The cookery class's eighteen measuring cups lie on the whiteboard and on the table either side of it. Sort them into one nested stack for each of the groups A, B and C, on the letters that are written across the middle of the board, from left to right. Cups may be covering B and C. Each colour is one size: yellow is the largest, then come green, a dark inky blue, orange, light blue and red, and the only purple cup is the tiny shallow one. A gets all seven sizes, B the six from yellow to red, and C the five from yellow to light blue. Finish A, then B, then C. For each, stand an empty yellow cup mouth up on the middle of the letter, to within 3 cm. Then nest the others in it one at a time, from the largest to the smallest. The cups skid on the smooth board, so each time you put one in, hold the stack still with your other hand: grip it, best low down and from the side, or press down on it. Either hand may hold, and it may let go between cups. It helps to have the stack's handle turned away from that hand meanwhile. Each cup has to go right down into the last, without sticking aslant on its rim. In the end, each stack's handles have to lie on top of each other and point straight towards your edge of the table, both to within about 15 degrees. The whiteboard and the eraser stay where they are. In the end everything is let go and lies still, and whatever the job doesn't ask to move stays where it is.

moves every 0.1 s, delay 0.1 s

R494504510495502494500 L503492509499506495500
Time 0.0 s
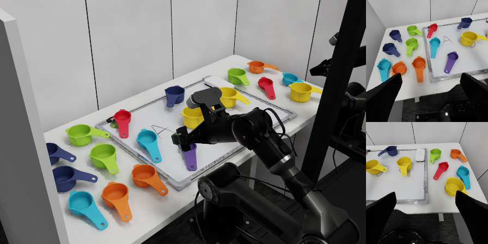C533 R613638541442557557571502570100 L508640447453552571586507551100

R489508520490504488500 L507483518497512490500
R483510530487502485500 L510483527494515486482
R479507535488500486500 L510487530492515485482
R482503529492499491500 L507495523493510489491
R482503531495497494500 L507499524491507490481
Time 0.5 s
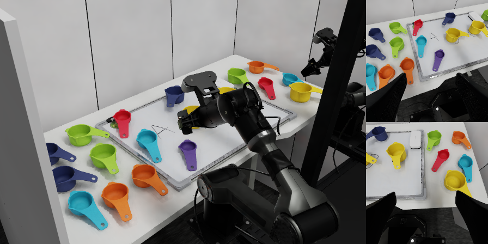C533 R608642549455576547573501568100 L512635454475562574593496535083

R481505535495495495500 L506500527489504490481
R477505536495493496500 L507500530489505490491
R475505537497492498500 L508504531488502490481
R477506539499493498500 L505507532488499491482
R476508541500492499500 L502509533487496493491
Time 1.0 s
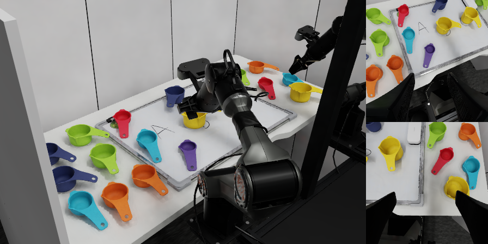C533 R600646562459584536568502573100 L515636464489576564595489530051

R482504531501495500500 L501506524491497495500
R490500520502497500500 L501509528490495495481
R496498510 L500513533489493495481
R498497506 L500514534488492495491
R499497505 L499516536489490497492
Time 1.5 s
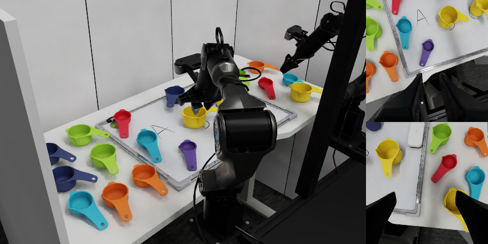C533 R596649569458585532564503577100 L515640475492587548591487539028

R499497505 L499517538490488498493
R499497505 L498519539490487498500
R499498505 L498520540492486499500
R499499503 L498520541494486499500
L498520542495486500500
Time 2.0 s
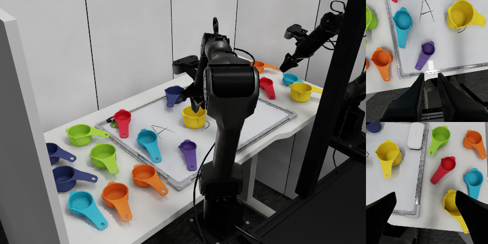C533 R595648570457584533564502577100 L515649490488594531583492555022

L498515533497489500500
L499515533498489501500
L499517535499488501500
L499520540499486502500
L499516532500489502500
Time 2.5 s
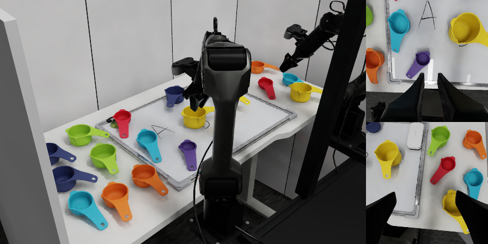C533 R595648571458584533564502577100 L513656504483596523572496570022

L499516532501489502500
L499517535503488502500
L499519539503486502500
L499516532503489502500
L499516526503491501500
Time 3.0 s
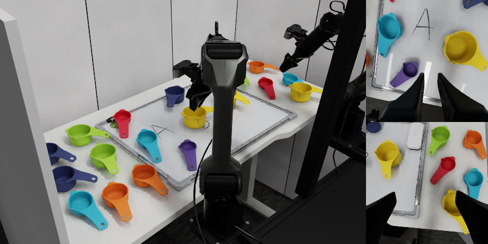C533 R595648571458584533564502577100 L512664518477595520559498581022

L500515521502493501500
L500515519502494501500
L501513516502495501500
L501510513502497501500
L501508512502497501500
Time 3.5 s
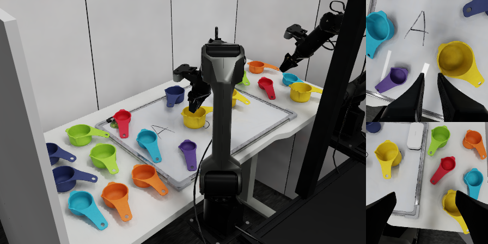C533 R595648571458584533564502577100 L511670526473595518550497586022

L501507511502498501500
L501507510502498501500
L502507509
L502507509502498501500
L502504507
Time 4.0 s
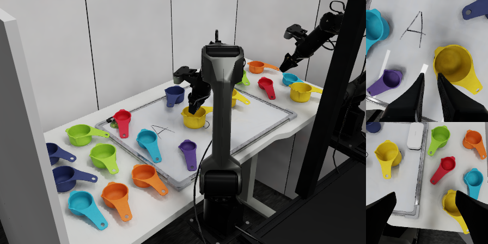C533 R595648571458584533564502577100 L511673528472594519547497588022

L501502506
L501501504
L501501504
L502501503
L501501503
L501500502
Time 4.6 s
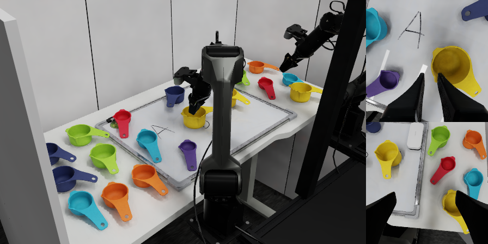C533 R595648571458584533564502577100 L511674530471594519546496589022

L501500502
hold
hold
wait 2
L496506503
L493511505499500500500
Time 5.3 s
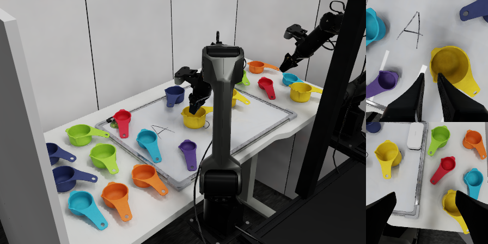C533 R595648571458584533564502577100 L511674531471594520546496589022

L491512505
L492512503
L493511502
L495510501
L495509499
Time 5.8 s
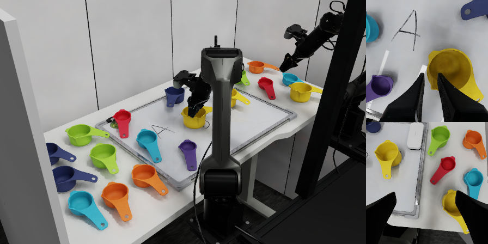C533 R595648571458584533564502577100 L510679533471594520547496588022

L496510498
L496511497
L496511496
L496508496
L496506496
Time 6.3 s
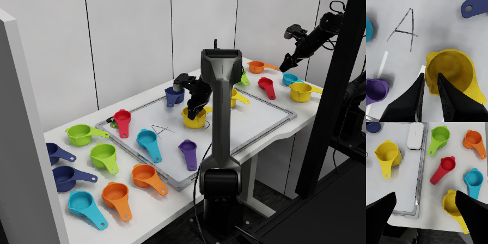C533 R595648571458584533564502577100 L510682533471594521547495588022

L496504496498499500492
L496503495498499500492
L496503495
L496502496
L497502496
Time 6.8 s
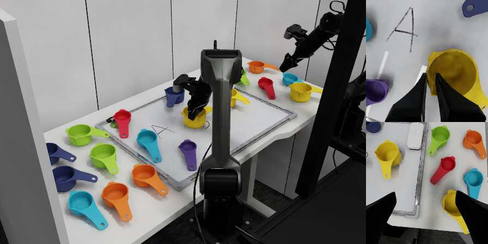C533 R595648571458584533564502577100 L510682533471594520547495588014

L498502496
L499502497499500500486
L500501499499500500486
hold
hold
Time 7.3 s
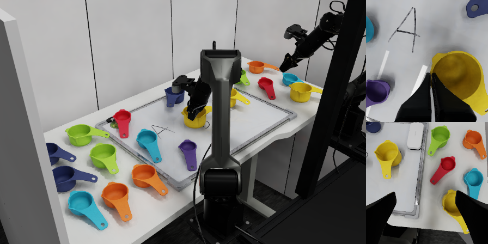C533 R595648571458584533564502577100 L509683532471594519547496588002

hold
hold
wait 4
L498489500
L495478500500501500499
L489476501500509500499
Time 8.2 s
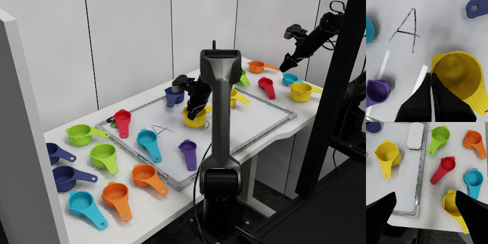C533 R595648571458584533564502577100 L509682532471594518547497588002

L485478501501516500499
L482482503502522500499
L481487503502524500499
L481491504503525500499
L481493505503525500499
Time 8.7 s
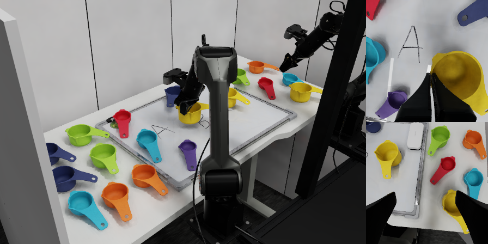C533 R595648571458584533564502577100 L502677531476595522566500575002

L481493505503525500499
L481493505503525500499
L481493505503526500499
L481493506504526500499
L481492506504525500499
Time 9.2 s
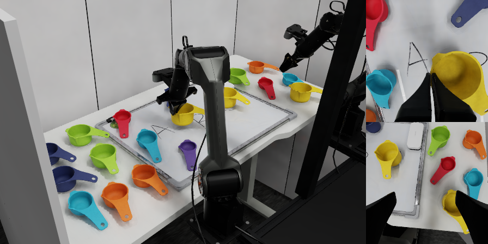C533 R595648571458584533564502577100 L494677530486595527588499548002

L481492506504525501499
L481492506504525501499
L480492508504525501499
L479494508504525501499
L480495506503524501499
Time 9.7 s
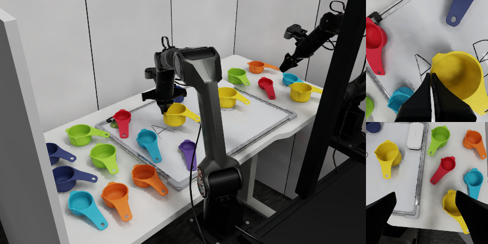C533 R595648571458584533564502577100 L486676530498595531599497514002

L481497504502524500499
L481498503501524500499
L482500503501525500499
L483502503501524500499
L489501502501517500499
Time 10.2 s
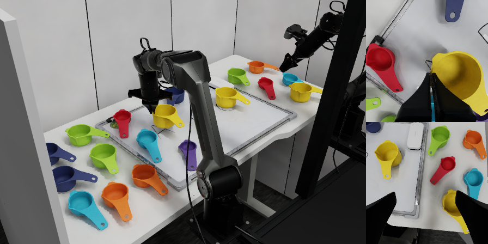C533 R595648571458584533564502577100 L477677529509595531598497480002

L494504502501509500499
L497505502502503500499
L497505503
L497505503502501500499
L497503503
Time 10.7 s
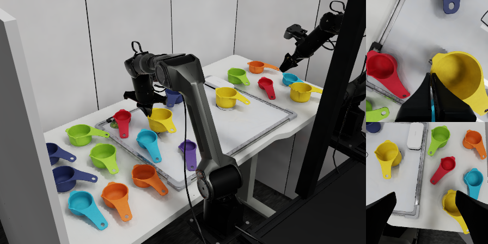C533 R595648571458584533564502577100 L474680529513595529595496468002

L497504503
L498504503
L498505504503499500499
L498503503503498500499
L499502503
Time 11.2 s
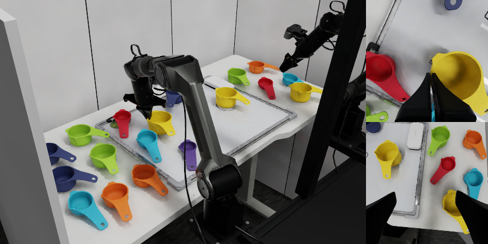C533 R595648571458584533564502577100 L474683529514595529594496466002

L499500502
L499500502
L499500502502499500520
L499500502502499500520
L499500501501499500513
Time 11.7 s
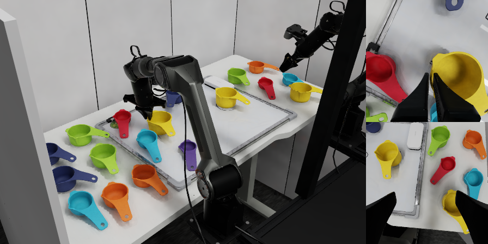C533 R595648571458584533564502577100 L474683529514594530594496467013

hold
hold
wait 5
R486502496500494502500 L499489497
R471504492500488503500 L498479494
R470504491500488503500 L499478493
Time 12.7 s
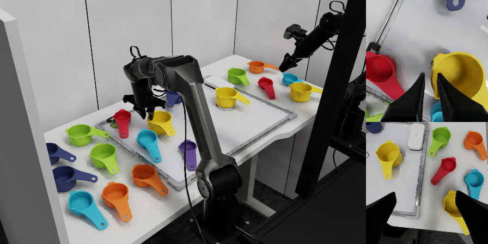C533 R593648570456584532562502579100 L473683529514594531595497468020

R468505490500487504493 L495480481501495500518
R466505490500486504493 L491485469501490500518
R463505489500485504500 L487489461501486500509
R462505488500485504500 L484493460502484500512
R461505488501485504500 L484496460503483500511
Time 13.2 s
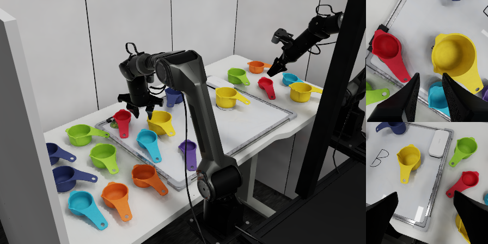C533 R580651566447582522545506589093 L471677519511594532597497477040

R461504489501484505500 L485498460503483500506
R473502493501489504500 L490498474502489500500
R473502492500489504500 L490498474502489501500
R470503490500488503500 L488498469503487501500
R464505488500485504500 L487499462503485501500
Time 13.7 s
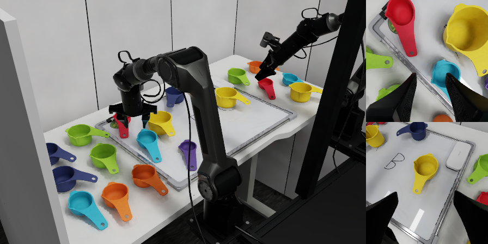C533 R568653562439579512528508596093 L466676506504593536600497496049

R474503492501489503500 L489499473502489500500
R474503491501489503500 L489499473502489500500
R470503490501487504500 L488499469502488500500
R464504488500484504500 L487499462503485501500
R474503491500489503500 L489499473502489501500
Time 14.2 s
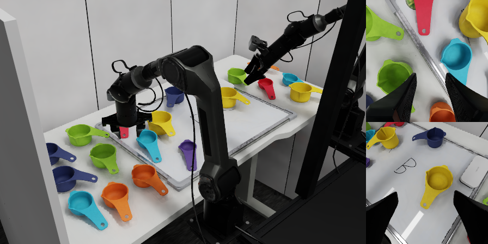C533 R556655559435576501511507599093 L461677493498592538599496514049

R474503489499488503500 L489499473502490501500
R471503486499486504500 L488499469502489501500
R464504483499483504500 L487500461502486501500
R474502486499488503500 L490499472502490501500
R473503485499487504500 L490505474502491501500
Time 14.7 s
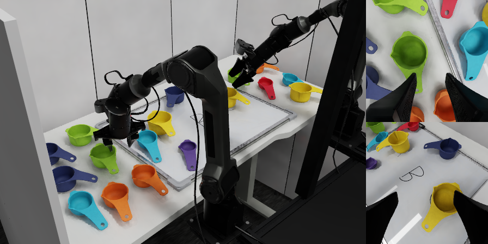C533 R544657557432573491494507600093 L456677480491591540595496532049

R468503484499484504500 L489511471501491501500
R465504483499483504500 L490513470501491501500
R463504481498482505500 L493508480501494501500
R461504480498481505500 L497503492
R464503481498482505500
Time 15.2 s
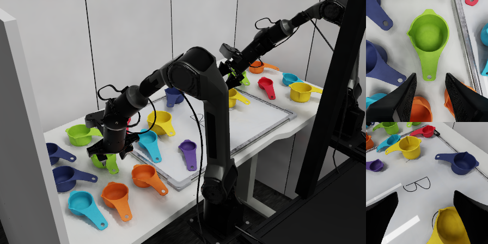C533 R531660553432570479476506597093 L452680470485591540590495543049

R464503480498482505500
R463503480498481505500
R465503481499482504500
R465503481499481504500
R465504480499481504500
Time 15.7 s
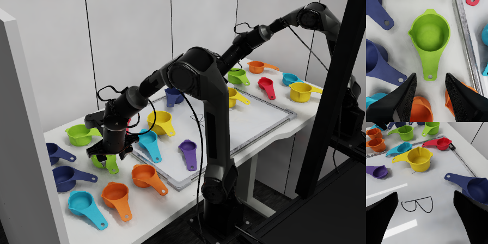C533 R516662549434566463455504589093 L452681470485590540590496543049

R468504481499482503500
R468506480499481503500
R470506480499482503500
R472506481499483503500
R485504486498488501500
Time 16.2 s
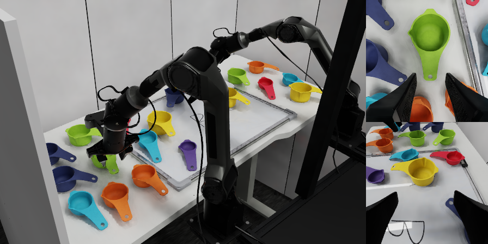C533 R500666545440562450436500577093 L452680470485590540590496543049

R491507487498491500500
R493508488498493500500
R493510488499494500500
R494509488499495500500
R496507489499495500500
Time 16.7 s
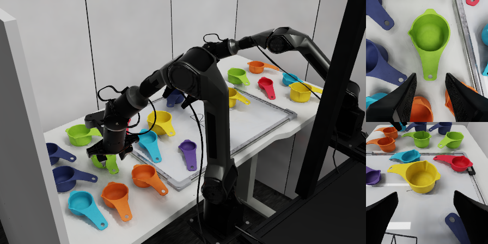C533 R494670542444561444429500571093 L452680470485590540590496543049

R497504490499496500500
R498503491499496500500
R498503491499496499500
R498504491499496499500
R499503492499496499500
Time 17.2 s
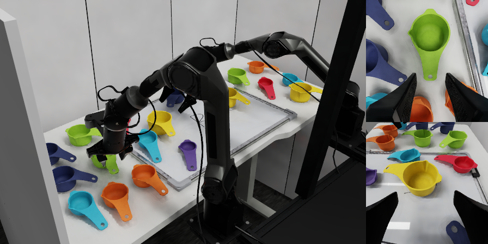C533 R492673540445561443428499569093 L452680470485590540590496543049

R501501493499496499500
R503499494499497500500
R504498494499497500500
R504498494
R504498495
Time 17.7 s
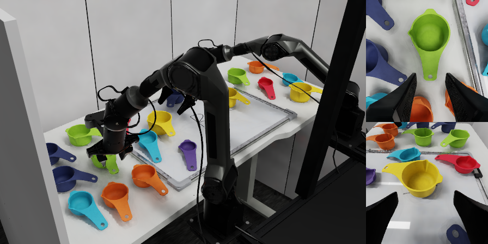C533 R491674540446561442427499568093 L452680470485590540590496543049

R503498495
R502498496
R501498498
R501498499
R500498500
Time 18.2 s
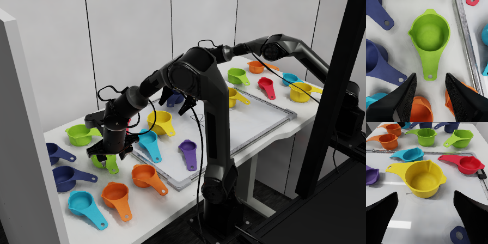C533 R492674539447561441425500567093 L452680470485590540590496543049

R499498500
R499498500
R499498500
R499498501
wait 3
R495506495 L498506502
R492512491500500499500 L497512505
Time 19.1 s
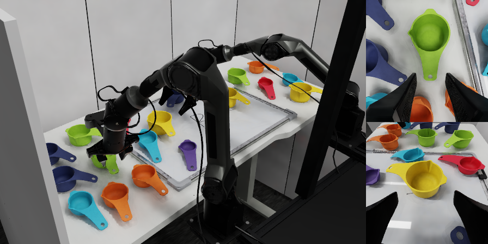C533 R492674538447561440425500566093 L452680470485590540590496543049

R491516489 L497514506500500499500
R491519490 L499516504
R492519493 L500515502
R493517496 L500514501
R494514497 L500513500
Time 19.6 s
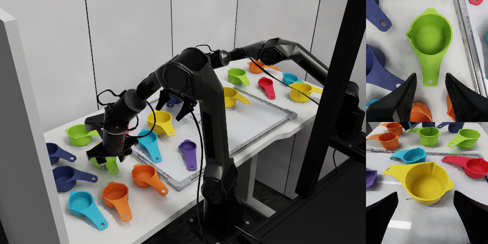C533 R489677534448561439424500565093 L451684472485590541590496543049

R495511499 L501510500
R495511499 L501510500
R495511498 L501511500
R494512497 L501512500
R495512498 L501511500
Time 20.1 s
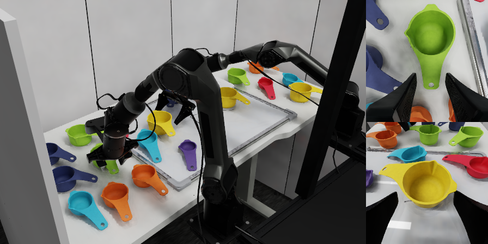C533 R488680532448561440424500565093 L451687472484590541590496543049

R496510500 L502508500
R497508501 L502506499
R498506502499502499494 L502505499500500498493
R498506502499502499494 L501505500500500498493
R498506502 L501505499
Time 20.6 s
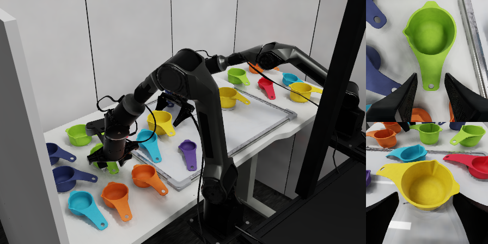C533 R487681532448560439424500565090 L451688472485590541590496543044

R499506502 L501504499
R499503502 L500502499
hold
R500500501500500500481 L500500500500500500477
R500500501500500500481 L500500501500500500477
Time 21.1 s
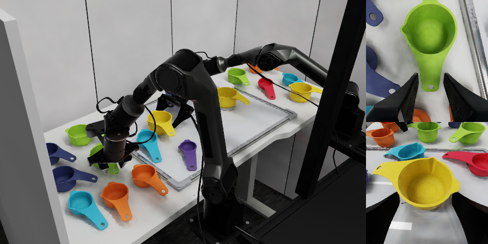C533 R487682532448561440425502566084 L452689472486590541590495543037

R501500500500500500489 L500499501500500500488
R501501501500500500493 L500500500500500500488
R501501500500500500493 L500500500500500500488
R501501500500500500493
hold
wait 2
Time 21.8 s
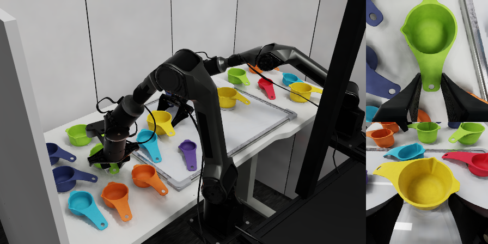C533 R487682532448560440425502567076 L452689472486590541590495543031

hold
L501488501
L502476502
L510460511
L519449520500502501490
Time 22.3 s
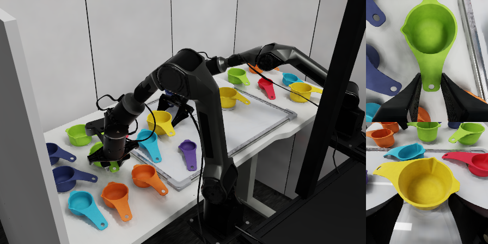C533 R487682532448560440425501567076 L452686472486590540590494544031

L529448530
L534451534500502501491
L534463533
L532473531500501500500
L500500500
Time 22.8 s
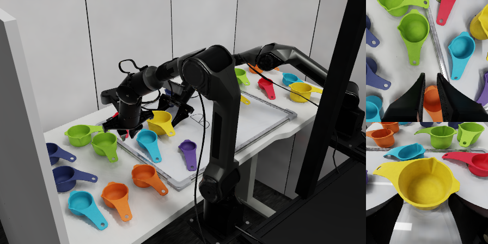C533 R487682532448560440425502567076 L464668484487591540591495541019

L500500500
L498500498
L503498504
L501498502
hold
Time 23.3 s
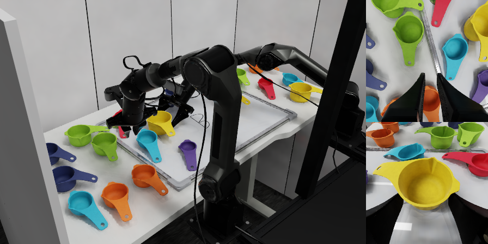C533 R487682532448560440425502567076 L465668486488591540591494541019

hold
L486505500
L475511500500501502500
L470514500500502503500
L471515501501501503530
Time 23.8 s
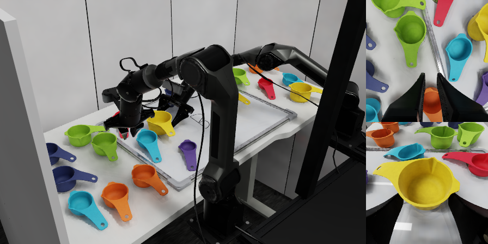C533 R487682532448560440425502567076 L462670485488591539592495540019

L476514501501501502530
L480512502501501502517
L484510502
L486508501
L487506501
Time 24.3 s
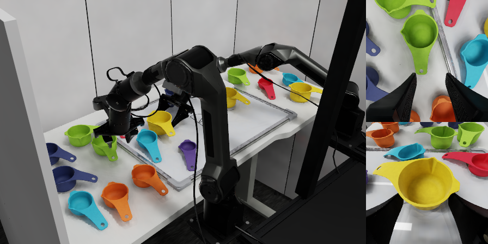C533 R487682532448560440425502567076 L455676485488591539593496537049

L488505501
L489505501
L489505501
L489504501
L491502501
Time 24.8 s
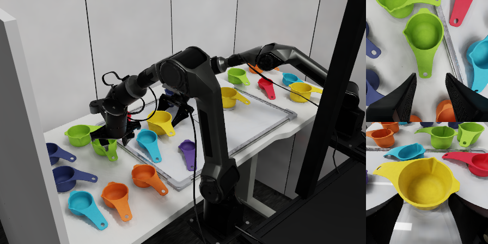C533 R487682532448560440425502567076 L452679485488591540593496537049

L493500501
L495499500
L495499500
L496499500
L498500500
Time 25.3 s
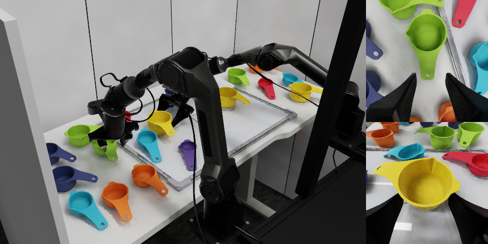C533 R487682532448560440425501567076 L451680485487591540593496538049

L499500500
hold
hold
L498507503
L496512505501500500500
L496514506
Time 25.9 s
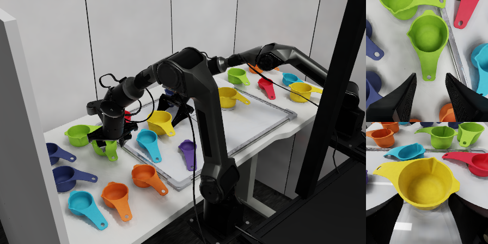C533 R487682532448560440425501567076 L450681486487590541592496538049

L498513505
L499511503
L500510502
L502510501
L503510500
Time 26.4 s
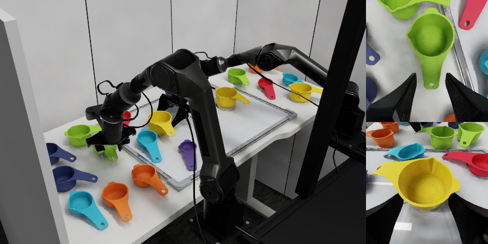C533 R487682532448560440425501566076 L448685487486590542592496539049

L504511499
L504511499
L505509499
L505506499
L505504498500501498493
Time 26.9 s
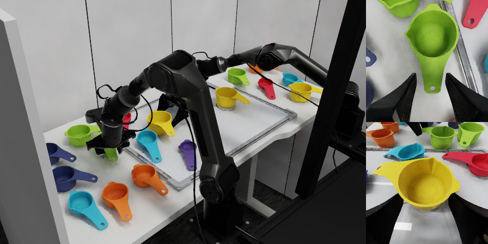C533 R487682532448560440425501566076 L447688488486590542592497539049

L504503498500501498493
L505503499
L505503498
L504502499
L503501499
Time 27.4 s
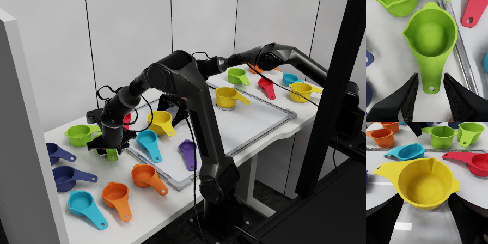C533 R487682532448560440425501566076 L448689488486590542592496538043

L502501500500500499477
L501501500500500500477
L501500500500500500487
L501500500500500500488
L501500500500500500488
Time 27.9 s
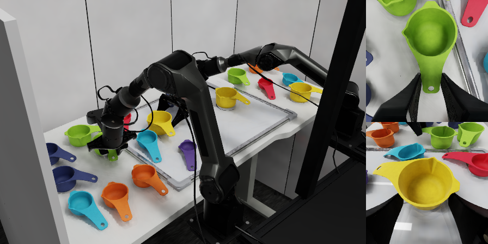C533 R487682532448560440425501566076 L448689488487590542592496538032

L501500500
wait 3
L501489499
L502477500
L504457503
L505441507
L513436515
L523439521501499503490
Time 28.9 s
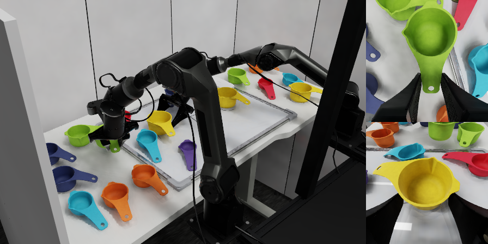C533 R487682532448560440425501566076 L452678488489590541592494538032

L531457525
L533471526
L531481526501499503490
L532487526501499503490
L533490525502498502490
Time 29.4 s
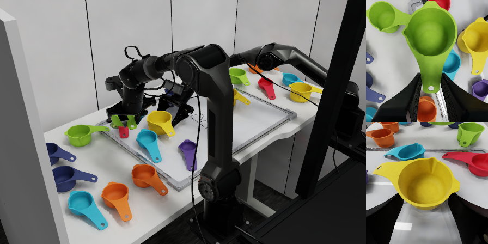C533 R487682532448560440425501566076 L465665497488591540592495539032

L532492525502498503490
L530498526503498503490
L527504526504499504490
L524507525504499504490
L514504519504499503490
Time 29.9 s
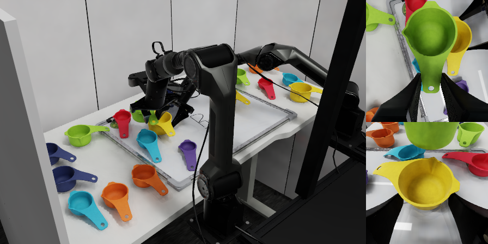C533 R487682532448560440425501566076 L480667505488591539592495540032

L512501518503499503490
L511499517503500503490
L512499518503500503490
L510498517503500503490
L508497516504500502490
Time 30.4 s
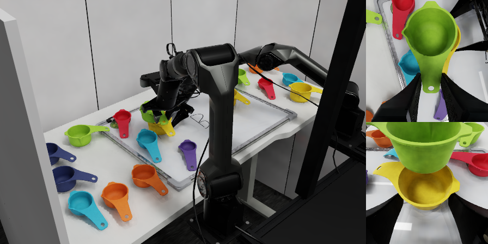C533 R487682532448560440425501566076 L487670509486591538591497541032

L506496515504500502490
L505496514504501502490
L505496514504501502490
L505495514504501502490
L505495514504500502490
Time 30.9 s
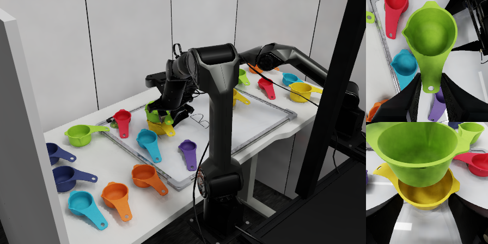C533 R487682532448560440425501566076 L491671511486591538591497541032

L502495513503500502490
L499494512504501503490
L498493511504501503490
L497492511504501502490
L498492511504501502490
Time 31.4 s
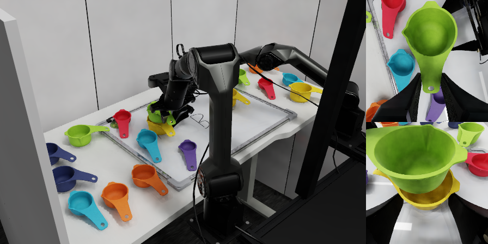C533 R487682532448560440425501566076 L492672511485591538591497542032

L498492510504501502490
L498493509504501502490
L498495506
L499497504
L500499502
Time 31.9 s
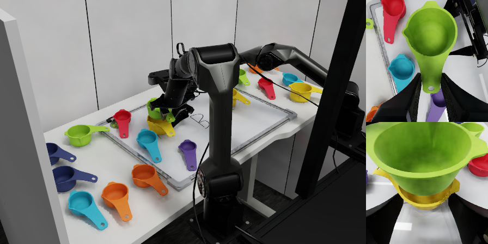C533 R487682532448560440425501566076 L492671514484590541591497541032

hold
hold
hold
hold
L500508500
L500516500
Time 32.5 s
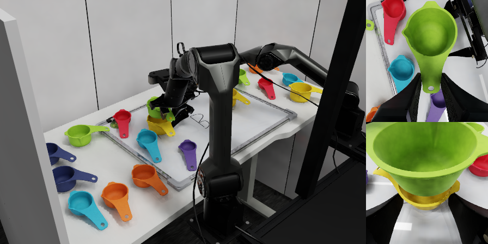C533 R487682532448560440425501566076 L491670514484589542591497541032

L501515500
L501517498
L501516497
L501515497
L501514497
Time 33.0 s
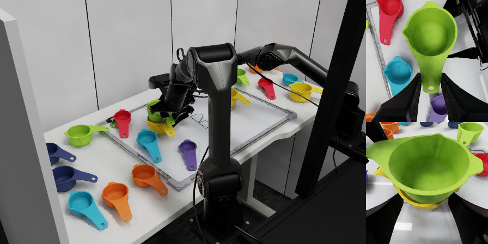C533 R487682532448560440426502567076 L491675515484589543591497541032

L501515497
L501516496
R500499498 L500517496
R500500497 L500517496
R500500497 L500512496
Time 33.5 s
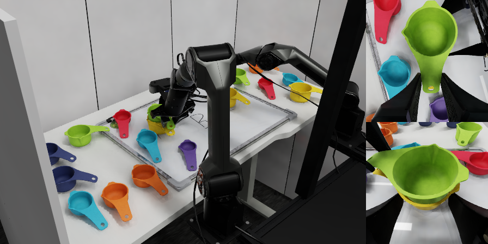C533 R487682533447560440426501567076 L492679515484589542591497540032

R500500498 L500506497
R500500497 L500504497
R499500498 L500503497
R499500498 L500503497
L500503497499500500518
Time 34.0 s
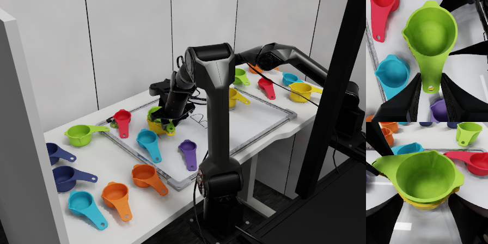C533 R487682533447560440426501567076 L492681515484589542591498541032

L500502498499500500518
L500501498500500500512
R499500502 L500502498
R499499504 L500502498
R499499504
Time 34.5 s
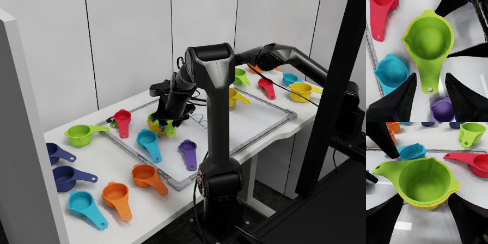C533 R487682531448560439425501566076 L492681515484589542592498540048

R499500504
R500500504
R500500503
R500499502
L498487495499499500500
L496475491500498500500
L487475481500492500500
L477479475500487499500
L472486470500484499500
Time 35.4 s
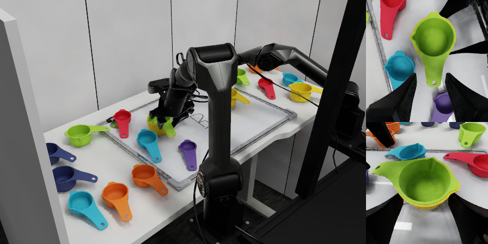C533 R487682531448560439425501566076 L490676511482589541590498544048

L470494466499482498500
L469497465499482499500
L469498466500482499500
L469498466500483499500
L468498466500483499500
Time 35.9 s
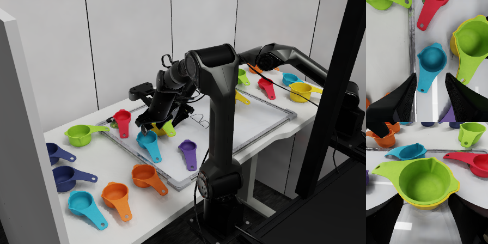C533 R487682531448560439425502566076 L477675500474590536577497564048

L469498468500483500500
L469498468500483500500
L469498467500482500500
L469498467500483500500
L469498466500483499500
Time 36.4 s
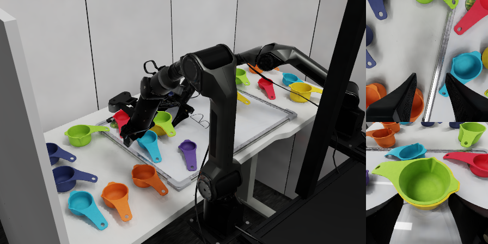C533 R487682531448560439425502566076 L463675488467590529559496581048

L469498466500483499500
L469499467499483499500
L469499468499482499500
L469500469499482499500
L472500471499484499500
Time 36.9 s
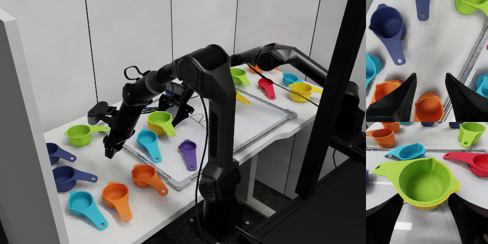C533 R487682531448560440425502566076 L450675475461590520538495593048

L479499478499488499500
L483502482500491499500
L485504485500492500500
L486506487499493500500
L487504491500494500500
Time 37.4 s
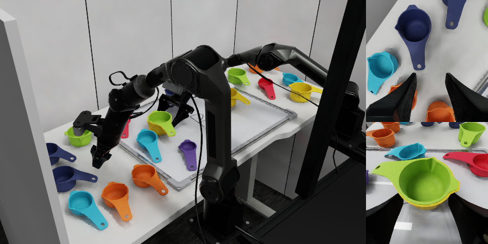C533 R487682531448560440425502566076 L442677467460591513523496597048

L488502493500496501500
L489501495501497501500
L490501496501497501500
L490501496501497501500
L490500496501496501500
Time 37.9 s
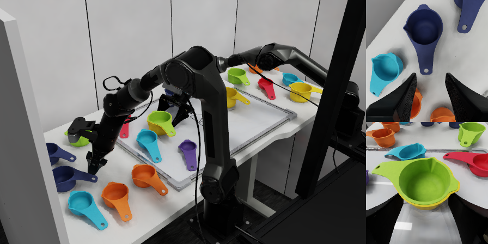C533 R487682531448560440425502566076 L439679464460591510517496598048

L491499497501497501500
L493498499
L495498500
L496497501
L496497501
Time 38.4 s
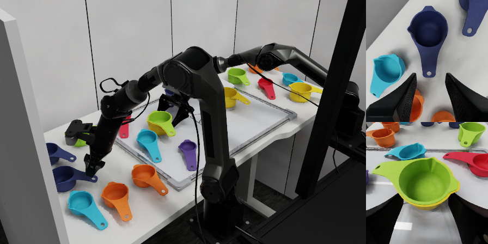C533 R487682531448560440425502566076 L437680462460591510514496599048

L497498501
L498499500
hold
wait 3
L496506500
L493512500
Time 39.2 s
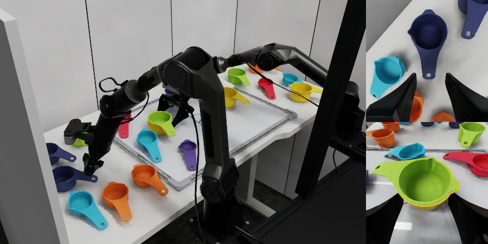C533 R487682531448560440425502566075 L436680463459591510514495599048

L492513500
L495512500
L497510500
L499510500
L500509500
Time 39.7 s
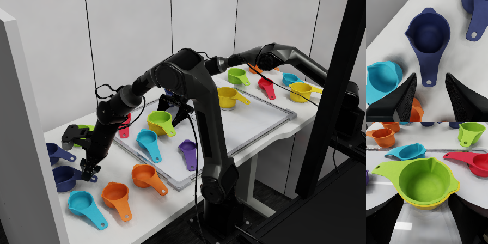C533 R487682531448560440425502566075 L433684463459590510514495599048

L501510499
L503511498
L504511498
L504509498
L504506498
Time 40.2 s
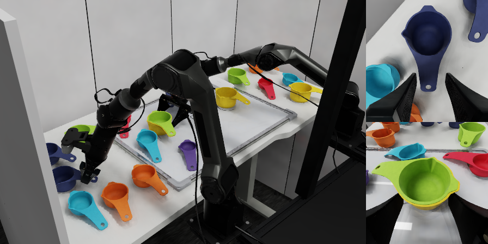C533 R487682531448560440425502566075 L433687463458590511514495599048

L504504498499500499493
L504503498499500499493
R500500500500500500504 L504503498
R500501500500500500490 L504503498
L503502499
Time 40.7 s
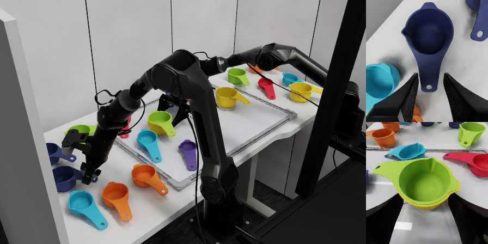C533 R487682531448560440425502566075 L433688463458590510514495599042

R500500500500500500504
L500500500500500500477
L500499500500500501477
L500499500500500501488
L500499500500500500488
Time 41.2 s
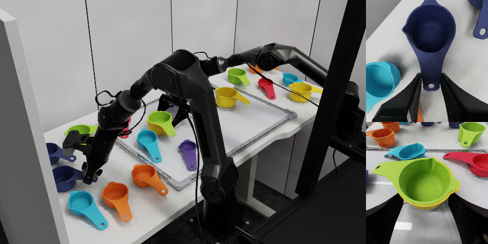C533 R487682531448560440425502566075 L433688462458590509514496599031

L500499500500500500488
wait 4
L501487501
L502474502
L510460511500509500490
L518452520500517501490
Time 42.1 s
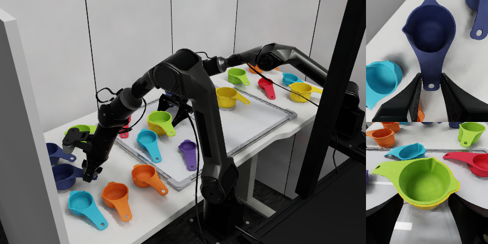C533 R487682531448560440425502566075 L434685462458590510514496599031

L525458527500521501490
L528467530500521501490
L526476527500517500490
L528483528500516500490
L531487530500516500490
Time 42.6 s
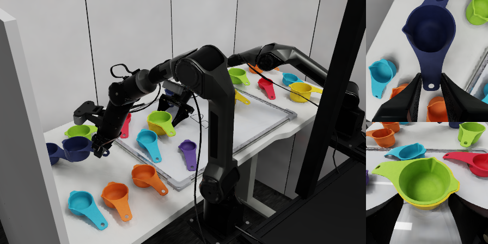C533 R487682531448560440425502566075 L444671472462590520539497592031

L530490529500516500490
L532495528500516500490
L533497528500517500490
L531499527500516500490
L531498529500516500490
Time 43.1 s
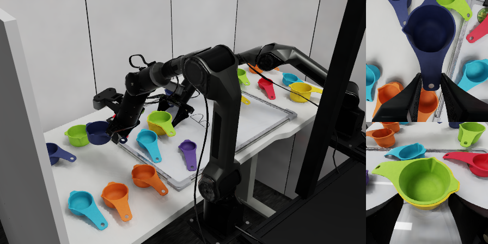C533 R487682531448560440425502566075 L457668483467590528559497580031

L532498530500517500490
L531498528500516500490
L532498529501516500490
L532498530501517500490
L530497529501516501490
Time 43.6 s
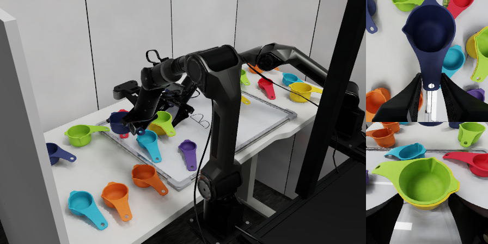C533 R487682531448560440425502566075 L470669493475591534576497565031

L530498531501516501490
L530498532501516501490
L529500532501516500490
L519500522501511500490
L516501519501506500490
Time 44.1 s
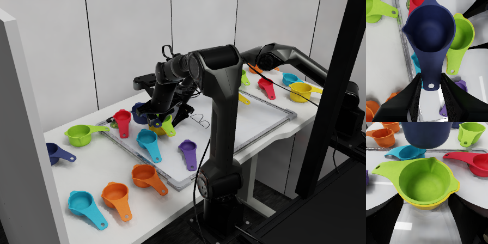C533 R487682531448560440425502566075 L483669503482591538589498546031

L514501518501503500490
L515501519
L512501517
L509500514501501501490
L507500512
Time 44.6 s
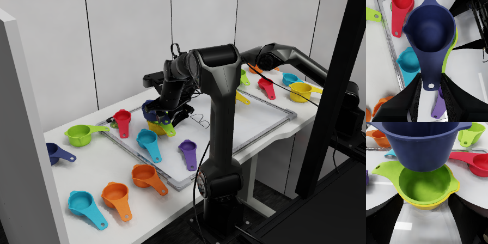C533 R487682531448560440425502566075 L489670508485591539591497542031

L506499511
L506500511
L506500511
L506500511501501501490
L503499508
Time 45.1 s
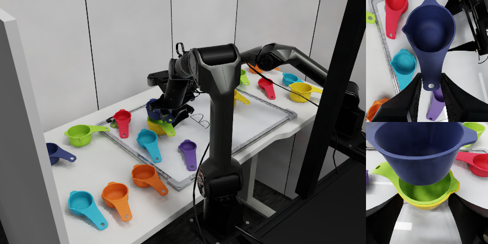C533 R487682531448560440425502566075 L492670511485591539591497542031

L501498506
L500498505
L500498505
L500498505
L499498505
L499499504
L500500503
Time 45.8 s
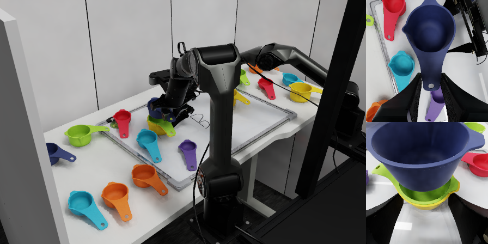C533 R487682531448560440425502566075 L492670512485590540591497541031

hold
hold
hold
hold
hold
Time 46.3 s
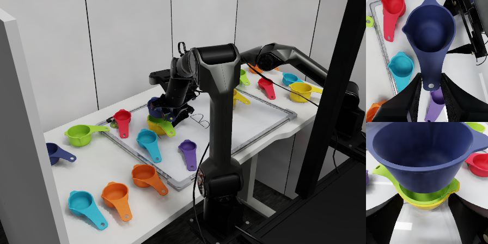C533 R487682531448560440425502566075 L493670513485590540591497541031

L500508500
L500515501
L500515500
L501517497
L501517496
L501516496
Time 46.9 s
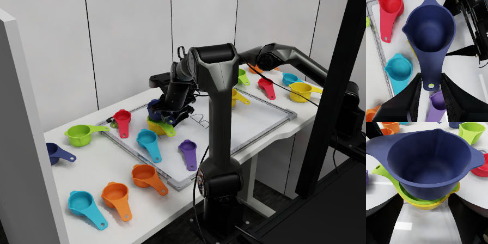C533 R487682531448560440425502566075 L492674514484590541591497541031

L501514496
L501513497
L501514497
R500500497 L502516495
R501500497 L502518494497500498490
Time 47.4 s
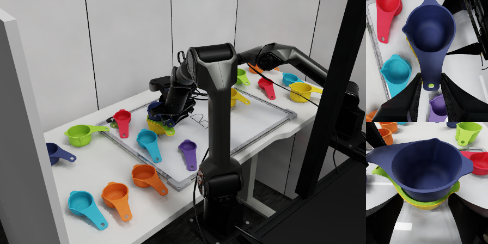C533 R487682533447560441426502568075 L492677515484589543591497541031

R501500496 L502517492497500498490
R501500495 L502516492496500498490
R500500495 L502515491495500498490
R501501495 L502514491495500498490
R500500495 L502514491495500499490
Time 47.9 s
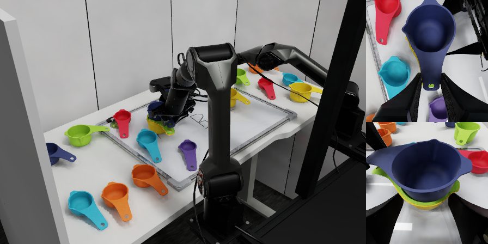C533 R487682534447560441427502568075 L492677516484588545591497540031

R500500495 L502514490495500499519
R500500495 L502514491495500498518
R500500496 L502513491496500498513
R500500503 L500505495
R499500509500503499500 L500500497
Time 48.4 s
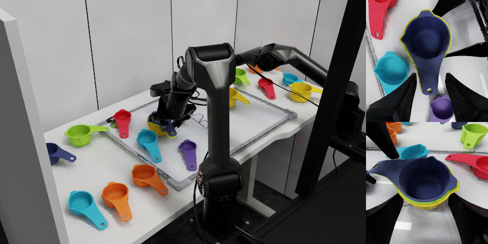C533 R487682530449560439424501565075 L493681513485590541592497540049

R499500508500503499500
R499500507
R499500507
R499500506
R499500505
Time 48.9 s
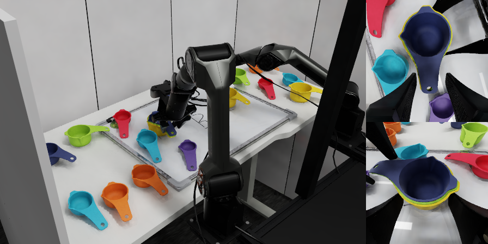C533 R487682530449561439424502565075 L493682513486590540592497540049

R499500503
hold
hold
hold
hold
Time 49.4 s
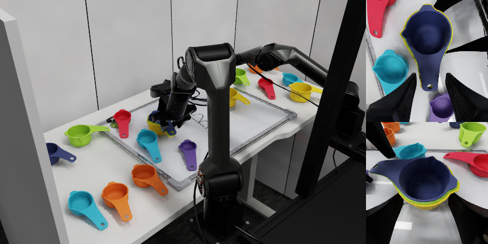C533 R487682531448561440425502566075 L493681513485590541592497540049

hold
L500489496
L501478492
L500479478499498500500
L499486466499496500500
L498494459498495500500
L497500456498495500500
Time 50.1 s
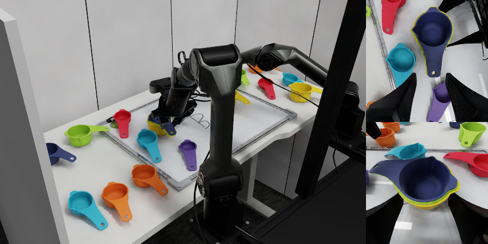C533 R487682531448561440425502566075 L493674506484590541591497542049

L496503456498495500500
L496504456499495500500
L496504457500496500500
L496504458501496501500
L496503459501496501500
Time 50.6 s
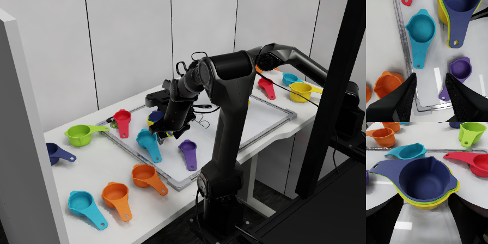C533 R487682531448561440425502566075 L492675487482591537587497549049

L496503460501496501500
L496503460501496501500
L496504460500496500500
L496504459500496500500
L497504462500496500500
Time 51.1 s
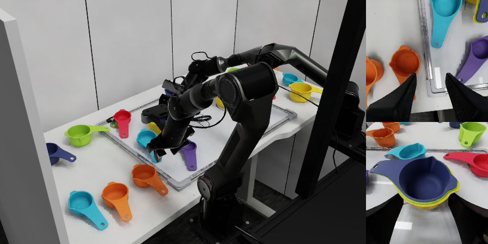C533 R487682531448561440425502566075 L490676469479591537583498555049

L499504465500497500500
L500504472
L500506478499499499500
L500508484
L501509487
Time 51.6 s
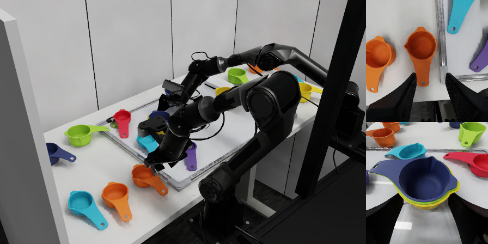C533 R487682531448561440425502566075 L489678457477590536581498559049

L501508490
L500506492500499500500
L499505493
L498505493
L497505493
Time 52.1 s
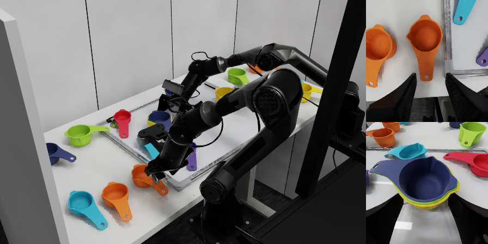C533 R487682531448561440425502566075 L489681452478591535580496560049

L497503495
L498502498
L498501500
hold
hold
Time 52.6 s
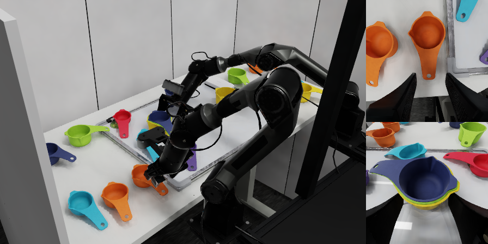C533 R487682531448561440425502566075 L489682451478591536581497559049

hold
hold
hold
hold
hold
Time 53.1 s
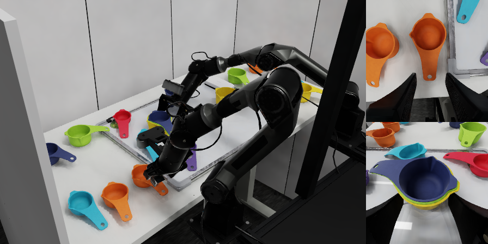C533 R487682531448561440425502566075 L488681451476590536580497560049

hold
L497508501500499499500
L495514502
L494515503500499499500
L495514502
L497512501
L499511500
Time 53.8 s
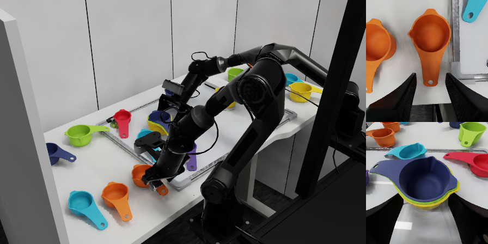C533 R487682531448561440425502566075 L487686452478591536579495561049

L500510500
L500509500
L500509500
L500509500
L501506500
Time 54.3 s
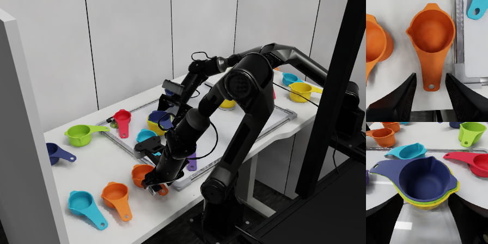C533 R487682531448561440425502566075 L486690452477590536579495561049

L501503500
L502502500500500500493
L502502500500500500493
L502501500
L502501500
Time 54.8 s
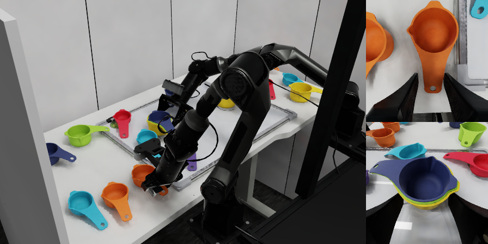C533 R487682531448561440425502566075 L486691452476590536578496562043

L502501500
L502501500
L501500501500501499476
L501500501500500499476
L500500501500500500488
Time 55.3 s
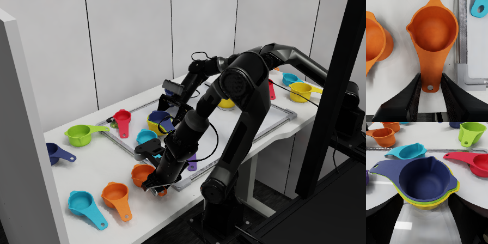C533 R487682531448561440425502566075 L486691452476590536579496562032

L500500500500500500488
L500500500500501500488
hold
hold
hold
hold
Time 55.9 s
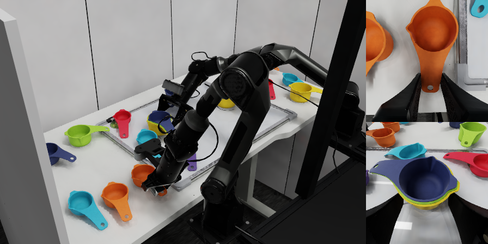C533 R487682531448561440425502566075 L486691452476590536579496562032

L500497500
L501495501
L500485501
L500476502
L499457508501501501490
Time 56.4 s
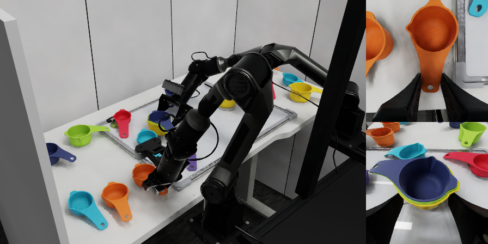C533 R487682531448561440425502566075 L487690452477591536579496561032

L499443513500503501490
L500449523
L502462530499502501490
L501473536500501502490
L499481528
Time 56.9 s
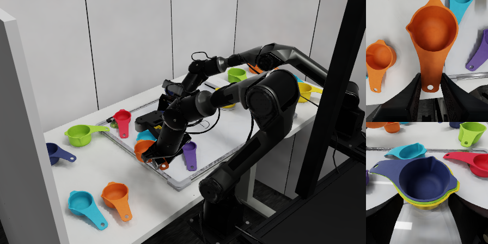C533 R487682531448561440425502566075 L488673460480591536583496556031

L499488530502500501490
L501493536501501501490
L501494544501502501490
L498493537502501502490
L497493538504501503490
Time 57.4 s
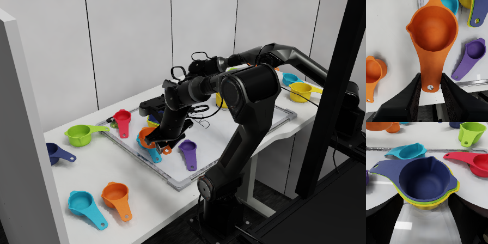C533 R487682531448561440425502566075 L490671472482592534584496555031

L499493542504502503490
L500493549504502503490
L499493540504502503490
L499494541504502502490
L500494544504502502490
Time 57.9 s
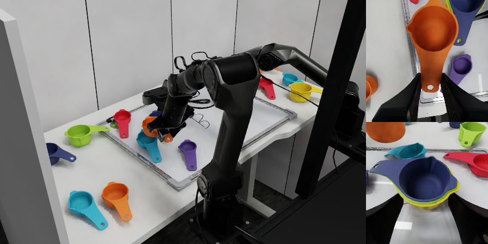C533 R487682531448561440425502566075 L491671487482592535586497552031

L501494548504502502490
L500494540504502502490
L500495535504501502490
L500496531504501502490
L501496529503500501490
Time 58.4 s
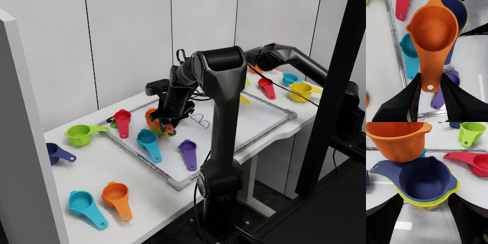C533 R487682531448561440425502566075 L491672500483592535587498549031

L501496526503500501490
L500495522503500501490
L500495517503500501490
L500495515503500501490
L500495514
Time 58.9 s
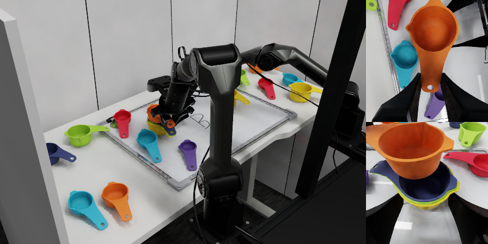C533 R487682531448561440425502566075 L492673508483592536587497549031

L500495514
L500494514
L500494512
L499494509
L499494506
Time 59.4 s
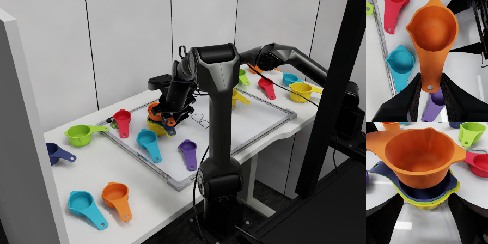C533 R487682531448561440425502566075 L492674511483591537587497549031

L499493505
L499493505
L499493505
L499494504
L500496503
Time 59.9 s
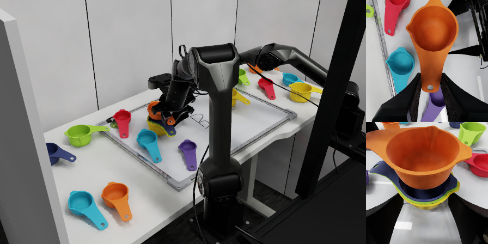C533 R487682531448561440425502566075 L492673512482591537587497549031

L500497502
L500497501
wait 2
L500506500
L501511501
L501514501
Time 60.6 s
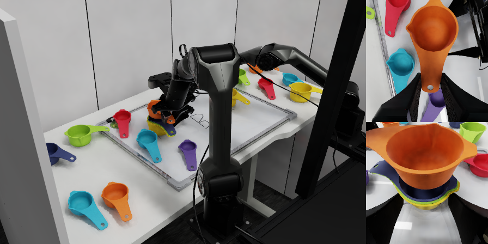C533 R487682531448561440425502566075 L492673513482591538587497549031

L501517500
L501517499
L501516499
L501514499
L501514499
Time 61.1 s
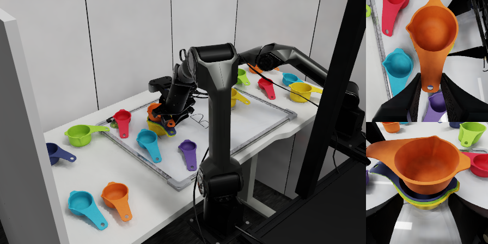C533 R487682531448561440425502566075 L492676513481590539587497549031

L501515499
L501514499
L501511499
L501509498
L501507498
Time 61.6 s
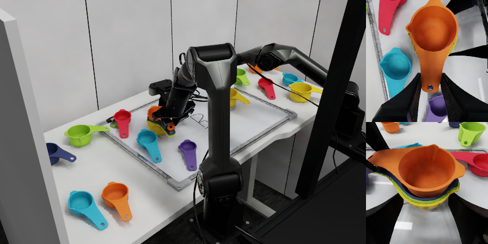C533 R487682531448561440425502566075 L492679513481590539587497549031

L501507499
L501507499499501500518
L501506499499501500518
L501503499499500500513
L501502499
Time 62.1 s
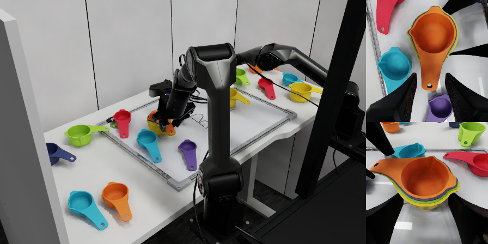C533 R487682531448561440425502566075 L492680513481591538587497548048

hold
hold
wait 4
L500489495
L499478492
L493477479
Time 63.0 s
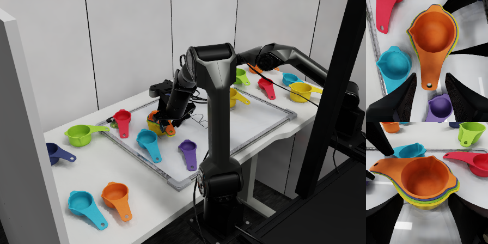C533 R487682531448561440425502566075 L492680513481591538587498548048

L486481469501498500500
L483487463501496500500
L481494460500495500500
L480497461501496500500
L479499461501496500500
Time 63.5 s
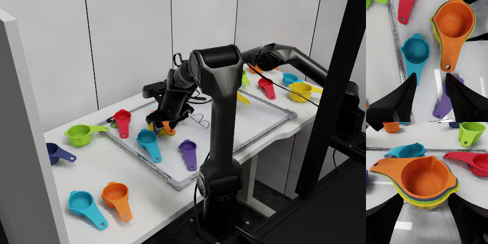C533 R487682531448561440425502566075 L487675500480591536586499551048

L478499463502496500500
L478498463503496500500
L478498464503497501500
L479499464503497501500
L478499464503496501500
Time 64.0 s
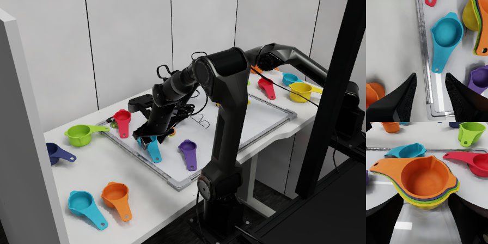C533 R487682531448561440425502566075 L479677483479592534583498555048

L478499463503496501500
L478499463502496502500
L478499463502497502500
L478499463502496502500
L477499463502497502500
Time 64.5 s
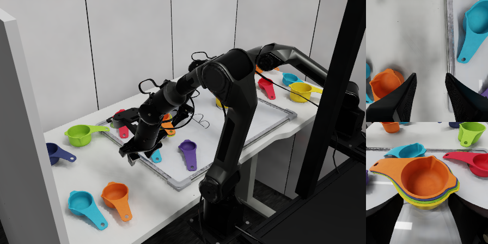C533 R487682531448561440425502566075 L471678467478591534580497560048

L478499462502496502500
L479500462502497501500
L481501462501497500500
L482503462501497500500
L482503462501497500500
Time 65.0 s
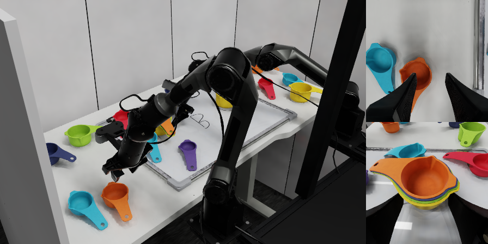C533 R487682531448561440425502566075 L461679451474590534577498564048

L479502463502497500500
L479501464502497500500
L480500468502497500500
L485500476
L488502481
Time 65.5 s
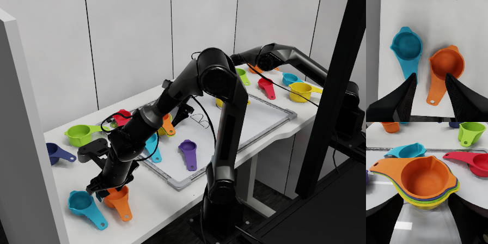C533 R487682531448561440425502566075 L454681436472590532574499568048

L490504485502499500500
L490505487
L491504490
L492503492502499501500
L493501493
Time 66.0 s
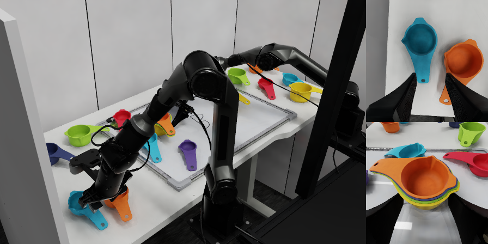C533 R487682531448561440425502566075 L451684430473591532573498568048

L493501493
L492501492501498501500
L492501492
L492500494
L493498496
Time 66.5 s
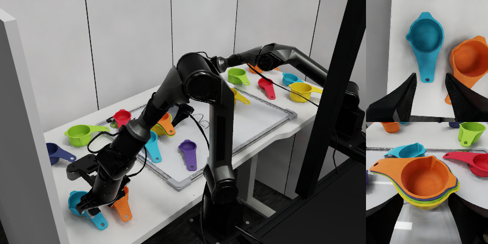C533 R487682531448561440425502566075 L450686427473591532572497569048

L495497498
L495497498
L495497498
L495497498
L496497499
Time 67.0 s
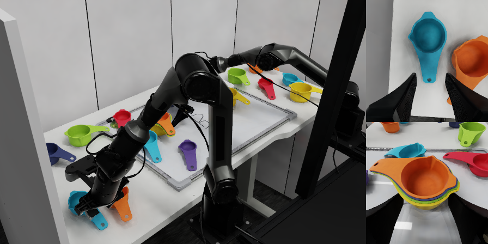C533 R487682531448561440425502566075 L449686426472590532572497569048

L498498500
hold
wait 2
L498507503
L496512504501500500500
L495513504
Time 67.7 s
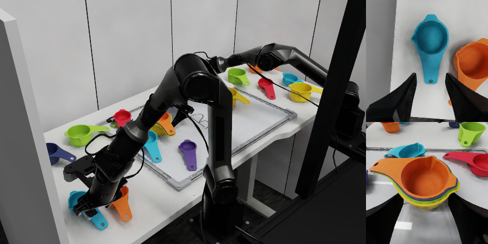C533 R487682531448561440425502566075 L448686427472590533571497570048

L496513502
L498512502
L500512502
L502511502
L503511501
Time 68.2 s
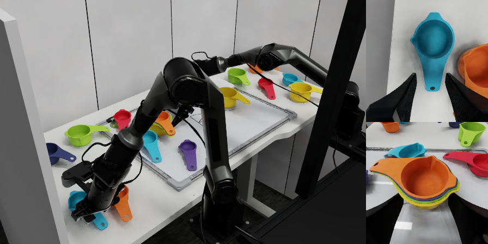C533 R487682531448561440425502566075 L446690427470589534571497570048

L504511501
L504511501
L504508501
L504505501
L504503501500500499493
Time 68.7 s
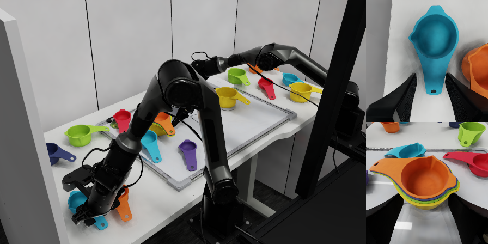C533 R487682531448561440425502566075 L445693427470589534571497570048

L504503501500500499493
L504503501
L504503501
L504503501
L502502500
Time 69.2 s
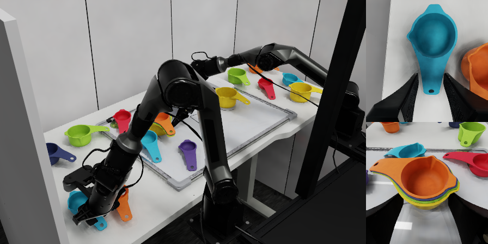C533 R487682531448561440425502566075 L446693427470589534571497570042

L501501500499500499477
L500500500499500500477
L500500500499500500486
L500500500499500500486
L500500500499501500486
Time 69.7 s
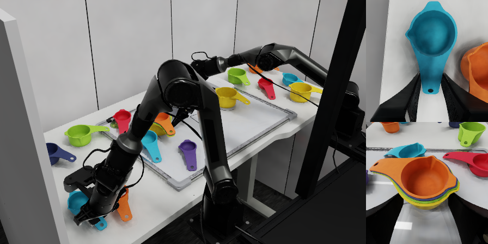C533 R487682531448561440425502566075 L446694427471589534570496571034

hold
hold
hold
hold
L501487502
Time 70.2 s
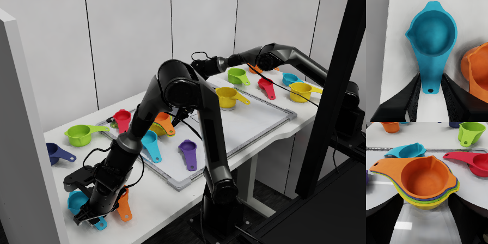C533 R487682531448561440425502566075 L446694427471590533571497571034

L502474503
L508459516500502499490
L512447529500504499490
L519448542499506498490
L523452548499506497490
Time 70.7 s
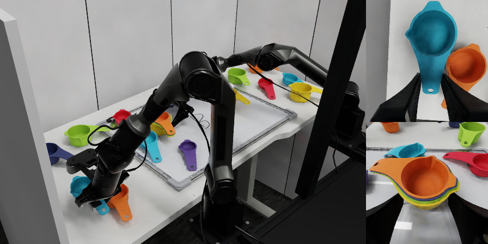C533 R487682531448561440425502566075 L449682433473591532574499568034

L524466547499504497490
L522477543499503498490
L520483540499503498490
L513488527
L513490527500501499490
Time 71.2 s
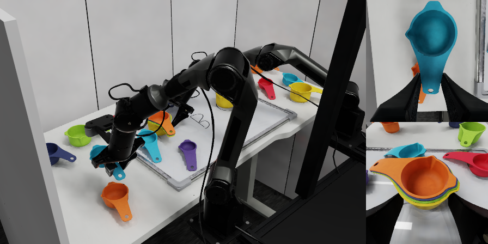C533 R487682531448561440425502566075 L459671450479593531579498561034

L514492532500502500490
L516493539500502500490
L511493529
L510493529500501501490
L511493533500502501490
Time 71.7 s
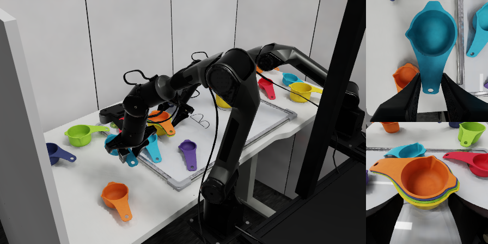C533 R487682531448561440425502566075 L466671462482594529582498558034

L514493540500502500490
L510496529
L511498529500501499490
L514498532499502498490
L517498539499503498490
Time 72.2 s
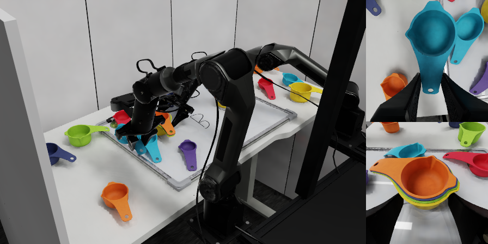C533 R487682531448561440425502566075 L471670475483594529584499554034

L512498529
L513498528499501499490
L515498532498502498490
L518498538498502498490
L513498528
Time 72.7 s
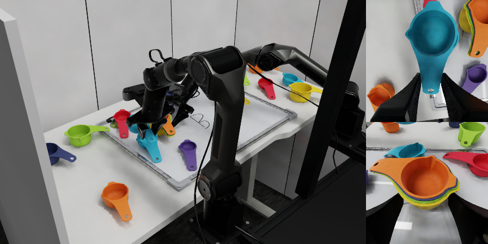C533 R487682531448561440425502566075 L478670488485595527587499550034

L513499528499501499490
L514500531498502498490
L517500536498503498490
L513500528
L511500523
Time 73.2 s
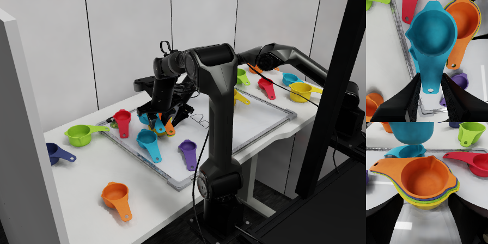C533 R487682531448561440425502566075 L484670501488596526589499546034

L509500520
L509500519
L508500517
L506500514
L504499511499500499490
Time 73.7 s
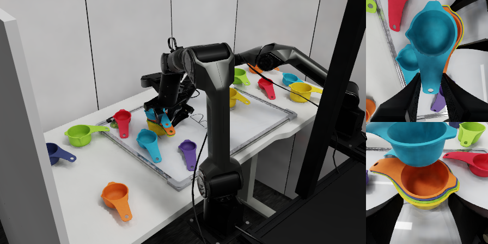C533 R487682531448561440425502566075 L488672509488596525589499545034

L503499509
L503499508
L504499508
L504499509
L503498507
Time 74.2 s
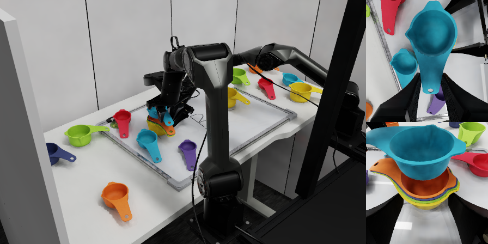C533 R487682531448561440425502566075 L490672513489596524590499544034

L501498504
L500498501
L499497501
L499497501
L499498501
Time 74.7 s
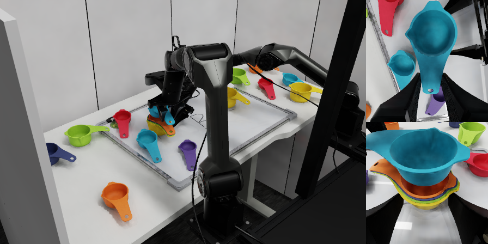C533 R487682531448561440425502566075 L491672514489596524590499545034

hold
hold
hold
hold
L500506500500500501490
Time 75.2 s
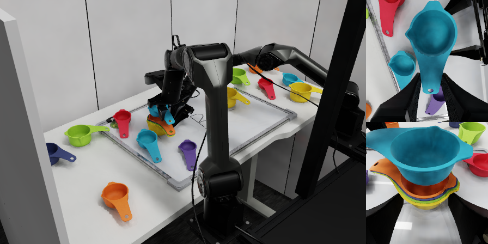C533 R487682531448561440425502566075 L491672514489596524589499545034

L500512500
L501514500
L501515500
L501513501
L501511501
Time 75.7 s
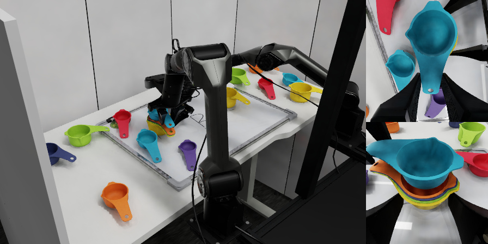C533 R487682531448561440425502566075 L490676514488597523589500546033

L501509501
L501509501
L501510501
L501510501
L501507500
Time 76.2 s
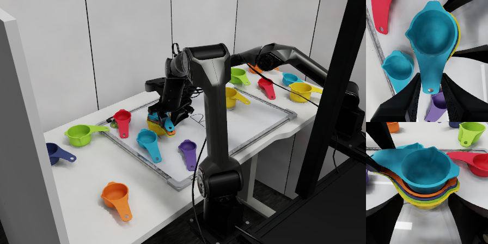C533 R487682531448561440425502566075 L490679514488597523589500546033

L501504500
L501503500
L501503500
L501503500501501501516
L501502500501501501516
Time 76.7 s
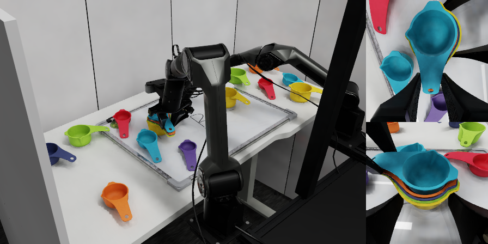C533 R487682531448561440425501566075 L490680514488596524589500545035

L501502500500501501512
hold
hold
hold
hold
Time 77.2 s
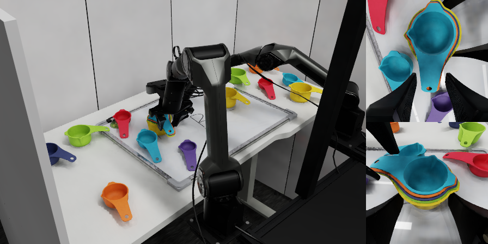C533 R487682531448561440425501566075 L491680514487596524590501545048

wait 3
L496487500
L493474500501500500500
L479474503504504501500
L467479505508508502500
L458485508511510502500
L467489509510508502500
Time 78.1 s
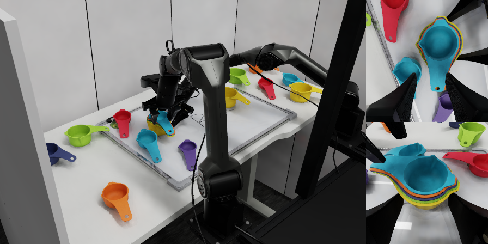C533 R487682531448561440425501566075 L484675514488595527592501540048

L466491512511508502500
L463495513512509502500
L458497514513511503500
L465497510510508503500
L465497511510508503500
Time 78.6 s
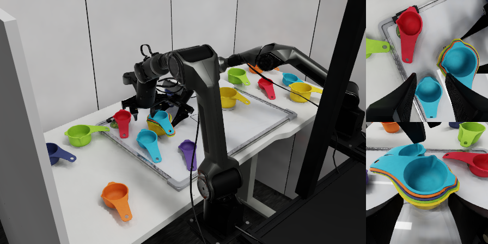C533 R487682531448561440425501566075 L470674518491590542596498527048

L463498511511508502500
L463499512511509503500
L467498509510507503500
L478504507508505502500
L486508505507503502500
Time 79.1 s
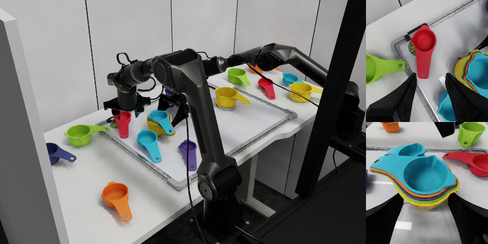C533 R487682531448561440425501566075 L457675522495585553599497515048

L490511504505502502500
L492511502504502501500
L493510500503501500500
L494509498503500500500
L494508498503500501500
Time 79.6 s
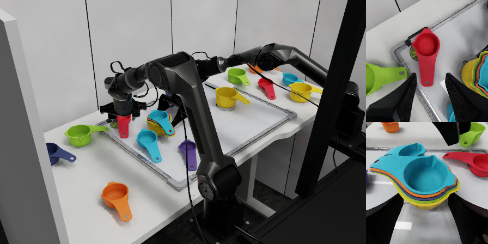C533 R487682531448561440425501566075 L455679524496581558599498510048

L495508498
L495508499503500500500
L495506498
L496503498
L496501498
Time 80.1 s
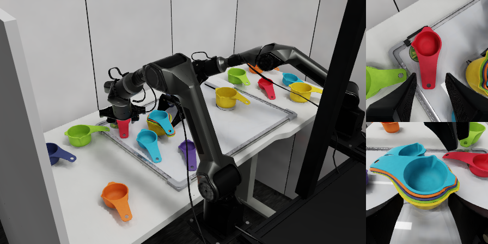C533 R487682531448561440425501566075 L454682524497580560600498508048

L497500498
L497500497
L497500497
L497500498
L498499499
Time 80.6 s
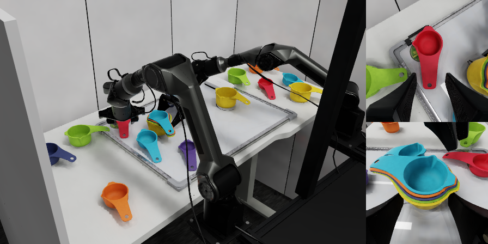C533 R487682531448561440425501566075 L453683524497579561600498509048

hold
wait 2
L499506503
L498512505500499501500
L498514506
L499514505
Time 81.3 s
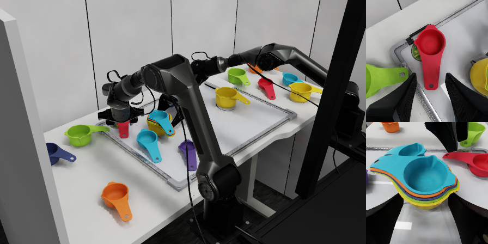C533 R487682531448561440425501566075 L452685524495579561599498510048

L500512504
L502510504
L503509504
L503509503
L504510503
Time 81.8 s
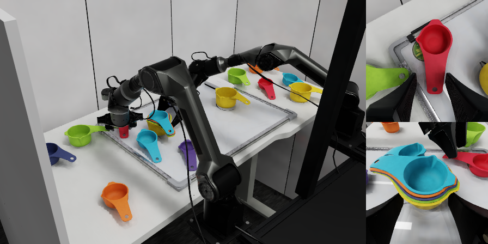C533 R487682531448561440425501566075 L451689524494579561599499512048

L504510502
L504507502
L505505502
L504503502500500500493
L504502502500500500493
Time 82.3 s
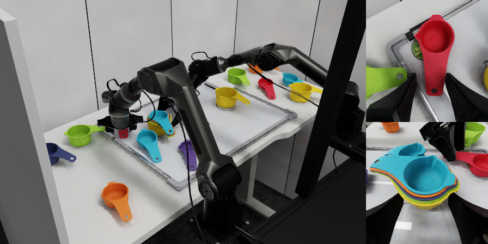C533 R487682531448561440425501566075 L451691524494579561599499512047

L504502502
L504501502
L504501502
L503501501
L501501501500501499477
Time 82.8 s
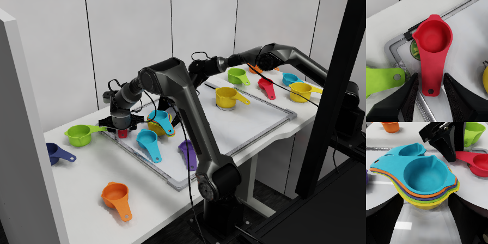C533 R487682531448561440425501566075 L452691525494579561599499512042

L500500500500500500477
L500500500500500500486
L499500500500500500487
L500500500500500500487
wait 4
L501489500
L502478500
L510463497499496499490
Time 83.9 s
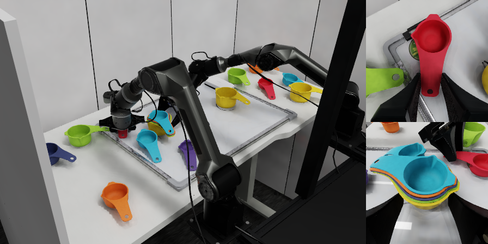C533 R487682531448561440425501566075 L452691525494579561599498512033

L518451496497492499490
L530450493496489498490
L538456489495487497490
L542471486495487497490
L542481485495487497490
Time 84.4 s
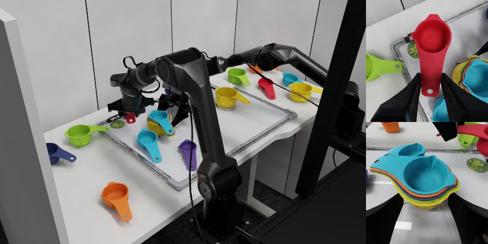C533 R487682531448561440425501566075 L461675523489582556597497524033

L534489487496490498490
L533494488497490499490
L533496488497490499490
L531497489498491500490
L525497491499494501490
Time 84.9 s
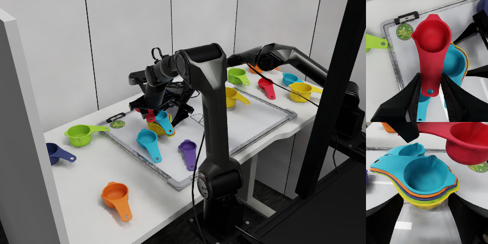C533 R487682531448561440425501566075 L477672518484586548592496538033

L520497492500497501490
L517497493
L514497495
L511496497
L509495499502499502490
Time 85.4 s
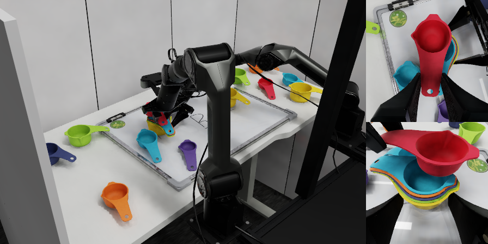C533 R487682531448561440425501566075 L486673515482588545591497542033

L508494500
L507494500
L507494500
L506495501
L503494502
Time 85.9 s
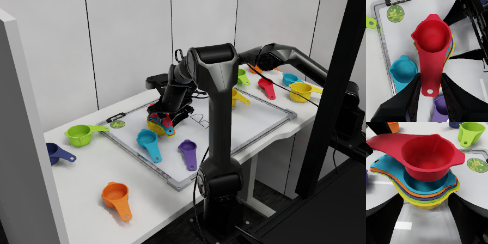C533 R487682531448561440425501566075 L489674514481588544590498543033

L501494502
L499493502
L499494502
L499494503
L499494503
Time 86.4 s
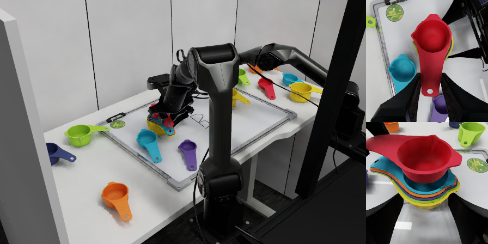C533 R487682531448561440425501566075 L490674514481588544590498543033

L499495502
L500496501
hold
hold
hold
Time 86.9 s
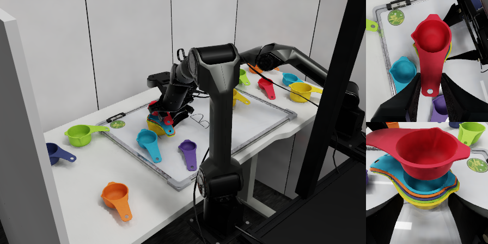C533 R487682531448561440425501566075 L490672514480586546590498543033

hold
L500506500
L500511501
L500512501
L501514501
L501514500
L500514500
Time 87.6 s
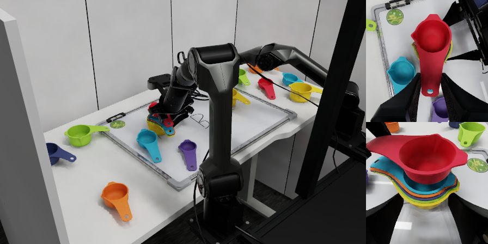C533 R487682531448561440425501566075 L490674515480586547590498543033

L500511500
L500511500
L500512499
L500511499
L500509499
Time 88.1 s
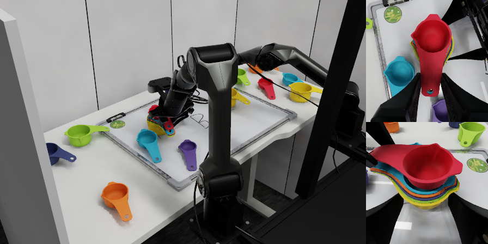C533 R487682531448561440425501566075 L490677515479586547590498543033

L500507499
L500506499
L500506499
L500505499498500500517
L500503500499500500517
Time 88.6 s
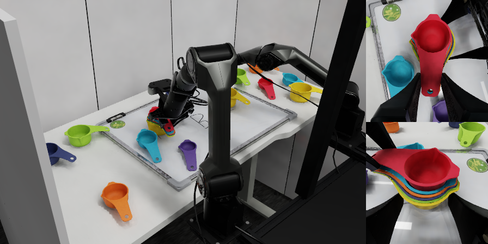C533 R487682531448561440425501566075 L490678515480586547590498543035

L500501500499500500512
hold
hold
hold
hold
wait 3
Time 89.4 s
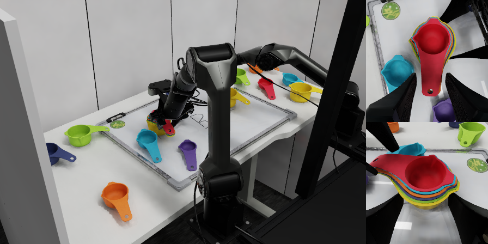C533 R487682531448561440425501566075 L490679514480586546590498543049

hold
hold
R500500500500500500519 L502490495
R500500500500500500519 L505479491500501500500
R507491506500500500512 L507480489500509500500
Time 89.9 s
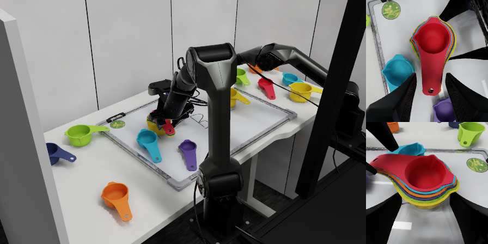C533 R487682532448561440425501566086 L490678514480587545591499542049

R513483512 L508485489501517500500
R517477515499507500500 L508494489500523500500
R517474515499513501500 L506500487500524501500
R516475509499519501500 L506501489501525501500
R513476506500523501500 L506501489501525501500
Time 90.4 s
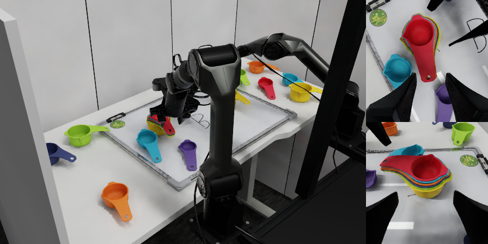C533 R492677536444562445432503573092 L494675509493588548599499517049

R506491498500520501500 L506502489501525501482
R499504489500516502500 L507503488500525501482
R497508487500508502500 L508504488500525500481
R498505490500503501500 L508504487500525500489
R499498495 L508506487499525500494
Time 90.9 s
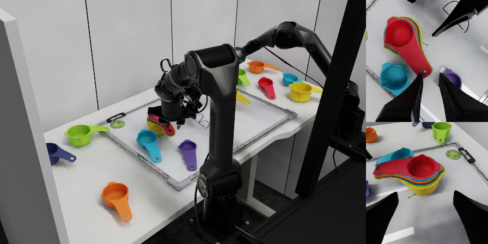C533 R494676535432562460451502587092 L496675504510587548598500480024

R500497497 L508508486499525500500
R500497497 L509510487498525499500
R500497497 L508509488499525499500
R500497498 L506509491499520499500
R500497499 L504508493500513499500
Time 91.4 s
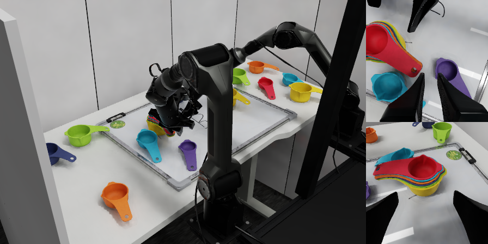C533 R494676534432561461451502587092 L498679498525588541585501447021

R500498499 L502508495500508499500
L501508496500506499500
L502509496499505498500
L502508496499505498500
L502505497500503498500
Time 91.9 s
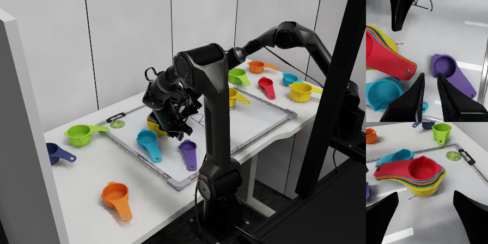C533 R494675534431561461451501587092 L499682497530588537577501436021

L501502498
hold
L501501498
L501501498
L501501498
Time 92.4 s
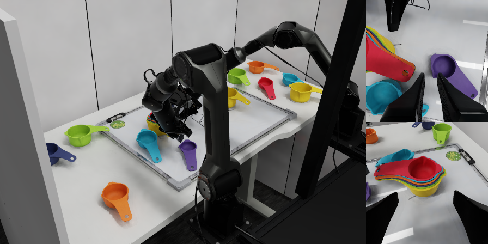C533 R494675534431561461451501587092 L499682497531588536575501434021

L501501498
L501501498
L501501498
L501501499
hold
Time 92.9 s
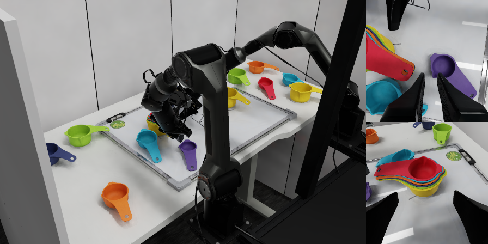C533 R494675534431561460451501587092 L499683496532587536575500434021

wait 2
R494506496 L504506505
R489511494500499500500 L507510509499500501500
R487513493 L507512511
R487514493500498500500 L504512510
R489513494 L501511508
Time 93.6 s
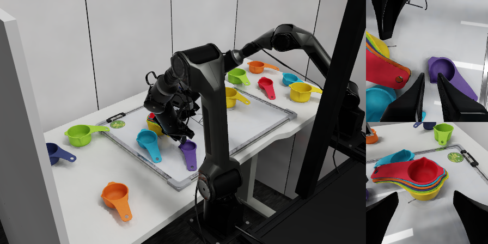C533 R491677533432561460450501587092 L501686497533588535575498434021

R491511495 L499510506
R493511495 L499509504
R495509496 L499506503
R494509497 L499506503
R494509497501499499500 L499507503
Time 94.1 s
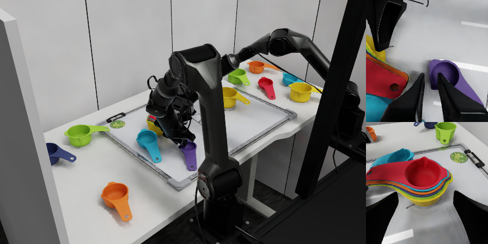C533 R489680531432560458449502586092 L502689499533588535576498435021

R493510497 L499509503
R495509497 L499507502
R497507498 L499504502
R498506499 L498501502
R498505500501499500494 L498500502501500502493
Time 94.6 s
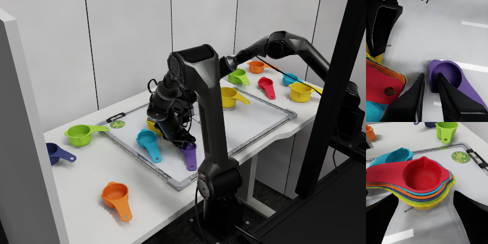C533 R487681530432561458448502586092 L502692499533588535576498435021

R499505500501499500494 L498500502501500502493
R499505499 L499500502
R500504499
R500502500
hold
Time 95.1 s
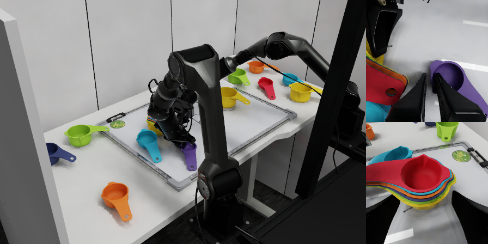C533 R487683530433561458448502586087 L501692499531588536576500435015

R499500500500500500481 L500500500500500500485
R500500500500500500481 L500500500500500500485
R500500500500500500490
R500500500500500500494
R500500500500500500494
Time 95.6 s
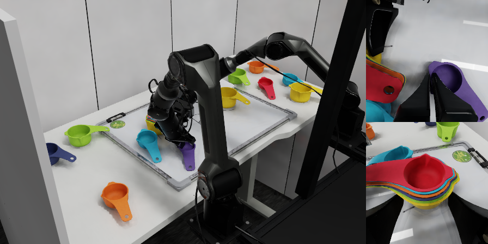C533 R487683530433561458448502585075 L501692499531588536576500435004

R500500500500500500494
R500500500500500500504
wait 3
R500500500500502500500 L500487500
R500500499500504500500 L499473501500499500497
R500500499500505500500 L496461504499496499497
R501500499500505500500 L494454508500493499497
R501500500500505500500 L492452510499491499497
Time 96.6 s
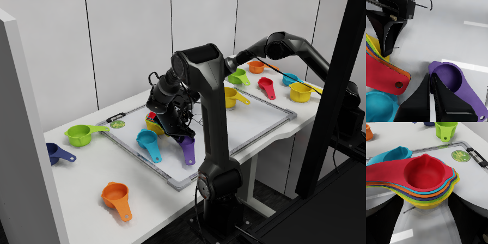C533 R486683530432561460450501587075 L501685500530588537578500437004

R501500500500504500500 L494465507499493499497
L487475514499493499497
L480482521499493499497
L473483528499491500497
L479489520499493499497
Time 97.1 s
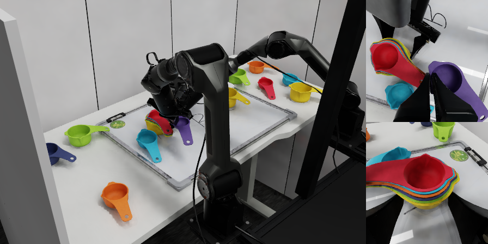C533 R486683529430561462453501588075 L496673507527588540584499446004

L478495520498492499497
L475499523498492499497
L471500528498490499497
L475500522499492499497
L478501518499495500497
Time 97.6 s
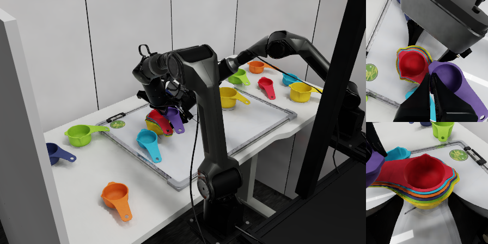C533 R487683529430561463454501589075 L487672519523588542589498455004

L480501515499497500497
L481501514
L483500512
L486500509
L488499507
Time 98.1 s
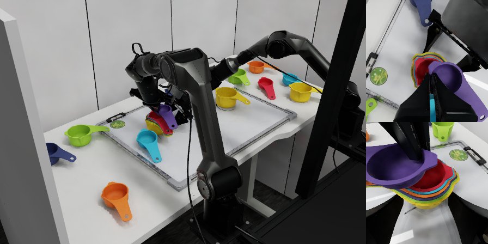C533 R487683529430561463454501589075 L481673526522588542591497458004

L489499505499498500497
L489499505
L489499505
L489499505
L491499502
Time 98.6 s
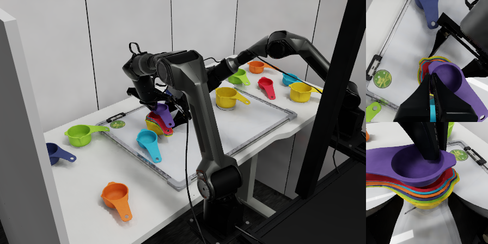C533 R487683529430561463454501589075 L479674529522588542591497459004

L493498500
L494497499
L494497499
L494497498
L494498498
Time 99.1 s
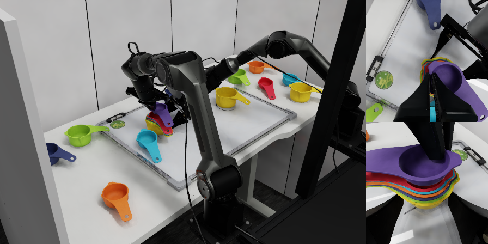C533 R487683529430561463454501589075 L478674530522588542591497459004

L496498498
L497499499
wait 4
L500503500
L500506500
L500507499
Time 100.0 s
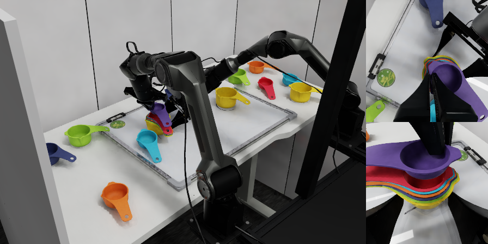C533 R487683529430561463454501589075 L477674529521588541592497460004

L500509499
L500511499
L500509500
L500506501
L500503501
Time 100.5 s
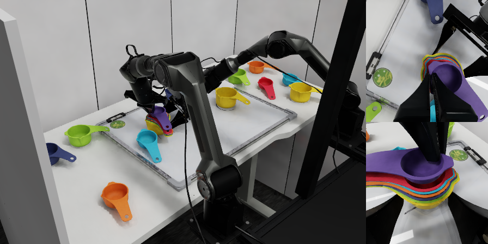C533 R487683529430561463454501589075 L477677528522589540591496459004

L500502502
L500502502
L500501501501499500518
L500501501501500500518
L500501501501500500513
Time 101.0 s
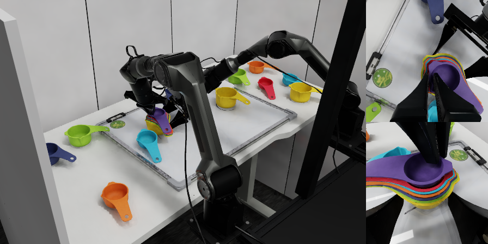C533 R487683529430561463454501589075 L477677529522589541591496460014

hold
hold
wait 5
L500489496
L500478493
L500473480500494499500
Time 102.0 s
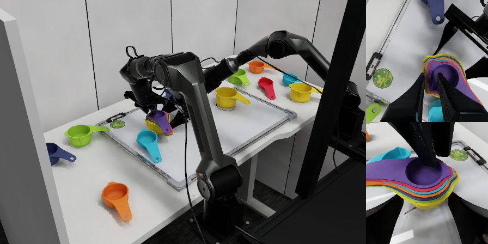C533 R487683529430561463454501589075 L476677529522588542591497460021

L501471468501489500500
L501476467501488500500
R500500500500497500500 L501483464502486501500
R500500501500494500500 L500486462503484501500
R500499500500493500500 L499488465503485501500
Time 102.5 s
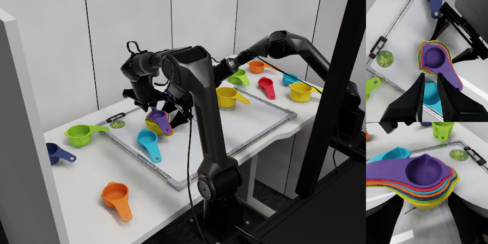C533 R487683529430561462453501588075 L478669517517588545596496473021

R500499501499489500500 L499487465503484501500
R500500502499486499500 L500486463503483501500
R500500502499485499500 L500487466503484501500
R501500502499485499500 L500488465504484501500
R501499502499484499500 L499488462504483501500
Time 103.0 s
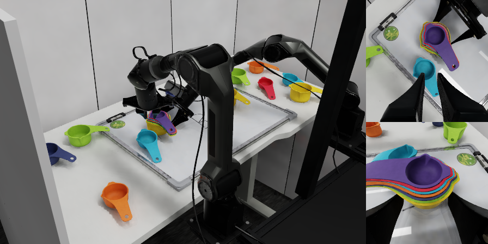C533 R486683530437561451439500579075 L478665502506587550600497494021

R501499502499485499500 L500489465503485501500
R502499502499488499500 L500488464503484501500
R502500502500490499500 L500489462503483501500
R501500502500492499500 L499490464502485502500
R501500502499495499500 L499490462502484502500
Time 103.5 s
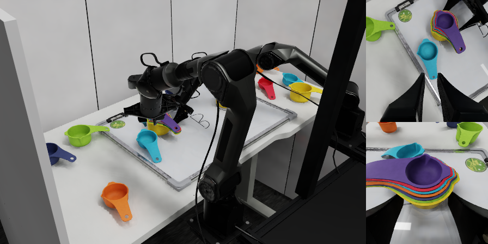C533 R486683531447561441426500567075 L479661488494585553599497516021

R502500502 L500490460502484502500
R502500502 L500490463502485502500
R501500502499500500519 L500491462502485501500
R501499501499500500519 L501491459502484501500
R500500501499500500512 L503493462502486500500
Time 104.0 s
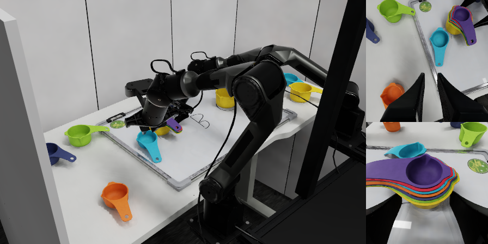C533 R487683532449561439424501565086 L478657474480582553592498538021

R507491508 L504496476500492500500
R513482514 L503498489499497499500
R521474518500503498483 L503499496
R526468519501505497483 L502499498
R528467517502506497490 L502499498
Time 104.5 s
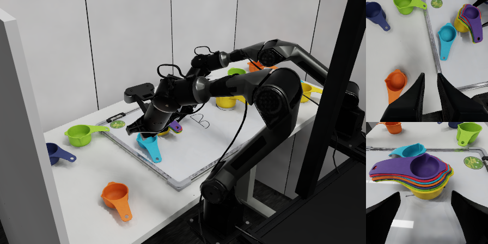C533 R491678536450561439425504566081 L479656467475582552588497547021

R534478515503508496480 L501498498
R538489515503509495481 L501498499
R541496516503510494490
R541499516503510495491
R541499516504511495491 L499498500
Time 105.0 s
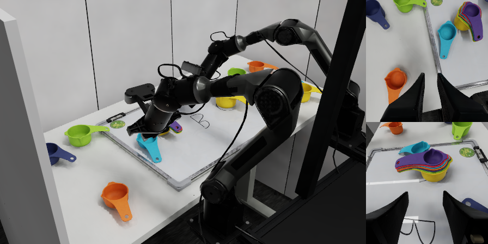C533 R506669541449566445433509573056 L479656466476583551588497547021

R541500515504510496495
R528499511503508497500
R529499511503507497500
R533499512503508496500
R540500514503510495500
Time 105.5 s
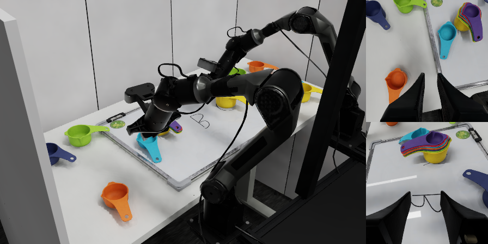C533 R520668545448571453442511581049 L479656466476582551588497547021

R530501511503507497500
R531502511503507496500
R535502512503508495500
R542502514504509494500
R531502511503507496500
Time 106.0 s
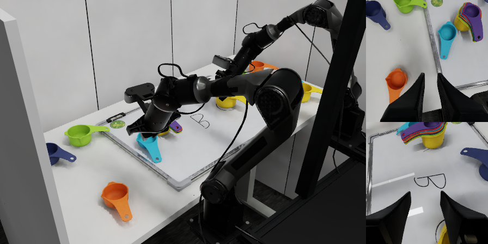C533 R534667549447575460452512587049 L479656466475582551588497547021

R532502511503507496500
R536503511503508495500
R543503513503509494500
R532503510503507495500
R532503510503507495500
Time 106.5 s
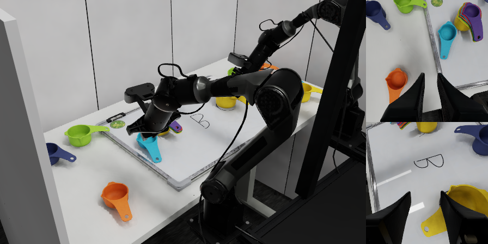C533 R548667553448579467462513592049 L479656466475582551588497547021

R536502511503508494500
R543503513503509493500
R533503510503507495500
R533503509502506495500
R537503510502507494500
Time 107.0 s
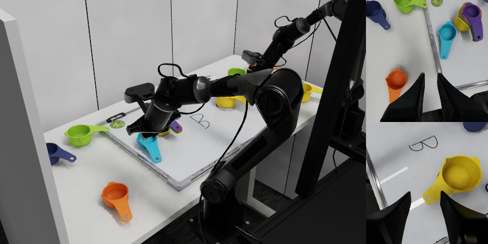C533 R561667557450583474473513595049 L479656466475582551588497547021

R544503511502508493500
R533503506501506495500
R533503505501506495500
R537503506501507494500
R544503509501508493500
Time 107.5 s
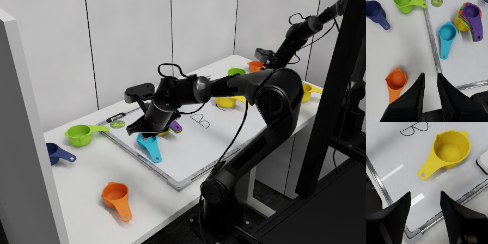C533 R574666562453586482484512598049 L479656466475582551588497547021

R533503505501505494500
R533503504501505494500
R537503506501506494500
R544503508501508493500
R533503504500506495500
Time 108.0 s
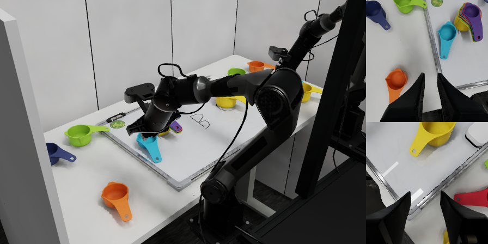C533 R588666566457590488496511599049 L479656466475582551588497547021

R533503504500506495500
R537503505501506494500
R543503507501508493500
R532503503501505495500
R532503503501504495500
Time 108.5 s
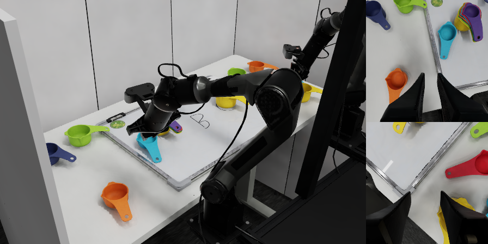C533 R602666570463593495509509599049 L479656466475582551588497547021

R536503505501505494500
R543503507501506493500
R532503505501504495500
R532502506501504495500
R534501508501505495500
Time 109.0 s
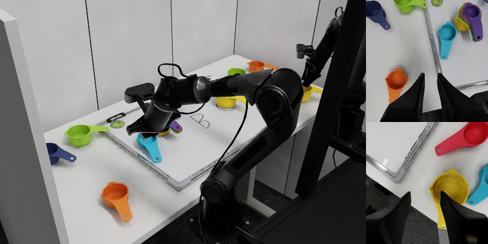C533 R615667573468595499519508598049 L479656466475582551588497547021

R537501509501506494500
R531502507501504495500
R526506505500503496500
R521508504500502496500
R519509504500502497500
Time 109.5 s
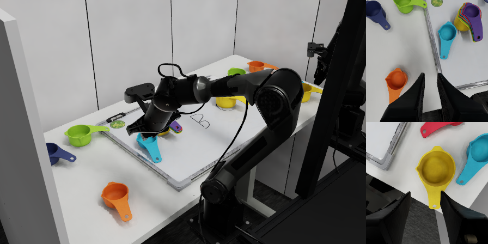C533 R627667576473596503528505596049 L479656466475582551588497547021

R516509505501502497500
R514508505501501497500
R513507505501501497500
R512507504501500497500
R511506504501500497500
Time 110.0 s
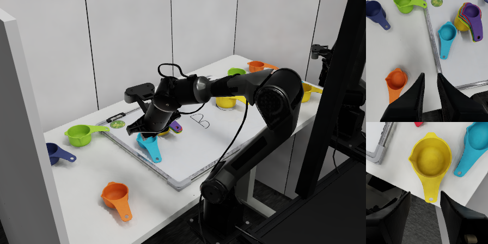C533 R631669577475597503532505595049 L479656466475582551588497547021

R511506504501500497500
R510505504
R507505503
R505504502
R503503502
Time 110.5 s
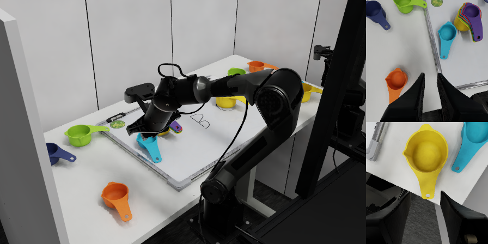C533 R634670578477597504533504594049 L479656466475582551588497547021

R503503501
R503503501
R503503501
R502503501
R501502500
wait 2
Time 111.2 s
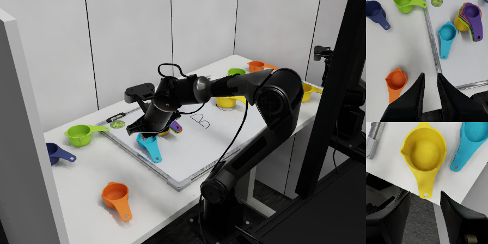C533 R635670579478597504532503595049 L479656466475582551588497547021

hold
hold
R496508500501501500500
R494513501502501500500
R493515502
R494513503
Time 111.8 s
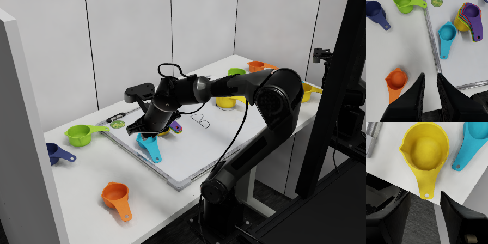C533 R635673578479598505532502595049 L479656466475582551588497547021

R495511502502500500500
R495510501
R496509501
R496509501
R497509501
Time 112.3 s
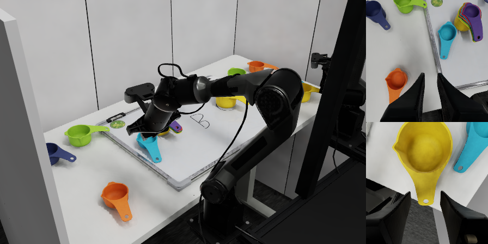C533 R634678579480598507532500595049 L479656466475582551588497547021

R497508500
R497505500
R497502500
R497501500500501501493
R496500500500501501493
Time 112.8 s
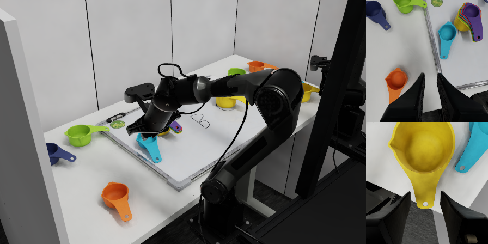C533 R634680579480598507532500595048 L479656466475582551588497547021

R497500500
hold
hold
hold
R500500500500500500476
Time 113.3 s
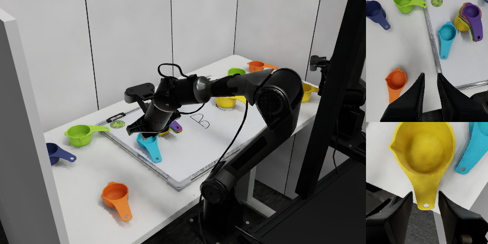C533 R633680579479598507532500595043 L479656466475582551588497547021

R500500500500500500476
R500500500500500500487
R500500500500500500488
R500500500500500500488
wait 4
R498487500
R496473499
R482457494499497500490
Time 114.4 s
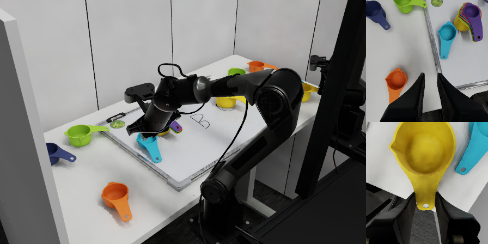C533 R632679579479597507533500594032 L479656466475582551588497547021

R471446489499494500490
R464454485499494500490
R464465483499495500490
R465473484499496500490
R476480490500497499490
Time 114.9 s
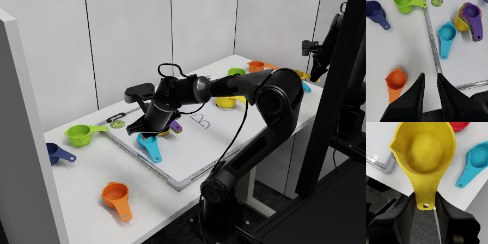C533 R620663574478597505527501596032 L479656466475582551588497547021

R474485490500497499490
R470489489500497499490
R463489487501496499490
R472490491
R472492492502498500490
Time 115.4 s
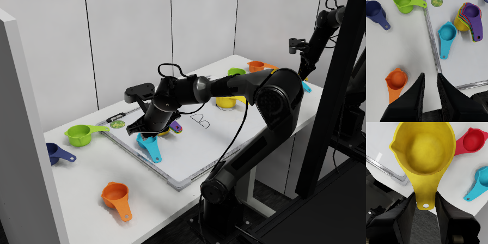C533 R607659568478598502521503598032 L479656466475582551588497547021

R468493491502497500490
R462494490502496500490
R470494495503498500490
R470496496503498500490
R466496494502498500490
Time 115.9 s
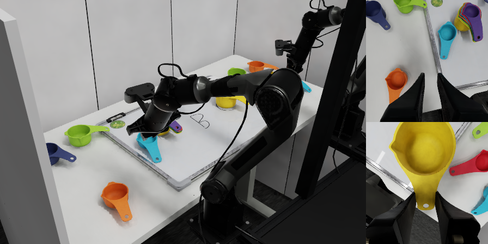C533 R594658562478598500516504599032 L479656466475582551588497547021

R460496492502496500490
R469496495502498501490
R468496496502498501490
R464496494502497501490
R458496492503496501490
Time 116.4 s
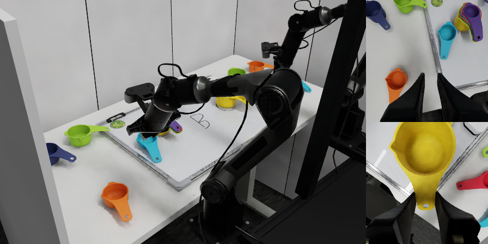C533 R582658558479598498512504599032 L479656466475582551588497547021

R467496495503498501490
R467496495503498501490
R463496494502497501490
R457496492502496502490
R466496495502497502490
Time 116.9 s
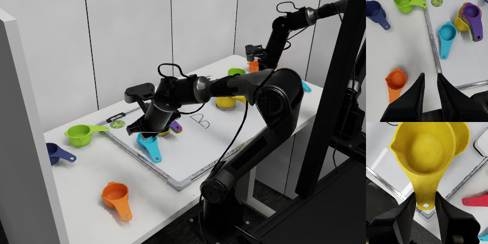C533 R567658553480598497506504600032 L479656466475582551588497547021

R466497494502497502490
R463498493502497502490
R457498491502496502490
R465498494503497502490
R466503494503497502490
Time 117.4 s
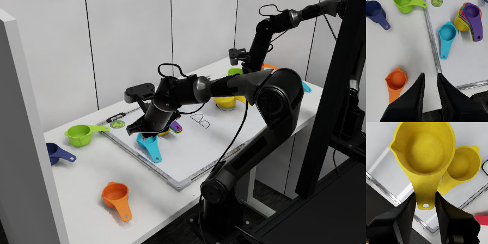C533 R553660548480598496501505600032 L479656466475582551588497547021

R465508493502497502490
R460512492502496502490
R469508495502497502490
R475511497502497502490
R479513499502497503490
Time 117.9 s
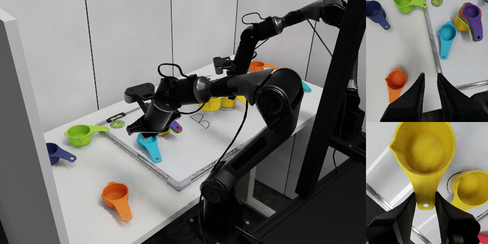C533 R541665543481598495497505600032 L479656466475582551588497547021

R480515500502497503490
R483510500502498503490
R486508501502498503490
R489506502502498503490
R490506503502499503490
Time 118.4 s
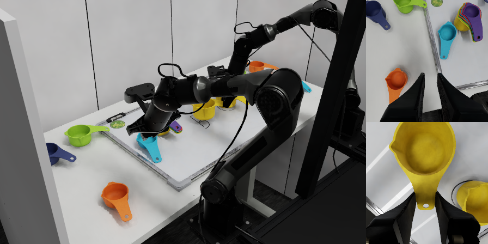C533 R537672542481598495495504600032 L479656466475582551588497547021

R492505502502499503490
R493503502
R495504502
R497505502
R497506502
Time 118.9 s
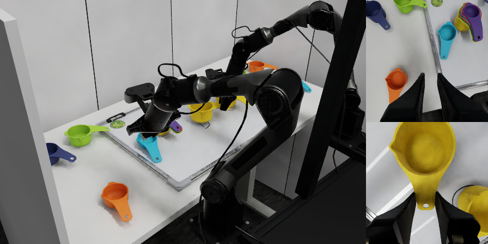C533 R535675542480598495495503600032 L479656466475582551588497547021

R497504502
R497501502
R497499501
R498499501
R498499501
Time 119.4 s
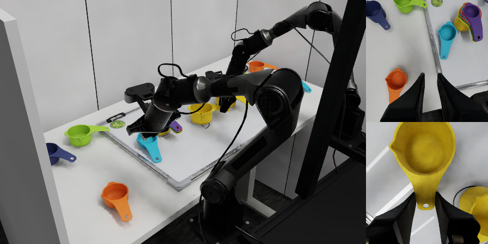C533 R535677542479598496495503600032 L479656466475582551588497547021

R498499501501499501518
R498499501500499500518
R499499501500500500513
hold
R499498501
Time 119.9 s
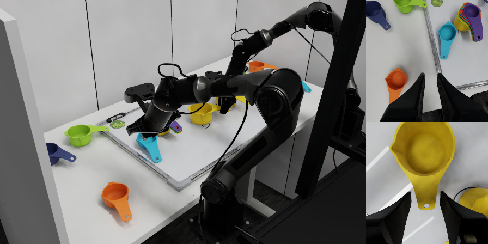C533 R535677542479598496494503600049 L479656466475582551588497547021

hold
hold
hold
hold
hold
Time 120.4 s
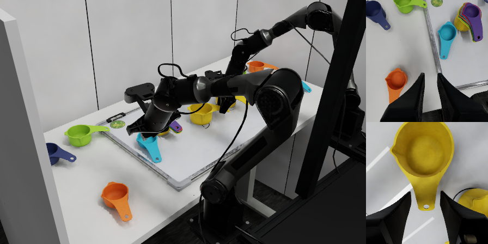C533 R534677542478598496494502600049 L479656466475582551588497547021

hold
hold
hold
R501489501 L508504512502504503500
R503478501 L517508524504507506500
R503477501 L516509524504507506500
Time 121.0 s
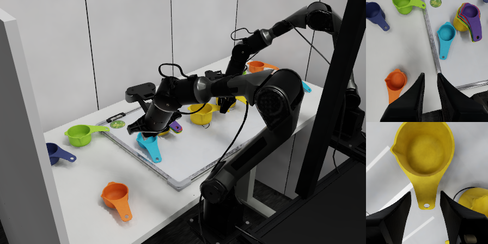C533 R534676542479598496494503600049 L481656468476582553590498545021

R504476505500503505500 L517510527506506506518
R505478510499506509500 L518510529506508507518
R507479513498508511500 L521512533506509507509
R507483516497511512500 L521513534506508506519
R508487519498512513500 L521514535506508505519
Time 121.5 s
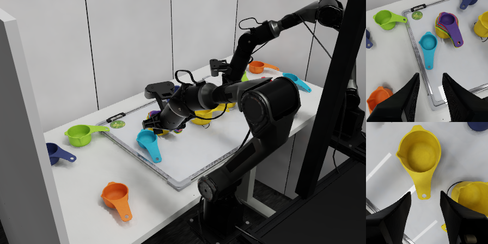C533 R537667545472596496500505600049 L489660480476575562594502533043

R508490521498512512500 L521515534506508504509
R509493523499513511500 L522515534506508504519
R509494523499514511500 L523515535506507503518
R509495523499514511500 L523514534507506503509
R510496524500514510500 L523514534507505502519
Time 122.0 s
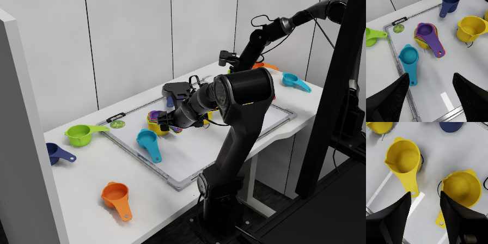C533 R540665553459591499517509598049 L499665494481568571598505521074

R511497526501515510500 L523514535508505502519
R511497526501515510500 L524514535508506502509
R511497526502515509500 L525512536509506502500
R511496527503515509500 L525510537511505501500
R512496527503515509500 L525508538512505501500
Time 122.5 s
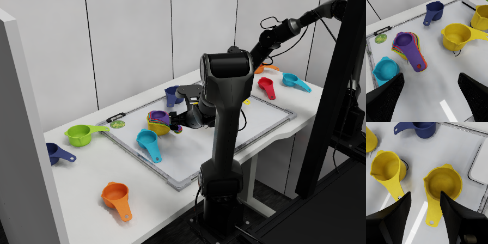C533 R545664561449586507535513593049 L508672507485561577599505516092

R513497528504515508500 L525509539513505500500
R513497528504516508500 L526509539513505500500
R513497528505516507500 L526509538513505499500
R514496529505516507500 L521514537512504499500
R515496530506516506500 L517520537510503499500
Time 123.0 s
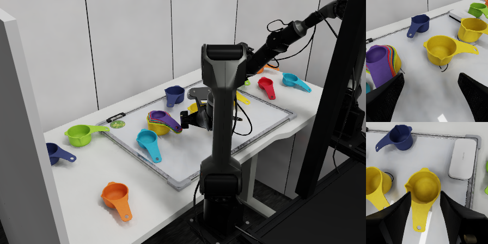C533 R549664571444580521552515584049 L517677522489550586599503512092

R516497529506516506500 L514523534509502499500
R518497533507519506500 L510514523506502499500
R521497538508521506500 L507505512504502500500
R524498542509524505500 L506500505502502500500
R525500543509525503500 L506499502
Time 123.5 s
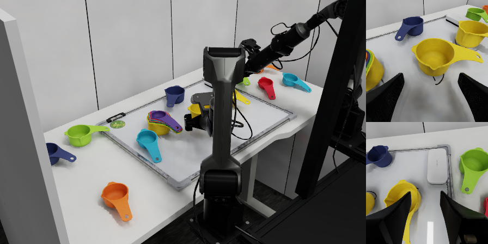C533 R554663583445573540570513571049 L520684532489544589599501511092

R525507541508524500500 L505500502
R524511537507521498500 L505500501
R520510530506517497500 L504500501
R515510523505513497500 L503500501
R511511518504510497500
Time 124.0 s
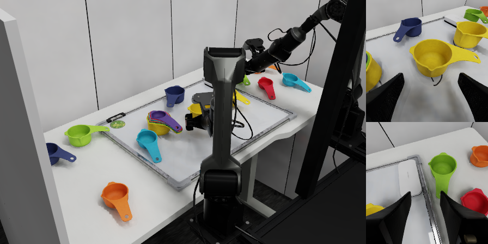C533 R560667596459569560587510549049 L521683532491543590599501510092

R509512513504507497500
R507510511503506497500
R506507509503505498500
R505506508503504498500
R504506507503504498500
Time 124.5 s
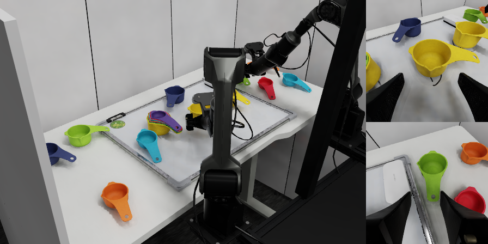C533 R563672600467569565591506541049 L521684532491543590600501510092

R504506507503504498500
R504505507503503498500
R503502505502502499500
R502500503
R501499503
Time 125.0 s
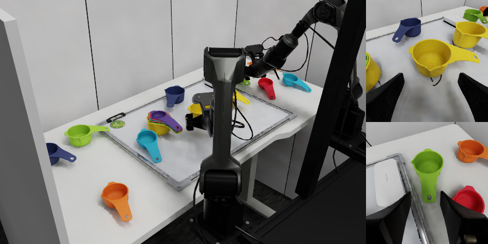C533 R564675602470569566592503538049 L521684532491543590600501510092

R501499503
R501499503
R501498502
R500498502
hold
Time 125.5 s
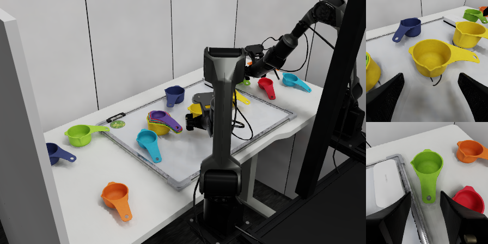C533 R564674602470568567593503537049 L521684532491543590600501510092

hold
hold
hold
R500507503 L499504507
R500512506500499499500 L499508513
R500513506 L498509514
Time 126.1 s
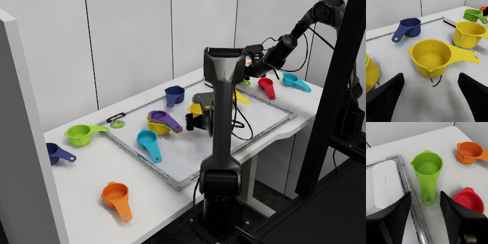C533 R564675603471568567592502538049 L521684533491542590600501510092

R501512505 L497509512
R502510504 L496508510
R502509503 L496507509
R502508503 L496507507
R502508502 L496507506
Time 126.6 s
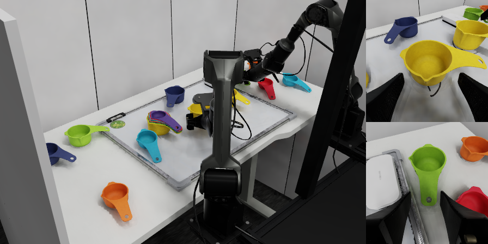C533 R563680604470568567592501539049 L522687539492542590600501508092

R503508502 L496507506
R503508501 L495506507
R503506501 L496505504
R503503501 L496504501
R504502501500501500493 L497504499499499500495
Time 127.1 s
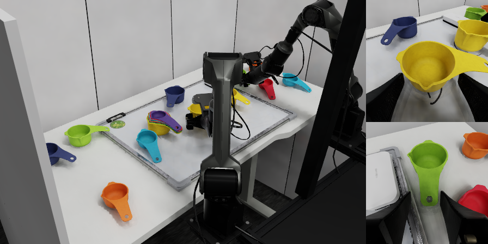C533 R563683604470568567592502539049 L521689541492541591600501509092

R504501500500501499493 L497503499499499500495
R504501500 L497502499
R504502500 L497501499
R504502500 L497501499
R503501500 L497500499
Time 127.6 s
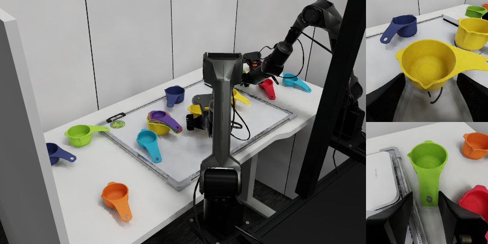C533 R563683604470567567592501539043 L521690541492542590600501509088

R503502500499501500476 L498500499499500500481
R502501500500501500476 L499500500499500500481
R501501499500500500487 L500501500500500500490
R501501499500500500490 L500500499500500500495
R500501499499500500490 L500500500500500500495
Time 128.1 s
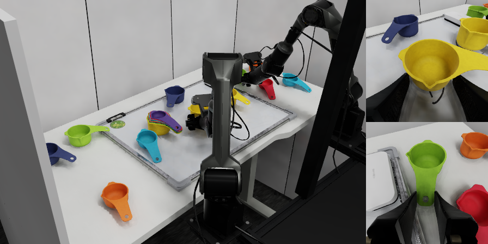C533 R564683604471567568592501538029 L521690541491542590600501509074

R500501499499500500490 L500500500500500500495
L500500499500500500505
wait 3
R499488498500499501490
R498475496501497501490
R494464489505490503490
R490458485509483506490
R485461477510478507490
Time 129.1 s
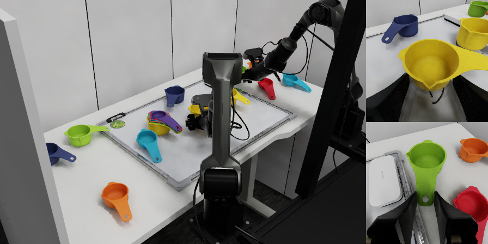C533 R564678603469567567591502541029 L521690541491542590600501509074

R482464472509475508490
R479470468507474507490
R479474465506474507490
R478480462504473505490
R477484461502473505490
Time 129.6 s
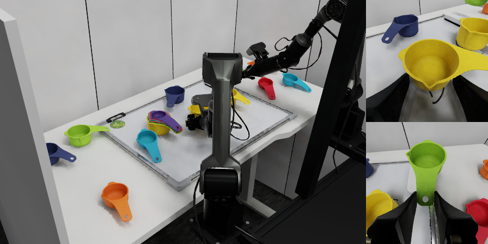C533 R559667589441558556571505570029 L521690541491542590600501509074

R477486460501473504490
R477488459501472503490
R478490459501472501490
R479491459500472500490
R479491460500473499490
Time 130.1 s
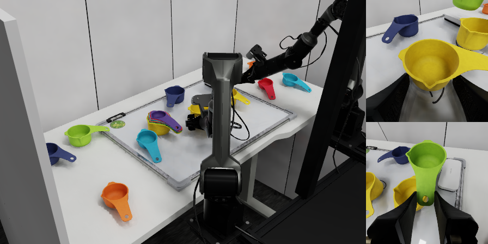C533 R554666573425559530542508591029 L521690541491542590600501509074

R478489462501473499490
R478489463502473498490
R478490462503472498490
R479492461504472496490
R481495462504473495490
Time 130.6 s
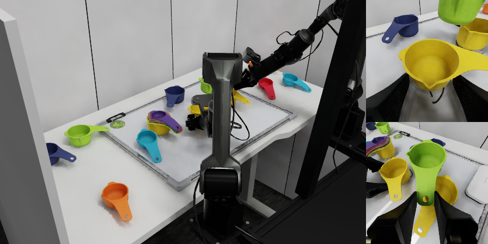C533 R548664560423564503509506599029 L521690541491542590600501509074

R486497473503481496490
R488498476502488498490
R489499478501493500490
R488498479501495501490
R489499484501497501490
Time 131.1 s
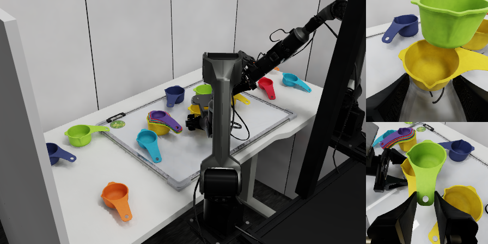C533 R544664550427567489488503599029 L521690541491542590600501509074

R491499487
R493500489501498500490
R494500490
R494500490
R494500490
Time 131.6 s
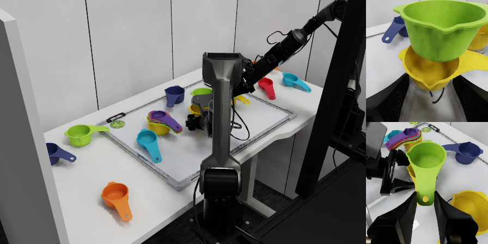C533 R542665546427568488486503599029 L521690541491542590600501509074

R494499491
R496499493
R497499496
R498499497
R498499497
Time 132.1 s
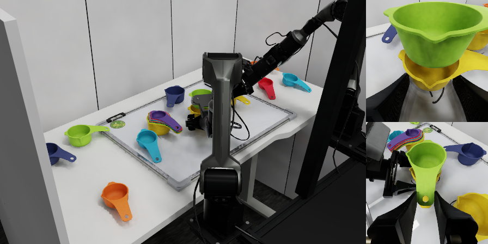C533 R541665544427568488487503599029 L521690541491542590600501509074

R498499497
R498499497
R498499498
hold
hold
hold
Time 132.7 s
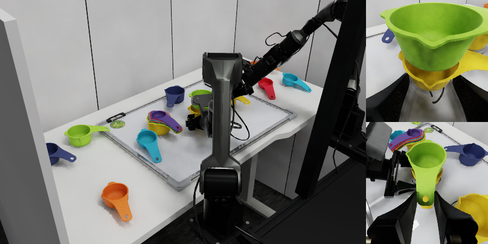C533 R540665543427568488486502599029 L521690541491542590600501509074

hold
R499507501
R499514501
R499513501
R501513499
R501511498
R501511497
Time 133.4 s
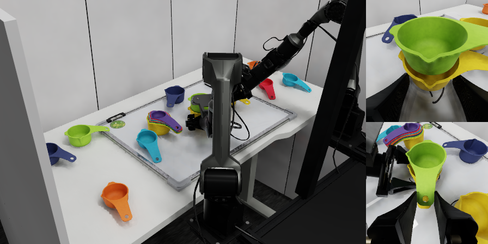C533 R540670544428568489486501599029 L521690541491542590600501509074

R501510497
R501510498
R501508498
R501508498
R501508498
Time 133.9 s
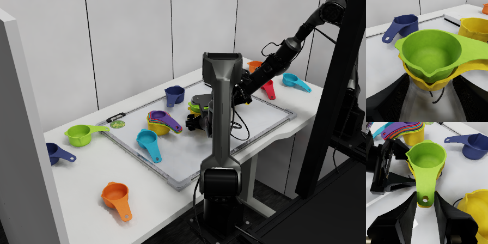C533 R540674544428568489485501599029 L520690541491542590600501509074

R501506498
R501503498
R500500498
R500499497
R501499497
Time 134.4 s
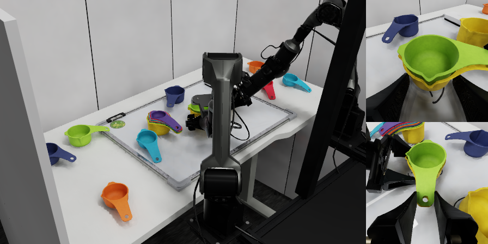C533 R540676543428568488485501599029 L520690541491542590600501509074

R501499498499499502520
R500500499499499501520
R500500500500500501514
hold
hold
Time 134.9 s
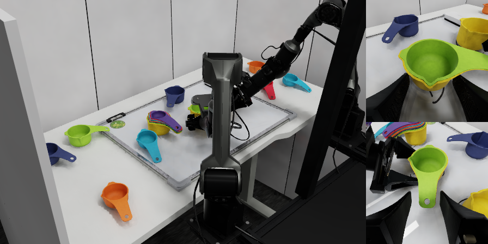C533 R540675543427567487485502599048 L520690541491542590600501509074

hold
hold
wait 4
R502488502
R503477504
R495474513503508498500
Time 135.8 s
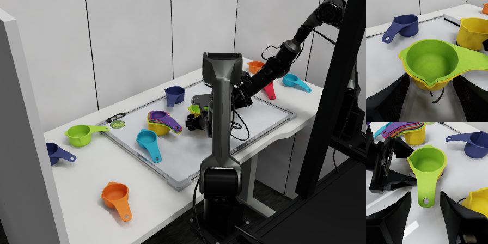C533 R540674543427567487485503599048 L520690541491542590600501509074

R485476521506514496500
R477482526507520494482
R473487526506523493482
R473490526504524493480
R474494526502525492489
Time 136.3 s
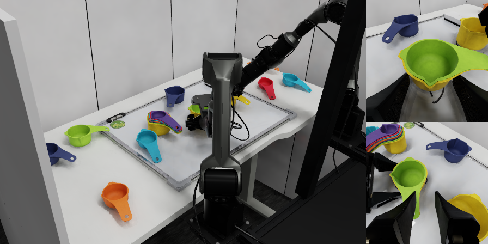C533 R533668550431572507506496600029 L520690541491542590600501509074

R476497524500525493495
R477497523500525494500
R478496522499525495500
R478495522500524495500
R479495520499525496500
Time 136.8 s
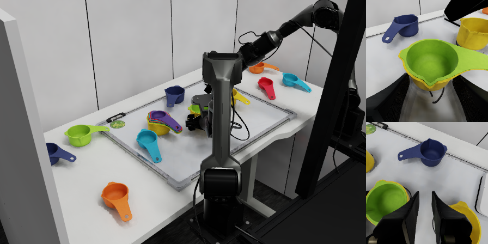C533 R522667560444578529538493592022 L520690541491542590600501509074

R480495519497525497500
R481495518497525498500
R481495518496525498500
R482495517496525499500
R482495516495525500500
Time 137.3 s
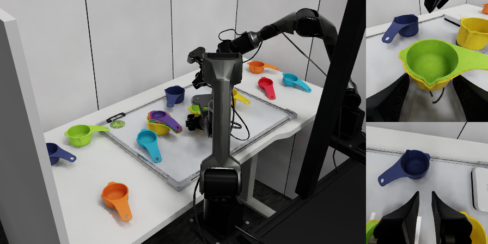C533 R511667568460581542566494575022 L520690541491542590600501509074

R484495515495524501500
R486495512495522502500
R490495509496517502500
R493497507497513501500
R494499505498510501500
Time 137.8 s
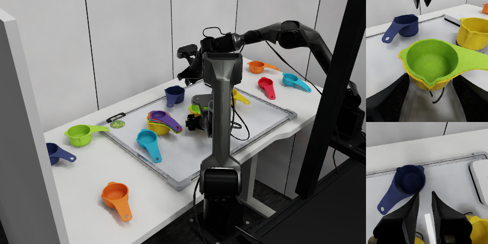C533 R504667574471583547584499554022 L520690541491542590600501509074

R495501505499508501500
R496502504499507501500
R496501505499507501500
R497500505499507501500
R498498505499506501500
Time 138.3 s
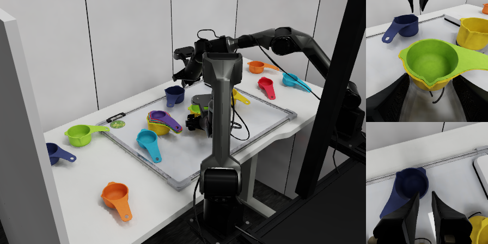C533 R501670576474584547588501547022 L520690541491542590600501509074

R500497504500504501500
R501495503500503501500
R501494502
R501494502
R501494502
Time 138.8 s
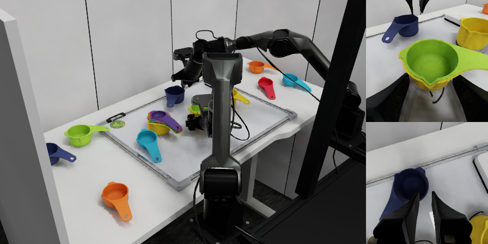C533 R500671576475585547590502544022 L520690541491542590600501509074

R501495502
R501496502
R501497501
R500497501
R500498501
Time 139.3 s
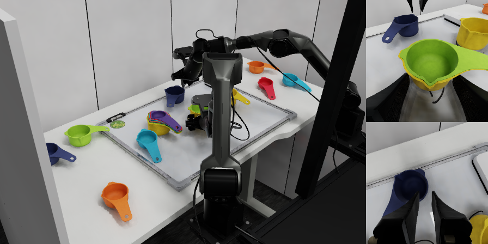C533 R501670577476585547590502543022 L520690541491542590600501509073

R500498501
R500498501
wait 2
R497503507
R495507512
R494510515
R496517511
R498519506
R498518501
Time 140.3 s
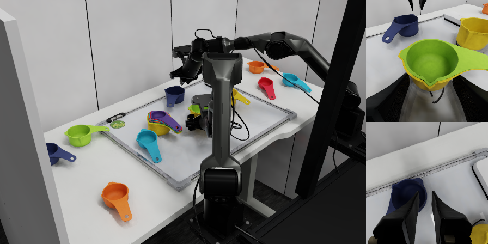C533 R499671582476584548591503541022 L520690541491542590600501509073

R497516500
R496515499
R496515499
R497515499
R498514499
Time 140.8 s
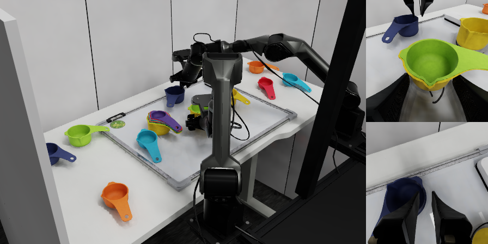C533 R499675582476584548591502542022 L520690541491542590600501509073

R499511499
R499510499
R500509499499499499492
R499509499499499500492
R499509499
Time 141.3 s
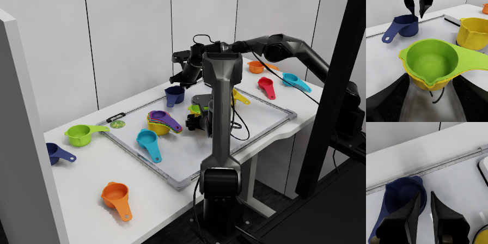C533 R499676582476584548591502542016 L520690541491542590600501509073

R500507499
R500505499
R500502499
R500500500500500500486
R500500500500500500486
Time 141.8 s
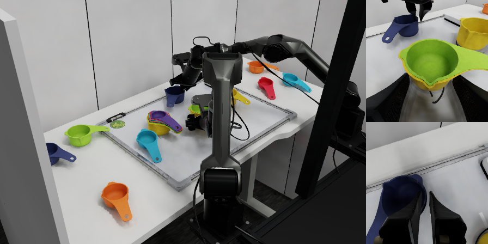C533 R499678582476585547590502543009 L520690541491542590600501509073

hold
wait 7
R500488499500499500500
R500477499500497500500
R500472498500489500500
R499468497501482501500
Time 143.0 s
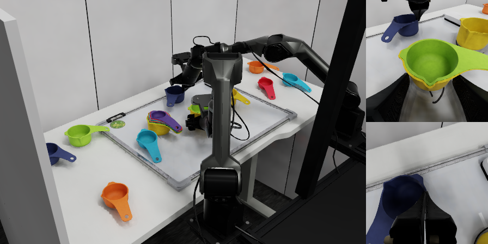C533 R499677582475585546589502545001 L520690541491542590600501509073

R499469497501477501500
R498473496501474501500
R498475494501473501500
R498475493501473501500
R498475492501473502500
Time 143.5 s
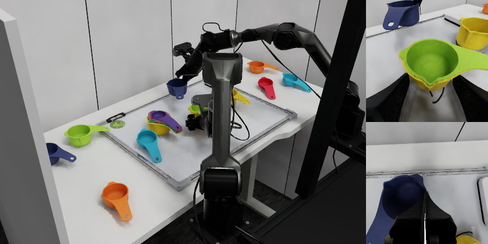C533 R500667580463586536571501570001 L521690541491542590600501509073

R498475491501473502500
R499477489501473502500
R500477487501472502500
R501480484501472502500
R501481483501473502500
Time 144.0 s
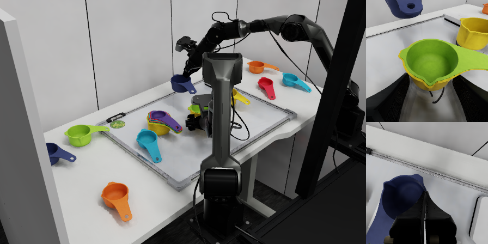C533 R502661577453586519541502591001 L521690541491542590600501509073

R502484481501473502500
R503487479501473502500
R505490478500473501500
R506492478500473501500
R506493478500473501500
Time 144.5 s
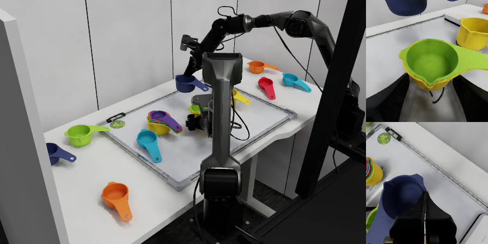C533 R504658570448585501505502600001 L521690541491542590600501509073

R506494477500472501500
R506496477500472501500
R505498478500473501500
R504502481500473502500
R503508484500473501500
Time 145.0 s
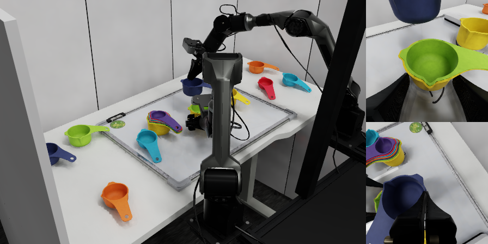C533 R508658563451585482468503595001 L521690541491542590600501509073

R503508483500472501500
R504507482499472501500
R505503478499480501500
R506501477499488501500
R505499478499494501500
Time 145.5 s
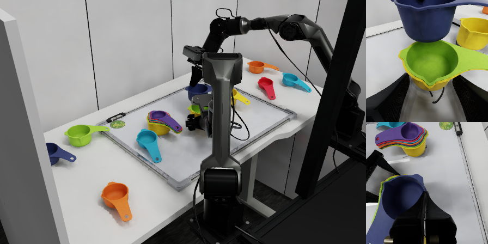C533 R511662558460586467440503580001 L521690541491542590600501509073

R503497479499496502500
R500494481499497503500
R499493484499497503500
R499493486499498503500
R500493486500498502500
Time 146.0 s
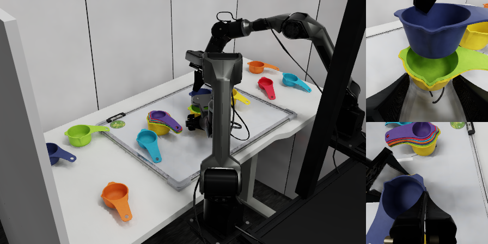C533 R513664553462586465437504577001 L521690541491542590600501509073

R500494486500498502500
R499493487500498502500
R498494490500498502500
R498493493499498503500
R498493494
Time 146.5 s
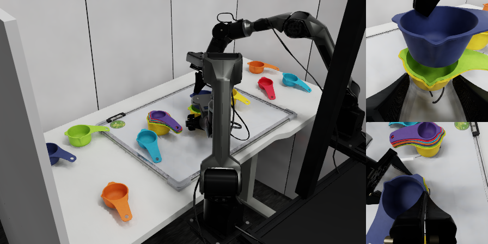C533 R514664550463586464436504577001 L521690541491542590600501509073

R498493495
R497493495
R498494497
R499496497
R499498498
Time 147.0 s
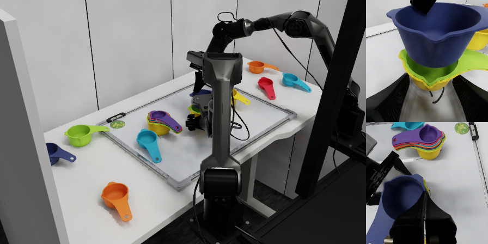C533 R514663550461585463435503576001 L521690541491542590600501509073

hold
hold
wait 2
R499508500
R499515500
R499515500
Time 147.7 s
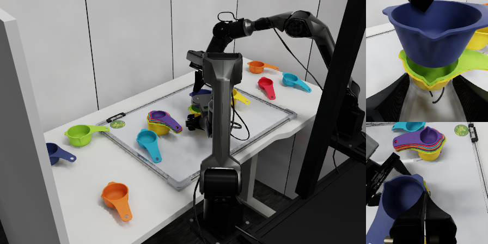C533 R513662549460584463435502576001 L521690541491542590600501509073

R500517499
R500518499
R500516499
R500516500
R501515500
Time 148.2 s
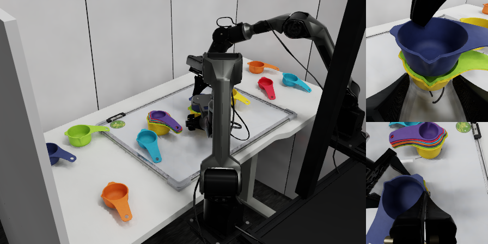C533 R513667549460584463435502576001 L521690541491542590600501509073

R501514500
R501514500
R501514500
R501512500
R501509500
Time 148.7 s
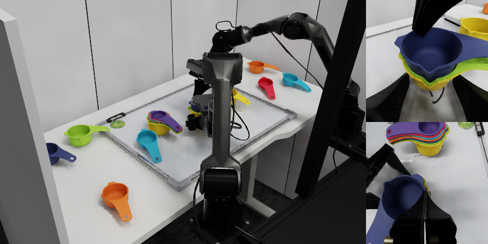C533 R513670549460584463435502576001 L521690541491542590600501509073

R501507500
R501506500
R501506500
R501506500500500498521
R501505500500500499521
R501503500500500499514
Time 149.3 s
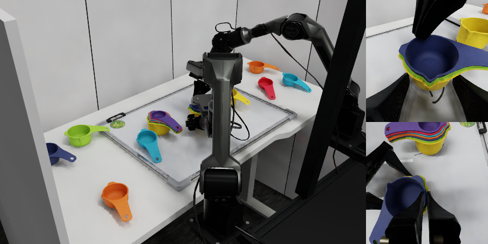C533 R513672549460584463435502576013 L521690541491542590600501509073

hold
hold
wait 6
R503489504
R507477508
R514475519500508500500
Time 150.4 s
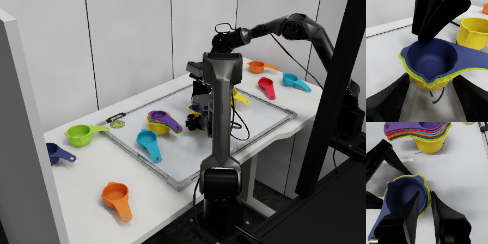C533 R514672549462585463434503575020 L521690541491542590600501509073

R520475530500515500500
R519482530500515500500
R521492533500517500500 L501500501500497500500
R522496535500519500500 L501500501500494499500
R519497531501517500500 L500500501500493499500
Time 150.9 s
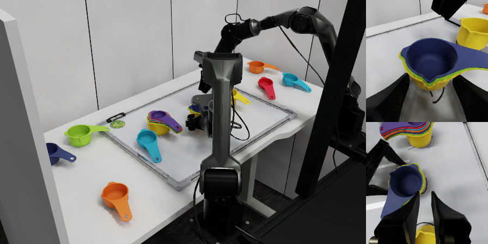C533 R521666557458585469447505585020 L520690541490542590599501510073

R520496534501518501500 L501500501500489499500
R521496536501519501500 L502500502500485500500
R519496532500516501500 L502500503500485500500
R520496534500518501500 L501500503500487500500
R522496536500519500500 L500500503500489500500
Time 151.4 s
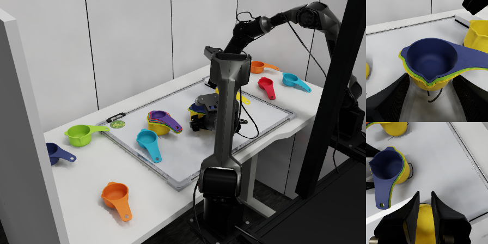C533 R529667569453586480468505595020 L521690541476542587596501526073

R519496531500517501500 L500500502500492500500
R520496534501518500500 L501500502500495500500
R523497536501519500500 L501500502
R520496532501517500500 L502500503
R522496534501518500500 L502500503501500499520
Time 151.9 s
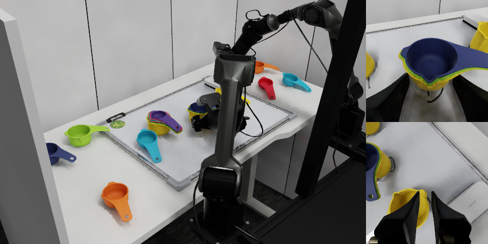C533 R536667581451587491492506599020 L520690542468543585594501534073

R524497536501519500500 L503500503501500499520
R521497532501517500500 L502500502501500500512
R523497534501518500500 L505495493
R524497536501519500500 L507489484
R522497532501516500500 L506488482
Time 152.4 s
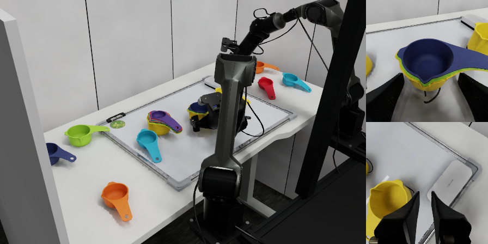C533 R543668592452588502515506599020 L522689541469542585594501534092

R523497534502517500500 L503481479501506500500
R525497536502519500500 L501477477501513501500
R522497532501517500500 L501479480501513500500
R524498534501518499500 L497478481501516500500
R525498536501519499500 L493477480500518500500
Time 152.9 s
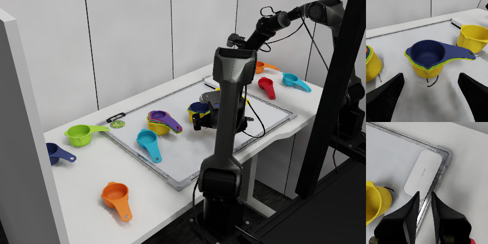C533 R551668604455588513538506592020 L524682533478542588597501523092

R521497534501516500500 L493481482499516500500
R523498536502517500500 L497489488499510500500
R525499538502518499500 L500496494499505500500
R521498534502517500500 L500500496
R523498536502518499500 L499501496
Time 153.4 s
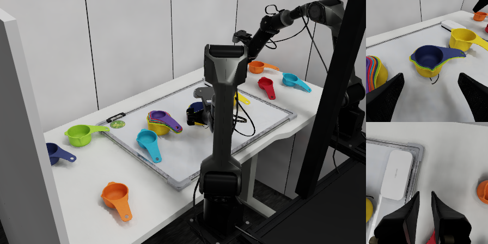C533 R560669616461589522558505581020 L522676529492542591600501508092

R525498538502519499500 L500500496
R522498534501517500500 L499500496
R523498534501517500500 L499500497
R523498533501516499500
R522499531501515499500
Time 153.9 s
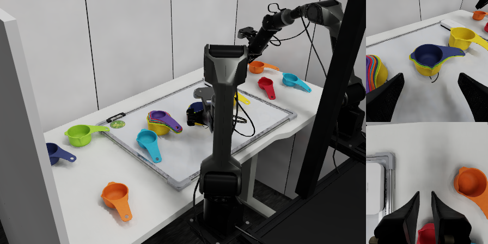C533 R567670629468590531575504566020 L522676528492542590600501508092

R517499522501511499500
R514502517500508499500
R512504515500506499500
R512505514500506500500
R512504513501506500500
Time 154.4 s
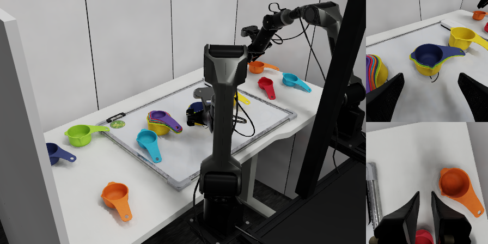C533 R572672636474590534583503555020 L522676528493542590600501508092

R510502512501505500500
R508500513502504500500
R508499513502504500500
R508500513502504500500
R508500512502503500500
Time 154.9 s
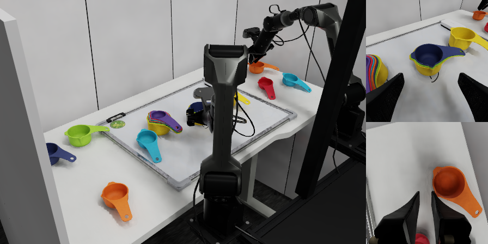C533 R574674639477591535586503551020 L522676528493542590600501508092

R506498510
R504496508
R503495507
R503496506
R503496506
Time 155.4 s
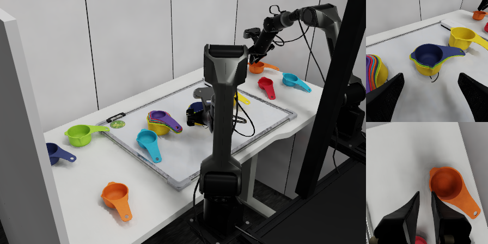C533 R575675640478591535587502549020 L522676528493542590600501508092

R503496505
R501497504
R501498502
hold
hold
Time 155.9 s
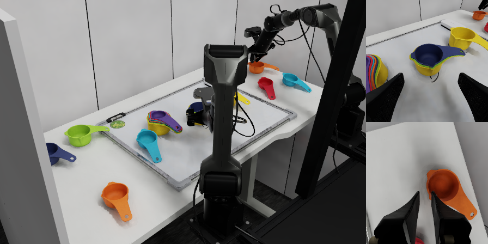C533 R576674641478590537587502549020 L522676528493542590600501508092

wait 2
R497505506
R495509511
R494511512
R496514508499501500500
R498514504
R499513502
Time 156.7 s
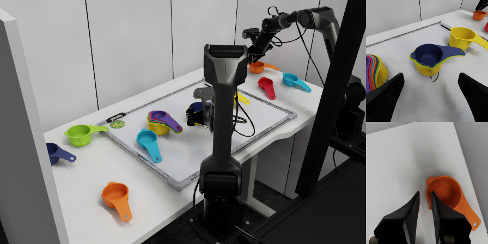C533 R574677645477590537587502548020 L522676528493542590600501508092

R499511502
R499509501
R499509501
R499510500
R500508499
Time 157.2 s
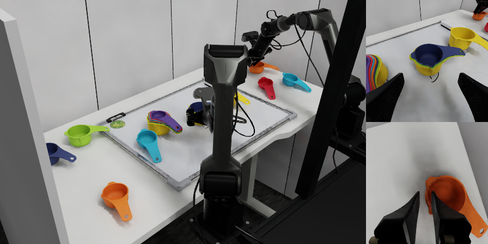C533 R574681646478590537588502548020 L522676528493542590600501508092

R500507498
R500505497499500500493
R501505497498500500493
R501505497
R501505497
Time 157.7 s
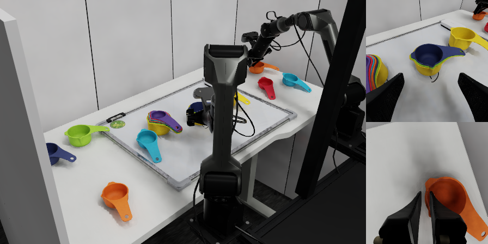C533 R574682647477590538588502548014 L522676528493542590600501508092

R501505497
R500503497
R500502497499499500486
R500502498499500500486
hold
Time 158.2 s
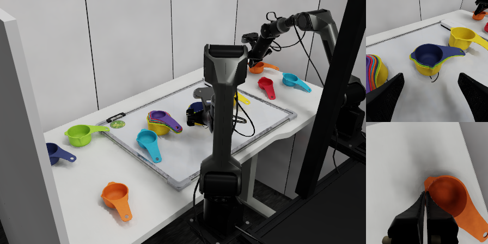C533 R574682646477590537588502548002 L522676528493542590600501508092

hold
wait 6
R499487498
R498475496
R485460485500497500500
R472448478502494501500
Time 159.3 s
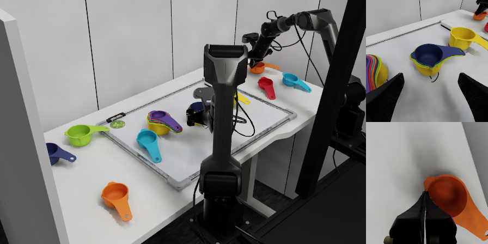C533 R575681644478592534588503547001 L522676528493542590600501508092

R463452474504493502500
R461465471504493502500
R464477471504494501500
R475486479503496500500
R475489480503496501500
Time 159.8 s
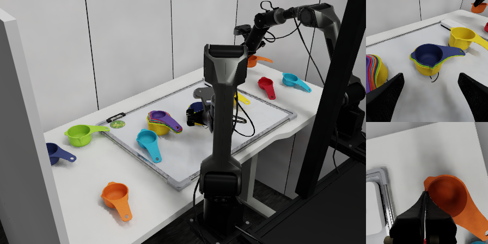C533 R562669633475591532584504553001 L522676528493542590600501508092

R472489477503495501500
R468489473503494502500
R473488481504495502500
R472488481505495502500
R470488479505495503500
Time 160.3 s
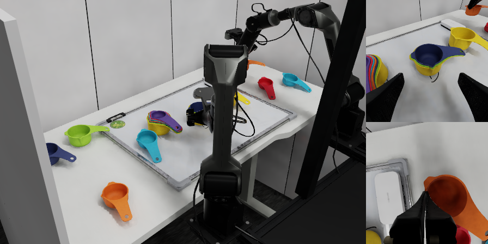C533 R553669622474592529581504558001 L522676528493542590600501508092

R466488475505495503500
R472488481504495503500
R471487481504495503500
R469488479504495503500
R466488474504495503500
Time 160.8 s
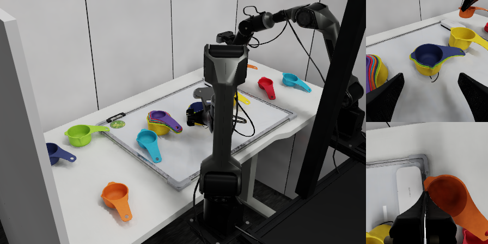C533 R544669613473592529579504562001 L522676528493542590600501508092

R471488479504495503500
R471488479504495503500
R469488478503495503500
R466489474503495503500
R471490480503496503500
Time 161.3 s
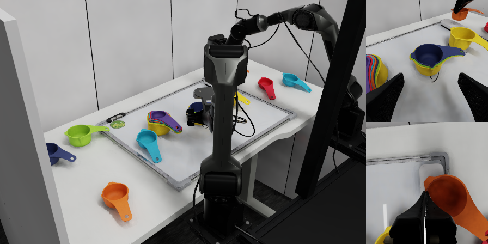C533 R533668601470591528575504566001 L522676528493542590600501508092

R471492479503495502500
R469493476502495502500
R466492473502495502500
R472492478502495502500
R472492478503495502500
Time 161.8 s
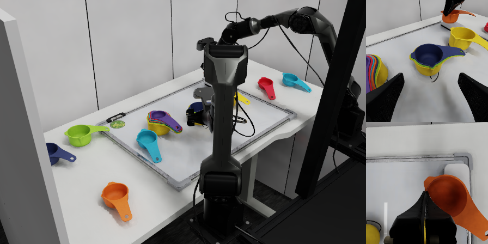C533 R523668591468591527571505570001 L522676528493542590600501508092

R469493476503495502500
R466493473502495502500
R472493478502495502500
R472492477502495503500
R469492475502495503500
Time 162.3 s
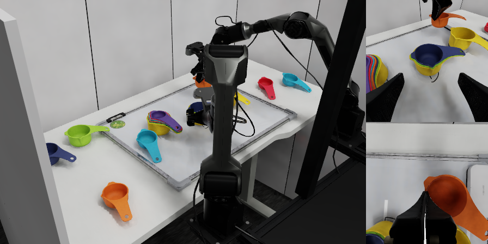C533 R513668580467591525567504574001 L522676528493542590600501508092

R465492472502495503500
R472492477502495502500
R473494475502495502500
R471495474502495502500
R467496472502495503500
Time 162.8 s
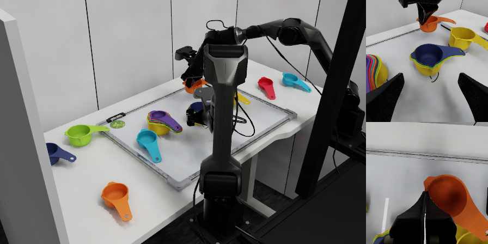C533 R503669570465591523564505577001 L522676528493542590600501508092

R474495478502495502500
R478501482502496502500
R482505486502496502500
R483508488501497503500
R486504492502497503500
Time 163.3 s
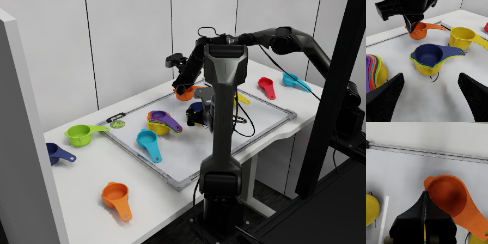C533 R495673562465591522560504580001 L522676528493542590600501508092

R487502494502497504500
R487501496502498505500
R488500498502498505500
R490501498502498504500
R491500497502498503500
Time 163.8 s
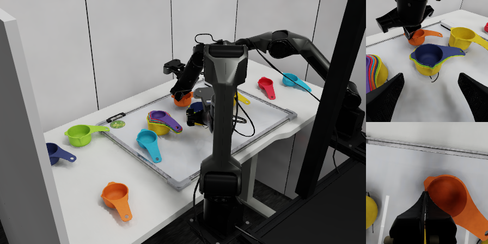C533 R494677561464591521560505580001 L522676528493542590600501508092

R492501498502498503500
R493501498502498503500
R492501498502498504500
R493500498502498503500
R493498498502498503500
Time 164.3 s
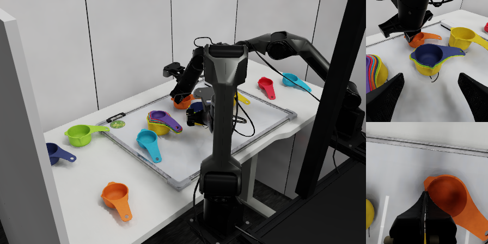C533 R493680561464591521560505580001 L522676528493542590600501508092

R494498498502498503500
R494498498502498502500
R495498498501498502500
R495498498501498502521
R495498498501498502521
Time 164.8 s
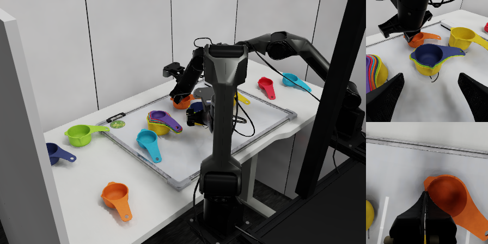C533 R493680561463590522559505580004 L522676528493542590600501508092

R496498498501499502514
R498497499
R499497500
R500497501
R500496501
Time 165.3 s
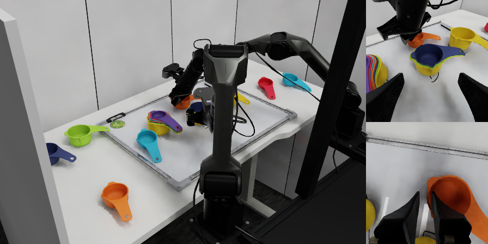C533 R492680560462590522558505581021 L522676528493542590600501508092

R500497501
R500497501
R499497500
R499497500
R500498500
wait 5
R504490500500499499500 L499513508500495499500
R507480500 L497525516500491499500
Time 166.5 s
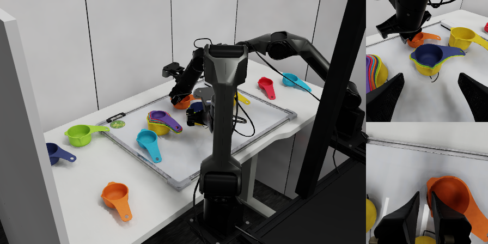C533 R492679560461589522558505581021 L522677528492543590600501508092

R507479500 L497524516501491500500
R514483502499491496500 L498513511502494500500
R522489505499483493500 L499503506502497501500
R528495508498478491518 L500499505
R531497512499477490518 L501499504
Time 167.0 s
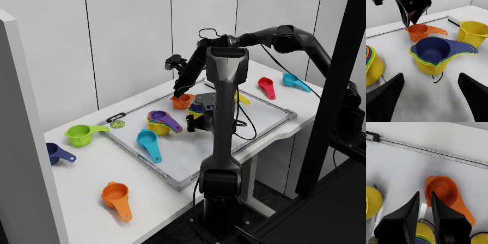C533 R496672560461590518548503588024 L521684531485544589599500516092

R531499513499476490520 L501500504
R531501511499475490512 L501500504
R531501510498475491506 L501499503
R531501509498475491500
R530501509498476491500
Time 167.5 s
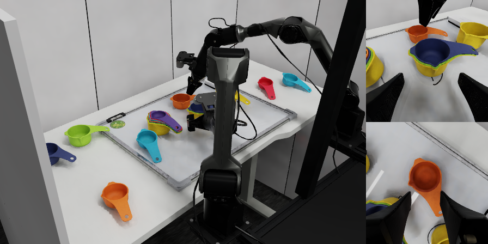C533 R508670565468595506517500599048 L521683532485543589599501516092

R526500508498479492500
R522501505498483494500
R517503503498487495500
R513505502498491497500
R511507501497493497500
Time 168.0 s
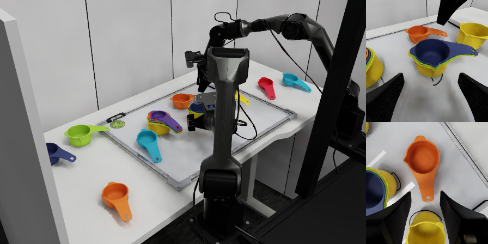C533 R517670569476597498491500600048 L521683532485542589599501517092

R511508501497494497500
R510507501497495497500
R510508501497495497500
R510508501498496497500
R508507499498497498500
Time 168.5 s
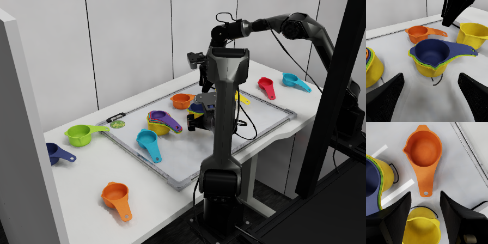C533 R520672570478597496484501599048 L521683532485542589599501517092

R506506498497498498500
R503503499
R502502499
R502502499
R501502499
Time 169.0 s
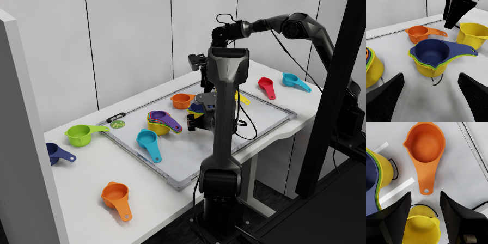C533 R521673570479598495481501598048 L521683532485542589599501517092

R501502499
hold
hold
hold
hold
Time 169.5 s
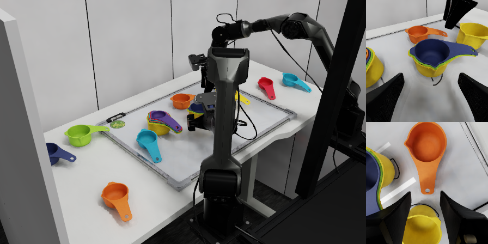C533 R521673570480598493481503598048 L521683532485542589599501517092

hold
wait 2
R497506501501501501500 L498505507
R495512502 L497509513
R493514502502501501500 L496510514
R495515501 L496509513
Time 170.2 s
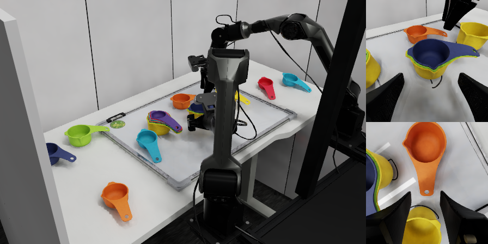C533 R521675570480598493482503598048 L521685535484542589599501517092

R496513500 L496508511
R498511500 L497507509
R499511499 L497507508
R499508499 L498505505
R499508499 L497505505
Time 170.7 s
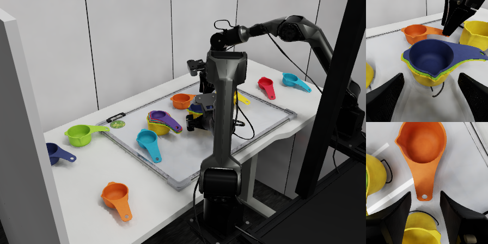C533 R520679571479598494482502598048 L520688539484542589599501517092

R499509499 L497506505
R499510499 L497507506
R500508498 L498506504
R500506498 L499504502
R499503498 L499503500
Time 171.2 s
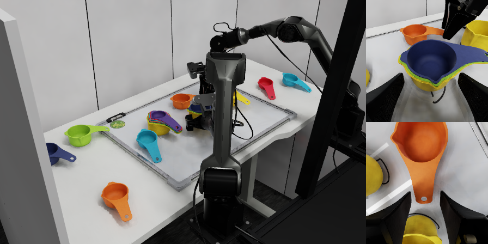C533 R520682571479598494483502598048 L520689541484541590599501517092

R499502499501500501493 L499503499499501499495
R499502498501500501493 L499503499499501499495
R499502498 L499503499
R499501498 L499503499
R499499499 L499503499
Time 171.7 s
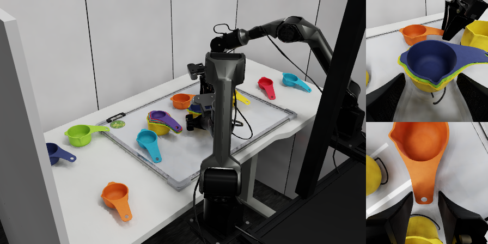C533 R520683571479598494483502599042 L519689541485541590599501516088

L499502499
R500499500500500500477 L500501499499500500480
R500499500500500500477 L500501499500500500480
R500499500500500500487 L500500499500500500490
R500499500500500500490 L500500499500500500495
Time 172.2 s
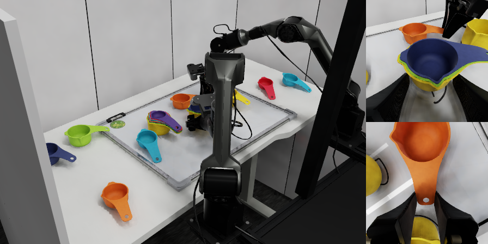C533 R520683571479598495483502599030 L519690541485542589599501516074

R500499500500500500490 L500500499500500500495
R500499500500500500490 L500500499500500500495
L500500499500500500505
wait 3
R500488499
R500478499
R504461494500497500490
R506448490500496500490
R513446482500494499490
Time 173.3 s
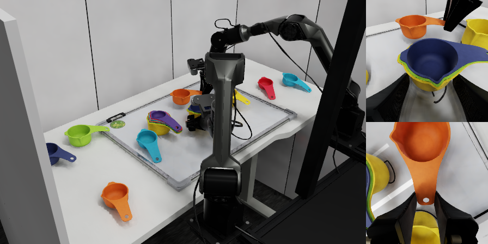C533 R520675570478597494482502598030 L519690541485542590599501516074

R517449476500494499490
R521475471499494499490
R524500469499495498490
R523517471499495498490
R513516481500497499490
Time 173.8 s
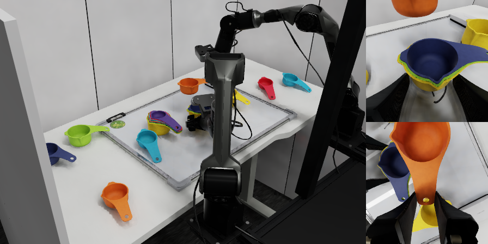C533 R528662559480598492475503597030 L519690541485542590599501516074

R509509485
R507504486
R508503486
R507503487
R506503490
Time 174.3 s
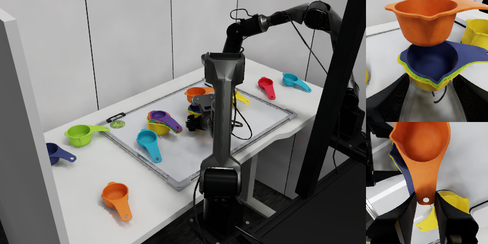C533 R533665552481598491472503596030 L519690541485542590599501516074

R504503492
R504502493
R504502493
R504502493
R503502494
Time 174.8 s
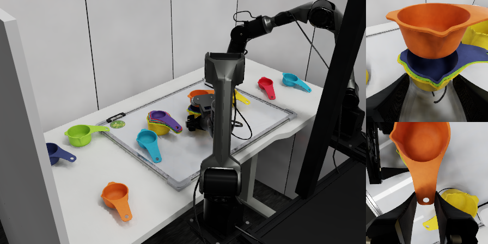C533 R536666549481598491472503596030 L519690541485542590599501516074

R501502497
hold
hold
hold
R499507500
R499513500
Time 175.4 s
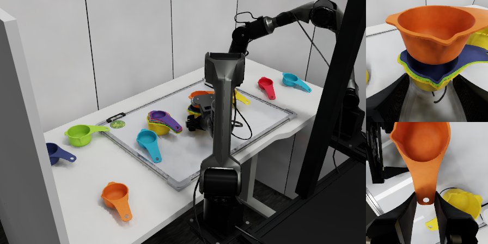C533 R536666547480598492472503596030 L519690541485542589599501516074

R499512500
R499514500
R499515499
R500515499
R500514498
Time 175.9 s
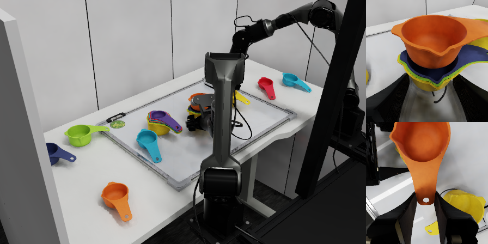C533 R536669548479598493473502596030 L519690541485542589599501516074

R500514498
R500512499
R499513499
R500513499
R500512499
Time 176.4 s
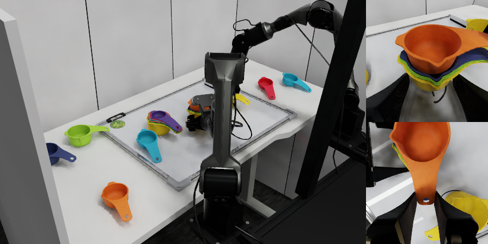C533 R536672548479597493473501596030 L519690541485542589599501516074

R501510498
R502509498
R502509499
R502509499499499498520
R502509498499499498520
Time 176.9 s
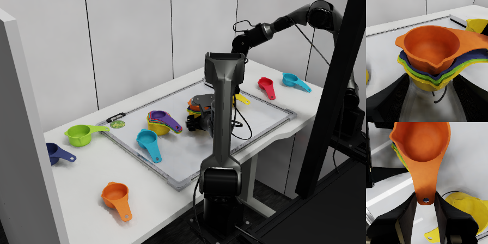C533 R536673548478597493472501596032 L519690541485542589599500516074

R502507499499499498514
R500502500
hold
hold
R499498500
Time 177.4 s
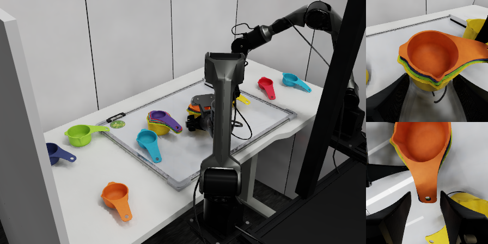C533 R536675547481598492472503596049 L519690541485542589599500516074

R499498500
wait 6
R499488500
R497476501499499501500
R488474502497492505500
R480477502496485510500
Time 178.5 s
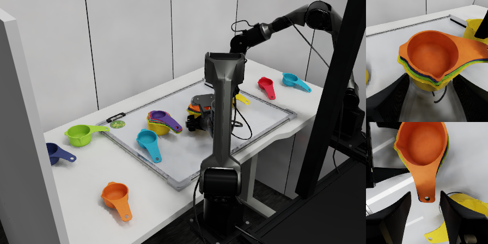C533 R535672547480598490470503595049 L519690541485542589599500516074

R475485502495482512482
R477494502495483511482
R481499501496486508490
R489501500497491505500
R491500501497493504468
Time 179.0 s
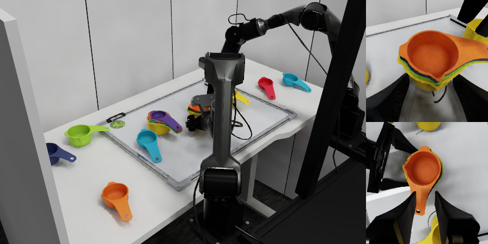C533 R527667548470593479450503587032 L519690541485542589599500516074

R492500501498494504468
R491500502498493504483
R491501502498494504500
R492501502497494503500
R492501501497494503500
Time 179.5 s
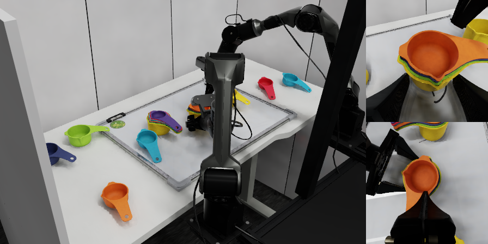C533 R524666548467591474442502582000 L519690541485542589599500516074

R494501501498495503500
R497500501499497502500
hold
hold
R501501502
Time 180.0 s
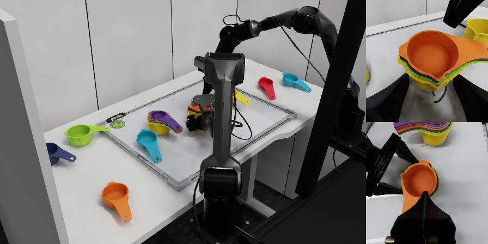C533 R521667548465589470437502578000 L519690541485542589599500516074

R501501502
hold
hold
R499503499
R498506498
R496507497
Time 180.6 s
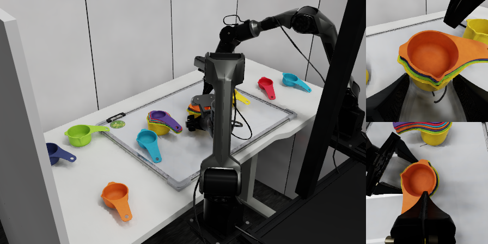C533 R521667549466589470437502578000 L519690541485542589599500516074

R495508496
R494508496
R493507496
R493507495
R492507495
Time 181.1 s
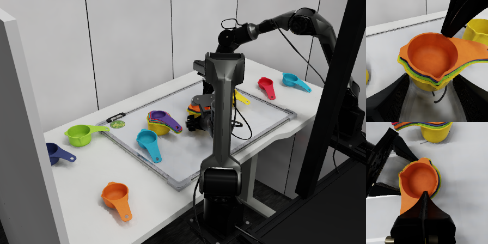C533 R521670548467589469438504578000 L519690541485542589599500516074

R493505496
R493505496
R493505496
R492506496
R492507496
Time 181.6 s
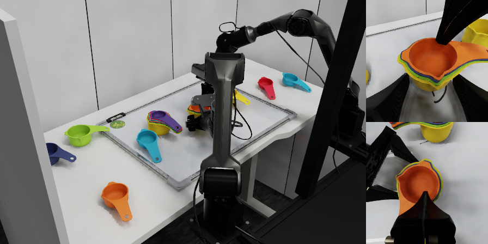C533 R520673547467589469438504578000 L519690541485542589599500516074

R492507496
R493506496
R493505495
R493506496
R493508496
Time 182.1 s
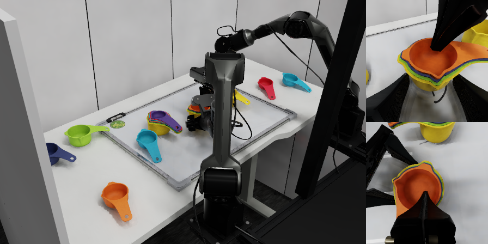C533 R518676546467589469438504578000 L519690541485542589599500516074

R493506497
R496507497
R497509498
R498510499
R500511498
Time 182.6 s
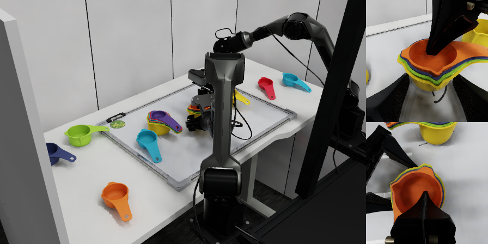C533 R516677545466588468437503578000 L519690541485542589599500516074

R502513498
R502513498
R503514499
R504515500
R504514500
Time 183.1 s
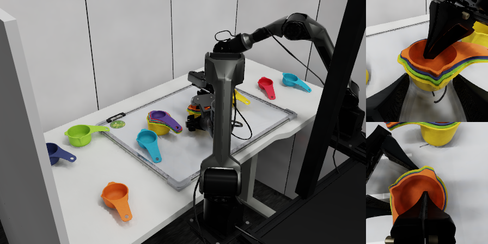C533 R516679544464588468437502577000 L519690541485542589599500516074

R504514501
R504513501
R505513501
R505513501
R505513501
R505512501
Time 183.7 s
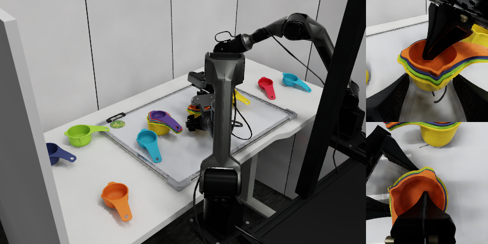C533 R515679543463588469437502578000 L519690541485542589599500516074

R505511501
R506511501
R509503504500500497500
R513495506500500497500
R518485510500500497500
R521474514
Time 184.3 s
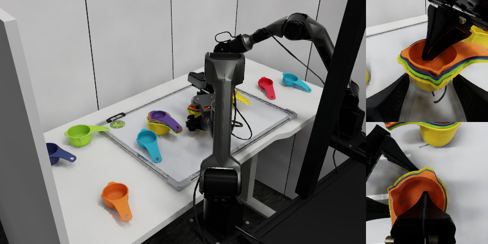C533 R516679543464588469437501578000 L520690541486542590599501515074

R520469515
R517467513
R511475507
R506482502
R502487499
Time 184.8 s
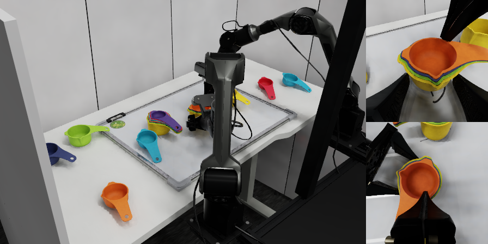C533 R522672549466589469437503578000 L520690541486542590599501515074

R501489499
R501489499
R500491499
R500494500
R499497500
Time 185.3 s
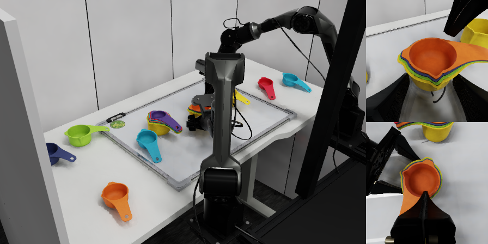C533 R523669548466589469437503578000 L520690541486542590599501515074

hold
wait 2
R511494508500505500500
R523489515500510499500
R527489518500512499500
R531492521500513498518
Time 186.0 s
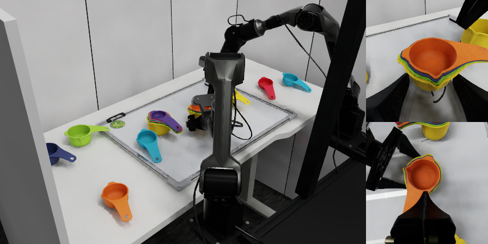C533 R527666550465589471441504581000 L520690541486542590599501515074

R533495522500514498518
R536496524500515498513
R526498519501511499500
R526499519501511499519
R530500520501512499519
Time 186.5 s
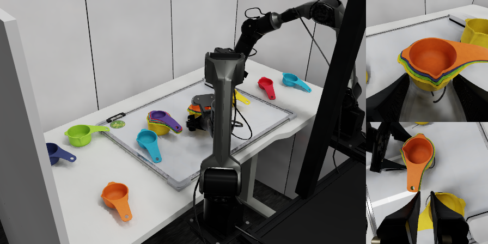C533 R539663558463590476456505590022 L520690541486542590599501515074

R536501524501515499510
R527502519501512499500
R527502520501512499513
R530502521501512499513
R537502524500514499507
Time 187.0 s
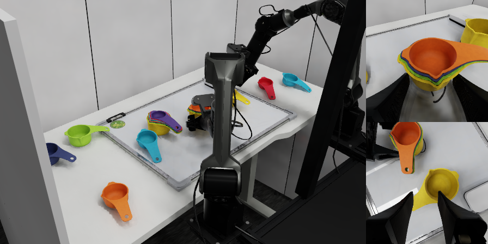C533 R551662565461590483472506596044 L520690541486542590599501515074

R528502519501511499500
R528502519501511499500
R530502520501512498500
R537502524500515498500
R528502518500512498500
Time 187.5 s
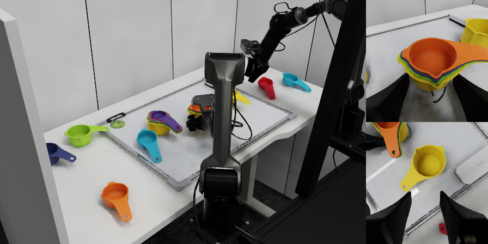C533 R562661572460591489486506599048 L520690541486542590599501515074

R529502518500511498500
R531502519500512498500
R538503522500514498500
R529503516500511499500
R530504515500511499500
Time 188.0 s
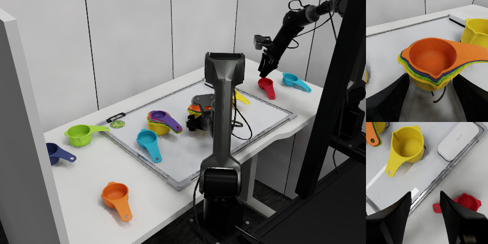C533 R576661581461592497506505600048 L520690541486542590599501515074

R533505516500511498500
R538506519499513498500
R529505514500510498500
R530507513500510498500
R533509513500511498500
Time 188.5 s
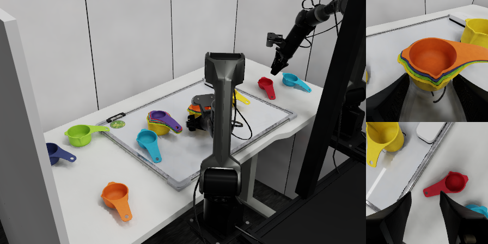C533 R588662588462593503523506597048 L520690541486542590599501515074

R539511516499513498500
R530509513500510498500
R530512512501510498500
R534515512500511498500
R540518514500513498500
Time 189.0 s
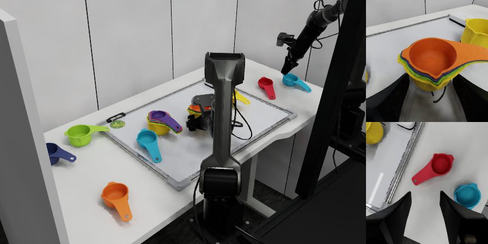C533 R599663592465593508536506593048 L520690541486542590599501515074

R530515511500510498500
R529516511500510498500
R532518511499512498500
R536519512499513498500
R530517510499511499500
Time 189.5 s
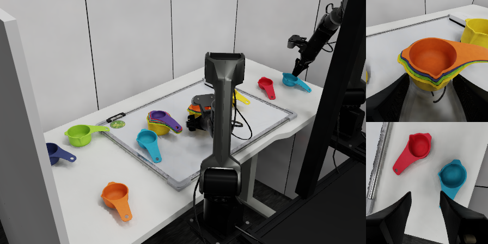C533 R614668598469594514553504585048 L520690541486542590599501515074

R524518507500508499500
R518519506500506499500
R515518505500505500500
R513516504499504500500
R511514503499504500500
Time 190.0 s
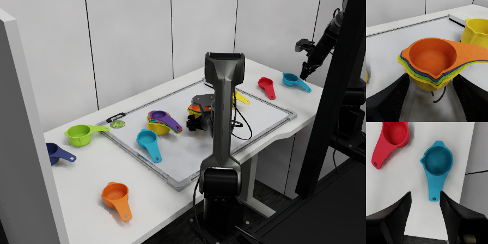C533 R622673601472595517561503579048 L520690541486542590599501515074

R509513502499503500500
R508512502500503500500
R508512502
R508512502499503500500
R507512501499503500500
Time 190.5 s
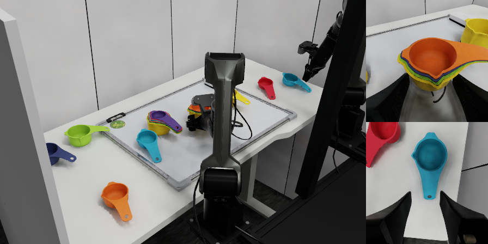C533 R625676602473595518564503577048 L520690541486542590599501515074

R504509501
R503507501
R501506500
R501506499
R501506500
R501506500
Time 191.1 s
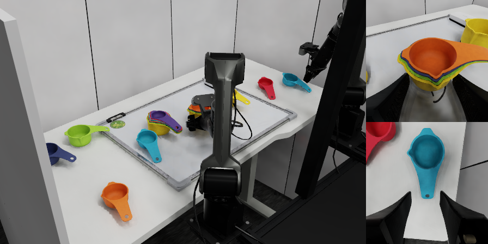C533 R627677603473595518565503576048 L520690541486542590599501515074

R501505499
R501503499
hold
hold
hold
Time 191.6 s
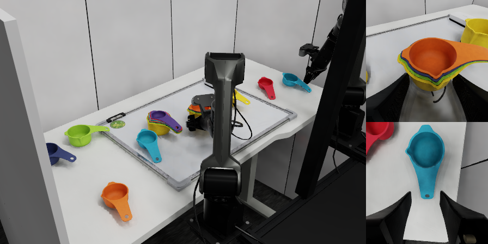C533 R627679603473595518565504576048 L520690541486542590599501515074

hold
R498507502
R496512504
R495514505500501500500
R495513503
R496511502
R497510501
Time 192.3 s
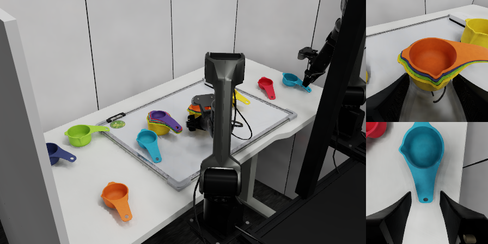C533 R627683604474595519567504574048 L520690541486542590599501515074

R497508501
R497507500
R497507500
R496507500
R496505500
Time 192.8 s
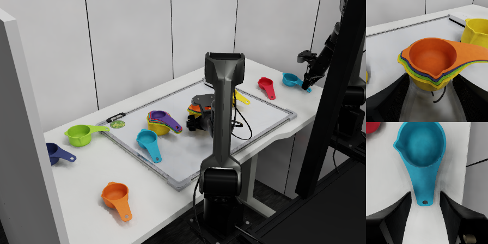C533 R627687604474595519567504574048 L520690541486542590599501515074

R497502500
R497501500501499500494
R497500500501499500494
R497500500
R497500500
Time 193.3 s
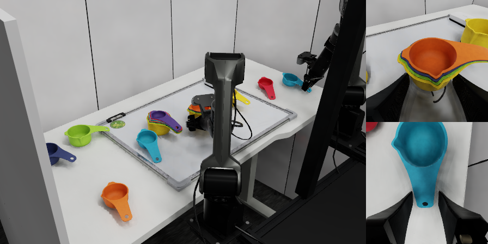C533 R626688604474595519567503574043 L520690541486542590599501515074

R497499499
R498499500
R499499500500499500476
R500499500500500500476
R500499500500500500487
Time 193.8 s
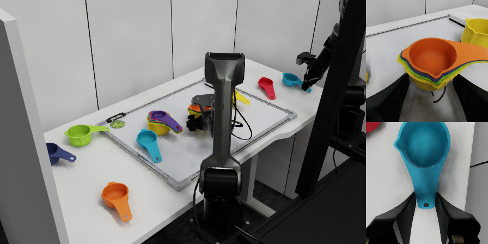C533 R626688604474595519566504575032 L520690541486542590599501515074

R501499501500500499488
R500499500500500499488
R500499500
R500499501
hold
hold
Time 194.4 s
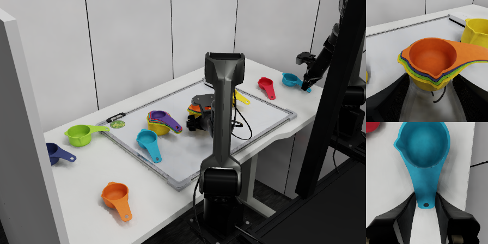C533 R626688604474595519567504574032 L520690541486542590599501515074

R499487500
R497474499
R485458492500494499490
R473450484499487499490
R461451475498483498490
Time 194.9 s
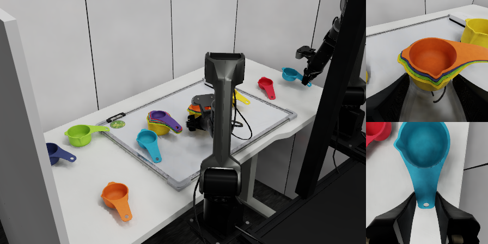C533 R623679603475595519564501577032 L520690541486542590599501515074

R455455470497481497490
R456469470497484497490
R460479472498486498490
R463487475498488498490
R475492483499492499490
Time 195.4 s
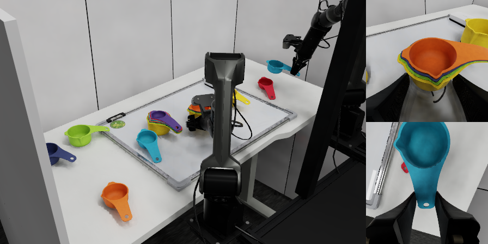C533 R607665592475596511543500590032 L520690541486542590599501515074

R475495482499493499490
R471497480499492498490
R464498476498490498490
R474499481498492498490
R474499481498492499490
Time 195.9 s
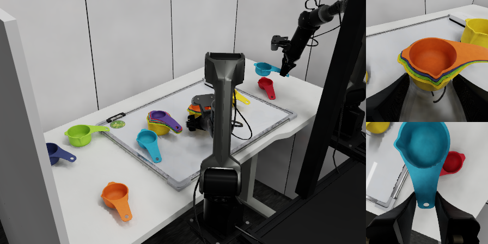C533 R594663584476597508530500595032 L520690541486542590599501515074

R471499480499491499490
R465498477499490498490
R474498484499493499490
R473499484499493498490
R470501482499491498490
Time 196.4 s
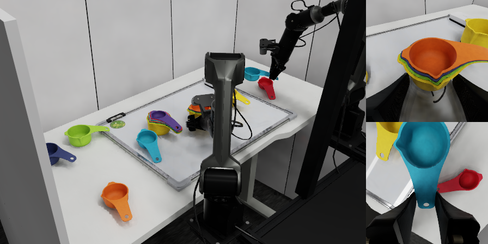C533 R583662576477597504518500598032 L520690541486542590599501515074

R464502478499489497490
R474502484498492498490
R474502484498493498490
R471502482498492497490
R465502477498490497490
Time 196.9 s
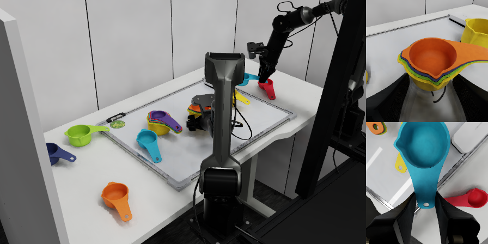C533 R571662569480598501504500600032 L520690541486542590599501515074

R474502483499492497490
R474502483499492497490
R471502481499491497490
R465502478498490497490
R474502483498492498490
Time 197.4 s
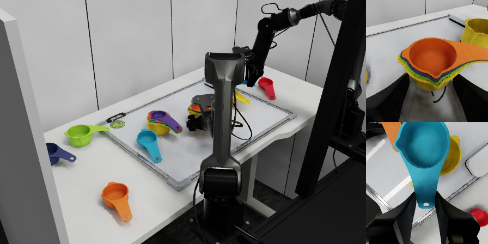C533 R558663561483598498490500600032 L520690541486542590599501515073

R474502483498492498490
R471503481499491497490
R467503479499490497490
R474503482499492497490
R479504486499496498490
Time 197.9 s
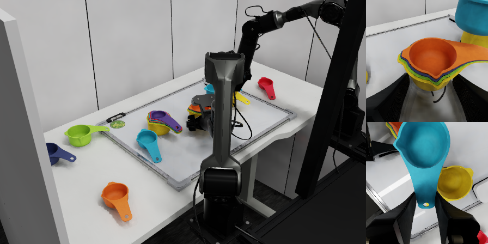C533 R546663554485599495477502597032 L520690541486542590599501515073

R481504488
R482505489
R485504490499500498490
R488504492
R490503494
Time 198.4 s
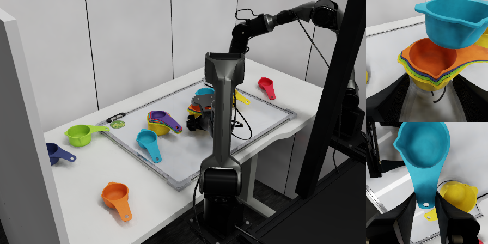C533 R538664549486599494474502597032 L520690541486542590599501515073

R492503494
R493503495
R493503495
R493503495499499499490
R495502496
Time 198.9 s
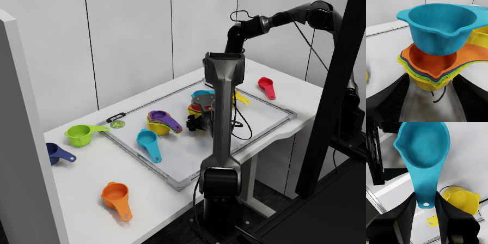C533 R535665547487599494474502597032 L520690541486542590599501515073

R497502498
R499502499
hold
hold
hold
hold
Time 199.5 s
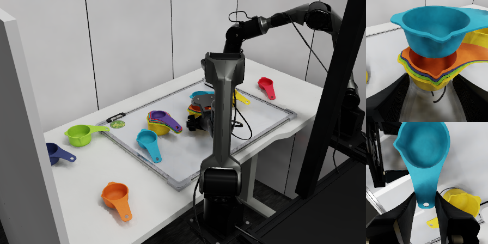C533 R534665546488599494473503596032 L520690541486542590599501515073

hold
hold
R499506500
R499511500
R499514500501500501490
R499514500
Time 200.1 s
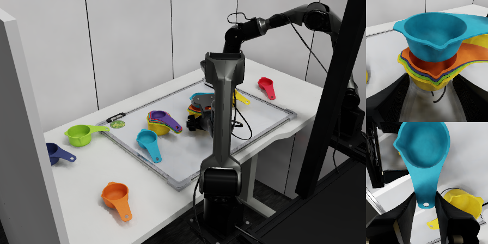C533 R534667546489599493473503596032 L520690541486542590599501515073

R500513500
R500512500
R500510499
R500510499
R500510499
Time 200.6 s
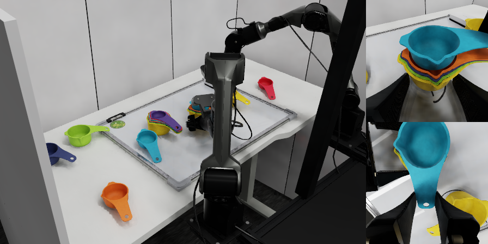C533 R534671546488599494474503596032 L520690541486542590599501515073

R500509500
R500507500
R500504500
R500503500
R500503499
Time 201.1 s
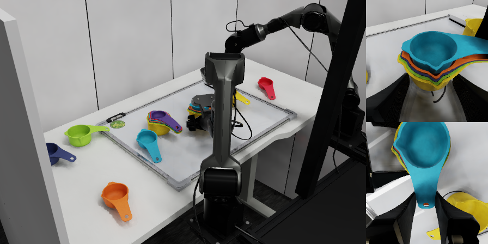C533 R534673546488599494474502596032 L520690541486542590599501515073

R500503499500500500518
R500502499500500500518
R500501499500500500513
hold
hold
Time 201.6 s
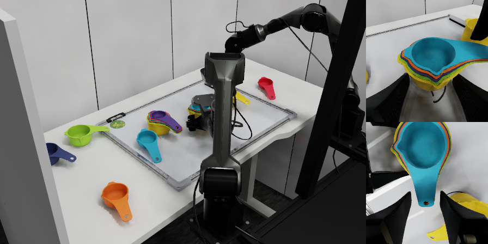C533 R534674546488599494474502596048 L520690541486542590599501515073

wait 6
R504488503
R507475505
R516473512500508500500
R523475518501516501500
R528484524501524502500
R531492527501526502500
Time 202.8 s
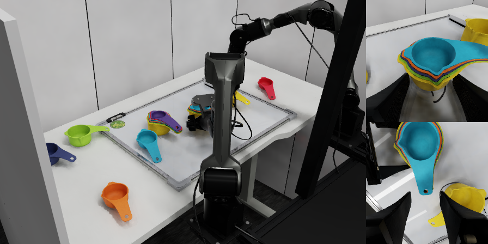C533 R537668547487599495479503598048 L520690541486542590599501515073

R530495528501527503500
R528496528502527503500
R528496528502527503500
R528496528502526503500
R529495528502526503500
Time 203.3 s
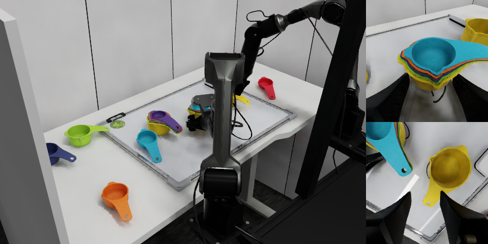C533 R550667557485599501519502598048 L520690541486542590599501515073

R529495528502526503500
R529495528503526503500
R529496528503527503500
R530496528503527503500
R530496528502526503500
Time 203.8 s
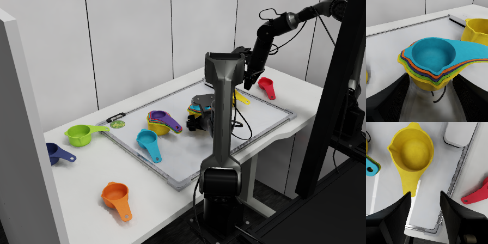C533 R561666567485598509552500585048 L520690541486542590599501515073

R530497527502526503500
R530497527502526503500
R530499527502526503500
R530501527503526503500
R530504526503526502500
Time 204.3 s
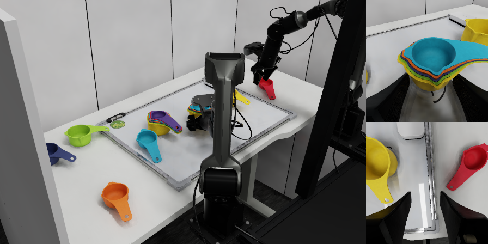C533 R572667578487598515579501561048 L520690541486542590599501515073

R529507525503526502500
R526511523502525502500
R522514520502523502500
R518515515501518502500
R513515511501514501500
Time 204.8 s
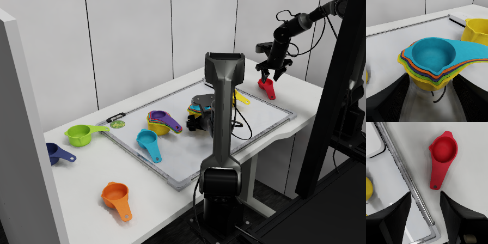C533 R582671586491597522595502531048 L520690541486542590599501515073

R510514509501510500500
R507512508501507500500
R507511507501506500500
R506510506501505500500
R506509505501505500500
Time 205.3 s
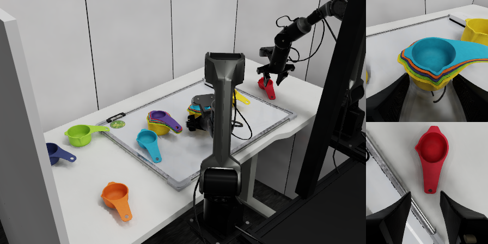C533 R584676589492597523598503519048 L520690541486542590599501515073

R506509505501505500500
R506508505501505500500
R505506504500503499500
R504503503
R504501503
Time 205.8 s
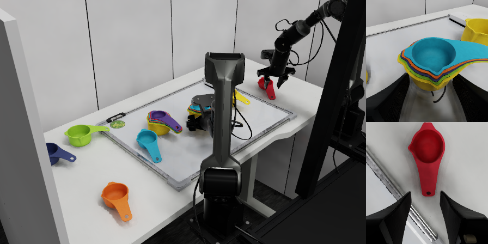C533 R585679590493597524599503514048 L520690541486542590599501516073

R503500503
R503500503
R503501503
R503500503
R502500502
hold
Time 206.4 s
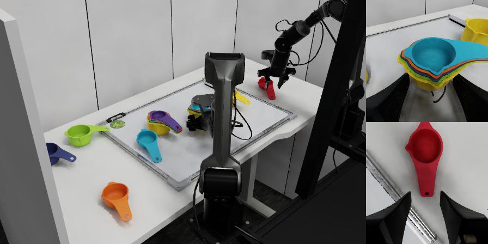C533 R586679590494597524599503513048 L520690541486542590599501516073

hold
hold
R499506504501500501500
R499512506
R498513507
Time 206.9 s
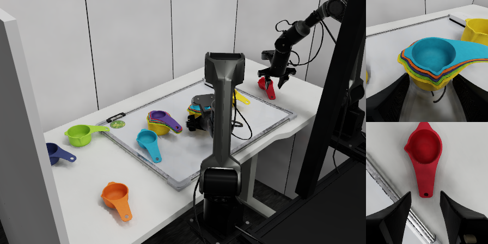C533 R587680591494597524599502514048 L520690541486542590599501516073

R498513505
R499511502
R499511501
R499510500
R500510498
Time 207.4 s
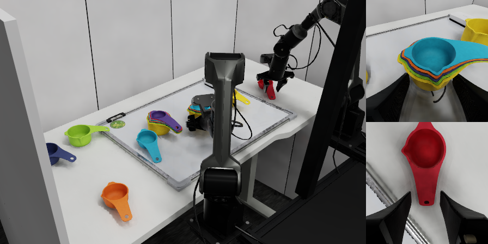C533 R586685593494597525599503514048 L520690541486542590599501516073

R501510498
R501510498
R501507498
R501504497
R500503497500501501493
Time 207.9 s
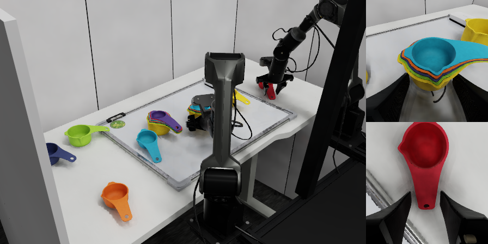C533 R586688593494597525599503514048 L520690541486542590599501516073

R500502497500501501493
R500502497
R500502497
R500501498
hold
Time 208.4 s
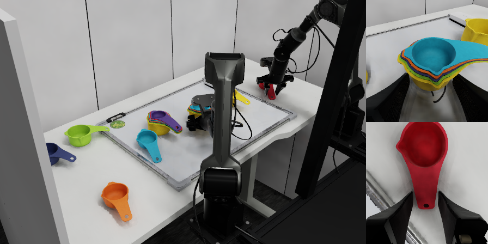C533 R586688593494596525599503513042 L520690541486542590599501516073

R500500499500500500477
R500500499500500500477
R500500499500500500487
R500500499500500500488
R500500500500500500488
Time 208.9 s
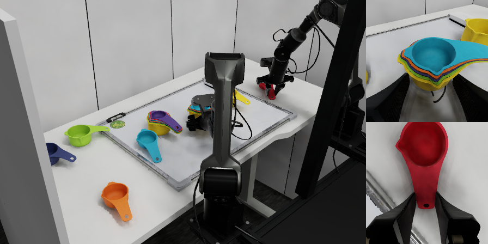C533 R586688592493596525599503513032 L520690541486542590599501516073

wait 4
R499488499500499500490
R497476498
R493468494499490499490
R489466492499483498490
R483468490499477498490
R480470488499476499490
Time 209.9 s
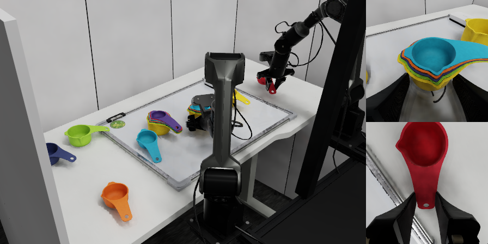C533 R585680590492597524597502524032 L520690541486542590599501516073

R479471486499475499490
R478472485499475499490
R477474484499475499490
R475476483499475499490
R474479482499475499490
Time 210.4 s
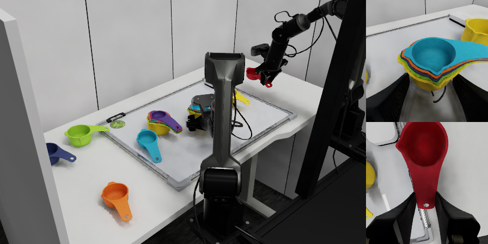C533 R577671584487598518583500556032 L520690541486542590599501516073

R473481481499475499490
R472484480499475499490
R471485479499475499490
R471488479499475499490
R471492478499475499490
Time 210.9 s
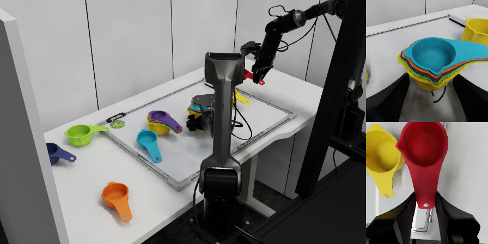C533 R568665575485598512559499581032 L520690541486542590599501516073

R471495478498475499490
R471497478498475499490
R471497477498475499490
R471498477498475498490
R470498477498475498490
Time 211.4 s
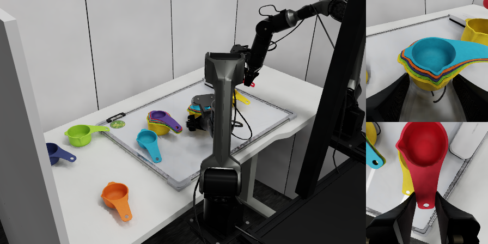C533 R558664567484599505527500596032 L520690541486542590599501516073

R471498477498475498490
R471498477498474499490
R471498476498474499490
R471499476498474499490
R472499476498475498490
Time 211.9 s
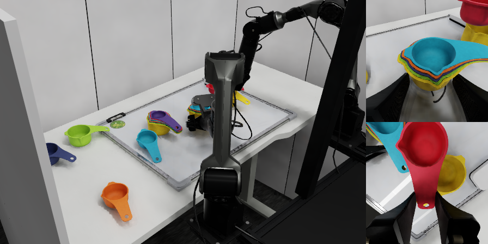C533 R548665558486599498492501600032 L520690541486542590599501516073

R481498483498483499490
R483499485498490499490
R483499486498496500490
R482499486
R484499486
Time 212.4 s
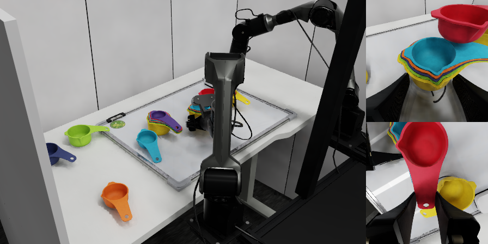C533 R540666552489599495473502596032 L520690541486542590599501516073

R487499489499499500490
R489499491
R490498492
R490498493
R490498493
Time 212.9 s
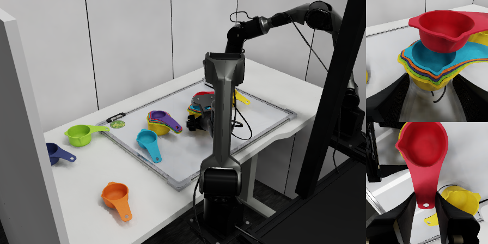C533 R536666548489599494472503596032 L520690541486542590599501516073

R491498494
R494498496
R496497498
R498497499
R498497499
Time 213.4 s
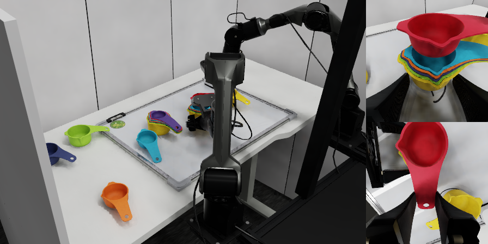C533 R534667547489599494472503596032 L520690541486542590599501516073

R498497499
R498497499
R498498499
hold
hold
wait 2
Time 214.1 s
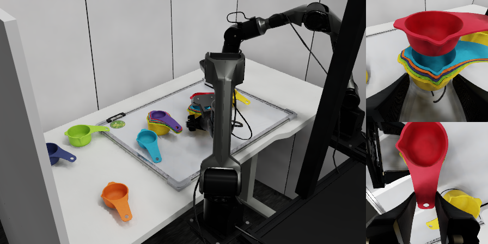C533 R533666546489599493472503596032 L520690541486542590599501516073

R500506500
R500510500501500501490
R501512500
R501513500
R500512501
R500512501
R500509501
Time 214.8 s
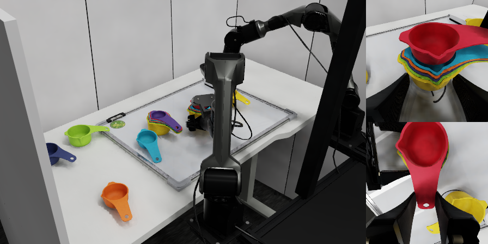C533 R534670546489599494472503596032 L520690541486542590599501516073

R500509501
R500510501
R500509500
R500506500
R500504500
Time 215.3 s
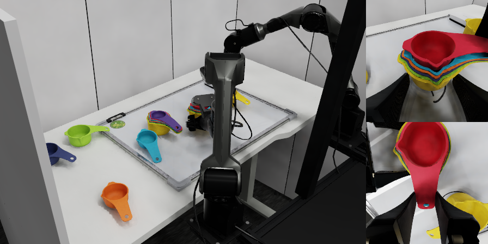C533 R534672546489599494473503596032 L520690541486542590599501516073

R500503500
R500503500
R501503500500499500518
R500502500500499500518
R501501500500499500513
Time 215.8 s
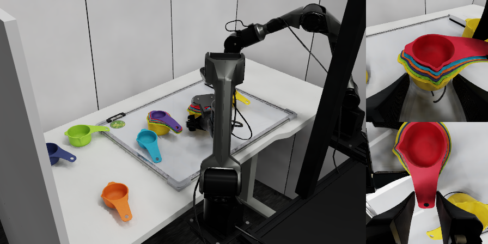C533 R534673546489599494473503596041 L520690541486542590599501516073

R501501500
hold
hold
hold
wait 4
R500488501499500502500 L500500501500500500520
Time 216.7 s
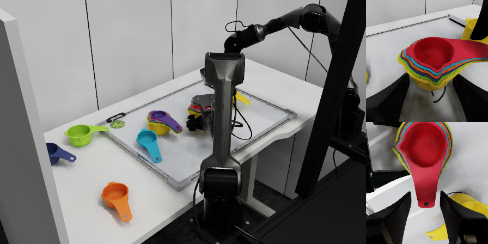C533 R534673546489599494472503596048 L520690541486542590599501516073

R501477501498500505500 L500500501500500500520
R503480501496500510500 L502492490500500500512
R506487503494500515500 L504484479
R505496503495500511500 L499472474500499496483
R501498503498500507500 L493464477502499492482
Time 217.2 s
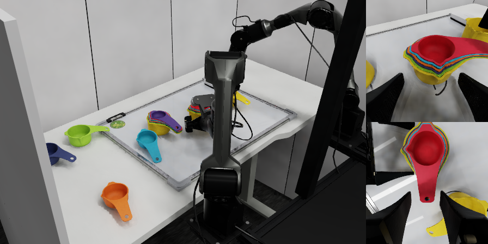C533 R536669546479597490470504595048 L519688537485543589599501516089

R498496501499500503500 L490461479502498488491
R499496501 L492473486501499491500
R499496501 L486479487500498491482
R499496501 L478481488499496491482
R499496501 L470478486499494489490
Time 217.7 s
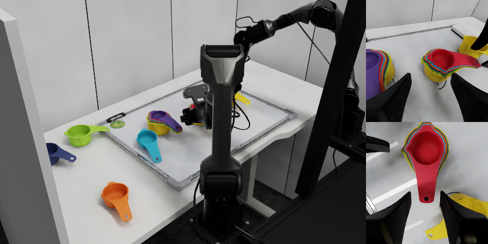C533 R536669547476596488469504595048 L514675530486543589597488521063

R500497501 L478483489500496491500
R500498500 L476489488498495492481
L471493486497493492482
L466494483495491492491
L473494487497493494500
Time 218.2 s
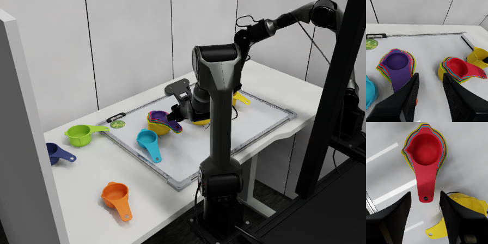C533 R536668547475596488470504595048 L501669525482547587592476532040

L473495488496493495481
L468495488496492495481
L462494487495490494491
L471494490496492495500
L471494490496492496500
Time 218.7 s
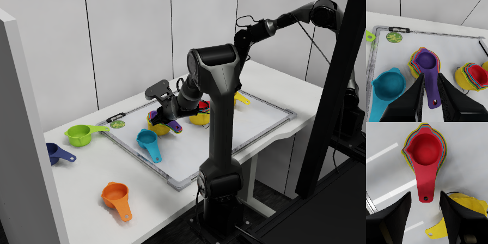C533 R536668547475596488470504595048 L489669519476554581585471544021

L467495488495491497500
L461494486495489497500
L470494489496491497500
L470495489495491498500
L466495489494490498500
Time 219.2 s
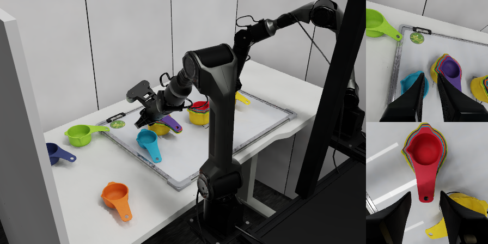C533 R536668547475596488470504595048 L474668514468562572574470560021

L460495487493488499500
L469497490495491499500
L469501491494491499500
L465503492493490499500
L458503491491487499500
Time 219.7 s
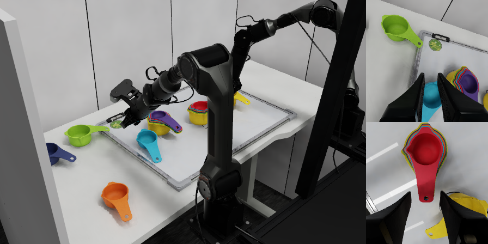C533 R536668547475596488470504595048 L460667510460568562564473571021

L469503493493490500500
L468504495493490501500
L464504496492490502500
L456505497491487502500
L467504496493490501500
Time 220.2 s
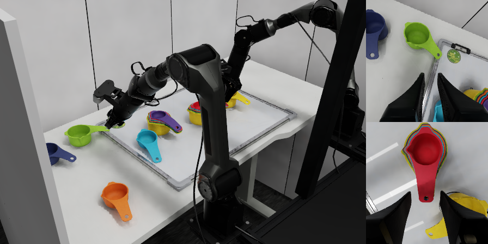C533 R536668547475596488470504595048 L445670508452573548552480583021

L466505497493490502500
L464505499493489503500
L461505501493488504500
L467504500494490504500
L473506499495492504500
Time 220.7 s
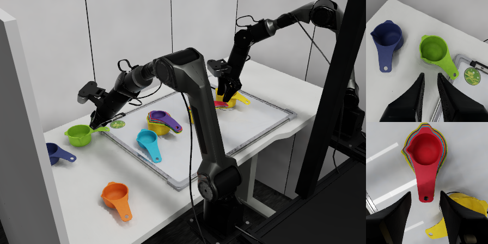C533 R536668547475596488470504595048 L430673508443575534540489591021

L478507499496494503500
L481507499496495503500
L484506499497496503500
L486504498497496503500
L487503499498497502500
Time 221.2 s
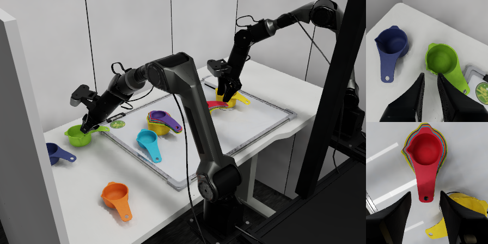C533 R536668547475596488470504595048 L422677509439575527534494594021

L488502499498497502500
L489501499498497502500
L489501499498497502500
L491501499498498502500
L494499498498498502500
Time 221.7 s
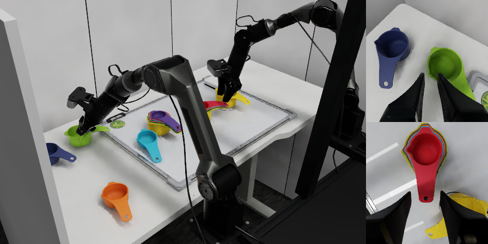C533 R536668547475596488470504595048 L419679509438574524531495595021

L496498498
L496497499
L497497499
L497497500
L498497500
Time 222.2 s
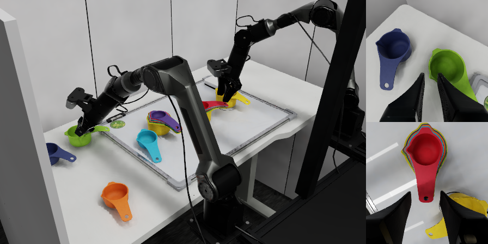C533 R536668547475596488470504595048 L418679508437574522530496595021

hold
hold
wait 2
R497507499500501501500
R494512498
R493515499
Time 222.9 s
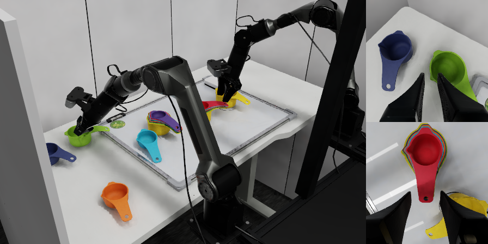C533 R536668547475596488470504595048 L417679508436574522529497596021

R496518498
R498519498
R500518498
R500516498
R501516498
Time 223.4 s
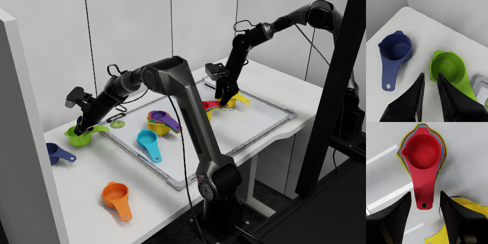C533 R534672547473596489471503596048 L417679508436574522529497596021

R501516498
R501516499
R501513499
R501510499
R502508499500500499493
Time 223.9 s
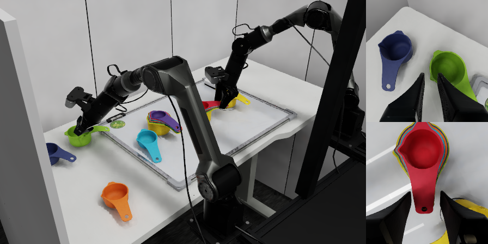C533 R534675547473596489471503596048 L417679508436574522529497596021

R502508499500500499493
R502508499
R502507499
R501504499
R500502499
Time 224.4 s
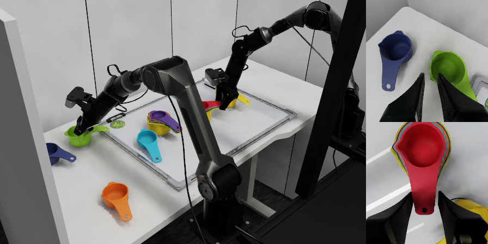C533 R534677547474596489472504596042 L417679508436574522529497596021

R500500499500500500477
R500500500500500500477
R500500500500500500487
R500500500500500500487
R500500500500500500487
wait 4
R501500498500503500490
R501500496500507500490
R502500492500514500490
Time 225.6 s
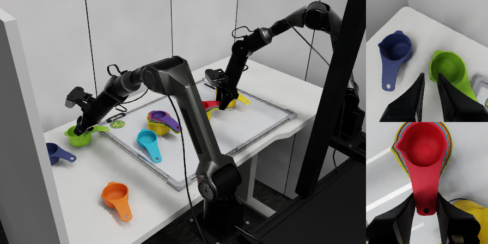C533 R534677546474596489473504596032 L417679508436574522529497596021

R503500488499518500490
R503500487499521499490
R503500486499522499490
R503500486500522499490
R503500487500522499490
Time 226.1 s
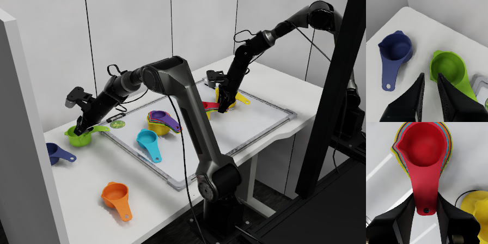C533 R533677541471596495498504600032 L417679508436574522529497596021

R502500487500522499490
R501500487499522499490
R500500487499523499490
R499500488500523499490
R498500489500523499490
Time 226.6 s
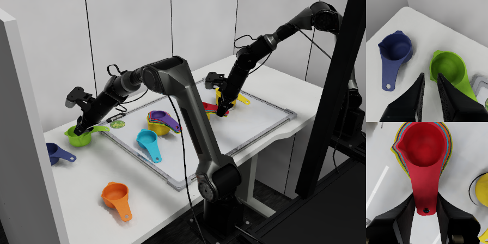C533 R532677535471596504528505596032 L417679508436574522529497596021

R497499490500523499490
R495499491500523499490
R494499492500523499490
R494499492500523499490
R494499493501523499490
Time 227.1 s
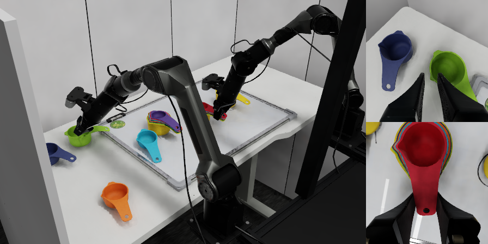C533 R529677530474596512556505583032 L417679508436574522529497596021

R495499495501520499490
R496499497501516499490
R498499500501510499490
R500499502501505499490
R501499503501503499517
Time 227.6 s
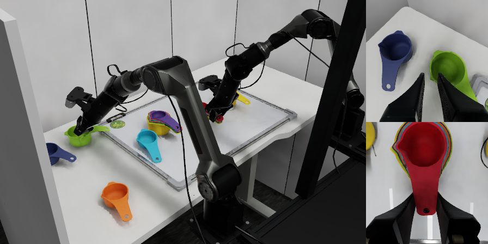C533 R526677528476596517572506569032 L417679508436574522529497596021

R501499504502502499517
R501499504502502499513
R501498503
R500498503
R499498502
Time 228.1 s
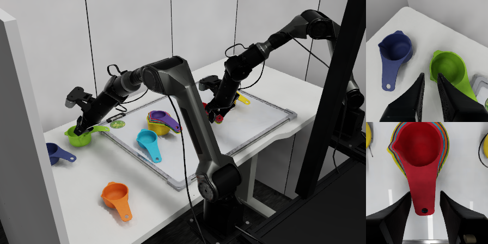C533 R526677528478596518574504568048 L417679508436574522529497596021

R499498501
R501486500
R503474499
R513469507498498498500
R521469515496496496500
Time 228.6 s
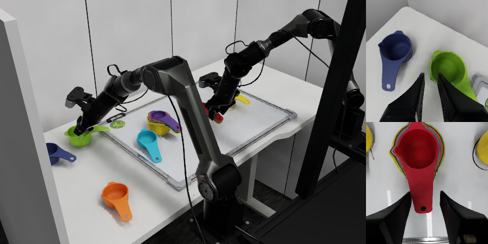C533 R527673529479596520574503567048 L417679508436574522529497596021

R526476520495495495500
R531487527495495494500
R535495528495495494500
R536499530494495494500
R527500521495497496500
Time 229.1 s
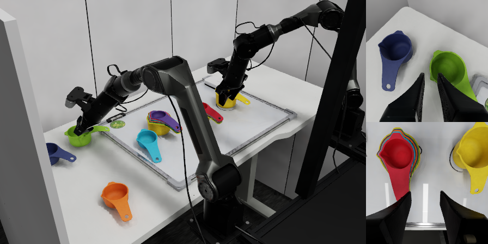C533 R537666538484598513569502572048 L417679508436574522529497596021

R526500521496496496500
R528500523496496496500
R531500525495495495500
R526499521496497496500
R522502516496497497500
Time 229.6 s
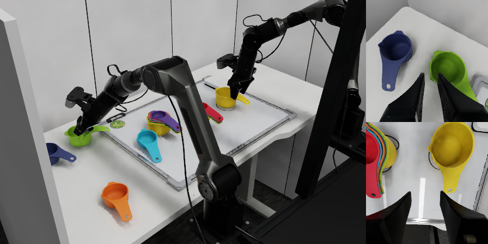C533 R547666548490599507566501575048 L417679508436574522529497596021

R518505512497497498500
R516506511497498499500
R513505509497499499500
R510504507
R507503506498499501500
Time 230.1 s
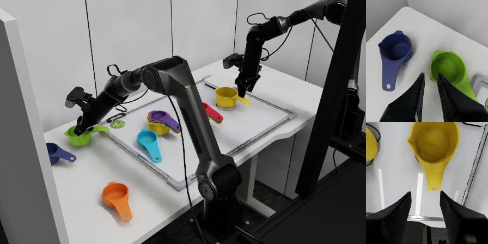C533 R554667554495600504563500577048 L417679508436574522529497596021

R507503505
R506502506498499501500
R505502506
R504502505
R503502502
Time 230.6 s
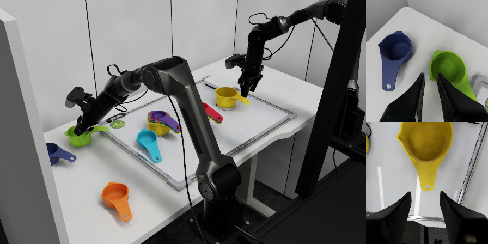C533 R557669556496600502562501578048 L417679508436574522529497596021

hold
hold
hold
hold
hold
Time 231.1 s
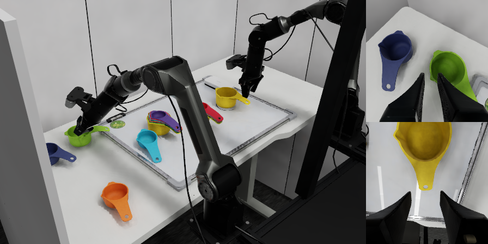C533 R557669557496600502562501578048 L417679508436574522529497596021

hold
hold
hold
R497506502
R495512504
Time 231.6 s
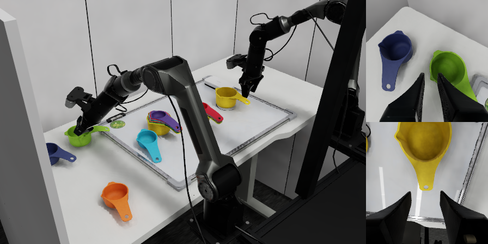C533 R557669557494600501562502578048 L417679508436574522529497596021

R495514504
R497516503
R499515501
R500514501
R500513500
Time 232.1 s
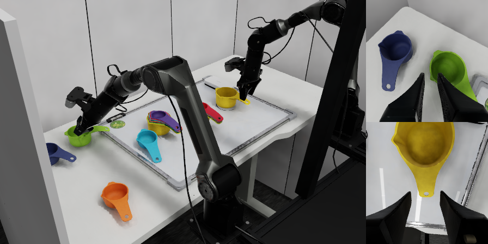C533 R556673558493600502562503578048 L417679508436574522529497596021

R500512500
R501513500
R501512500
R501510500
R501507500
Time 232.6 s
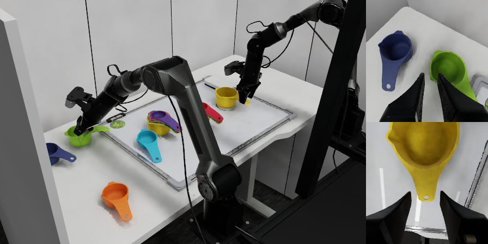C533 R556676558493600502562503578048 L417679508436574522529497596021

R501505500500500498494
R501504500500500498494
R501504500
R501503499
hold
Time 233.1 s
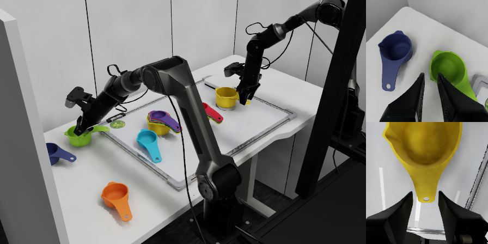C533 R556678558494600501562503578043 L417679508436574522529497596021

hold
R500500500500500499476
R500500500500500500476
R500499500500500500487
R499499500500499500490
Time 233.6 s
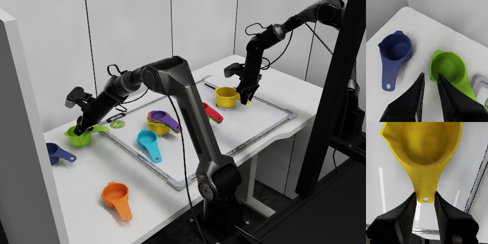C533 R556678558495600501563502578030 L417679508436574522529497596021

R500499500500499500490
R500499500500500500490
R499499500
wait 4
R498500498500503500490
R496500496500506500490
R493500493500512500490
R490500490500517500490
R489500489499520500490
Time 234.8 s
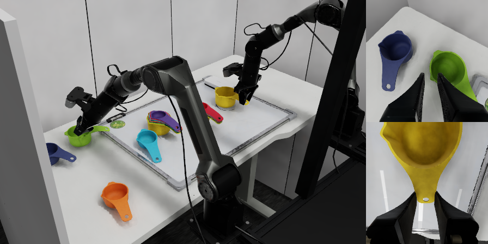C533 R554678557494600502569502573030 L417679508436574522529497596021

R488500489499521500490
R488501490499521500490
R487501491500521500490
R487501491500521500490
R486500492500521500490
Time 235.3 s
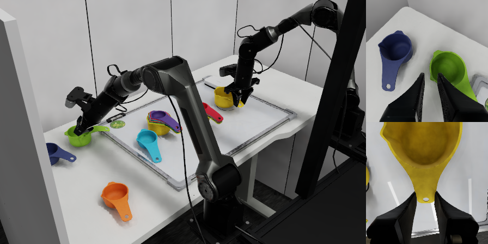C533 R548678554495600503586503550030 L417679508436574522529497596021

R486500493499521500490
R486500494499521500490
R487500494499521499490
R486500495500521499490
R486500495500521499490
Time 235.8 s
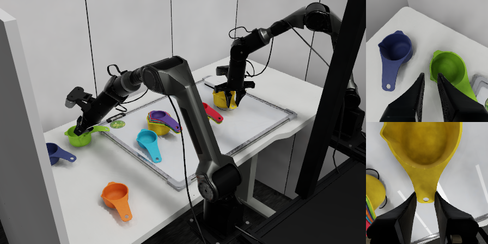C533 R541678552496600504597503523030 L417679508436574522529497596021

R486500496500521500490
R489501497500517500490
R492501498500514499490
R496501499500508499490
R499500500500504499490
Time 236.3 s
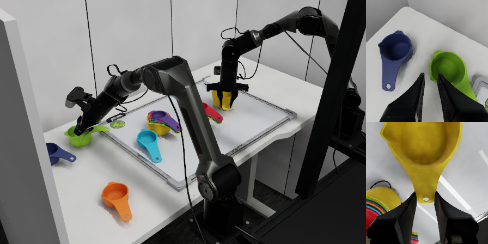C533 R536678551496600506600504499030 L417679508436574522529497596021

R501500500500501499520
R502501499500500499520
R502501499500500499513
R502501499
R502501499
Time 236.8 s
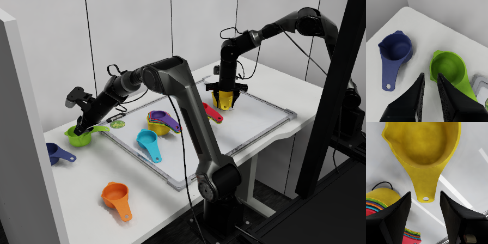C533 R536677552497600506600503497048 L417679508436574522529497596021

hold
hold
R501489500
R502477500
R501475502504493504500
R499477503508487508500
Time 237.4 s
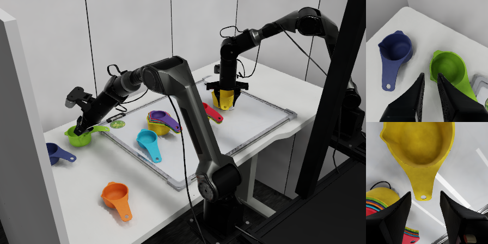C533 R537676551499600506600501497048 L417679508436574522529497596021

R499482504511482510500
R499487505513480511500
R499487506513479511500
R499487507513478512500
R499487508513478511500
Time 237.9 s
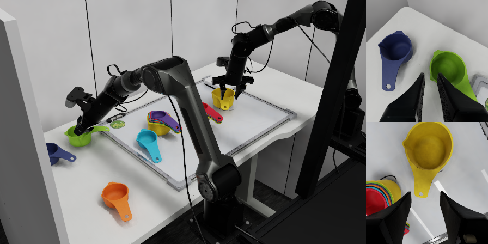C533 R539669552486597518597510521048 L417679508436574522529497596021

R499488508513478511500
R500489509512478510500
R501490509512478510500
R501491510512477510500
R502491512512478510500
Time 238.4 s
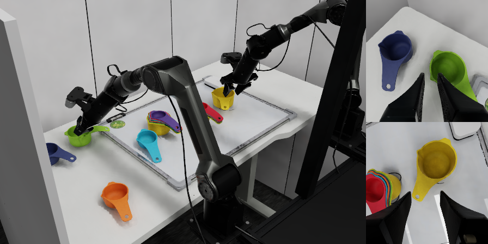C533 R541666553468591526585515550048 L417679508436574522529497596021

R503491513512478510500
R504492513512477509500
R504493513513477509519
R504493513513477509519
R505493512512477509528
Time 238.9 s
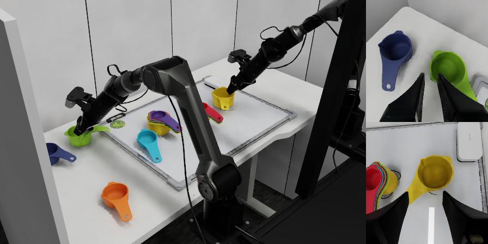C533 R546666558452583528565512575061 L417679508436574522529497596021

R505493512511477509519
R506493512510476509518
R507493512510476509509
R508494512510476509505
R508495512509475510500
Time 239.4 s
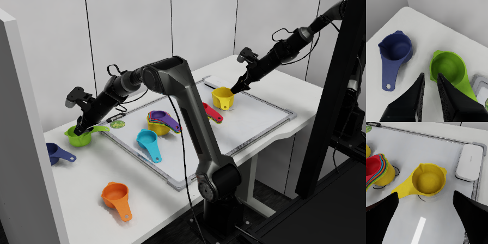C533 R550666563438575523541507591092 L417679508436574522529497596021

R509497512508475510500
R509501511506474510500
R509505509504474509500
R508506508502474510500
R505505506500475511500
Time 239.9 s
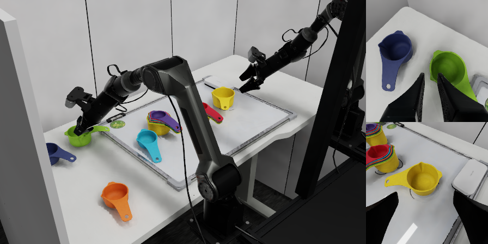C533 R556668570425566504506501600092 L417679508436574522529497596021

R502506505499475512500
R498507502499481510500
R495507499499487507500
R494505498500493505500
R494503500500496505500
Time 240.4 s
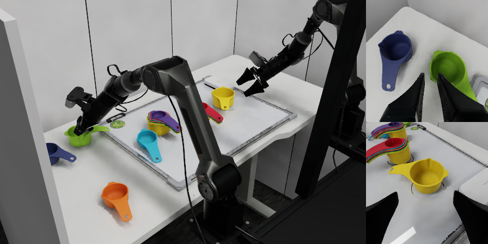C533 R558673572421558482480503598092 L417679508436574522529497596021

R494503500500496505500
R493502500500497505500
R493501501500498505500
R493500501500498504500
R494497502499499504500
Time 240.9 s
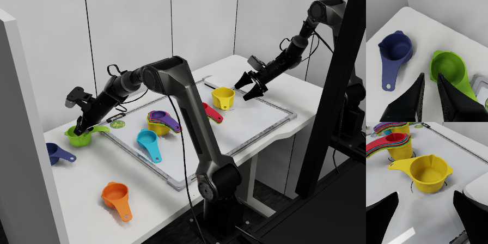C533 R557677572421557479476503597092 L417679508436574522529497596021

R495495502499499504500
R496494500499499504500
R496494500500500504500
R497494499500500503500
R497494500500500503500
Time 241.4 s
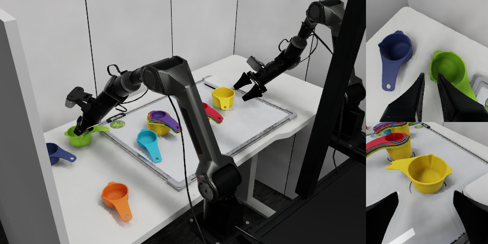C533 R556678572420556478475502597093 L417679508436574522529497596021

R498495500
R498496500
R499498500
hold
hold
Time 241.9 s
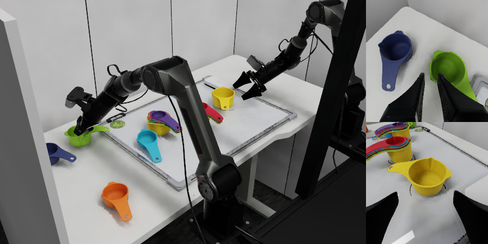C533 R556677572419554478475502597093 L417679508436574522529497596021

hold
hold
R493505499 L492505501
R487509498 L486509503
R485512498 L484510504
R486513500 L488512502
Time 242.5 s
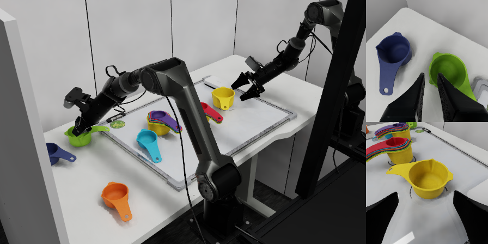C533 R553678571419553477474502597093 L415680509436573521529498596021

R488512502 L492512501
R490510502 L495511501
R492509502 L495510502500500501500
R495507503 L496505502
R495508503 L497504502
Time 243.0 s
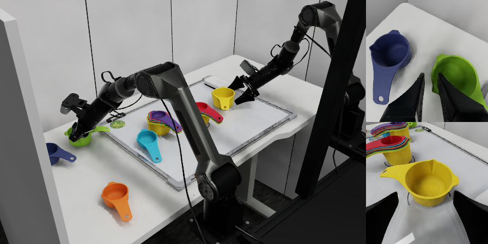C533 R549681570419553477474503597093 L412686509436574519528500596021

R494508503 L499505503
R493509502 L499507503
R494507502 L500507503
R497506503 L500505502
R499504504 L501503502
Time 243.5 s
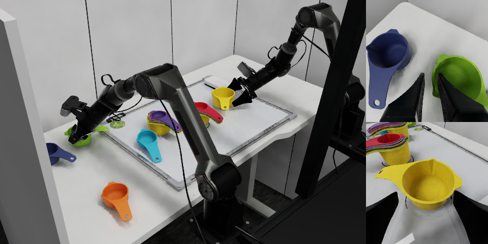C533 R547682570419553477474503597093 L411687509435574519528500596021

R500504503501500499494 L501501502501501499493
R500504503501500499494 L501502501501501499493
R500504503 L501502502
R500503503
R500502502
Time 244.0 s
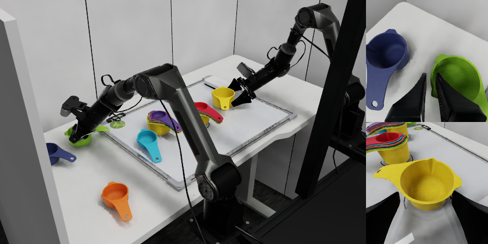C533 R547683571419554477474502597087 L411688509435573520529499596015

hold
R500501500500500500481 L500501499500500500485
R500500500500500500481 L500501499500500500485
R500500500500500500490
R500500500500500500494
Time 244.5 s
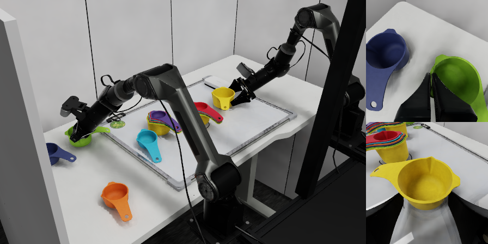C533 R546683571419554478475502597075 L411688510435573521529498596003

R500500500500500500494
R500500500500500500494
R500500499500500500504
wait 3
L503487500
L505474502
L516460509500507500498
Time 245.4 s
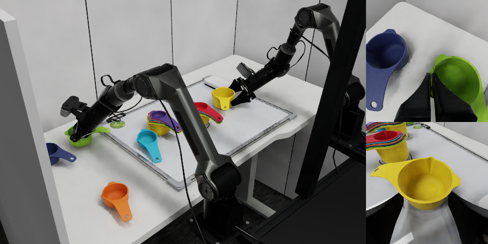C533 R546683571419554478474502597075 L411687510436574521530499595003

L525449516501514501498
L535446525501521501498
L542450530500524501498
L543460532501524501498
L542468531502522501498
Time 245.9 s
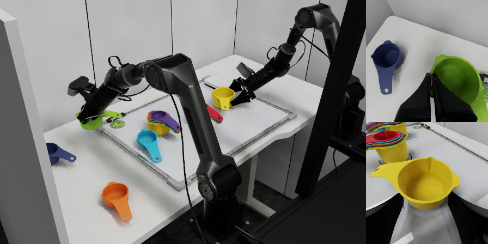C533 R546683571419554478475502597075 L423672514442575532549500587003

L537475528502519501498
L537479527502518501498
L538481528502518501498
L537482528503518501498
L539484529503518502498
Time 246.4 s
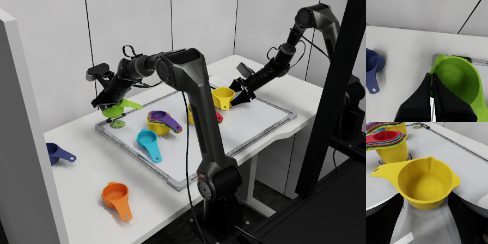C533 R546684571419554478475502597075 L438666523453576545569500572003

L540486529503518502498
L538488528503518501498
L539488529503518501498
L540488529503519501498
L539487528503517501498
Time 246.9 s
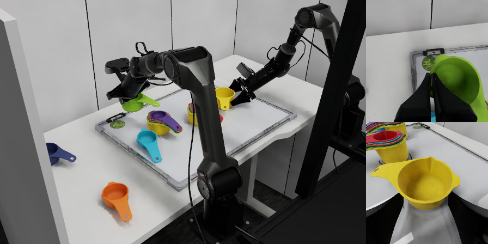C533 R546684571419554478475502597075 L454665532466576555585500553003

L540487528504518501498
L540487528504518501498
L538487527504517501498
L539487528504517501498
L540487530503518501498
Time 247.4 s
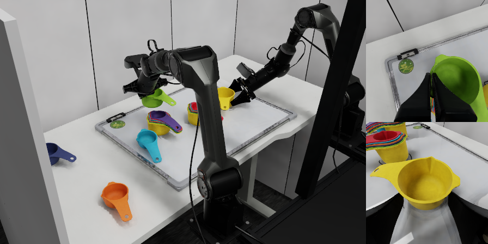C533 R546684571419554478475502597075 L469665539480576561595500531003

L538488529503517501498
L540492528502518500498
L542494527501519500498
L541494526501518500498
L542493526501518500498
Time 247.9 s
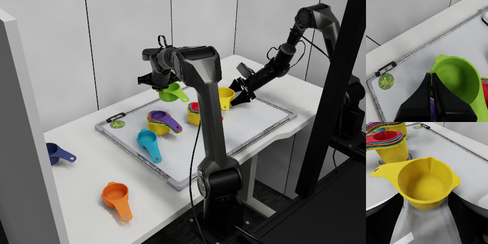C533 R546684571419554478475502597075 L484664548495575565600500508003

L543493526501518499498
L541493525501517499498
L542493525501518499498
L544493526501519499498
L542493524501518499498
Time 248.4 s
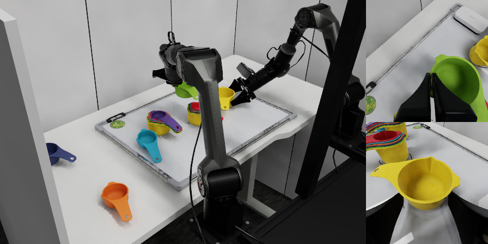C533 R546684571419554478475502597075 L498664557510576564599500485003

L544493524501519499498
L545494524501519499498
L543494523501518499498
L543500522501518499498
L543505522501519499498
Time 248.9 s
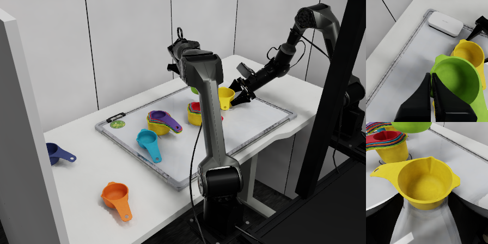C533 R546684571419554478475502597075 L513665565525576560592500462003

L541508520501518498498
L538505517501513498498
L533501514501508498498
L528496513501505498498
L524493511501503499498
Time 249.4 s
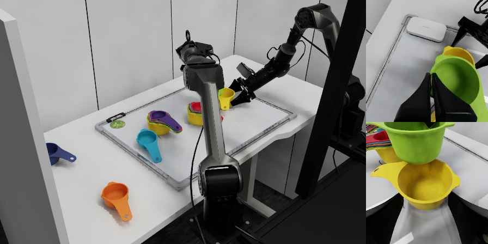C533 R546684571419554478475502597075 L525671571535577554584499446003

L520494509
L516495507
L515495506
L514494505
L514494505
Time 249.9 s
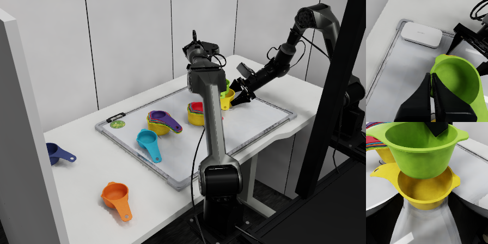C533 R546684571419554478475502597075 L530672574535577553584499446003

L515494505
L513493504
L510493502
L508492501
L506492501
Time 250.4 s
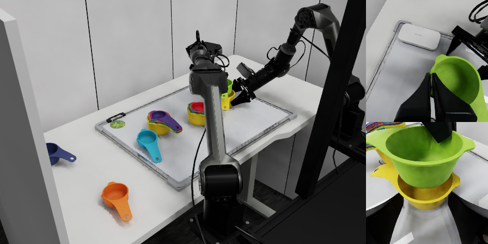C533 R546684571419554478475502597075 L532672576535577553584499446003

L506492501
L506492501
L506493501
L505495500
L503497500
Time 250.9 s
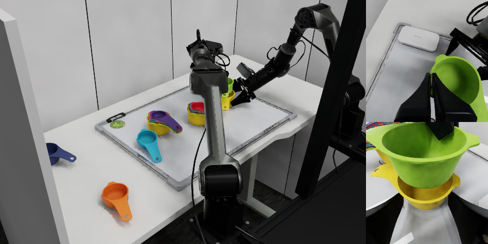C533 R546684571419554478475502597075 L533671576536576554583499445003

L501498500
L500498500
hold
L500498500
L500498500
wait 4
L500506501500501499498
L499512501
L499512501
L498517501
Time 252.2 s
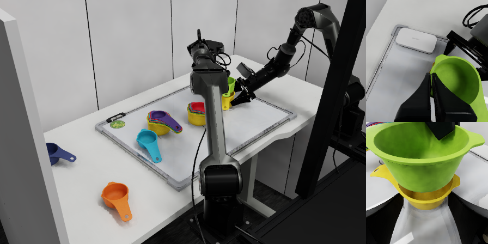C533 R546684571419554478475502597075 L535671576538576553583498444003

L497519502
L497519502
L497519501
L497518501
L497516501
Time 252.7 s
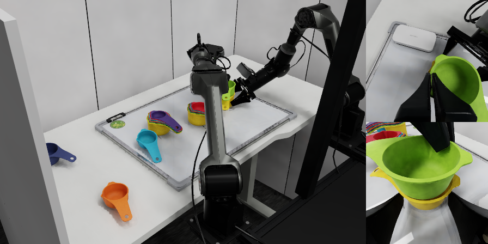C533 R546684571419554478475502597075 L535675575538576553582498443003

L497516502
L496516502
L497515501
L497513500
L497511500
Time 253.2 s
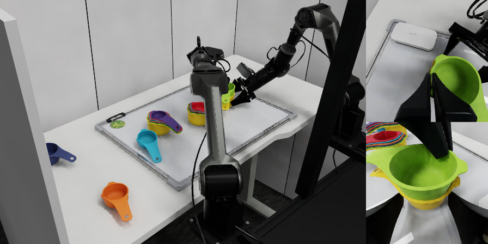C533 R546684571419554478475502597075 L535677576538575553583498444003

L497510501
L497509501499500501519
L497509501499500501519
L498507501500500501513
L498503501
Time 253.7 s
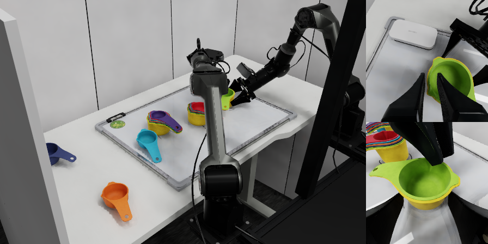C533 R546684571419554478475502597075 L535679575538576553583497444020

hold
hold
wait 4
L496489495
L492477490
L481475482499495499518
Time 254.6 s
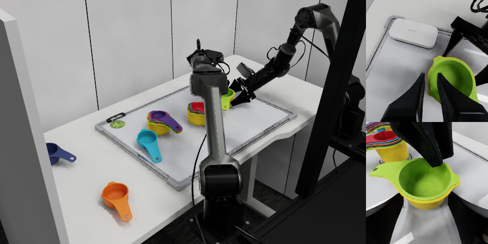C533 R546684571419554478475502597075 L534679575538576553582498444020

L472475476499491499518
L467481473499488499509
L464487473500485499512
L464491474500484499511
L464492474500483498506
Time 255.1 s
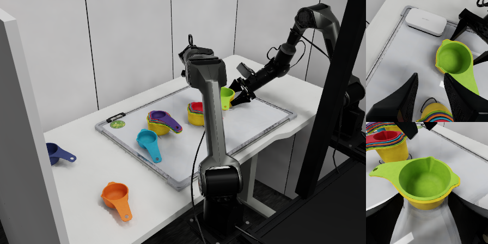C533 R546684571419554478475502597075 L523673565531578555589497454046

L473492482501487498500
L473493481501487498500
L471493479500486498500
L467493475500485498500
L473493482500488498500
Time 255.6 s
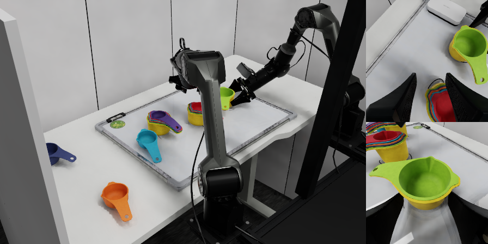C533 R546684571419554478475502597075 L512673556521578559596496472049

L471493481500488499500
L470494478500487499500
L466495473499485500500
L472494480500488500500
L471494480500488500500
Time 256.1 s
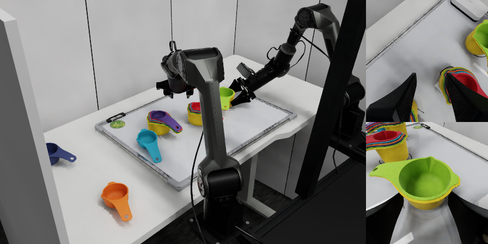C533 R546684571419554478475502597075 L500672548511579560599494489049

L470495478500487500500
L465495473499485499500
L472495480500488500500
L472495479500488500500
L470495477500487500500
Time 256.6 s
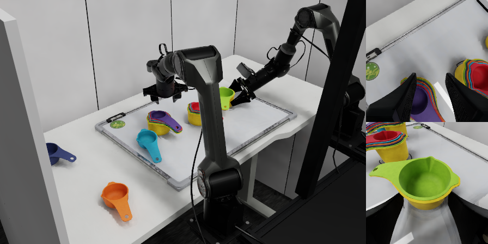C533 R546684571419554478475502597075 L488671539501580560600493507049

L466496473499485500500
L472495480500488500500
L471495479500488500500
L470495477499487500500
L466496473499485500500
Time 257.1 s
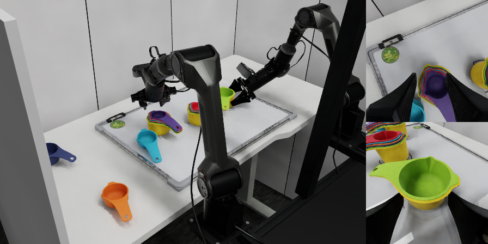C533 R546684571419554478475502597075 L477671531492581558597493524049

L472496479499488500500
L472496478500488500500
L470496476500487500500
L466496472499485500500
L473496478499488500500
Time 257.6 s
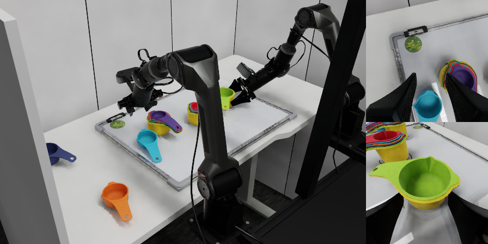C533 R546684571419554478475502597075 L465671522482582554591492541049

L473496478499488500500
L471496475499488500500
L468497472499486499500
L474497477498489499500
L475497476498488499500
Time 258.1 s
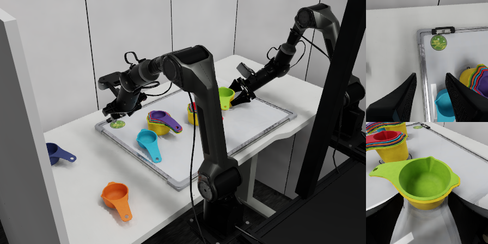C533 R546684571419554478475502597075 L452671514473583549582493557049

L472497475498487499500
L467496472498485499500
L473496478498489500500
L473498477498488499500
L471501475498487499500
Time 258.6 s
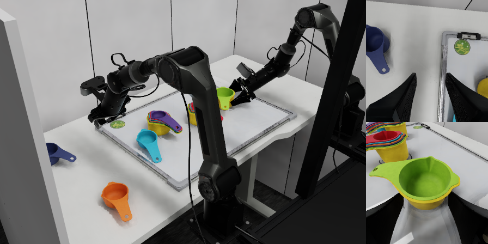C533 R546684571419554478475502597075 L440669505465584543571493570049

L466502472497485498500
L473501477498488498500
L473502476498488498500
L471502475497487499500
L469503473497486499500
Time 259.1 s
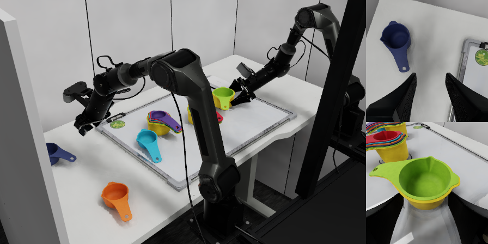C533 R546684571419554478475502597075 L429670496460585535558494581049

L474503476497489499500
L481509482498491499500
L486513487498492499500
L489515489498493499500
L489513491499494500500
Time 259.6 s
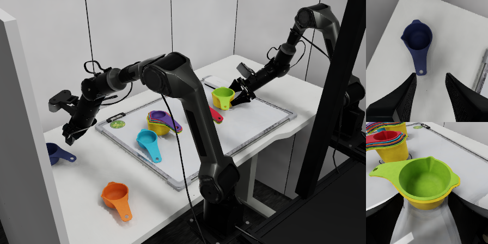C533 R546684571419554478475502597075 L420674489457586527546495589049

L489509493500495500500
L490506495500496501500
L491505496500497501500
L491505496500497501500
L491505496500497501500
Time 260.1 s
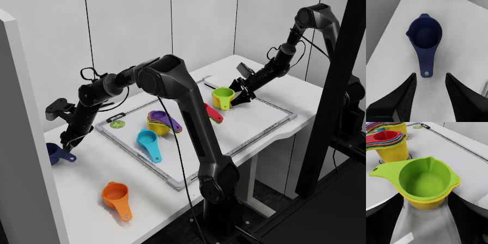C533 R546684571419554478475502597075 L418678486457587523541496591049

L491504496500497501500
L493501498
L494499499
L495498499
L495498500
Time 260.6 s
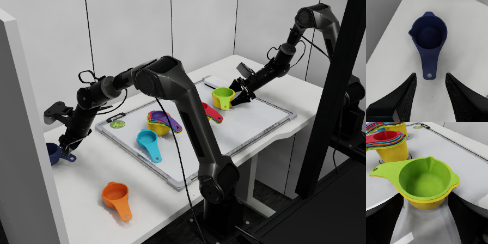C533 R546684571419554478475502597075 L416680485457587522539496592049

L495498499
L496498500
L497498500
L498499500
hold
hold
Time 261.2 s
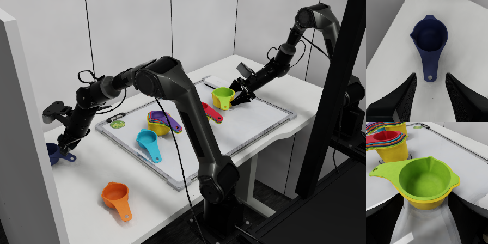C533 R546684571419554478475502597075 L415680485455587522538496592049

hold
L496506501
L493511502
L493513502
L496513501
L498511501
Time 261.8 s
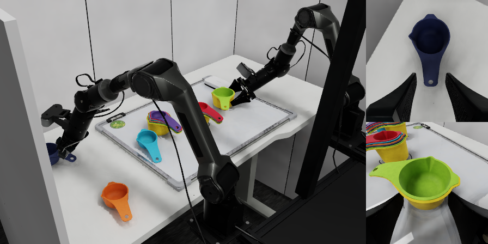C533 R546684571419554478475502597075 L414683486456587522538496592049

L499510501
L499509500
L501509499
L502510499
L502510499
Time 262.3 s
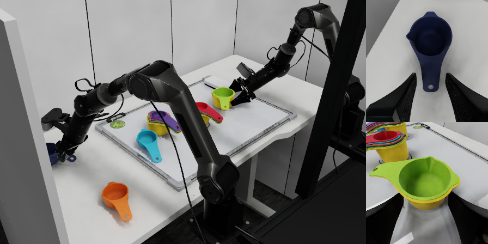C533 R546684571419554478475502597075 L412686486455586522538496592049

L503509498
L503507498
L504505498499499499493
L504504498499499499493
L504503498
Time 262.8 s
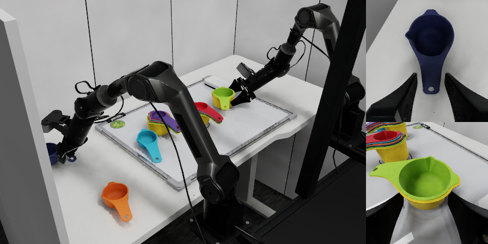C533 R546684571419554478475502597075 L412687486454586522538496593044

L504504499
L503503499
L502502500
L502501500500500499476
L501501500500500500477
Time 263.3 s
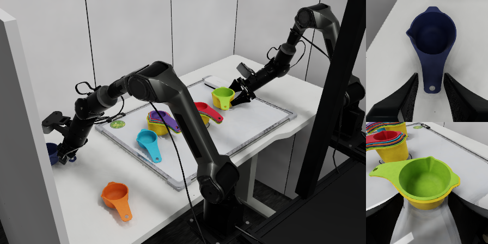C533 R546684571419554478475502597075 L413688486455586521537496593037

L501501499500500500488
L501501499500500500488
L501500499500500499488
hold
hold
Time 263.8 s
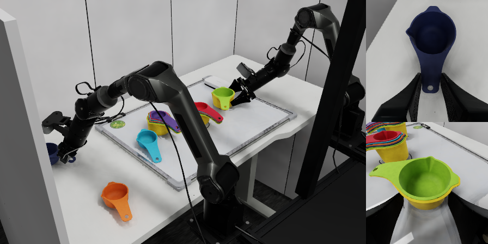C533 R546684571419554478475502597074 L412688486454586522537496593032

hold
hold
L503487501
L505475502500501500490
L517459510500507500490
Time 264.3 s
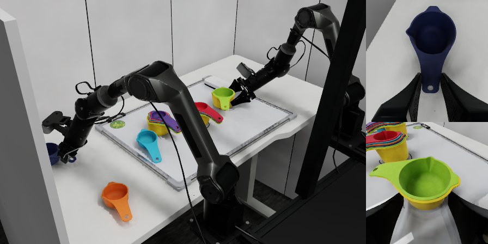C533 R546684571419554478475502597074 L413688485456587521537497593032

L526446519501512502490
L538444529501517503490
L546450532501518502490
L546464529501516501490
L542474526501514501490
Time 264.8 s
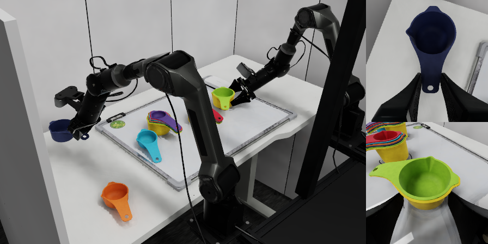C533 R546684571419554478475502597074 L427670493460587528553497585032

L539480524501512501490
L526485517501508501490
L527488518501508501490
L530490520501509501490
L537491523501511502490
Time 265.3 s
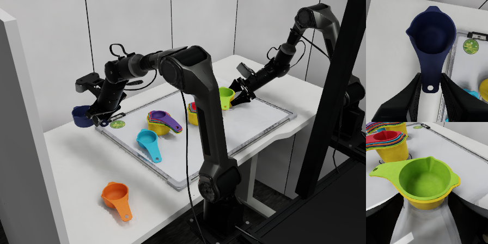C533 R546684571419554478475502597074 L441665500465587534564496576032

L528492519502509502490
L527492519502508502490
L529492521502509502490
L534492525503511502490
L526492520503508502490
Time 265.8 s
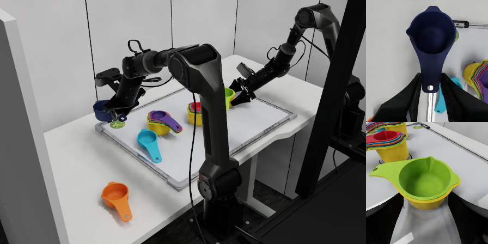C533 R546684571419554478475502597074 L455664507471588537574497567032

L526492520503508503490
L529491523503509503490
L534491526504510503490
L525491521504508502490
L525491521504508502490
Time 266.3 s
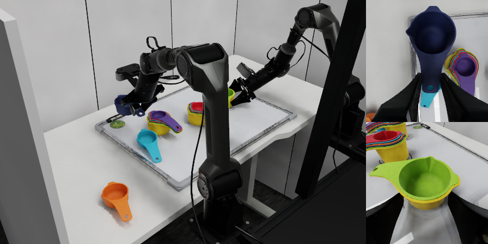C533 R546684571419554478475502597074 L469664514476588541582496557032

L528491523503509502490
L535491526503511503490
L526491521503508503490
L525491522504508502490
L528491524504509502490
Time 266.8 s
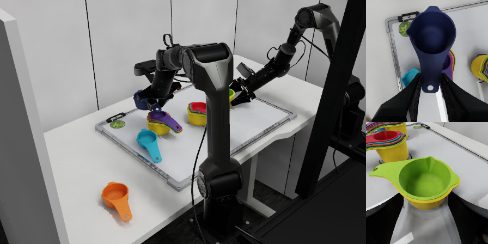C533 R546684571419554478475502597074 L481664520481588543588496547032

L534491528504510502490
L526492523503508502490
L526494523503508502490
L529495524502509502490
L535495526502510501490
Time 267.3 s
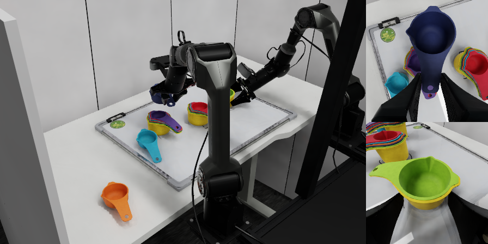C533 R546684571419554478475502597074 L494663527486587547593496536032

L527495521502508501490
L527495520502508501490
L530496522502509501490
L536496526502510501490
L528496521502508501490
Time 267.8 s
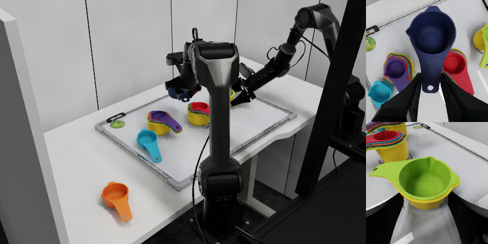C533 R546684571419554478475502597074 L505663533491587549597496525032

L528496520501508501490
L531496522501509501490
L538496525501511501490
L529496520502509501490
L529502519502509500490
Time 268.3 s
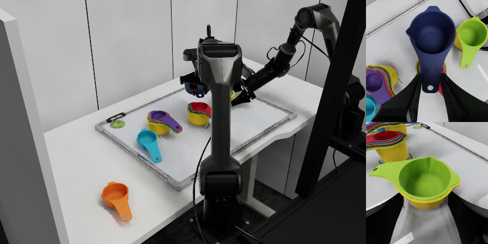C533 R546684571419554478475502597074 L519664541497587549599497511032

L530507521502509500490
L534510523502510500490
L528507519502508500490
L525502518503505500490
L522498519504503500490
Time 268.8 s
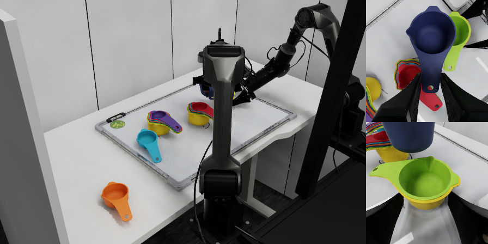C533 R546684571419554478475502597074 L530669545503588547600497500032

L521497518504502500490
L518497516503501500490
L514497513
L511497511
L509497509
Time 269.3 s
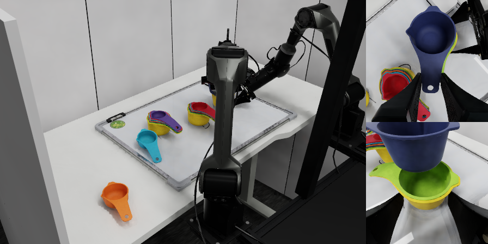C533 R546684571419554478475502597074 L537670550505587548600496498032

L509497509
L509497509
L509497509
L506496508
L504495507
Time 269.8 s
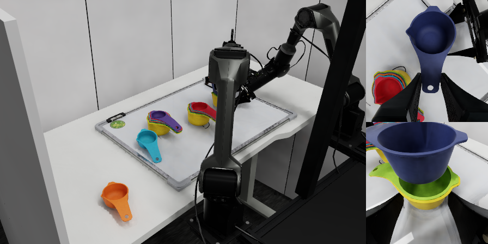C533 R546684571419554478475502597074 L541671552504588548600496498032

L502494506
L501494505
L501494505
L501495505
L501495504
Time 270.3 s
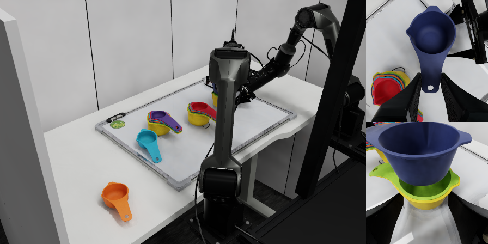C533 R546684571419554478475502597074 L541671553504587549600496498032

L501497502
hold
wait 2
L500507501
L501514502
L501514502
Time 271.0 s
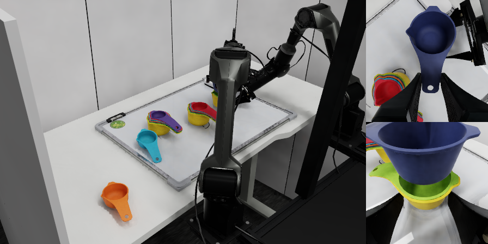C533 R546684571419554478475502597074 L541671553504587550600497498032

L501517500
L500517499
L500514499
L500513500
L500512500
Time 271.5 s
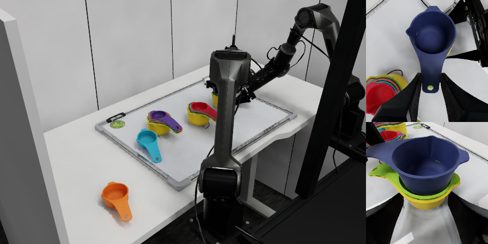C533 R546684571419554478475502597074 L541676554504587550600497498032

L500513499
L499515498
L499518498
L499517498
L499516497
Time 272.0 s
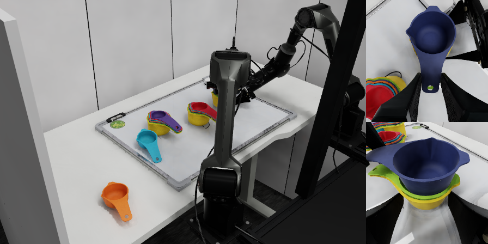C533 R546683571419554478476502597074 L542677554504586552600497497032

L499515497
L499515497
L499515496
L499515496498500499518
L499514497498500499518
L499512497498500500512
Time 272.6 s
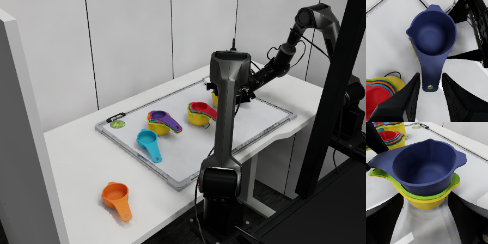C533 R546684571419554478475501597074 L542679554504586551600497497042

hold
L499493501
L499492502
L500493501
L500494501
L500495501
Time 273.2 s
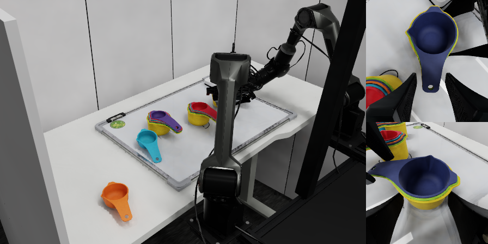C533 R546684571419554478475501597074 L542682553504587549600497497048

L500497500
hold
hold
hold
hold
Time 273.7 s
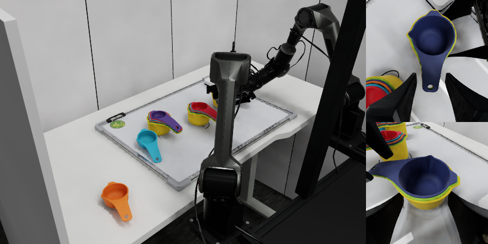C533 R546684571419554478475501597074 L542681553504586550600497497048

L498489495
L496477489
L490477477499499500500
L483483467498498500500
L478492461496497500500
L483498473497497500500
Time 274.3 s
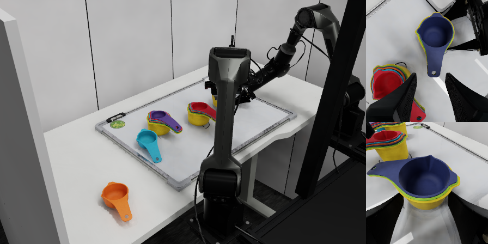C533 R546684571419554478475501597074 L539673546504586550600497498048

L484499474498497499500
L482500471499497499500
L478500465499496499500
L483500474
L483500474499497500500
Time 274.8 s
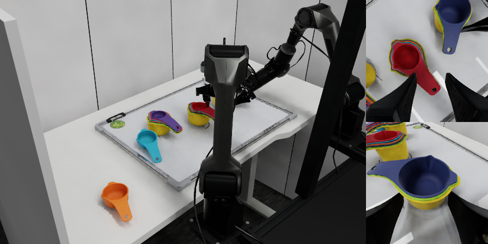C533 R546684571419554478475501597074 L531672533502588548600496503048

L482500471499497500500
L478501465499497500500
L483501474
L483501474499497499500
L482500470499497499500
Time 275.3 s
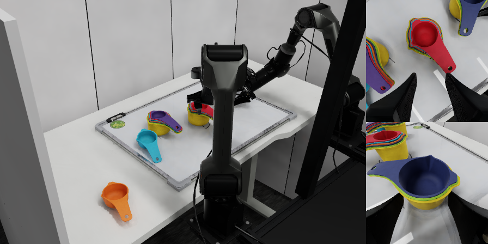C533 R546684571419554478475501597074 L524672522500588547600497506048

L479500464498496499500
L484501473
L484501473498498500500
L482501470498497500500
L478501464498497500500
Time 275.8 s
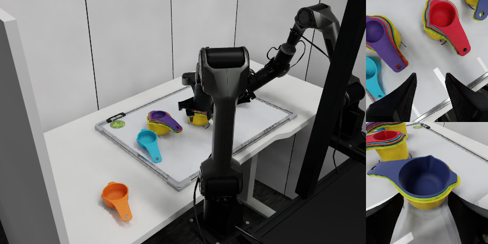C533 R546684571419554478475501597074 L516671509499589545599496511048

L484502472498497500500
L484502472498498500500
L482502468498497499500
L479502462497497499500
L485503470497498499500
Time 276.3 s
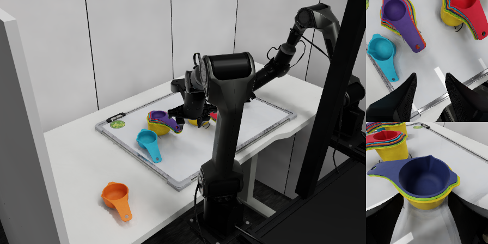C533 R546684571419554478475501597074 L508670496496589545599496515048

L486503470497498499500
L484504466496497499500
L481504460496497499500
L487504469496498498500
L487503469497498498500
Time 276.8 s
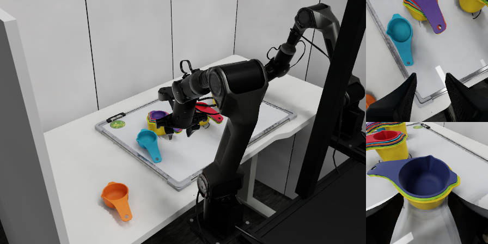C533 R546684571419554478475501597074 L500670484494590543598497520048

L485503467497498498500
L482503461496498498500
L488504470496499498500
L489503470497499497500
L487503467497498497500
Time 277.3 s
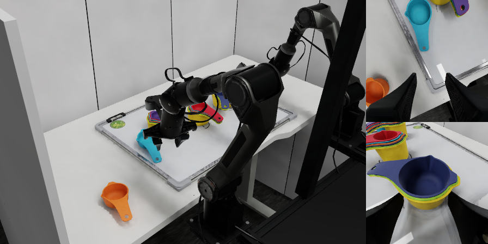C533 R546684571419554478475501597074 L492670471492591541597497524048

L484503462497498497500
L491503473498499497500
L491503473498499497500
L489503470498499497500
L485503464498498497500
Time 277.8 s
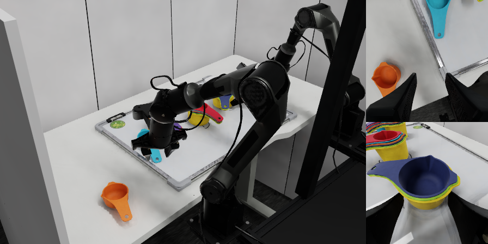C533 R546684571419554478475501597074 L485670459490592539596498529048

L492502476499500497500
L491502476499500496500
L487502473499499496500
L482501466499498496500
L487501475499499497500
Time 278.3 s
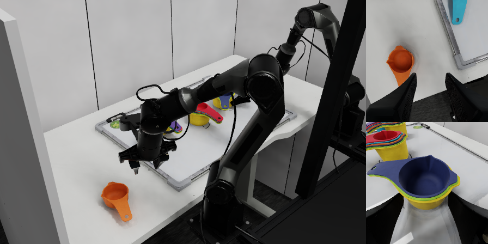C533 R546684571419554478475501597074 L478670446489593536594499533048

L487504475499499497500
L486508472500498496500
L483509469500498496500
L487508476500499497500
L492512484501500497500
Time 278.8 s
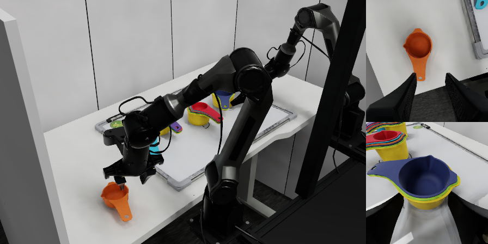C533 R546684571419554478475501597074 L470672433488594533593499537048

L495516489501500497500
L495518491501499497500
L495517493
L497516495
L499514496
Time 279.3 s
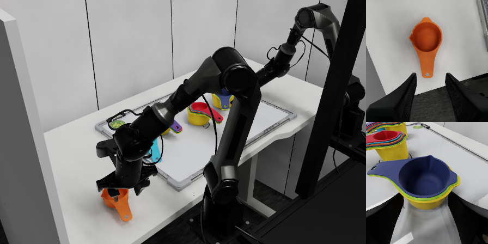C533 R546684571419554478475501597074 L468676428489594533593498538048

L500513497
L500512497501499497500
L501512498501499497500
L501512498501499497500
L502510499
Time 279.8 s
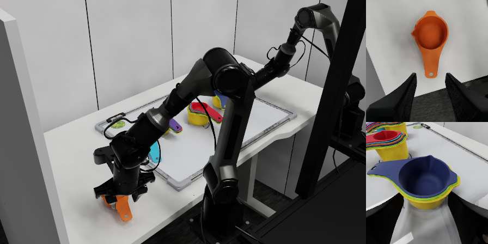C533 R546684571419554478475501597074 L466680426488594532592498538048

L502507500
L503505501502499498500
L503505502502499497500
L503505502502500497500
L503505502501500497500
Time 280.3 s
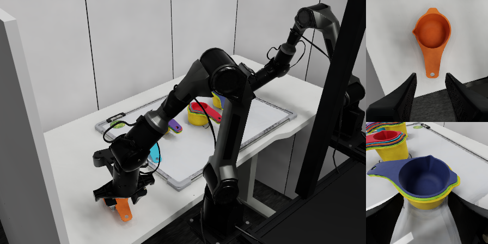C533 R546684571419554478475501597074 L466681426488594532592498539048

L503503502
L502502501
L501501501
hold
hold
hold
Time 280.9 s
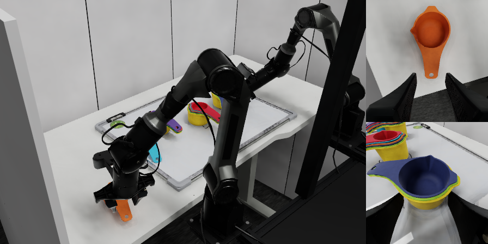C533 R546684571419554478475501597074 L466682426490594533592497539048

hold
L499507503
L498513506501500499500
L497514507
L497513505
L497511503
L499511502
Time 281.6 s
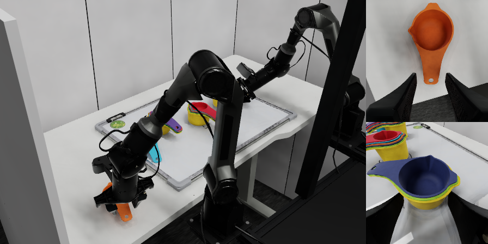C533 R546684571419554478475501597074 L466686427491594533591495540048

L499509502500501500500
L499509502
L499508501
L500508501
L500505501
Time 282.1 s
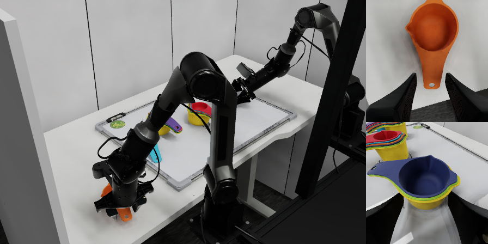C533 R546684571419554478475501597074 L466690428491594534591494541048

L500503501
L499501501500501501494
L500500501500501501494
hold
hold
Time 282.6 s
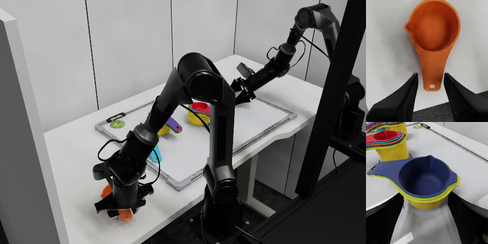C533 R546684571419554478475501597074 L466691428491594534591494541043

hold
hold
L499500500500501500476
L499500500500500500476
L499500500500500500488
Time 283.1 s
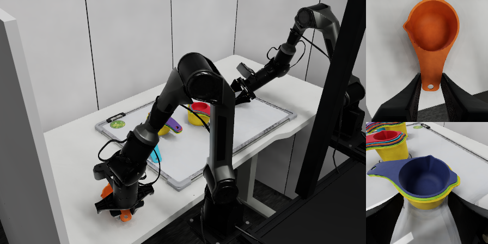C533 R546684571419554478475501597074 L466691428491594534592494540032

L500500500500500500488
L499500500500500500488
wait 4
L501486502
L502473505
L511458518500503500490
L520450530500505499490
L528450540500506499490
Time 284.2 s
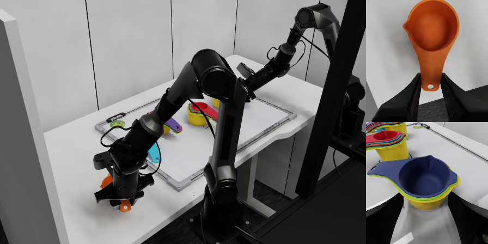C533 R546684571419554478475501597074 L467683431490594534592496538031

L532453544500506498490
L530463541500505499490
L527472537500504499490
L524478534500503499490
L517484523
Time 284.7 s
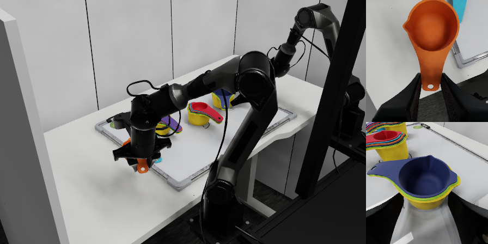C533 R546684571419554478475501597074 L478668449495594535595494530031

L516487523500501500490
L518490527500502501490
L521490533500503501490
L515491524
L512492525500501503490
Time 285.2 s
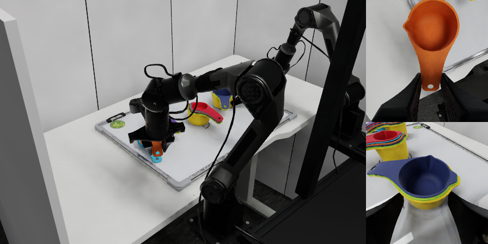C533 R546684571419554478475501597074 L487664460500594534597492524031

L513494530501501503490
L516494536501502503490
L511496528
L511497528501501503490
L513497531501501503490
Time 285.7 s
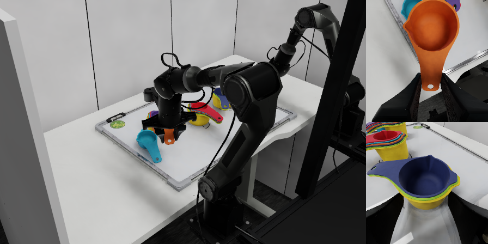C533 R546684571419554478475501597074 L494663472500594534598493520031

L516497537501502502490
L511497529
L511497530502501502490
L513497533502502502490
L516496539502503502490
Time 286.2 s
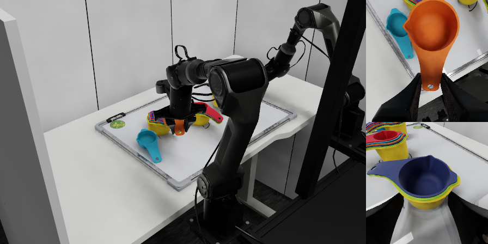C533 R546684571419554478475501597074 L502664484501594533598493517031

L511496531502502502490
L512496531502501502490
L514496534502502502490
L517496539502503502490
L512496531503502502490
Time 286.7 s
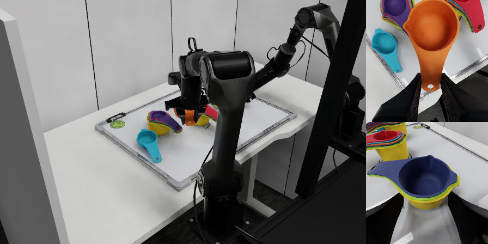C533 R546684571419554478475501597074 L509664496502595533599493512031

L513496531503502502490
L515496534503502502490
L518496540502503502490
L513496531502502502490
L513496530502502501490
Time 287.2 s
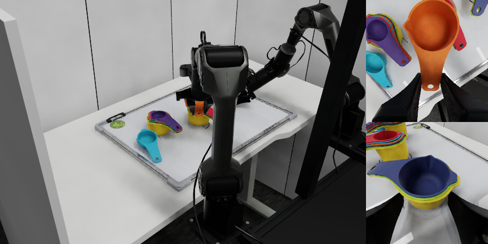C533 R546684571419554478475501597074 L517664510503594534599494508031

L515497531501502501490
L518496537501503501490
L513497528
L513497528501503502490
L515497530501503502490
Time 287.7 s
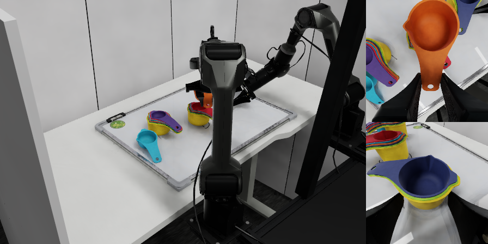C533 R546684571419554478475501597074 L524665523504594534600494504031

L519497536501503501490
L514497527
L513502526500502501490
L514507528500503501490
L516510532501503502490
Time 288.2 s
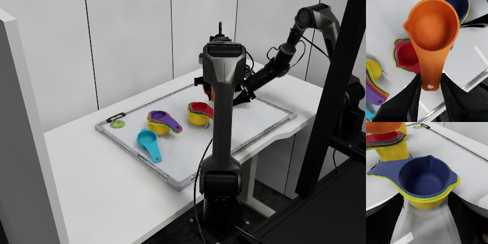C533 R546684571419554478475501597074 L532666535506594534600494500031

L512508525501503502490
L510504522
L507500520
L507498519
L506498516
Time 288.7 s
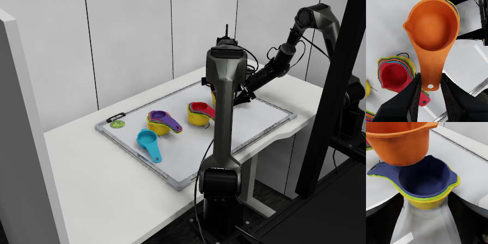C533 R546684571419554478475501597074 L538671545507594534600494496031

L504498513
L502497510
L501496509
L501496509
L501496509
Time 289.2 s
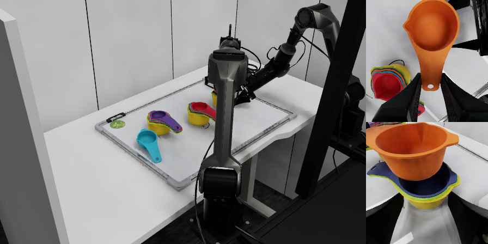C533 R546684571419554478475501597074 L541673549507594534600494496031

L501496508
L500495506
L498494503
L497494502
L496494502
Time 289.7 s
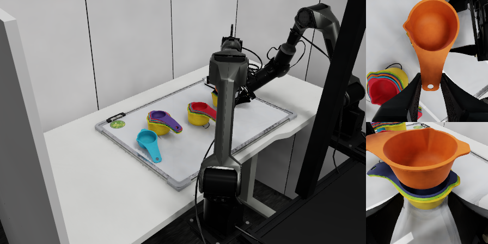C533 R546684571419554478475501597074 L542674551507594533600494496031

L496494502
L496493502
L497494501
L498496500
L499497500
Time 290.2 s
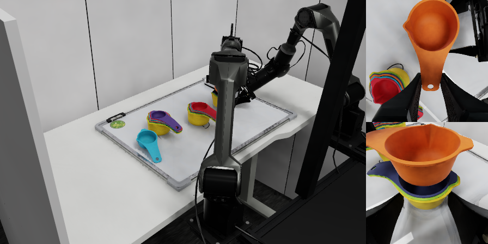C533 R546684571419554478475501597074 L542673552505594534600496496031

L499497500
L500497500
L500497500
L500498500
hold
hold
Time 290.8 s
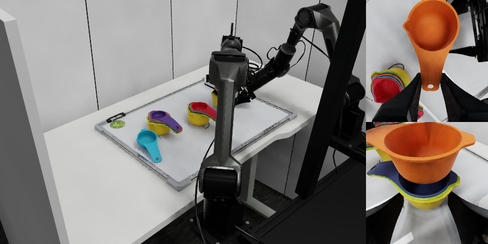C533 R546684571419554478475501597074 L541673552505594534600496496031

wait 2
L500507500
L499513500
L500515501500500499490
L500515502
L500514503
L500515503
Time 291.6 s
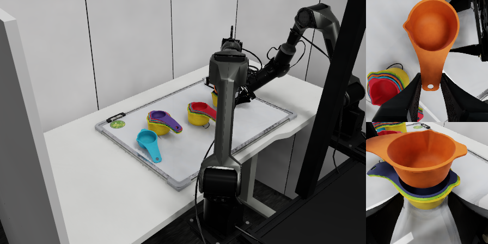C533 R546684571419554478475501597074 L541675551505594534600496496031

L500514502
L500516502
L500516501
L500515501
L500513501
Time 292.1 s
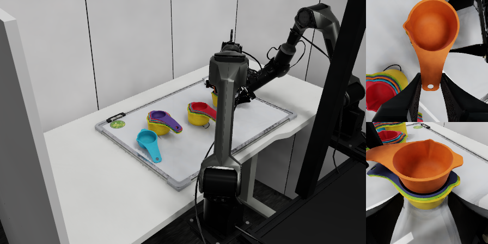C533 R546684571419554478475501597074 L542678552506594534600496496031

L500510502
L500508502
L500508502
L500507502499499499518
L500507502499499499518
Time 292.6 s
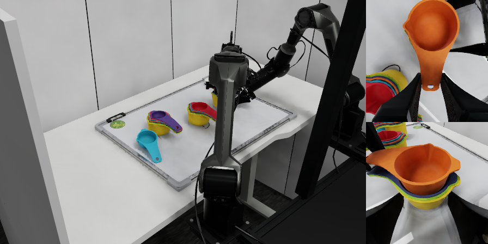C533 R546684571419554478475501597074 L542679551506594534600496496034

L500505502500500499513
L500502501
hold
hold
hold
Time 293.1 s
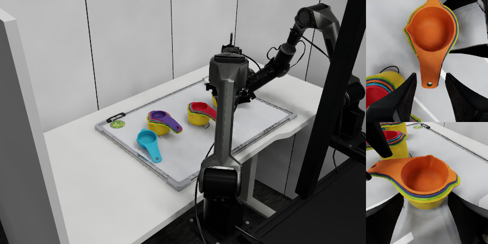C533 R546684571419554478475501597074 L542681552506594534600495496048

hold
hold
hold
L498489496
L496477492
L487475482502499503500
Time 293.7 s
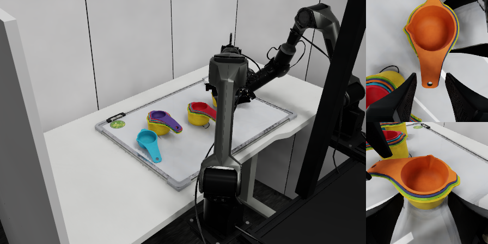C533 R546684571419554478475501597074 L541680552506594534600495496048

L478478473503498505500
L471484469505497506500
L467490470507497506500
L466492471508497506500
L467493471508497506500
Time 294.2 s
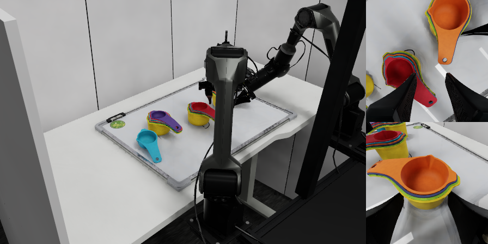C533 R546684571419554478475501597074 L532674540501593538600500498048

L477494481507498505500
L477494481507498504500
L474494478508498504500
L470494472509498504500
L477494481507498503500
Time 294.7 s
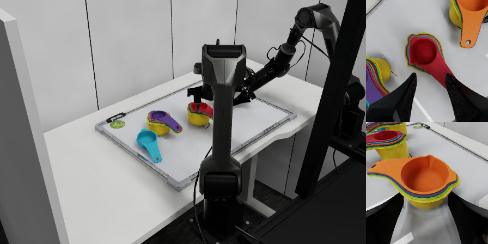C533 R546684571419554478475501597074 L521674530495589545600505502048

L477494481507498503500
L475494478508497503500
L471495472509497503500
L478496480508498502500
L478495481508497502500
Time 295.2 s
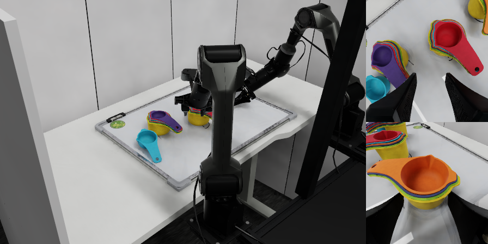C533 R546684571419554478475501597074 L511673519490584553599508506048

L476495478509496501500
L472495473510496501500
L478496480507497501500
L479496480508496502500
L477495477508495502500
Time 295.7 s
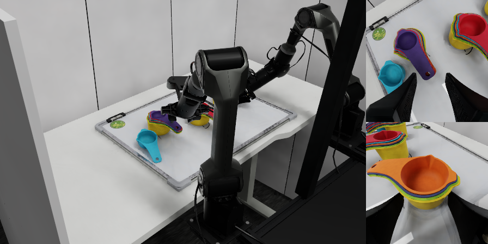C533 R546684571419554478475501597074 L501673510486578560599507514048

L472496472510494501500
L479496480508495501500
L480499480507495500500
L478502478507493500500
L475504475507492499500
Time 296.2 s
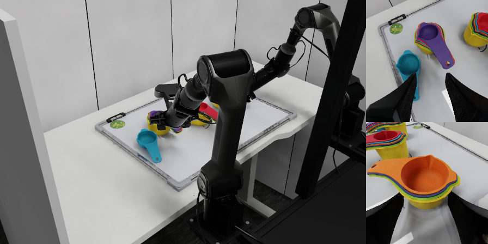C533 R546684571419554478475501597074 L491672501480572566597506523048

L481503480505494500500
L487507487504495498500
L491511491502498498500
L493514494501499498500
L495515494500499498500
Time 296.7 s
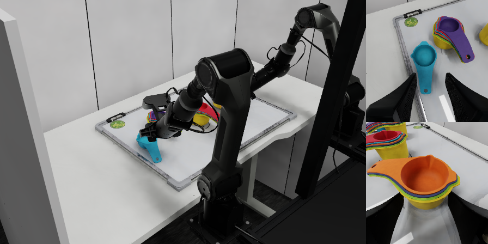C533 R546684571419554478475501597074 L483675494475568569595502532048

L497514495500500498500
L497512496
L497510497500499498500
L498510497
L498510497499499498500
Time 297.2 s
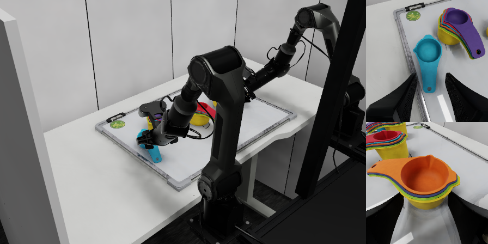C533 R546684571419554478475501597074 L482679492476569569594500533048

L498509496
L499507498
L500505499
L501503499
L501503499
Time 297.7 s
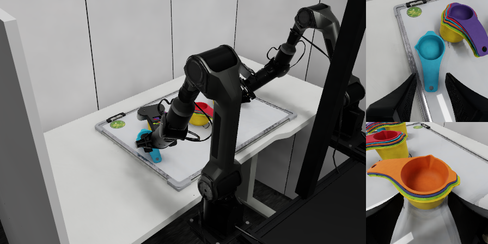C533 R546684571419554478475501597074 L481681491476569568594499534048

L501503499
L502502500
L501502500
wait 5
L498506503
L497512505
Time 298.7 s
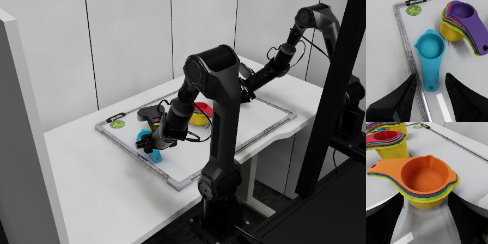C533 R546684571419554478475501597074 L481682491476570568594498534048

L496513506501500500500
L496510505
L497508505
L498507503
L498506502
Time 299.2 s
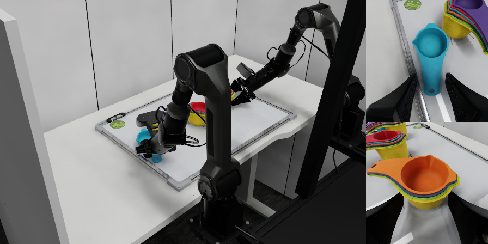C533 R546684571419554478475501597074 L480688492477570568594497535048

L499507501
L500508501
L500507500
L500504500
hold
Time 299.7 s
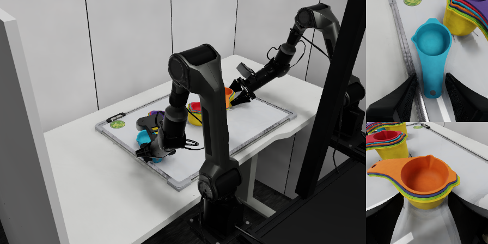C533 R546684571419554478475501597074 L480691493477569568594497535048

L500500501500500500494
L500500501500500500494
hold
hold
hold
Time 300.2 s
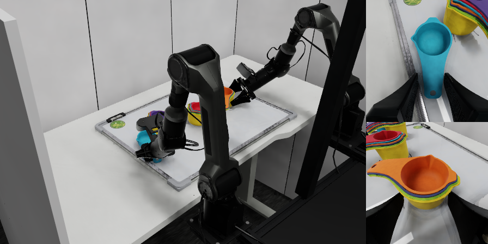C533 R546684571419554478475501597074 L480691493476569568594497535043

hold
L500500501500500500476
L500500500500500500476
L500500500500500500486
L500500500500500500486
L500500500500500500486
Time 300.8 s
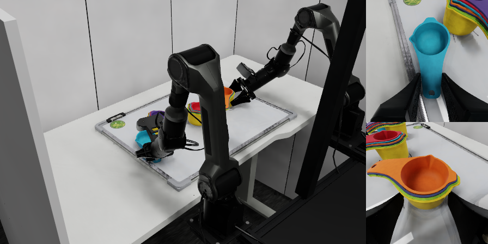C533 R546684571419554478475501597074 L480691493477569568594497535033

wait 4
L500486501500500501490
L501472501501500502490
L505451507503502506490
L510437512506504510490
L518448520504507509490
L523464525502509506490
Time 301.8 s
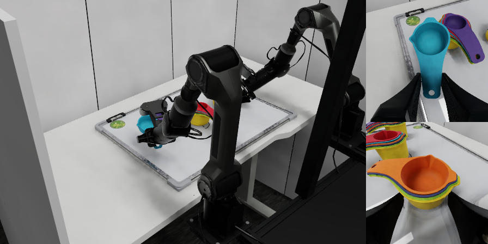C533 R546684571419554478475501597074 L482677496474565572595503532033

L526476528499509503490
L519483521499506502490
L520488522498506501490
L523492525497507500490
L527494530495509499490
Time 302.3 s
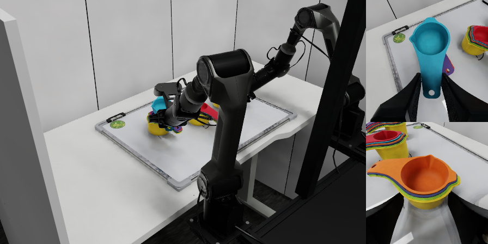C533 R546684571419554478475501597074 L492669505480564574598507520033

L521498524495507499490
L522500523495506499490
L525500525494506499490
L529500530493508499490
L522499524495505500490
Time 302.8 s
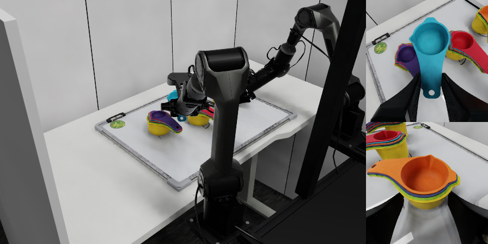C533 R546684571419554478475501597074 L503668516489569571599506509033

L522500524495505500490
L524500526495504500490
L528500530494505500490
L521499523495504500490
L521499523495504500490
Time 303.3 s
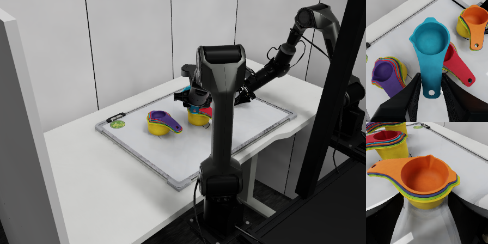C533 R546684571419554478475501597074 L513669527496574567600506500033

L524499525495503499490
L528499530495503499490
L522499523496502499490
L522500523496502499490
L524500525496502498490
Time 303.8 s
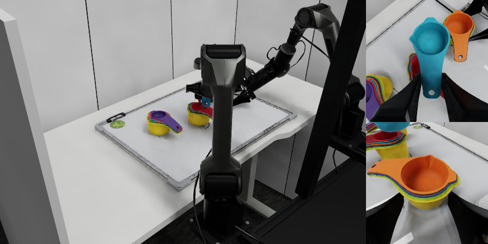C533 R546684571419554478475501597074 L524669538500578562600505494033

L527500528496502498490
L522499523497502499490
L519500519
L516500517
L514500515
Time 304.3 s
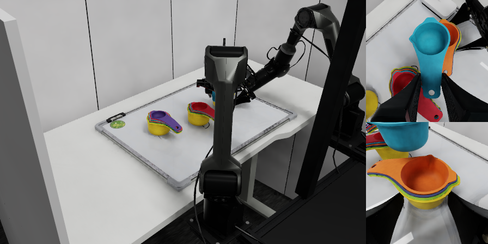C533 R546684571419554478475501597074 L533671548503580559600503491033

L511500513499499500490
L508499511
L506498509
L505497508
L504497507
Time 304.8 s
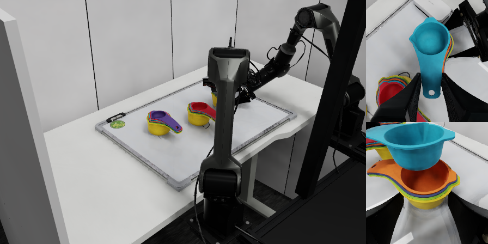C533 R546684571419554478475501597074 L539672552504581558600502491033

L504497507
L504497506499500501490
L502497505
L500496503
L499496501
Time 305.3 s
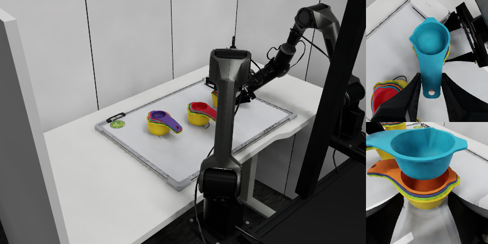C533 R546684571419554478475501597074 L541673555504582558600502491033

L499496500
L499496500
L499496500
L499496500
L499496500
L499497500
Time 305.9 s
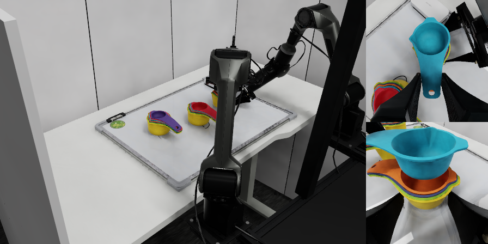C533 R546684571419554478475501597074 L540673555503582557600502491033

L500497500
L500497501
L500497501
L500498500
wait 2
L500505500
L500511500
L500513501501500501490
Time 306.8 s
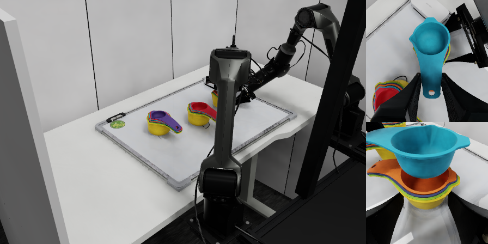C533 R546684571419554478475501597074 L540672555503582557600503491033

L500515501
L500516501
L500517500
L501515500
L501515500
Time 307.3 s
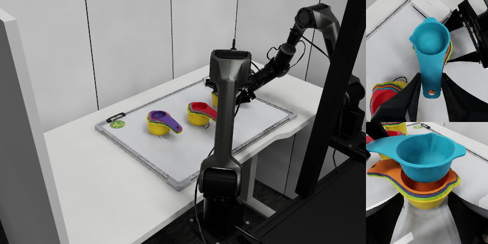C533 R546684571419554478475501597074 L540675555502581558600504491033

L501516500
L501515500
L501513499
L501510499
L500509499
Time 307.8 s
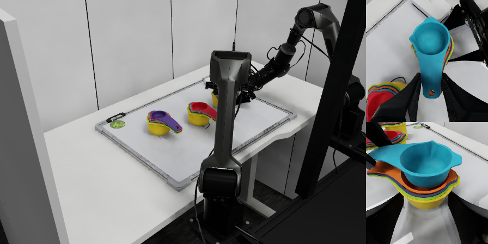C533 R546684571419554478475501597074 L540677555502581559600504491033

L500509500
L500509500499500499517
L500507499499500499517
L500505499499500500512
L499502500
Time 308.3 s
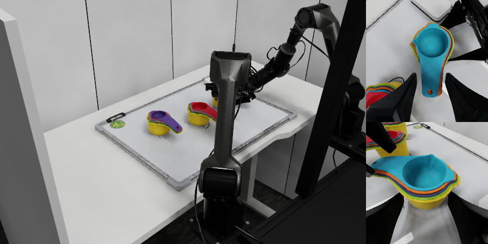C533 R546684571419554478475501597074 L540679555502581558599504491048

hold
hold
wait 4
L498487495
L496475489
L489472478500497499500
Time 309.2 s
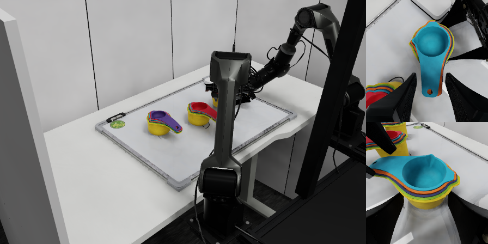C533 R546684571419554478475501597074 L540679555502582558599504490049

L482475468500494499500
L476482463499492499500
L480489471499493499500
R500500501 L479490472500494500500
R500500501500498500500 L477491469501494500500
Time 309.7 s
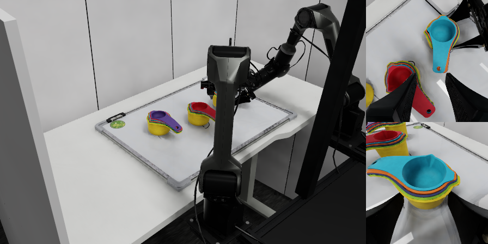C533 R546684571419554478475501597074 L535671544500582557600502497049

R500499501500497500500 L474491465501493500500
R499499501500497500500 L479491473502495500500
R500499501500497500500 L479491473502495500500
R500499502500497500500 L478491470502494500500
R500499503500497501500 L475491465501493499500
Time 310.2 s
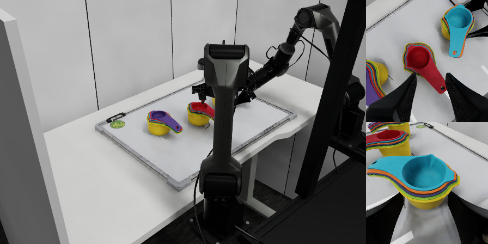C533 R546683570420555475471502596074 L526668532496582557600502505049

R500499503 L480492473501494500500
R500499503 L480492472501495500500
R500499503 L478492469501494499500
R500499503 L475492464501494500500
R500499503 L480494472501495500500
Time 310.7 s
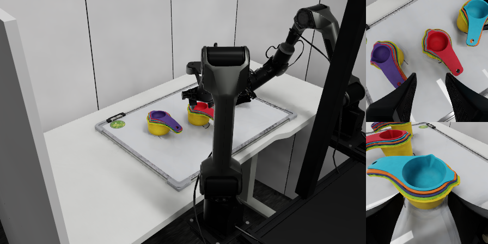C533 R546684570421554472468502595074 L517665519491582557599502514049

R500499503500500500519 L481494472501495499500
R500499502500500500519 L479494469501494499500
R500500501500500500513 L476493464501493499500
L482494471501495499500
R506495501 L482495471500495499500
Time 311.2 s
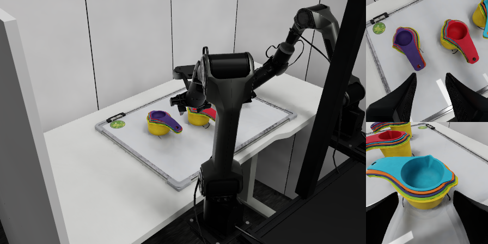C533 R546683571420554473468502595092 L508663508487581556598501521049

R511490502 L480495467499495499500
R516486503 L476496462499493499500
R514487501 L482498468499495499500
R510488499500503498500 L483498468499495499500
R507488497500507496500 L481497465498495499500
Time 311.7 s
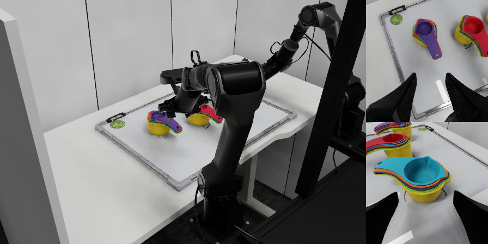C533 R550680573420554473469502595092 L499660496483581556595499530049

R507488497501510494500 L478497461498493499500
R505492499501509494500 L484498468498495499500
R503493499501511494482 L484499469499495499500
R501492498501512494482 L482498466499495499500
R501491497501514493490 L480497462499495498500
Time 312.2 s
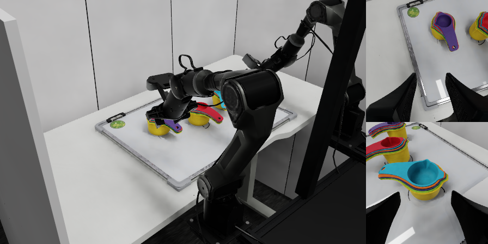C533 R552675572421559482479502598081 L490658484478581554592499538049

R501493498501512494500 L486498470499496498500
R501493498501513494482 L487498471499497498500
R500492497501515494482 L485498468499495498500
R500490496501517494490 L482497463499495498500
R498488494500520494490 L490498475500497498500
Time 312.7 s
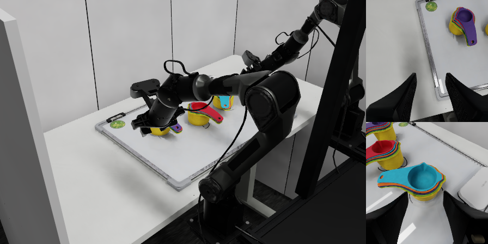C533 R551671570424565496496501600058 L480656471474582552589499546049

R498486493499523493491 L498499488
R497485491498525494495 L503499498
R497485490496527494500 L503499500
R498487489495527495500 L504500500
R498488489493527495500 L504500500
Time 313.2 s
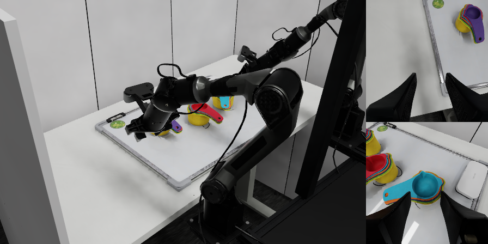C533 R548665566431571517525502597049 L478656466474582551588498547049

R497488490492526496500 L503500500
R496487489491526497500 L502501500
R496490488490525497500
R496492487490525496500
R496495487490524495500
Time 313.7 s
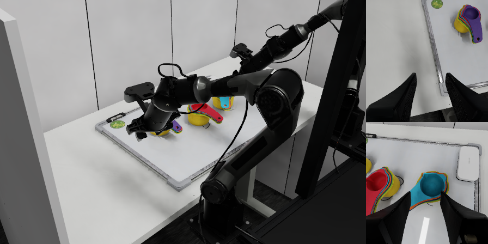C533 R544661561442576529553509584049 L479655466475582552588497547049

R497499486489524494500
R498503486488524492500
R499505486488523492500
R500506485488523492500
R500506485489523491500
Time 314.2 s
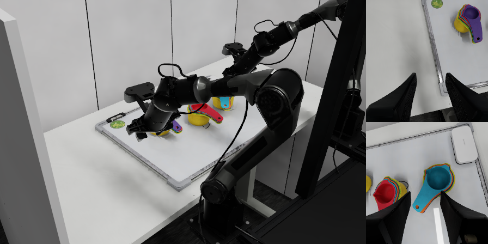C533 R539659556458584534580516558049 L479655466475582552588497547049

R500507486489523491500
R501508486489522490500
R502509487489522490500
R503510487489522489500
R503511487489522489500
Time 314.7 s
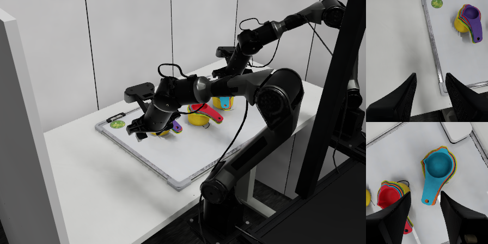C533 R535661553476592531594514529049 L479656466475582552588497547049

R504511487489522489500
R505508490493515491500
R506508492495510493500
R506508494497507494500
R505509494497506495500
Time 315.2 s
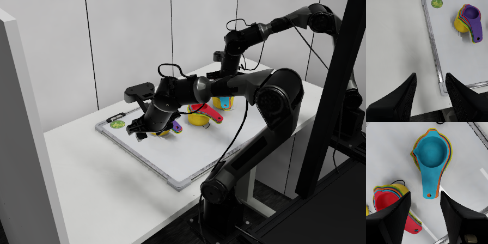C533 R534665551491597525600508506049 L479656466475582552588497547049

R505509495497507495500
R505509495496507495500
R505507495497506495500
R505504496498503496500
R506502498499502496500
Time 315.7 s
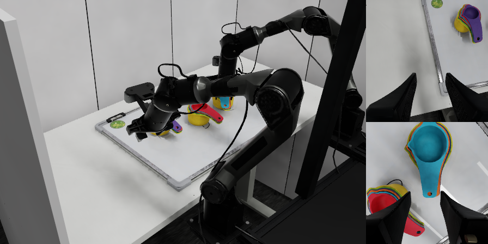C533 R534668549496598522600505499049 L479656466475582552588497547049

R506501498499501497500
R506500498499501497500
R506500498499501497500
R505500499
R503500499
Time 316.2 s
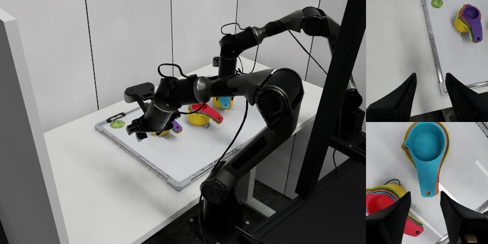C533 R535669549498598521600503498049 L479656466475582552588497547049

hold
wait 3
R500507502
R500513504500499502500
R500515505
R499516504
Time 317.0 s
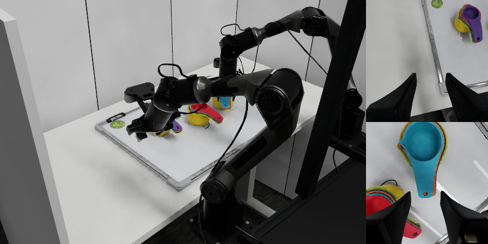C533 R536670549499598520600501497049 L479656466475582552588497547049

R499514503
R500513502
R500511502
R500511503
R500511503
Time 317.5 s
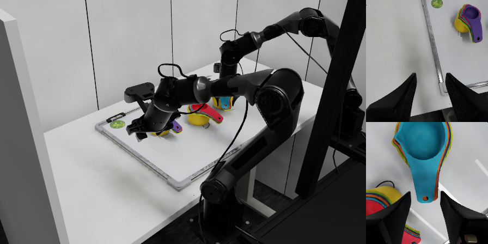C533 R535675550498598519600502498049 L479656466475582552588497547049

R500510503
R500507503
R500505503
R500503503500500501493
R501503503500500500493
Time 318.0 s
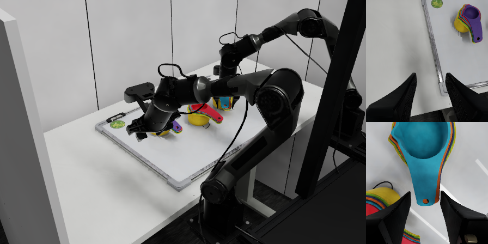C533 R535677550498598519600503497048 L479656466475582552588497547049

R501503502
R501502501
R500502501
hold
R500501501501499500476
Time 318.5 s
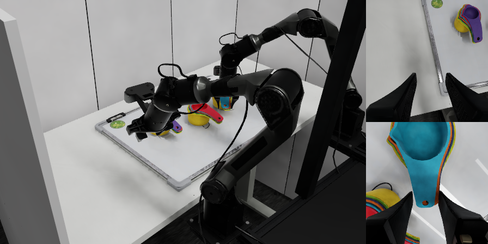C533 R535678550498598519600503497043 L479656466475582552588497547049

R500500501501499500476
R500500501501500500487
R500500500500500500489
R500500500500500500489
R500500500500500500489
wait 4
R503500500500496500490 L509497508501503501500
R505500500500492500490 L518494516503506502500
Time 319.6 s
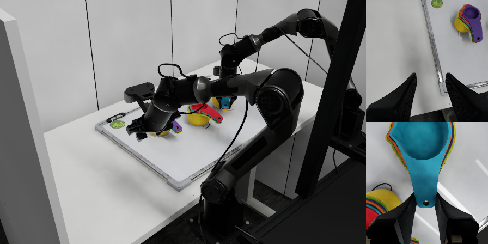C533 R536678550498598520600503498030 L479655466475582552588497547049

R509500500500487500490 L527491524505509502500
R513500501500483500490 L529490527506510503500
R511500501500485500490 L522491521505508503500
R512500502500485500490 L522491522505508504500
R512500503500484500490 L525490525505509504500
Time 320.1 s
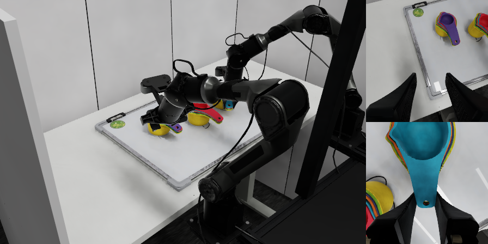C533 R539678550494598519599503514030 L489653474481578559593496536049

R511500503500486499490 L521491521505508504500
R512500504500484499490 L511494512503504503500
R514500505500482500490 L503496505502501502500
R516500506500479500490 L500498502
R516500507500478500490 L499498502
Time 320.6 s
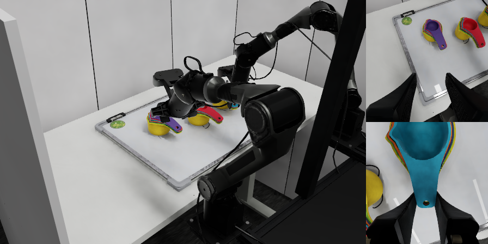C533 R544678551490598518592503538030 L496651480484575564596497528049

R515499507500478500490 L499498502
R515499508500478500490 L499498501
R512499507500482500490 L499498501
R509499505500485500490
R505499502499491500490
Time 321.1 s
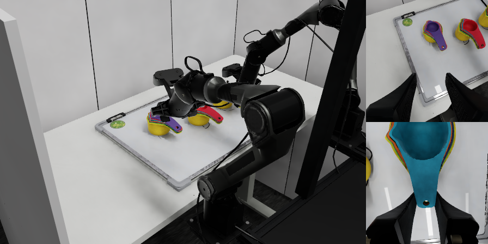C533 R550678554485598514577502564030 L496650481483575564596497528049

R503499500499496500490
R502499499499499500519
R501499498499500500519
R501499499499500500514
R500498499
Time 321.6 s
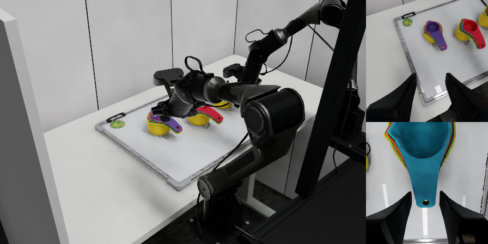C533 R551678554485598513573502568047 L496650481483574565596498528049

R500498499
R500498500
hold
R502486500
R505473499501500501500
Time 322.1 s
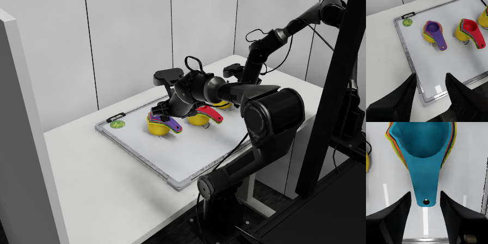C533 R551678554485598513573503568049 L496650481483574565596498528049

R513465501504497505500
R520463504507495509500
R525466506510493510500
R527469508511492511500
R528470509512492512500
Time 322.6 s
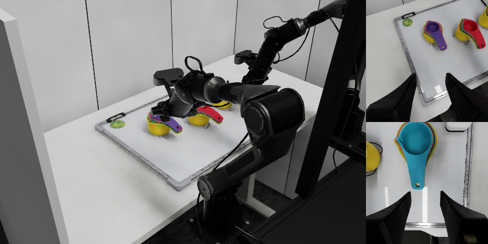C533 R559664554476595518570504571049 L496650481483574565596498528049

R528470510512491512500
R528470509512491512500
R526472509511491511500
R522475507509493510500
R518480505508494509500
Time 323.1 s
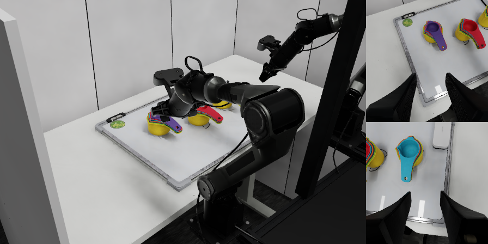C533 R573653557460587528562503579049 L496650481483574565596498528049

R514483504507495507500
R510486503505496506500
R507488503504496505500
R505490502503497505500
R505492502503497504500
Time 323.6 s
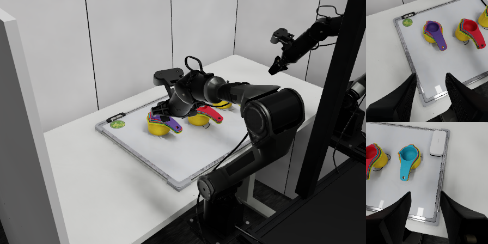C533 R580647558451581531557503582049 L496650481483574565596498528049

R504493502503498503500
R504493503503498503500
R504493503503498503500
R503495502502499503500
R501497500
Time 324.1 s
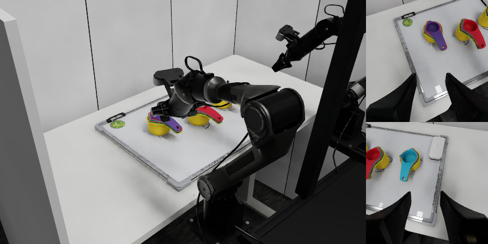C533 R582644559447578532554502584049 L496650481483574565596498528049

hold
hold
hold
hold
hold
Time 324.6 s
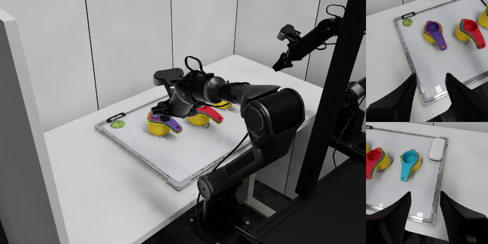C533 R583644558446578533554502584049 L496650481483574565596498528049

hold
hold
hold
hold
hold
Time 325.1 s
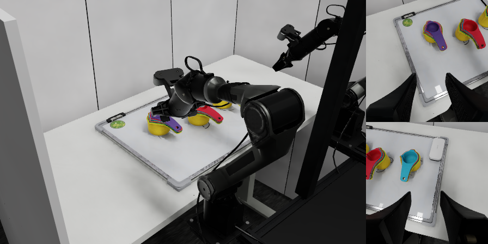C533 R583644558446578533554502584049 L496650481483574565596498528049

hold
hold
hold
hold
hold
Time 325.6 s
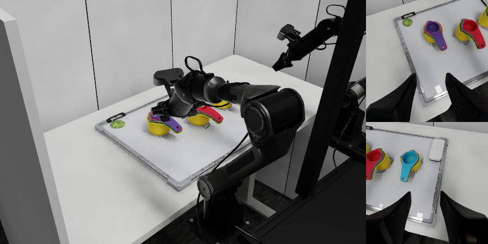C533 R583644559446577533554502584049 L496650481483574565596498528049

done
